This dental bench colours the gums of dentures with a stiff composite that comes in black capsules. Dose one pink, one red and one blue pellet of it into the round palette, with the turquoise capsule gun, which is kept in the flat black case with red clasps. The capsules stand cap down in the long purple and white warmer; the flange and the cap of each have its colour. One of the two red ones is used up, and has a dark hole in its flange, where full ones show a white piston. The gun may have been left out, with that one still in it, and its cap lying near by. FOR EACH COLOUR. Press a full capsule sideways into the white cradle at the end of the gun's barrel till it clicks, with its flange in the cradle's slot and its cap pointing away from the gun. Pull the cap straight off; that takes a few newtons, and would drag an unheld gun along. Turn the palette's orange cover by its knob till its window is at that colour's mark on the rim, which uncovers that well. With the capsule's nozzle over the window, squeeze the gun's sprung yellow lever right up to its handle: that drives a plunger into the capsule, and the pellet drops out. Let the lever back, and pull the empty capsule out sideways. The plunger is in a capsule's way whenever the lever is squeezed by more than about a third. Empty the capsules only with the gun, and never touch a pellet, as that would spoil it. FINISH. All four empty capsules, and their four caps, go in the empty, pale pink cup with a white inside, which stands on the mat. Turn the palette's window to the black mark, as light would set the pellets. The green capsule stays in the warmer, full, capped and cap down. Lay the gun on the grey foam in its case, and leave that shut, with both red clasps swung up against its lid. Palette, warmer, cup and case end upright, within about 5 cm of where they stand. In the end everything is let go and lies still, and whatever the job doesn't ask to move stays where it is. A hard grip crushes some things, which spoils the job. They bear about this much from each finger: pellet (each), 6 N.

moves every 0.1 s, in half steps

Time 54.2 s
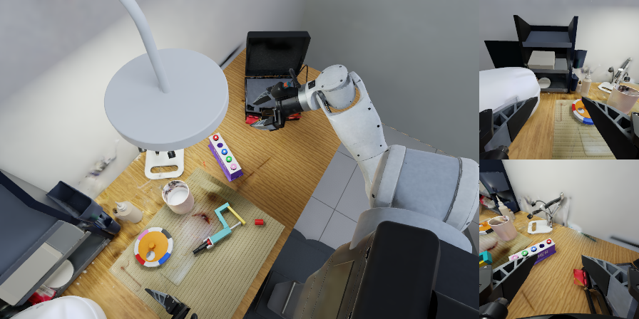C564 R512666370419557510510497599080e600656299 L443665237422525557558499581080e561644161

R494500495500496500500e499500503
R476496483503488501500e498498511
R452494465507476503500e494496523
R432490447509464503500e492492535
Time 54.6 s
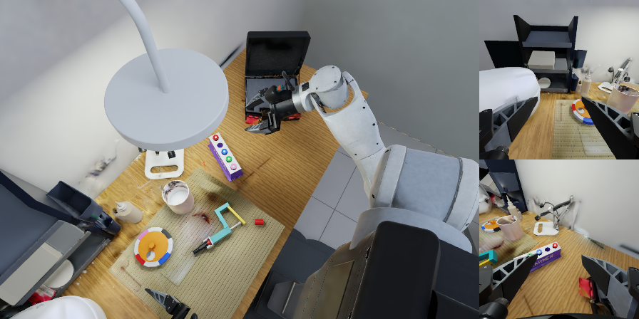C564 R506666364417556501498494600080e599655302 L443665237422525557558499581080e561644161

R423492431511456502500e489490544
R421494414513448501500e486486554
R425500399513440501500e485480559
R437506391514436500500e484476565
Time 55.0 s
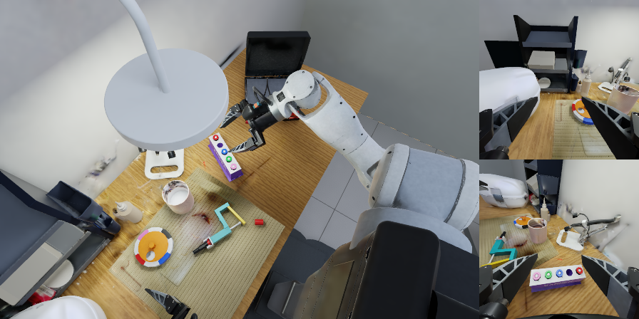C564 R490666344422556473459486590080e597652312 L443665237422525557558499581080e561644161

R455518385515434497500e484470565
R476528385514434495500e487466565
R501538392513434491500e487460562
R525548402512436489500e489458561
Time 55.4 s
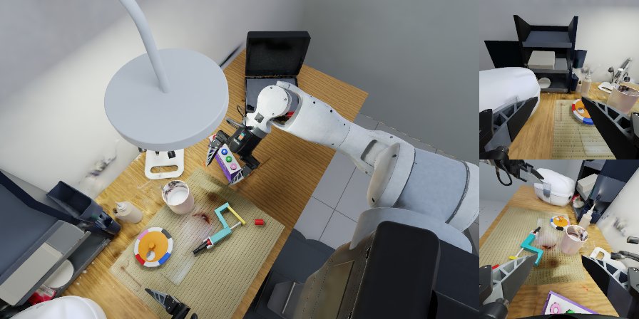C564 R487673318445562444421482559080e594646324 L443665237422525557558499581080e561644161

R542552420511440488500e491454557
R560558436509446484500e492454552
R571554456507452485500e496452547
R577552471506456484500e497454541
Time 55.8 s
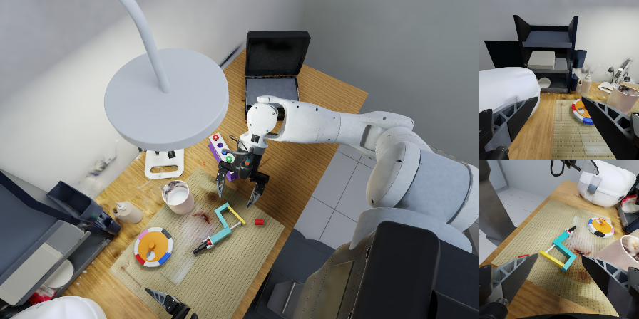C564 R500685303476568431403490523080e593637333 L443665237422525557558499581080e561644161

R578548483506462484500e498458536
R571536494504470488500e499462527
R562528501502478489500e503468522
R548522506502486489500e501476516
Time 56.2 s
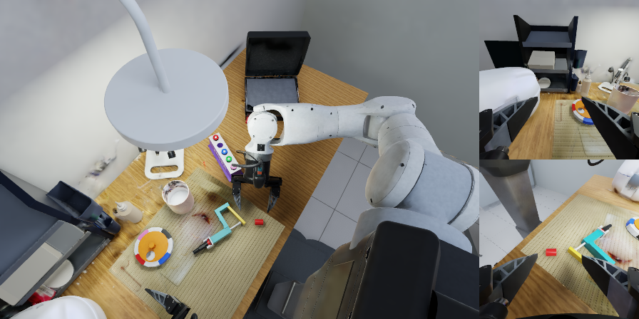C564 R514693301497570429400498503080e593631338 L443665237422525557558499581080e561644161

R528512505501492494500e500484510
R511504505e501492504
R502500503
hold
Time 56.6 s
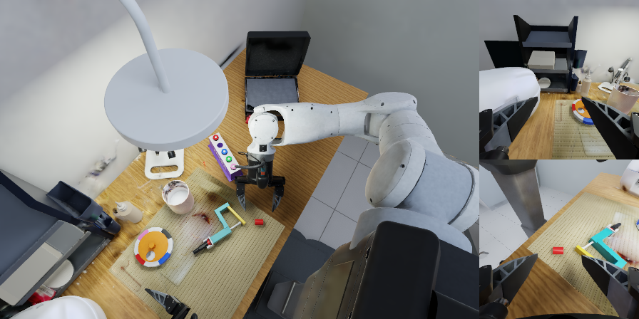C564 R516694301500570429400500500080e593629339 L443665237422525557558499581080e560644160

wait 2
Le483494475
Le467488452
Le459484444
Le453482443
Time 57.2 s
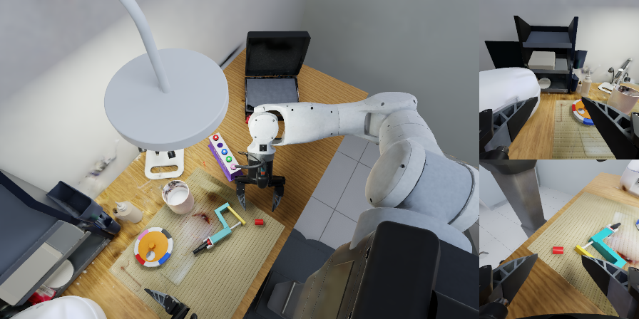C564 R516694301500570429400500500080e593629339 L443665237422525557558499581080e555642153

Le445478438
Le437474437
Le432470437
L502504499e426468439
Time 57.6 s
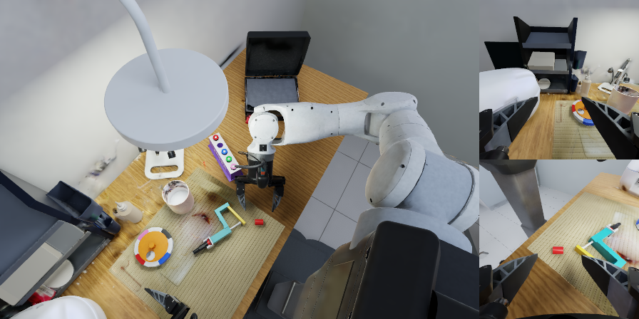C564 R516693301500570429400500500080e593629339 L443665238422525557559499581080e547638144

L501504497e423464441
L501504497e419462446
Le418462452
L499504498e414460457
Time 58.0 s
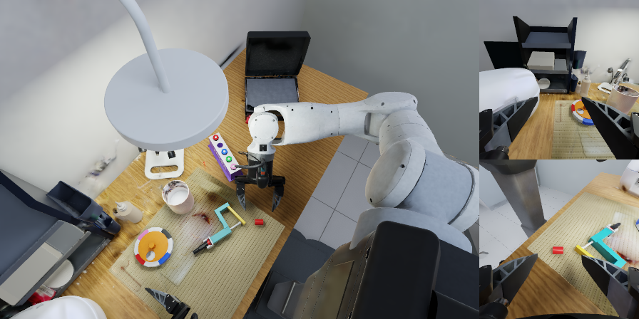C564 R516693301500570429400500500080e593629339 L443665238422525557559499581080e535633136

L499504496e412458461
L499504496e411454467
L499504496e410454472
L499504496e409452478
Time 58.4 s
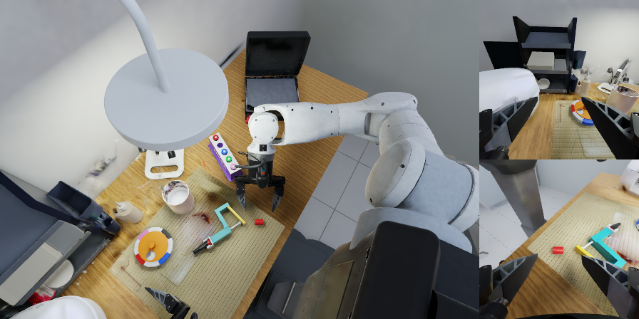C564 R516693301500570429400500500080e593629339 L443665238422524557559499581080e523627132

L499504496e410450482
L498504494e410450489
L497504492
L499504491
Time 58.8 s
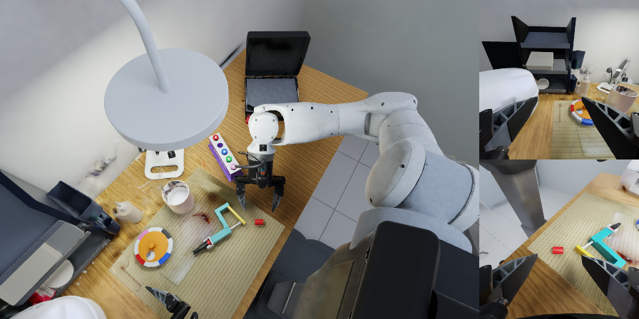C564 R516693301500570429400500500080e593629339 L443665238422525558559499581080e512622130

L498504490
L498504494
hold
hold
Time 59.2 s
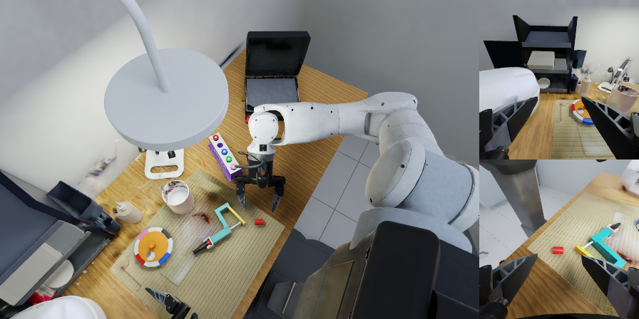C564 R516693301500570429400500500080e593629339 L443665238422525557559499581080e510621130

hold
hold
hold
hold
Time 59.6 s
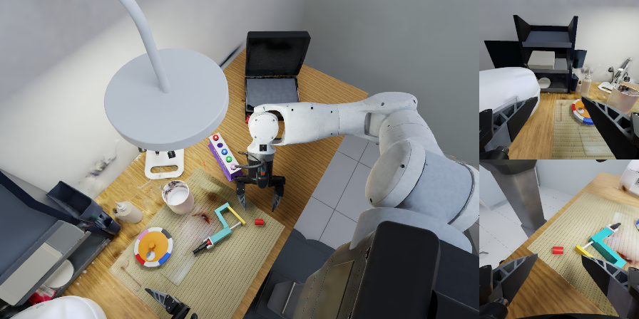C564 R516693301500570429400500500080e593629339 L443665238422525557559499581080e509620130

R500512490500500500460 L507504507493508500464
R502522479500500500460 L513508515487516502464
R507534464499500498474 L526516533473536504478
R505538458499502498493e495498503 L537524547460550506500
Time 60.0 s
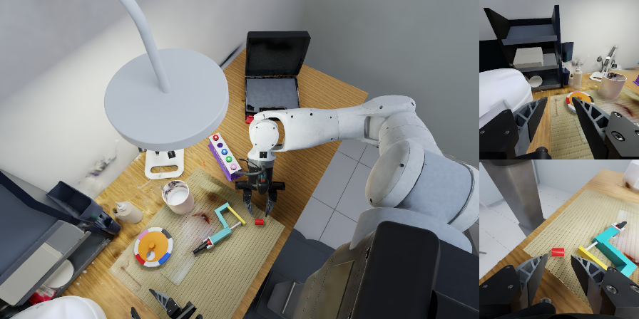C564 R517699296499571429400500501041e593630338 L447669242433534566573511568045e504616130

R504534461e493494507 L540524550453556506500
R501524477 L542524554453560506500
R496512491 L539520553455560505500
R498504494 L536520553455560505500
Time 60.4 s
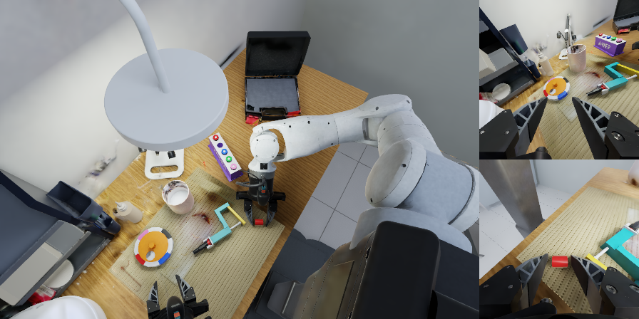C564 R517703292499570429400500501041e592630339 L458676252465559573593529521045e495616133

R499500498500500500460 L533516555456560506500
R500502500500500500460e492488510 L530516554456558506500
R498502501500500500475e494486512 L530516557456558504500
R500500507503500501476 L531516559455560502500
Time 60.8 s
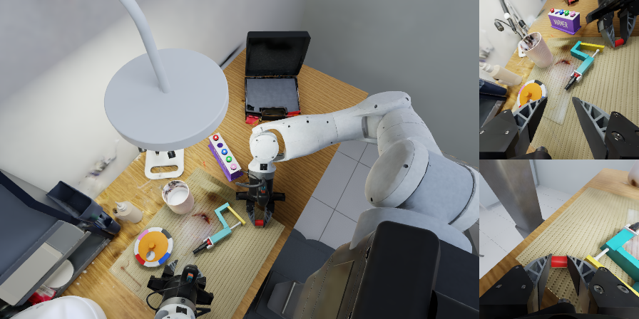C564 R517703292499570429400500501025e591629340 L467683262494582557591528468045e483627149

R498482504502500499476 L530514557455560505500
R497464499499502498476 L530516557455560505500
R463434506501512502490 L529518553455558502500
R435414516503522501490 L527518549455556502500
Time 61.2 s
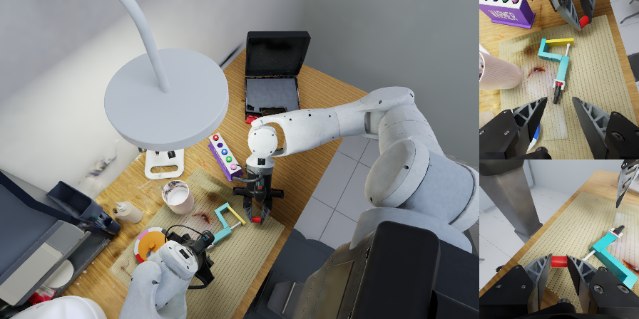C564 R512694293495571430400501508025e591626341 L475688272513596524567509426045e464626176

R407408523502530503490 L516514537468540503500
R392412526502536503490e468486517 L508508526481524504500
R376424525501542504490e456500511 L502506510491510501500e483468536
R370436529500542507490 L501500504e485468513
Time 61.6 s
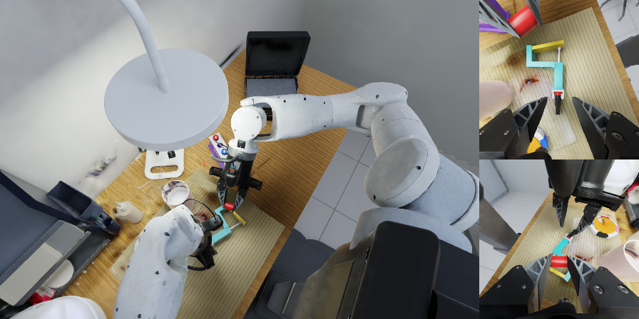C564 R491678299476572435407501536025e584626343 L478689276515598510555500416045e459620192

R361454528497544507490 L493498497
R357470526495546506490
R359484525493544507490
R365496523495544506490 Le493482505
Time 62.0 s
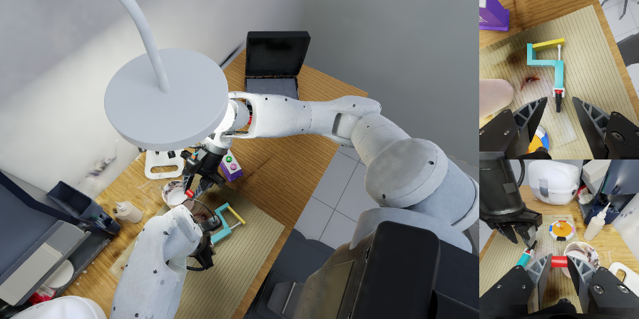C564 R463674306453569445424500565025e572634340 L478689276515598510555500416045e458618192

R401500512496530505490 Le492478506
R435498501496516505490 L494500499
R467500501499508503490
R487498499
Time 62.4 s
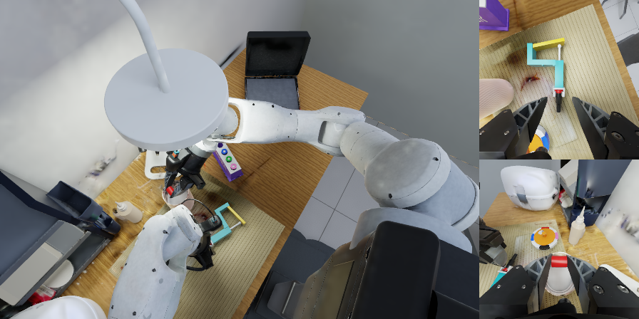C564 R452674307445567450433500574025e565638337 L477689276514598510554500416045e457616193

R496498501
hold
hold
hold
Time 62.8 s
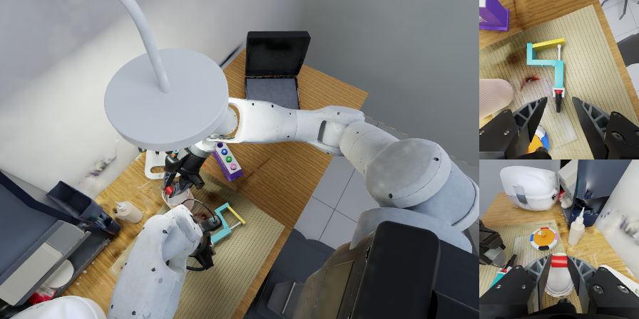C564 R452674307445567450433500574025e565638337 L477689276515598510555500416045e457616193

hold
hold
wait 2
R499518498 L503516505500500500494
R497536499 L506534508500502500494
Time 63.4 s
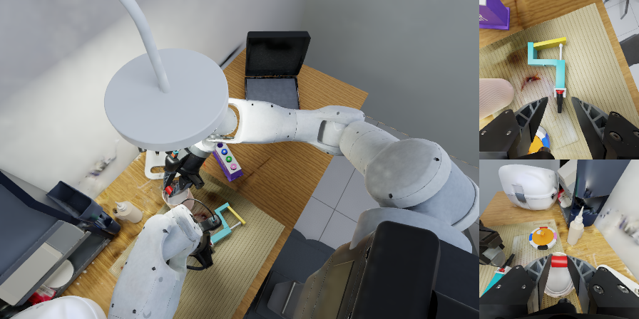C564 R451676308444567451433499574025e565638337 L477691277514599510555501416042e457617193

R499548496 L512550506
R501548494 L512556506
R502528496 L512550504
R502512496 L511542502
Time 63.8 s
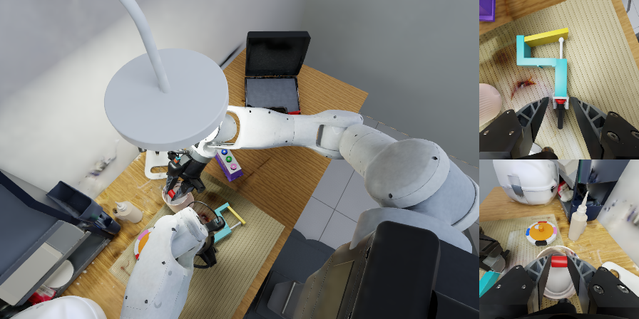C564 R451683308445567450433499574025e565640335 L478701278514599510554501416040e459621196

R501502497499500498514 L507522500
R501502497499500498506 L504508499
R506486501 L503502501500502500460
R509470503 L503502501500502500460
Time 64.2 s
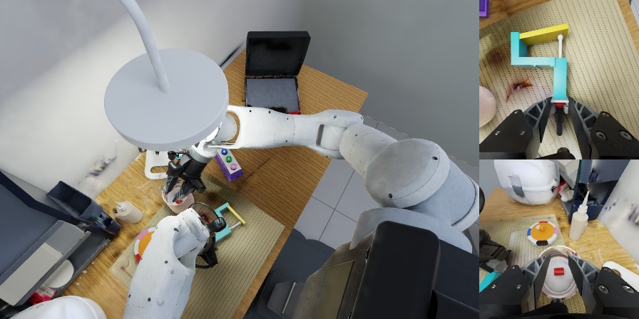C564 R452681308445567450433501574031e565639336 L479702278514599509554500416027e459622196

R510460510 L503500501500500500474
R511460512 L502500499500500500474
R506476508 L502486499500502500474
R501490504 L501472497500506500490
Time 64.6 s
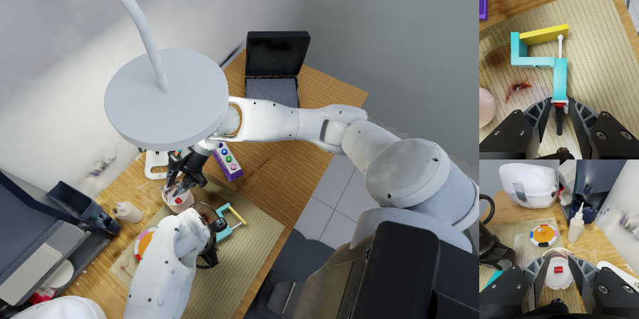C564 R453676309445567450433500574031e566637338 L480701278515599509553500415027e459621196

L493474490501522502490
L489482484499536503490
L485492471498556504490e484456499
L483494465499570506490e483452497
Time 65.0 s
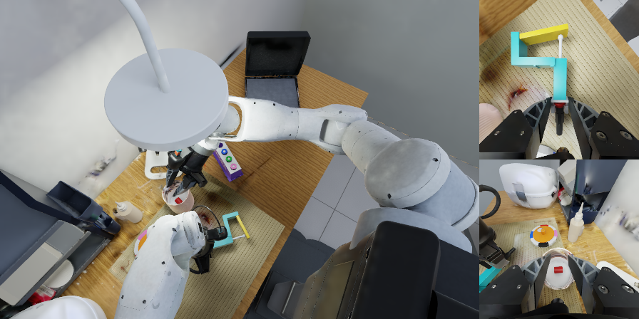C564 R453676309445567450433500574031e566637338 L478699274516599504521500402027e457615196

L477496460499574506490
L479498459499576503490
L479498459498574501490
L482498459497574499490
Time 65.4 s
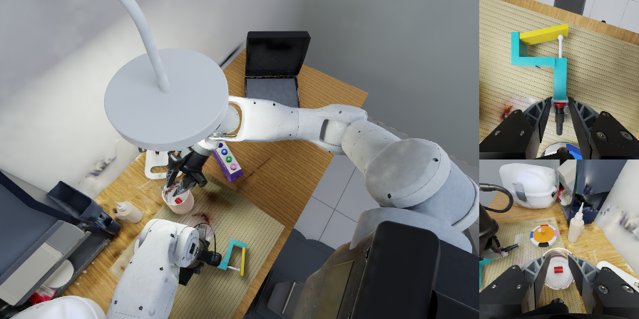C564 R453676309445567450433500574031e566637338 L475699265514599495465500406027e455609194

L483496461499574498490e492462498
L481496462499572498490e493464497
L482502471497554499490
L489510481499536498490
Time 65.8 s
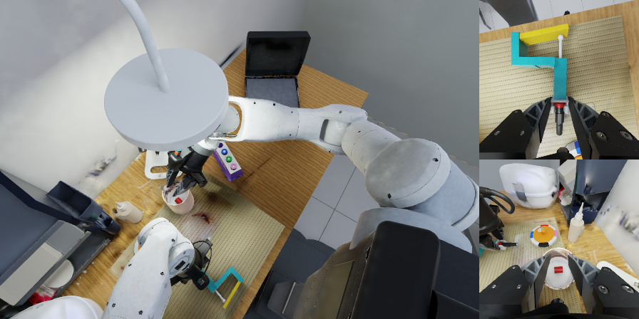C564 R453675309445567450433500574031e566637338 L472699258512599487427500432027e454605194

L494520492500518500490
L498524497
L503516498
L502506499
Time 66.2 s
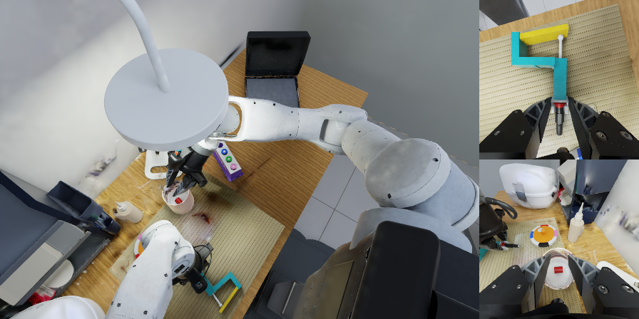C564 R453675309445567450433500574031e566637338 L471702257511599487424500435027e454606194

hold
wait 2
L500500500500500500514
L500500500500500500511
L500500500506500505509
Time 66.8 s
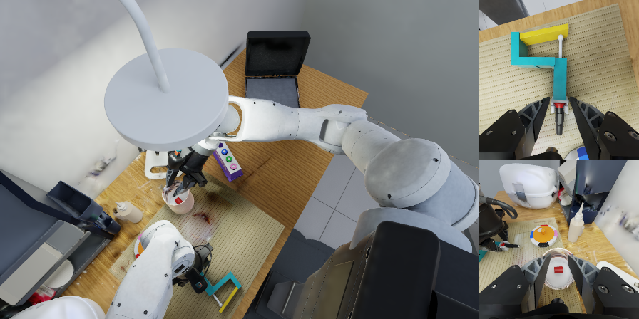C564 R453675309445567450433500574031e566637338 L471703258510599488424499435037e454606193

L500500500514500510500
L503500501525500519500
L501500502534500528500
L509500499537502528500
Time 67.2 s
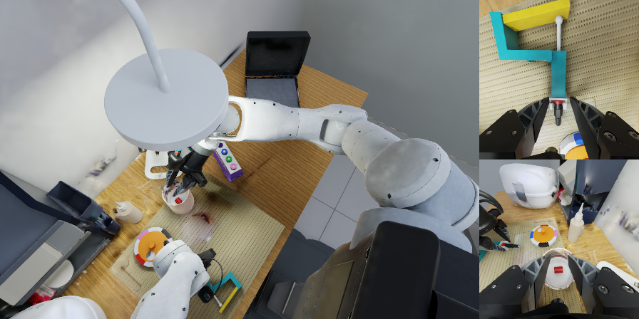C564 R453675309445567450433500574031e566637338 L469703259492599508424499435037e456608183

L511502495537502528500
L513502494537500528500
L513504494535500527500
L514506493525500519500
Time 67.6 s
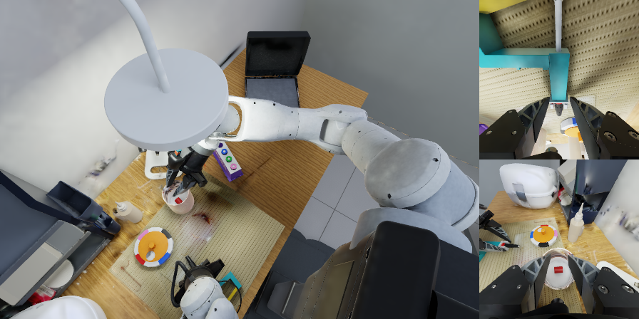C564 R453675309445567450433500574031e566637338 L469702260471589534423500436037e459611172

L512506489515500511500
L505502494508500504500
L504504495
L500500500500500500463
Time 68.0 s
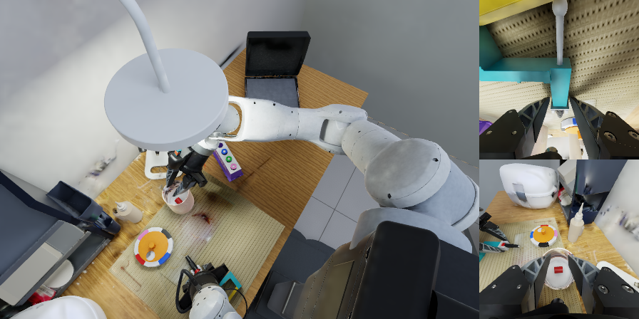C564 R453675309445567450433500574031e566637338 L471703259468587539423500436032e460613169

L500500500500500500463
L500500500500500500474
L500500500500500500474
L500480500500500500474
L500462500
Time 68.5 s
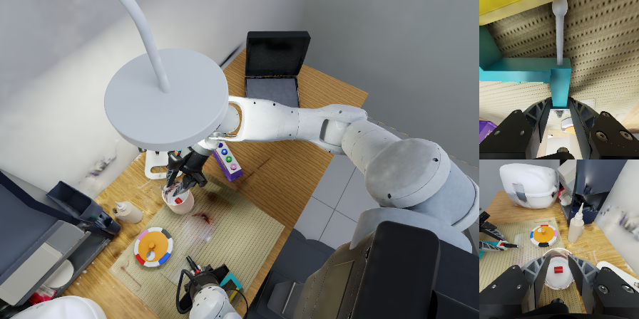C564 R453675309445567450433500574031e566637338 L471701258469587538423500436027e461612168

L496438501507492495490
L493426500510484490490
L488438496522466480490e527488440
L487454495533452470490e539496429
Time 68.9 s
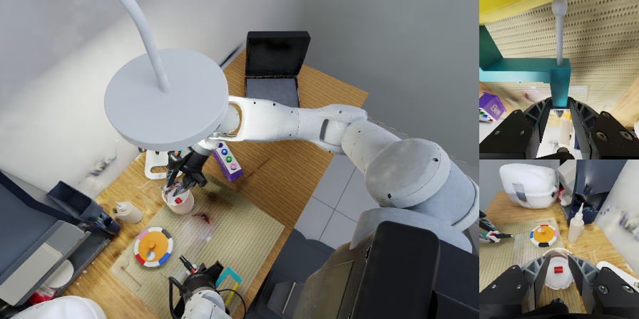C564 R453675309445567450433500574031e567637338 L470689258472586543437517424027e464608159

R518500497498500504500 L488468486534444462490
R535500498496500505500 L488468486536442461490
R576512486492500506500 L485468486536442461490
R606516473488500511500 L487470485536442458490
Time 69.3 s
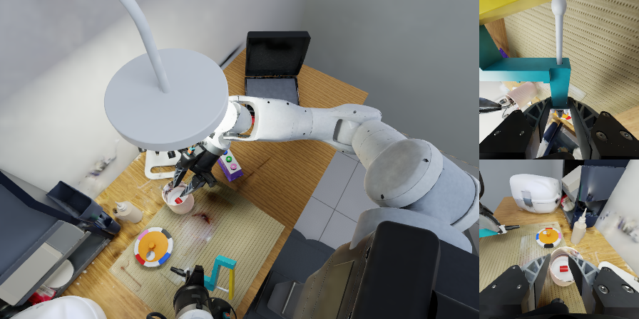C564 R461672308440560447433498574031e578637337 L468683255477581554483552416027e473605146

R619528444485500513500 L485474486535442456490
R620536420484500511500 L486478483533444456490
R602540391481498508500 L486480483531446454490
R579536375480498509500 L484482484531448450490
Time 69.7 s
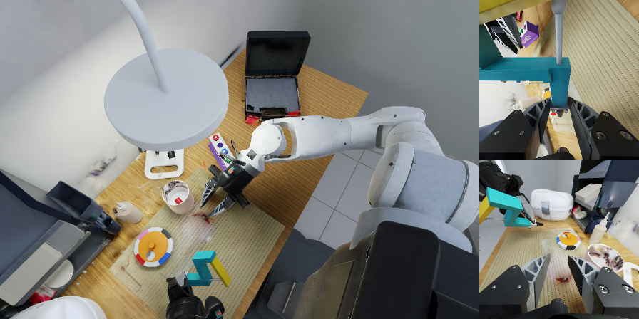C564 R480675291433546441433497574031e600635332 L466679252481574565537567435027e481601138

R548526365479500512500 L484486484531450450490
R525522361480500514500 L483488485531450450490
R488512363478500518500 L486494483530450445490
R457506371478500518500 L483494483530452445490
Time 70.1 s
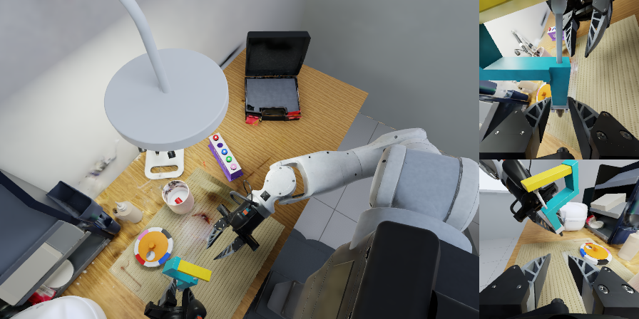C564 R482680264430531436432499574031e603643321 L464676250483565574580553472027e486598133

R424500397481502518500 L483496483530454445490
R406494417481502518500 L486498483530454445490
R420492448487502514500 L486498483528456446490
R442490469491500508500 L487500482528460446490
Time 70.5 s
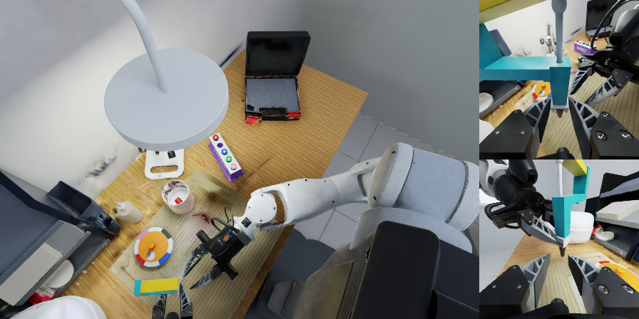C564 R468680250427518434433500574031e592655310 L461675247482554582598516511027e490595131

R472494488496500505500 L490502485520472462490
R491496494 L493504490511482478490
R498500497 L498498497506492488490
hold
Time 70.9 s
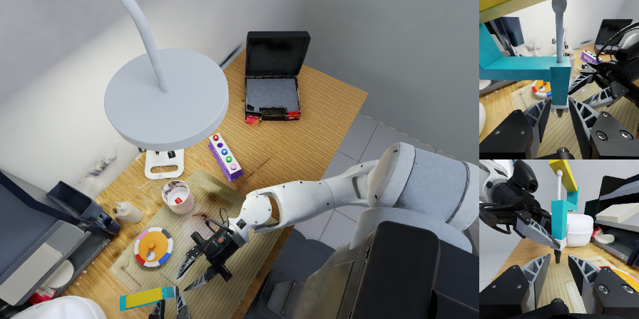C564 R466679249427516433433500574031e589657308 L460675246481550584597500523027e490595131

hold
hold
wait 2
R492502491
R486502483
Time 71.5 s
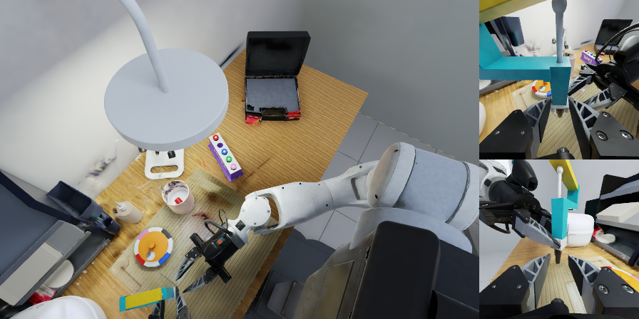C564 R465680248427516433433500574031e588657308 L460675245481550584597500523027e490595131

R475502474
R468502468
R471500472
R476498480
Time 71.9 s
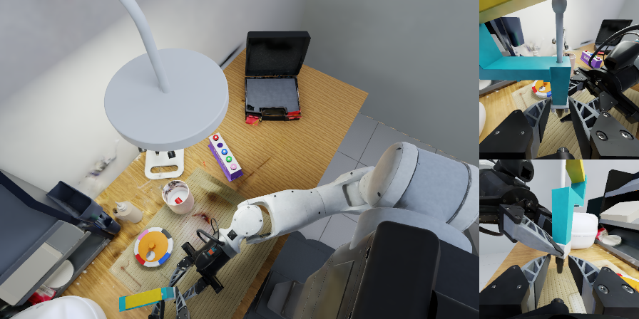C564 R460681242427516433433500574031e583660304 L460675246481550584597500523027e491595131

R486498490
R495498496
R500500500500500500469
R500502500500500500469
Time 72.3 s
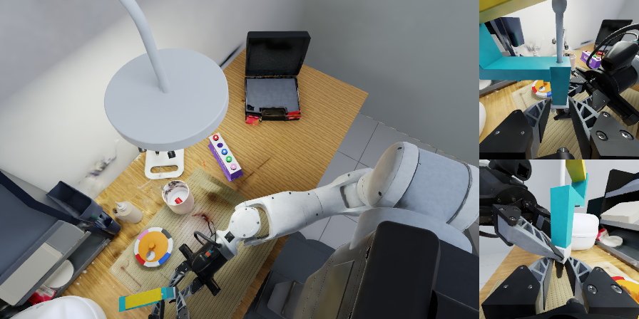C564 R459681241427516433433500574017e581660304 L460675246481550584597500523027e491595131

R500502500500500500483
R500502500500500500485
R501500494500500500485
R504500488500500500485
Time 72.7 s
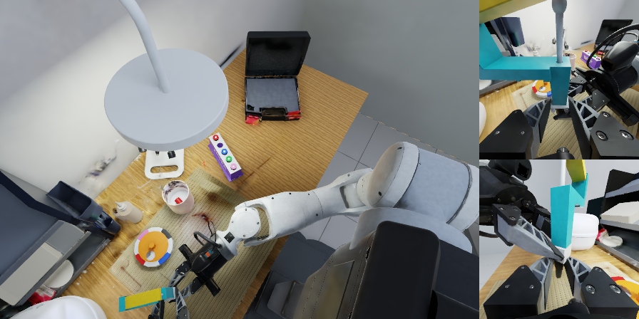C564 R458681241427516434433500574016e581660303 L460675245480550584597500523027e491595131

R507500478
R510500469
R510510469
R508522477
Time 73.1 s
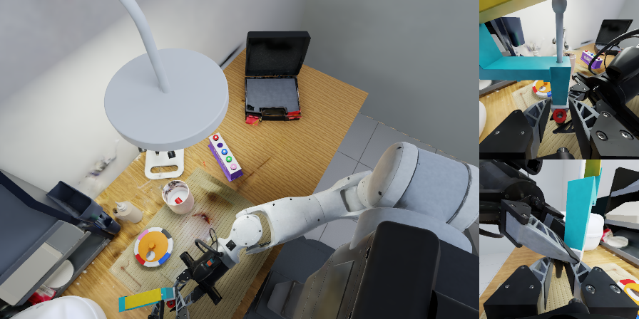C564 R460682236427516433433499574016e582661302 L460675245480550584597500523027e491595131

R514526495
R520524508
R533508538502500496490
R542492561505500494490
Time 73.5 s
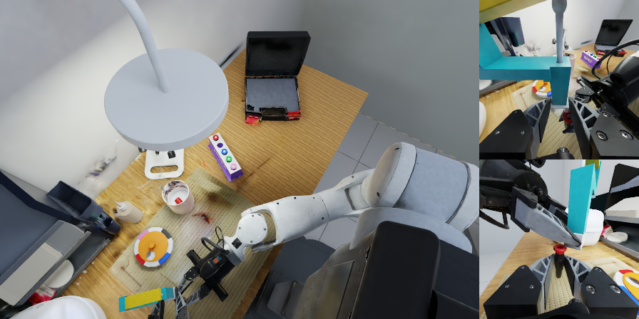C564 R464684240427517434433500574016e585659304 L460675246480550584597500523027e491595131

R519472587517496486490
R496462603526494477490
R473444619530494480490
R470446623533492477490
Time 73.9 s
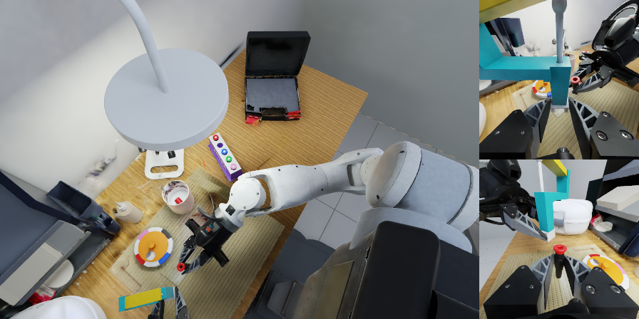C564 R464679260436541435429501571016e582653318 L460675246480550584597500523027e491595131

R465452629534492479490
R460456632534492479490
R459468638536492475490
R457470639536490475490
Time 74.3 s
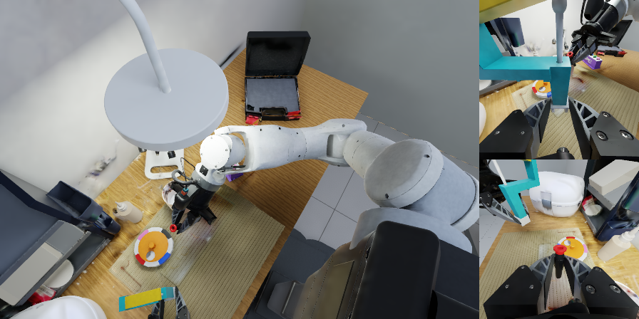C564 R459675285452567443424501565016e567642333 L460675246481550584597500523027e491595131

R458474636533492477490
R457476632532494480490
R467480593524496486490
R476478560514498493490
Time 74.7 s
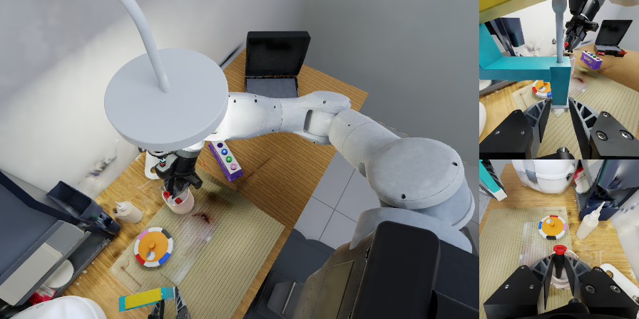C564 R454673307466583456421501562016e554629341 L460675246480550584597500523027e491595131

R487486524506498498490
R493492507
hold
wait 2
R501516497
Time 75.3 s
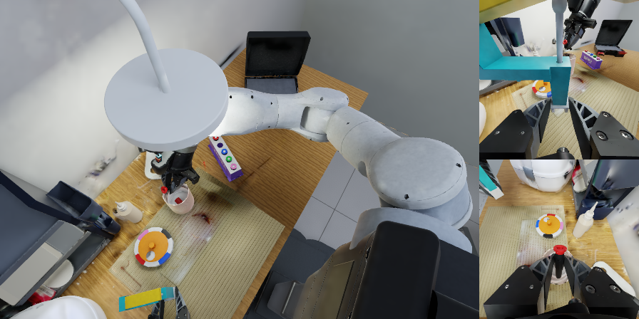C564 R453672309466584457421499561016e552628341 L460675246480550584597500523027e491595131

R502530499
R503552498
R502560499
R505556497
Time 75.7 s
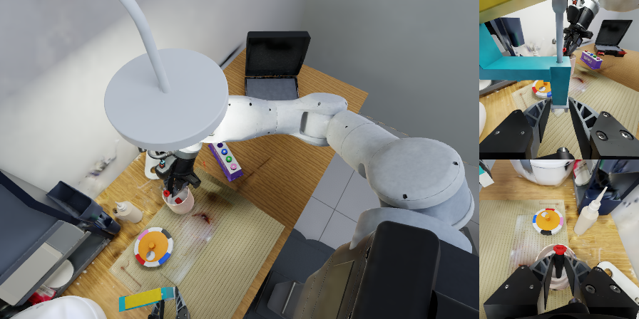C564 R452681309466584457421499561016e552630340 L460675246480550584597500523027e491595131

R503546498
R503526498
R503512498
R502504499499500498514
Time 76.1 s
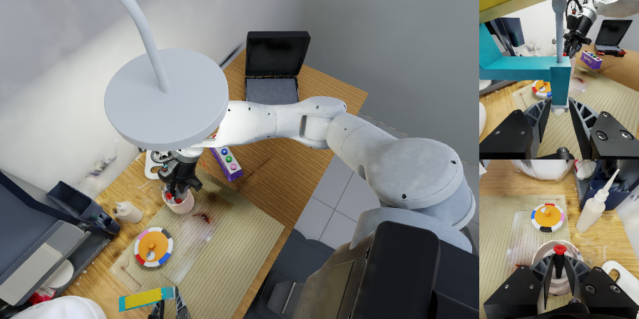C564 R453685309466584457421500561016e553632339 L460675246480550584597500523027e491595131

R502502499499500498508
R504486502500500500506
R505468507
R518454526498502501500
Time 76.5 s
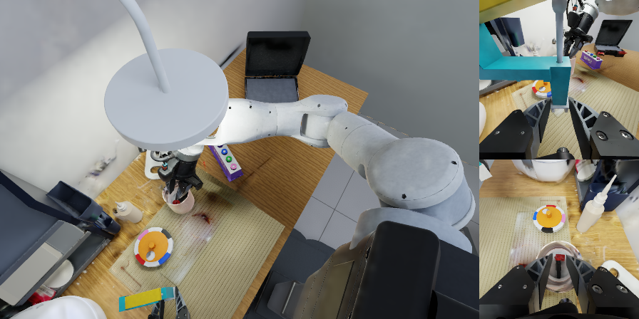C564 R454682309467583456421500561024e554631340 L460675246480550584597500523027e491595131

R530450540498504504500
R553476570495508506506
R575506584488510508506
R591528600488514508500
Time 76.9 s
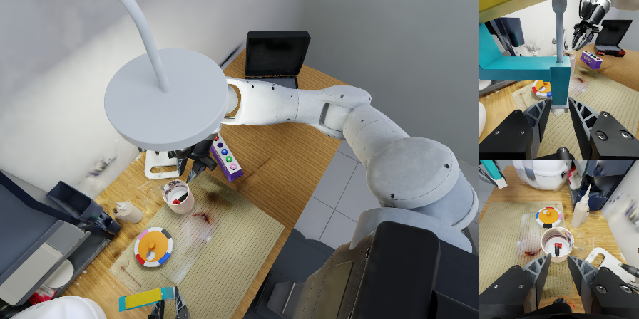C564 R463676322458577452424498564029e568627344 L460675246480550584597500523027e491595131

R598532600488512508500
R599534601487512506500
R599534604489514505500
R595532599489514505500
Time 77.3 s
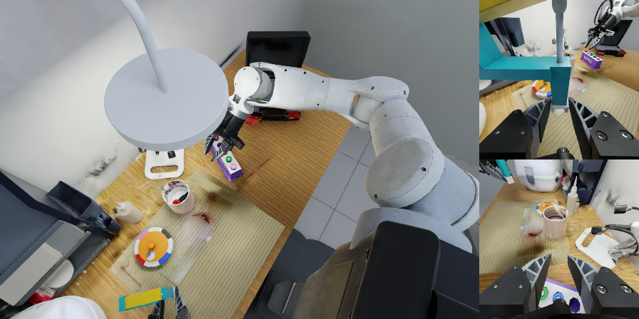C564 R480679341448568449428498570029e585622345 L460675246480550584597500523027e491595131

R590530591489514505500
R568526567493510500500
R548520542496506498500
R521506517
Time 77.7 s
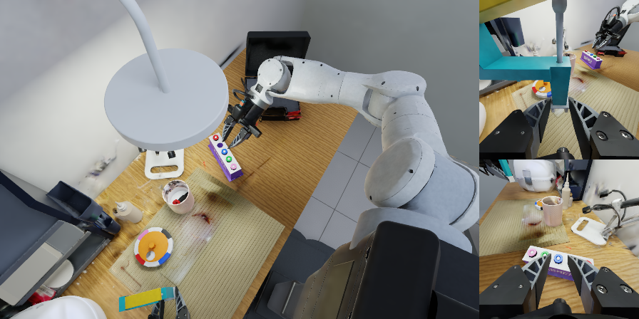C564 R491683352443564449432499574029e592618345 L460675246481550584597500523027e491595131

R510504508
hold
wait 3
R495508496
R490514490
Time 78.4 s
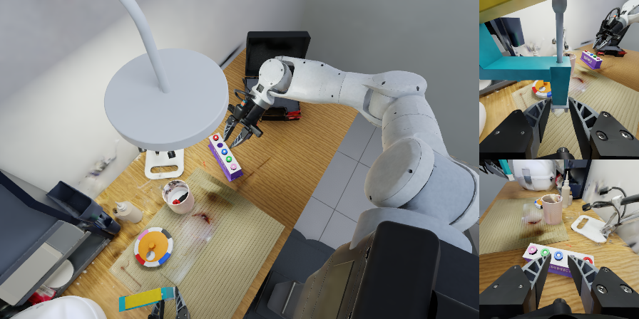C564 R492684353444565449433500574029e592619345 L460675246481550584597500523027e491595131

R482524481
R477532477
R479528480
R485522489
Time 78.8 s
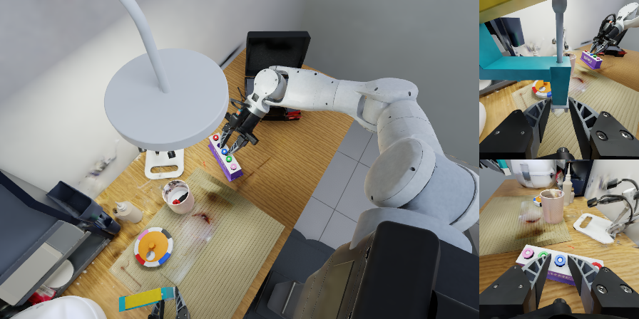C564 R489690349444565449433500574029e589623344 L460675246481550584597500523027e491595131

R491512497
R495504496
R497498499498500501471
R497500499498500501471
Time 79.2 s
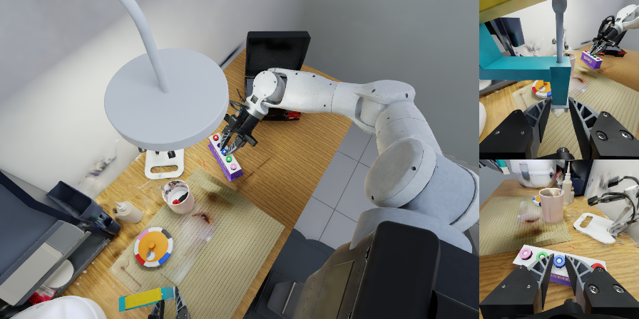C564 R488691349443564448433500574019e589624344 L460675246481550584597500523027e491595131

R497500499500500500481
R497500499500500500481
R499482498500500500481
R500466500
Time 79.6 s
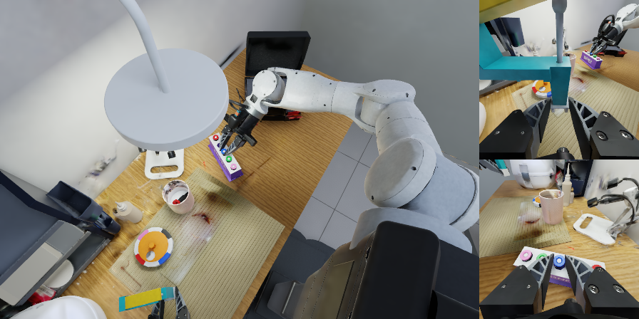C564 R488689349443564448433501574019e589623344 L460675246481550584597500523027e491595131

R499432503
R501410502
R501422502
R504448502
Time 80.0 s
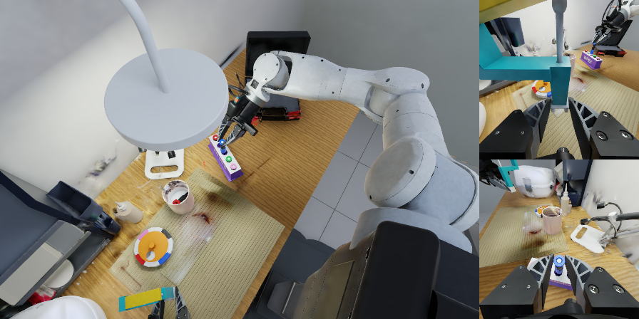C564 R487674349443564448433500574019e592616346 L460675246481550584597500523027e491595131

R501476484
R496490469
R492500428
R487498397
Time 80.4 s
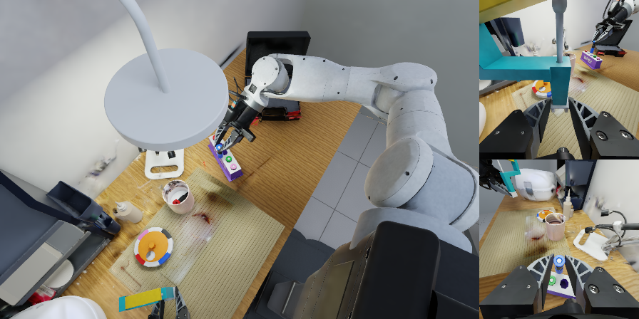C564 R485671339442564449434500575019e594614346 L460675246481550584597500523027e491595131

R488500374
R486502371
R484502365
R482504362
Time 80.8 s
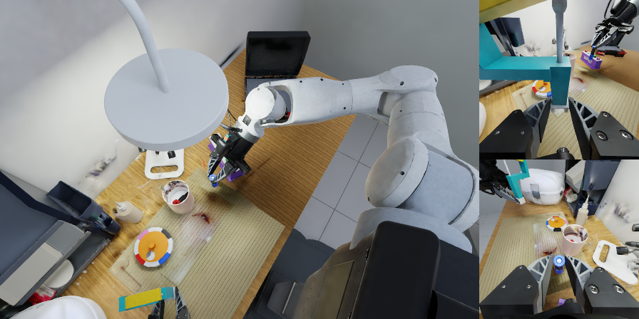C564 R481672314443565450434500575019e595616345 L460675246481550584597500523027e491595131

R479504361
R477502361
R474502360
R474504360
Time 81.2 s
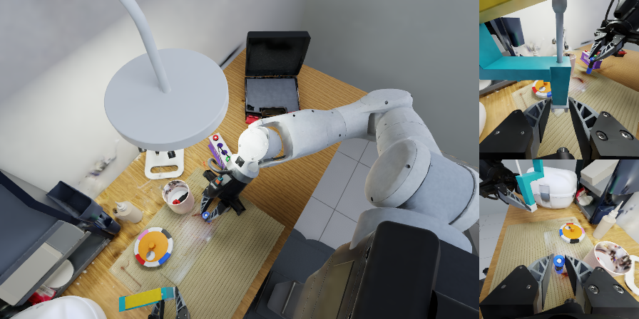C564 R478675287444566450434500575019e589630340 L460675246481550584597500523027e491595131

R472508361
R472510361
R472514361
R474516360
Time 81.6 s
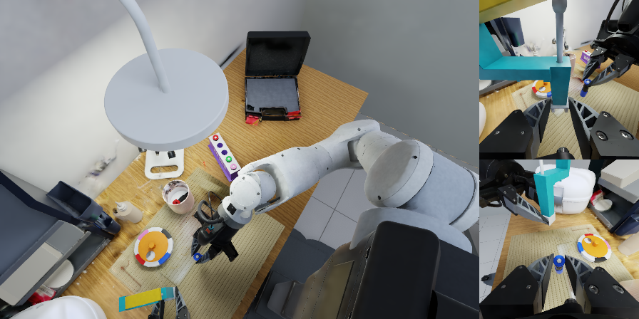C564 R473680261444566450433499574019e579646329 L460675246481550584597500523027e491595131

R475522376
R479526393
R487530436
R496532469
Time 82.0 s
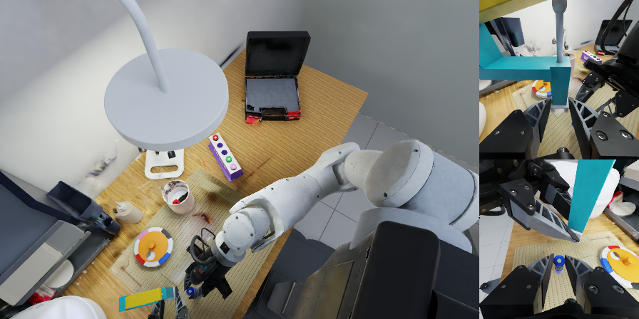C564 R470685244443564448433500574019e571654319 L460675246481550584597500523027e491595131

R498524494e495498503
R502512496e495496506
R498502504
hold
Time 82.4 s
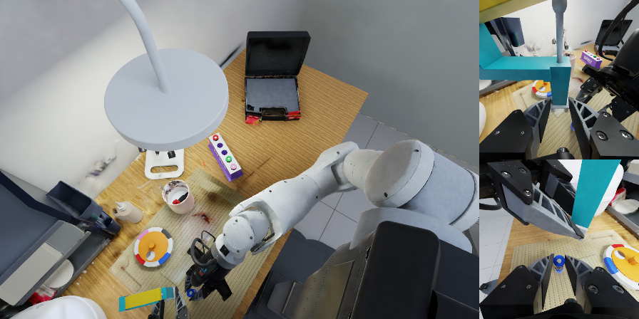C564 R470688243443564448433500574019e571654319 L460675246481550584597500523027e491595131

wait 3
R500506500
R501512502
R504514502
R504516502
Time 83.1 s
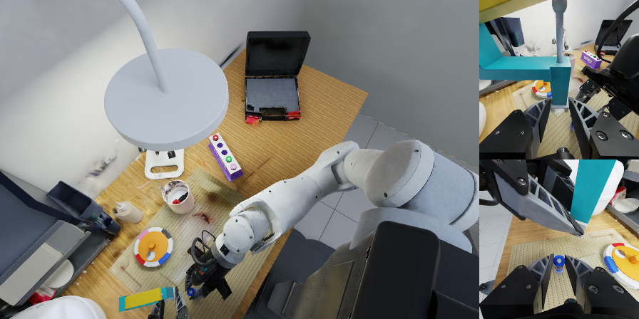C564 R470689244443564448433500574019e571654319 L460675246481550584597500523027e491595131

R504512499
R503506501
R503502501500500500514
R503502501500500500512e495492511
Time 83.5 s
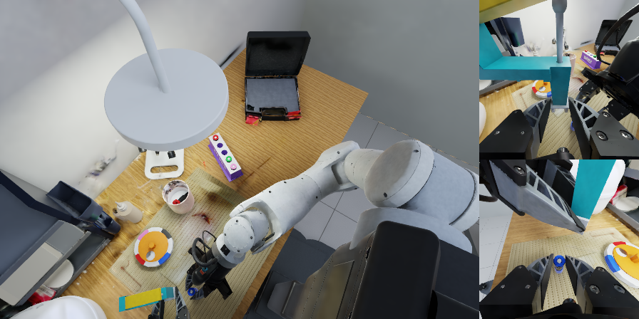C564 R470690244443564448433500574025e572654320 L460675246481550584597500523027e491595131

R503506501495500506509e509490516
R499506503490500514500
R506522505479500522500
R511530505468500532500
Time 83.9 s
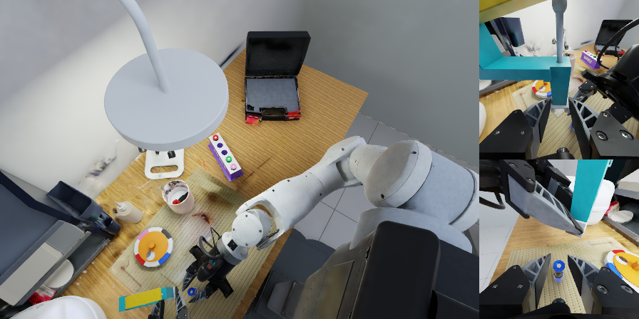C564 R468690243434546440432498573030e577652322 L460675246481550584597500523027e491595131

R518544512467502530500
R517542510467502530500
R513534508476502521500
R508526504483502514500
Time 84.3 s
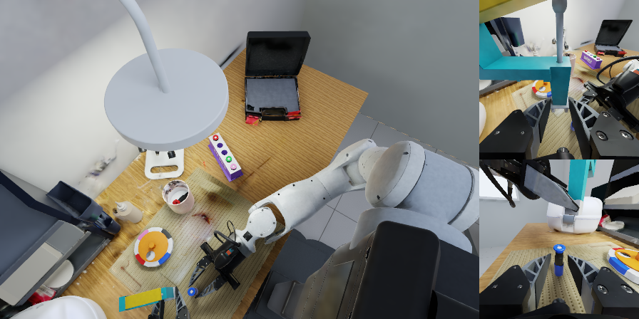C564 R471695245427518434432499574030e583652320 L460675246481550584597500523027e491595131

R502510499490502507500
R502508499
hold
hold
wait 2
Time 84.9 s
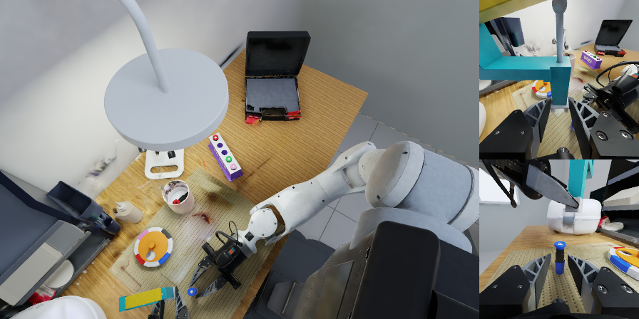C564 R471697245427516434433500574030e583653318 L460675246481550584597500523027e491595131

R495498496
R490498492
R486498490
R484500491
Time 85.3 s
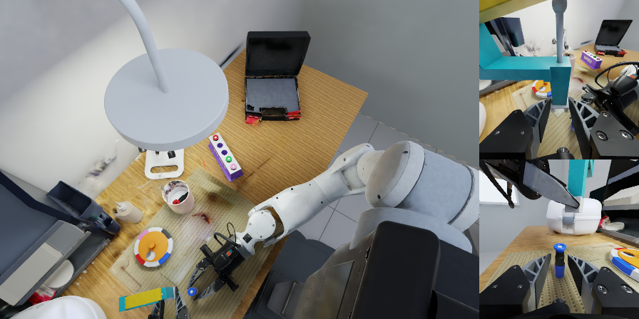C564 R469696243427516434433500574030e582654317 L460675246481550584597500523027e491595131

R491500494
R496498498
R497500499500500500470
R497500499500500500470
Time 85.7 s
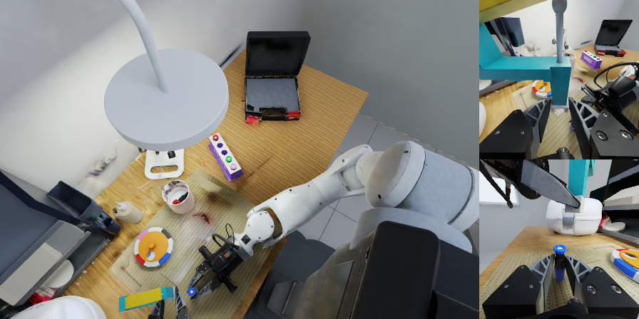C564 R469696243427516434433500574016e581654317 L460675246481550584597500523027e491595131

R497500499500500500484
R498500501500500500485
R498488501500500500485
R499476498500500500485
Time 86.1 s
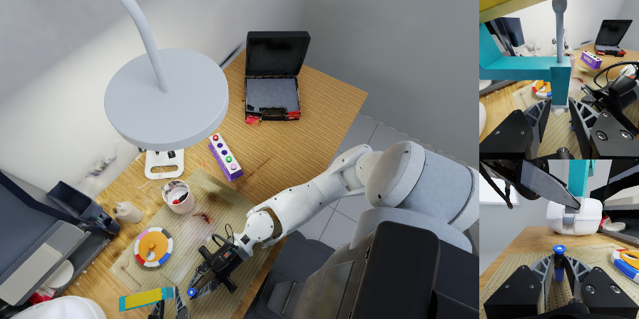C564 R469695242427516434433501574016e581654317 L460675246481550584597500523027e491595131

R493456483
R485444471
R484452470
R487466475
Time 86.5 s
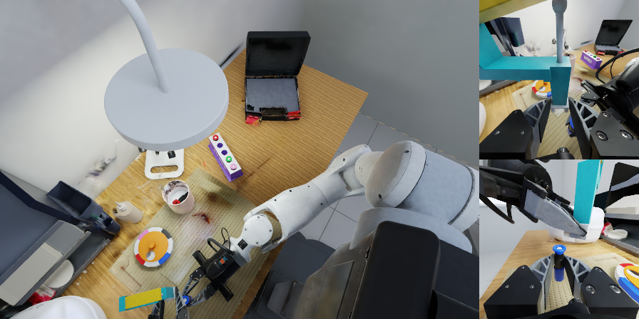C564 R466687238427516434433500574016e580655317 L460675246481550584597500523027e491595131

R494484485
R497490492
hold
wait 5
R483498497
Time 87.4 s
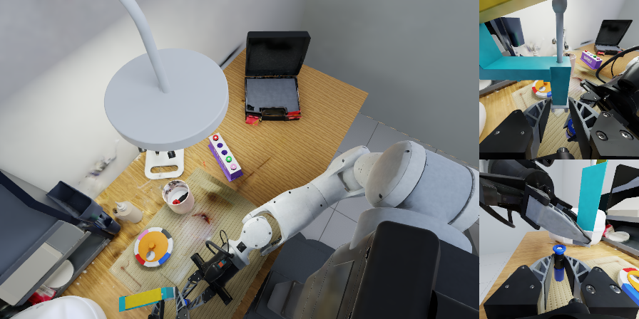C564 R465686236427516434433500574016e579655316 L460675246481550584597500523027e491595131

R468498496
R467486498
R473474499
R485472506
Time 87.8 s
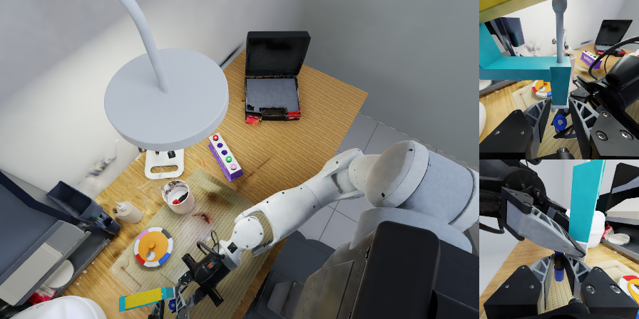C564 R460683236427516434433500574016e575656315 L460675246481550584597500523027e491595131

R491476508
R497486509
R500488507
R498492508
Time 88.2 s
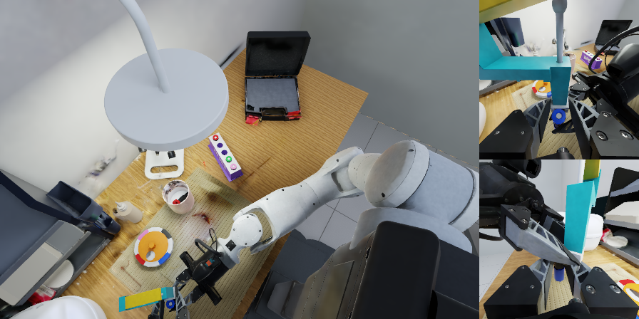C564 R460680237427516434433501574016e575656316 L460675246480550584597500523027e491595131

R496494512
R494496516
R492496520
R492498523
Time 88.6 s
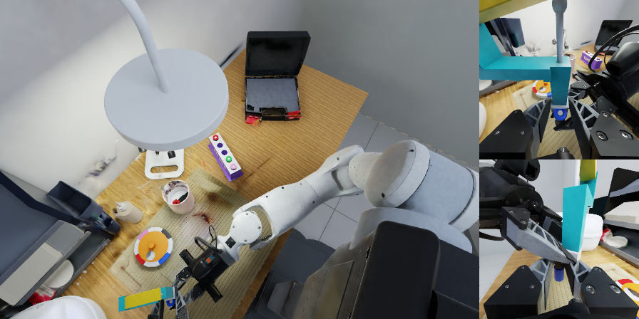C564 R460680238428516433432501573015e575655317 L460675246480550584597500523027e491595131

R489500527
R488502528
R492502523
R496502515
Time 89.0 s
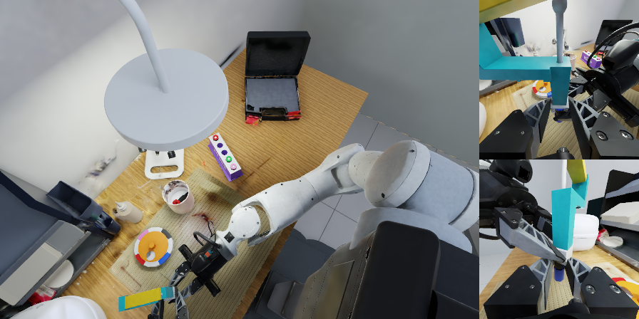C564 R458680241427515433433501574015e575654318 L460675246480550584597500523027e490595131

R495500511
R497500507
R498500504
R498500504
R499500506
R498500504
R498500504
R498500504
R498500504
R498500504
R498500504
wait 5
R500502500500500500522
R499502496500500500522
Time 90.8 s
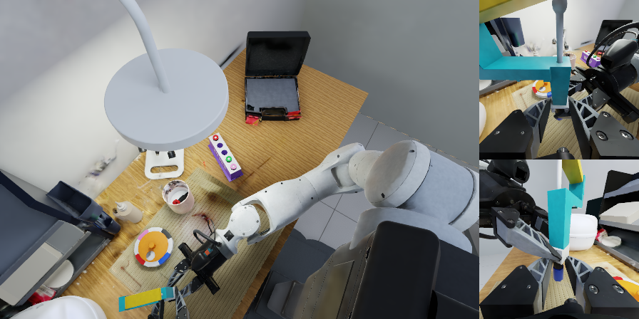C564 R458680243427515434433500574026e575654318 L460675246481550584597500523027e491595131

R501502494500500500517
R506500488
R508510490
R509518489
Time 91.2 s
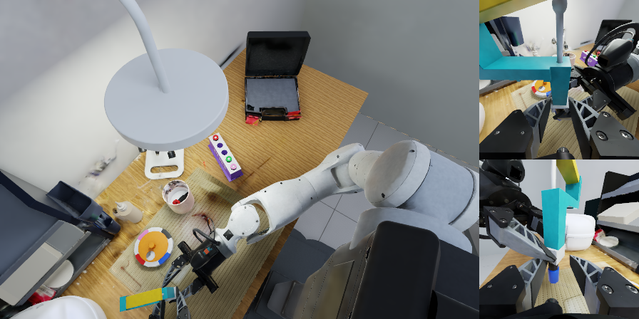C564 R457681243426515435434500575036e575654318 L460675246481550584597499522027e491595131

R511526488
R511526485
R511520485
R513516486
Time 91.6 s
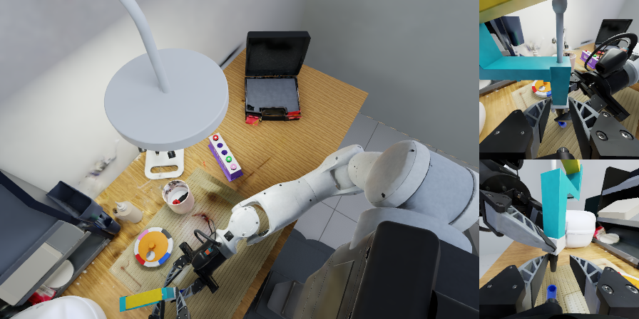C564 R457684243426515435434500575036e575655317 L460675245481550584597499523027e491595131

R510504486499496498472
R510504486499496498472
R506504491500498500484
R503504498
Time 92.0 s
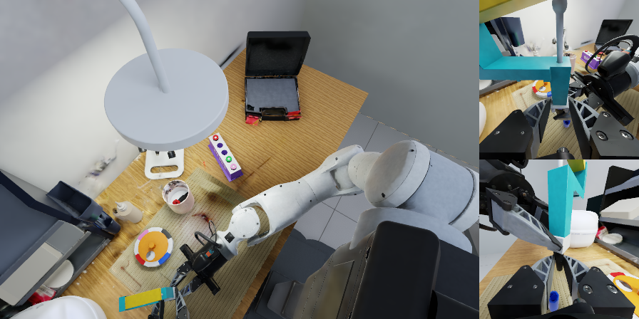C564 R458684242427515434433500574012e574655317 L460675245480550584597500523027e491595131

R503506498500488500500
R505510497500478500500
R498516501502470499505
R498522501502464499500
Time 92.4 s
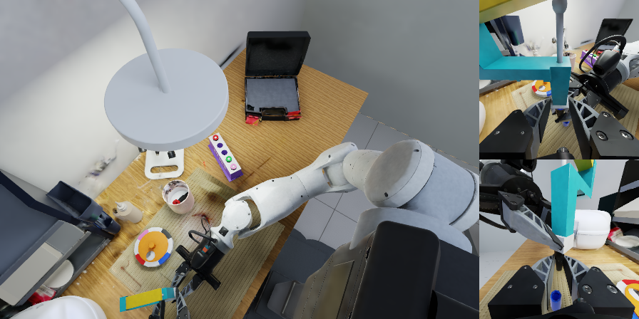C564 R459685240440513421421501561012e569654319 L460676245481551584597499523027e491595131

R496528505504472499500
R496536508504482499500 L499496503
R498550508505492497500 L501496504
R501566512507498495500 L502494506
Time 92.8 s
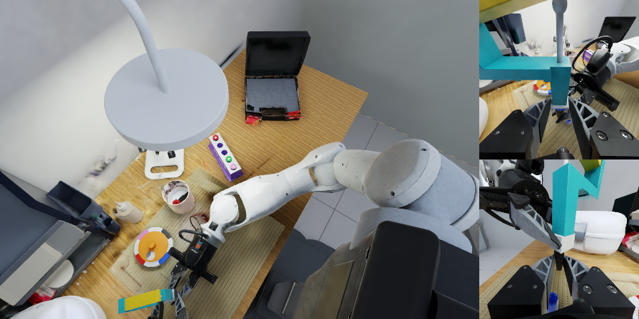C564 R459686239450510414414499551012e562654318 L459676245480551584597500524027e491595131

R512560528507502493500 L506492508
R500500500500500500500 L505496504
R500500500500500500500
R498476494496498508500 L497512492
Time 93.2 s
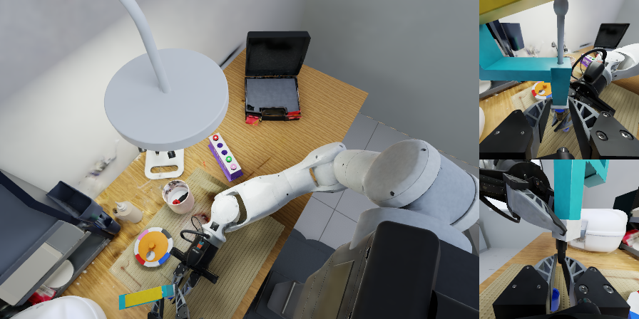C564 R459687240450511414414499551007e563654318 L460673247481548586598500522027e490595131

R499500506 L499516488
L499516488
L500512493
L500510493
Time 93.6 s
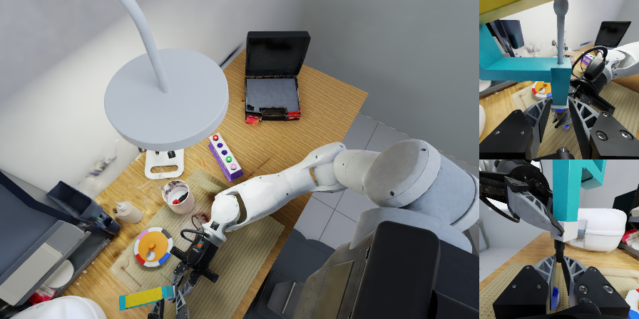C564 R459688240450511414414499551007e563654318 L460674246481549585597500522027e490595131

L499506496
R498496501 L501506497
R497496499 L501504497
R497496499 L501504497
R499498498500500500514 L501504497
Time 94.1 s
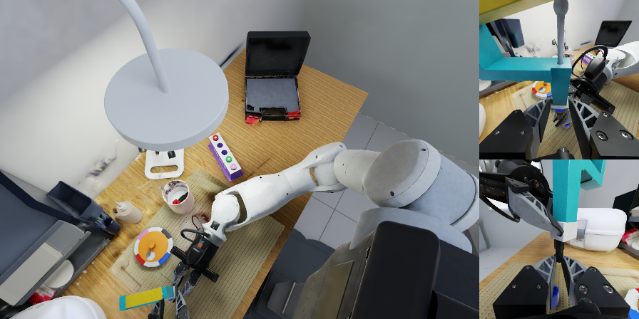C564 R459688240450511414414499551010e563654319 L460675246481550585597500523027e490595131

R500498500500500500506
R500500500
R502504499
R506510498 L499492506
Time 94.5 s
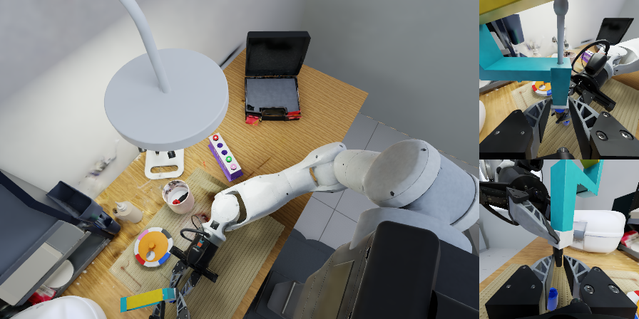C564 R459687240449510414414499551014e563654318 L460676245481551584597499523027e490595131

R506512498 L499492506
R506512498 L499492506
R504512499 L499494503
R504512499
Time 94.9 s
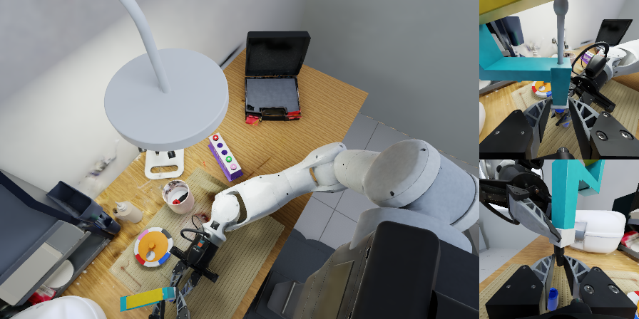C564 R459687240449510414414498551014e563654318 L460676245481550584597499523027e490595131

R504512499
R504512499
R504510499
R503506501
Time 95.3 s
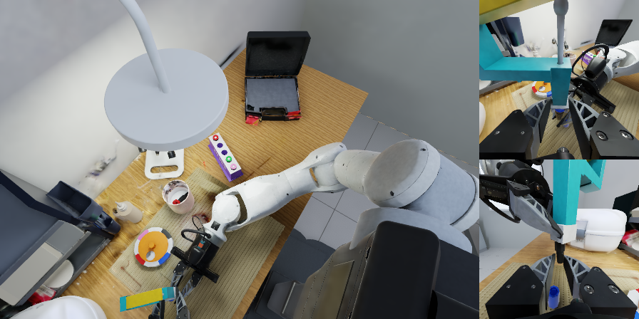C564 R460688240450510414414499551014e563654318 L460675246481550584597500523027e490595131

hold
hold
hold
R500498500502506499510
R498494501502512499511
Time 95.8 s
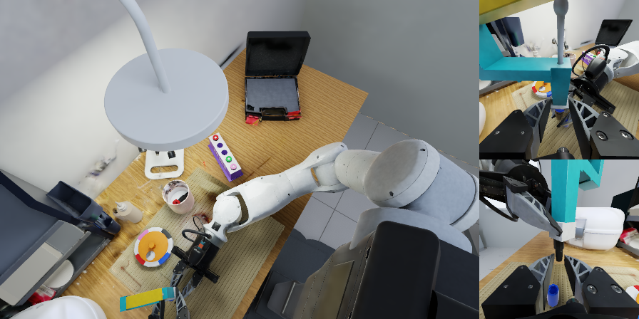C564 R459688240447512416415499553020e564654318 L460675245481550584597500523027e491595131

R502484499502518499507
R500482500502524496500
R505476497502524496500
R505472497501524497500
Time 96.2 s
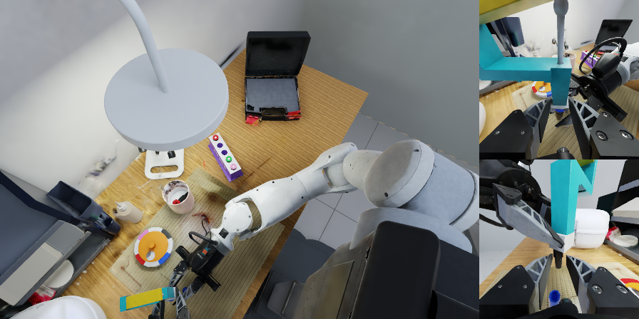C564 R459685240433515427426500567024e571654318 L460675245481550584597500523027e491595131

R504472499500520500500
R506476498500516500500
R502486499500508500500
R501492497
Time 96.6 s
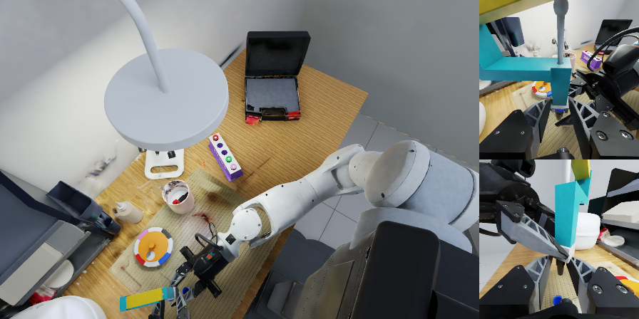C564 R459682240427516433432500574024e576655317 L460675245481550584597500523027e491595131

R498496501500500500476
R498496501500500500476
R498494501500500500486
R500496500500500500486
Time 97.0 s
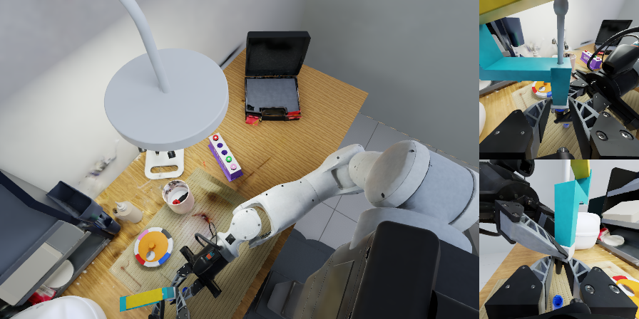C564 R459682240427516433432500574015e576655317 L460675246481550584597500523027e491595131

R498496504498500501486
R497498509
R496498512
R495498513
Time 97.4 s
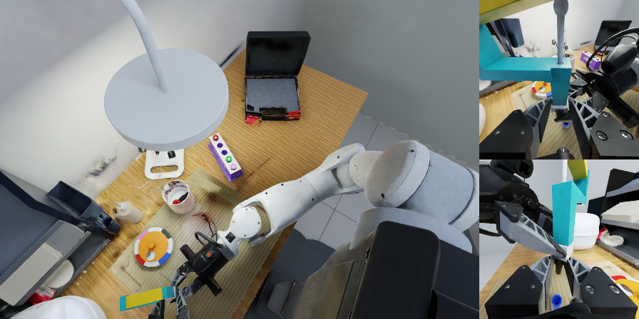C564 R459681241427515433432500573015e576654318 L460675246481550585597500522027e490595131

R495498511
R495498511 L499504498
R496498508 L499504498
R496498505
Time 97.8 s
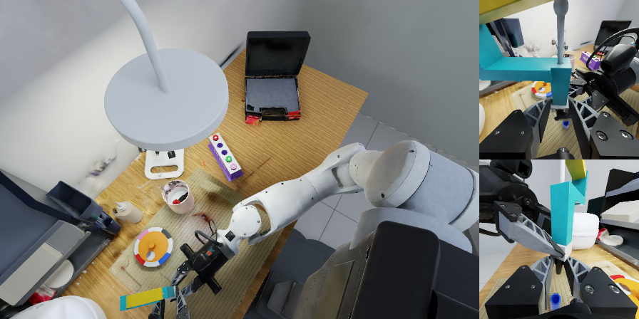C564 R459681242427515433432500573014e576654318 L460675246481550585597500522027e490595131

R496498505
R496498505
R496498505
R496498505
R497498502
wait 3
R498500501500502500519
R500502500500502500519
R505502497500500500514
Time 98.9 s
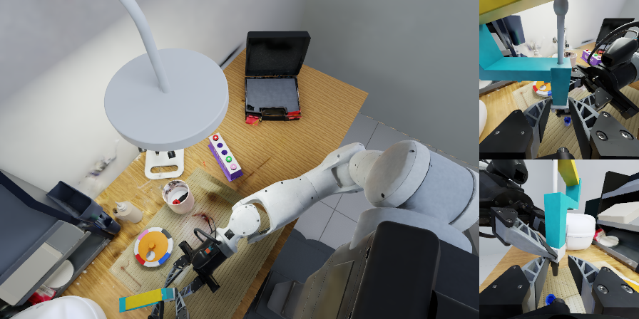C564 R458681243426515434434499575031e576654318 L460676245480551584597500523027e490595131

R509506492 L503494505
R521508502 L503494505
R534510513 L503494505
R544528518508498487500 L501496504
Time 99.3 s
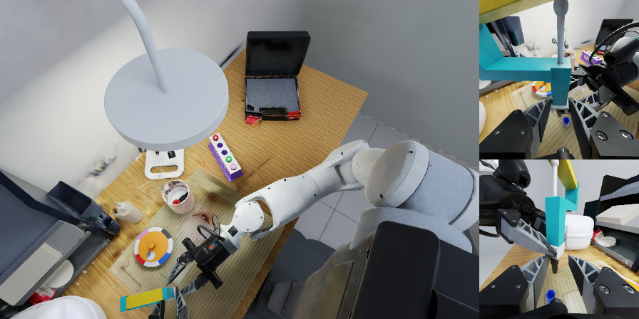C564 R461681246426516435434499575032e578653320 L460676245480550584597500523027e490595131

R547544519517498479500
R544562514527498469500
R542580508536498458500
R530558498528496466500
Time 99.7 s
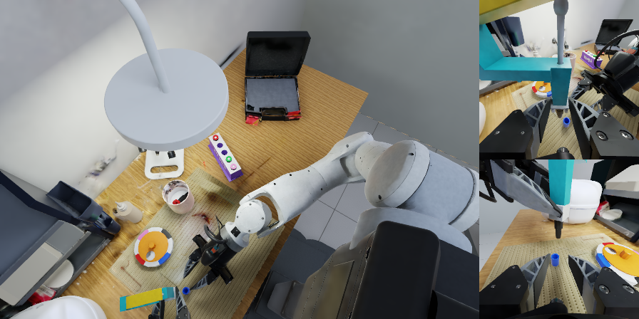C564 R468694250433546441434500575032e580650324 L460675246480550584597500523027e490595131

R518532495516496481500
R512518492508498490500
R509508489
R509504489
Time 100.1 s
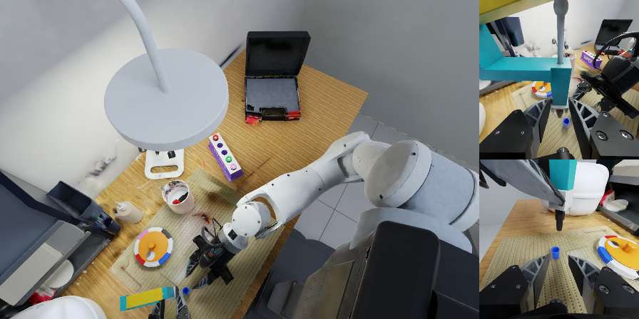C564 R469696251436552444434499575032e578650324 L460675246481550584597500523027e490595131

R510506490
R510506490
R507506493
R505504494
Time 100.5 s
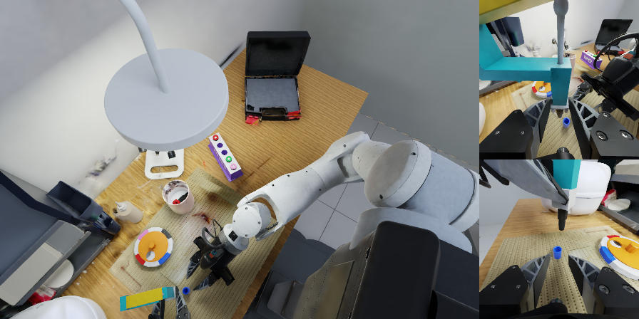C564 R469697250437553443433500574032e578650324 L460675246481550584597500523027e490595131

R505502497
hold
hold
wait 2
R493508493
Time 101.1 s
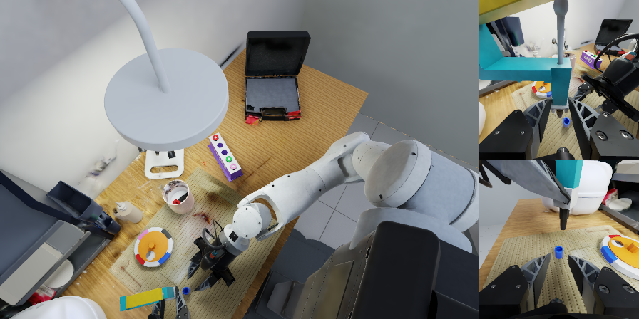C564 R470697249437553443433500574032e577650324 L460675246481550584597500523027e490595131

R487514485
R478516479
R471516476
R471514479
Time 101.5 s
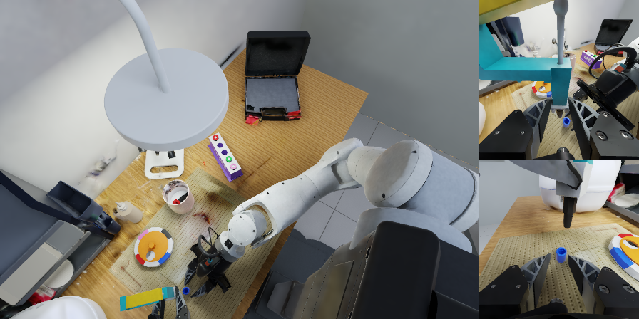C564 R467701245438554443433501574032e574653320 L460675246481550584597500523027e490595131

R475510481
R483502490
R491498497
R492498503501500502468
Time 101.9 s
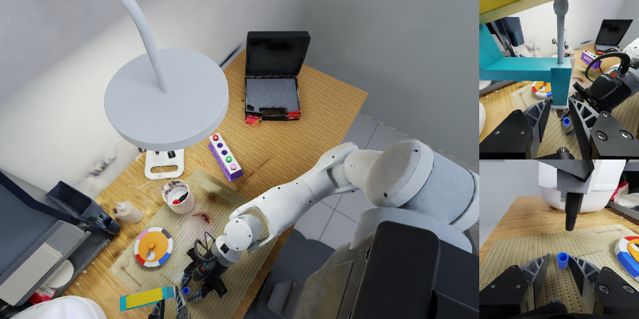C564 R465702243438553443433500574025e572654318 L460675246481550584597500523027e490595131

R494498502501500502468
R496498501499500503482
R496498501499500503484
R504486509500500500484
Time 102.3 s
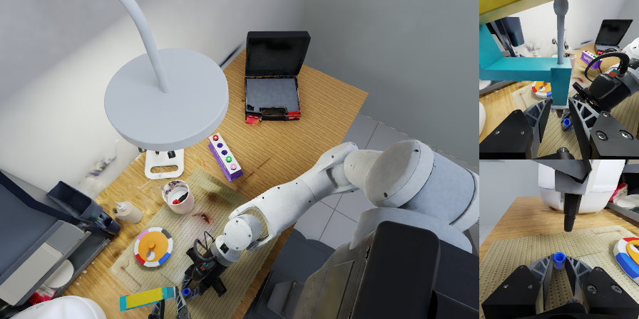C564 R464702243437553443433500574017e572654319 L460675246481550584597500523027e490595131

R510468515500500500484
R500446549502500499490
R492438576505500497490
R472430604508502497490
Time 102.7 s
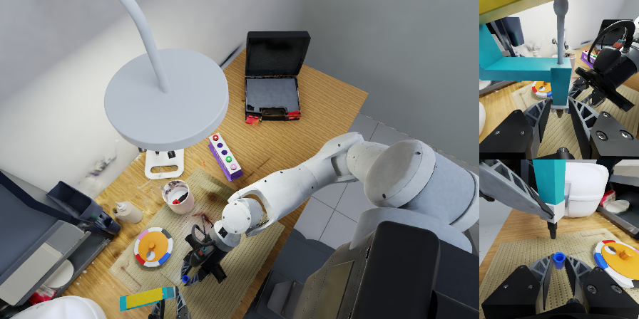C564 R464692253439556443432501574017e573649325 L460675246481550584597500523027e490595131

R468428612508500497490
R462434624508500497490
R459442628509502496490
R458454636511504495490
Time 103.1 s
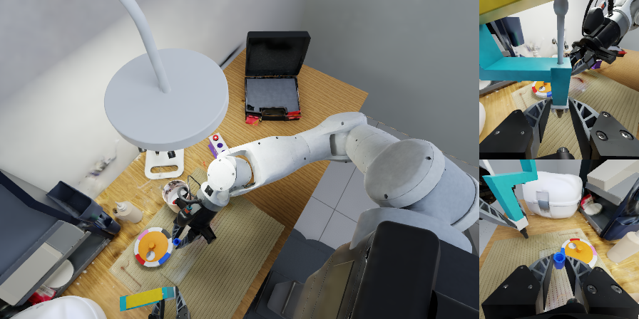C564 R458680276443561445432502573017e570640335 L460675246481550584597500523027e490595131

R457458634509502496490
R458466633509502496490
R458468629509502496490
R468476595509502499490
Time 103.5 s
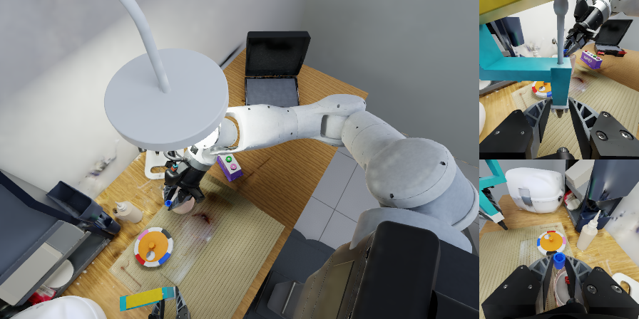C564 R451675300445566449432501574017e565632341 L460675246481550584597500523027e490595131

R477482562
R489492527
R495498511
hold
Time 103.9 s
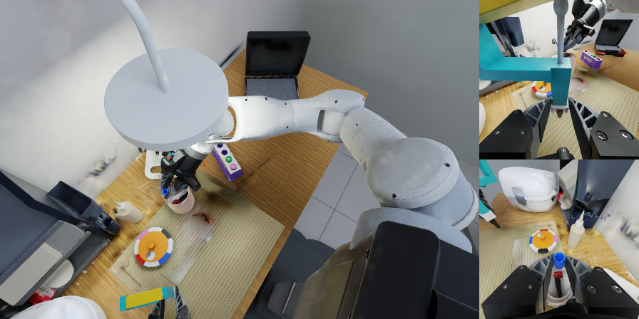C564 R449674306445567450433500574017e563630342 L460675246481550584597500523027e490595131

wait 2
R498510501
R498522501
R500540500
R502552499
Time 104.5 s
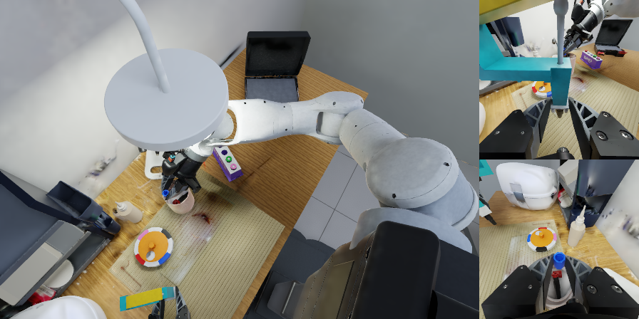C564 R449678306444566450432499574017e563631342 L460675246481550584597500523027e490595131

R503548498
R503538498
R502520499
R502508499
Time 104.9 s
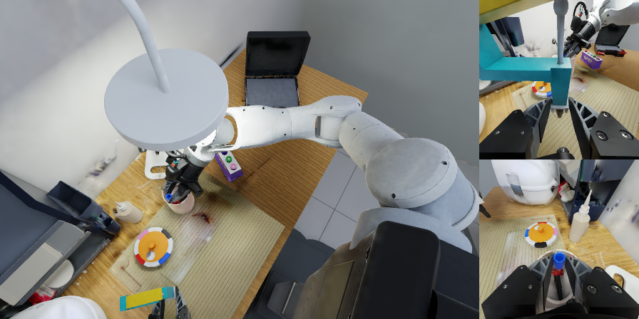C564 R449684306445567450432499574017e563633340 L460675246481550584597500523027e490595131

R500502500499500498514
R500502500499500498507
R502484503
R507466507
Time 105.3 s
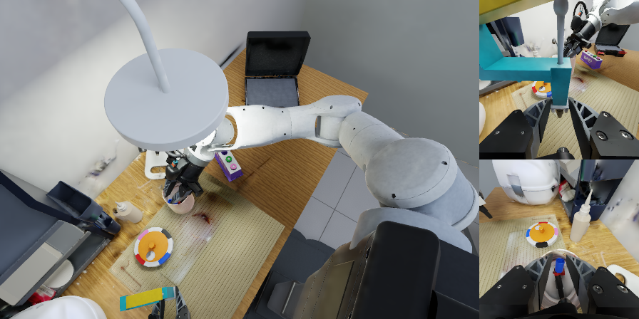C564 R450683306446567449432501574024e563633341 L460675246481550584597500523027e490595131

R504452502502508499500
R503450493504516495500
R490468454505534489508
R478490425505550482508
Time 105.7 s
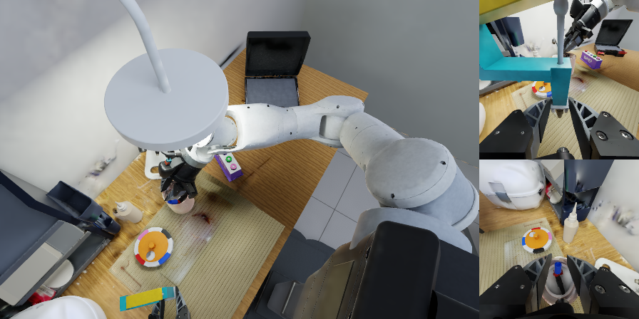C564 R448676304441573466451500587029e563634339 L460675246481550584597500523027e490595131

R473516380502558482505
R464532364500564486500
R466560377508580480500e395566388
R468578362510592476500e381586332
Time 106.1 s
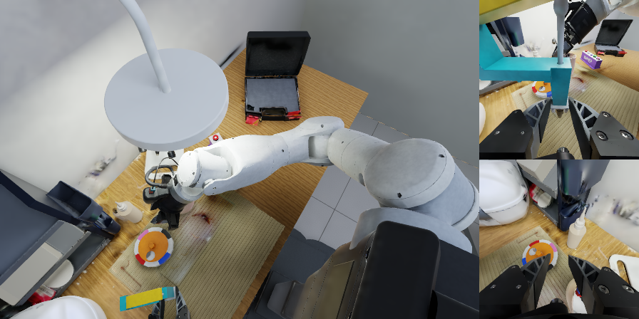C564 R441678291435574483478503597032e553643329 L460675246481550584597500523027e490595131

R482582362508584473500e388576334
R499584369507574471500e399558346
R514564393506552474500e420534388
R519538421504530481500e444512434
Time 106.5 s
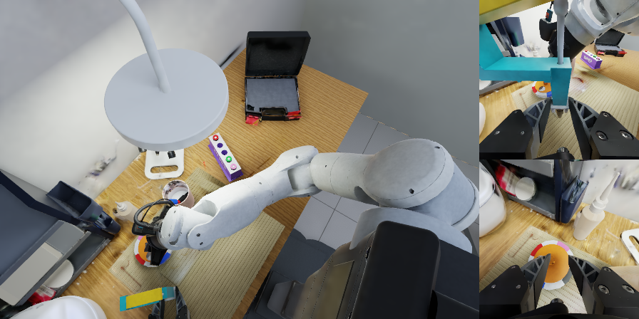C564 R439689276442581507512500599032e541650314 L460675246481550584597500523027e490595131

R507508454500508493500e473500475
R494494495
hold
hold
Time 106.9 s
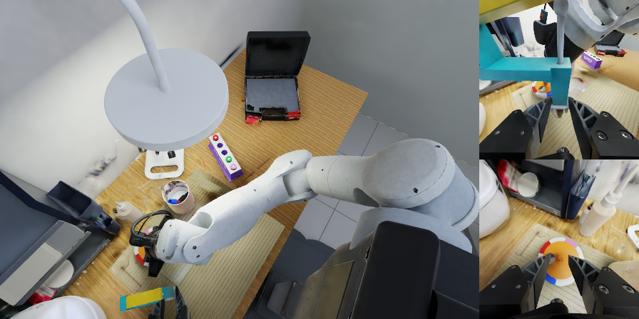C564 R439689273443582508514500599032e538650311 L460675246481550584597500523027e490595131

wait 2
R489514505500496500495
R479528512500494500495
R484538516
R491540511e493484517
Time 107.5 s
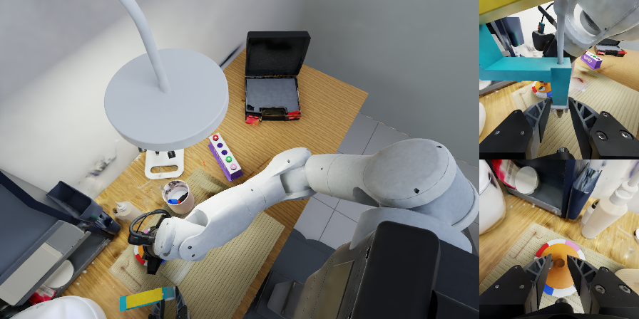C564 R436695274443582506512500599027e537648312 L460675246481550584597500523027e490595131

R498526504e491484518
R497506509
R496498505501500502480
R499502503500500500480
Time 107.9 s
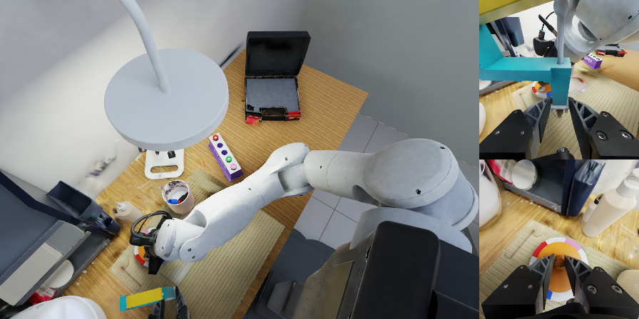C564 R436697274443582507512499599017e536647314 L460675246481550584597500523027e490595131

R499502503500500500491
R500502500500500500492
R504506502500500500492e497490514
R508510502500500500492e499490516
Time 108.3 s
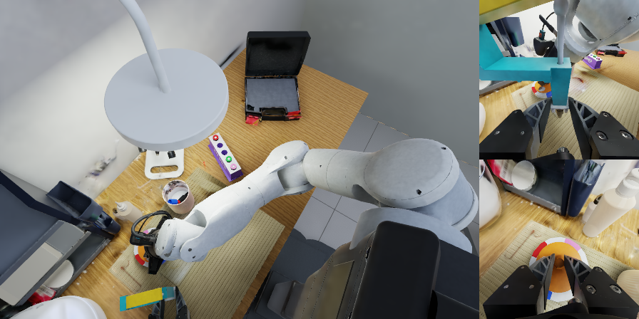C564 R436697274442581507512500599016e536646315 L460675246481550584597500523027e490595131

R508510502499494498490
R511514502501488497490
R511514502501468497490
R511514502501450497490
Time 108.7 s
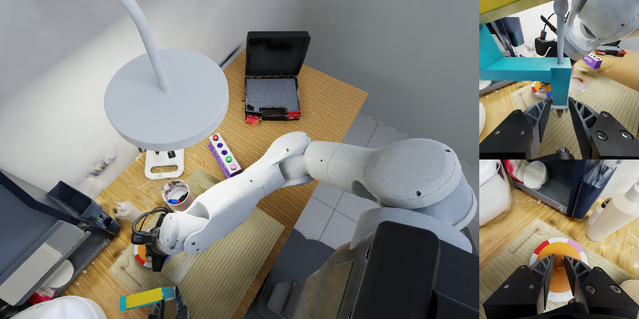C564 R436697274441581497495500600016e536642321 L460675246481550584597500523027e490595131

R512514504502442496490
R511514505502440496490
R511512505502438496490e476416553
R512512506502438496490e468416539
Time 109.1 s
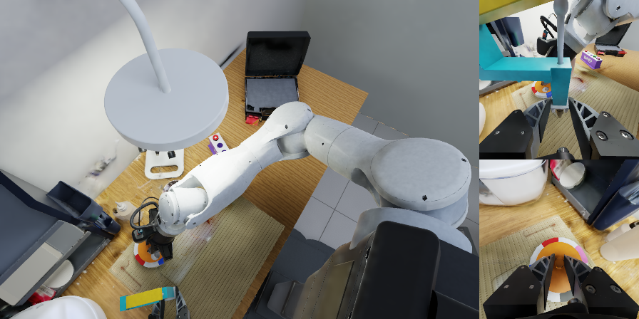C564 R436697273448580471452500588016e534628332 L460675246481550584597500523027e490595131

R510512508505438497490
R510512508505440497490
R508512509505456497490
R507512507505470497490
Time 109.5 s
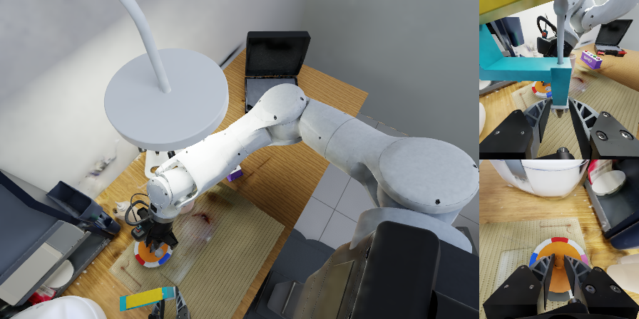C564 R437697273462580454423500564016e528617334 L460675246481550584597500523027e490595131

R507512507505486497490
R506512508505496497490
R507512507
R507512507
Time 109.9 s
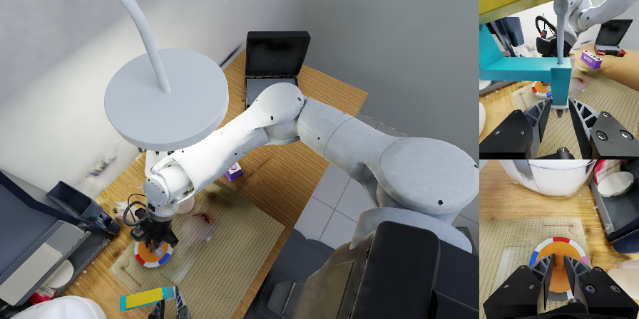C564 R437697273464581453420500561016e526616333 L460675246481550584597500523027e490595131

R507512507
R507512507
R506512505
R506512505
R506512505
R506512505
R506512505
R506512505
R506512505
R506512505
R506512505
R502506503502500499514
R500502500500500500511
R498498497498500501508
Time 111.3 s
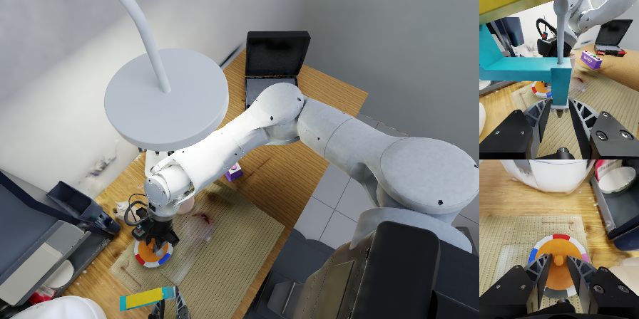C564 R437698274465582454420500561026e526616333 L460675246480550584597500523027e490595131

R497494495
R502478496
R508462497
R508438504490506500500
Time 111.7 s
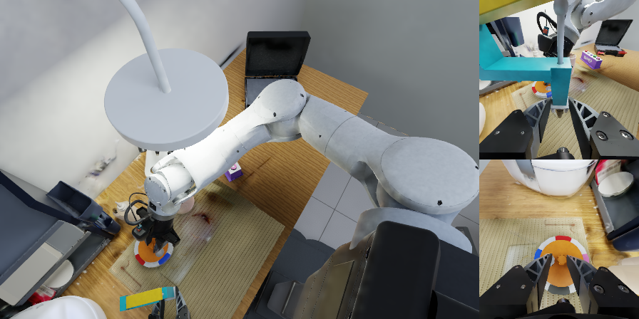C564 R439694273465581453421501561026e529615335 L460675246480550584597500523027e490595131

R510424510479514498500
R510422522459524497540 L494500509498512501490
R512426531444532497540 L491502518497522502490
R516434540438538494540 L474504540495546506490
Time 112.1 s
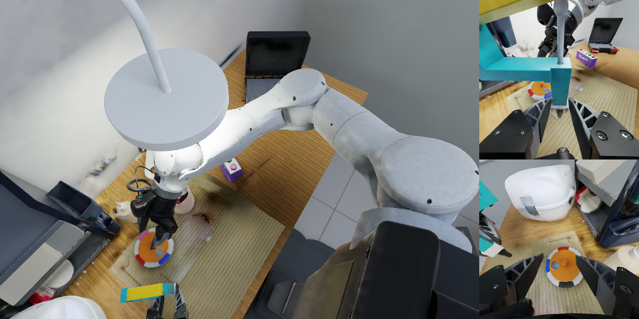C564 R440677277457564437433524570065e540615342 L460676249493552585600500508027e486597134

R519434538435540494521 L467506557492568506490
R519436538434540492509e590538518 L450504564491574508490
R519440538434540492500e587538510 L446504566492576510490
R523448530432538493500 L447504568491578508490
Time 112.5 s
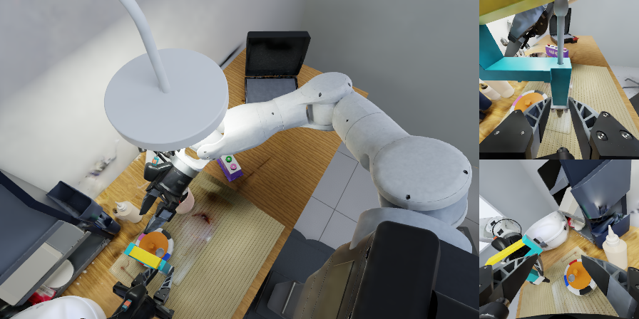C564 R443662284439532428455561565079e556621345 L455679261538557572588502453027e469607153

R527456525433536491500 L447504568491578508490
R529466517431534492500 L453508562493564507490e439534669
R530474508431532492500 L459516553495550506490e465526660
R537506487434524492500 L474528530497526502490
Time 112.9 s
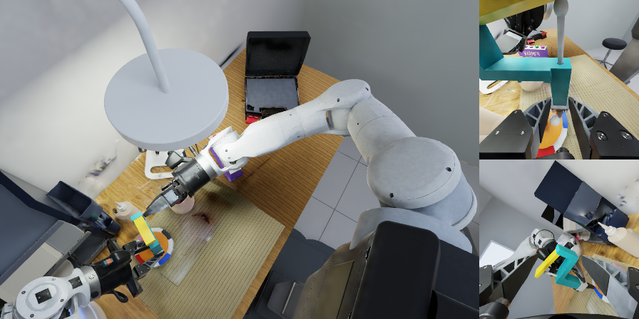C564 R447653287423500437471589535079e569627345 L448681272563562547559502419027e457613184

R539524473438518494500 L486538515498508501490
R534538464455510495500 L494526499
R524536464472504498500 L502512499
R509520482487502499500
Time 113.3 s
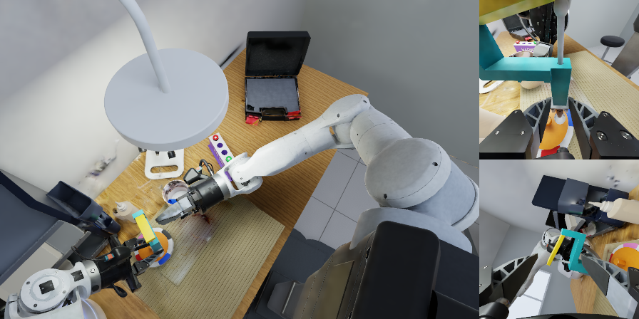C564 R453659281419485444475596511079e572634340 L446685273564562545557502418027e457615190

R502508492 Le495486503
Le495486503
R498496501 L498502497
R498496501
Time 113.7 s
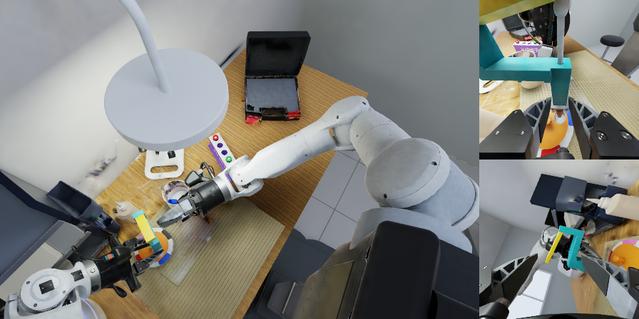C564 R453660281418485444475596511079e572634340 L446685273564563545557502418027e456613191

R498496501
hold
hold
hold
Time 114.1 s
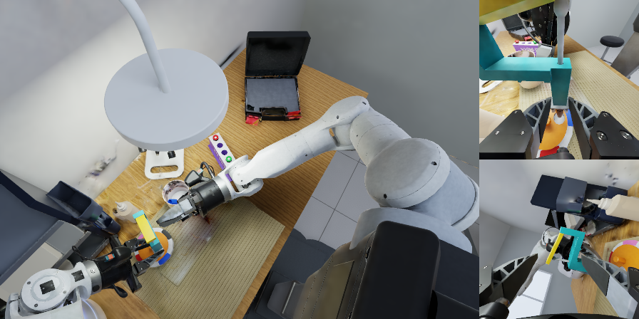C564 R453660281418485444475596510079e572635340 L447685272564562545557501418027e456613191

hold
hold
hold
R490504492 L496500498
R478506486 L494500495
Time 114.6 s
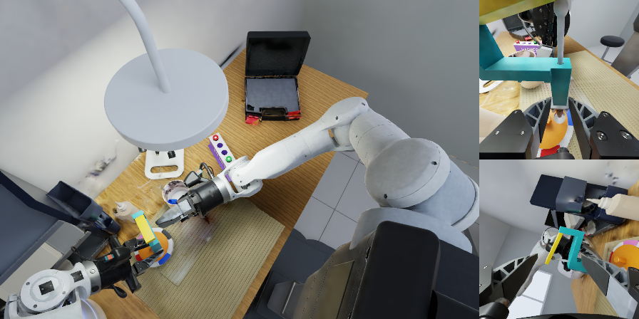C564 R452660280418485445475596510079e571635339 L446685272564562545557502418027e456613191

R464504476 L497500495
R454502469
R460498470
R469494476 Le496486505
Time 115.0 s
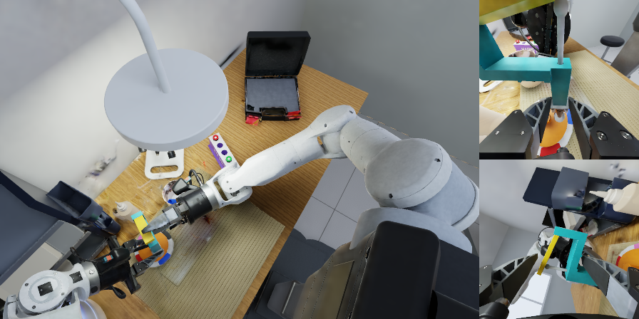C564 R444661275418485445475596510079e565639336 L446685272564562546557502418027e456613191

R484496487 Le495484506
R494498495
R498502501502500499484
R498502501502500499484
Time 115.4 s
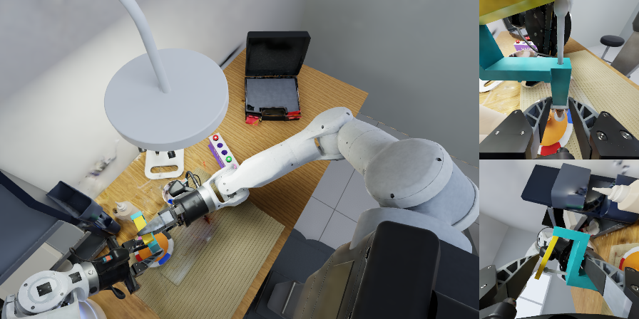C564 R443660274418485445475596510069e564640335 L446685272564563545557502418027e456611191

R498504501502500499478
R498508501500500500485
R498510501500500500478
R497508499500500500484 Le496486505
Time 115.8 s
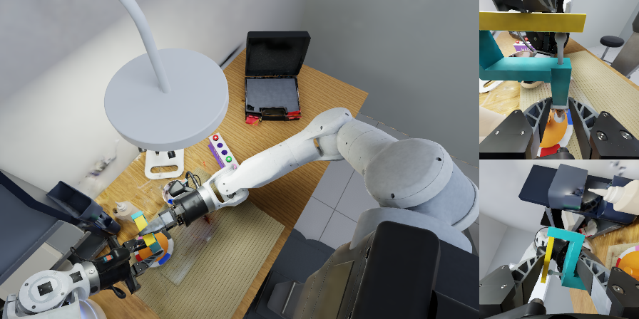C564 R442662275418486445476596511047e563640335 L446685272564562546557502418027e455611191

R497508499500500500460 Le496484508
R499506498498498501460
R499504498498498501463
R497506499500500500463
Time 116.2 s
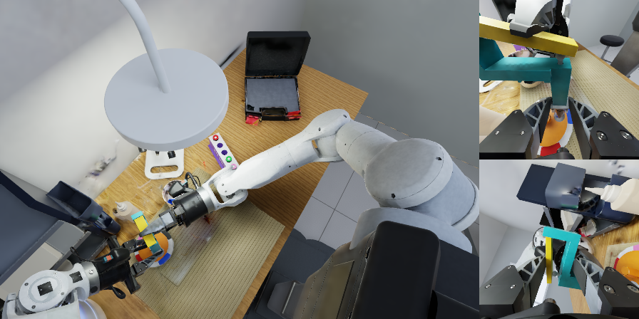C564 R442664274418485444475596511038e562641334 L446685272564563545557502418027e455609192

R498506501500500500463
R498508501
R498506501
R499506503 L501496502
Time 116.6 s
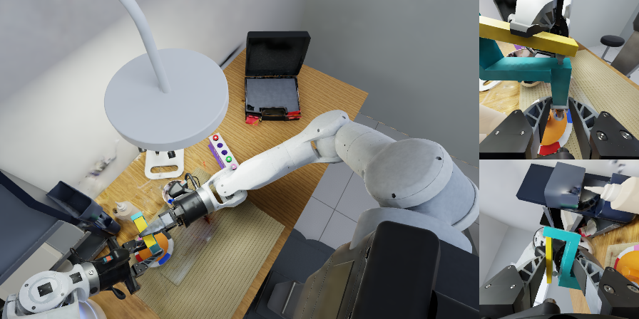C564 R442664274418485444475596510038e562641334 L445685271563563545557501418027e455609192

R499506503 L502496503
R499506503 L502496503
R499506503 L501498502
R499506503
R499506503
R499506503
R499506503
R499506503
R499506503
R499506503
R499506503
R501502502501502497540
R501498502501502497540
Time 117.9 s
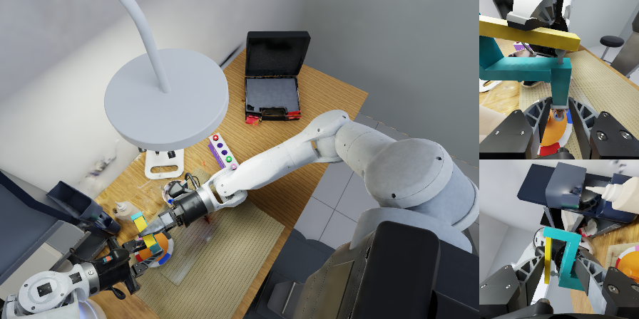C564 R442663274418484445475596510054e562641334 L446685271564562545557501418027e455609192

R503496501502500499536
R506496498502500499516
R507492495 L496500501
R505492494 L496500501
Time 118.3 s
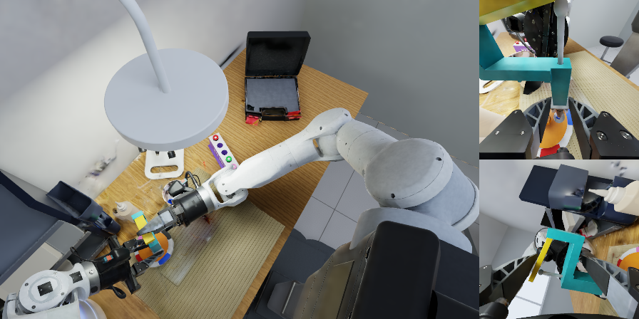C564 R442662275418485445475596511079e563640335 L446685272564562545556502417027e455609192

R505490497 L496502498e497488507
R506488498 L498504497e497488507
R518494509 L498504494
R529500521 L499504496
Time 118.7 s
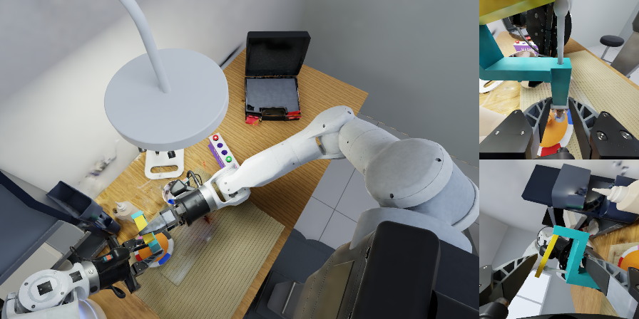C564 R445661275418485444475596511079e565639336 L446685272564563545556502417027e455608193

R541498528
R547492529503500501500
R548502510520500508460 L501484497500498500490
R549516490535500515460 L502466496500494500490
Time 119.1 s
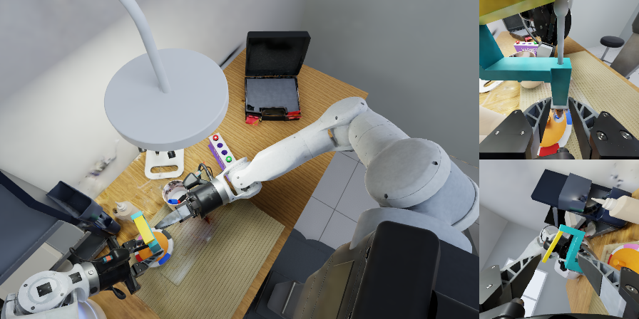C564 R453661278419487443471593521057e572634340 L446683272563562546558501418027e455606189

R559530469551496521464 L509464482503474498490
R569540462565496528483 L521474466506456498490
R557540453568494531494 L535486442507440495490
R543540443565494531500 L546486437510428493490
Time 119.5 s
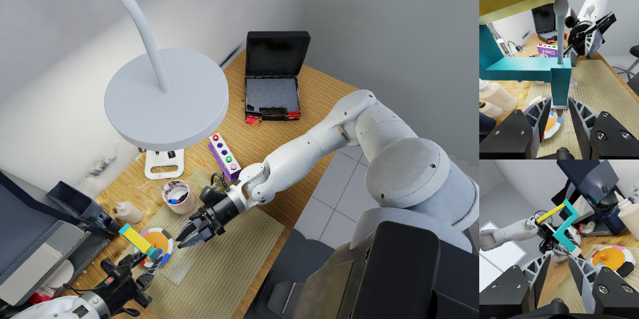C564 R465670269422499438452565559031e576632342 L448678265541559570584504447027e461601164

R524534432566492535500 L552490430512422492490
R510532427563488534500 L555490432510422490490
R498526423560486534500e475530481 L555492435510424490490
R491524424557488533500e470534477 L554492438510428490490
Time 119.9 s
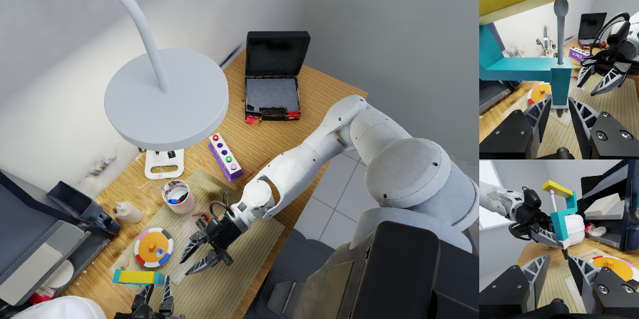C564 R466678256426512434436517575031e573635340 L454676251495552585600504503027e481598137

R492516440538492523500 L546496454508448490490
R497508453521492512500 L537498472504470492490
R495500479510496508500 L518498487502486496490
R499498491 L512500496
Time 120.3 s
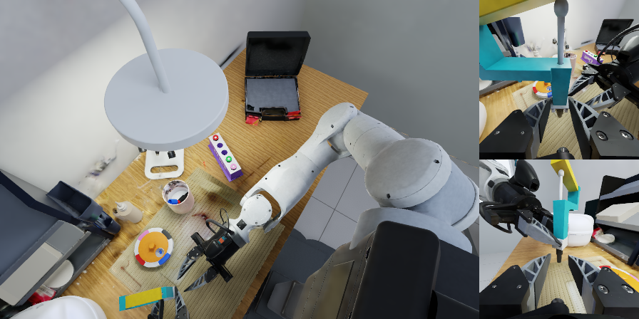C564 R466680249427515433433500574031e569638337 L459675246480550584597500523027e491596131

hold
hold
hold
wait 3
R492500491
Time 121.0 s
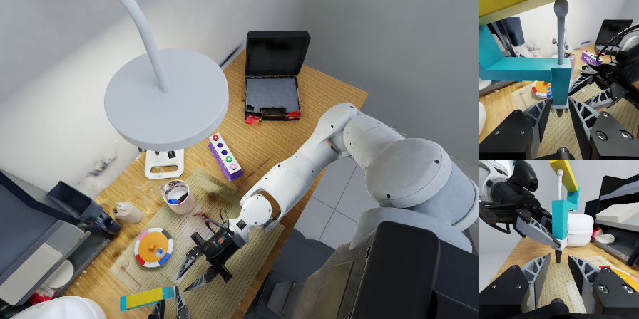C564 R465680249427515433433499574031e568638337 L460675246480550584597500523027e491595131

R483502485
R471502476
R464504469
R468502471
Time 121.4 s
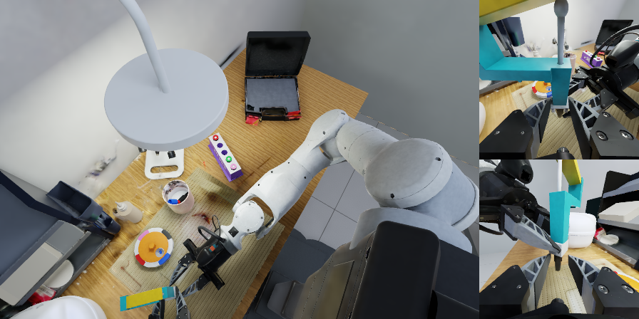C564 R460681244427516433433500574031e564641334 L460675246480550584597499523027e491595131

R477500477
R488500489
R495500496
R497500499500500500469
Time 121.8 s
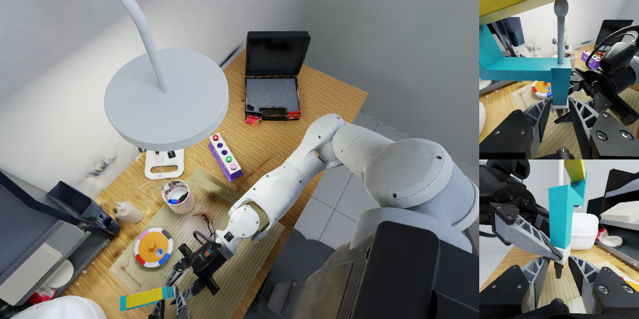C564 R458681242427515433432500574024e561643332 L460675246480550584597499523027e491595131

R498500501500500500469
R498500501500500500483
R498500501500500500486
R501500494500500500486
R502500489500500500486
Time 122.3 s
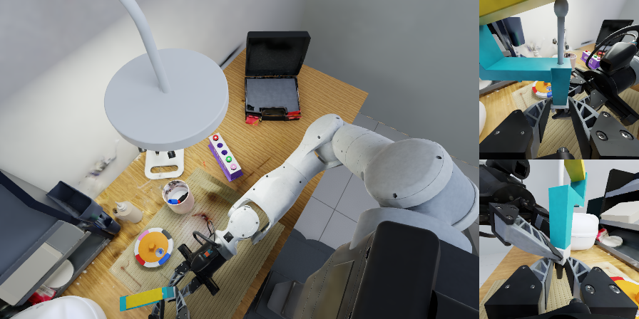C564 R458681241427515433433499574015e561643332 L460675246480550584597500523027e491595131

R505500479
R510500469
R512510465
R511520470
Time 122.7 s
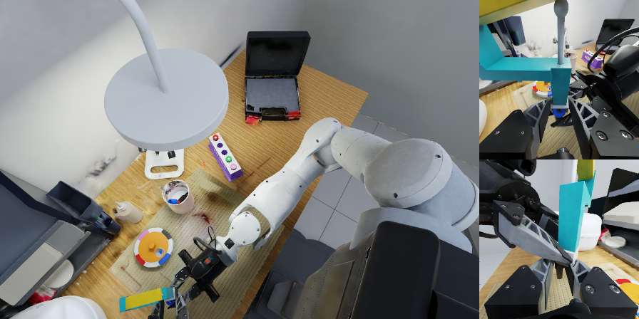C564 R458682238426515434433499574015e561644331 L460676245480551584597500524027e491595131

R518526487
R528532498 L502494506
R542520529503498493490 L500492507
R547496560504500492490 L494500499
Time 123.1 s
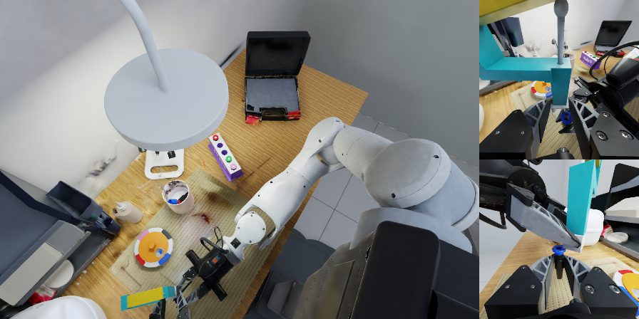C564 R464685240427517433432500574015e564643332 L460675246481550585597499523027e491596131

R519470591513502486490 L495502496
R492458612522502480490e536432555 L497504495
R474446625525500480490e526428552 L498504497
R476450626524500479490
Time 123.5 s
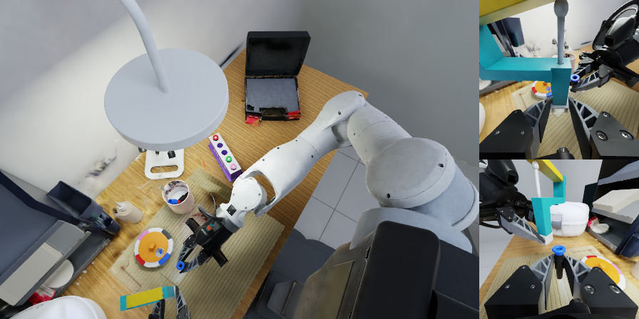C564 R463678261432537437432502573015e570630342 L460675246480550585597499523027e491596131

R472456631526502477490
R468460634527502476490
R468470636527500476490
R465472639528502478490
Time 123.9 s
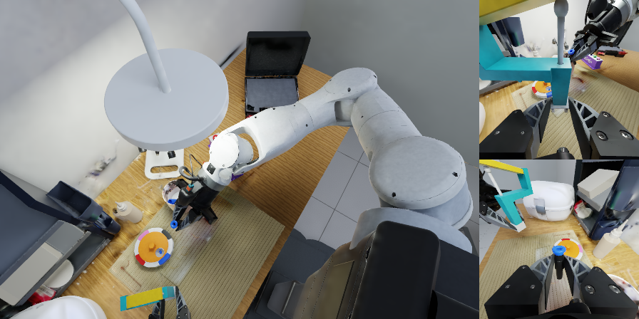C564 R459674287443561445432502573015e568619348 L460675246480550584597499523027e491596131

R466478630527502479490
R465480622524500481490
R473488584517500486490
R480490552512502492490
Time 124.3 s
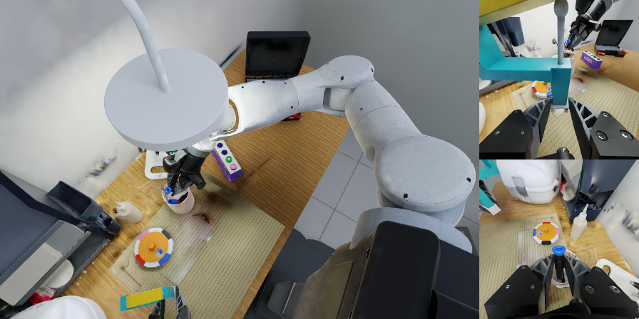C564 R454672308452576456433500574015e562613350 L460676246480550584597499523027e491596131

R492494520
R496498505
R499500498
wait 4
R502514499
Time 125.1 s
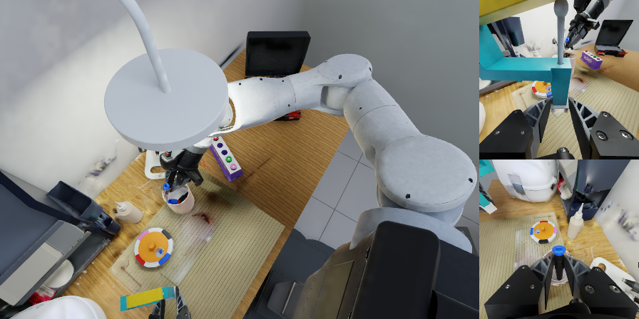C564 R453671310452577457433499574015e561612350 L460676246480550584597499523027e491596131

R502528499
R502546499
R502554499
R502550499
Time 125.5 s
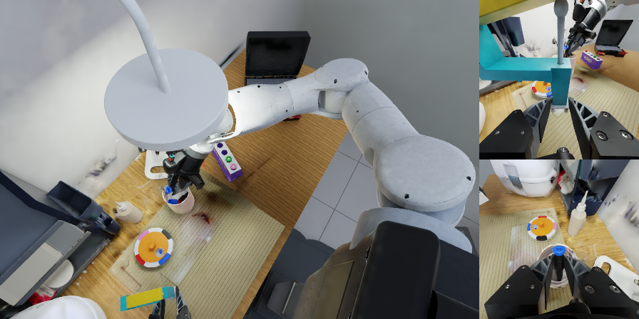C564 R453679310452577457433499574015e560614349 L460676246480550584597499523027e491596131

R502540499
R502522499
R502510499
R500504500500500500514
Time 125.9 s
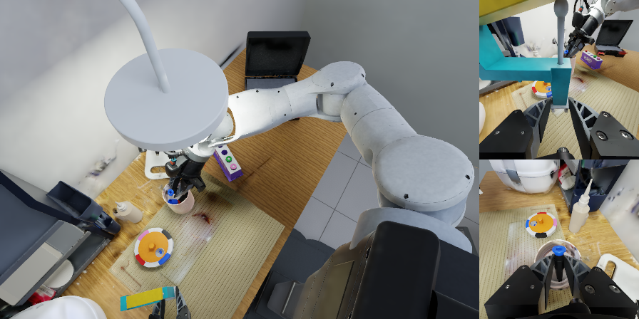C564 R453683310452577457433500574015e560616349 L460676246480550584597499523027e491596131

R500504500500500500509
R505486504500500500506
R511470509
R523462537498500504500
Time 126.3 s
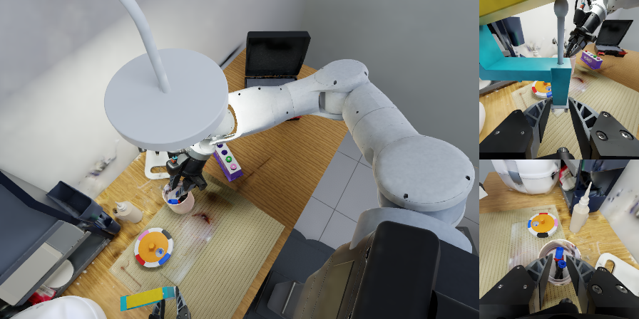C564 R455680311453576456432500573024e562614349 L460676246480550584597499523027e491596131

R533464562
R548488598496502505507
R555504615496502508507
R564520631496506505500
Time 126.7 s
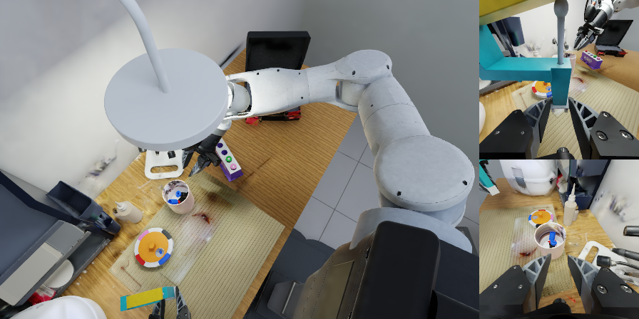C564 R464677328449572453431499572029e572610351 L460676246480550584597499523027e491596131

R568522626493504505500
R568520626493504505500
R565520625493504505500
R561520616495504506500e507516495
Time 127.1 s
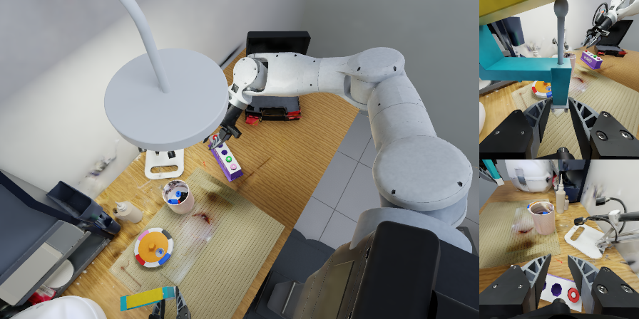C564 R477680353445567449431499573030e577609351 L460676246480550584597499523027e491596131

R556518609496504505500e494522495
R544522574
R525514546496504501500
R505502518
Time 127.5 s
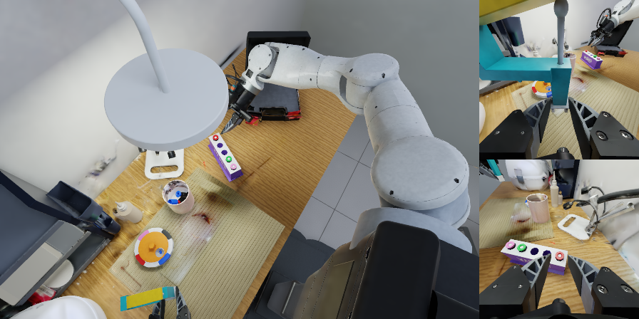C564 R485683367443565449433500574030e576612350 L460676246480550584597499523027e491596131

R502502506
hold
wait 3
R493506493
R486514487
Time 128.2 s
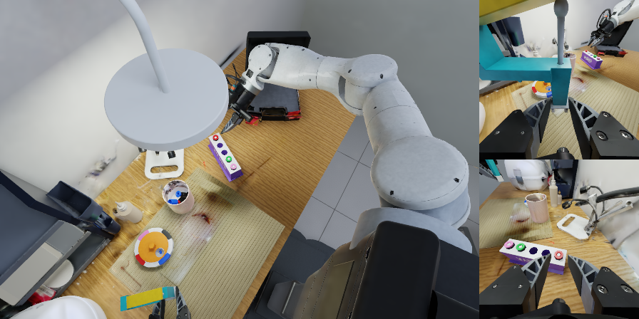C564 R484684367443564449433500574030e575613350 L460676246480550584597499523027e491596131

R478526479
R475534474
R482534478
R489530488
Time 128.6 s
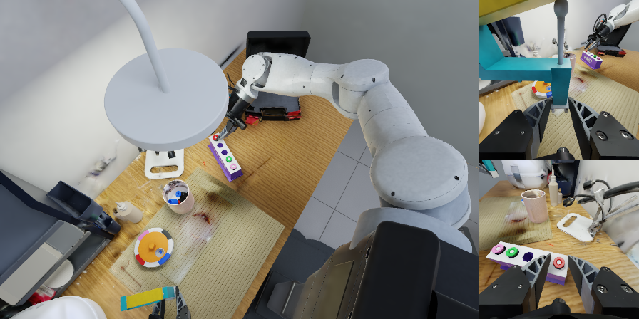C564 R480689363443564448433500574030e572615350 L460676246480550584597499523027e491596131

R495518496
R498508497
R500502500502500499470
R501502502502500499470
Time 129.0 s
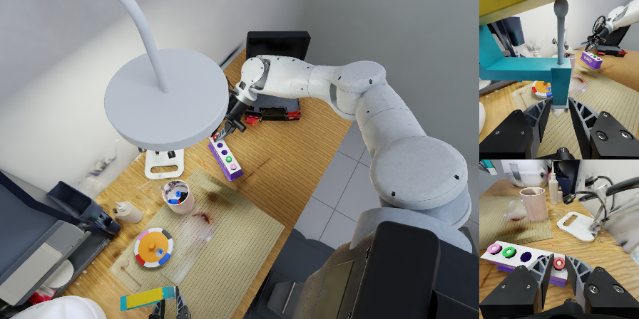C564 R479691362443564448433500574020e571616349 L460676246480550584597499523027e491596131

R501502502500500500481
R501502502500500500481
R500484500500500500481
R502468499
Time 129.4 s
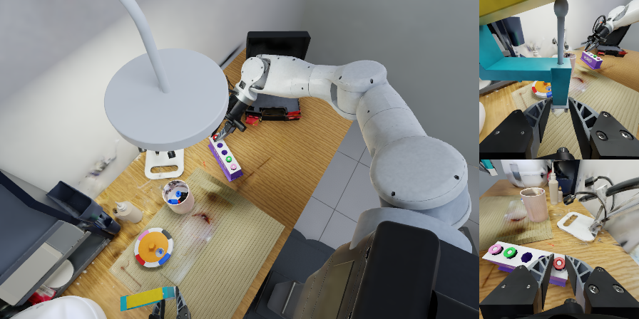C564 R480689362443564448433500574020e572615350 L460676246480550584597499523027e491596131

R499432503
R499404503
R499414503
R499440506
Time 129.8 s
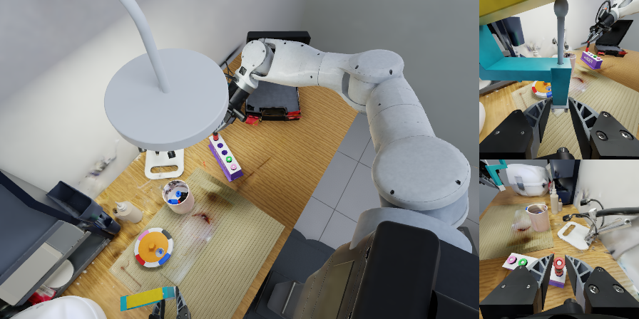C564 R480675362444564448433501574020e577609351 L460676246480550584597499523027e491596131

R498468487
R494480470
R494484431
R494482400
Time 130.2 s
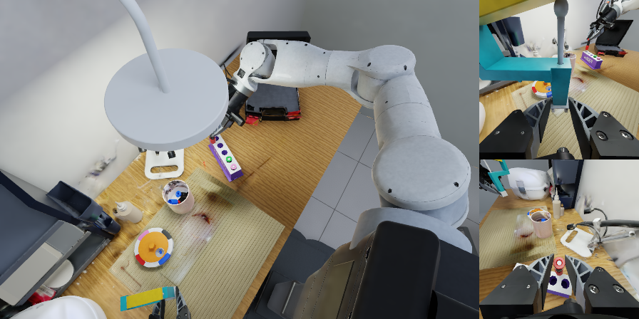C564 R478671352443564449433500574020e582607351 L460676246480550584597499523027e491596131

R497482376
R497484373
R497486369
R495490367
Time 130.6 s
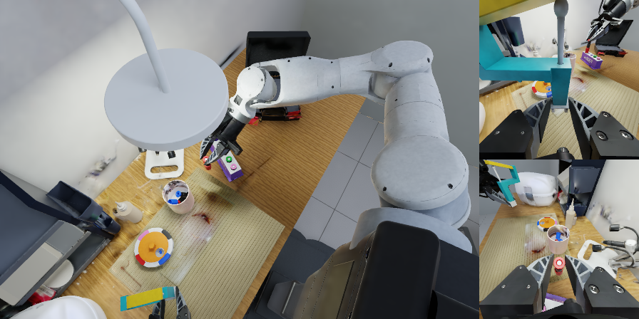C564 R476668326442564449434499575020e587604350 L460676246480550584597499523027e491596131

R494494365
R495498363
R493502359
R491508358e468550496
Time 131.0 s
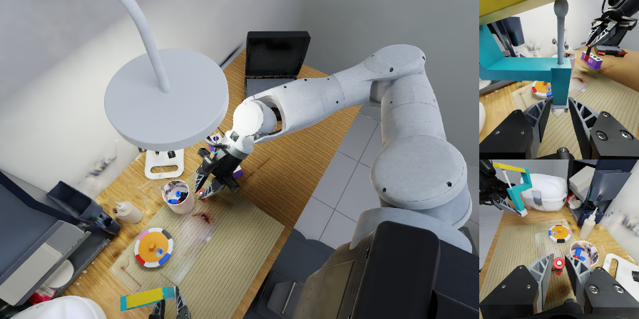C564 R474668300442565450434499575020e585608350 L460676246480550584597499523027e491596131

R491514358e457564491
R495524353494496499490
R495530355494496499490
R493532356
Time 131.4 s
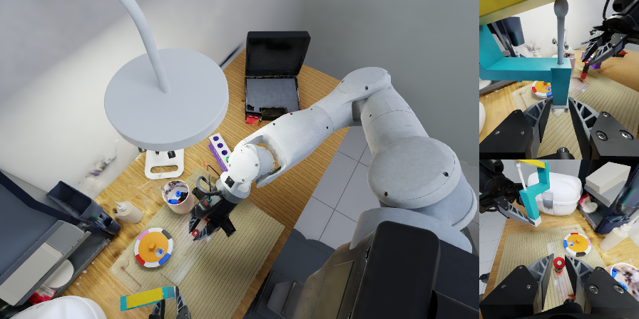C564 R472673275442565451434499575020e574621347 L460676246480550584597499523027e491596131

R493536356
R492536355496496501490
R492538372
R493540388
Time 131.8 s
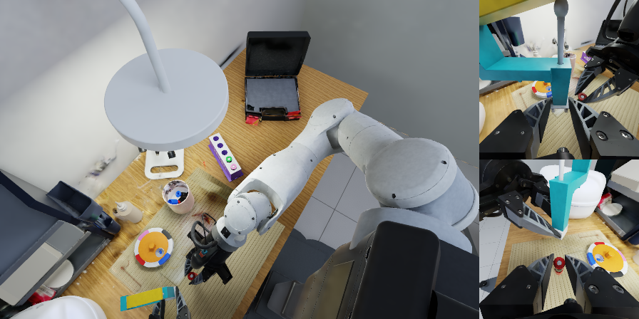C564 R470682250442565450433499575020e563636338 L460676246480550584597499523027e491596131

R497540432
R501538466
R499522491
R502508496
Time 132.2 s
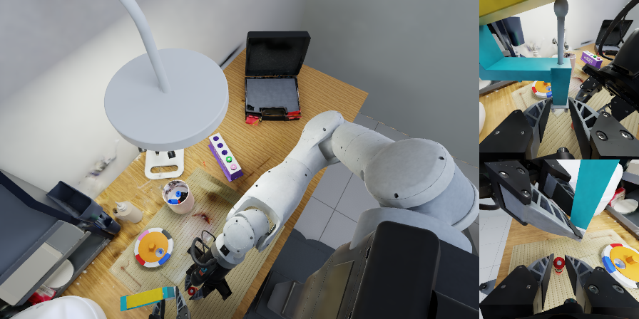C564 R470688244443564449433500574020e559641333 L460676246480550584597499523027e491596131

hold
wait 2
R499510498
R499520498
R500516500
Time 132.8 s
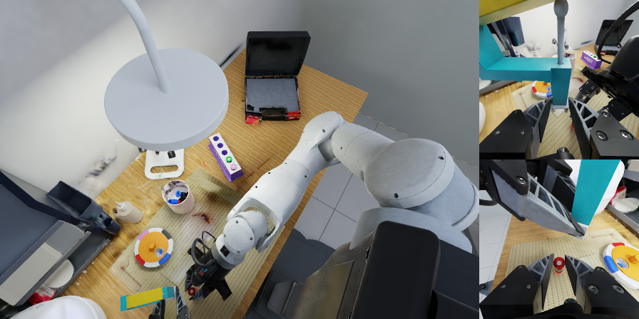C564 R469690244443564449433500574020e560641333 L460676246480550584597499523027e491596131

R500506500
R500502500500500500514
R500502500500500500511
R500506500495500506509
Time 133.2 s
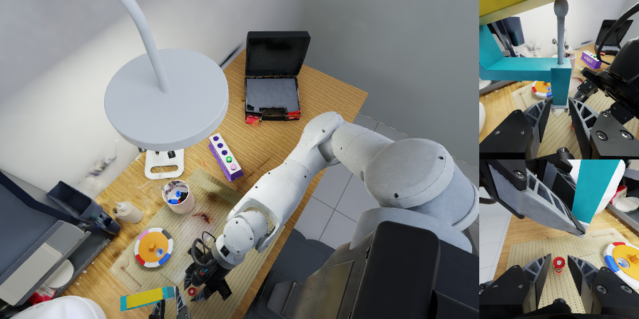C564 R469690243442563448433500574029e560641333 L460676246480550584597499523027e491596131

R499508498487500514500
R502522503479500522500
R503528505471500532500
R508540509468500532500
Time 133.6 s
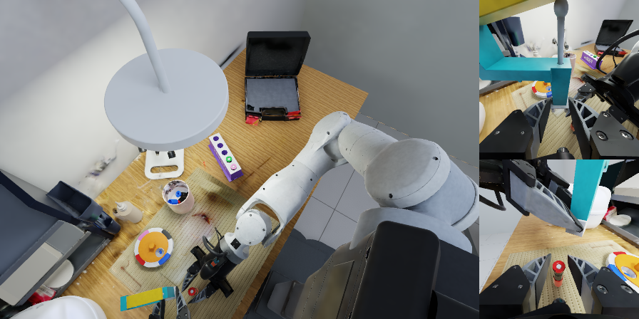C564 R468691242431537437432499574030e566642333 L460676246480550584597499523027e491596131

R507542507468500532500
R505534504477502523500
R506526498485502513500
R502510496491500508500
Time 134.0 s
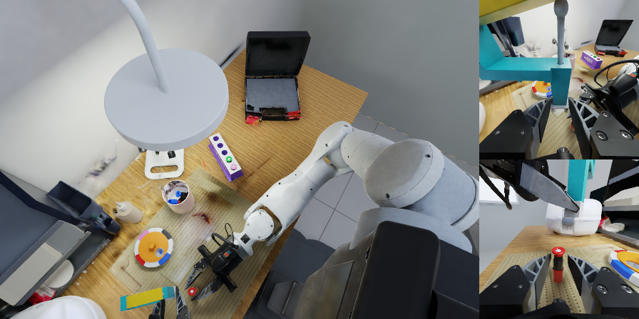C564 R468696243427516434433499574030e569646329 L460676246480550584597499523027e491596131

R502506499
R501500497500500500470
R499500498500500500470
R499500498500500500484
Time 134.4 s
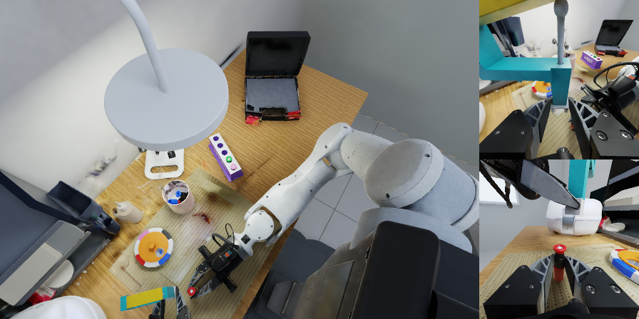C564 R468697243427515434433499574016e569647329 L460676246480550584597499523027e491596131

R500500500500500500485
R500488500500500500485
R499476498500500500485
R490458485
R479448473
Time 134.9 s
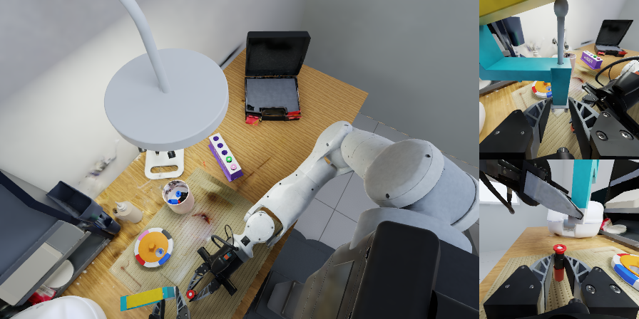C564 R468692240427516434433500574016e569646329 L460676246480550584597499523027e491596131

R480454470
R483468475
R490484490
R493488497
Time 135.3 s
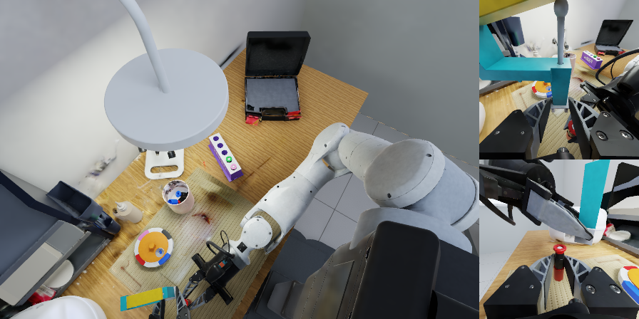C564 R466687236427516433433500574016e567647329 L460676246480550584597499523027e491596131

R494494502
R494496502
R495496503
R495496503
R497498502
hold
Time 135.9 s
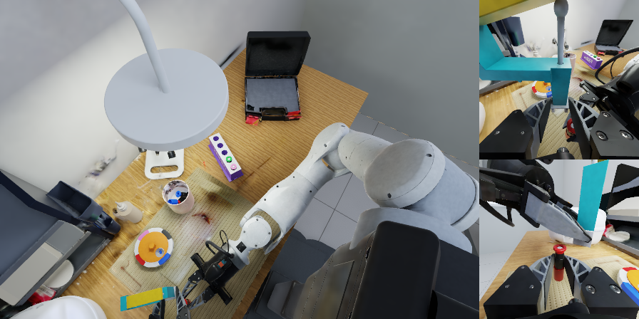C564 R466687237427515434433499574016e567647328 L460676246480550584597499523027e491596131

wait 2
R484498499
R469498494
R469486494
R478474496
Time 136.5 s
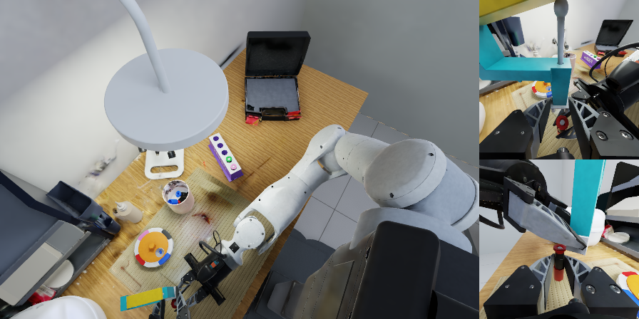C564 R461685236426516434433500574016e564647328 L460676246480550584597499523027e491596131

R490474502
R496478505
R499486506
R499488503
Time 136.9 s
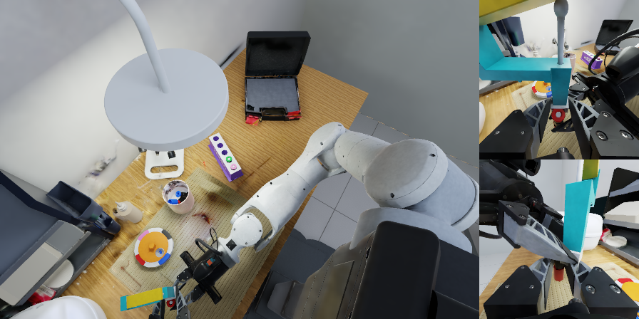C564 R459681237427516434433499574016e564646329 L460676246480550584597499523027e491596131

R501494504
R500496510
R497498514
R495498518
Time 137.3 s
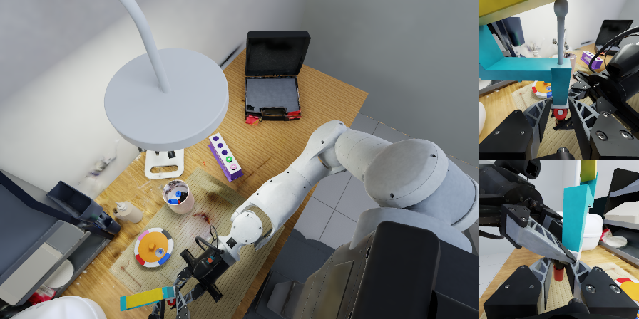C564 R460681239427515433433500574016e564646330 L460676246480550584597500523027e491596131

R492500520
R494502519
R494502519
R495502518
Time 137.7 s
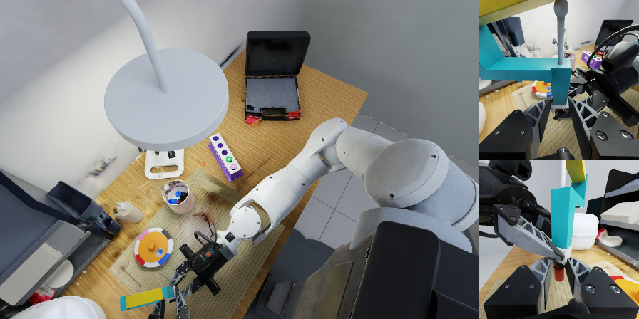C564 R459681242427515434433500574016e564645331 L460676246480550584597499523027e491596131

R498502508
R498502504
R498502504
R498502504
R498502504
R498502504
R498502504
R498502504
R498502504
R498502504
R498500504
R498500504
R498500504
R500502500500500500522
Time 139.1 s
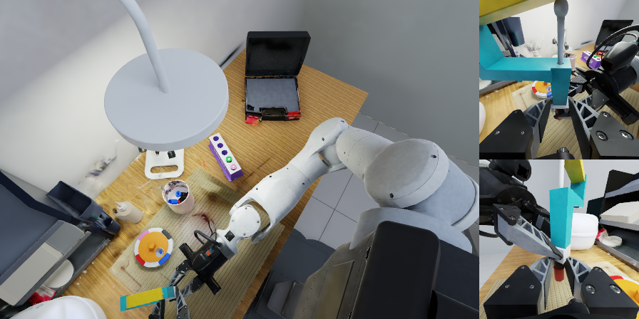C564 R458681242427515433433500574018e564645331 L460676246480550584597499523027e491596131

R501502497500500500522
R501500494500500500517
R506496488
R506504488
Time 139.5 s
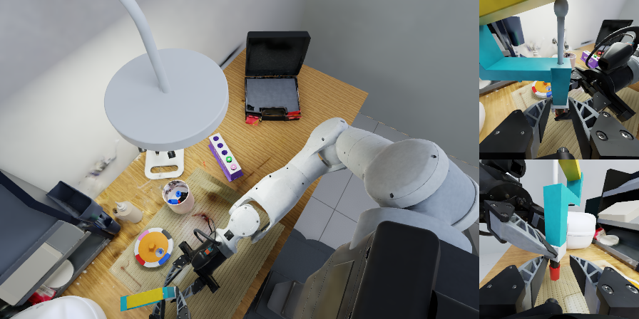C564 R458682243426516435434499575036e564645331 L460676246480550584597499523027e491596131

R509512489
R509520489
R513524486
R514520488 L498496501
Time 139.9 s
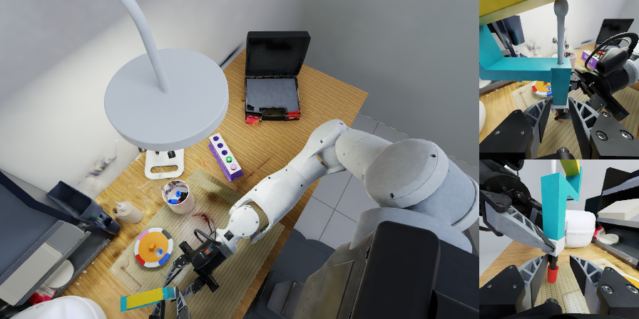C564 R457685244426515435434498575036e564645330 L460676245480550584597499523027e491596131

R513510486 L499496503
R510498486497496499472
R510498486499496498472
R508500487499498498484
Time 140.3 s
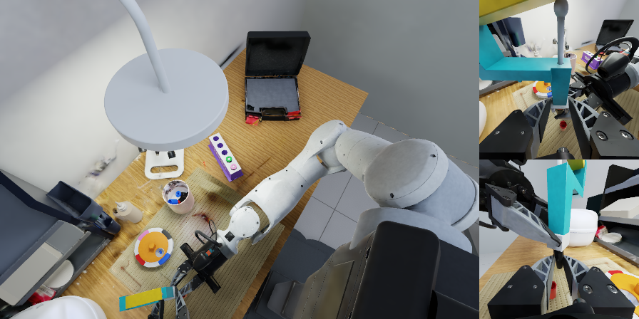C564 R458685243427516434433499574012e564645330 L460675246480550584597500524027e491596131

R504502492
R505506494499494498500
R505508494500486500500
R505512494500482500505
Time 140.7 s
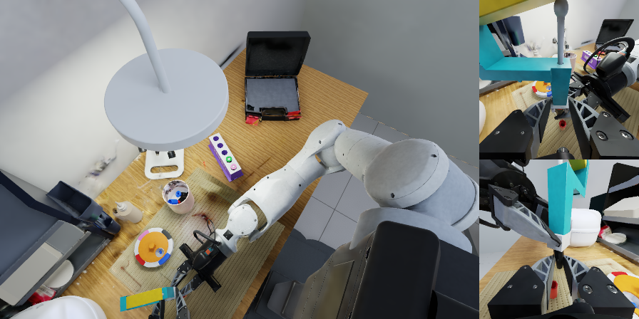C564 R459686242430515430429500570012e563645330 L460676245480550584597499523027e491596131

R505516497500482500500
R505520497502482499500
R506524498503482498500
R504526499503482498500 L499496503
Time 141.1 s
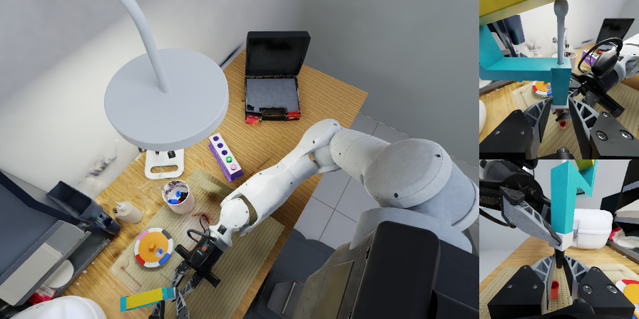C564 R459686241440513421420499560012e559645330 L460676245480551584597499524027e491596131

R506530501502482496500 L499496503
R507532503504484495500 L501496504
R508534504507486495500 L501494504
R508532504507492495500 L502494503
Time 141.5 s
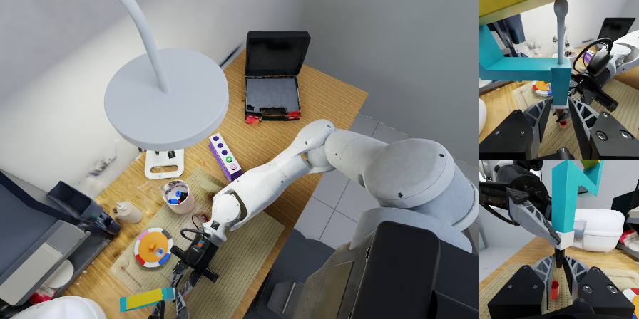C564 R459687240449512415414498551012e555644329 L460677245480551584597499524027e491596131

R508532504505498494500 L502494503
R508530504505500494500 L502494503
R509528506505500494500 L502494503
R504504499 L494516487494498499490
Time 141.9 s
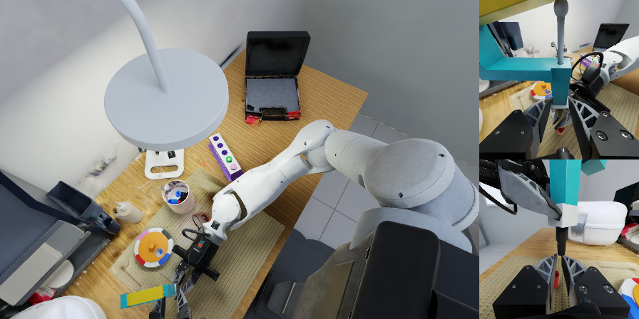C564 R460692242449516415414499551007e554644329 L460674247481548585597499522027e491596131

R503498498 L494516487
R502498496 L497512492
R500500500 L499506496
R500500500 L501504497
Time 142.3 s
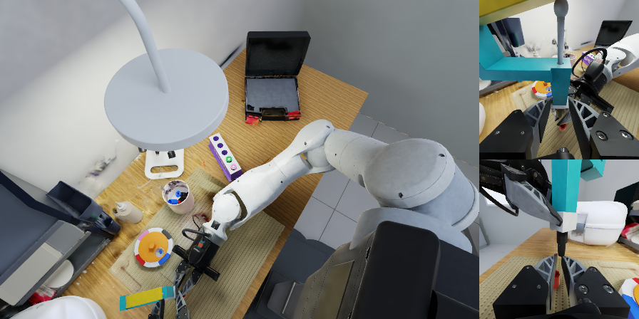C564 R460692242450516415414500551007e555644329 L460675246480550585597499523027e491596131

hold
hold
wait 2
R502502499507504495527
R503504501513508491527
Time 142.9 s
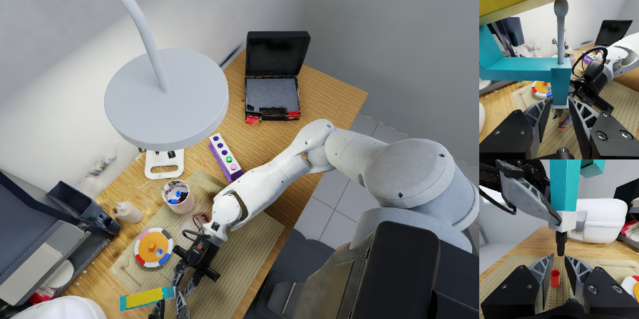C564 R460692241448520417415500553025e555644330 L460675246481550585597499523027e491596131

R508506502521514485516
R511510505528518481500
R514508503528518481500
R509506503528518481500
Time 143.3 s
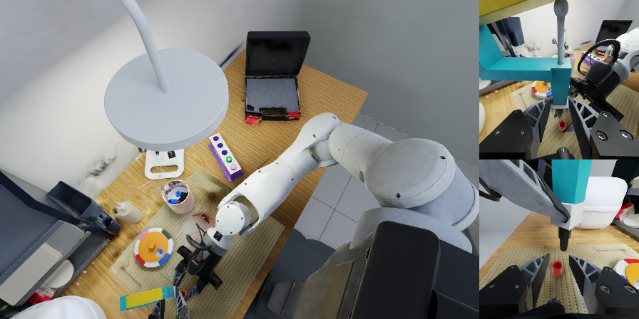C564 R462696242443544431423501564034e557642332 L460675246481550585597499523027e491596131

R505516497518510487500
R499522491507504495500
R497532495
R498532494
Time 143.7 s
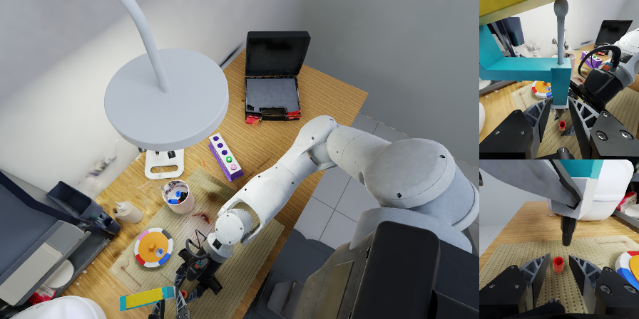C564 R461700242442550435426500567034e556643331 L460675246481550585597499523027e491596131

R499520496
R502508496
R502502499500500500466
R502504499500500500466
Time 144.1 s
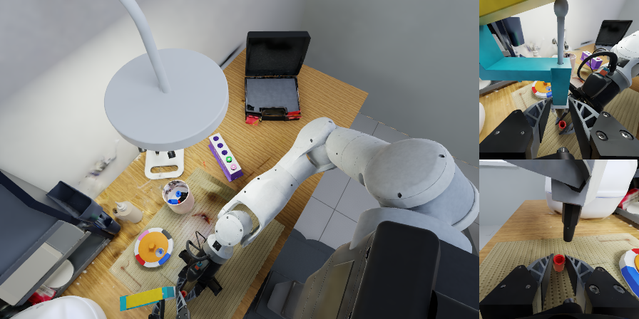C564 R461701241442550435426500567020e556643330 L460675246481550585597499523027e491596131

R502504499500500500480
R502504499500500500482
R510488510500500500482
R516474520502500499482
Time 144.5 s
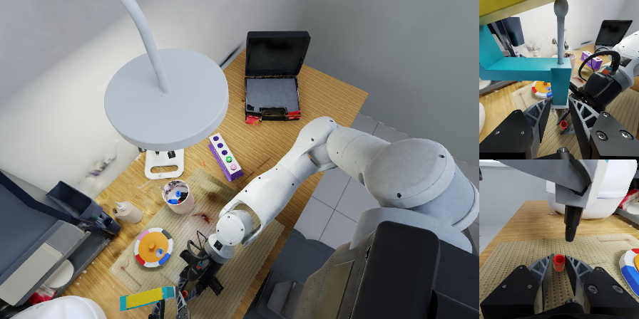C564 R463700242443550435425500567019e557642332 L460675246481550585597499523027e491596131

R518460551
R513454579
R492444608508504497490
R474430620510508493490e527448542
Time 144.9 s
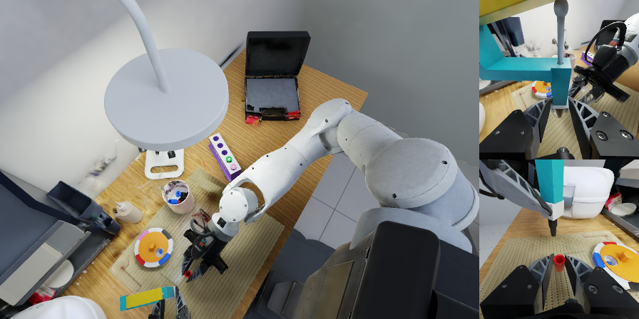C564 R465691257444553437426502567019e563634339 L460675246481550585597499523027e491596131

R457422627509508496490e518448536
R459432628511508495490
R455444636513508494490
R451446641513508494490
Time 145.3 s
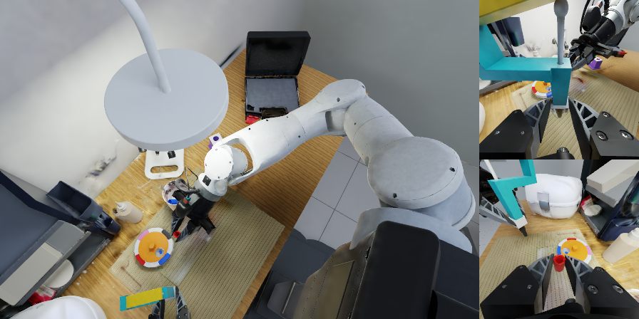C564 R458679281445561442429502570019e565625345 L460675246481550585597499523027e491596131

R452458638513510494490
R453464632511510495490
R465476597508506497490
R473480567507504500490
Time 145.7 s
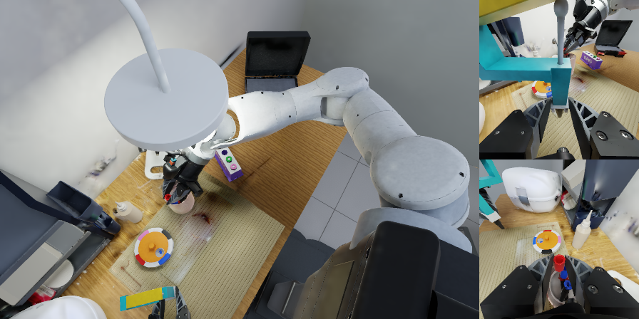C564 R451674303445567449432501574019e562619348 L460675246481550584597499523027e491596131

R486488529
R492492510
R497496499
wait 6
R500512500
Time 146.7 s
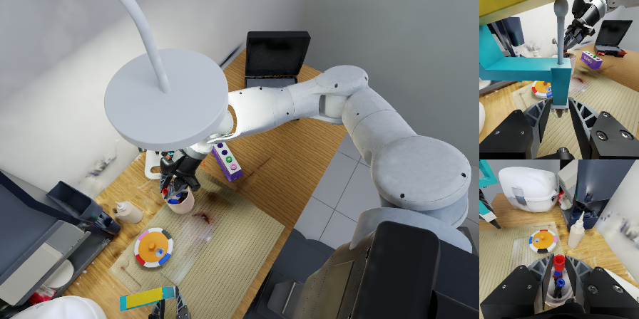C564 R449673306445567450433499574019e561618348 L460675246481550584597499523027e491596131

R500524500
R502540499
R502552499
R503548498
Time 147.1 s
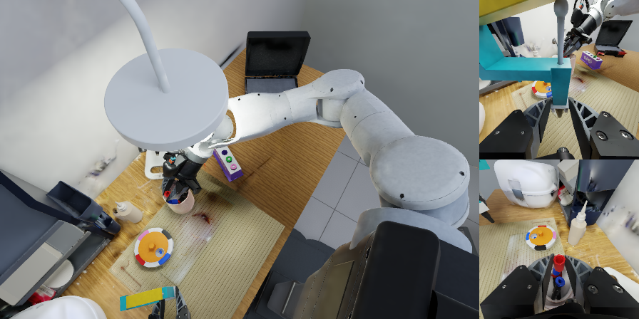C564 R449681306445567450432499574019e561620347 L460675246481550584597499523027e491596131

R503538498
R501520497
R501508497
R501502497498500501514
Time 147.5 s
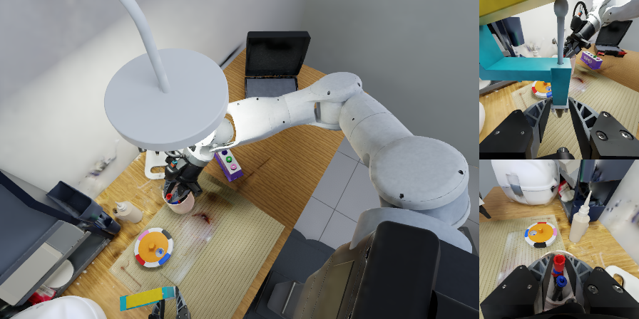C564 R449684306445567450432499574019e560621347 L460675246481550584597499523027e491596131

R500502500500500500505
R506486505
R510466508
R504450499503492501500
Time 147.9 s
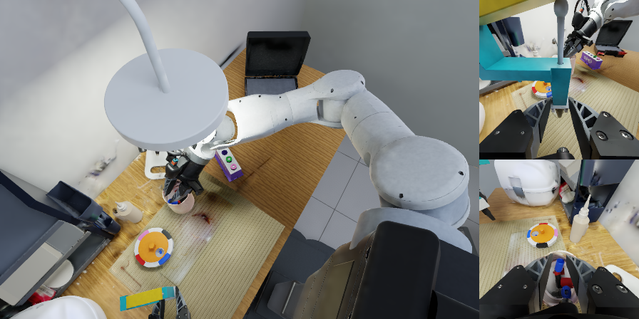C564 R451681306446568450432500573024e560620347 L460675246481550584597499523027e491596131

R502448489509482499500
R486464456517462496509
R473482426524444493509
R460502404524430496505
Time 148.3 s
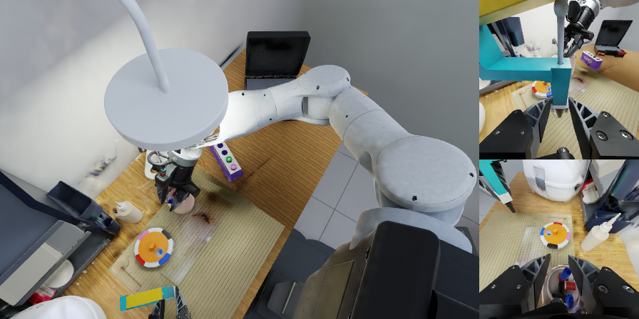C564 R450678297467577445412497548032e547616344 L460675246481550584597499523027e491596131

R453514394521422495500
R456536394519424492500
R457542391515426494500e355500374
R468536415509446496500e397504389
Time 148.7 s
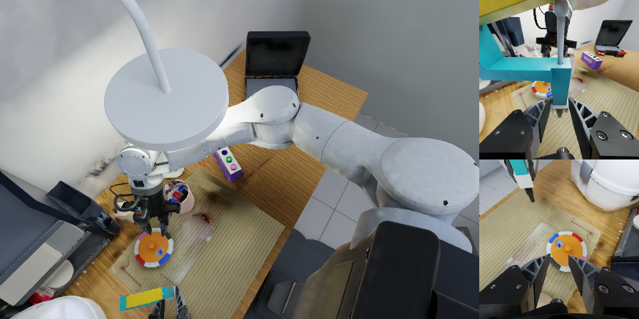C564 R443686279500585447400499498032e520614328 L460675246481550584597499523027e491596131

R481526433505466497500
R491514470503484498500
R494502485
hold
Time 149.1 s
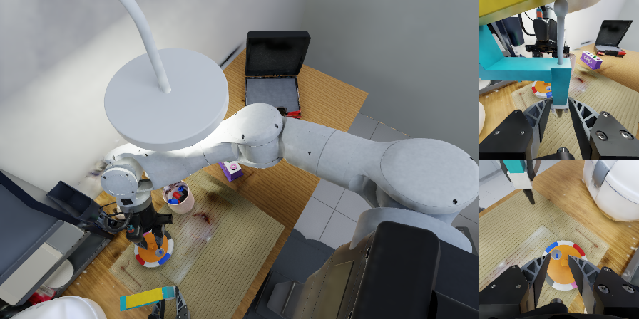C564 R441689273507586449401500487032e513614318 L460675246481550584597499523027e491596131

hold
hold
hold
R494506502498498501494
R485514503500496500494
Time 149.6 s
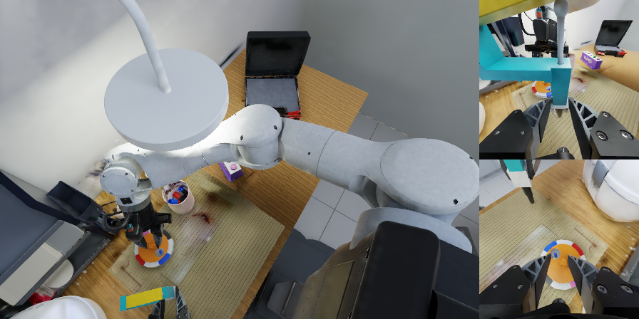C564 R440689274507586449401500486028e512615316 L460675246481550584597499523027e491596131

R484528499
R487538492
R496538491
R502534492
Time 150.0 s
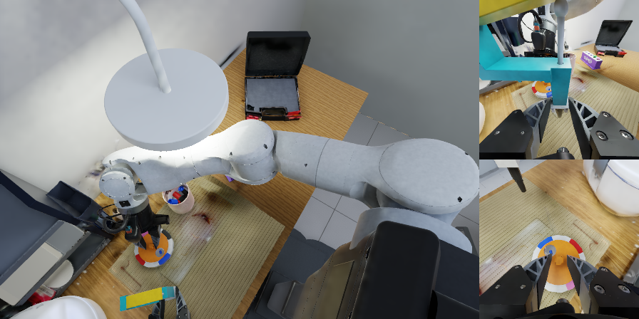C564 R438695274508586449401500485027e508616309 L460675246480550584597499523027e491596131

R503520493
R502510496
R501504497498498501481
R501504497498498501481
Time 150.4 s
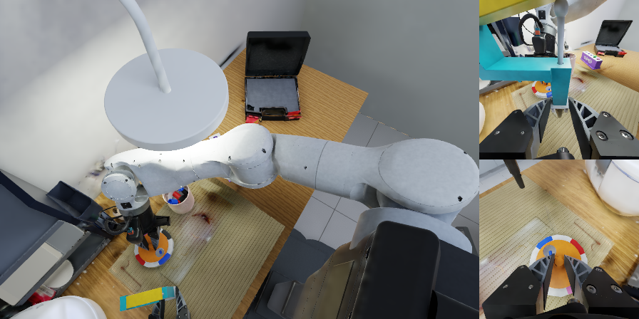C564 R438697273508586449401500484017e508617307 L460675246480550584597499523027e491596131

R502502499500500500491
R502504499500502500492e497492499
R504508499500500500492e498492504
R507510500502498499492
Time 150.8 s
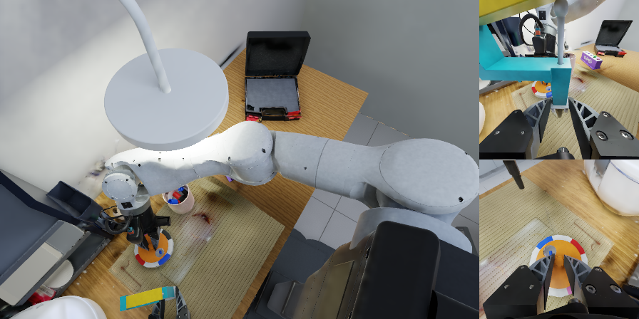C564 R438697273507585448401500485016e508616308 L460675246480550584597499523027e491596131

R507512500502506499490
R507514500502514499490
R507514500500534500490
R507514500500550500490
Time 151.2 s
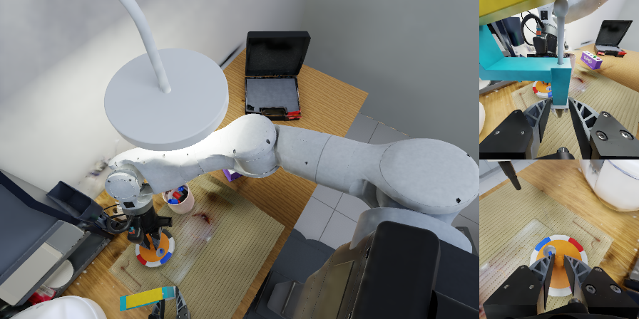C564 R438697273502586449400500497016e510616313 L460675246480550584597499523027e491596131

R500500500500500500490
R500500500500500500490
R481500496506520501490
R489492491499506503490
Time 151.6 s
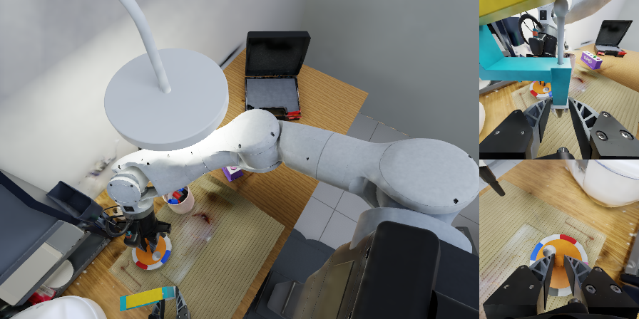C564 R437697272498586449400500503016e512616315 L460676246480550584597499523027e491596131

R496492501
R494494499
R497496499498510501490
R500496500498518501490
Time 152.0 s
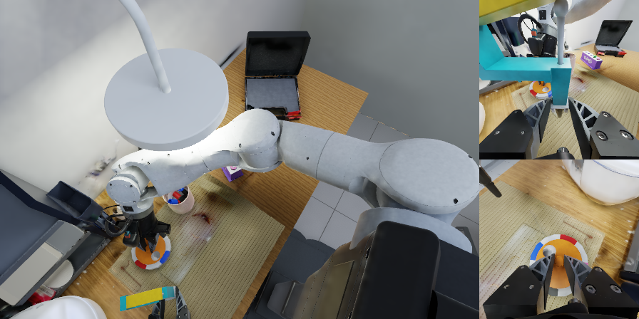C564 R436697272496586450400500508016e513616317 L460676246480550584597499523027e491596131

R506500505498534501490
R510504510497548499490
R514506513497554499490
R515508511497554499490
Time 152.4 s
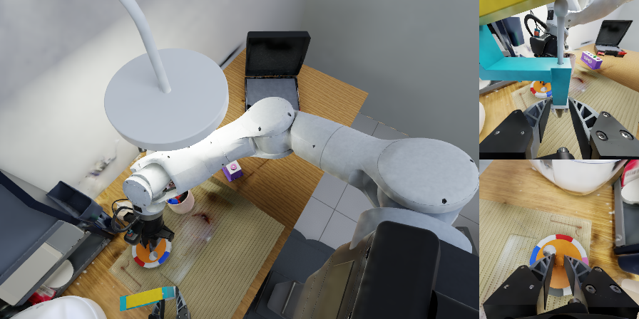C564 R436697273478586454410499543016e522620326 L460676246480550584597499523027e491596131

R513508505497554499490
R511508502497554499490
R512508496497554499490
R511510495498554497490
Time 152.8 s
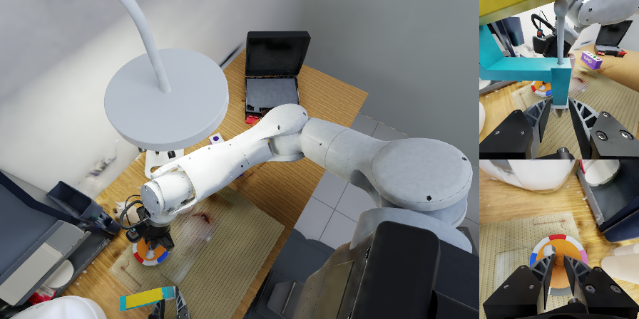C564 R436697275460586467435499576016e531630328 L460676246480550584597499523027e491596131

R510510493496554498490
R508508487496554501490
R511510480494552499490
R510508486498552497490
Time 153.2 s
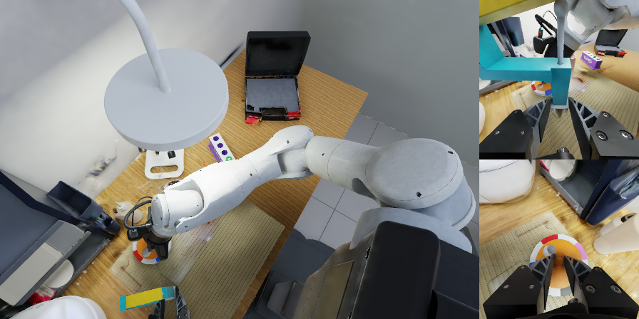C564 R436697276450585485470499595016e537641322 L460676246480550584597499523027e491596131

R511508488498540497490
R510508483496528498490
R507508483496512498490e495500496
R507508483e488480521
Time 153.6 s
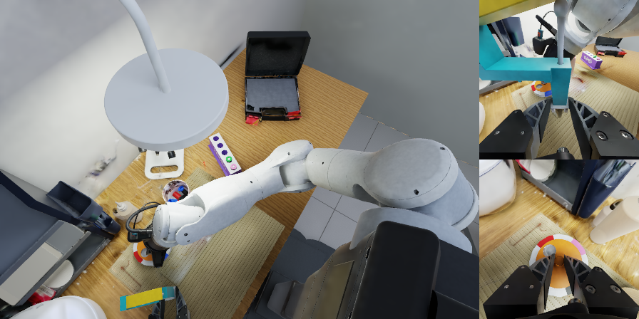C564 R436697275448585493487500599016e538646316 L460676246480550584597499523027e491596131

R505504494
R505506497
R505506497
R505506497
R505506497
R505506497
R505506497
R505506497
R505506497
R505506497
R505506497
R505506497
R505506497
R503506498499512498490
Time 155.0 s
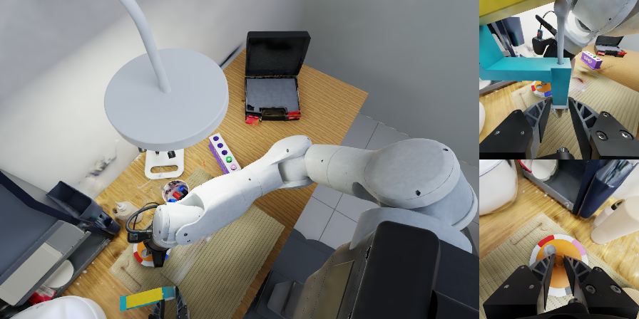C564 R436697275448585494488500599016e537645317 L460676246480550584597499523027e491596131

R503506498499524498490
R505506497499528498490
R505506497499528498490e489500488
R505506497499516498490e485484510
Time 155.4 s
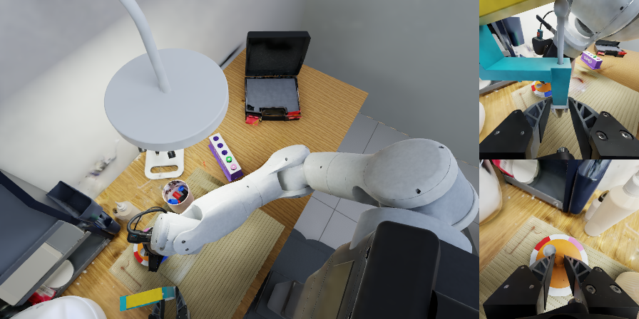C564 R437697275448585503507500600016e536647313 L460676246480550584597499523027e491596131

R503504498
R503506498
R502506499
R502506499
R503506498
R503506498
R503506498
R503506498
R503506498
R503506498
R503506498
R503506498
R503506498
R503506498
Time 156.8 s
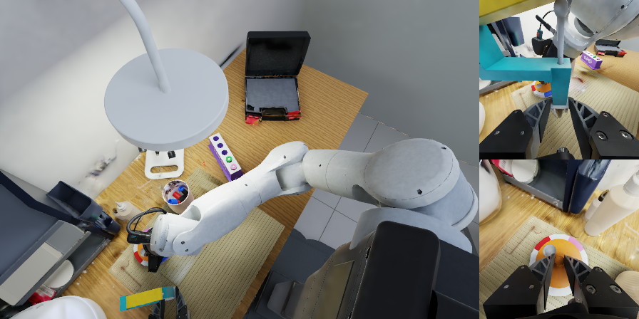C564 R437697275448585504507500600016e535646314 L460676246480550584597499523027e491596131

R498500501500500500514
R494494502500500500511
R494492502498500501507
R494490502e488478518
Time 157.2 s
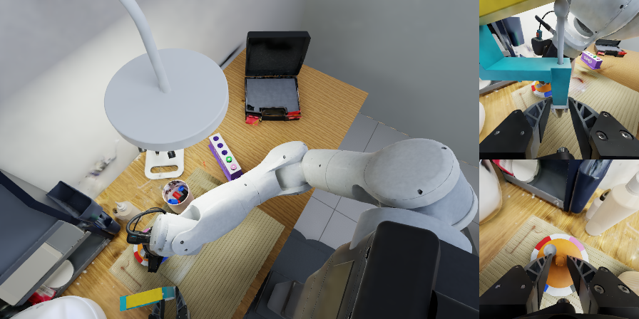C564 R437698274449586503507501600026e535645315 L460676246480550584597499523027e491596131

R502478499e487476524
R505458504
R509440499491502511500
R515432497481504518500
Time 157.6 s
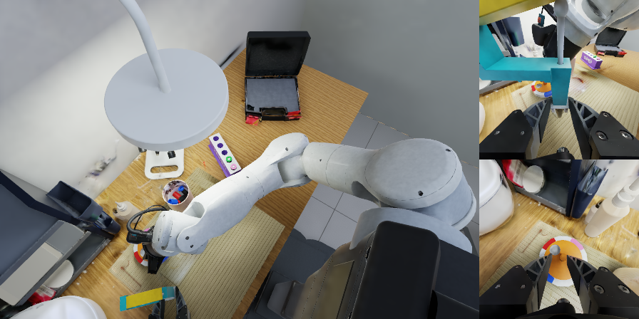C564 R439689272445583499507506600026e537643320 L460676246480550584597499523027e490596131

R516432509462508529540e573498559 L493502507499508503490
R514434513449510538540e602498566 L487502514498518504490
R517442532446510542540 L468502532495538511490
R521448527441508541521 L455504543493556515490
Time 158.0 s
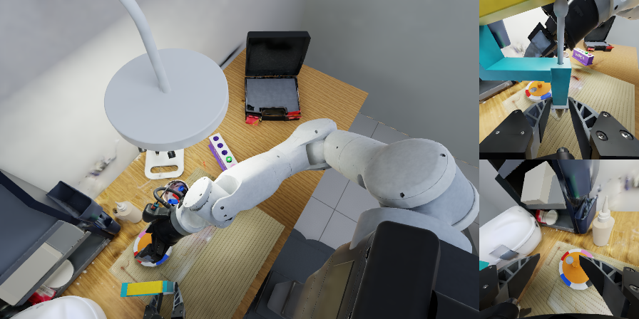C564 R440672272423557473503546589074e555643330 L458677250497552585600503501027e484597136

R525464529439504538509 L440502551493564517490
R524470525437500536500 L437502553493568517490
R524482527437498532500 L437502556493570517490
R520486525436494530500 L435504554493570517490
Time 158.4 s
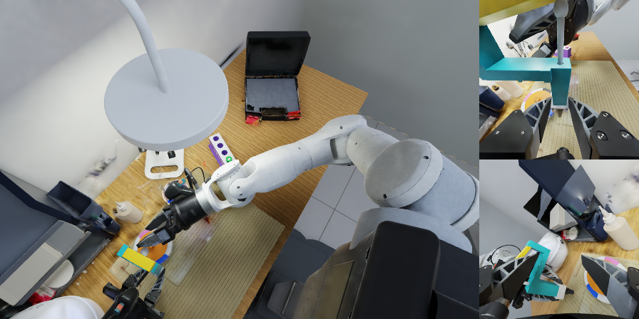C564 R444662274414514452482581556079e572643332 L448679260535558574586511451027e465601156

R516492523437492529500 L435506554493568517490e429526644
R514490520439492528500 L437506553493566517490e445530660
R506494513458494520500 L451514546496550512490
R501498509474496511500 L460522537497536509490
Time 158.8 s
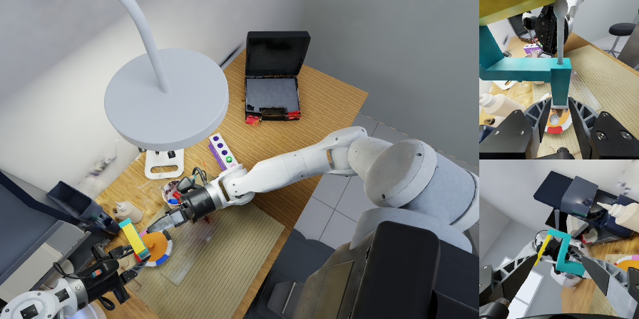C564 R447660277417481447465591522079e573648327 L439681269556566551556516418027e455605184

R498494504487500506500 L476532519496520505490
R498498504 L489532512499506503490
R498498504 L496522501
R498496504 L500508500
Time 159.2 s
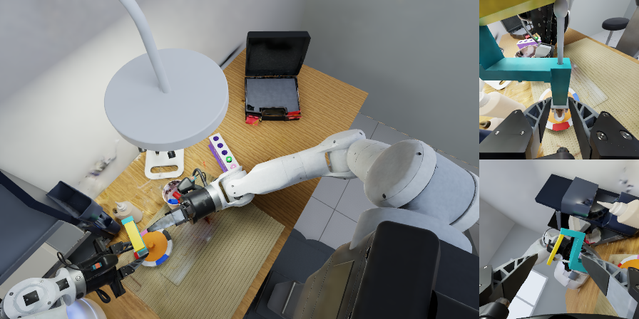C564 R447660277418478448463591519079e573649326 L436686271558567547551516415027e455609194

R498496504
R498496504
hold
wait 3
R491504494 L503500505
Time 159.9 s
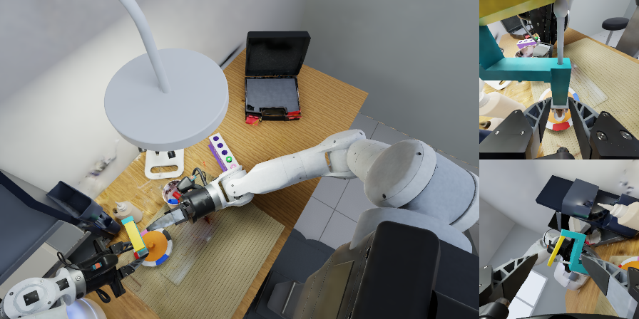C564 R446660278417478448463591519079e572649326 L436686271558567547551516415027e455609194

R482508488 L505498507
R467506477502498499500 L503498505
R458500471
R460492474
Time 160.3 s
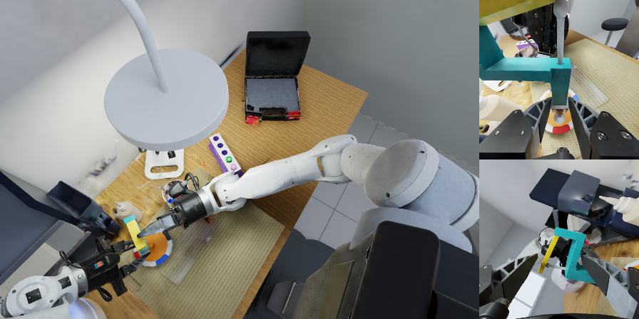C564 R440661274417479448464591520079e567651323 L437686271558567547550516415027e455609194

R469492480
R485494489 L498500501
R494496495 Le498488508
R499502498500500500484 Le497486509
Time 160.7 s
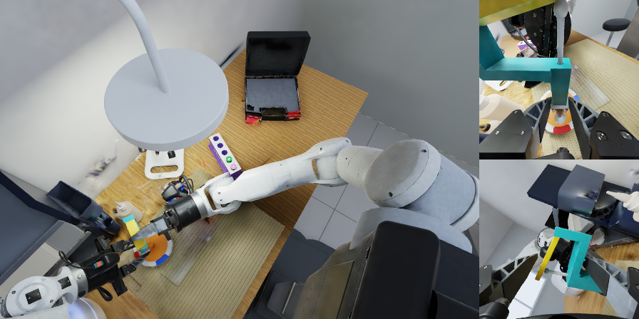C564 R437660272418478448463591520076e564652322 L437686271558567547551516415027e455608195

R499502498500500500484
R497506499500500500478
R497508499500500500485
R497508499500498500478
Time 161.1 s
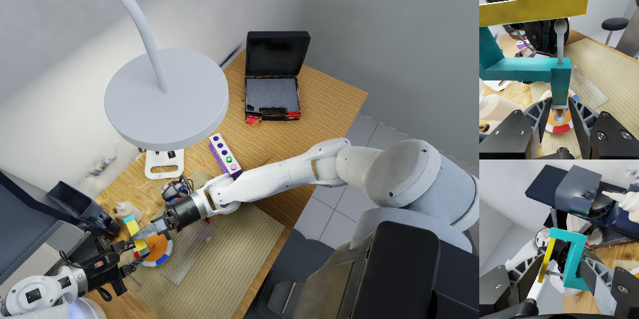C564 R437662272417479448464591520052e564652321 L437686271558567547550516415027e454607195

R497506499500498500483
R496504498500500500460
R496504498498500501460
R498502497499498503463
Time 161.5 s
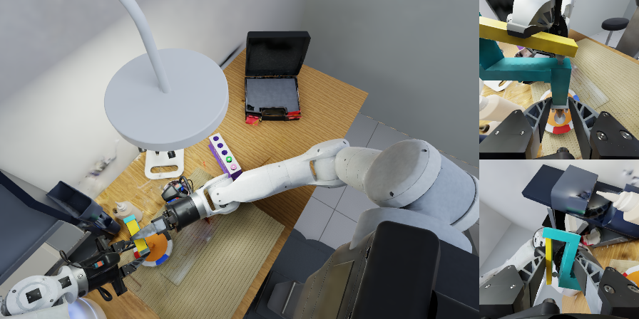C564 R436664273417479448464591520038e563652321 L437686271558567547550516415027e454607195

R496504498499498503463
R497504499500498500463 Le498490508
R497506499 Le498490508
R498506501
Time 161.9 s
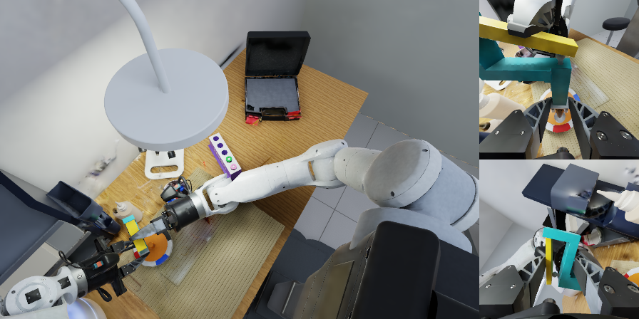C564 R436664273418478447463591519038e562652320 L436686271557567547551516415027e454606196

R498506501
R500506500
R500506500
R498506501
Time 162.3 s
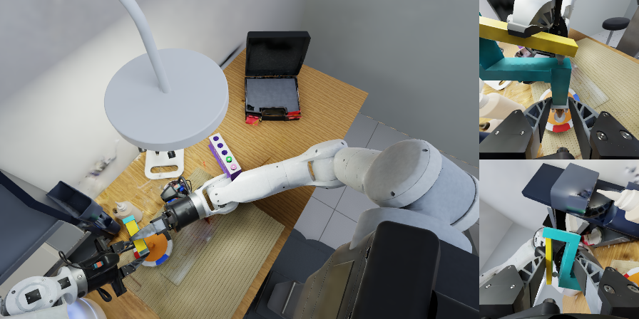C564 R436664272418478447463591519038e562652320 L437686271557567547551516415027e454606196

R498504501
R498504501
R498504501
R498504501
R498504501
R498504501
R498504501
R498504501
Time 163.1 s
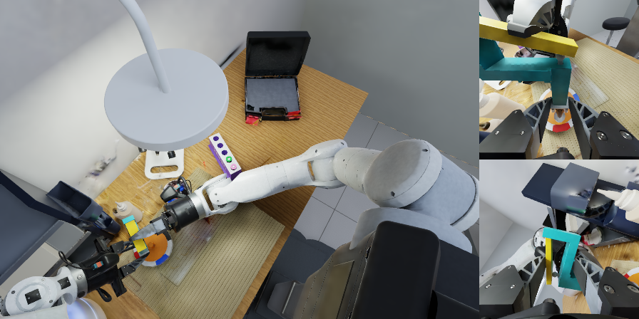C564 R436664272418478447463591519038e562652320 L436686271557567547551516415027e454606196

R501500502502502499540
R503496501502502499540
R504494499500500500536
R506498498499500498516
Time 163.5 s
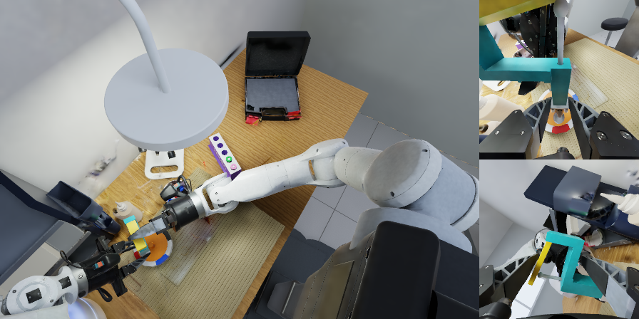C564 R436662273417478448463591520078e562652321 L437686271558567546550516415027e454606196

R508496494
R508492494 L496500501
R507488495
R506486498 L498502497
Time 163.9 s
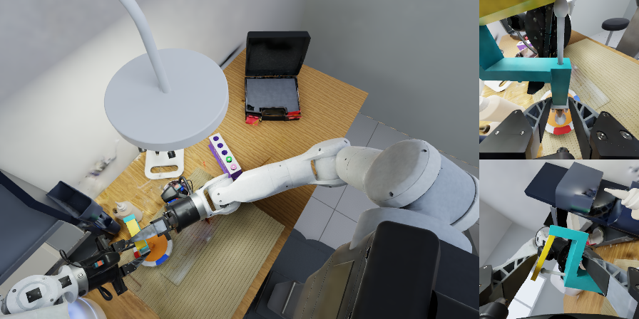C564 R437661271418479447464591520079e564652322 L437685272558567547550516415027e454606196

R517494510 L498502497
R528502519 L498502497
R540502526 Le498492508
R545496527501500502500 Le498490508
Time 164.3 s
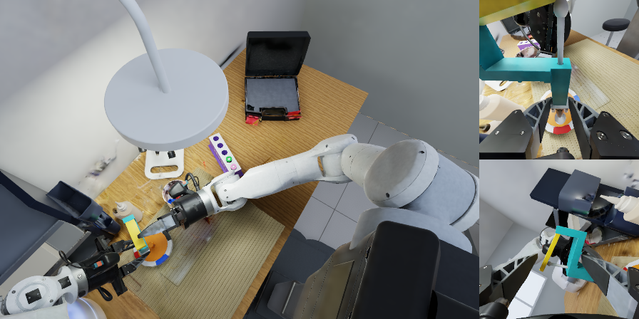C564 R443661275418479447464591520079e569651324 L437686271558567547551516415027e454605196

R538510510516500506500 L501486497
R531526488528500509500 L503470498500498500490
R534550462545498515460 L511466488502482496490
R540566448558498521460 L523472477504468492490
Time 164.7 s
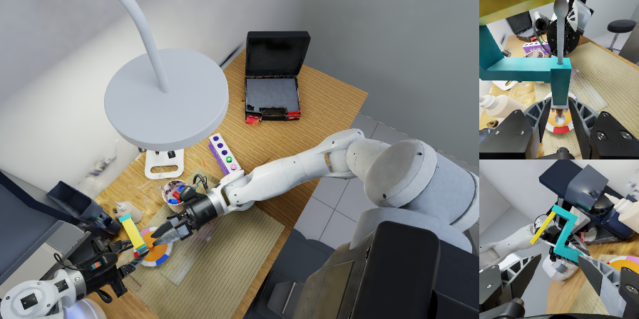C564 R449669271419486443455578544057e573649326 L438681270554566553558516420027e454600187

R543562443564496522464 L540482455506450488490
R545548442565494523483 L552488449509438484490
R545530442566490525494 L561492441509432482490
R544518440565488528500 L563490444509430482490e586504350
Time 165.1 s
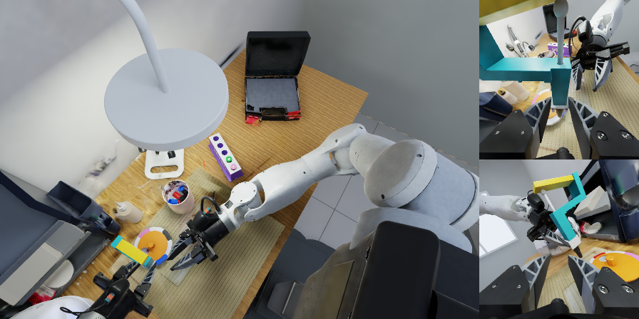C564 R458680258423503436442539571031e575647329 L445678260528559576589514457027e464596157

R538502447561488528500 L563490444511432480490e599510366
R538498449557488526500 L566492447512432479490
R528494463540490519500e511494505 L565494450511434480490
R517492476524494510500e508498502 L567498449509438482490
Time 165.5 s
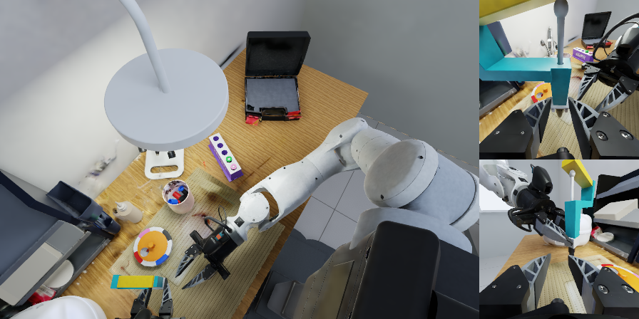C564 R465680250427515434433503574031e576645331 L454675250491551586600507506027e483597136

R509496489509498503500 L553500464507456483490
R505496494 L542504476504472485490
L522504490502486492490
L518508497502496492490
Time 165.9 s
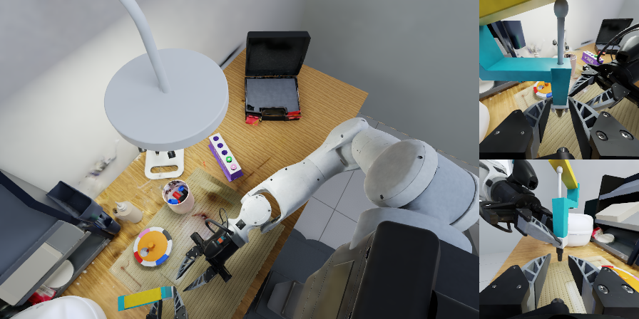C564 R465680249427516434433500574031e576644331 L459674246480550584597502522027e491596130

L509508499501498494490
L509508499
L509506499
L509506499
L506504501
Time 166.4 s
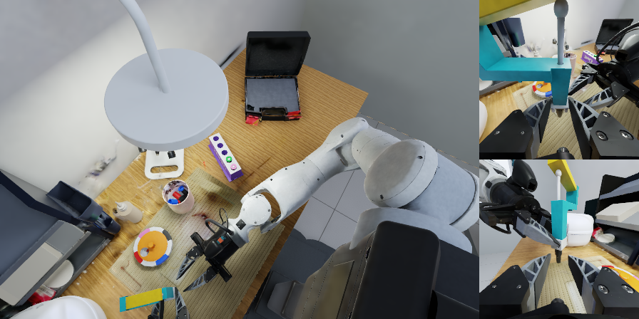C564 R466680249427516433433500574031e576644331 L460675245480550584597500523027e491596130

hold
hold
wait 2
R493500493
R484502484
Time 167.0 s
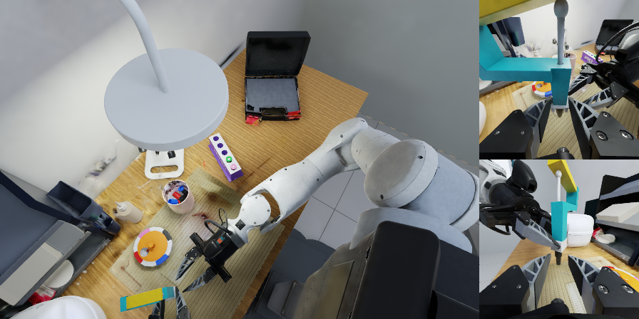C564 R465680248427516433432500574031e576645330 L460676245480550584597500523027e491596131

R472506473
R466506468
R470504470
R476502475
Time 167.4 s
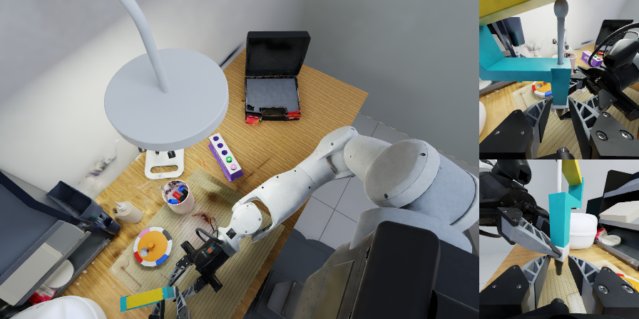C564 R459681243427516433432500574031e571648327 L460676246480550584597500523027e491596131

R486502487
R494502495
R497504499500500500469
R500502500500500500469
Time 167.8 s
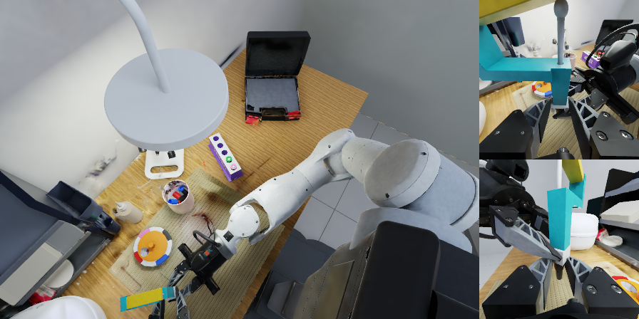C564 R458681242427515433432500574016e569649326 L460676246480550584597500523027e491596131

R499502498500500500484
R499502498500502500485
R501502494500500500485
R504502488500500500485
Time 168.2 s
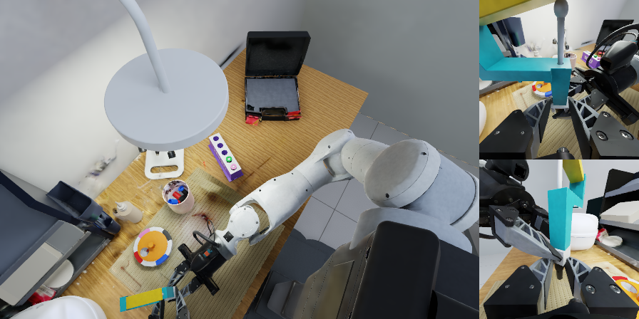C564 R458681241427515434433500574016e569650325 L460676245480550584597500524027e491596131

R508502477
R512502468
R512510468
R514520464 L502496503
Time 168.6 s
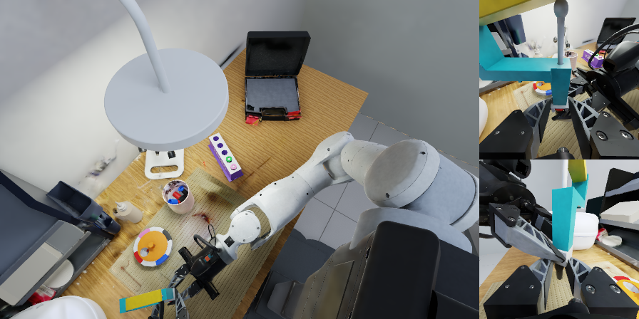C564 R457682240425515435434499576016e569650324 L459677244479551583597500524027e491596130

R523524474 L503492505
R533528484498494497490 L505488511
R549518515503494493490 L504486512
R560508541508494490490 L500486510
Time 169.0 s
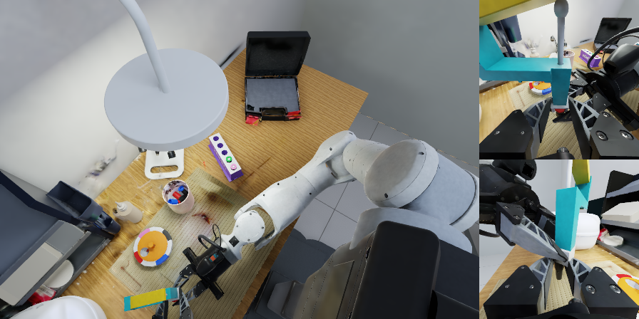C564 R462682241426514434433499574016e571649325 L463676246483551585598497521027e491596131

R535494578518494480490 L488488504
R506486608527494472490 L469500490499492506490
R483474633535494473490 L457506484496490508490
R471466659539498475490e493428561 L456514475493488507490
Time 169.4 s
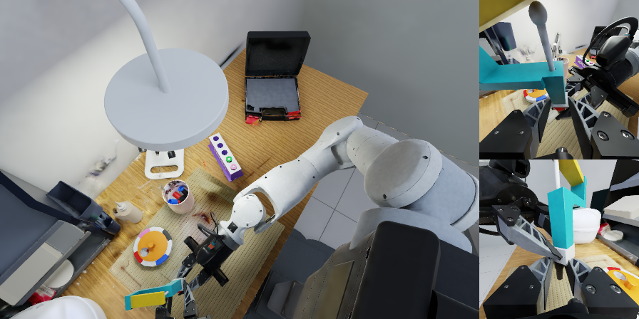C564 R466679247436532430427504568017e572644332 L466673250485547587598497518028e490596131

R500500500500500500490 L460520470492490506490
R500500500500500500483 L454520469492488506490
R561538433492482471485 L493510490497498499482
R538512474500484476487 L497502495
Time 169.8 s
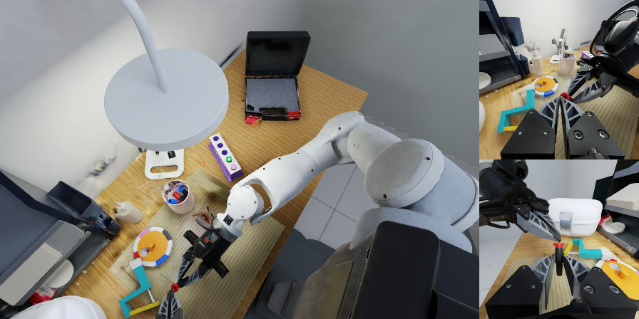C564 R466681249439536430426505567014e572642334 L461675245481549585597499523000e492596130

R515496480499492496487e497502499 L497500495
R501500497500500500487 L495502493
L496502498
L496502498
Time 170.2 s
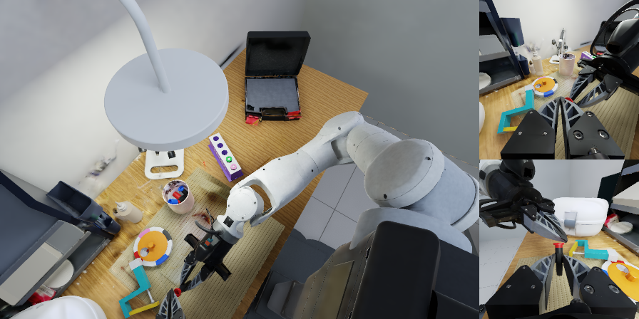C564 R467680247440537429425506566014e572641334 L461675245481549585597499523000e492596130

L496502498
L496502498
R510500510 L498502497
R519498524
R513490557505502497490 L494502499496504508540
R501480582510502493490 L491504501491510516540
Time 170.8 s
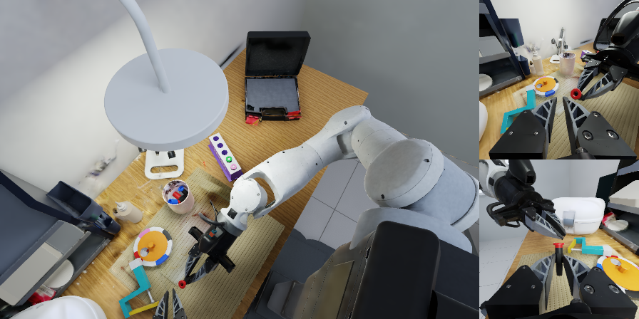C564 R470679254441539429425508566014e575638337 L460676245480550584598504521021e491596130

R481466606516504491490 L484506509487522534529
R467458618519506492490 L477506513481532547509
R459458623520506494490 L470508513479538554500
R459470628520508491490 L469508514478540556500
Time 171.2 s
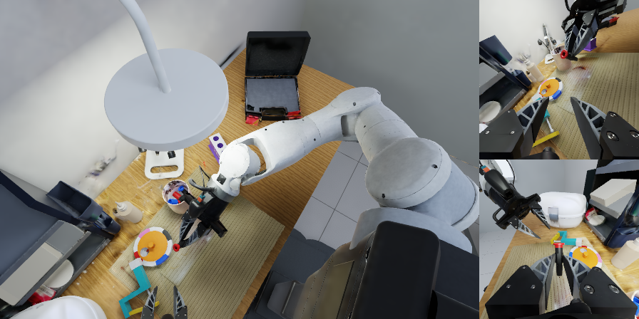C564 R465672276443551436428506569014e574629343 L455678247482555581592539494039e487596133

R457480632520508491490 L469508514478540556500
R457486632519508492490 L471508515478542556500
R457494624519508492490 L470508513477544555500
R460496618519508492490 L470508513477544555500
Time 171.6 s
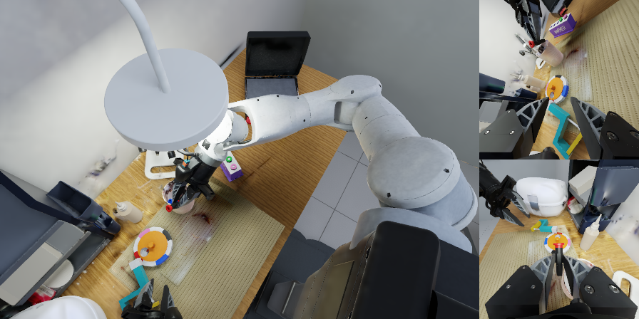C564 R458672301445563446431502573014e571623347 L450680250483561577561568459039e481597137

R469496582513504494490 L469508514478544556500
R479496551508502497490 L471508515477544555500
R489498522 L473510514476546553500
R494498509 L473510514476546553500e479508519
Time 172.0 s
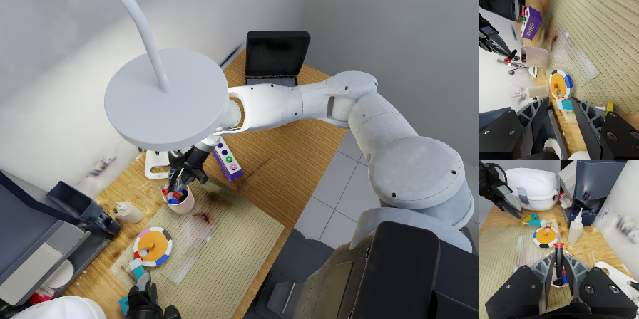C564 R454671310446567450432500574014e567621347 L443681253482567572511574434039e475597142

L472510512478546552500e480508521
L475510513476548550500
L472512512475548551500
L470510513476548550500
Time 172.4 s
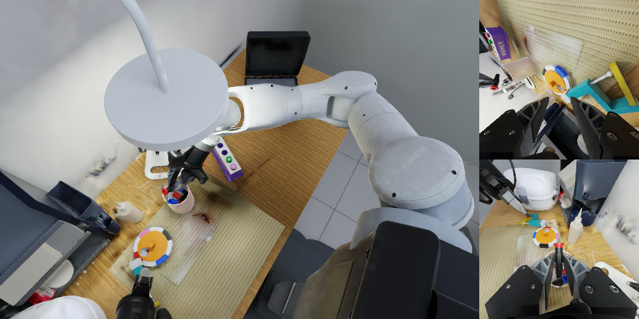C564 R454671310446567450432500574014e567621347 L438684255480572567459556428039e471597147

L472512512475548549500
L472510512474548550500
L473508514476546546500
L474508511476544543500e481502525
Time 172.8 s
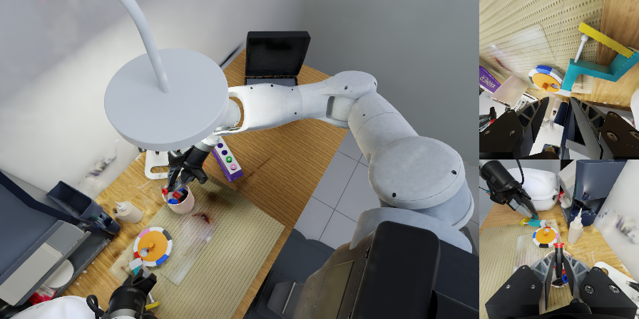C564 R454671310446567450432500574014e567621347 L432685258476575561421521442039e466596153

L480508506483532531500e490504517
L489506505490520517500
L497504502495508506500
hold
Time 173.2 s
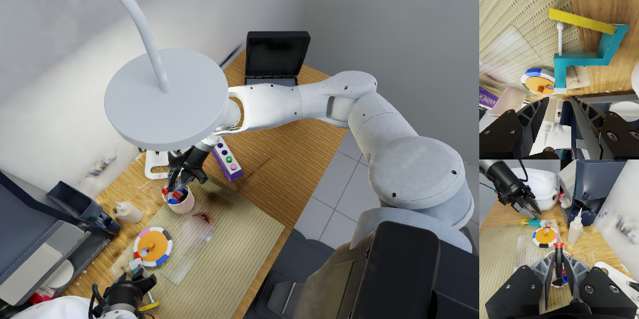C564 R454671310446567450432500574014e567621347 L429686259474576559413508451039e464596155

hold
hold
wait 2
R500512500 L497520507498500501496
R500522500 L493538515
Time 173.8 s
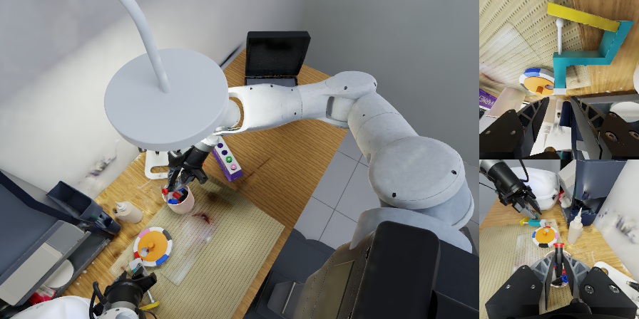C564 R454672310446567450432500574014e567621347 L429688260474576559413508451037e463597157

R502540499 L493546515
R502550499 L494544512
R503546498 L495538511
R501534497 L497534509
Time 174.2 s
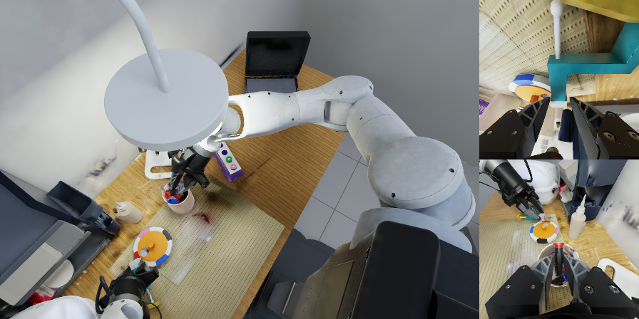C564 R454680310446567450432500573014e566624346 L427696263473577559413507451036e460600163

R501518497 L499520506
R502508499 L500510500
R500502500498500501514 L499502498501498502464
R500502500498502501510 L502502499501500502464
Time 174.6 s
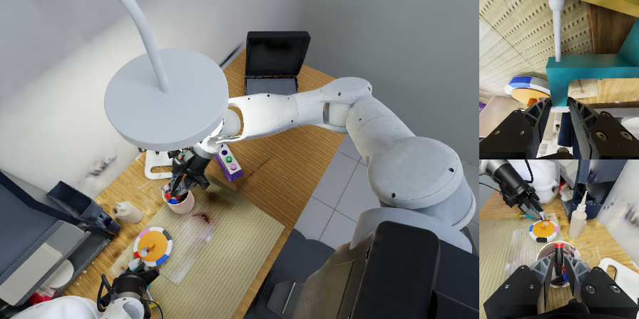C564 R454682310445567450432500574020e567624346 L427697264473576559413507451027e460601164

R508488504500502500507 L503502498500500500474
R514472510 L502502499499500498473
R542470532500496500500 L504486499500500500473
R566476549499494503500 L507468500
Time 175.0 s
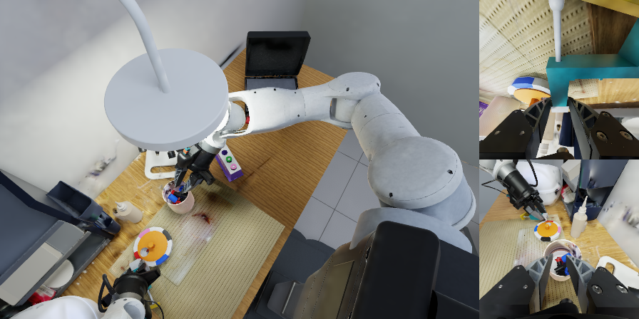C564 R460677313446566448431500572023e572621347 L428696263474577558413507451027e460600163

R591498571501494502507 L513444501503494493490
R610518577500490500507 L518430502504490485490
R617526582499490498500 L529444500510480469490
R618528583501492497500 L535466495513470455490
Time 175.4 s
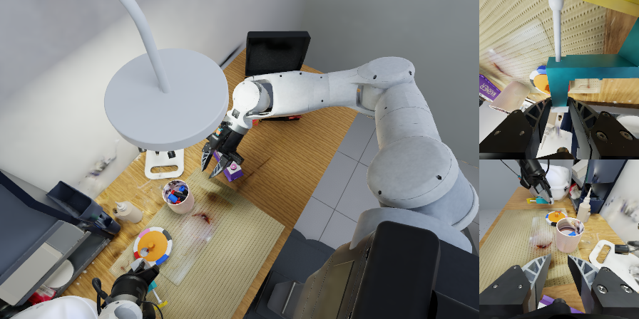C564 R480679326450564442424499565030e585612349 L434686262482579559423525442027e463597157

R612526578501492497500 L541482489513464445490
R610526575499494498500 L544484486514460439490e523514467
R579518555499496498500 L546486483512460436490e524514469
R555516537 L547486484511460434490
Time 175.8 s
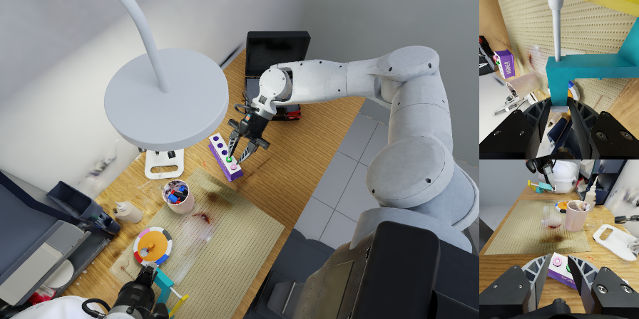C564 R498682338453564439421500561030e593605349 L444684259501577563463559428027e467598151

R523506516 L547486484504460436490
R510504508 L549488483500462437490
L550486485498462433490
L549488483495464433490
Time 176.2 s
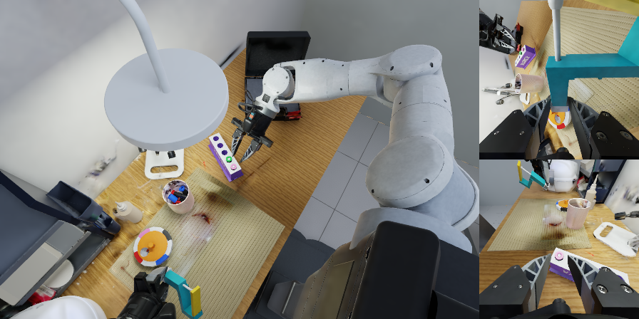C564 R500683339453564439421500561030e593605348 L456681256520572566517564425027e470598148

L546488483492466435490
L546490483491466434490
L548490481488466433490
L547492480487466431490
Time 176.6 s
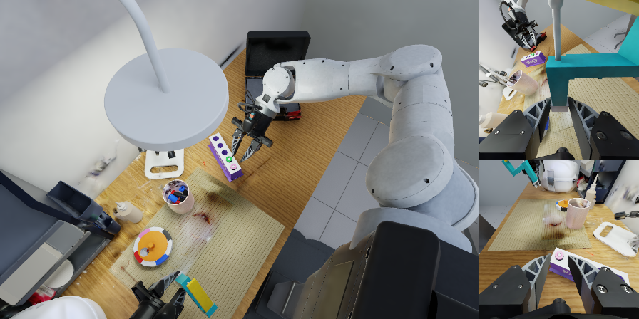C564 R500683339453564439421500561030e594605348 L466678253538562569563538432027e472599146

L545492481486470434490e515514487
L544494479486472437490e515516487
L531494488491480455490
L520498491493488473490
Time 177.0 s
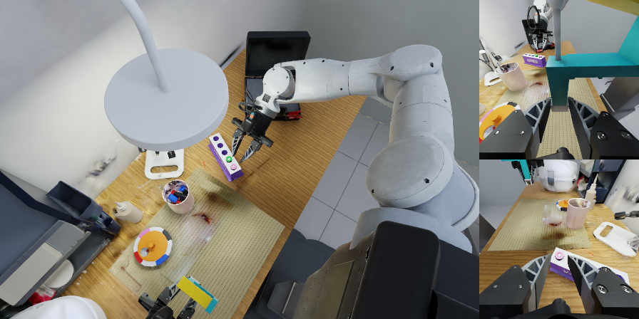C564 R500683339453564439421500561030e594605348 L474676250547551572582504443027e474601144

L509498496496494488490
L505502497
hold
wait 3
R494502512
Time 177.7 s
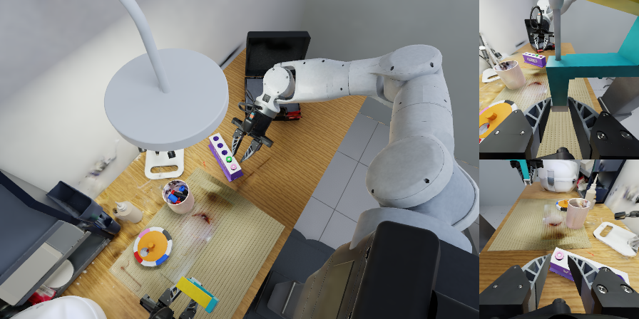C564 R500683340453564439421501561030e593605348 L475676250548550572583501444027e474601143

R485502525
R463502545
R448502562
R451500549
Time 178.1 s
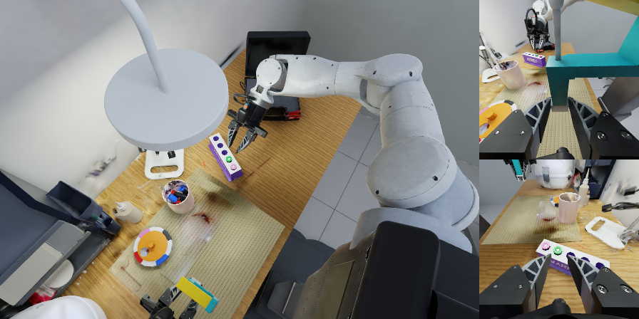C564 R495685350454565440421502561030e586611349 L475676250548550572583500444027e474601143

R458496531
R477496513
R486494505
R494496499
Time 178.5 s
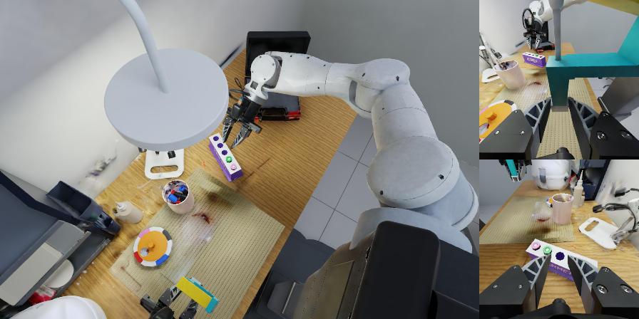C564 R492685353453564439421501562030e582614349 L475676250548550572583500444027e474601143

R494498499
R494498499
R494498499
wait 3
R506500488
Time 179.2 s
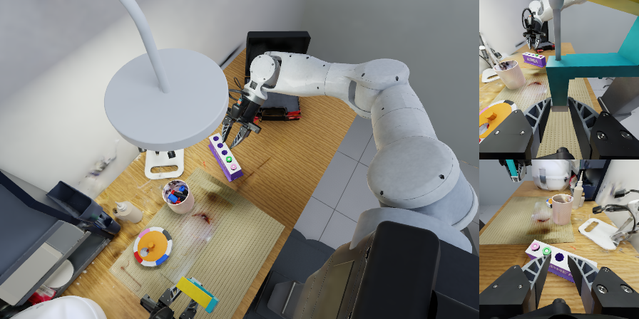C564 R491684352453564439421500561030e583613349 L475676250548550572583500444027e474601143

R513500476
R534502450
R546504429
R547508441
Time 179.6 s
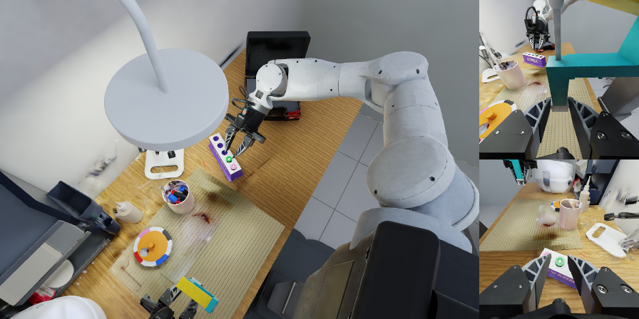C564 R495683342452564440421499562030e590609349 L475676250548550572583500444027e474601143

R539508461
R521506481
R512506492
R506504498
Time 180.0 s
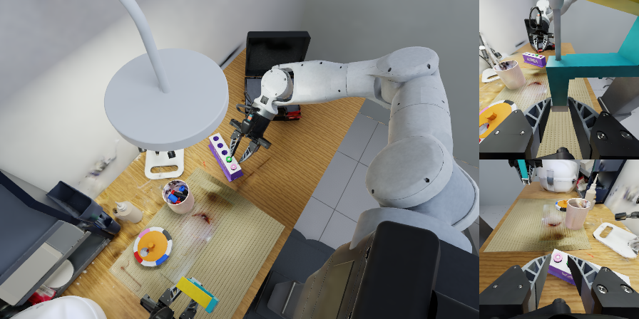C564 R498684339453564440421500561030e593606348 L475676250548550572583500444027e474601143

R505502497
R505502497
R503504498
R503504501
R502502499
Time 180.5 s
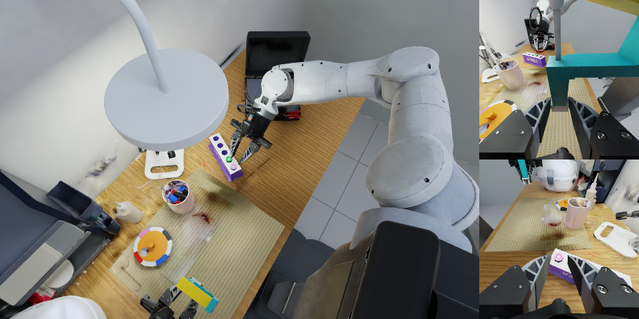C564 R499684338453564440421500561030e593606348 L475676250548550572583500444027e474601143

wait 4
R495500513
R487500526
R470496552
R457494571
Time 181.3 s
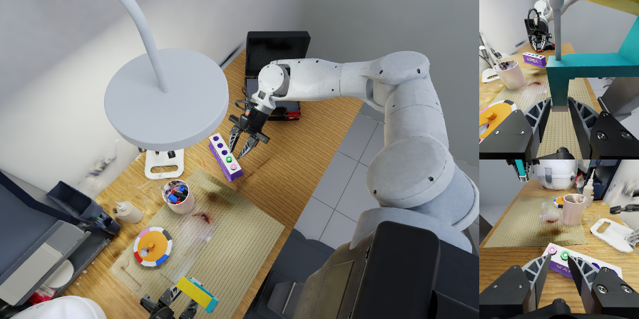C564 R497685346455565439421502561030e589609349 L475676250548550572583500444027e474601143

R459494560
R464492539
R479494519
R487494506
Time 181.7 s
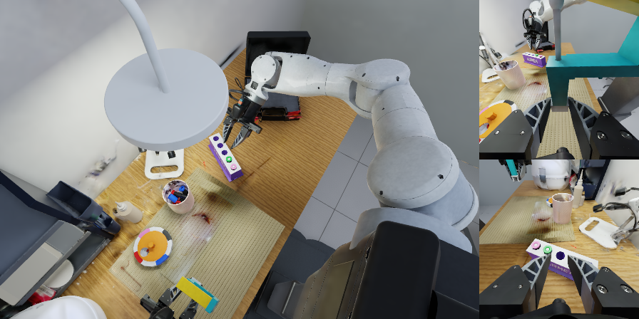C564 R492685353453564439421501562030e582614349 L475676250548550572583500444027e474601143

R496496501
R497496502
R497496502
R497496502
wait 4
R506500484
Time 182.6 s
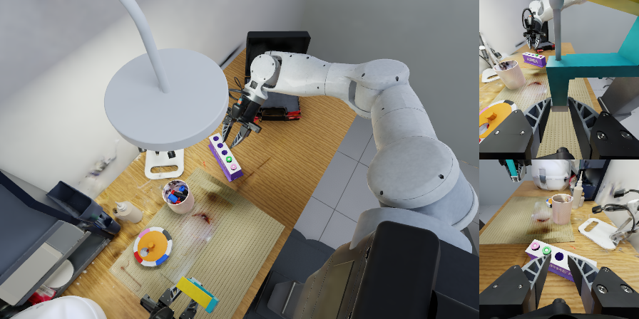C564 R491684352453564439421500561030e583614349 L475676250548550572583500444027e474601143

R513502469
R530506438
R541510416
R536522426
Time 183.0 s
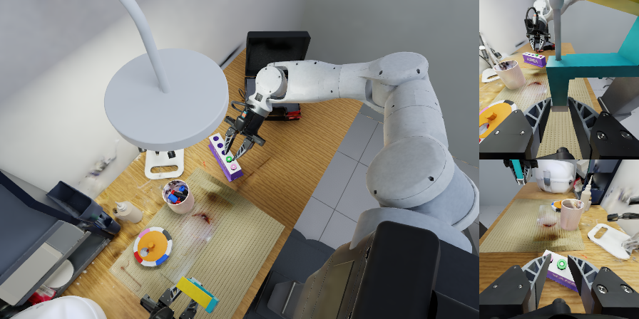C564 R495684340452564440421499562030e590609349 L475676250548550572583500444027e474601143

R524530450
R507532471
R502534482
R499522491
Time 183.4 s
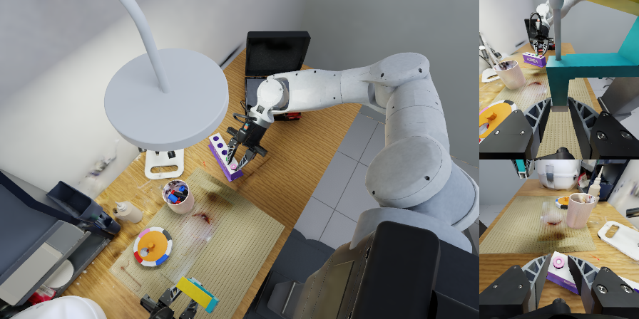C564 R496690335453564440421500561030e591609348 L475676250548550572583500444027e474601143

R501510494
R502504499500500500471
R502504499500500500471
R502504499500500500481
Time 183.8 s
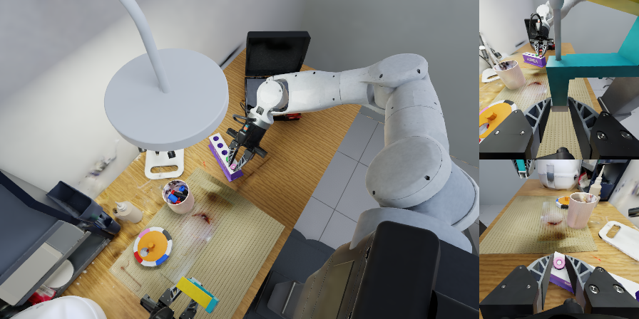C564 R496690334453564439421500561020e591610348 L475676250548550572583500444027e474601143

R502504499500500500481
R502488499500500500481
R502470499
R503432501
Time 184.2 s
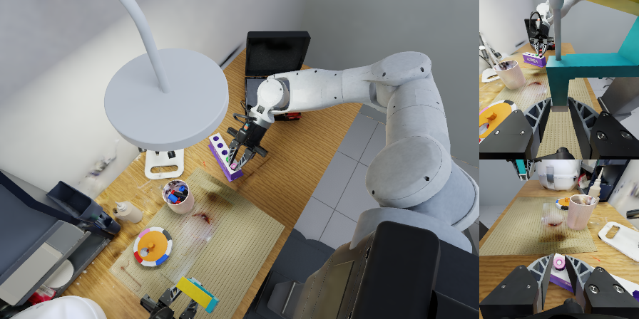C564 R496686334453564439421501562020e592608348 L475676250548550572583500444027e474601143

R501404502
R499416503
R499442503
R495468486
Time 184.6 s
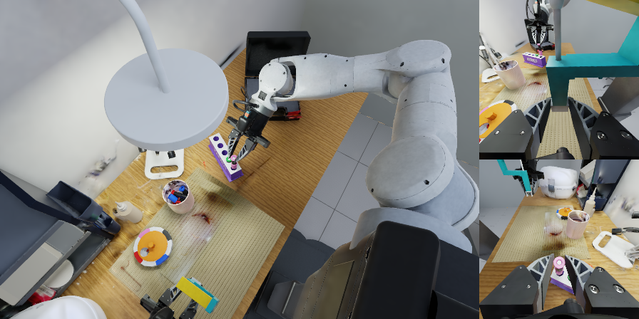C564 R496673334453564439421501561020e595602348 L475676250548550572583500444027e474601143

R492482471
R487490431
R483492402
R485494377
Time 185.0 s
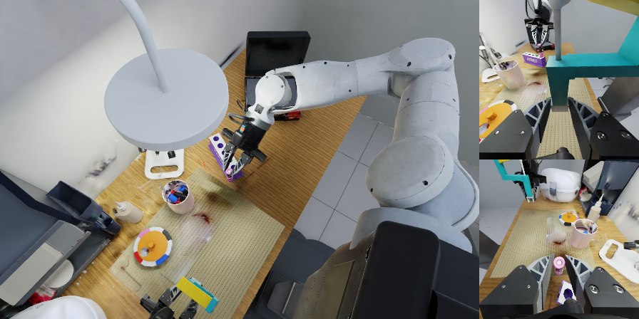C564 R493672319452565440422500562020e596601348 L475676250548550572583500444027e474601143

R483496373
R481502367
R482506364
R480512363
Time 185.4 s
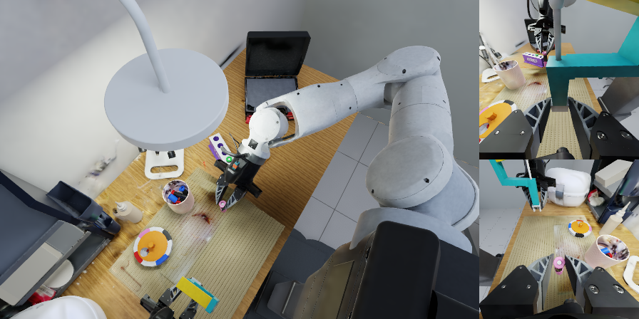C564 R489674295452565441422499563020e592607348 L475676250548550572583500444027e474601143

R480516363
R480522363
R479528361496496501490e445602473
R482532379496496501490e449598465
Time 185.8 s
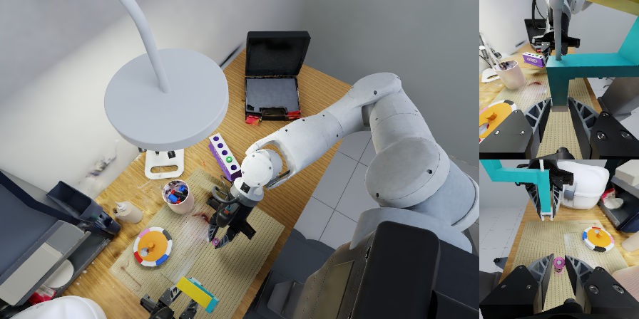C564 R484680271453566442422499562020e583623345 L475676250548550572583500444027e474601143

R485534391494496502490
R492538435
R497532468
R497518492
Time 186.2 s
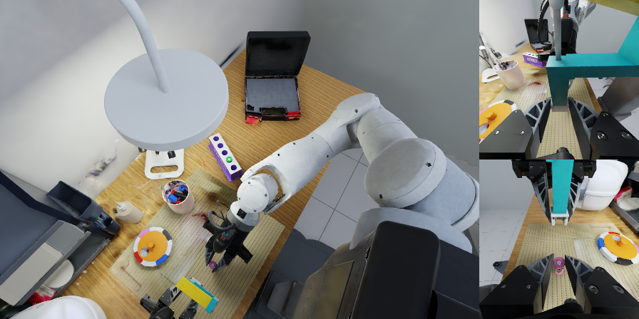C564 R483688259453565440421500561020e578633341 L475676250548550572583500444027e474601143

R501504497
hold
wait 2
R498508501
R500518500
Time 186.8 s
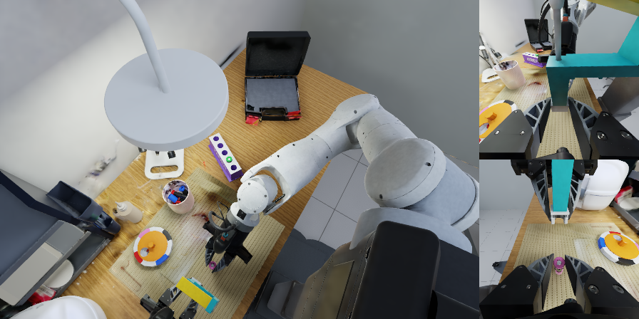C564 R483689259453564440421499561020e578633340 L475676250548550572583500444027e474601143

R502516499
R501504497
R500504500499500498514
R500504500499500498511
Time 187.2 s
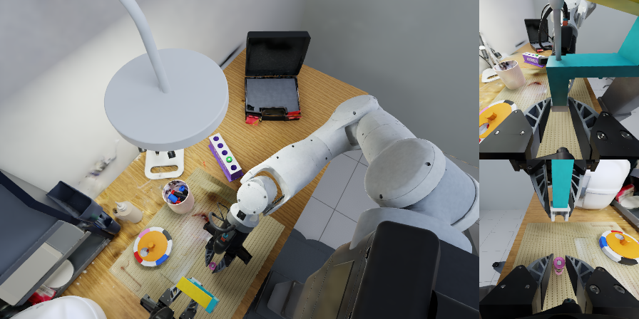C564 R482690259453564439421500561025e578634340 L475676250548550572583500444027e474601143

R500506500495500503509
R501506497488500508500
R503520501477500516500
R501526502467500523500
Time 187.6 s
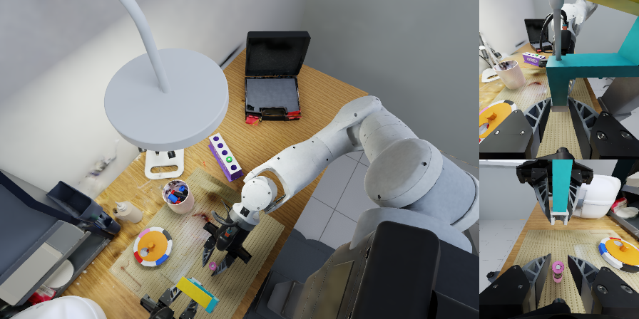C564 R481690258447549431420499560030e580634339 L475676250548550572583500444027e474601143

R508538504466502521500
R507536503467502523500
R506530498475500517500
R503524498482500510500
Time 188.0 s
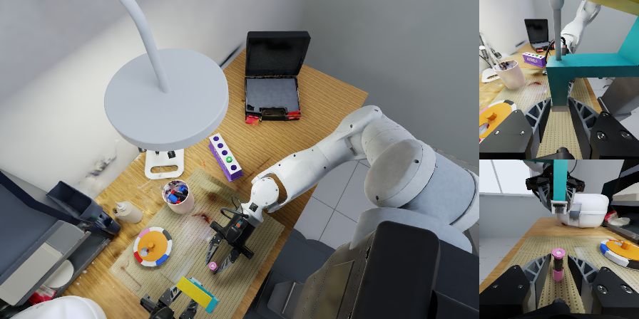C564 R482695259441525423421499561030e583638335 L475676250548550572583500444027e474601143

R501508497491500504500
R501506497
R499500498500500500470
R499500498500500500470
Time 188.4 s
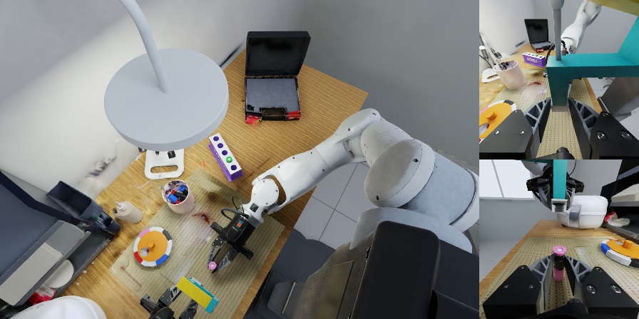C564 R482696259440523423421500561016e583640334 L475676250548550572583500444027e474601143

R500500500500500500484
R500500500500500500485
R499486498500500500485
R499470498
R486444487
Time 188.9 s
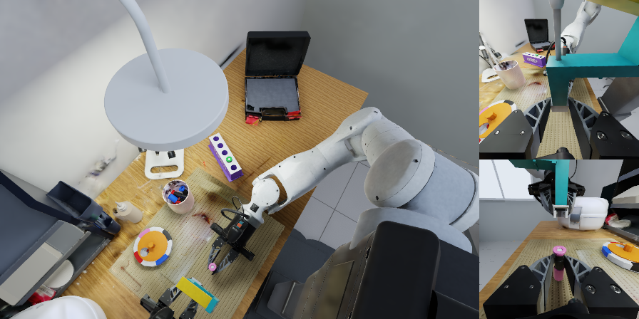C564 R482693257441523423421501561016e583639335 L475676250548550572583500444027e474601143

R475428478
R475436478
R480456485
R488478494
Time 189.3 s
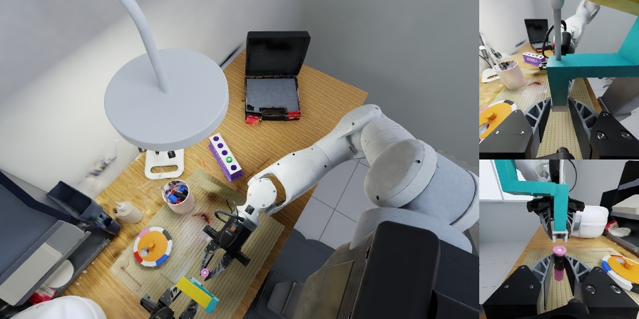C564 R478683253441523423421501561016e582638336 L475676250548550572583500444027e474601143

R492486498
R494496502
R495496503
R497496502
R497498502
R497498502
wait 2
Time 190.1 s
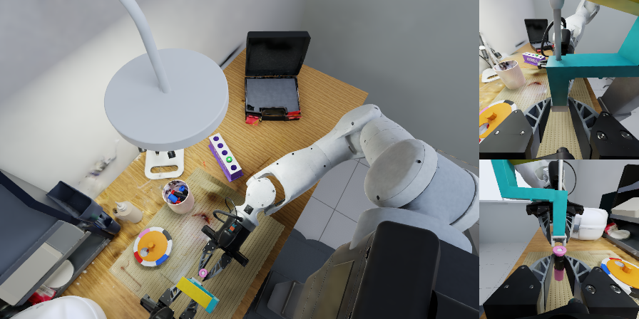C564 R478682253441523423421500561016e581638336 L475676250548550572583500444027e474601143

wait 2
R495498493
R491496487
R489494481
R490494478
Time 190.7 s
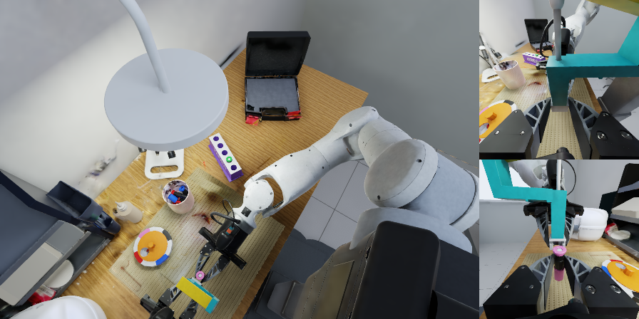C564 R476682251440523423421500562016e580639335 L475676250548550572583500444027e474601143

R496490483
R499488491
R497492492
R495498489
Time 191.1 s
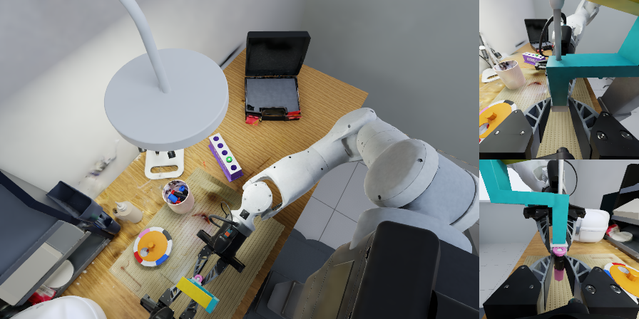C564 R475680250440523423421500561016e579640335 L475676250548550572583500444027e474601143

R493498486
R491498484
R491500484
R490500482
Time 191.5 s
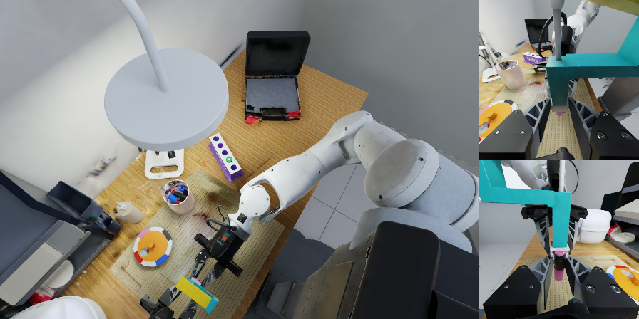C564 R473680247440523423421500561016e577642334 L475676249548550572583500445027e474601143

R493500486
R494500487
R496500491
R498498494 L504496502
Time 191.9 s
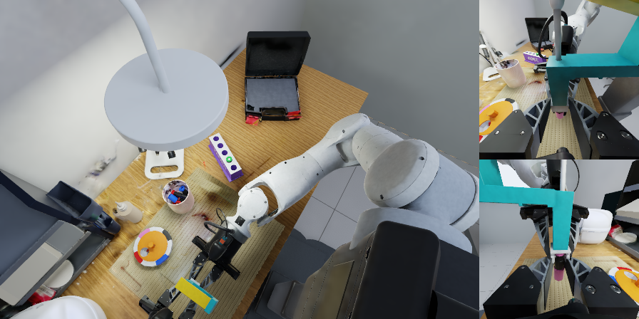C564 R472681246440523423421500561016e576643333 L474677249547551572583500445027e474601143

R501498494 L505496504
R501498494 L505496504
R501498494 L505496504
R501498494 L505496504
R501498494 L505496504
R501498494 L505496504
R501498494 L505496504
R501498494 L505496504
R501498494 L505496504
R501498494 L505496504
R501498494 L505496504
R503498498498498501522 L505496504
R504498499498498501522 L505496504
R504500502500500500517 L503498501
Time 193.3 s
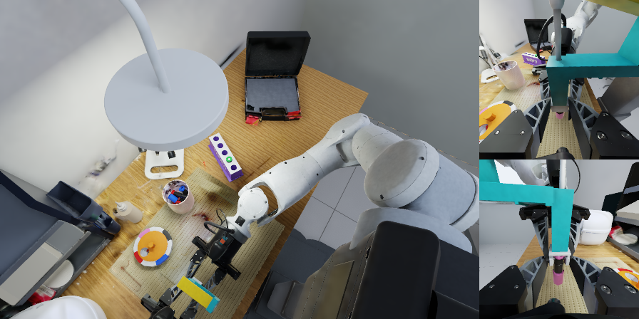C564 R472680246440522423421500561035e576643333 L475676250548550572583500444027e474601143

R504502502 L496500498
R504510502 L496500498
R506520501 L496502498
R506526501
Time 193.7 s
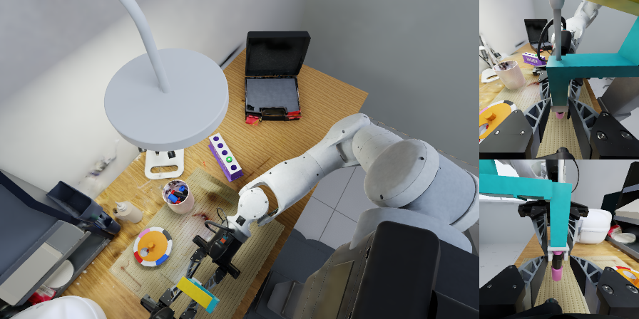C564 R472682246440522423421499562036e576643333 L475676250548550572583500444027e474601143

R506526498
R506518498
R506508498
R505504497499498498472
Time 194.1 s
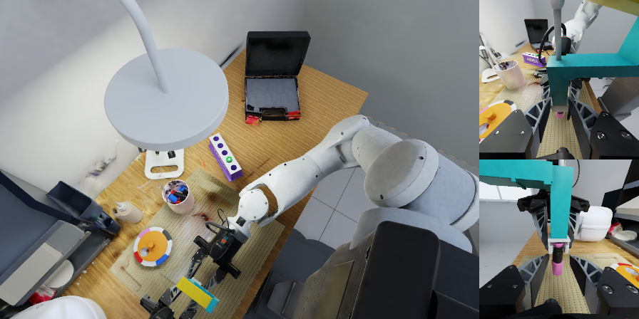C564 R472684246440523423421500561031e576643332 L475676250548550572583500444027e474601143

R505504497499498498472
R503504498500500500484
R504502499500500500490
R504506499500508500490
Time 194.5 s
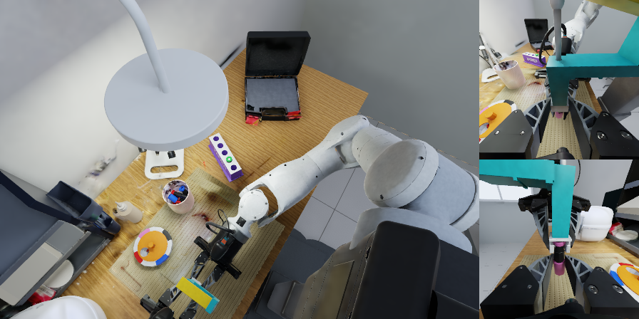C564 R472685246439522424422499562019e577644332 L475676249548550572583500444027e474601143

R503506501500516500490
R506512498501524497490
R506516498501528497490
R509516499501524497490
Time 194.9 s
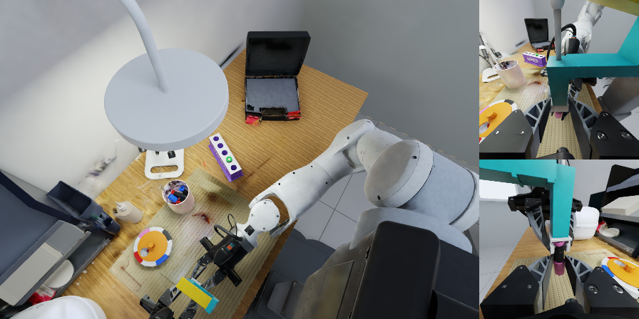C564 R472685247427522435434499575019e581645329 L475676249548550572583500444027e474601143

R510518498501522497490
R506514498501512497490
R505504494
hold
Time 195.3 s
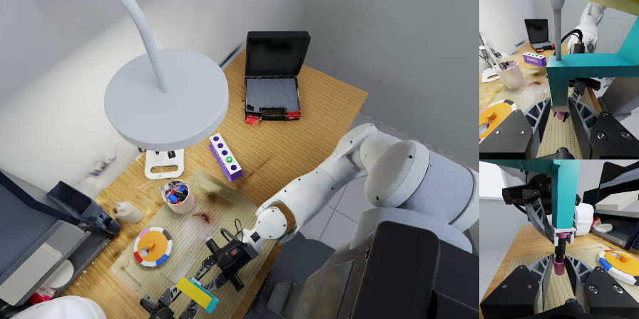C564 R473688246423523441439499579019e584646328 L475676249548550572583500444027e474601143

hold
hold
R500514500
R497530499
R505534504
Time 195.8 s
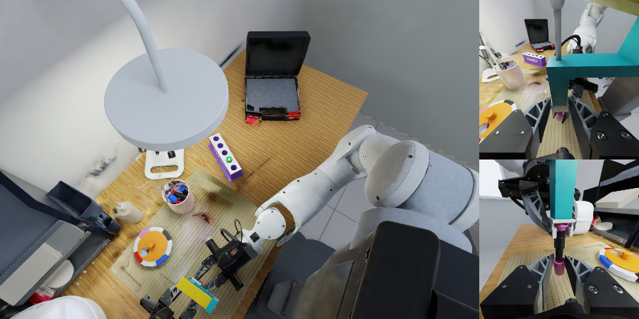C564 R473691247422523441439499580019e584647327 L475676249548550572583500444027e474601143

R512528506
R530514526
R545502544502500496490
R520474564509498492490
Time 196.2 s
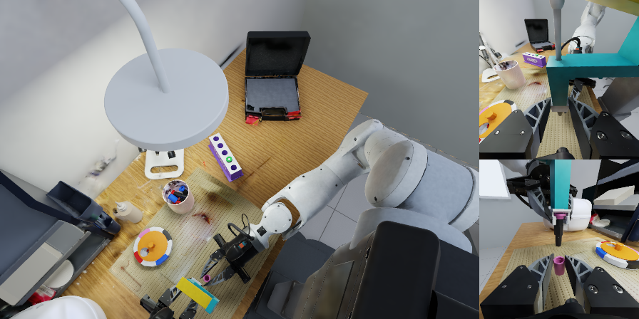C564 R478692252423525441439501579019e587643330 L475676249548550572583500444027e474601143

R488450574511498488490
R457424588514498488490
R447418592517496486490
R435422603520496486490
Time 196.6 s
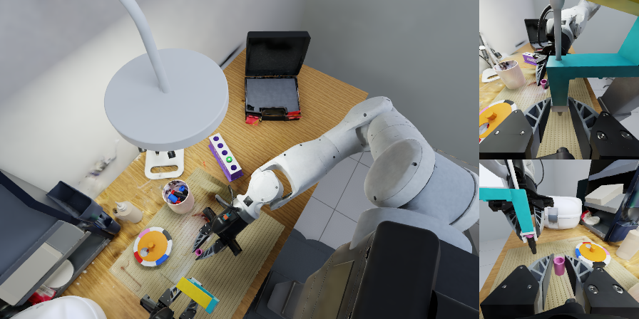C564 R472680269430540441437502578019e585633339 L475676249548550572583500444027e474601143

R433432610521496485490
R425452617521496485490
R422466622522496482490
R422478615520496484490
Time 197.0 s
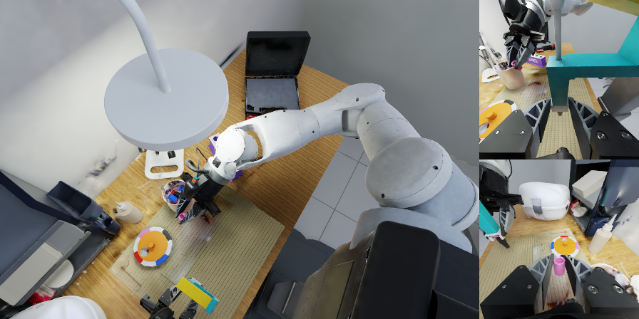C564 R460674291440558445434502575019e574627344 L475676249548550572583500444027e474601143

R421482608520496486490e419490505
R443492576513498491490e437494500
R457490547507500495490
R480496521
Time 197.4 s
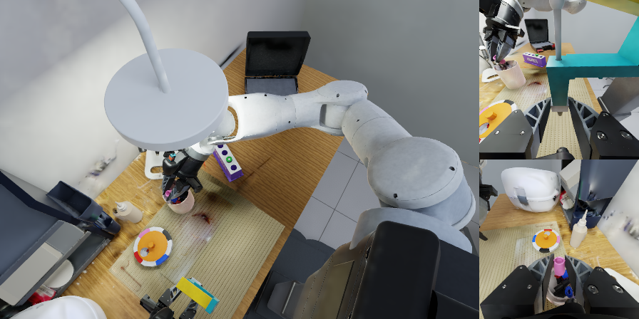C564 R450674305445567449432501574019e563626345 L475676249548550572583500444027e474601143

R490494507
hold
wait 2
R498512501
R498524501
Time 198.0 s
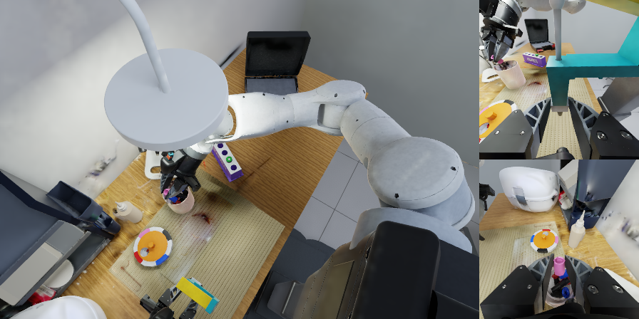C564 R449674306445567450432500574019e562626345 L475676249548550572583500444027e474601143

R500540500
R502552499
R502548499
R502538499
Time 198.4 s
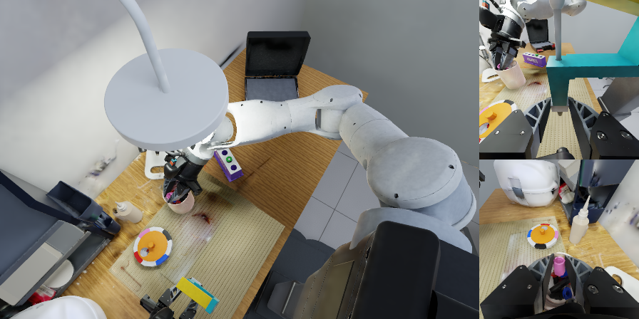C564 R449682306445567450432500574019e562628343 L475676249548550572583500444027e474601143

R500522500
R502510499
R500504500500500500514
R500502500500500500505
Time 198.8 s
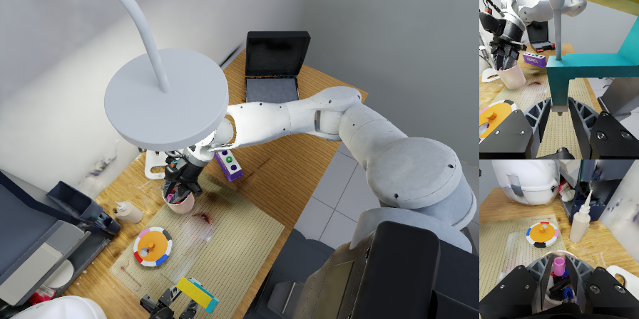C564 R449684305445567450432500574024e562628343 L475676249548550572583500444027e474601143

R505486504
R507470507
R507454503504494499500
R504448495509488499500
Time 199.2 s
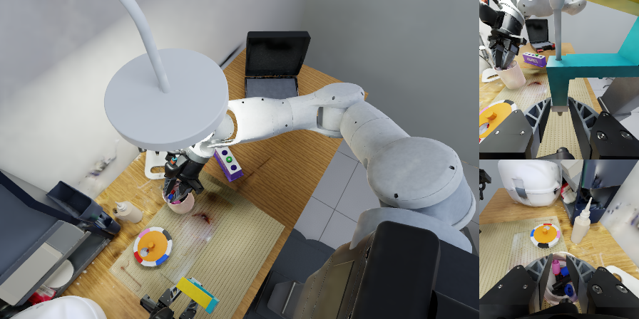C564 R451679305448569449430501572024e560626344 L475676249548550572583500444027e474601143

R485462461517470496509
R473482433524456493509
R456502404526442492505
R449518392526434492500
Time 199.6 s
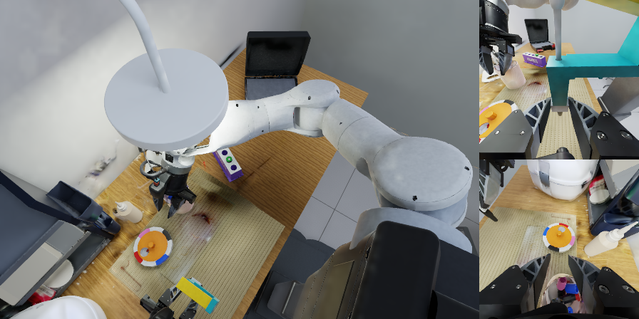C564 R448680292472581448410497543032e543622340 L475676249548550572583500444027e474601143

R449532392522434492500
R454540395517438493500
R467532423513458494500
R477518445507474495500
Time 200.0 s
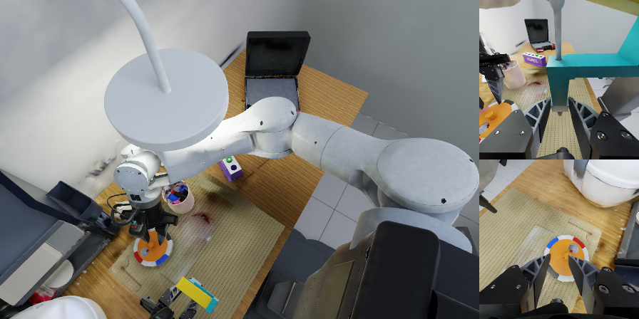C564 R442688275496587451400500508032e520619325 L475676249548550572583500444027e474601143

R486506476502488499500
R493502490
hold
hold
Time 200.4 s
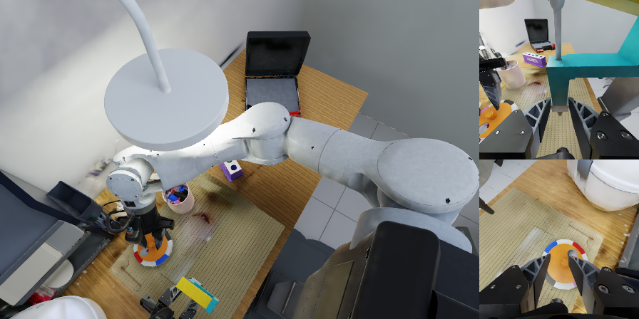C564 R440689273498587451400500505032e517619322 L475676249548550572583500444027e474601143

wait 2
R492506503500506500495
R485512503500512500495
R486528500500510500500
R488538496500508500500
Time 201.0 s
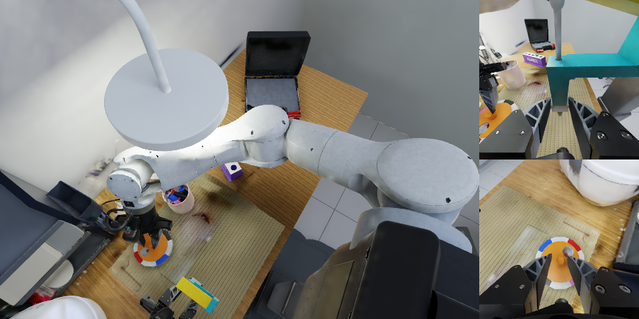C564 R437692274494588452401500511027e517620320 L475676249548550572583500444027e474601143

R495536496
R503532493
R502520496
R502510496
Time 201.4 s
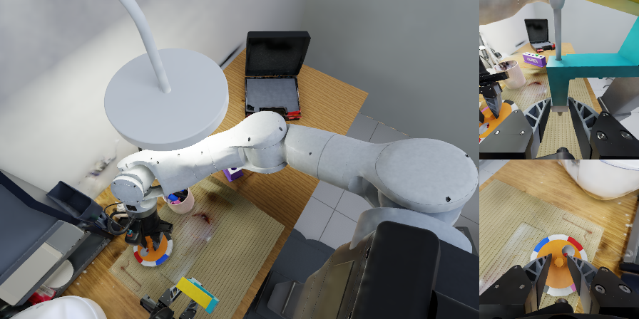C564 R437697274494588452401500512027e516622318 L475676249548550572583500444027e474601143

R502504499500500500480
R502504499500500500480
R502504499500500500490
R502502499500500500492
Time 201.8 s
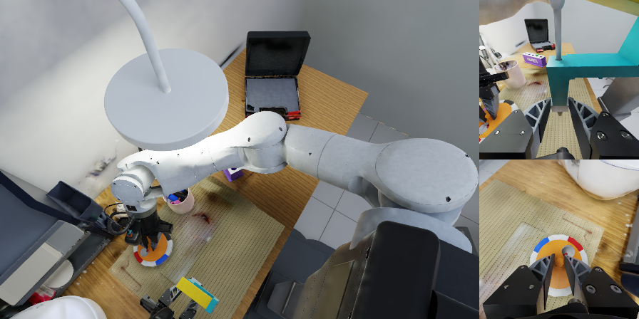C564 R437697274494588452401500512016e516622318 L475676249548550572583500444027e474601143

R504506499500500500492
R507510500500500500492
R508512502499508498490
R509514503501514497490
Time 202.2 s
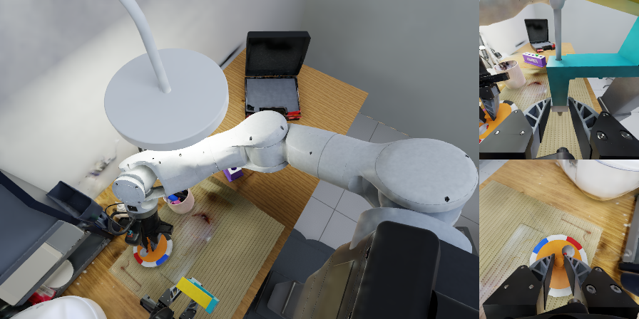C564 R437697273492587452401499516016e518623319 L475676249548550572583500444027e474601143

R509514503501532497490
R509514503501548497490
R511514502500552500490
R511514502500554500490
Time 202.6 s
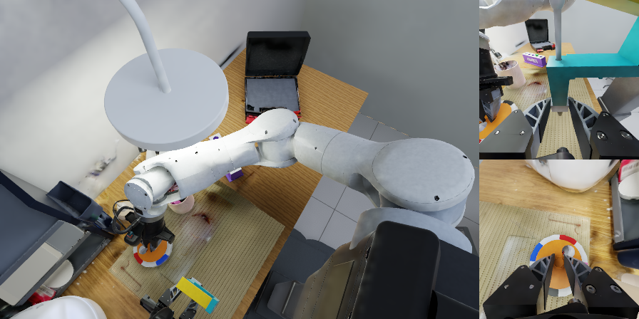C564 R436697273476587458412499548016e525628324 L475676249548550572583500444027e474601143

R511516502499554498490
R511516502499554496490
R511516502499556496490
R513516501499556498490
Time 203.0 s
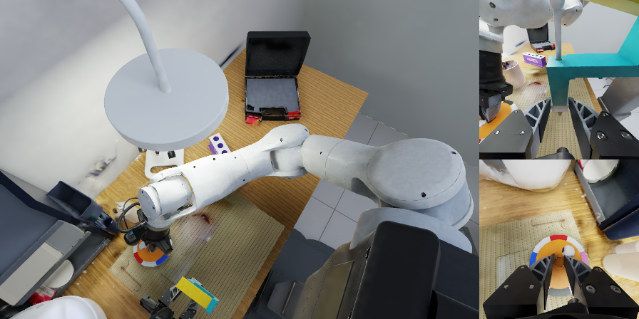C564 R436697274461587470438500579016e533638322 L475676249548550572583500444027e474601143

R513516498499556498490
R514514503502560496490e500490510
R514514503503566493490
R514514503503574493490
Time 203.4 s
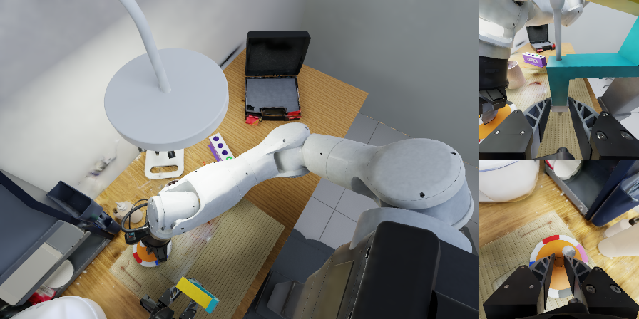C564 R435697274452586484468500595016e534640322 L475676249548550572583500444027e474601143

R516514501501576494490e515564427
R518514497498574494490e508556424
R519514496498558494490e500534444
R516514491498534494490
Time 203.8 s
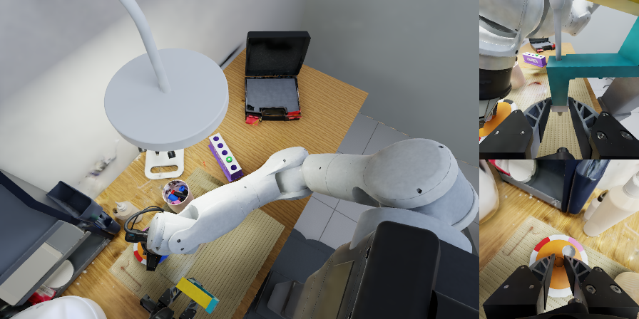C564 R436697276450586505510500600016e535647311 L475676249548550572583500444027e474601143

R510512490498512494490
R508514490
R509514492e493488515
R509512492e494488516
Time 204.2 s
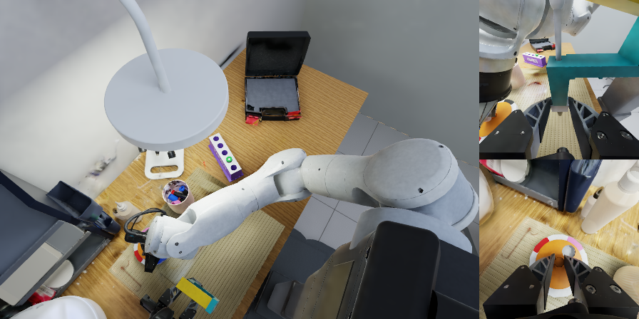C564 R436697275451587507514500599016e534647310 L475676249548550572583500444027e474601143

R507512493
R509512492
R509512492
R509512492
R509512492
R509512492
R509512492
R509512492
R509512492
R509512492
R509512492
R504506495499498498514
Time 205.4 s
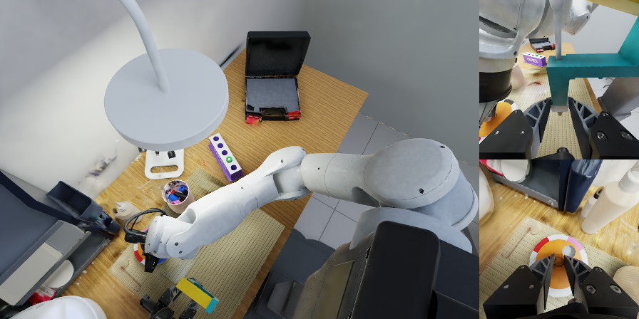C564 R436697275451587507514500599017e533646311 L475676249548550572583500444027e474601143

R501500497500500500511
R500498500500500500507
R497496502e489480520
R504480495e487478524
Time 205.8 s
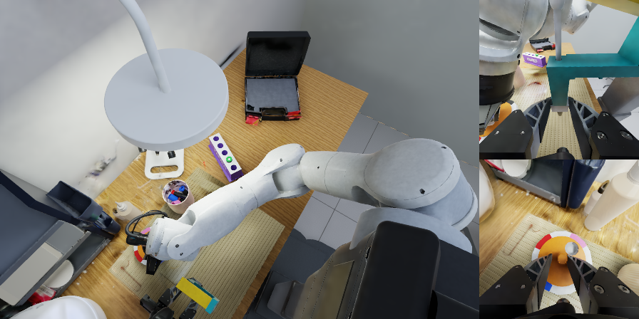C564 R438698274452588507514500599026e533645313 L475676249548550572583500444027e474601143

R506458501500500500500
R507440500485502506500
R507430507471504510500
R508430526451506514540e560480576 L488500511501502502490
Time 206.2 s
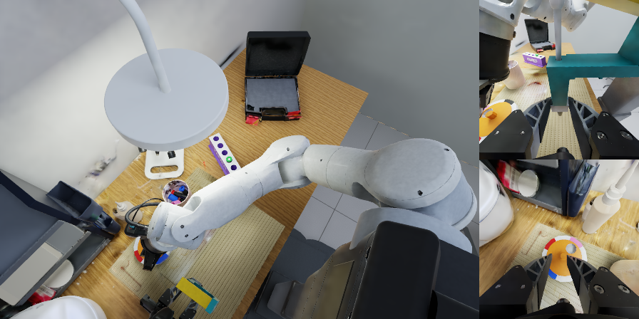C564 R439686272448585492514518597033e537643319 L475676250548550572583500444027e473601144

R506432537435504518540e585478587 L476502519501504504490
R504432563430508522540 L447502544502506510490
R508438560427510521521 L426502561505510514490
R514446551428508518509 L410502577505512518490
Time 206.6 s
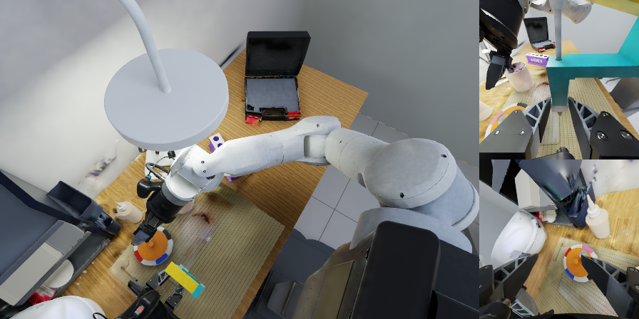C564 R439669279435559453509568573078e554641332 L464677259549553570579507439027e466603154

R514448549427506517500 L402506580505510518490
R518454541427504517500 L400506581505512518490
R524462532425504515500 L399506579504512519490
R535478508426498512500 L411508571504508517490e477530596
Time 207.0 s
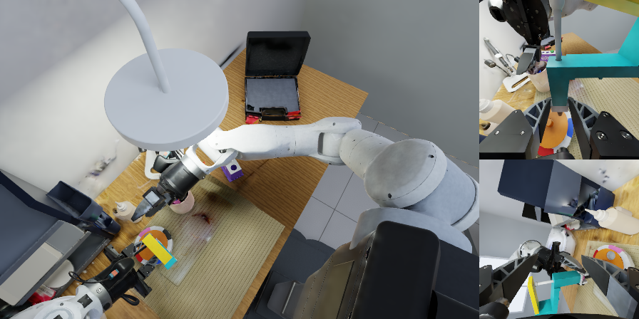C564 R443657285429516432497597526079e566643332 L445679275548557567571519433027e457607174

R541494493428496511500e528520481 L424512560505506514490e487532590
R538510481449494506500e517514486 L456522535502504506490
R532524480471494500500 L478528518
R515508487487496502500 L491520504
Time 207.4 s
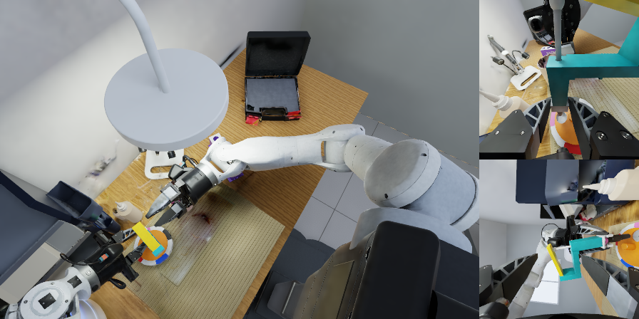C564 R450658282431490428493600494079e570646329 L437683281547558566569523431027e456611186

R505508494 L498508501
hold
Re498492508
R498496501e498492508
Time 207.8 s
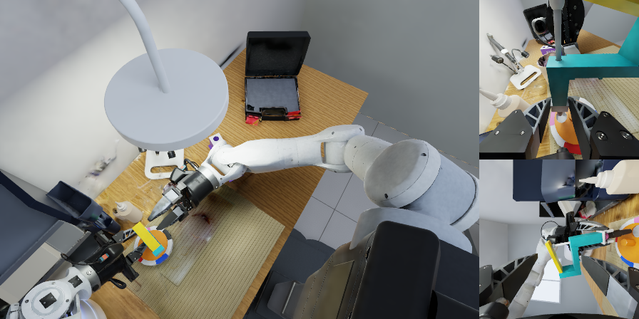C564 R450659281432490427493599493079e570647329 L437683281547558566569523431027e456612186

R498494504
R498496504
hold
hold
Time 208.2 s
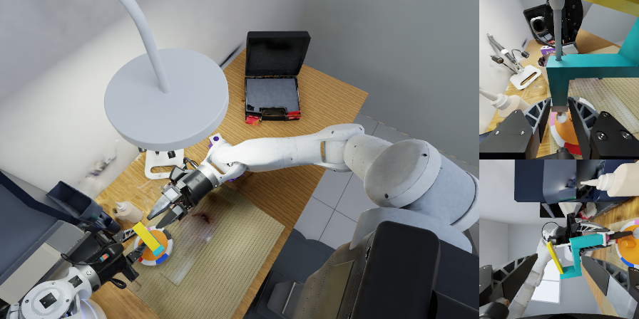C564 R450658281432489428492599493079e569646329 L437683281547558566569523431027e456612186

hold
hold
R492504491
R484508484
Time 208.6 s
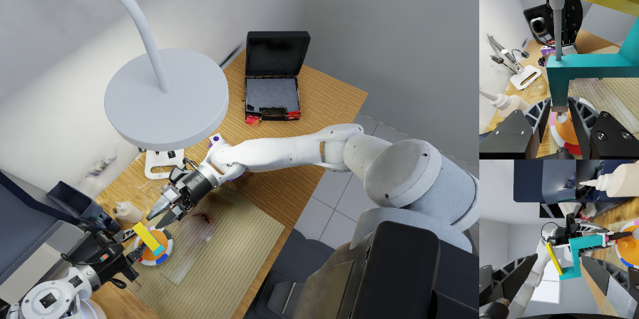C564 R449659281432489428492599493079e568646329 L437683281547558566569523431027e456612187

R474508469500498500500
R464508462
R468500464e463502492
R474494469e470498499
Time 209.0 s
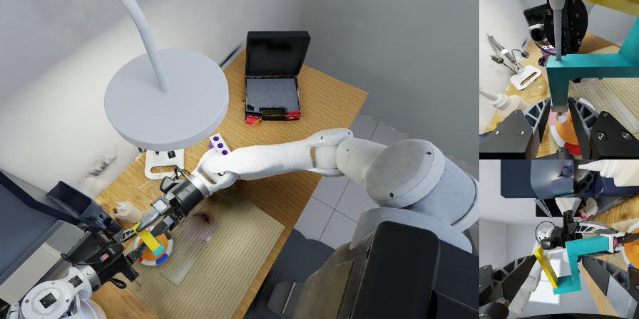C564 R443660274432490427493599493079e563648327 L437683281547558566569523431027e456612187

R485494486
R494496495
R499502498502498499484
R499502498502498499484
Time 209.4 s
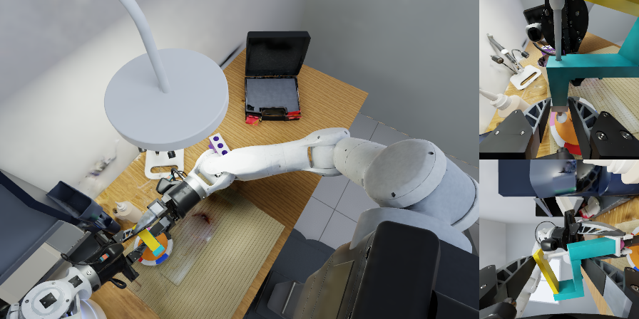C564 R442660273433490427493599493069e561648327 L437683281547558566569523431027e456612187

R499506498500500500478
R501510497499500498485
R501510497499500498478
R501510497500498500484
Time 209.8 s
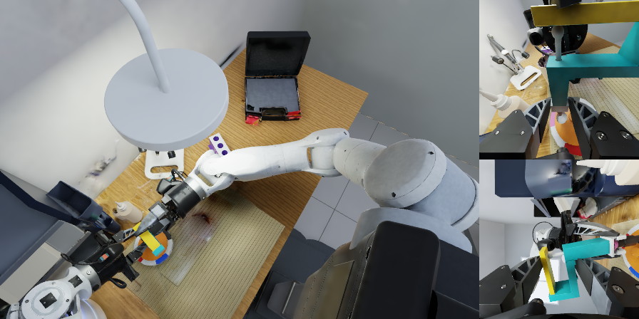C564 R442662273432491427493600494047e561648327 L437683282547558566569523431027e456612187

R501508497498498501460
R499506496498500501460
R499502496498500501464e496492508
R501504497500500500464e494492509
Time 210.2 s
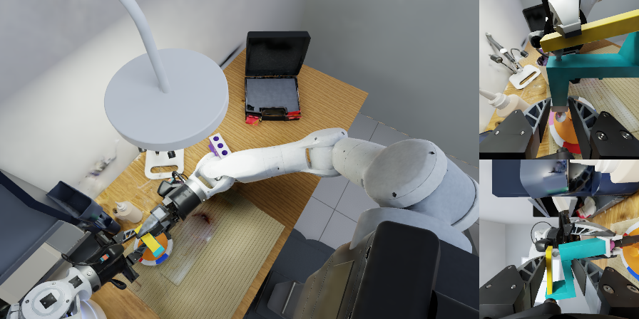C564 R442663273432490427493599493037e560648327 L437684281547559566568522431027e456612186

R500504500500498500464 L499496503
R500506500 L499496503
R502506499
R501504497 L499496503
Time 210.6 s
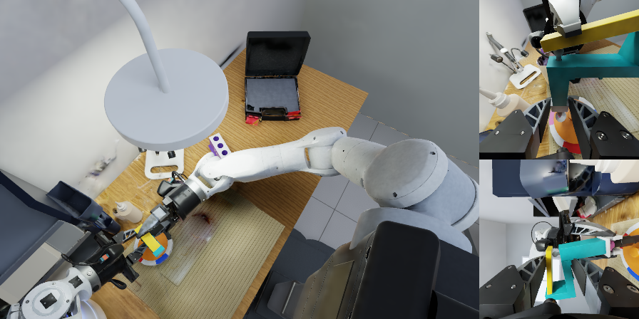C564 R442663273433489427492599492037e559647327 L436684281547559566569522431027e456612186

R501504497 L499496503
R502504499
R502504499
R502504499
R502504499
R502504499
R502504499
R500504500
hold
R502504499
R502504499
R502504499
R502500499502500499540
R502496499502500499540
R500492500500500500536
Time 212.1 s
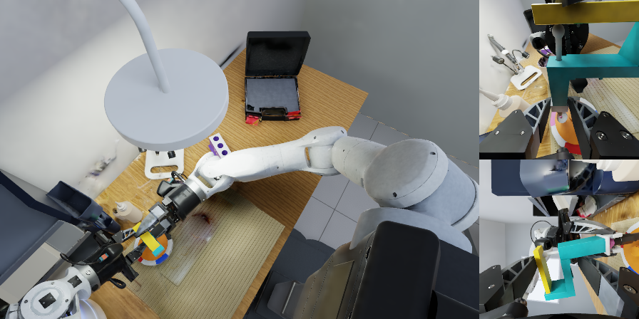C564 R442663272433490426493599493070e559647327 L436683282547558566569523431027e456612187

R499488503500500500516 L501504497
R501486504 L502506496
R499482506 L502506496
R497484507 L502506496
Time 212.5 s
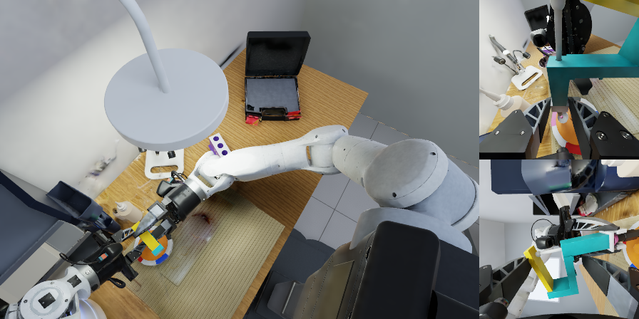C564 R443662272433491426494600493080e560646328 L436683282547558567569523431027e456612187

R497482509 L502506496
R506484520 L502506496
R519488531 L499506496
R530486540 L499504496
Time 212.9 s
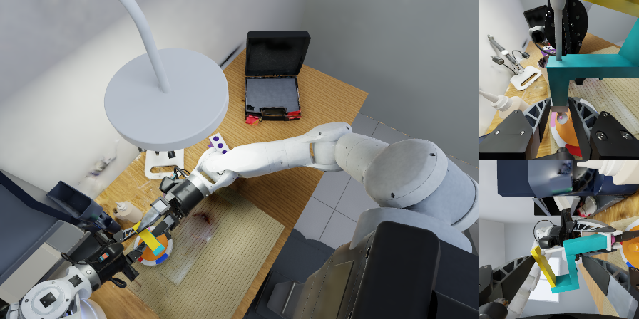C564 R445661275433491426494600493080e563645330 L437683282547558566569523431027e456612186

R537480543501502504500 L498502497
R541488528515502514460 L501488494
R546504510528500522460e537476525 L503474493
R559516498541498535464e544472525 L526468477501496497490
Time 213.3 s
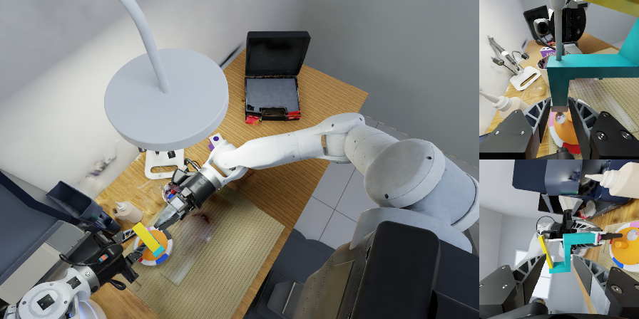C564 R454661279434495425482598509042e571641334 L438681280547558566569522431027e456610182

R571524494552498544483 L548470460500492493490
R572528482556496546493 L575482433498490487490
R570530471555492545500 L591490425497490485490
R559526459555490547500 L601496418496488483490
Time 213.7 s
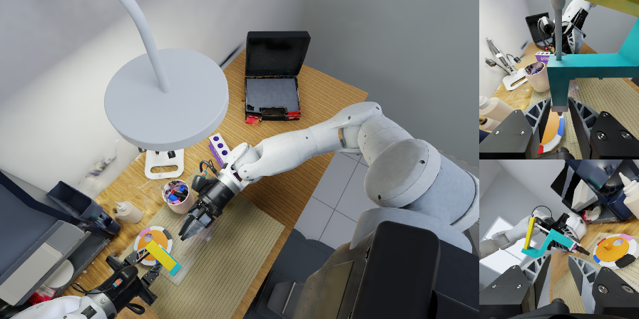C564 R467669274437505423451574546031e579636338 L453677267547555569576514437027e462606163

R550528453555490547500 L602496419497488482490
R542528442555488547500 L596496424496490483490
R539526437555486547500 L589496429497490485490e564490420
R531520432550486544500 L564496448498492490490e551494443
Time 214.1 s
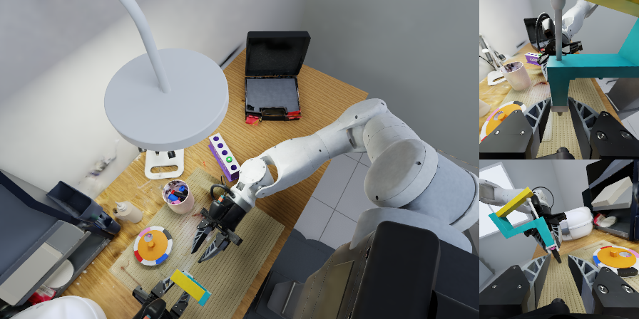C564 R475677263439518423428529563031e583635338 L471677252547552571582504443027e472603146

R525520434546486541500 L540500467499494491490
R515510448532488532500 L516498489
R511502463518492519500 L505498497
R504496481508496509500
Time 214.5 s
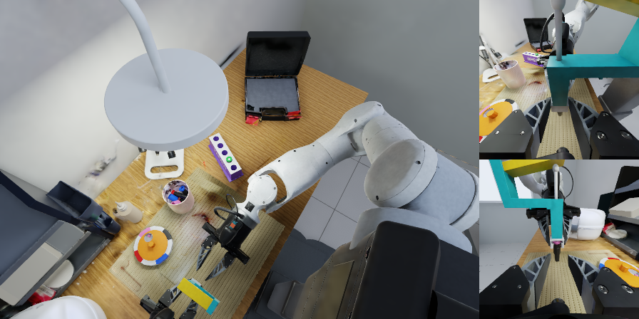C564 R478680254440523423421501562031e583636337 L475677249547551572583502444027e476603142

R502492489
R498492497
R499492498
R499492498
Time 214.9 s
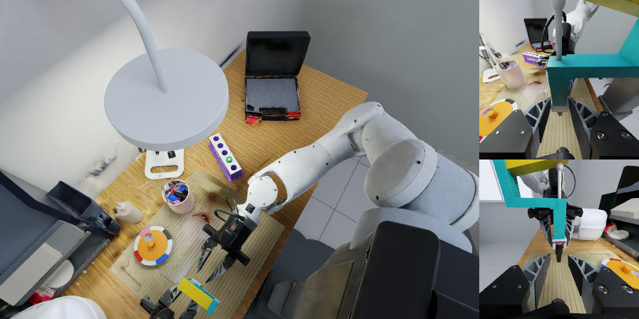C564 R479680253440524423421500561031e582637337 L475677249547551572583502444027e476603142

R499492498
R498496501
hold
hold
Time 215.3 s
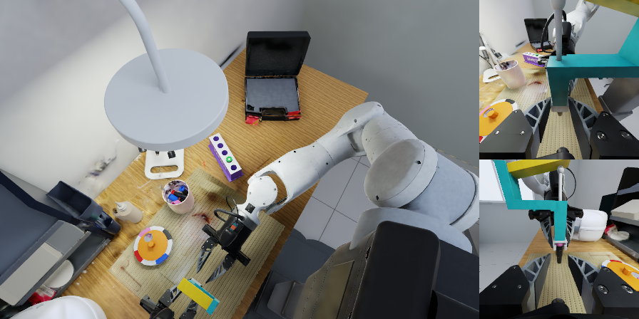C564 R478679253441523423421500561031e582637337 L475677249547551572583502444027e476603142

hold
R494502492
R489504484
R480506470
R474508462
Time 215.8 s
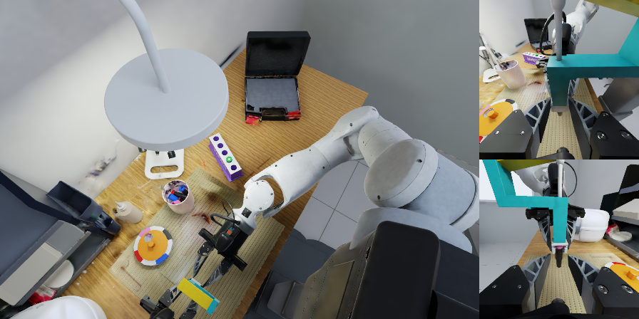C564 R476680250441523423421500561031e580639335 L475677249547551572583502444027e476603142

R476506465
R482504474
R491504487
R497502495
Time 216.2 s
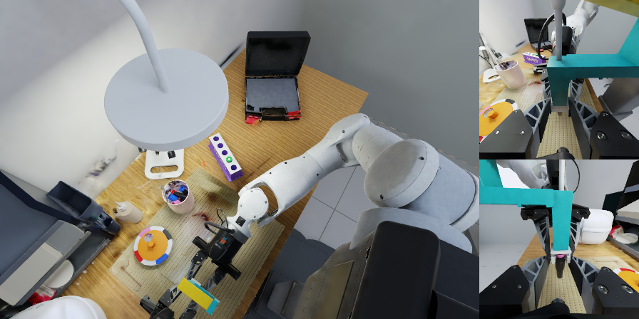C564 R473681245441523423421500561031e576643333 L475677249547551572583502444027e476603142

R499504498500500500470
R499502498500500500470
R501502497500500500484
R502502499500500500485
R505502504500500500485
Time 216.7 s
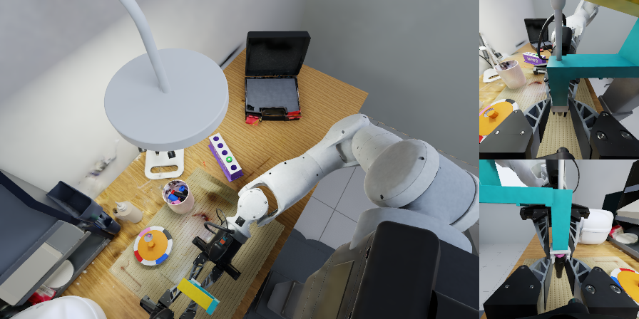C564 R472681245441523423421500561016e576643333 L475677249547551572583502444027e476603142

R507500507500500500485
R508502512
R509502513
R509502513
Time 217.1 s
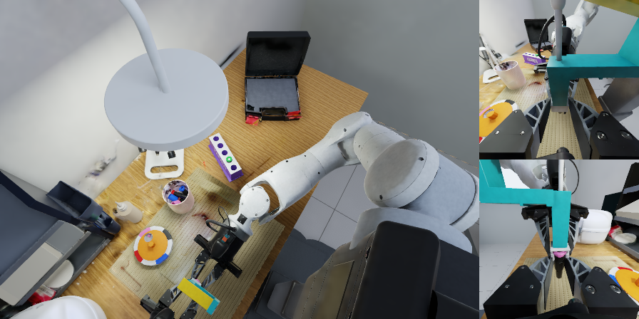C564 R474681247441522423421500561016e577642334 L475676249547550572583502444027e476603142

R509502513
R507502510
R503502505
hold
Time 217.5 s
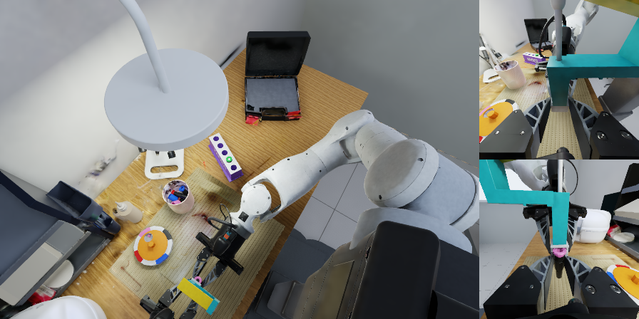C564 R474681248441523423421500561016e579640335 L475676249547551572583502444027e476603142

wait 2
R510500515
R519500528
R511492551507500495490
R499484566512500489490
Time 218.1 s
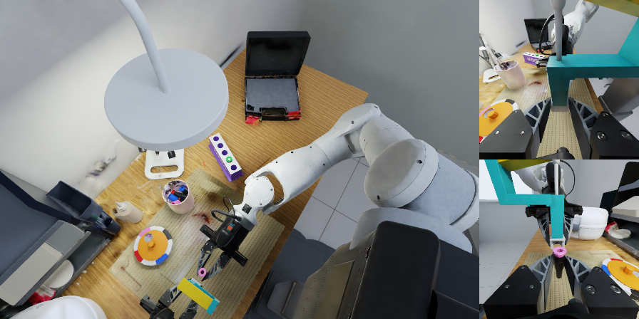C564 R477681255442526423421501561016e580636337 L475676249547551572583502444027e476603142

R471464588523500484490
R454452602532500480490
R439446615538500481490
R435452618538500478490
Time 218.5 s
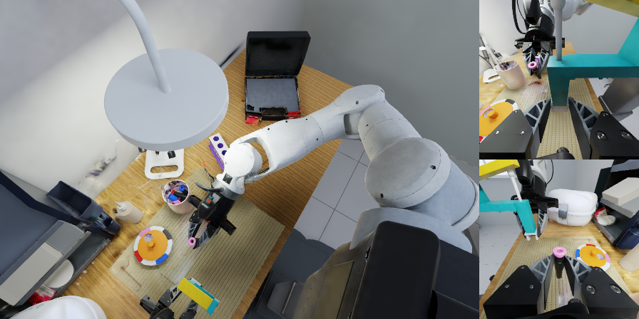C564 R470675275450553432420503560016e575627344 L475676249547551572583502444027e476603142

R430462624538502478490
R426468622538500481490
R430478614535500481490
R432480605534500482490
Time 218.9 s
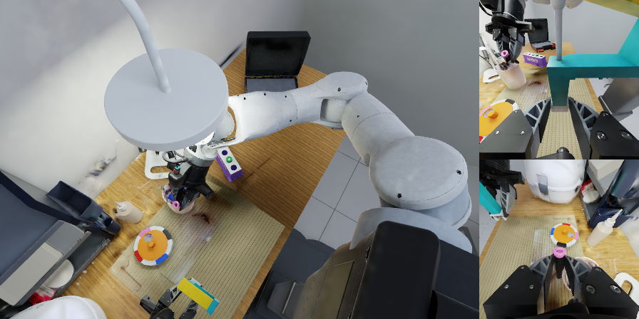C564 R459674300463577449421502561016e561620347 L475676249547551572583502444027e476603142

R446484574525500487490
R460482545515500494490
R481490518508500497490
R490494507
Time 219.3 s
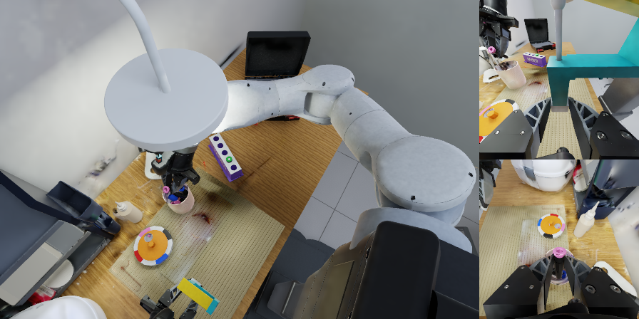C564 R453672308467584457421500561016e552616347 L475676249547551572583502444027e476603142

hold
hold
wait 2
R503514498
R508528497
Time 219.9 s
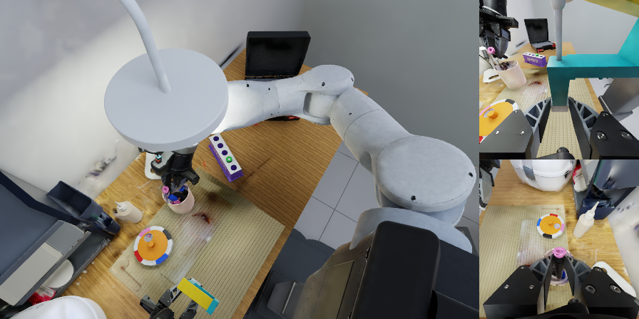C564 R453673308466584457421500561016e552616347 L475676249547551572583502444027e476603142

R508550497
R506560498
R506556498
R505546497
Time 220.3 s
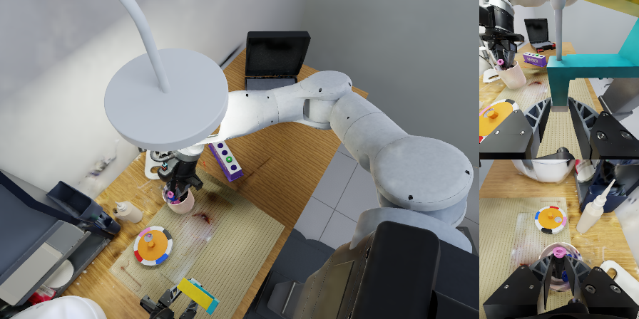C564 R454683308467584457421500561016e552619346 L475676249547551572583502444027e476603142

R502526499
R502510499
R499502498500500500514
R499502498500500500508
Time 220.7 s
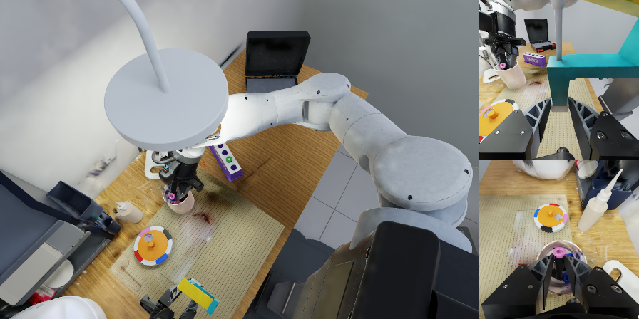C564 R454685308467584457421500561021e552620345 L475676249547551572583502444027e476603142

R504486502500500500505
R507470507
R503454501500494500500
R496446491501490502500
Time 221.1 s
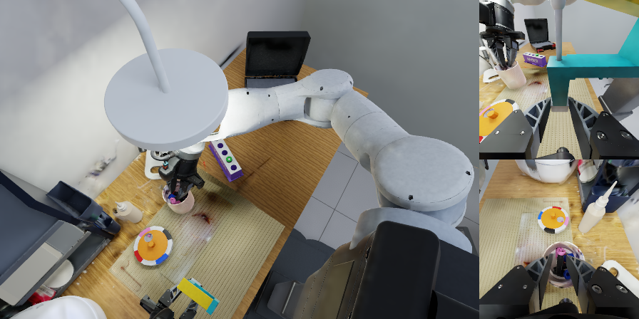C564 R455679308469584456419501559024e551618345 L475676249547551572583502444027e476603142

R476462451506478501509
R462484417506466498509
R448510390504458499505
R443528386506456501500
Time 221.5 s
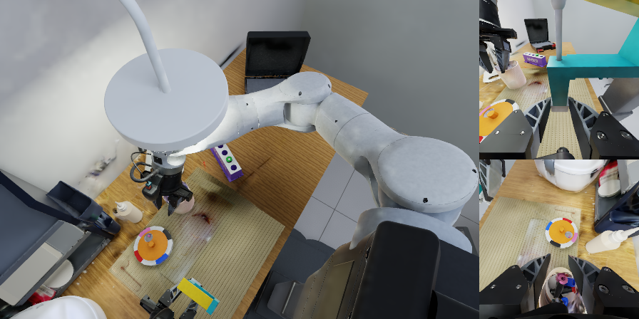C564 R448679293481587454408500539032e537617340 L475676249547551572583502444027e476603142

R451544388504458499500e399520421
R454548395502464499500e409522414
R470540418499476498500
R483528444499484498500
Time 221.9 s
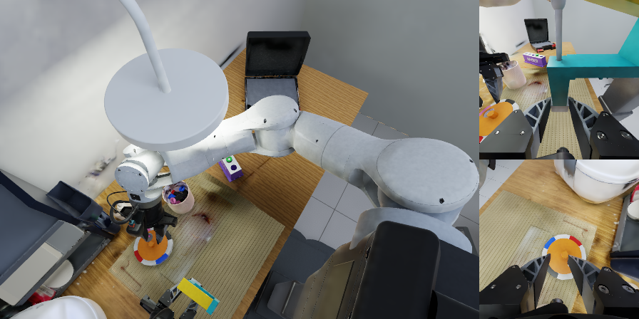C564 R441688276491588452402500518032e522620327 L475676249547551572583502444027e476603142

R492512474499492498500
R498504490
hold
hold
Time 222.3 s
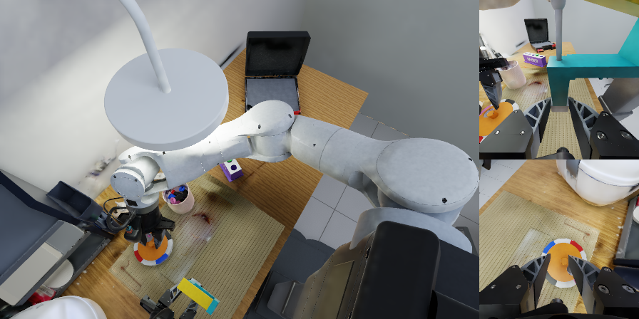C564 R440689274493587452401501516032e519620324 L475676249547551572583502444027e476603142

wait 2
R493508500500494500495
R487516502500490500495
R484526499500492500500
R488534496
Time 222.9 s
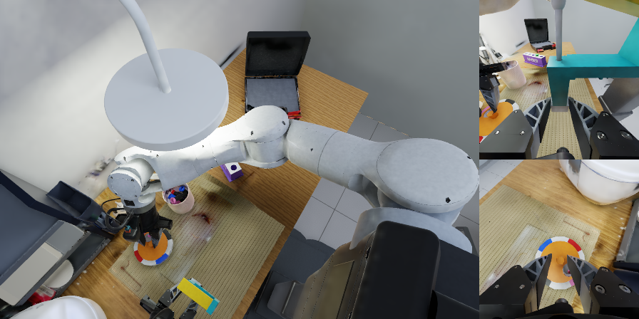C564 R438693275495587452401500510027e517620320 L475676249547551572583502444027e476603142

R495534493
R501530494
R502518496
R501508497
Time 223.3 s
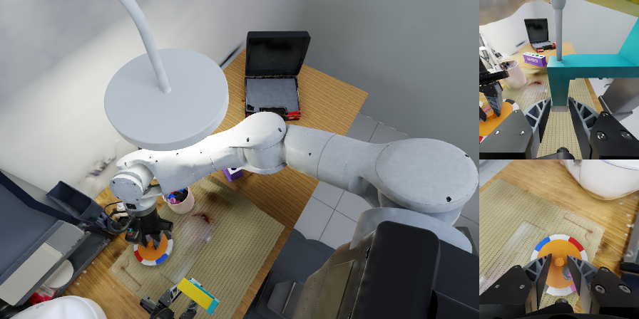C564 R437697274496587452400501510027e516621317 L475676249547551572583502444027e476603142

R501504497500498500480
R501504497500498500480
R502502499500500500490
R502502499500500500492
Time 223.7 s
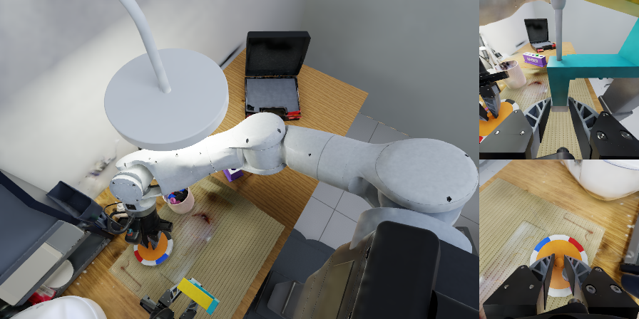C564 R437697274496588452400500509016e515621317 L475676249547551572583502444027e476603142

R504506499500500500492
R507510500500500500492
R507510500500508500490
R507512500500514500490
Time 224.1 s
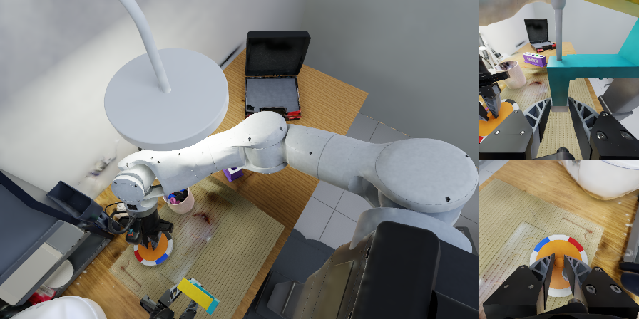C564 R437697274493587452401499513016e517622319 L475676249547551572583502444027e476603142

R507512500499530498490
R507514500501546497490
R510514500500552500490
R510514500500554500490
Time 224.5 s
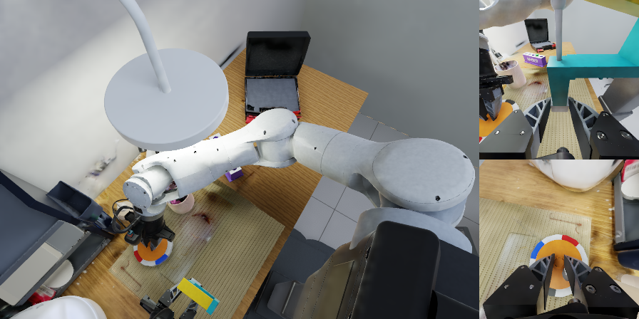C564 R437697274478587457411499545016e525628324 L475676249547551572583502444027e476603142

R510514500499556498490
R512514499499554498490
R512514499499554498490
R510514498499554498490
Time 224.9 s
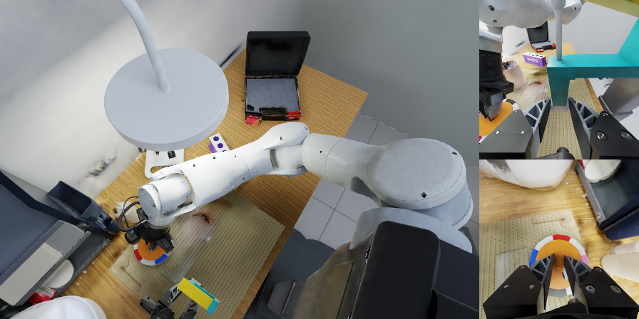C564 R436697275462587469437499577016e533637323 L475676249547551572583502444027e476603142

R511514495498554497490e509496513
R512514496501556497490
R500500500500500500490
R500500500500500500490
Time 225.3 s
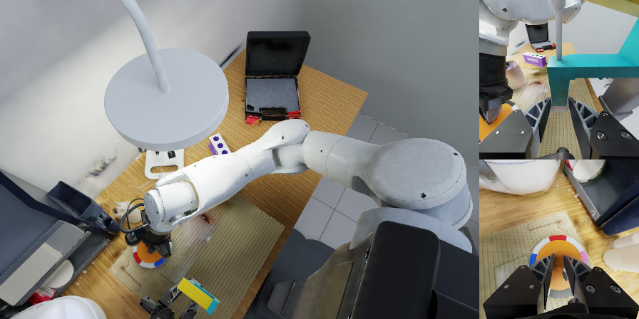C564 R436697274458586472445500583016e533637324 L475676249547551572583502444027e476603142

R494498523500508500490
R497500514
R499500506
R501500504e504508495
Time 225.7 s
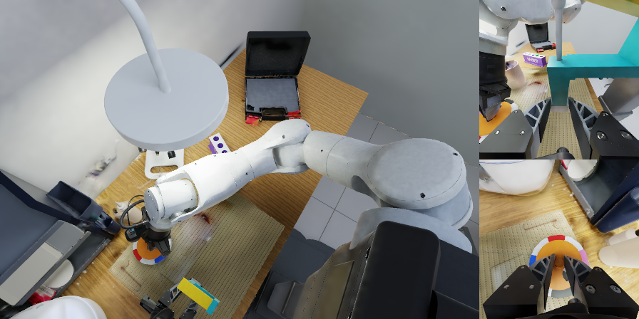C564 R436697276457586473447500585016e534637325 L475676249547551572583502444027e476603142

R502502503502510499490
R503504498501522497490e499496503
R508508494501538497490
R513510494502550496490
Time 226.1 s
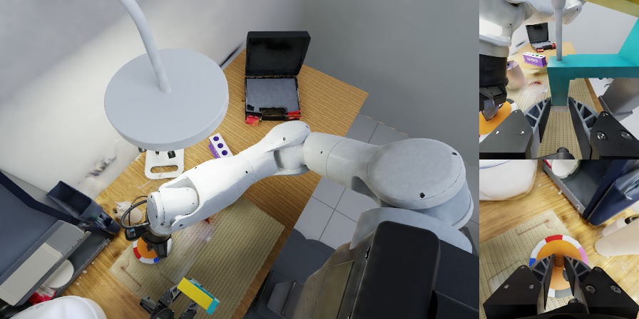C564 R435697276453587483466500594016e534639322 L475676249547551572583502444027e476603142

R514510493501558497490
R513512491499562496490
R514514481495562496490e500544430
R512512475493558497490e487518446
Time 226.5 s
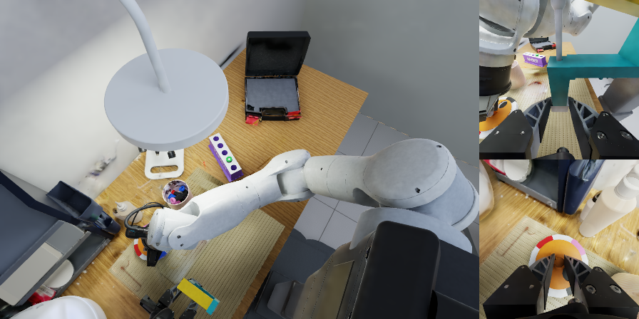C564 R436697278450586507512499599016e536649310 L475676249547551572583502444027e476603142

R510510479497538495490
R508510480498526497490
R506510481496512498490
R506510481e493492507
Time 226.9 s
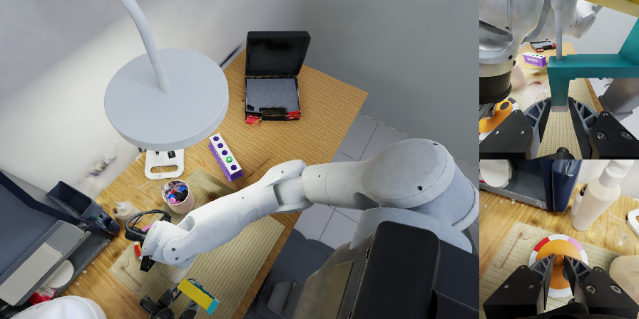C564 R436697277453587516529499596016e534650304 L475676249547551572583502444027e476603142

R506510484e494492512
R505510489
R506510488
R506510488
R506510488
R506510488
R506510488
R506510488
R506510488
R506510488
R506510488
R506510488
R506510488
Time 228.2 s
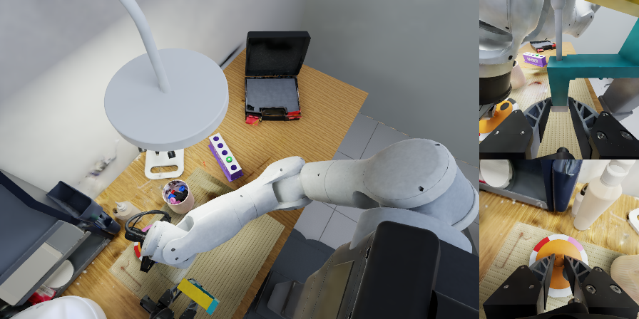C564 R436697277453587515529499596016e533649306 L475676249547551572583502444027e476603142

R502504489499498498514
R499500491500500500511
R497496495500502500507
R497496502
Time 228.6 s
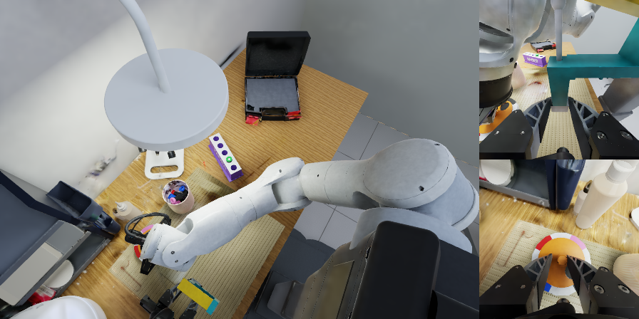C564 R437698276453587515529499596026e533649305 L475676249547551572583502444027e476603142

R502480496e494490512
R510464490e492490513
R513444501493492507500
R516436513484486511500
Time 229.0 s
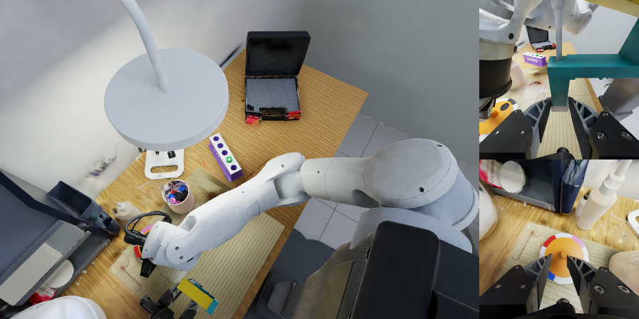C564 R439690274451587509526504597026e535647311 L475676249547551572583502444027e476603143

R531436549476472521512 L510498515504498492490
R542440568470458530512e619450654 L520498530507494483490
R580444584471454535507e665420665 L541498552513490466490
R606436580469452543500e694394640 L552496568518488456490
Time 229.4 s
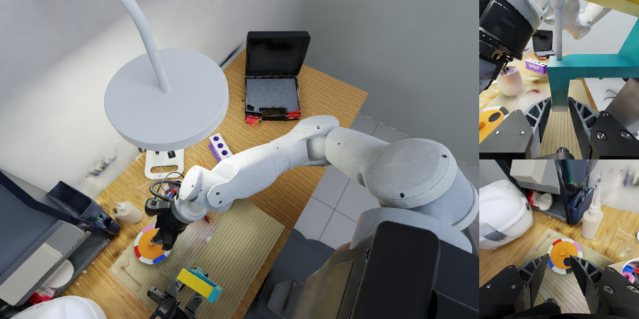C564 R447676280435571473493529595037e556639333 L480675258550536579586492449027e473606146

R624442560469454543500e697388602 L560500576520488452490
R610464543478462532500e652406565 L537504543511492470490
R623462534478458535500e643396545 L538504542511492470490
R587482527488474521500 L522498531510492479490
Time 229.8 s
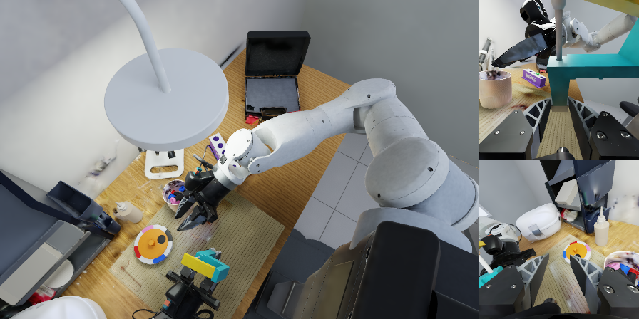C564 R465666284431546444460540582037e582624345 L487674268550515585585476454027e470614153

R589494516483474524500 L527502525506498484490
R601474488467460544500 L518498529506494481490
R602506483467460544500 L518498522505496487490e505526511
R583520465468464542500 L506502505e507514500
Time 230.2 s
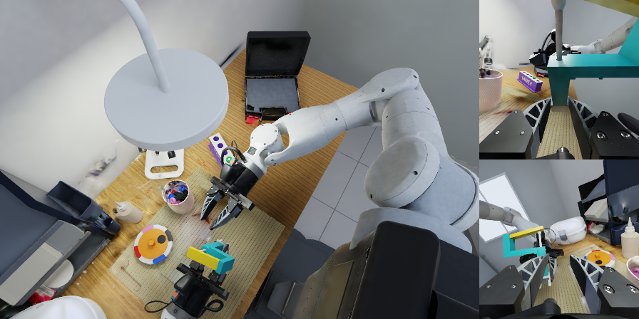C564 R484661281441510420427536558037e591619345 L491674273549507587584470455027e470619156

R550518460473474531500
R523518467482486520500
R509508482492494510500
R502504492
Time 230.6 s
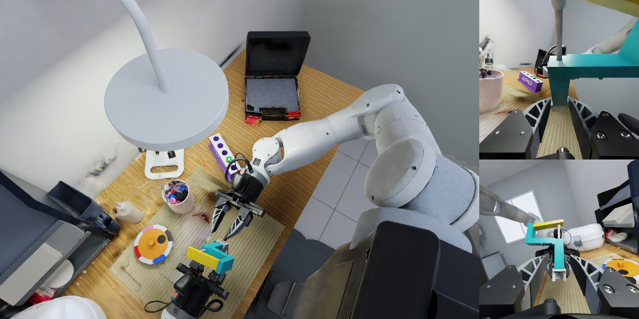C564 R489664276449494414418532546037e589627342 L491674273549507587584470455027e470619156

hold
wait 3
R494498492
R489498484498498501500
R480494468
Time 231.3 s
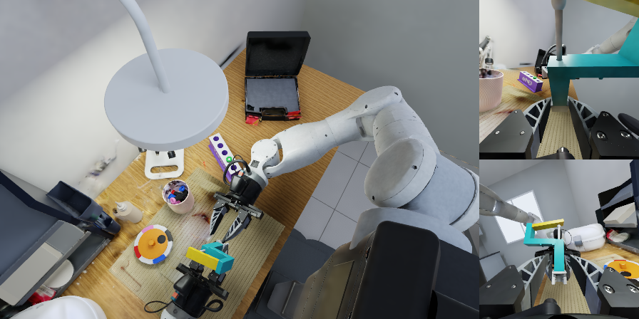C564 R488664273450494414417532546037e588628341 L491674273549507587584470455027e470619156

R476496458
R478492462498496501500
R484492470
R490494485
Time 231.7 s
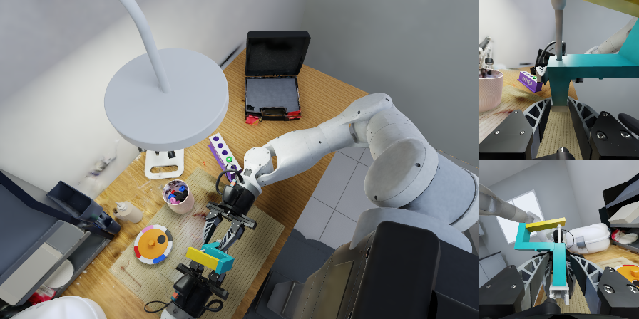C564 R484664267451493413416532544037e584632340 L491674273549507587584470455027e470619156

R497498495
R499498498500500500463
R499500498500500500463
R499498498501500502477
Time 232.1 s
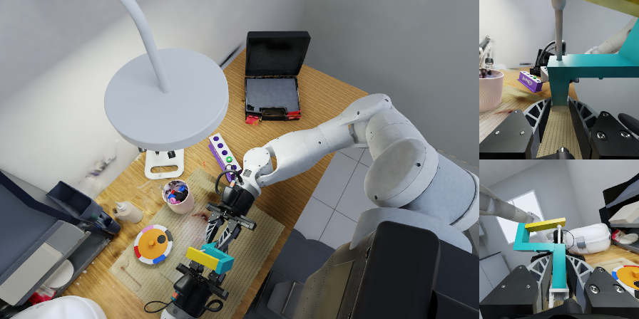C564 R484663267451493413416532544020e584632340 L491674273549507587584470455027e470619156

R499498498501500502481
R500498500500500500481
R500498500500500500481
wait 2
L502500499500500500519
L502500499500500500520
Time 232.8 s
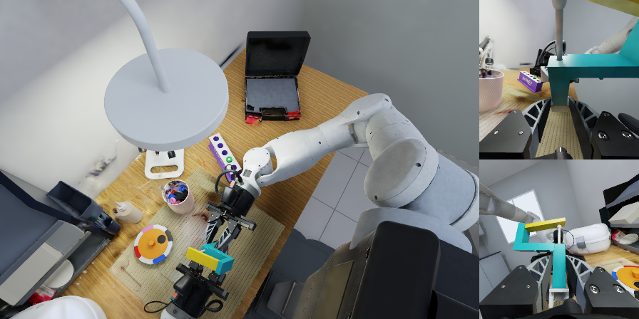C564 R484663266451494413416532544020e584632340 L491674273549507587584470455036e471619155

L499496484500500500540
L494492467500500500536
R509500516 L487484436500500500523
R516496530 L484476414500500500507
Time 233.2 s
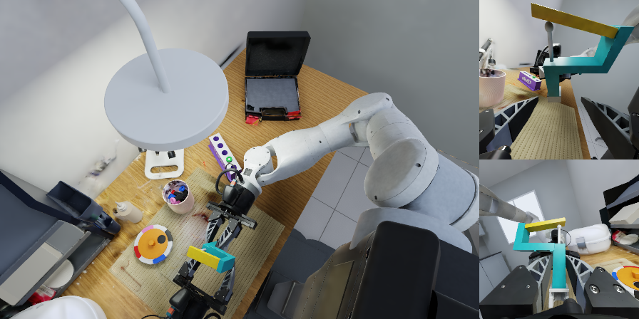C564 R485663268452493413416532544020e585630341 L490672263550507586583469454078e473615150

R532500570504504492490 L484480428
R543506601511508485490 L490486454
R549518624520514476490 L495492479
R549522631523516470490 L497496492
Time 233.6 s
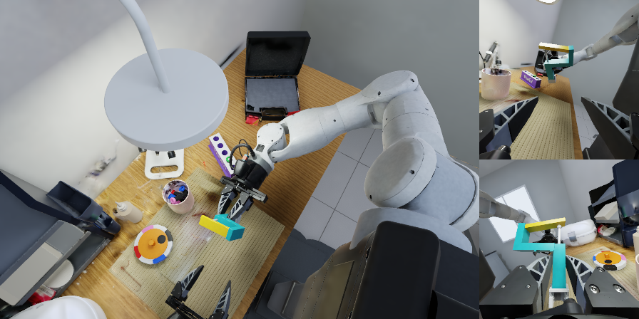C564 R492663288446506416424538552020e593616345 L488670255549508587584469455078e476610144

R551524633525516466490
R551522633525516466490
R551520633523516467490
R548522637524520469490
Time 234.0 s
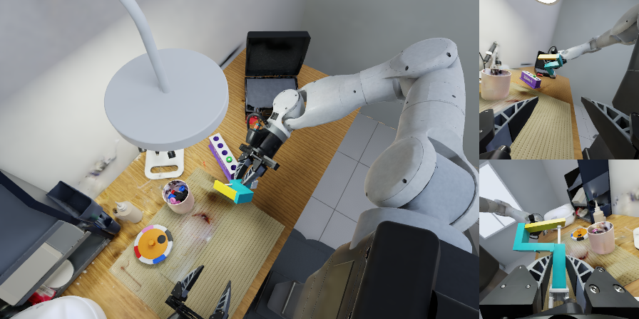C564 R502668314441532426441545567020e600598347 L488669255549507587584469455078e476610144

R546518636524524471490
R546518636524526471490
R548518637521530471490
R549518634522534472490
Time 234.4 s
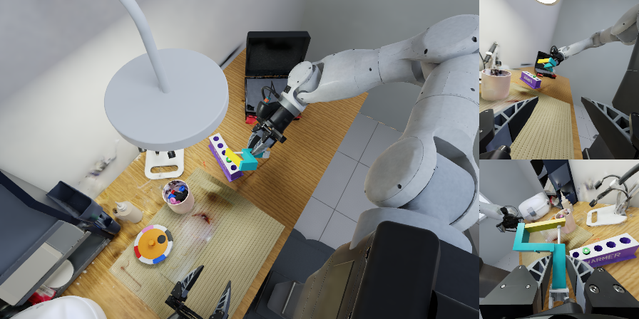C564 R510671340437554444465544583020e602586345 L488669255549507587584469455078e476610144

R550518636522538472490
R551518633521540474490
R551518633522540475490
R552516632520542476490
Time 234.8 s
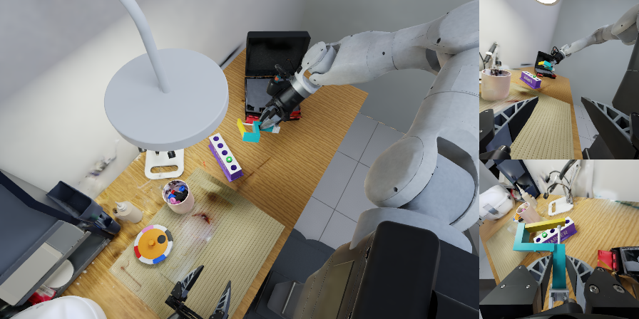C564 R520675367436572473498534594020e604578343 L488669255549507587584469455078e476610144

R552516632521544478490e495474496
R549516631521546478490e494482499
R554518628520546476490
R552516627521546478490
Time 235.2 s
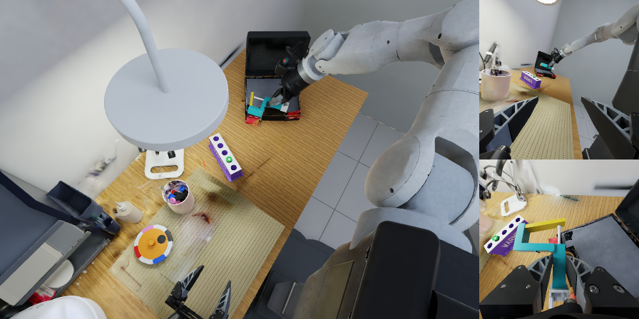C564 R530679395445583505535517592020e603576343 L488669255549507587584469455078e476610144

R544514623521546481490
R540516614519544485490
R527514578513530491490
R517510549508518494490
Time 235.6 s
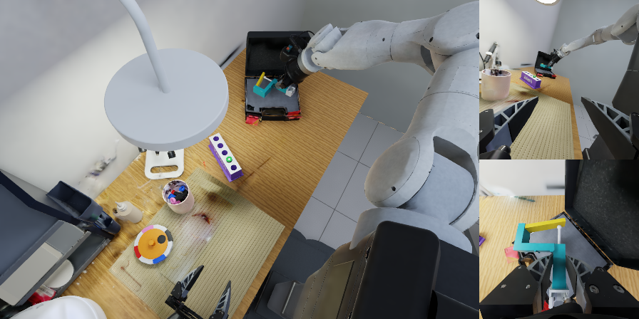C564 R537681415458586529559502581020e603580344 L488669255549507587584469455078e476610144

R506504523503508498490
R501500509
hold
hold
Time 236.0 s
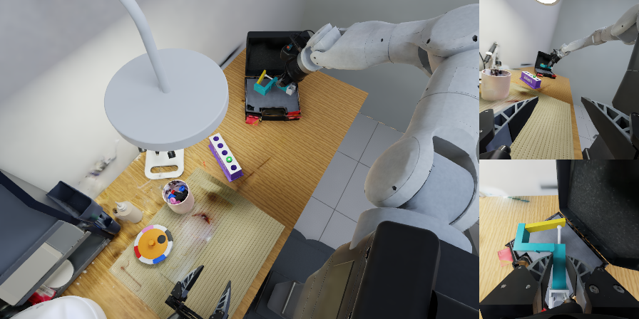C564 R538681416460586530561501579020e602582345 L488669255549507587584469455078e476610144

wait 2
R499512506
R500524507
R502548510
R501564516
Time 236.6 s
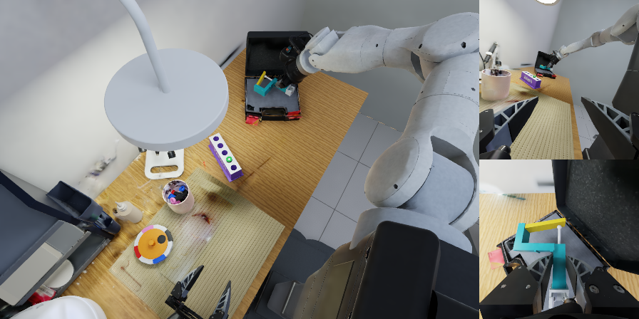C564 R538687419460586531561500580020e602587346 L488669255549507587584469455078e476610144

R500558510
R498544501
R498528501
R499520498
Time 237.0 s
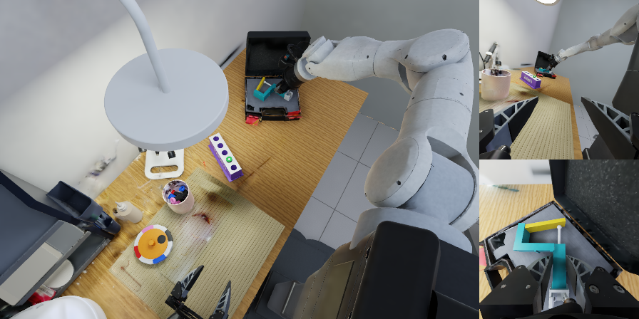C564 R538695420460586530561501579020e600595347 L488669255549507587584469455078e476610144

R499510498
R500504500
R501502502500500500517
R500502500499500498517
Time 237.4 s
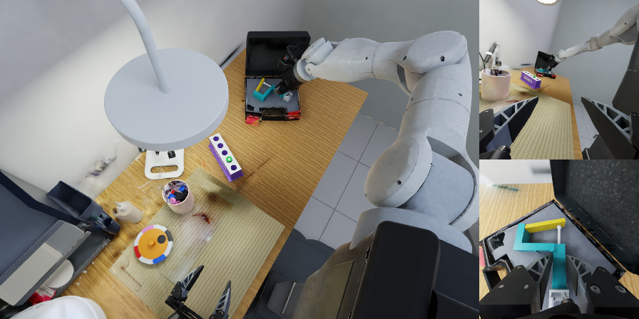C564 R538696420460586530561501579028e600595347 L488669255549507587584469455078e476610144

R503486498499500498514
R503466498
R510426498504494499500
R515396497509488499500
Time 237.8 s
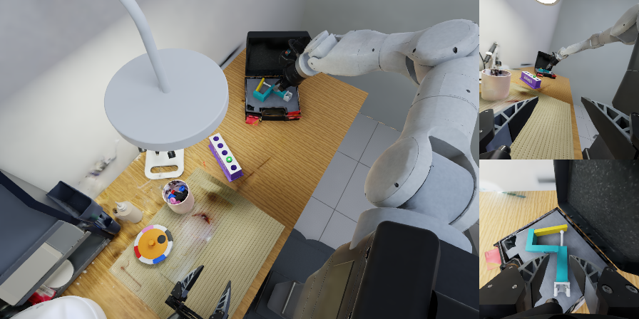C564 R538686419457586529559501581036e601587346 L488669255549507587584470455078e476610144

R517372503514480500522
R515364507517474500522
R511360509520472501512
R510358510520472501500
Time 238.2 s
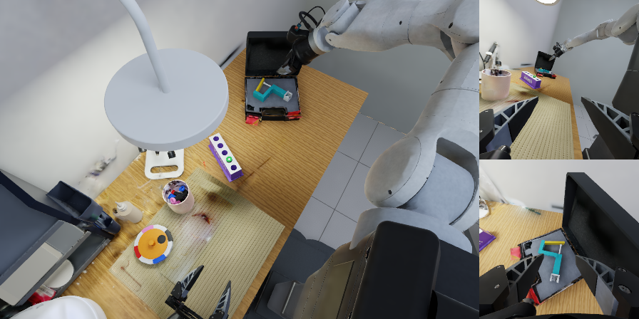C564 R539660419450581530542493590057e603569341 L488669255549507587584470455078e476610144

R510376525523470501500
R507392541524470503500
R506438569521472502500
R505476591521472502500
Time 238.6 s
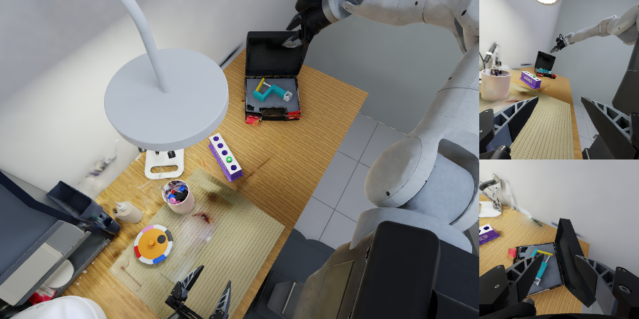C564 R539640429441575530520477595057e603566339 L488669255549507587584470455078e476610144

R506518571513482501500
R507534546506492501500
R504526519
R505516507
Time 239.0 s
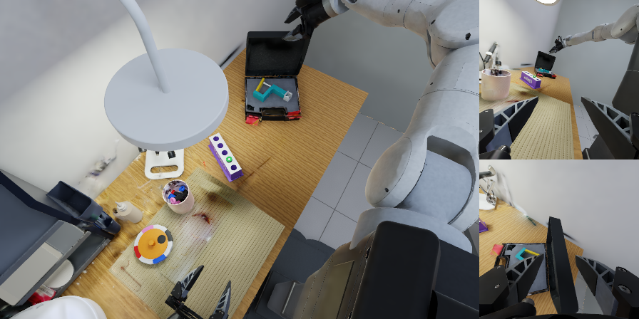C564 R539643438438573530514472595057e600576345 L488669255549507587584470455078e476610144

R502508499
R503504501
R504504499
R504504499
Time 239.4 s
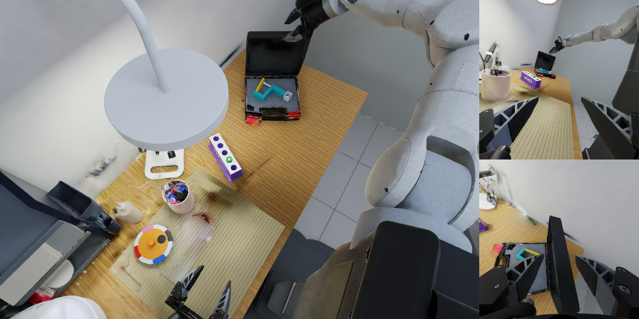C564 R539643438438573530514473595057e600577345 L488669255549507587584470455078e476610144

hold
hold
hold
R496508505501502502500
R492516510502502503500
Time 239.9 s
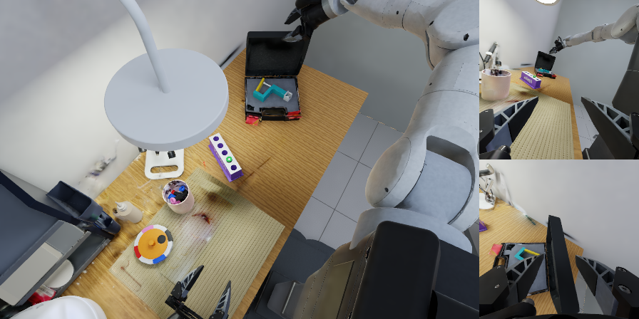C564 R539644438438572531515472595057e600578345 L488669255549507587584470455078e476610144

R487534514505504507500
R484548519507508510500
R486544512503506508500
R489536505500504507500
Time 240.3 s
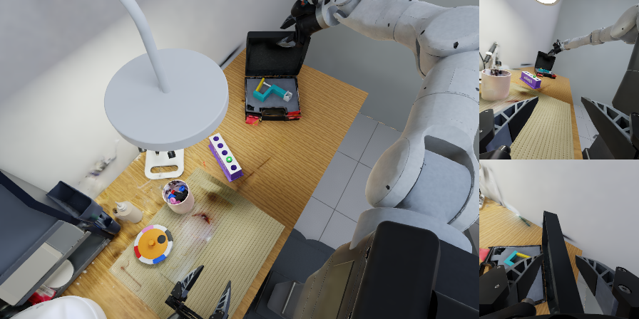C564 R536651442436568536520470593057e600584346 L488669255549507587584470455078e476610144

R495518506
R498510501
R501502502500500500487
R503502501500500500487
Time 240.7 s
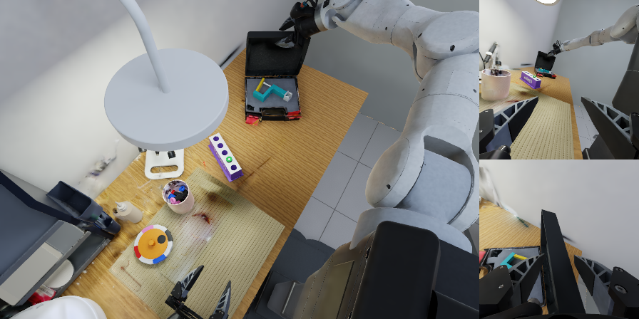C564 R536652442435566537522470593049e600585346 L488669255549507587584470455078e476610144

R502504499499500498492
hold
R497502485506496498500
R497502471513494494500
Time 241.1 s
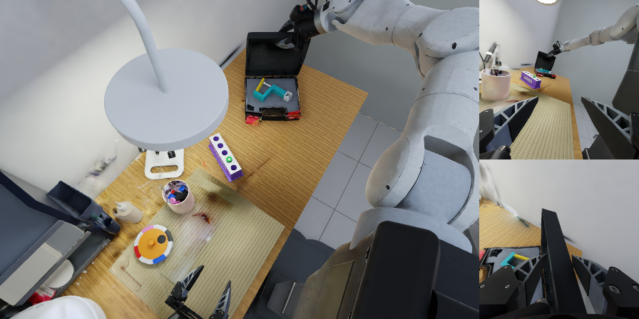C564 R536654440435566538520467592045e600582346 L488669255549507587584470455079e476610144

R497504446521490485500
R489500432530486484500
R489512413534486479500
R487522407537488477500
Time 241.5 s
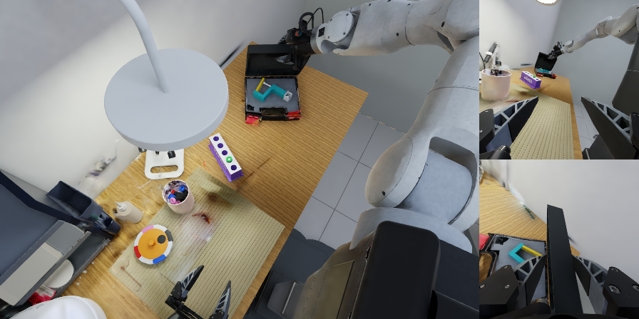C564 R534657427440564549508445583045e600567341 L488669255549507587584470455079e476610144

R484540404536490475500
R487554407536494475500
R489572413535496476500
R488584419533500477500
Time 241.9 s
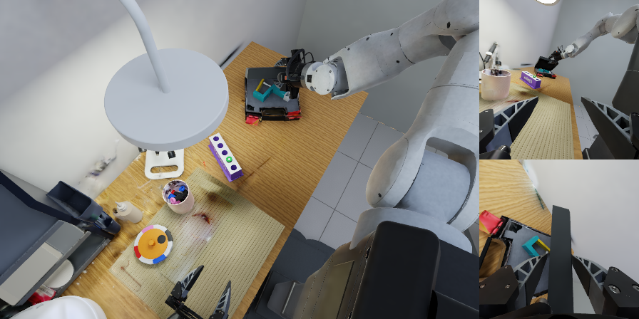C564 R532667412451557566495422563045e598566341 L488669255549507587584470455079e476610144

R483588427529502482500
R483588429524504486500
R487576446519506489500
R486566456514504495500
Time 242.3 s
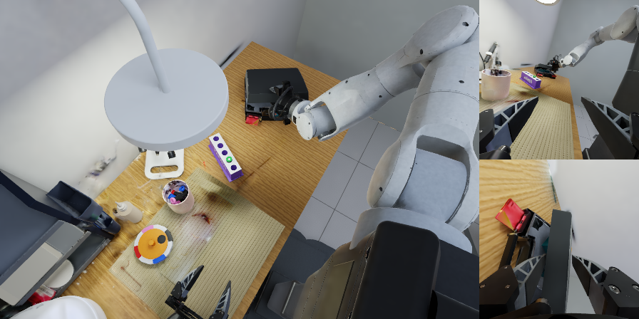C564 R530681401459547578487412546045e600585346 L488669255549507587584470455079e476610144

R491552470512504496500
R496546476510502498500
R497534478509500499500
R502528479508500497500
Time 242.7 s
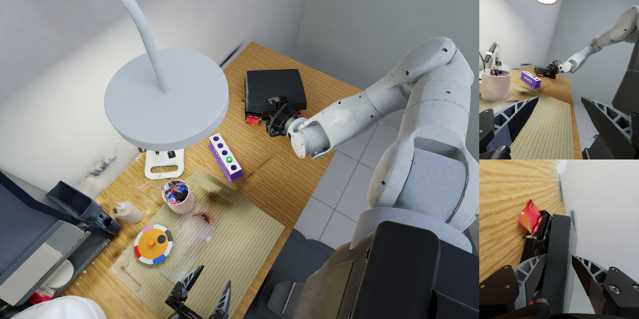C564 R530688397461541582486409539045e601599346 L488669255549507587584470455079e476610144

R506516469
R510506462
R517494447
R524486440497500499500
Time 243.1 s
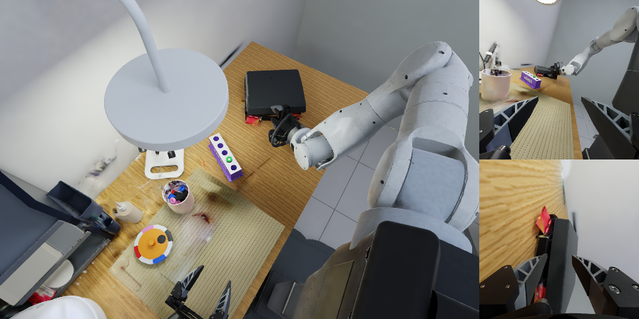C564 R533688388461541583486409538045e601598346 L488669255549507587584470455079e476610144

R538490459483500500500
R546494483470500502500
R567490512456500499535
R580492525444502500535
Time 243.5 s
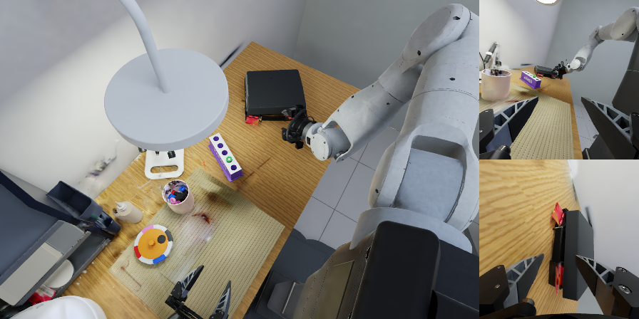C564 R544691383461564566490426566066e598580346 L488669255549507587584470455079e476610144

R564478536463500499522
R541476535482500498505
R517488517492500498500
R504490509
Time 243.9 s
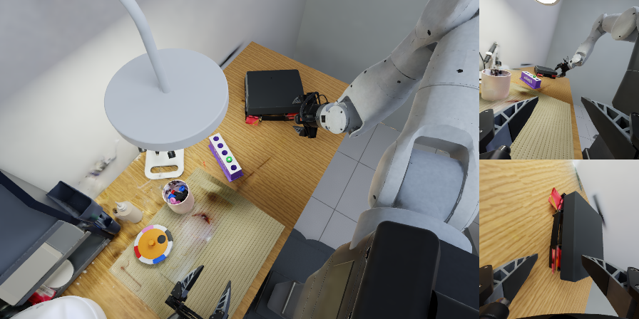C564 R551689387462573556490436576079e593565344 L488669255549507587584470455079e476610144

R497496502
hold
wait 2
R496502508496500501495
R495506518493500500495
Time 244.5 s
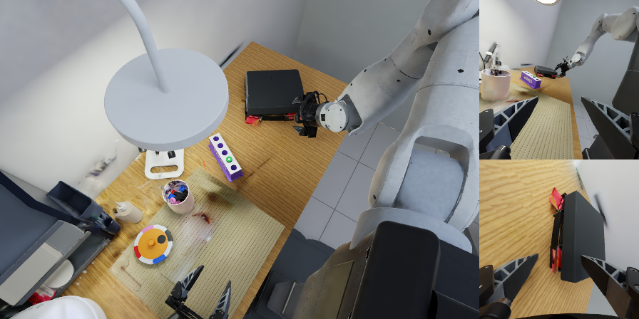C564 R551689388462575554490438578076e593565344 L488669255549507587584470455079e476610144

R493508532493502500500
R494512533490502500500
R494512526493502500500
R495510518
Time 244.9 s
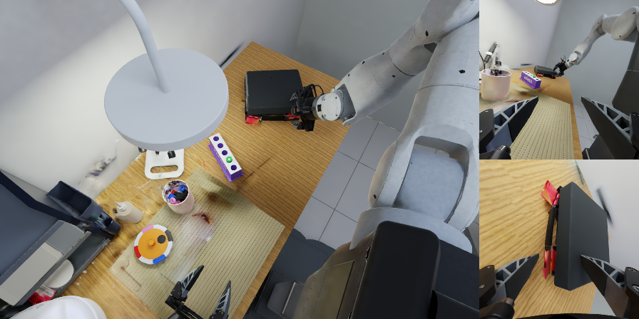C564 R550691393463578551491442581075e594567344 L488669255549507587584470455079e476610144

R501512504
R505512497
R505508497500500500490
R506506498500500500490
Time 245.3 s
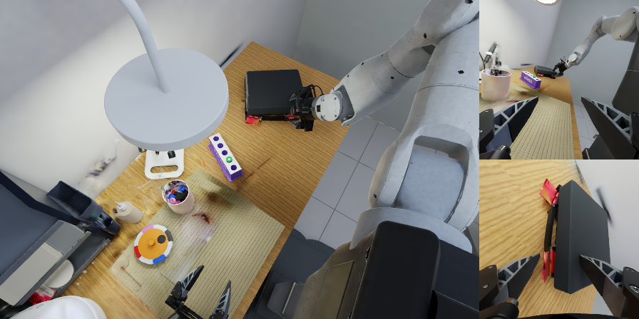C564 R550692394462577552491442581069e594568344 L488669255549507587584470455079e476610144

R506506498496500498487
R506504498493500497491
R506504498496500498486
R507506500501500497488
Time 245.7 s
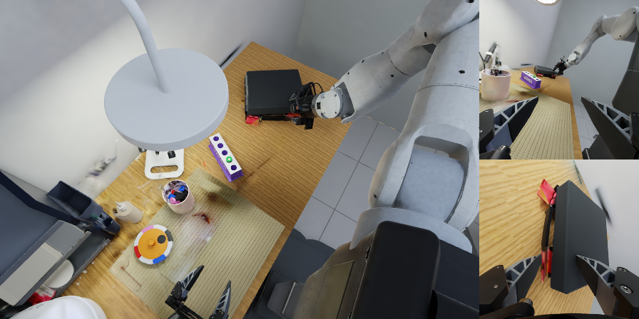C564 R550691395462577551491442581057e594567344 L488669255549507587584470455079e476610144

R507508495499500498491
R507508493499500498494
R507510493497500499495
R507510493
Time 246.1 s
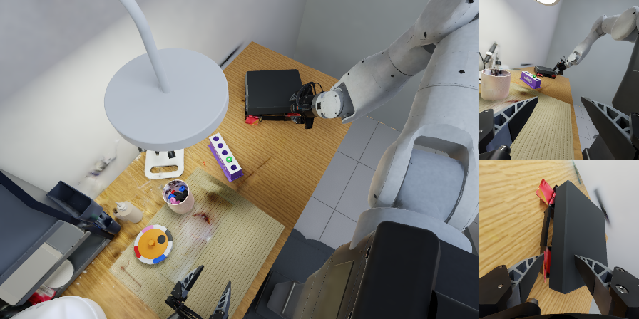C564 R550691396462577552491441580053e594567344 L488669255549507587584470455079e476610144

R507510493496500498506
R507510493
R507510493
R506510491
R506510491
R507510493
R507510493
R506510491
R506510491
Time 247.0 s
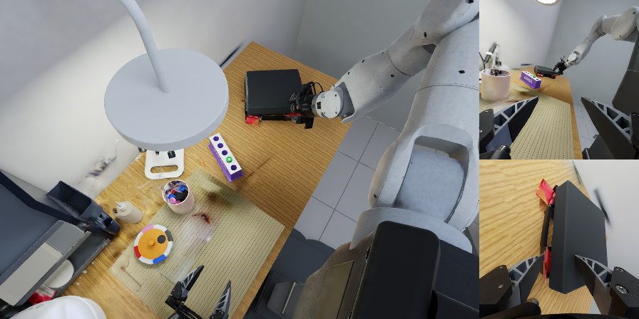C564 R550691396462577551491441580053e594568344 L488669255549507587584470455079e476610144

R507510493503502498490
R507510495507502500490
R507512495510500500490
R507512493509500499492
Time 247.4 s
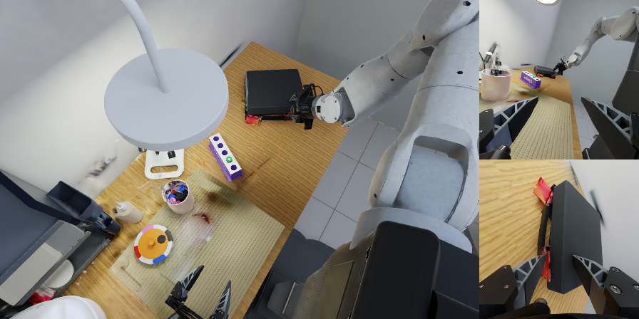C564 R550691397461572557491435576045e595570345 L488669255549507587584470455079e476610144

R507512493509500499490
R507514493510500500492
R509514492507502500491
R508514490503502498493
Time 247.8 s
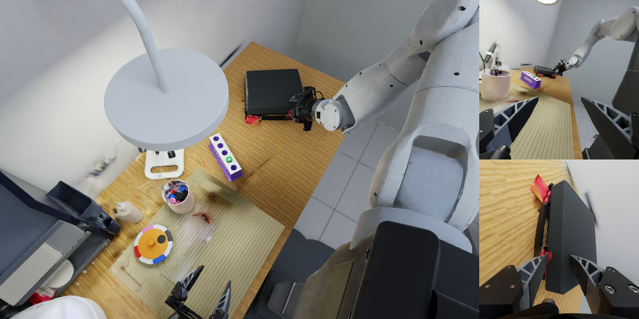C564 R549690398460566563492429570039e596573346 L488669255549507587584470455079e476610144

R509514489501500497494
R509514489496500498495
R509514489496500498495
R509514489496500498505
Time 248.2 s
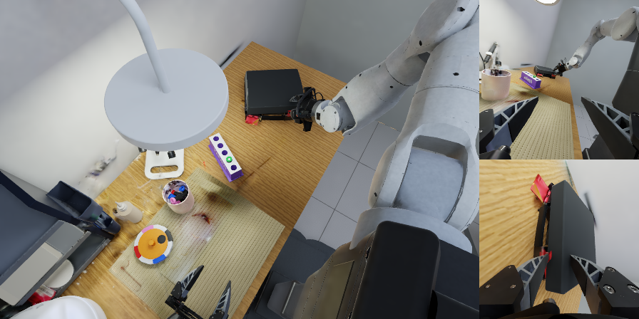C564 R549690397460566564492428569038e596573346 L488669255549507587584470455079e476610144

R509514489
R509514489
R509514489
R509514489
R509514489
R509514489
R509514489
R509514489
R509514489
R505506494497500499514
R502498499500500500506
R497492482497496502500
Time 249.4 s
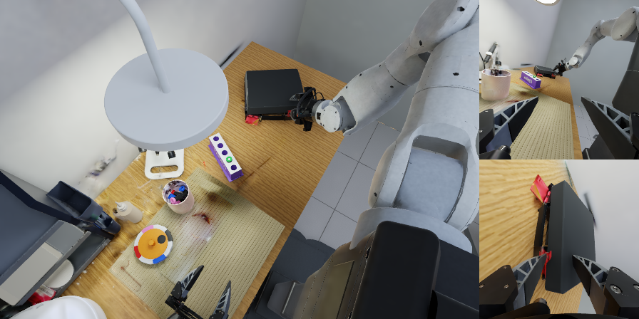C564 R549690397459566563492429570045e596573346 L488669255549507587584470455079e476610144

R494490463492494506500
R466490458493506507521
R440494456496518508522
R397498452496528515526
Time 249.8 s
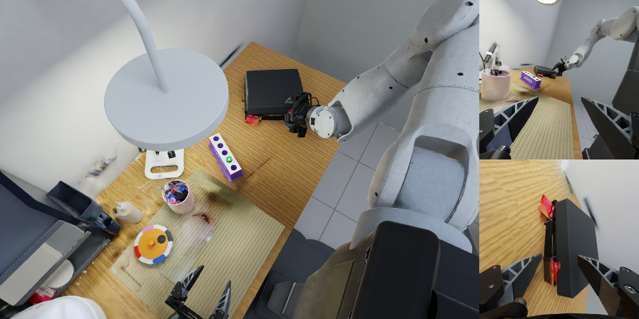C564 R542689389462566565501431572068e597575345 L488669255549507587584470455079e476610144

R375504453494536516516
R363508471495524518508
R364512490496510519500
R405512507497504514500
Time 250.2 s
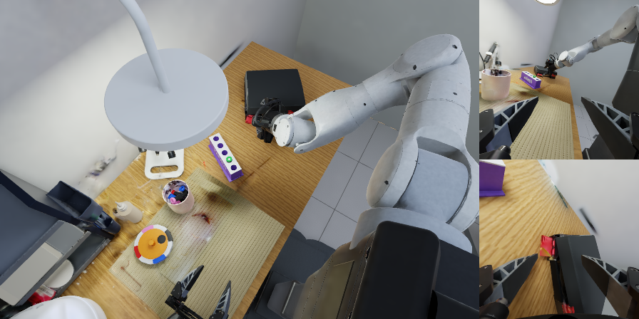C564 R518690386466564569517432571079e600598346 L488669255549507587584470455079e476610144

R439510506495500511500
R471502508
R488498504
hold
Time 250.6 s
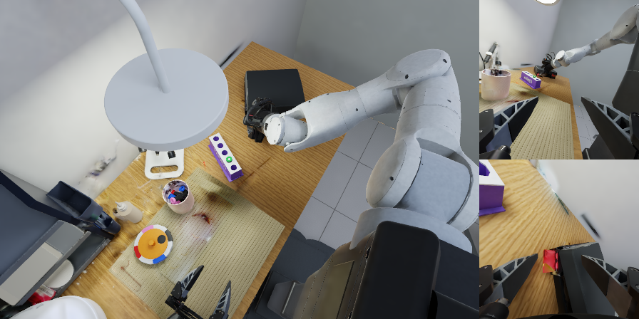C564 R512691387464564568519434572079e600606346 L488669255549507587584470455079e476610144

hold
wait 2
R500510514504498499500
R501520526509498499500
R506526523
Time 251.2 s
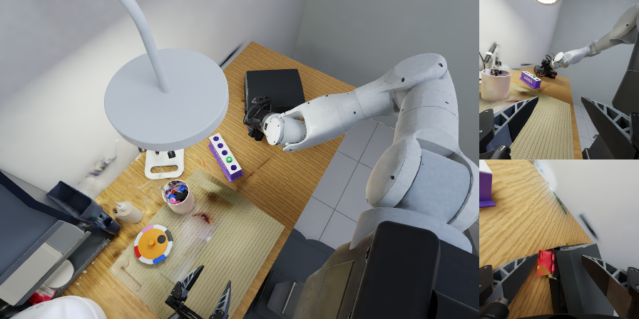C564 R513692391463561570518431570079e600608345 L488669255549507587584470455079e476610144

R505524514
R505516507
R504512499
R505506497491498501493
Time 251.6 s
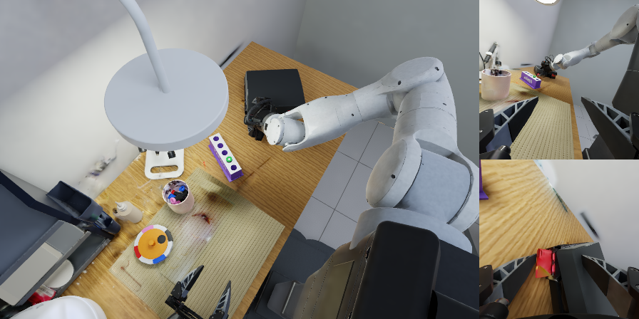C564 R513694392463561570519431570079e599609345 L488669255549507587584470455079e476610144

R507504495484498501492
R509502496481500501488
R509502496482500503490
R510502498482500503485
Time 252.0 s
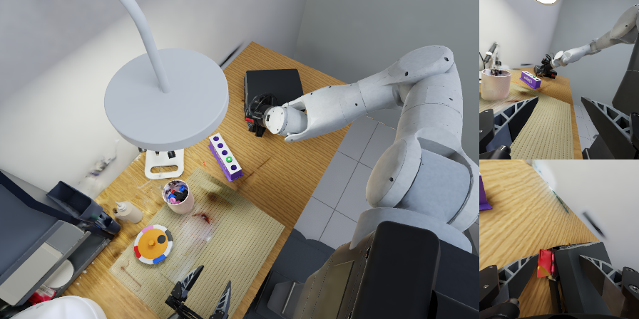C564 R512693393460567563521440577069e600603346 L488669255549507587584470455079e476610144

R512502499483500500488
R513504501486500500483
R513504501487500499487
R514506503492500498482
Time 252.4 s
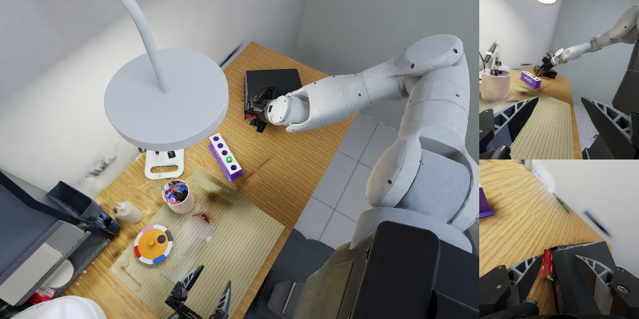C564 R513691394458571557522447582052e600597347 L488669255549507587584470455079e476610144

R514506503493500497486
R512510499495500496491
R511512495
R511514495
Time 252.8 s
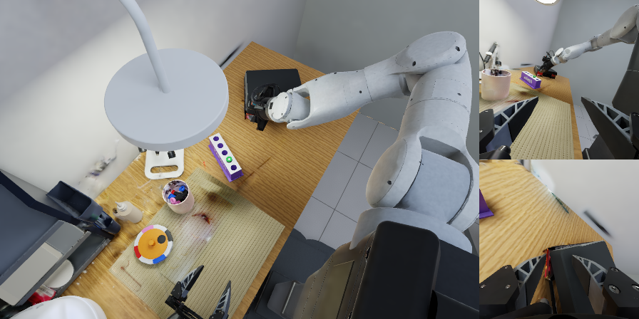C564 R513690395458572556521448583044e600596347 L488669255549507587584470455079e476610144

R511514495
R510514493498502497506
R510514493
R510514493
R510514493
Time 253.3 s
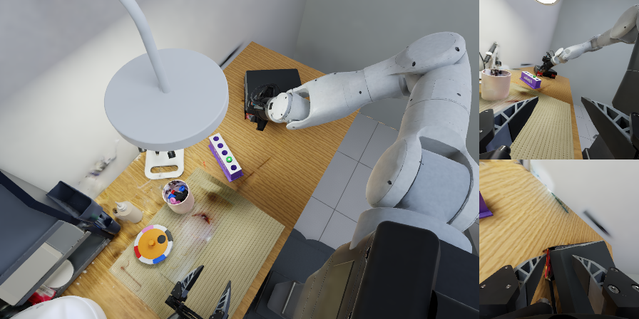C564 R513690395458571556522448582044e600596347 L488669255549507587584470455079e476610144

R510514493
R510514493
R510514493
R510514493
R510514493
R512512496498498494490
R513510498500496490490
R514510500504496488487
R514510500509498484490
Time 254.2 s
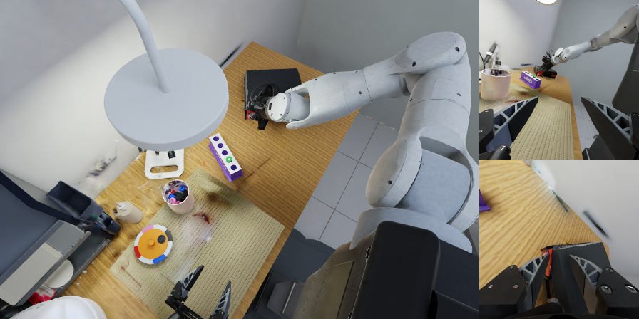C564 R514690396461571558516443581033e600597347 L488669255549507587584470455079e476610144

R512512499511498485487
R507512495512496489490
R505514494508498494488
R507514493507500495490
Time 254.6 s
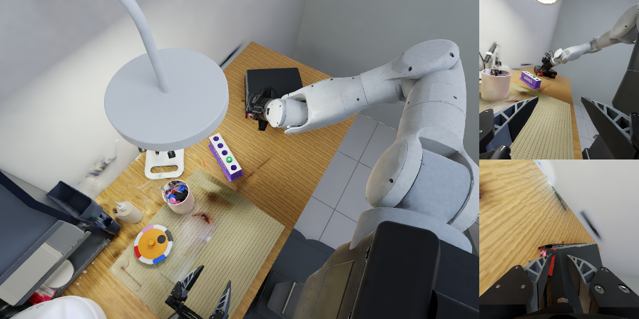C564 R514690397464567564512435575026e600600346 L488669255549507587584470455079e476610144

R507514493502500496491
R508514490498500497492
R508514490496500498493
R508514490496500498493
R509514492
R509514492
R508514490
R508514490
R509514492
R509514492
R508514490
R508514490
R509514492
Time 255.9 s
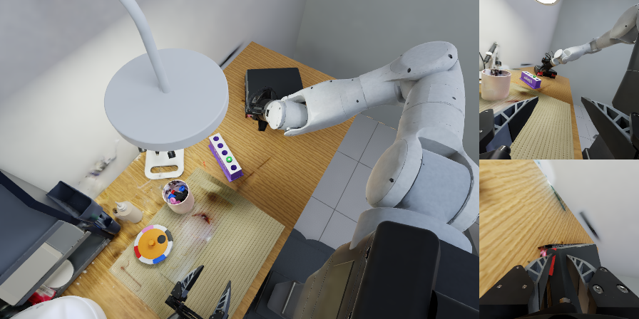C564 R514690397464566565512434574025e600601346 L488669255549507587584470455079e476610144

R504506495499500498514
R502498499500500500506
R497486485
R494476470
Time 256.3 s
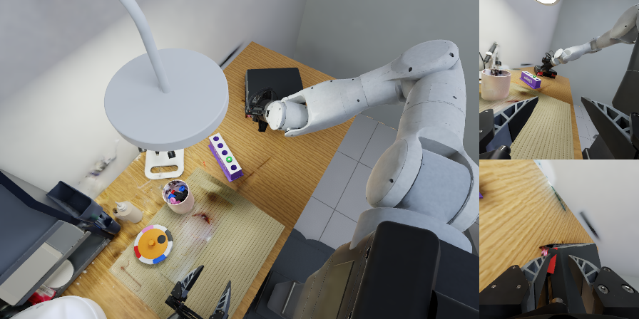C564 R514688395464567565512434574031e600599346 L488669255549507587584470455079e476610144

R514472456502496499517
R539472451504494499517
R580478450508492494540
R606480449510492493534
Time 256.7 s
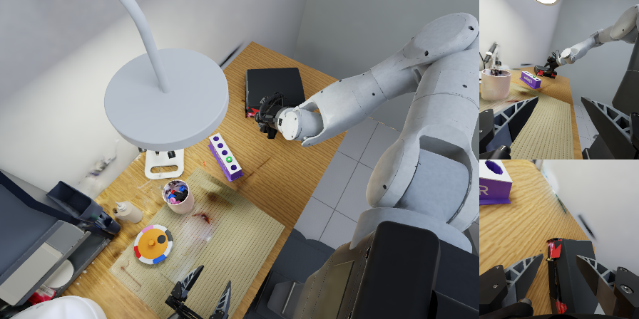C564 R523683385461564566510431572067e600584346 L488669255549507587584470455079e476610144

R620478451512492492520
R618476452510492490500
R609478454510492490500
R601480457510492493500
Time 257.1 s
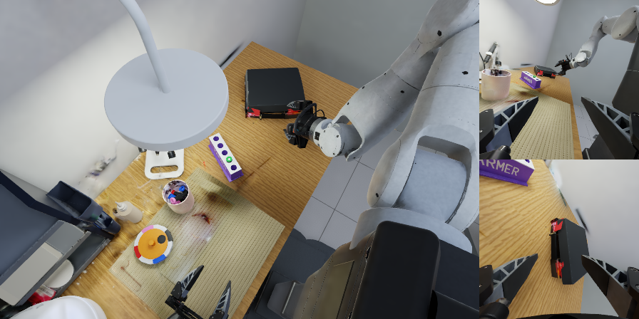C564 R545678375458559569504426567079e596568343 L488669255549507587584470455079e476610144

R574488466505496494500
R550494478504498495500
R522496490
R511502495
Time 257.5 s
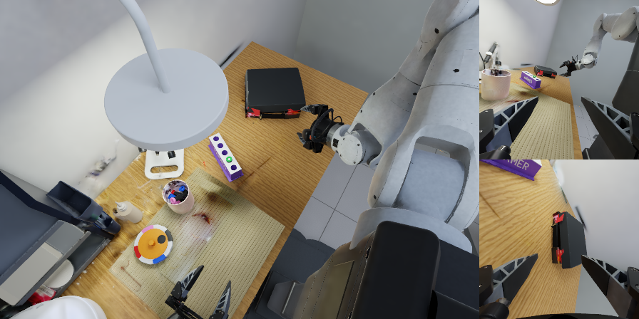C564 R553677371458558570501424565079e594564343 L488669255549507587584470455079e476610144

hold
hold
hold
hold
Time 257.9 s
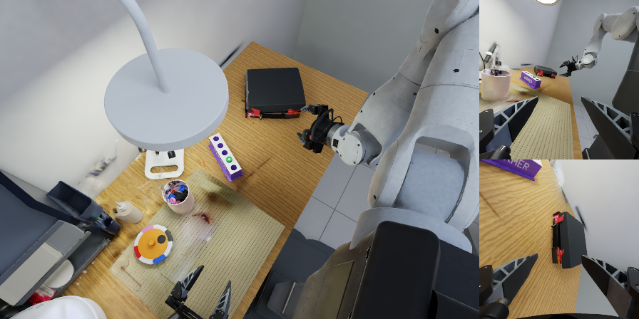C564 R553677371458559570501424565079e594564343 L488669255549507587584470455079e476610144

hold
hold
hold
hold
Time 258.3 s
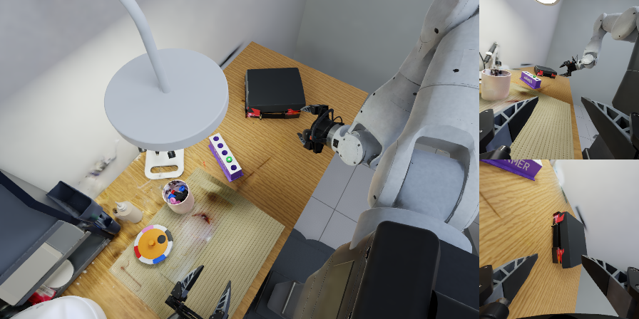C564 R553677371459559570501424565079e594564343 L488669255549507587584470455079e476610144

hold
hold
hold
hold
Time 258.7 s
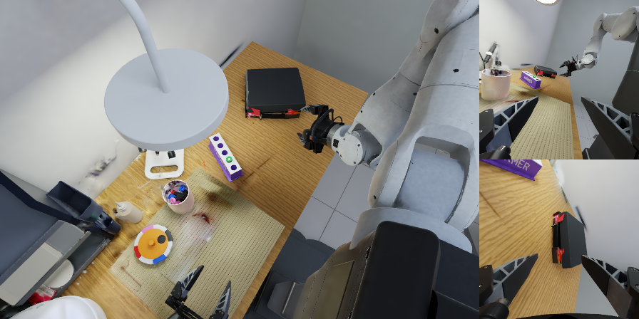C564 R553677371459559570501424565079e594564343 L488669255549507587584470455079e476610144

done
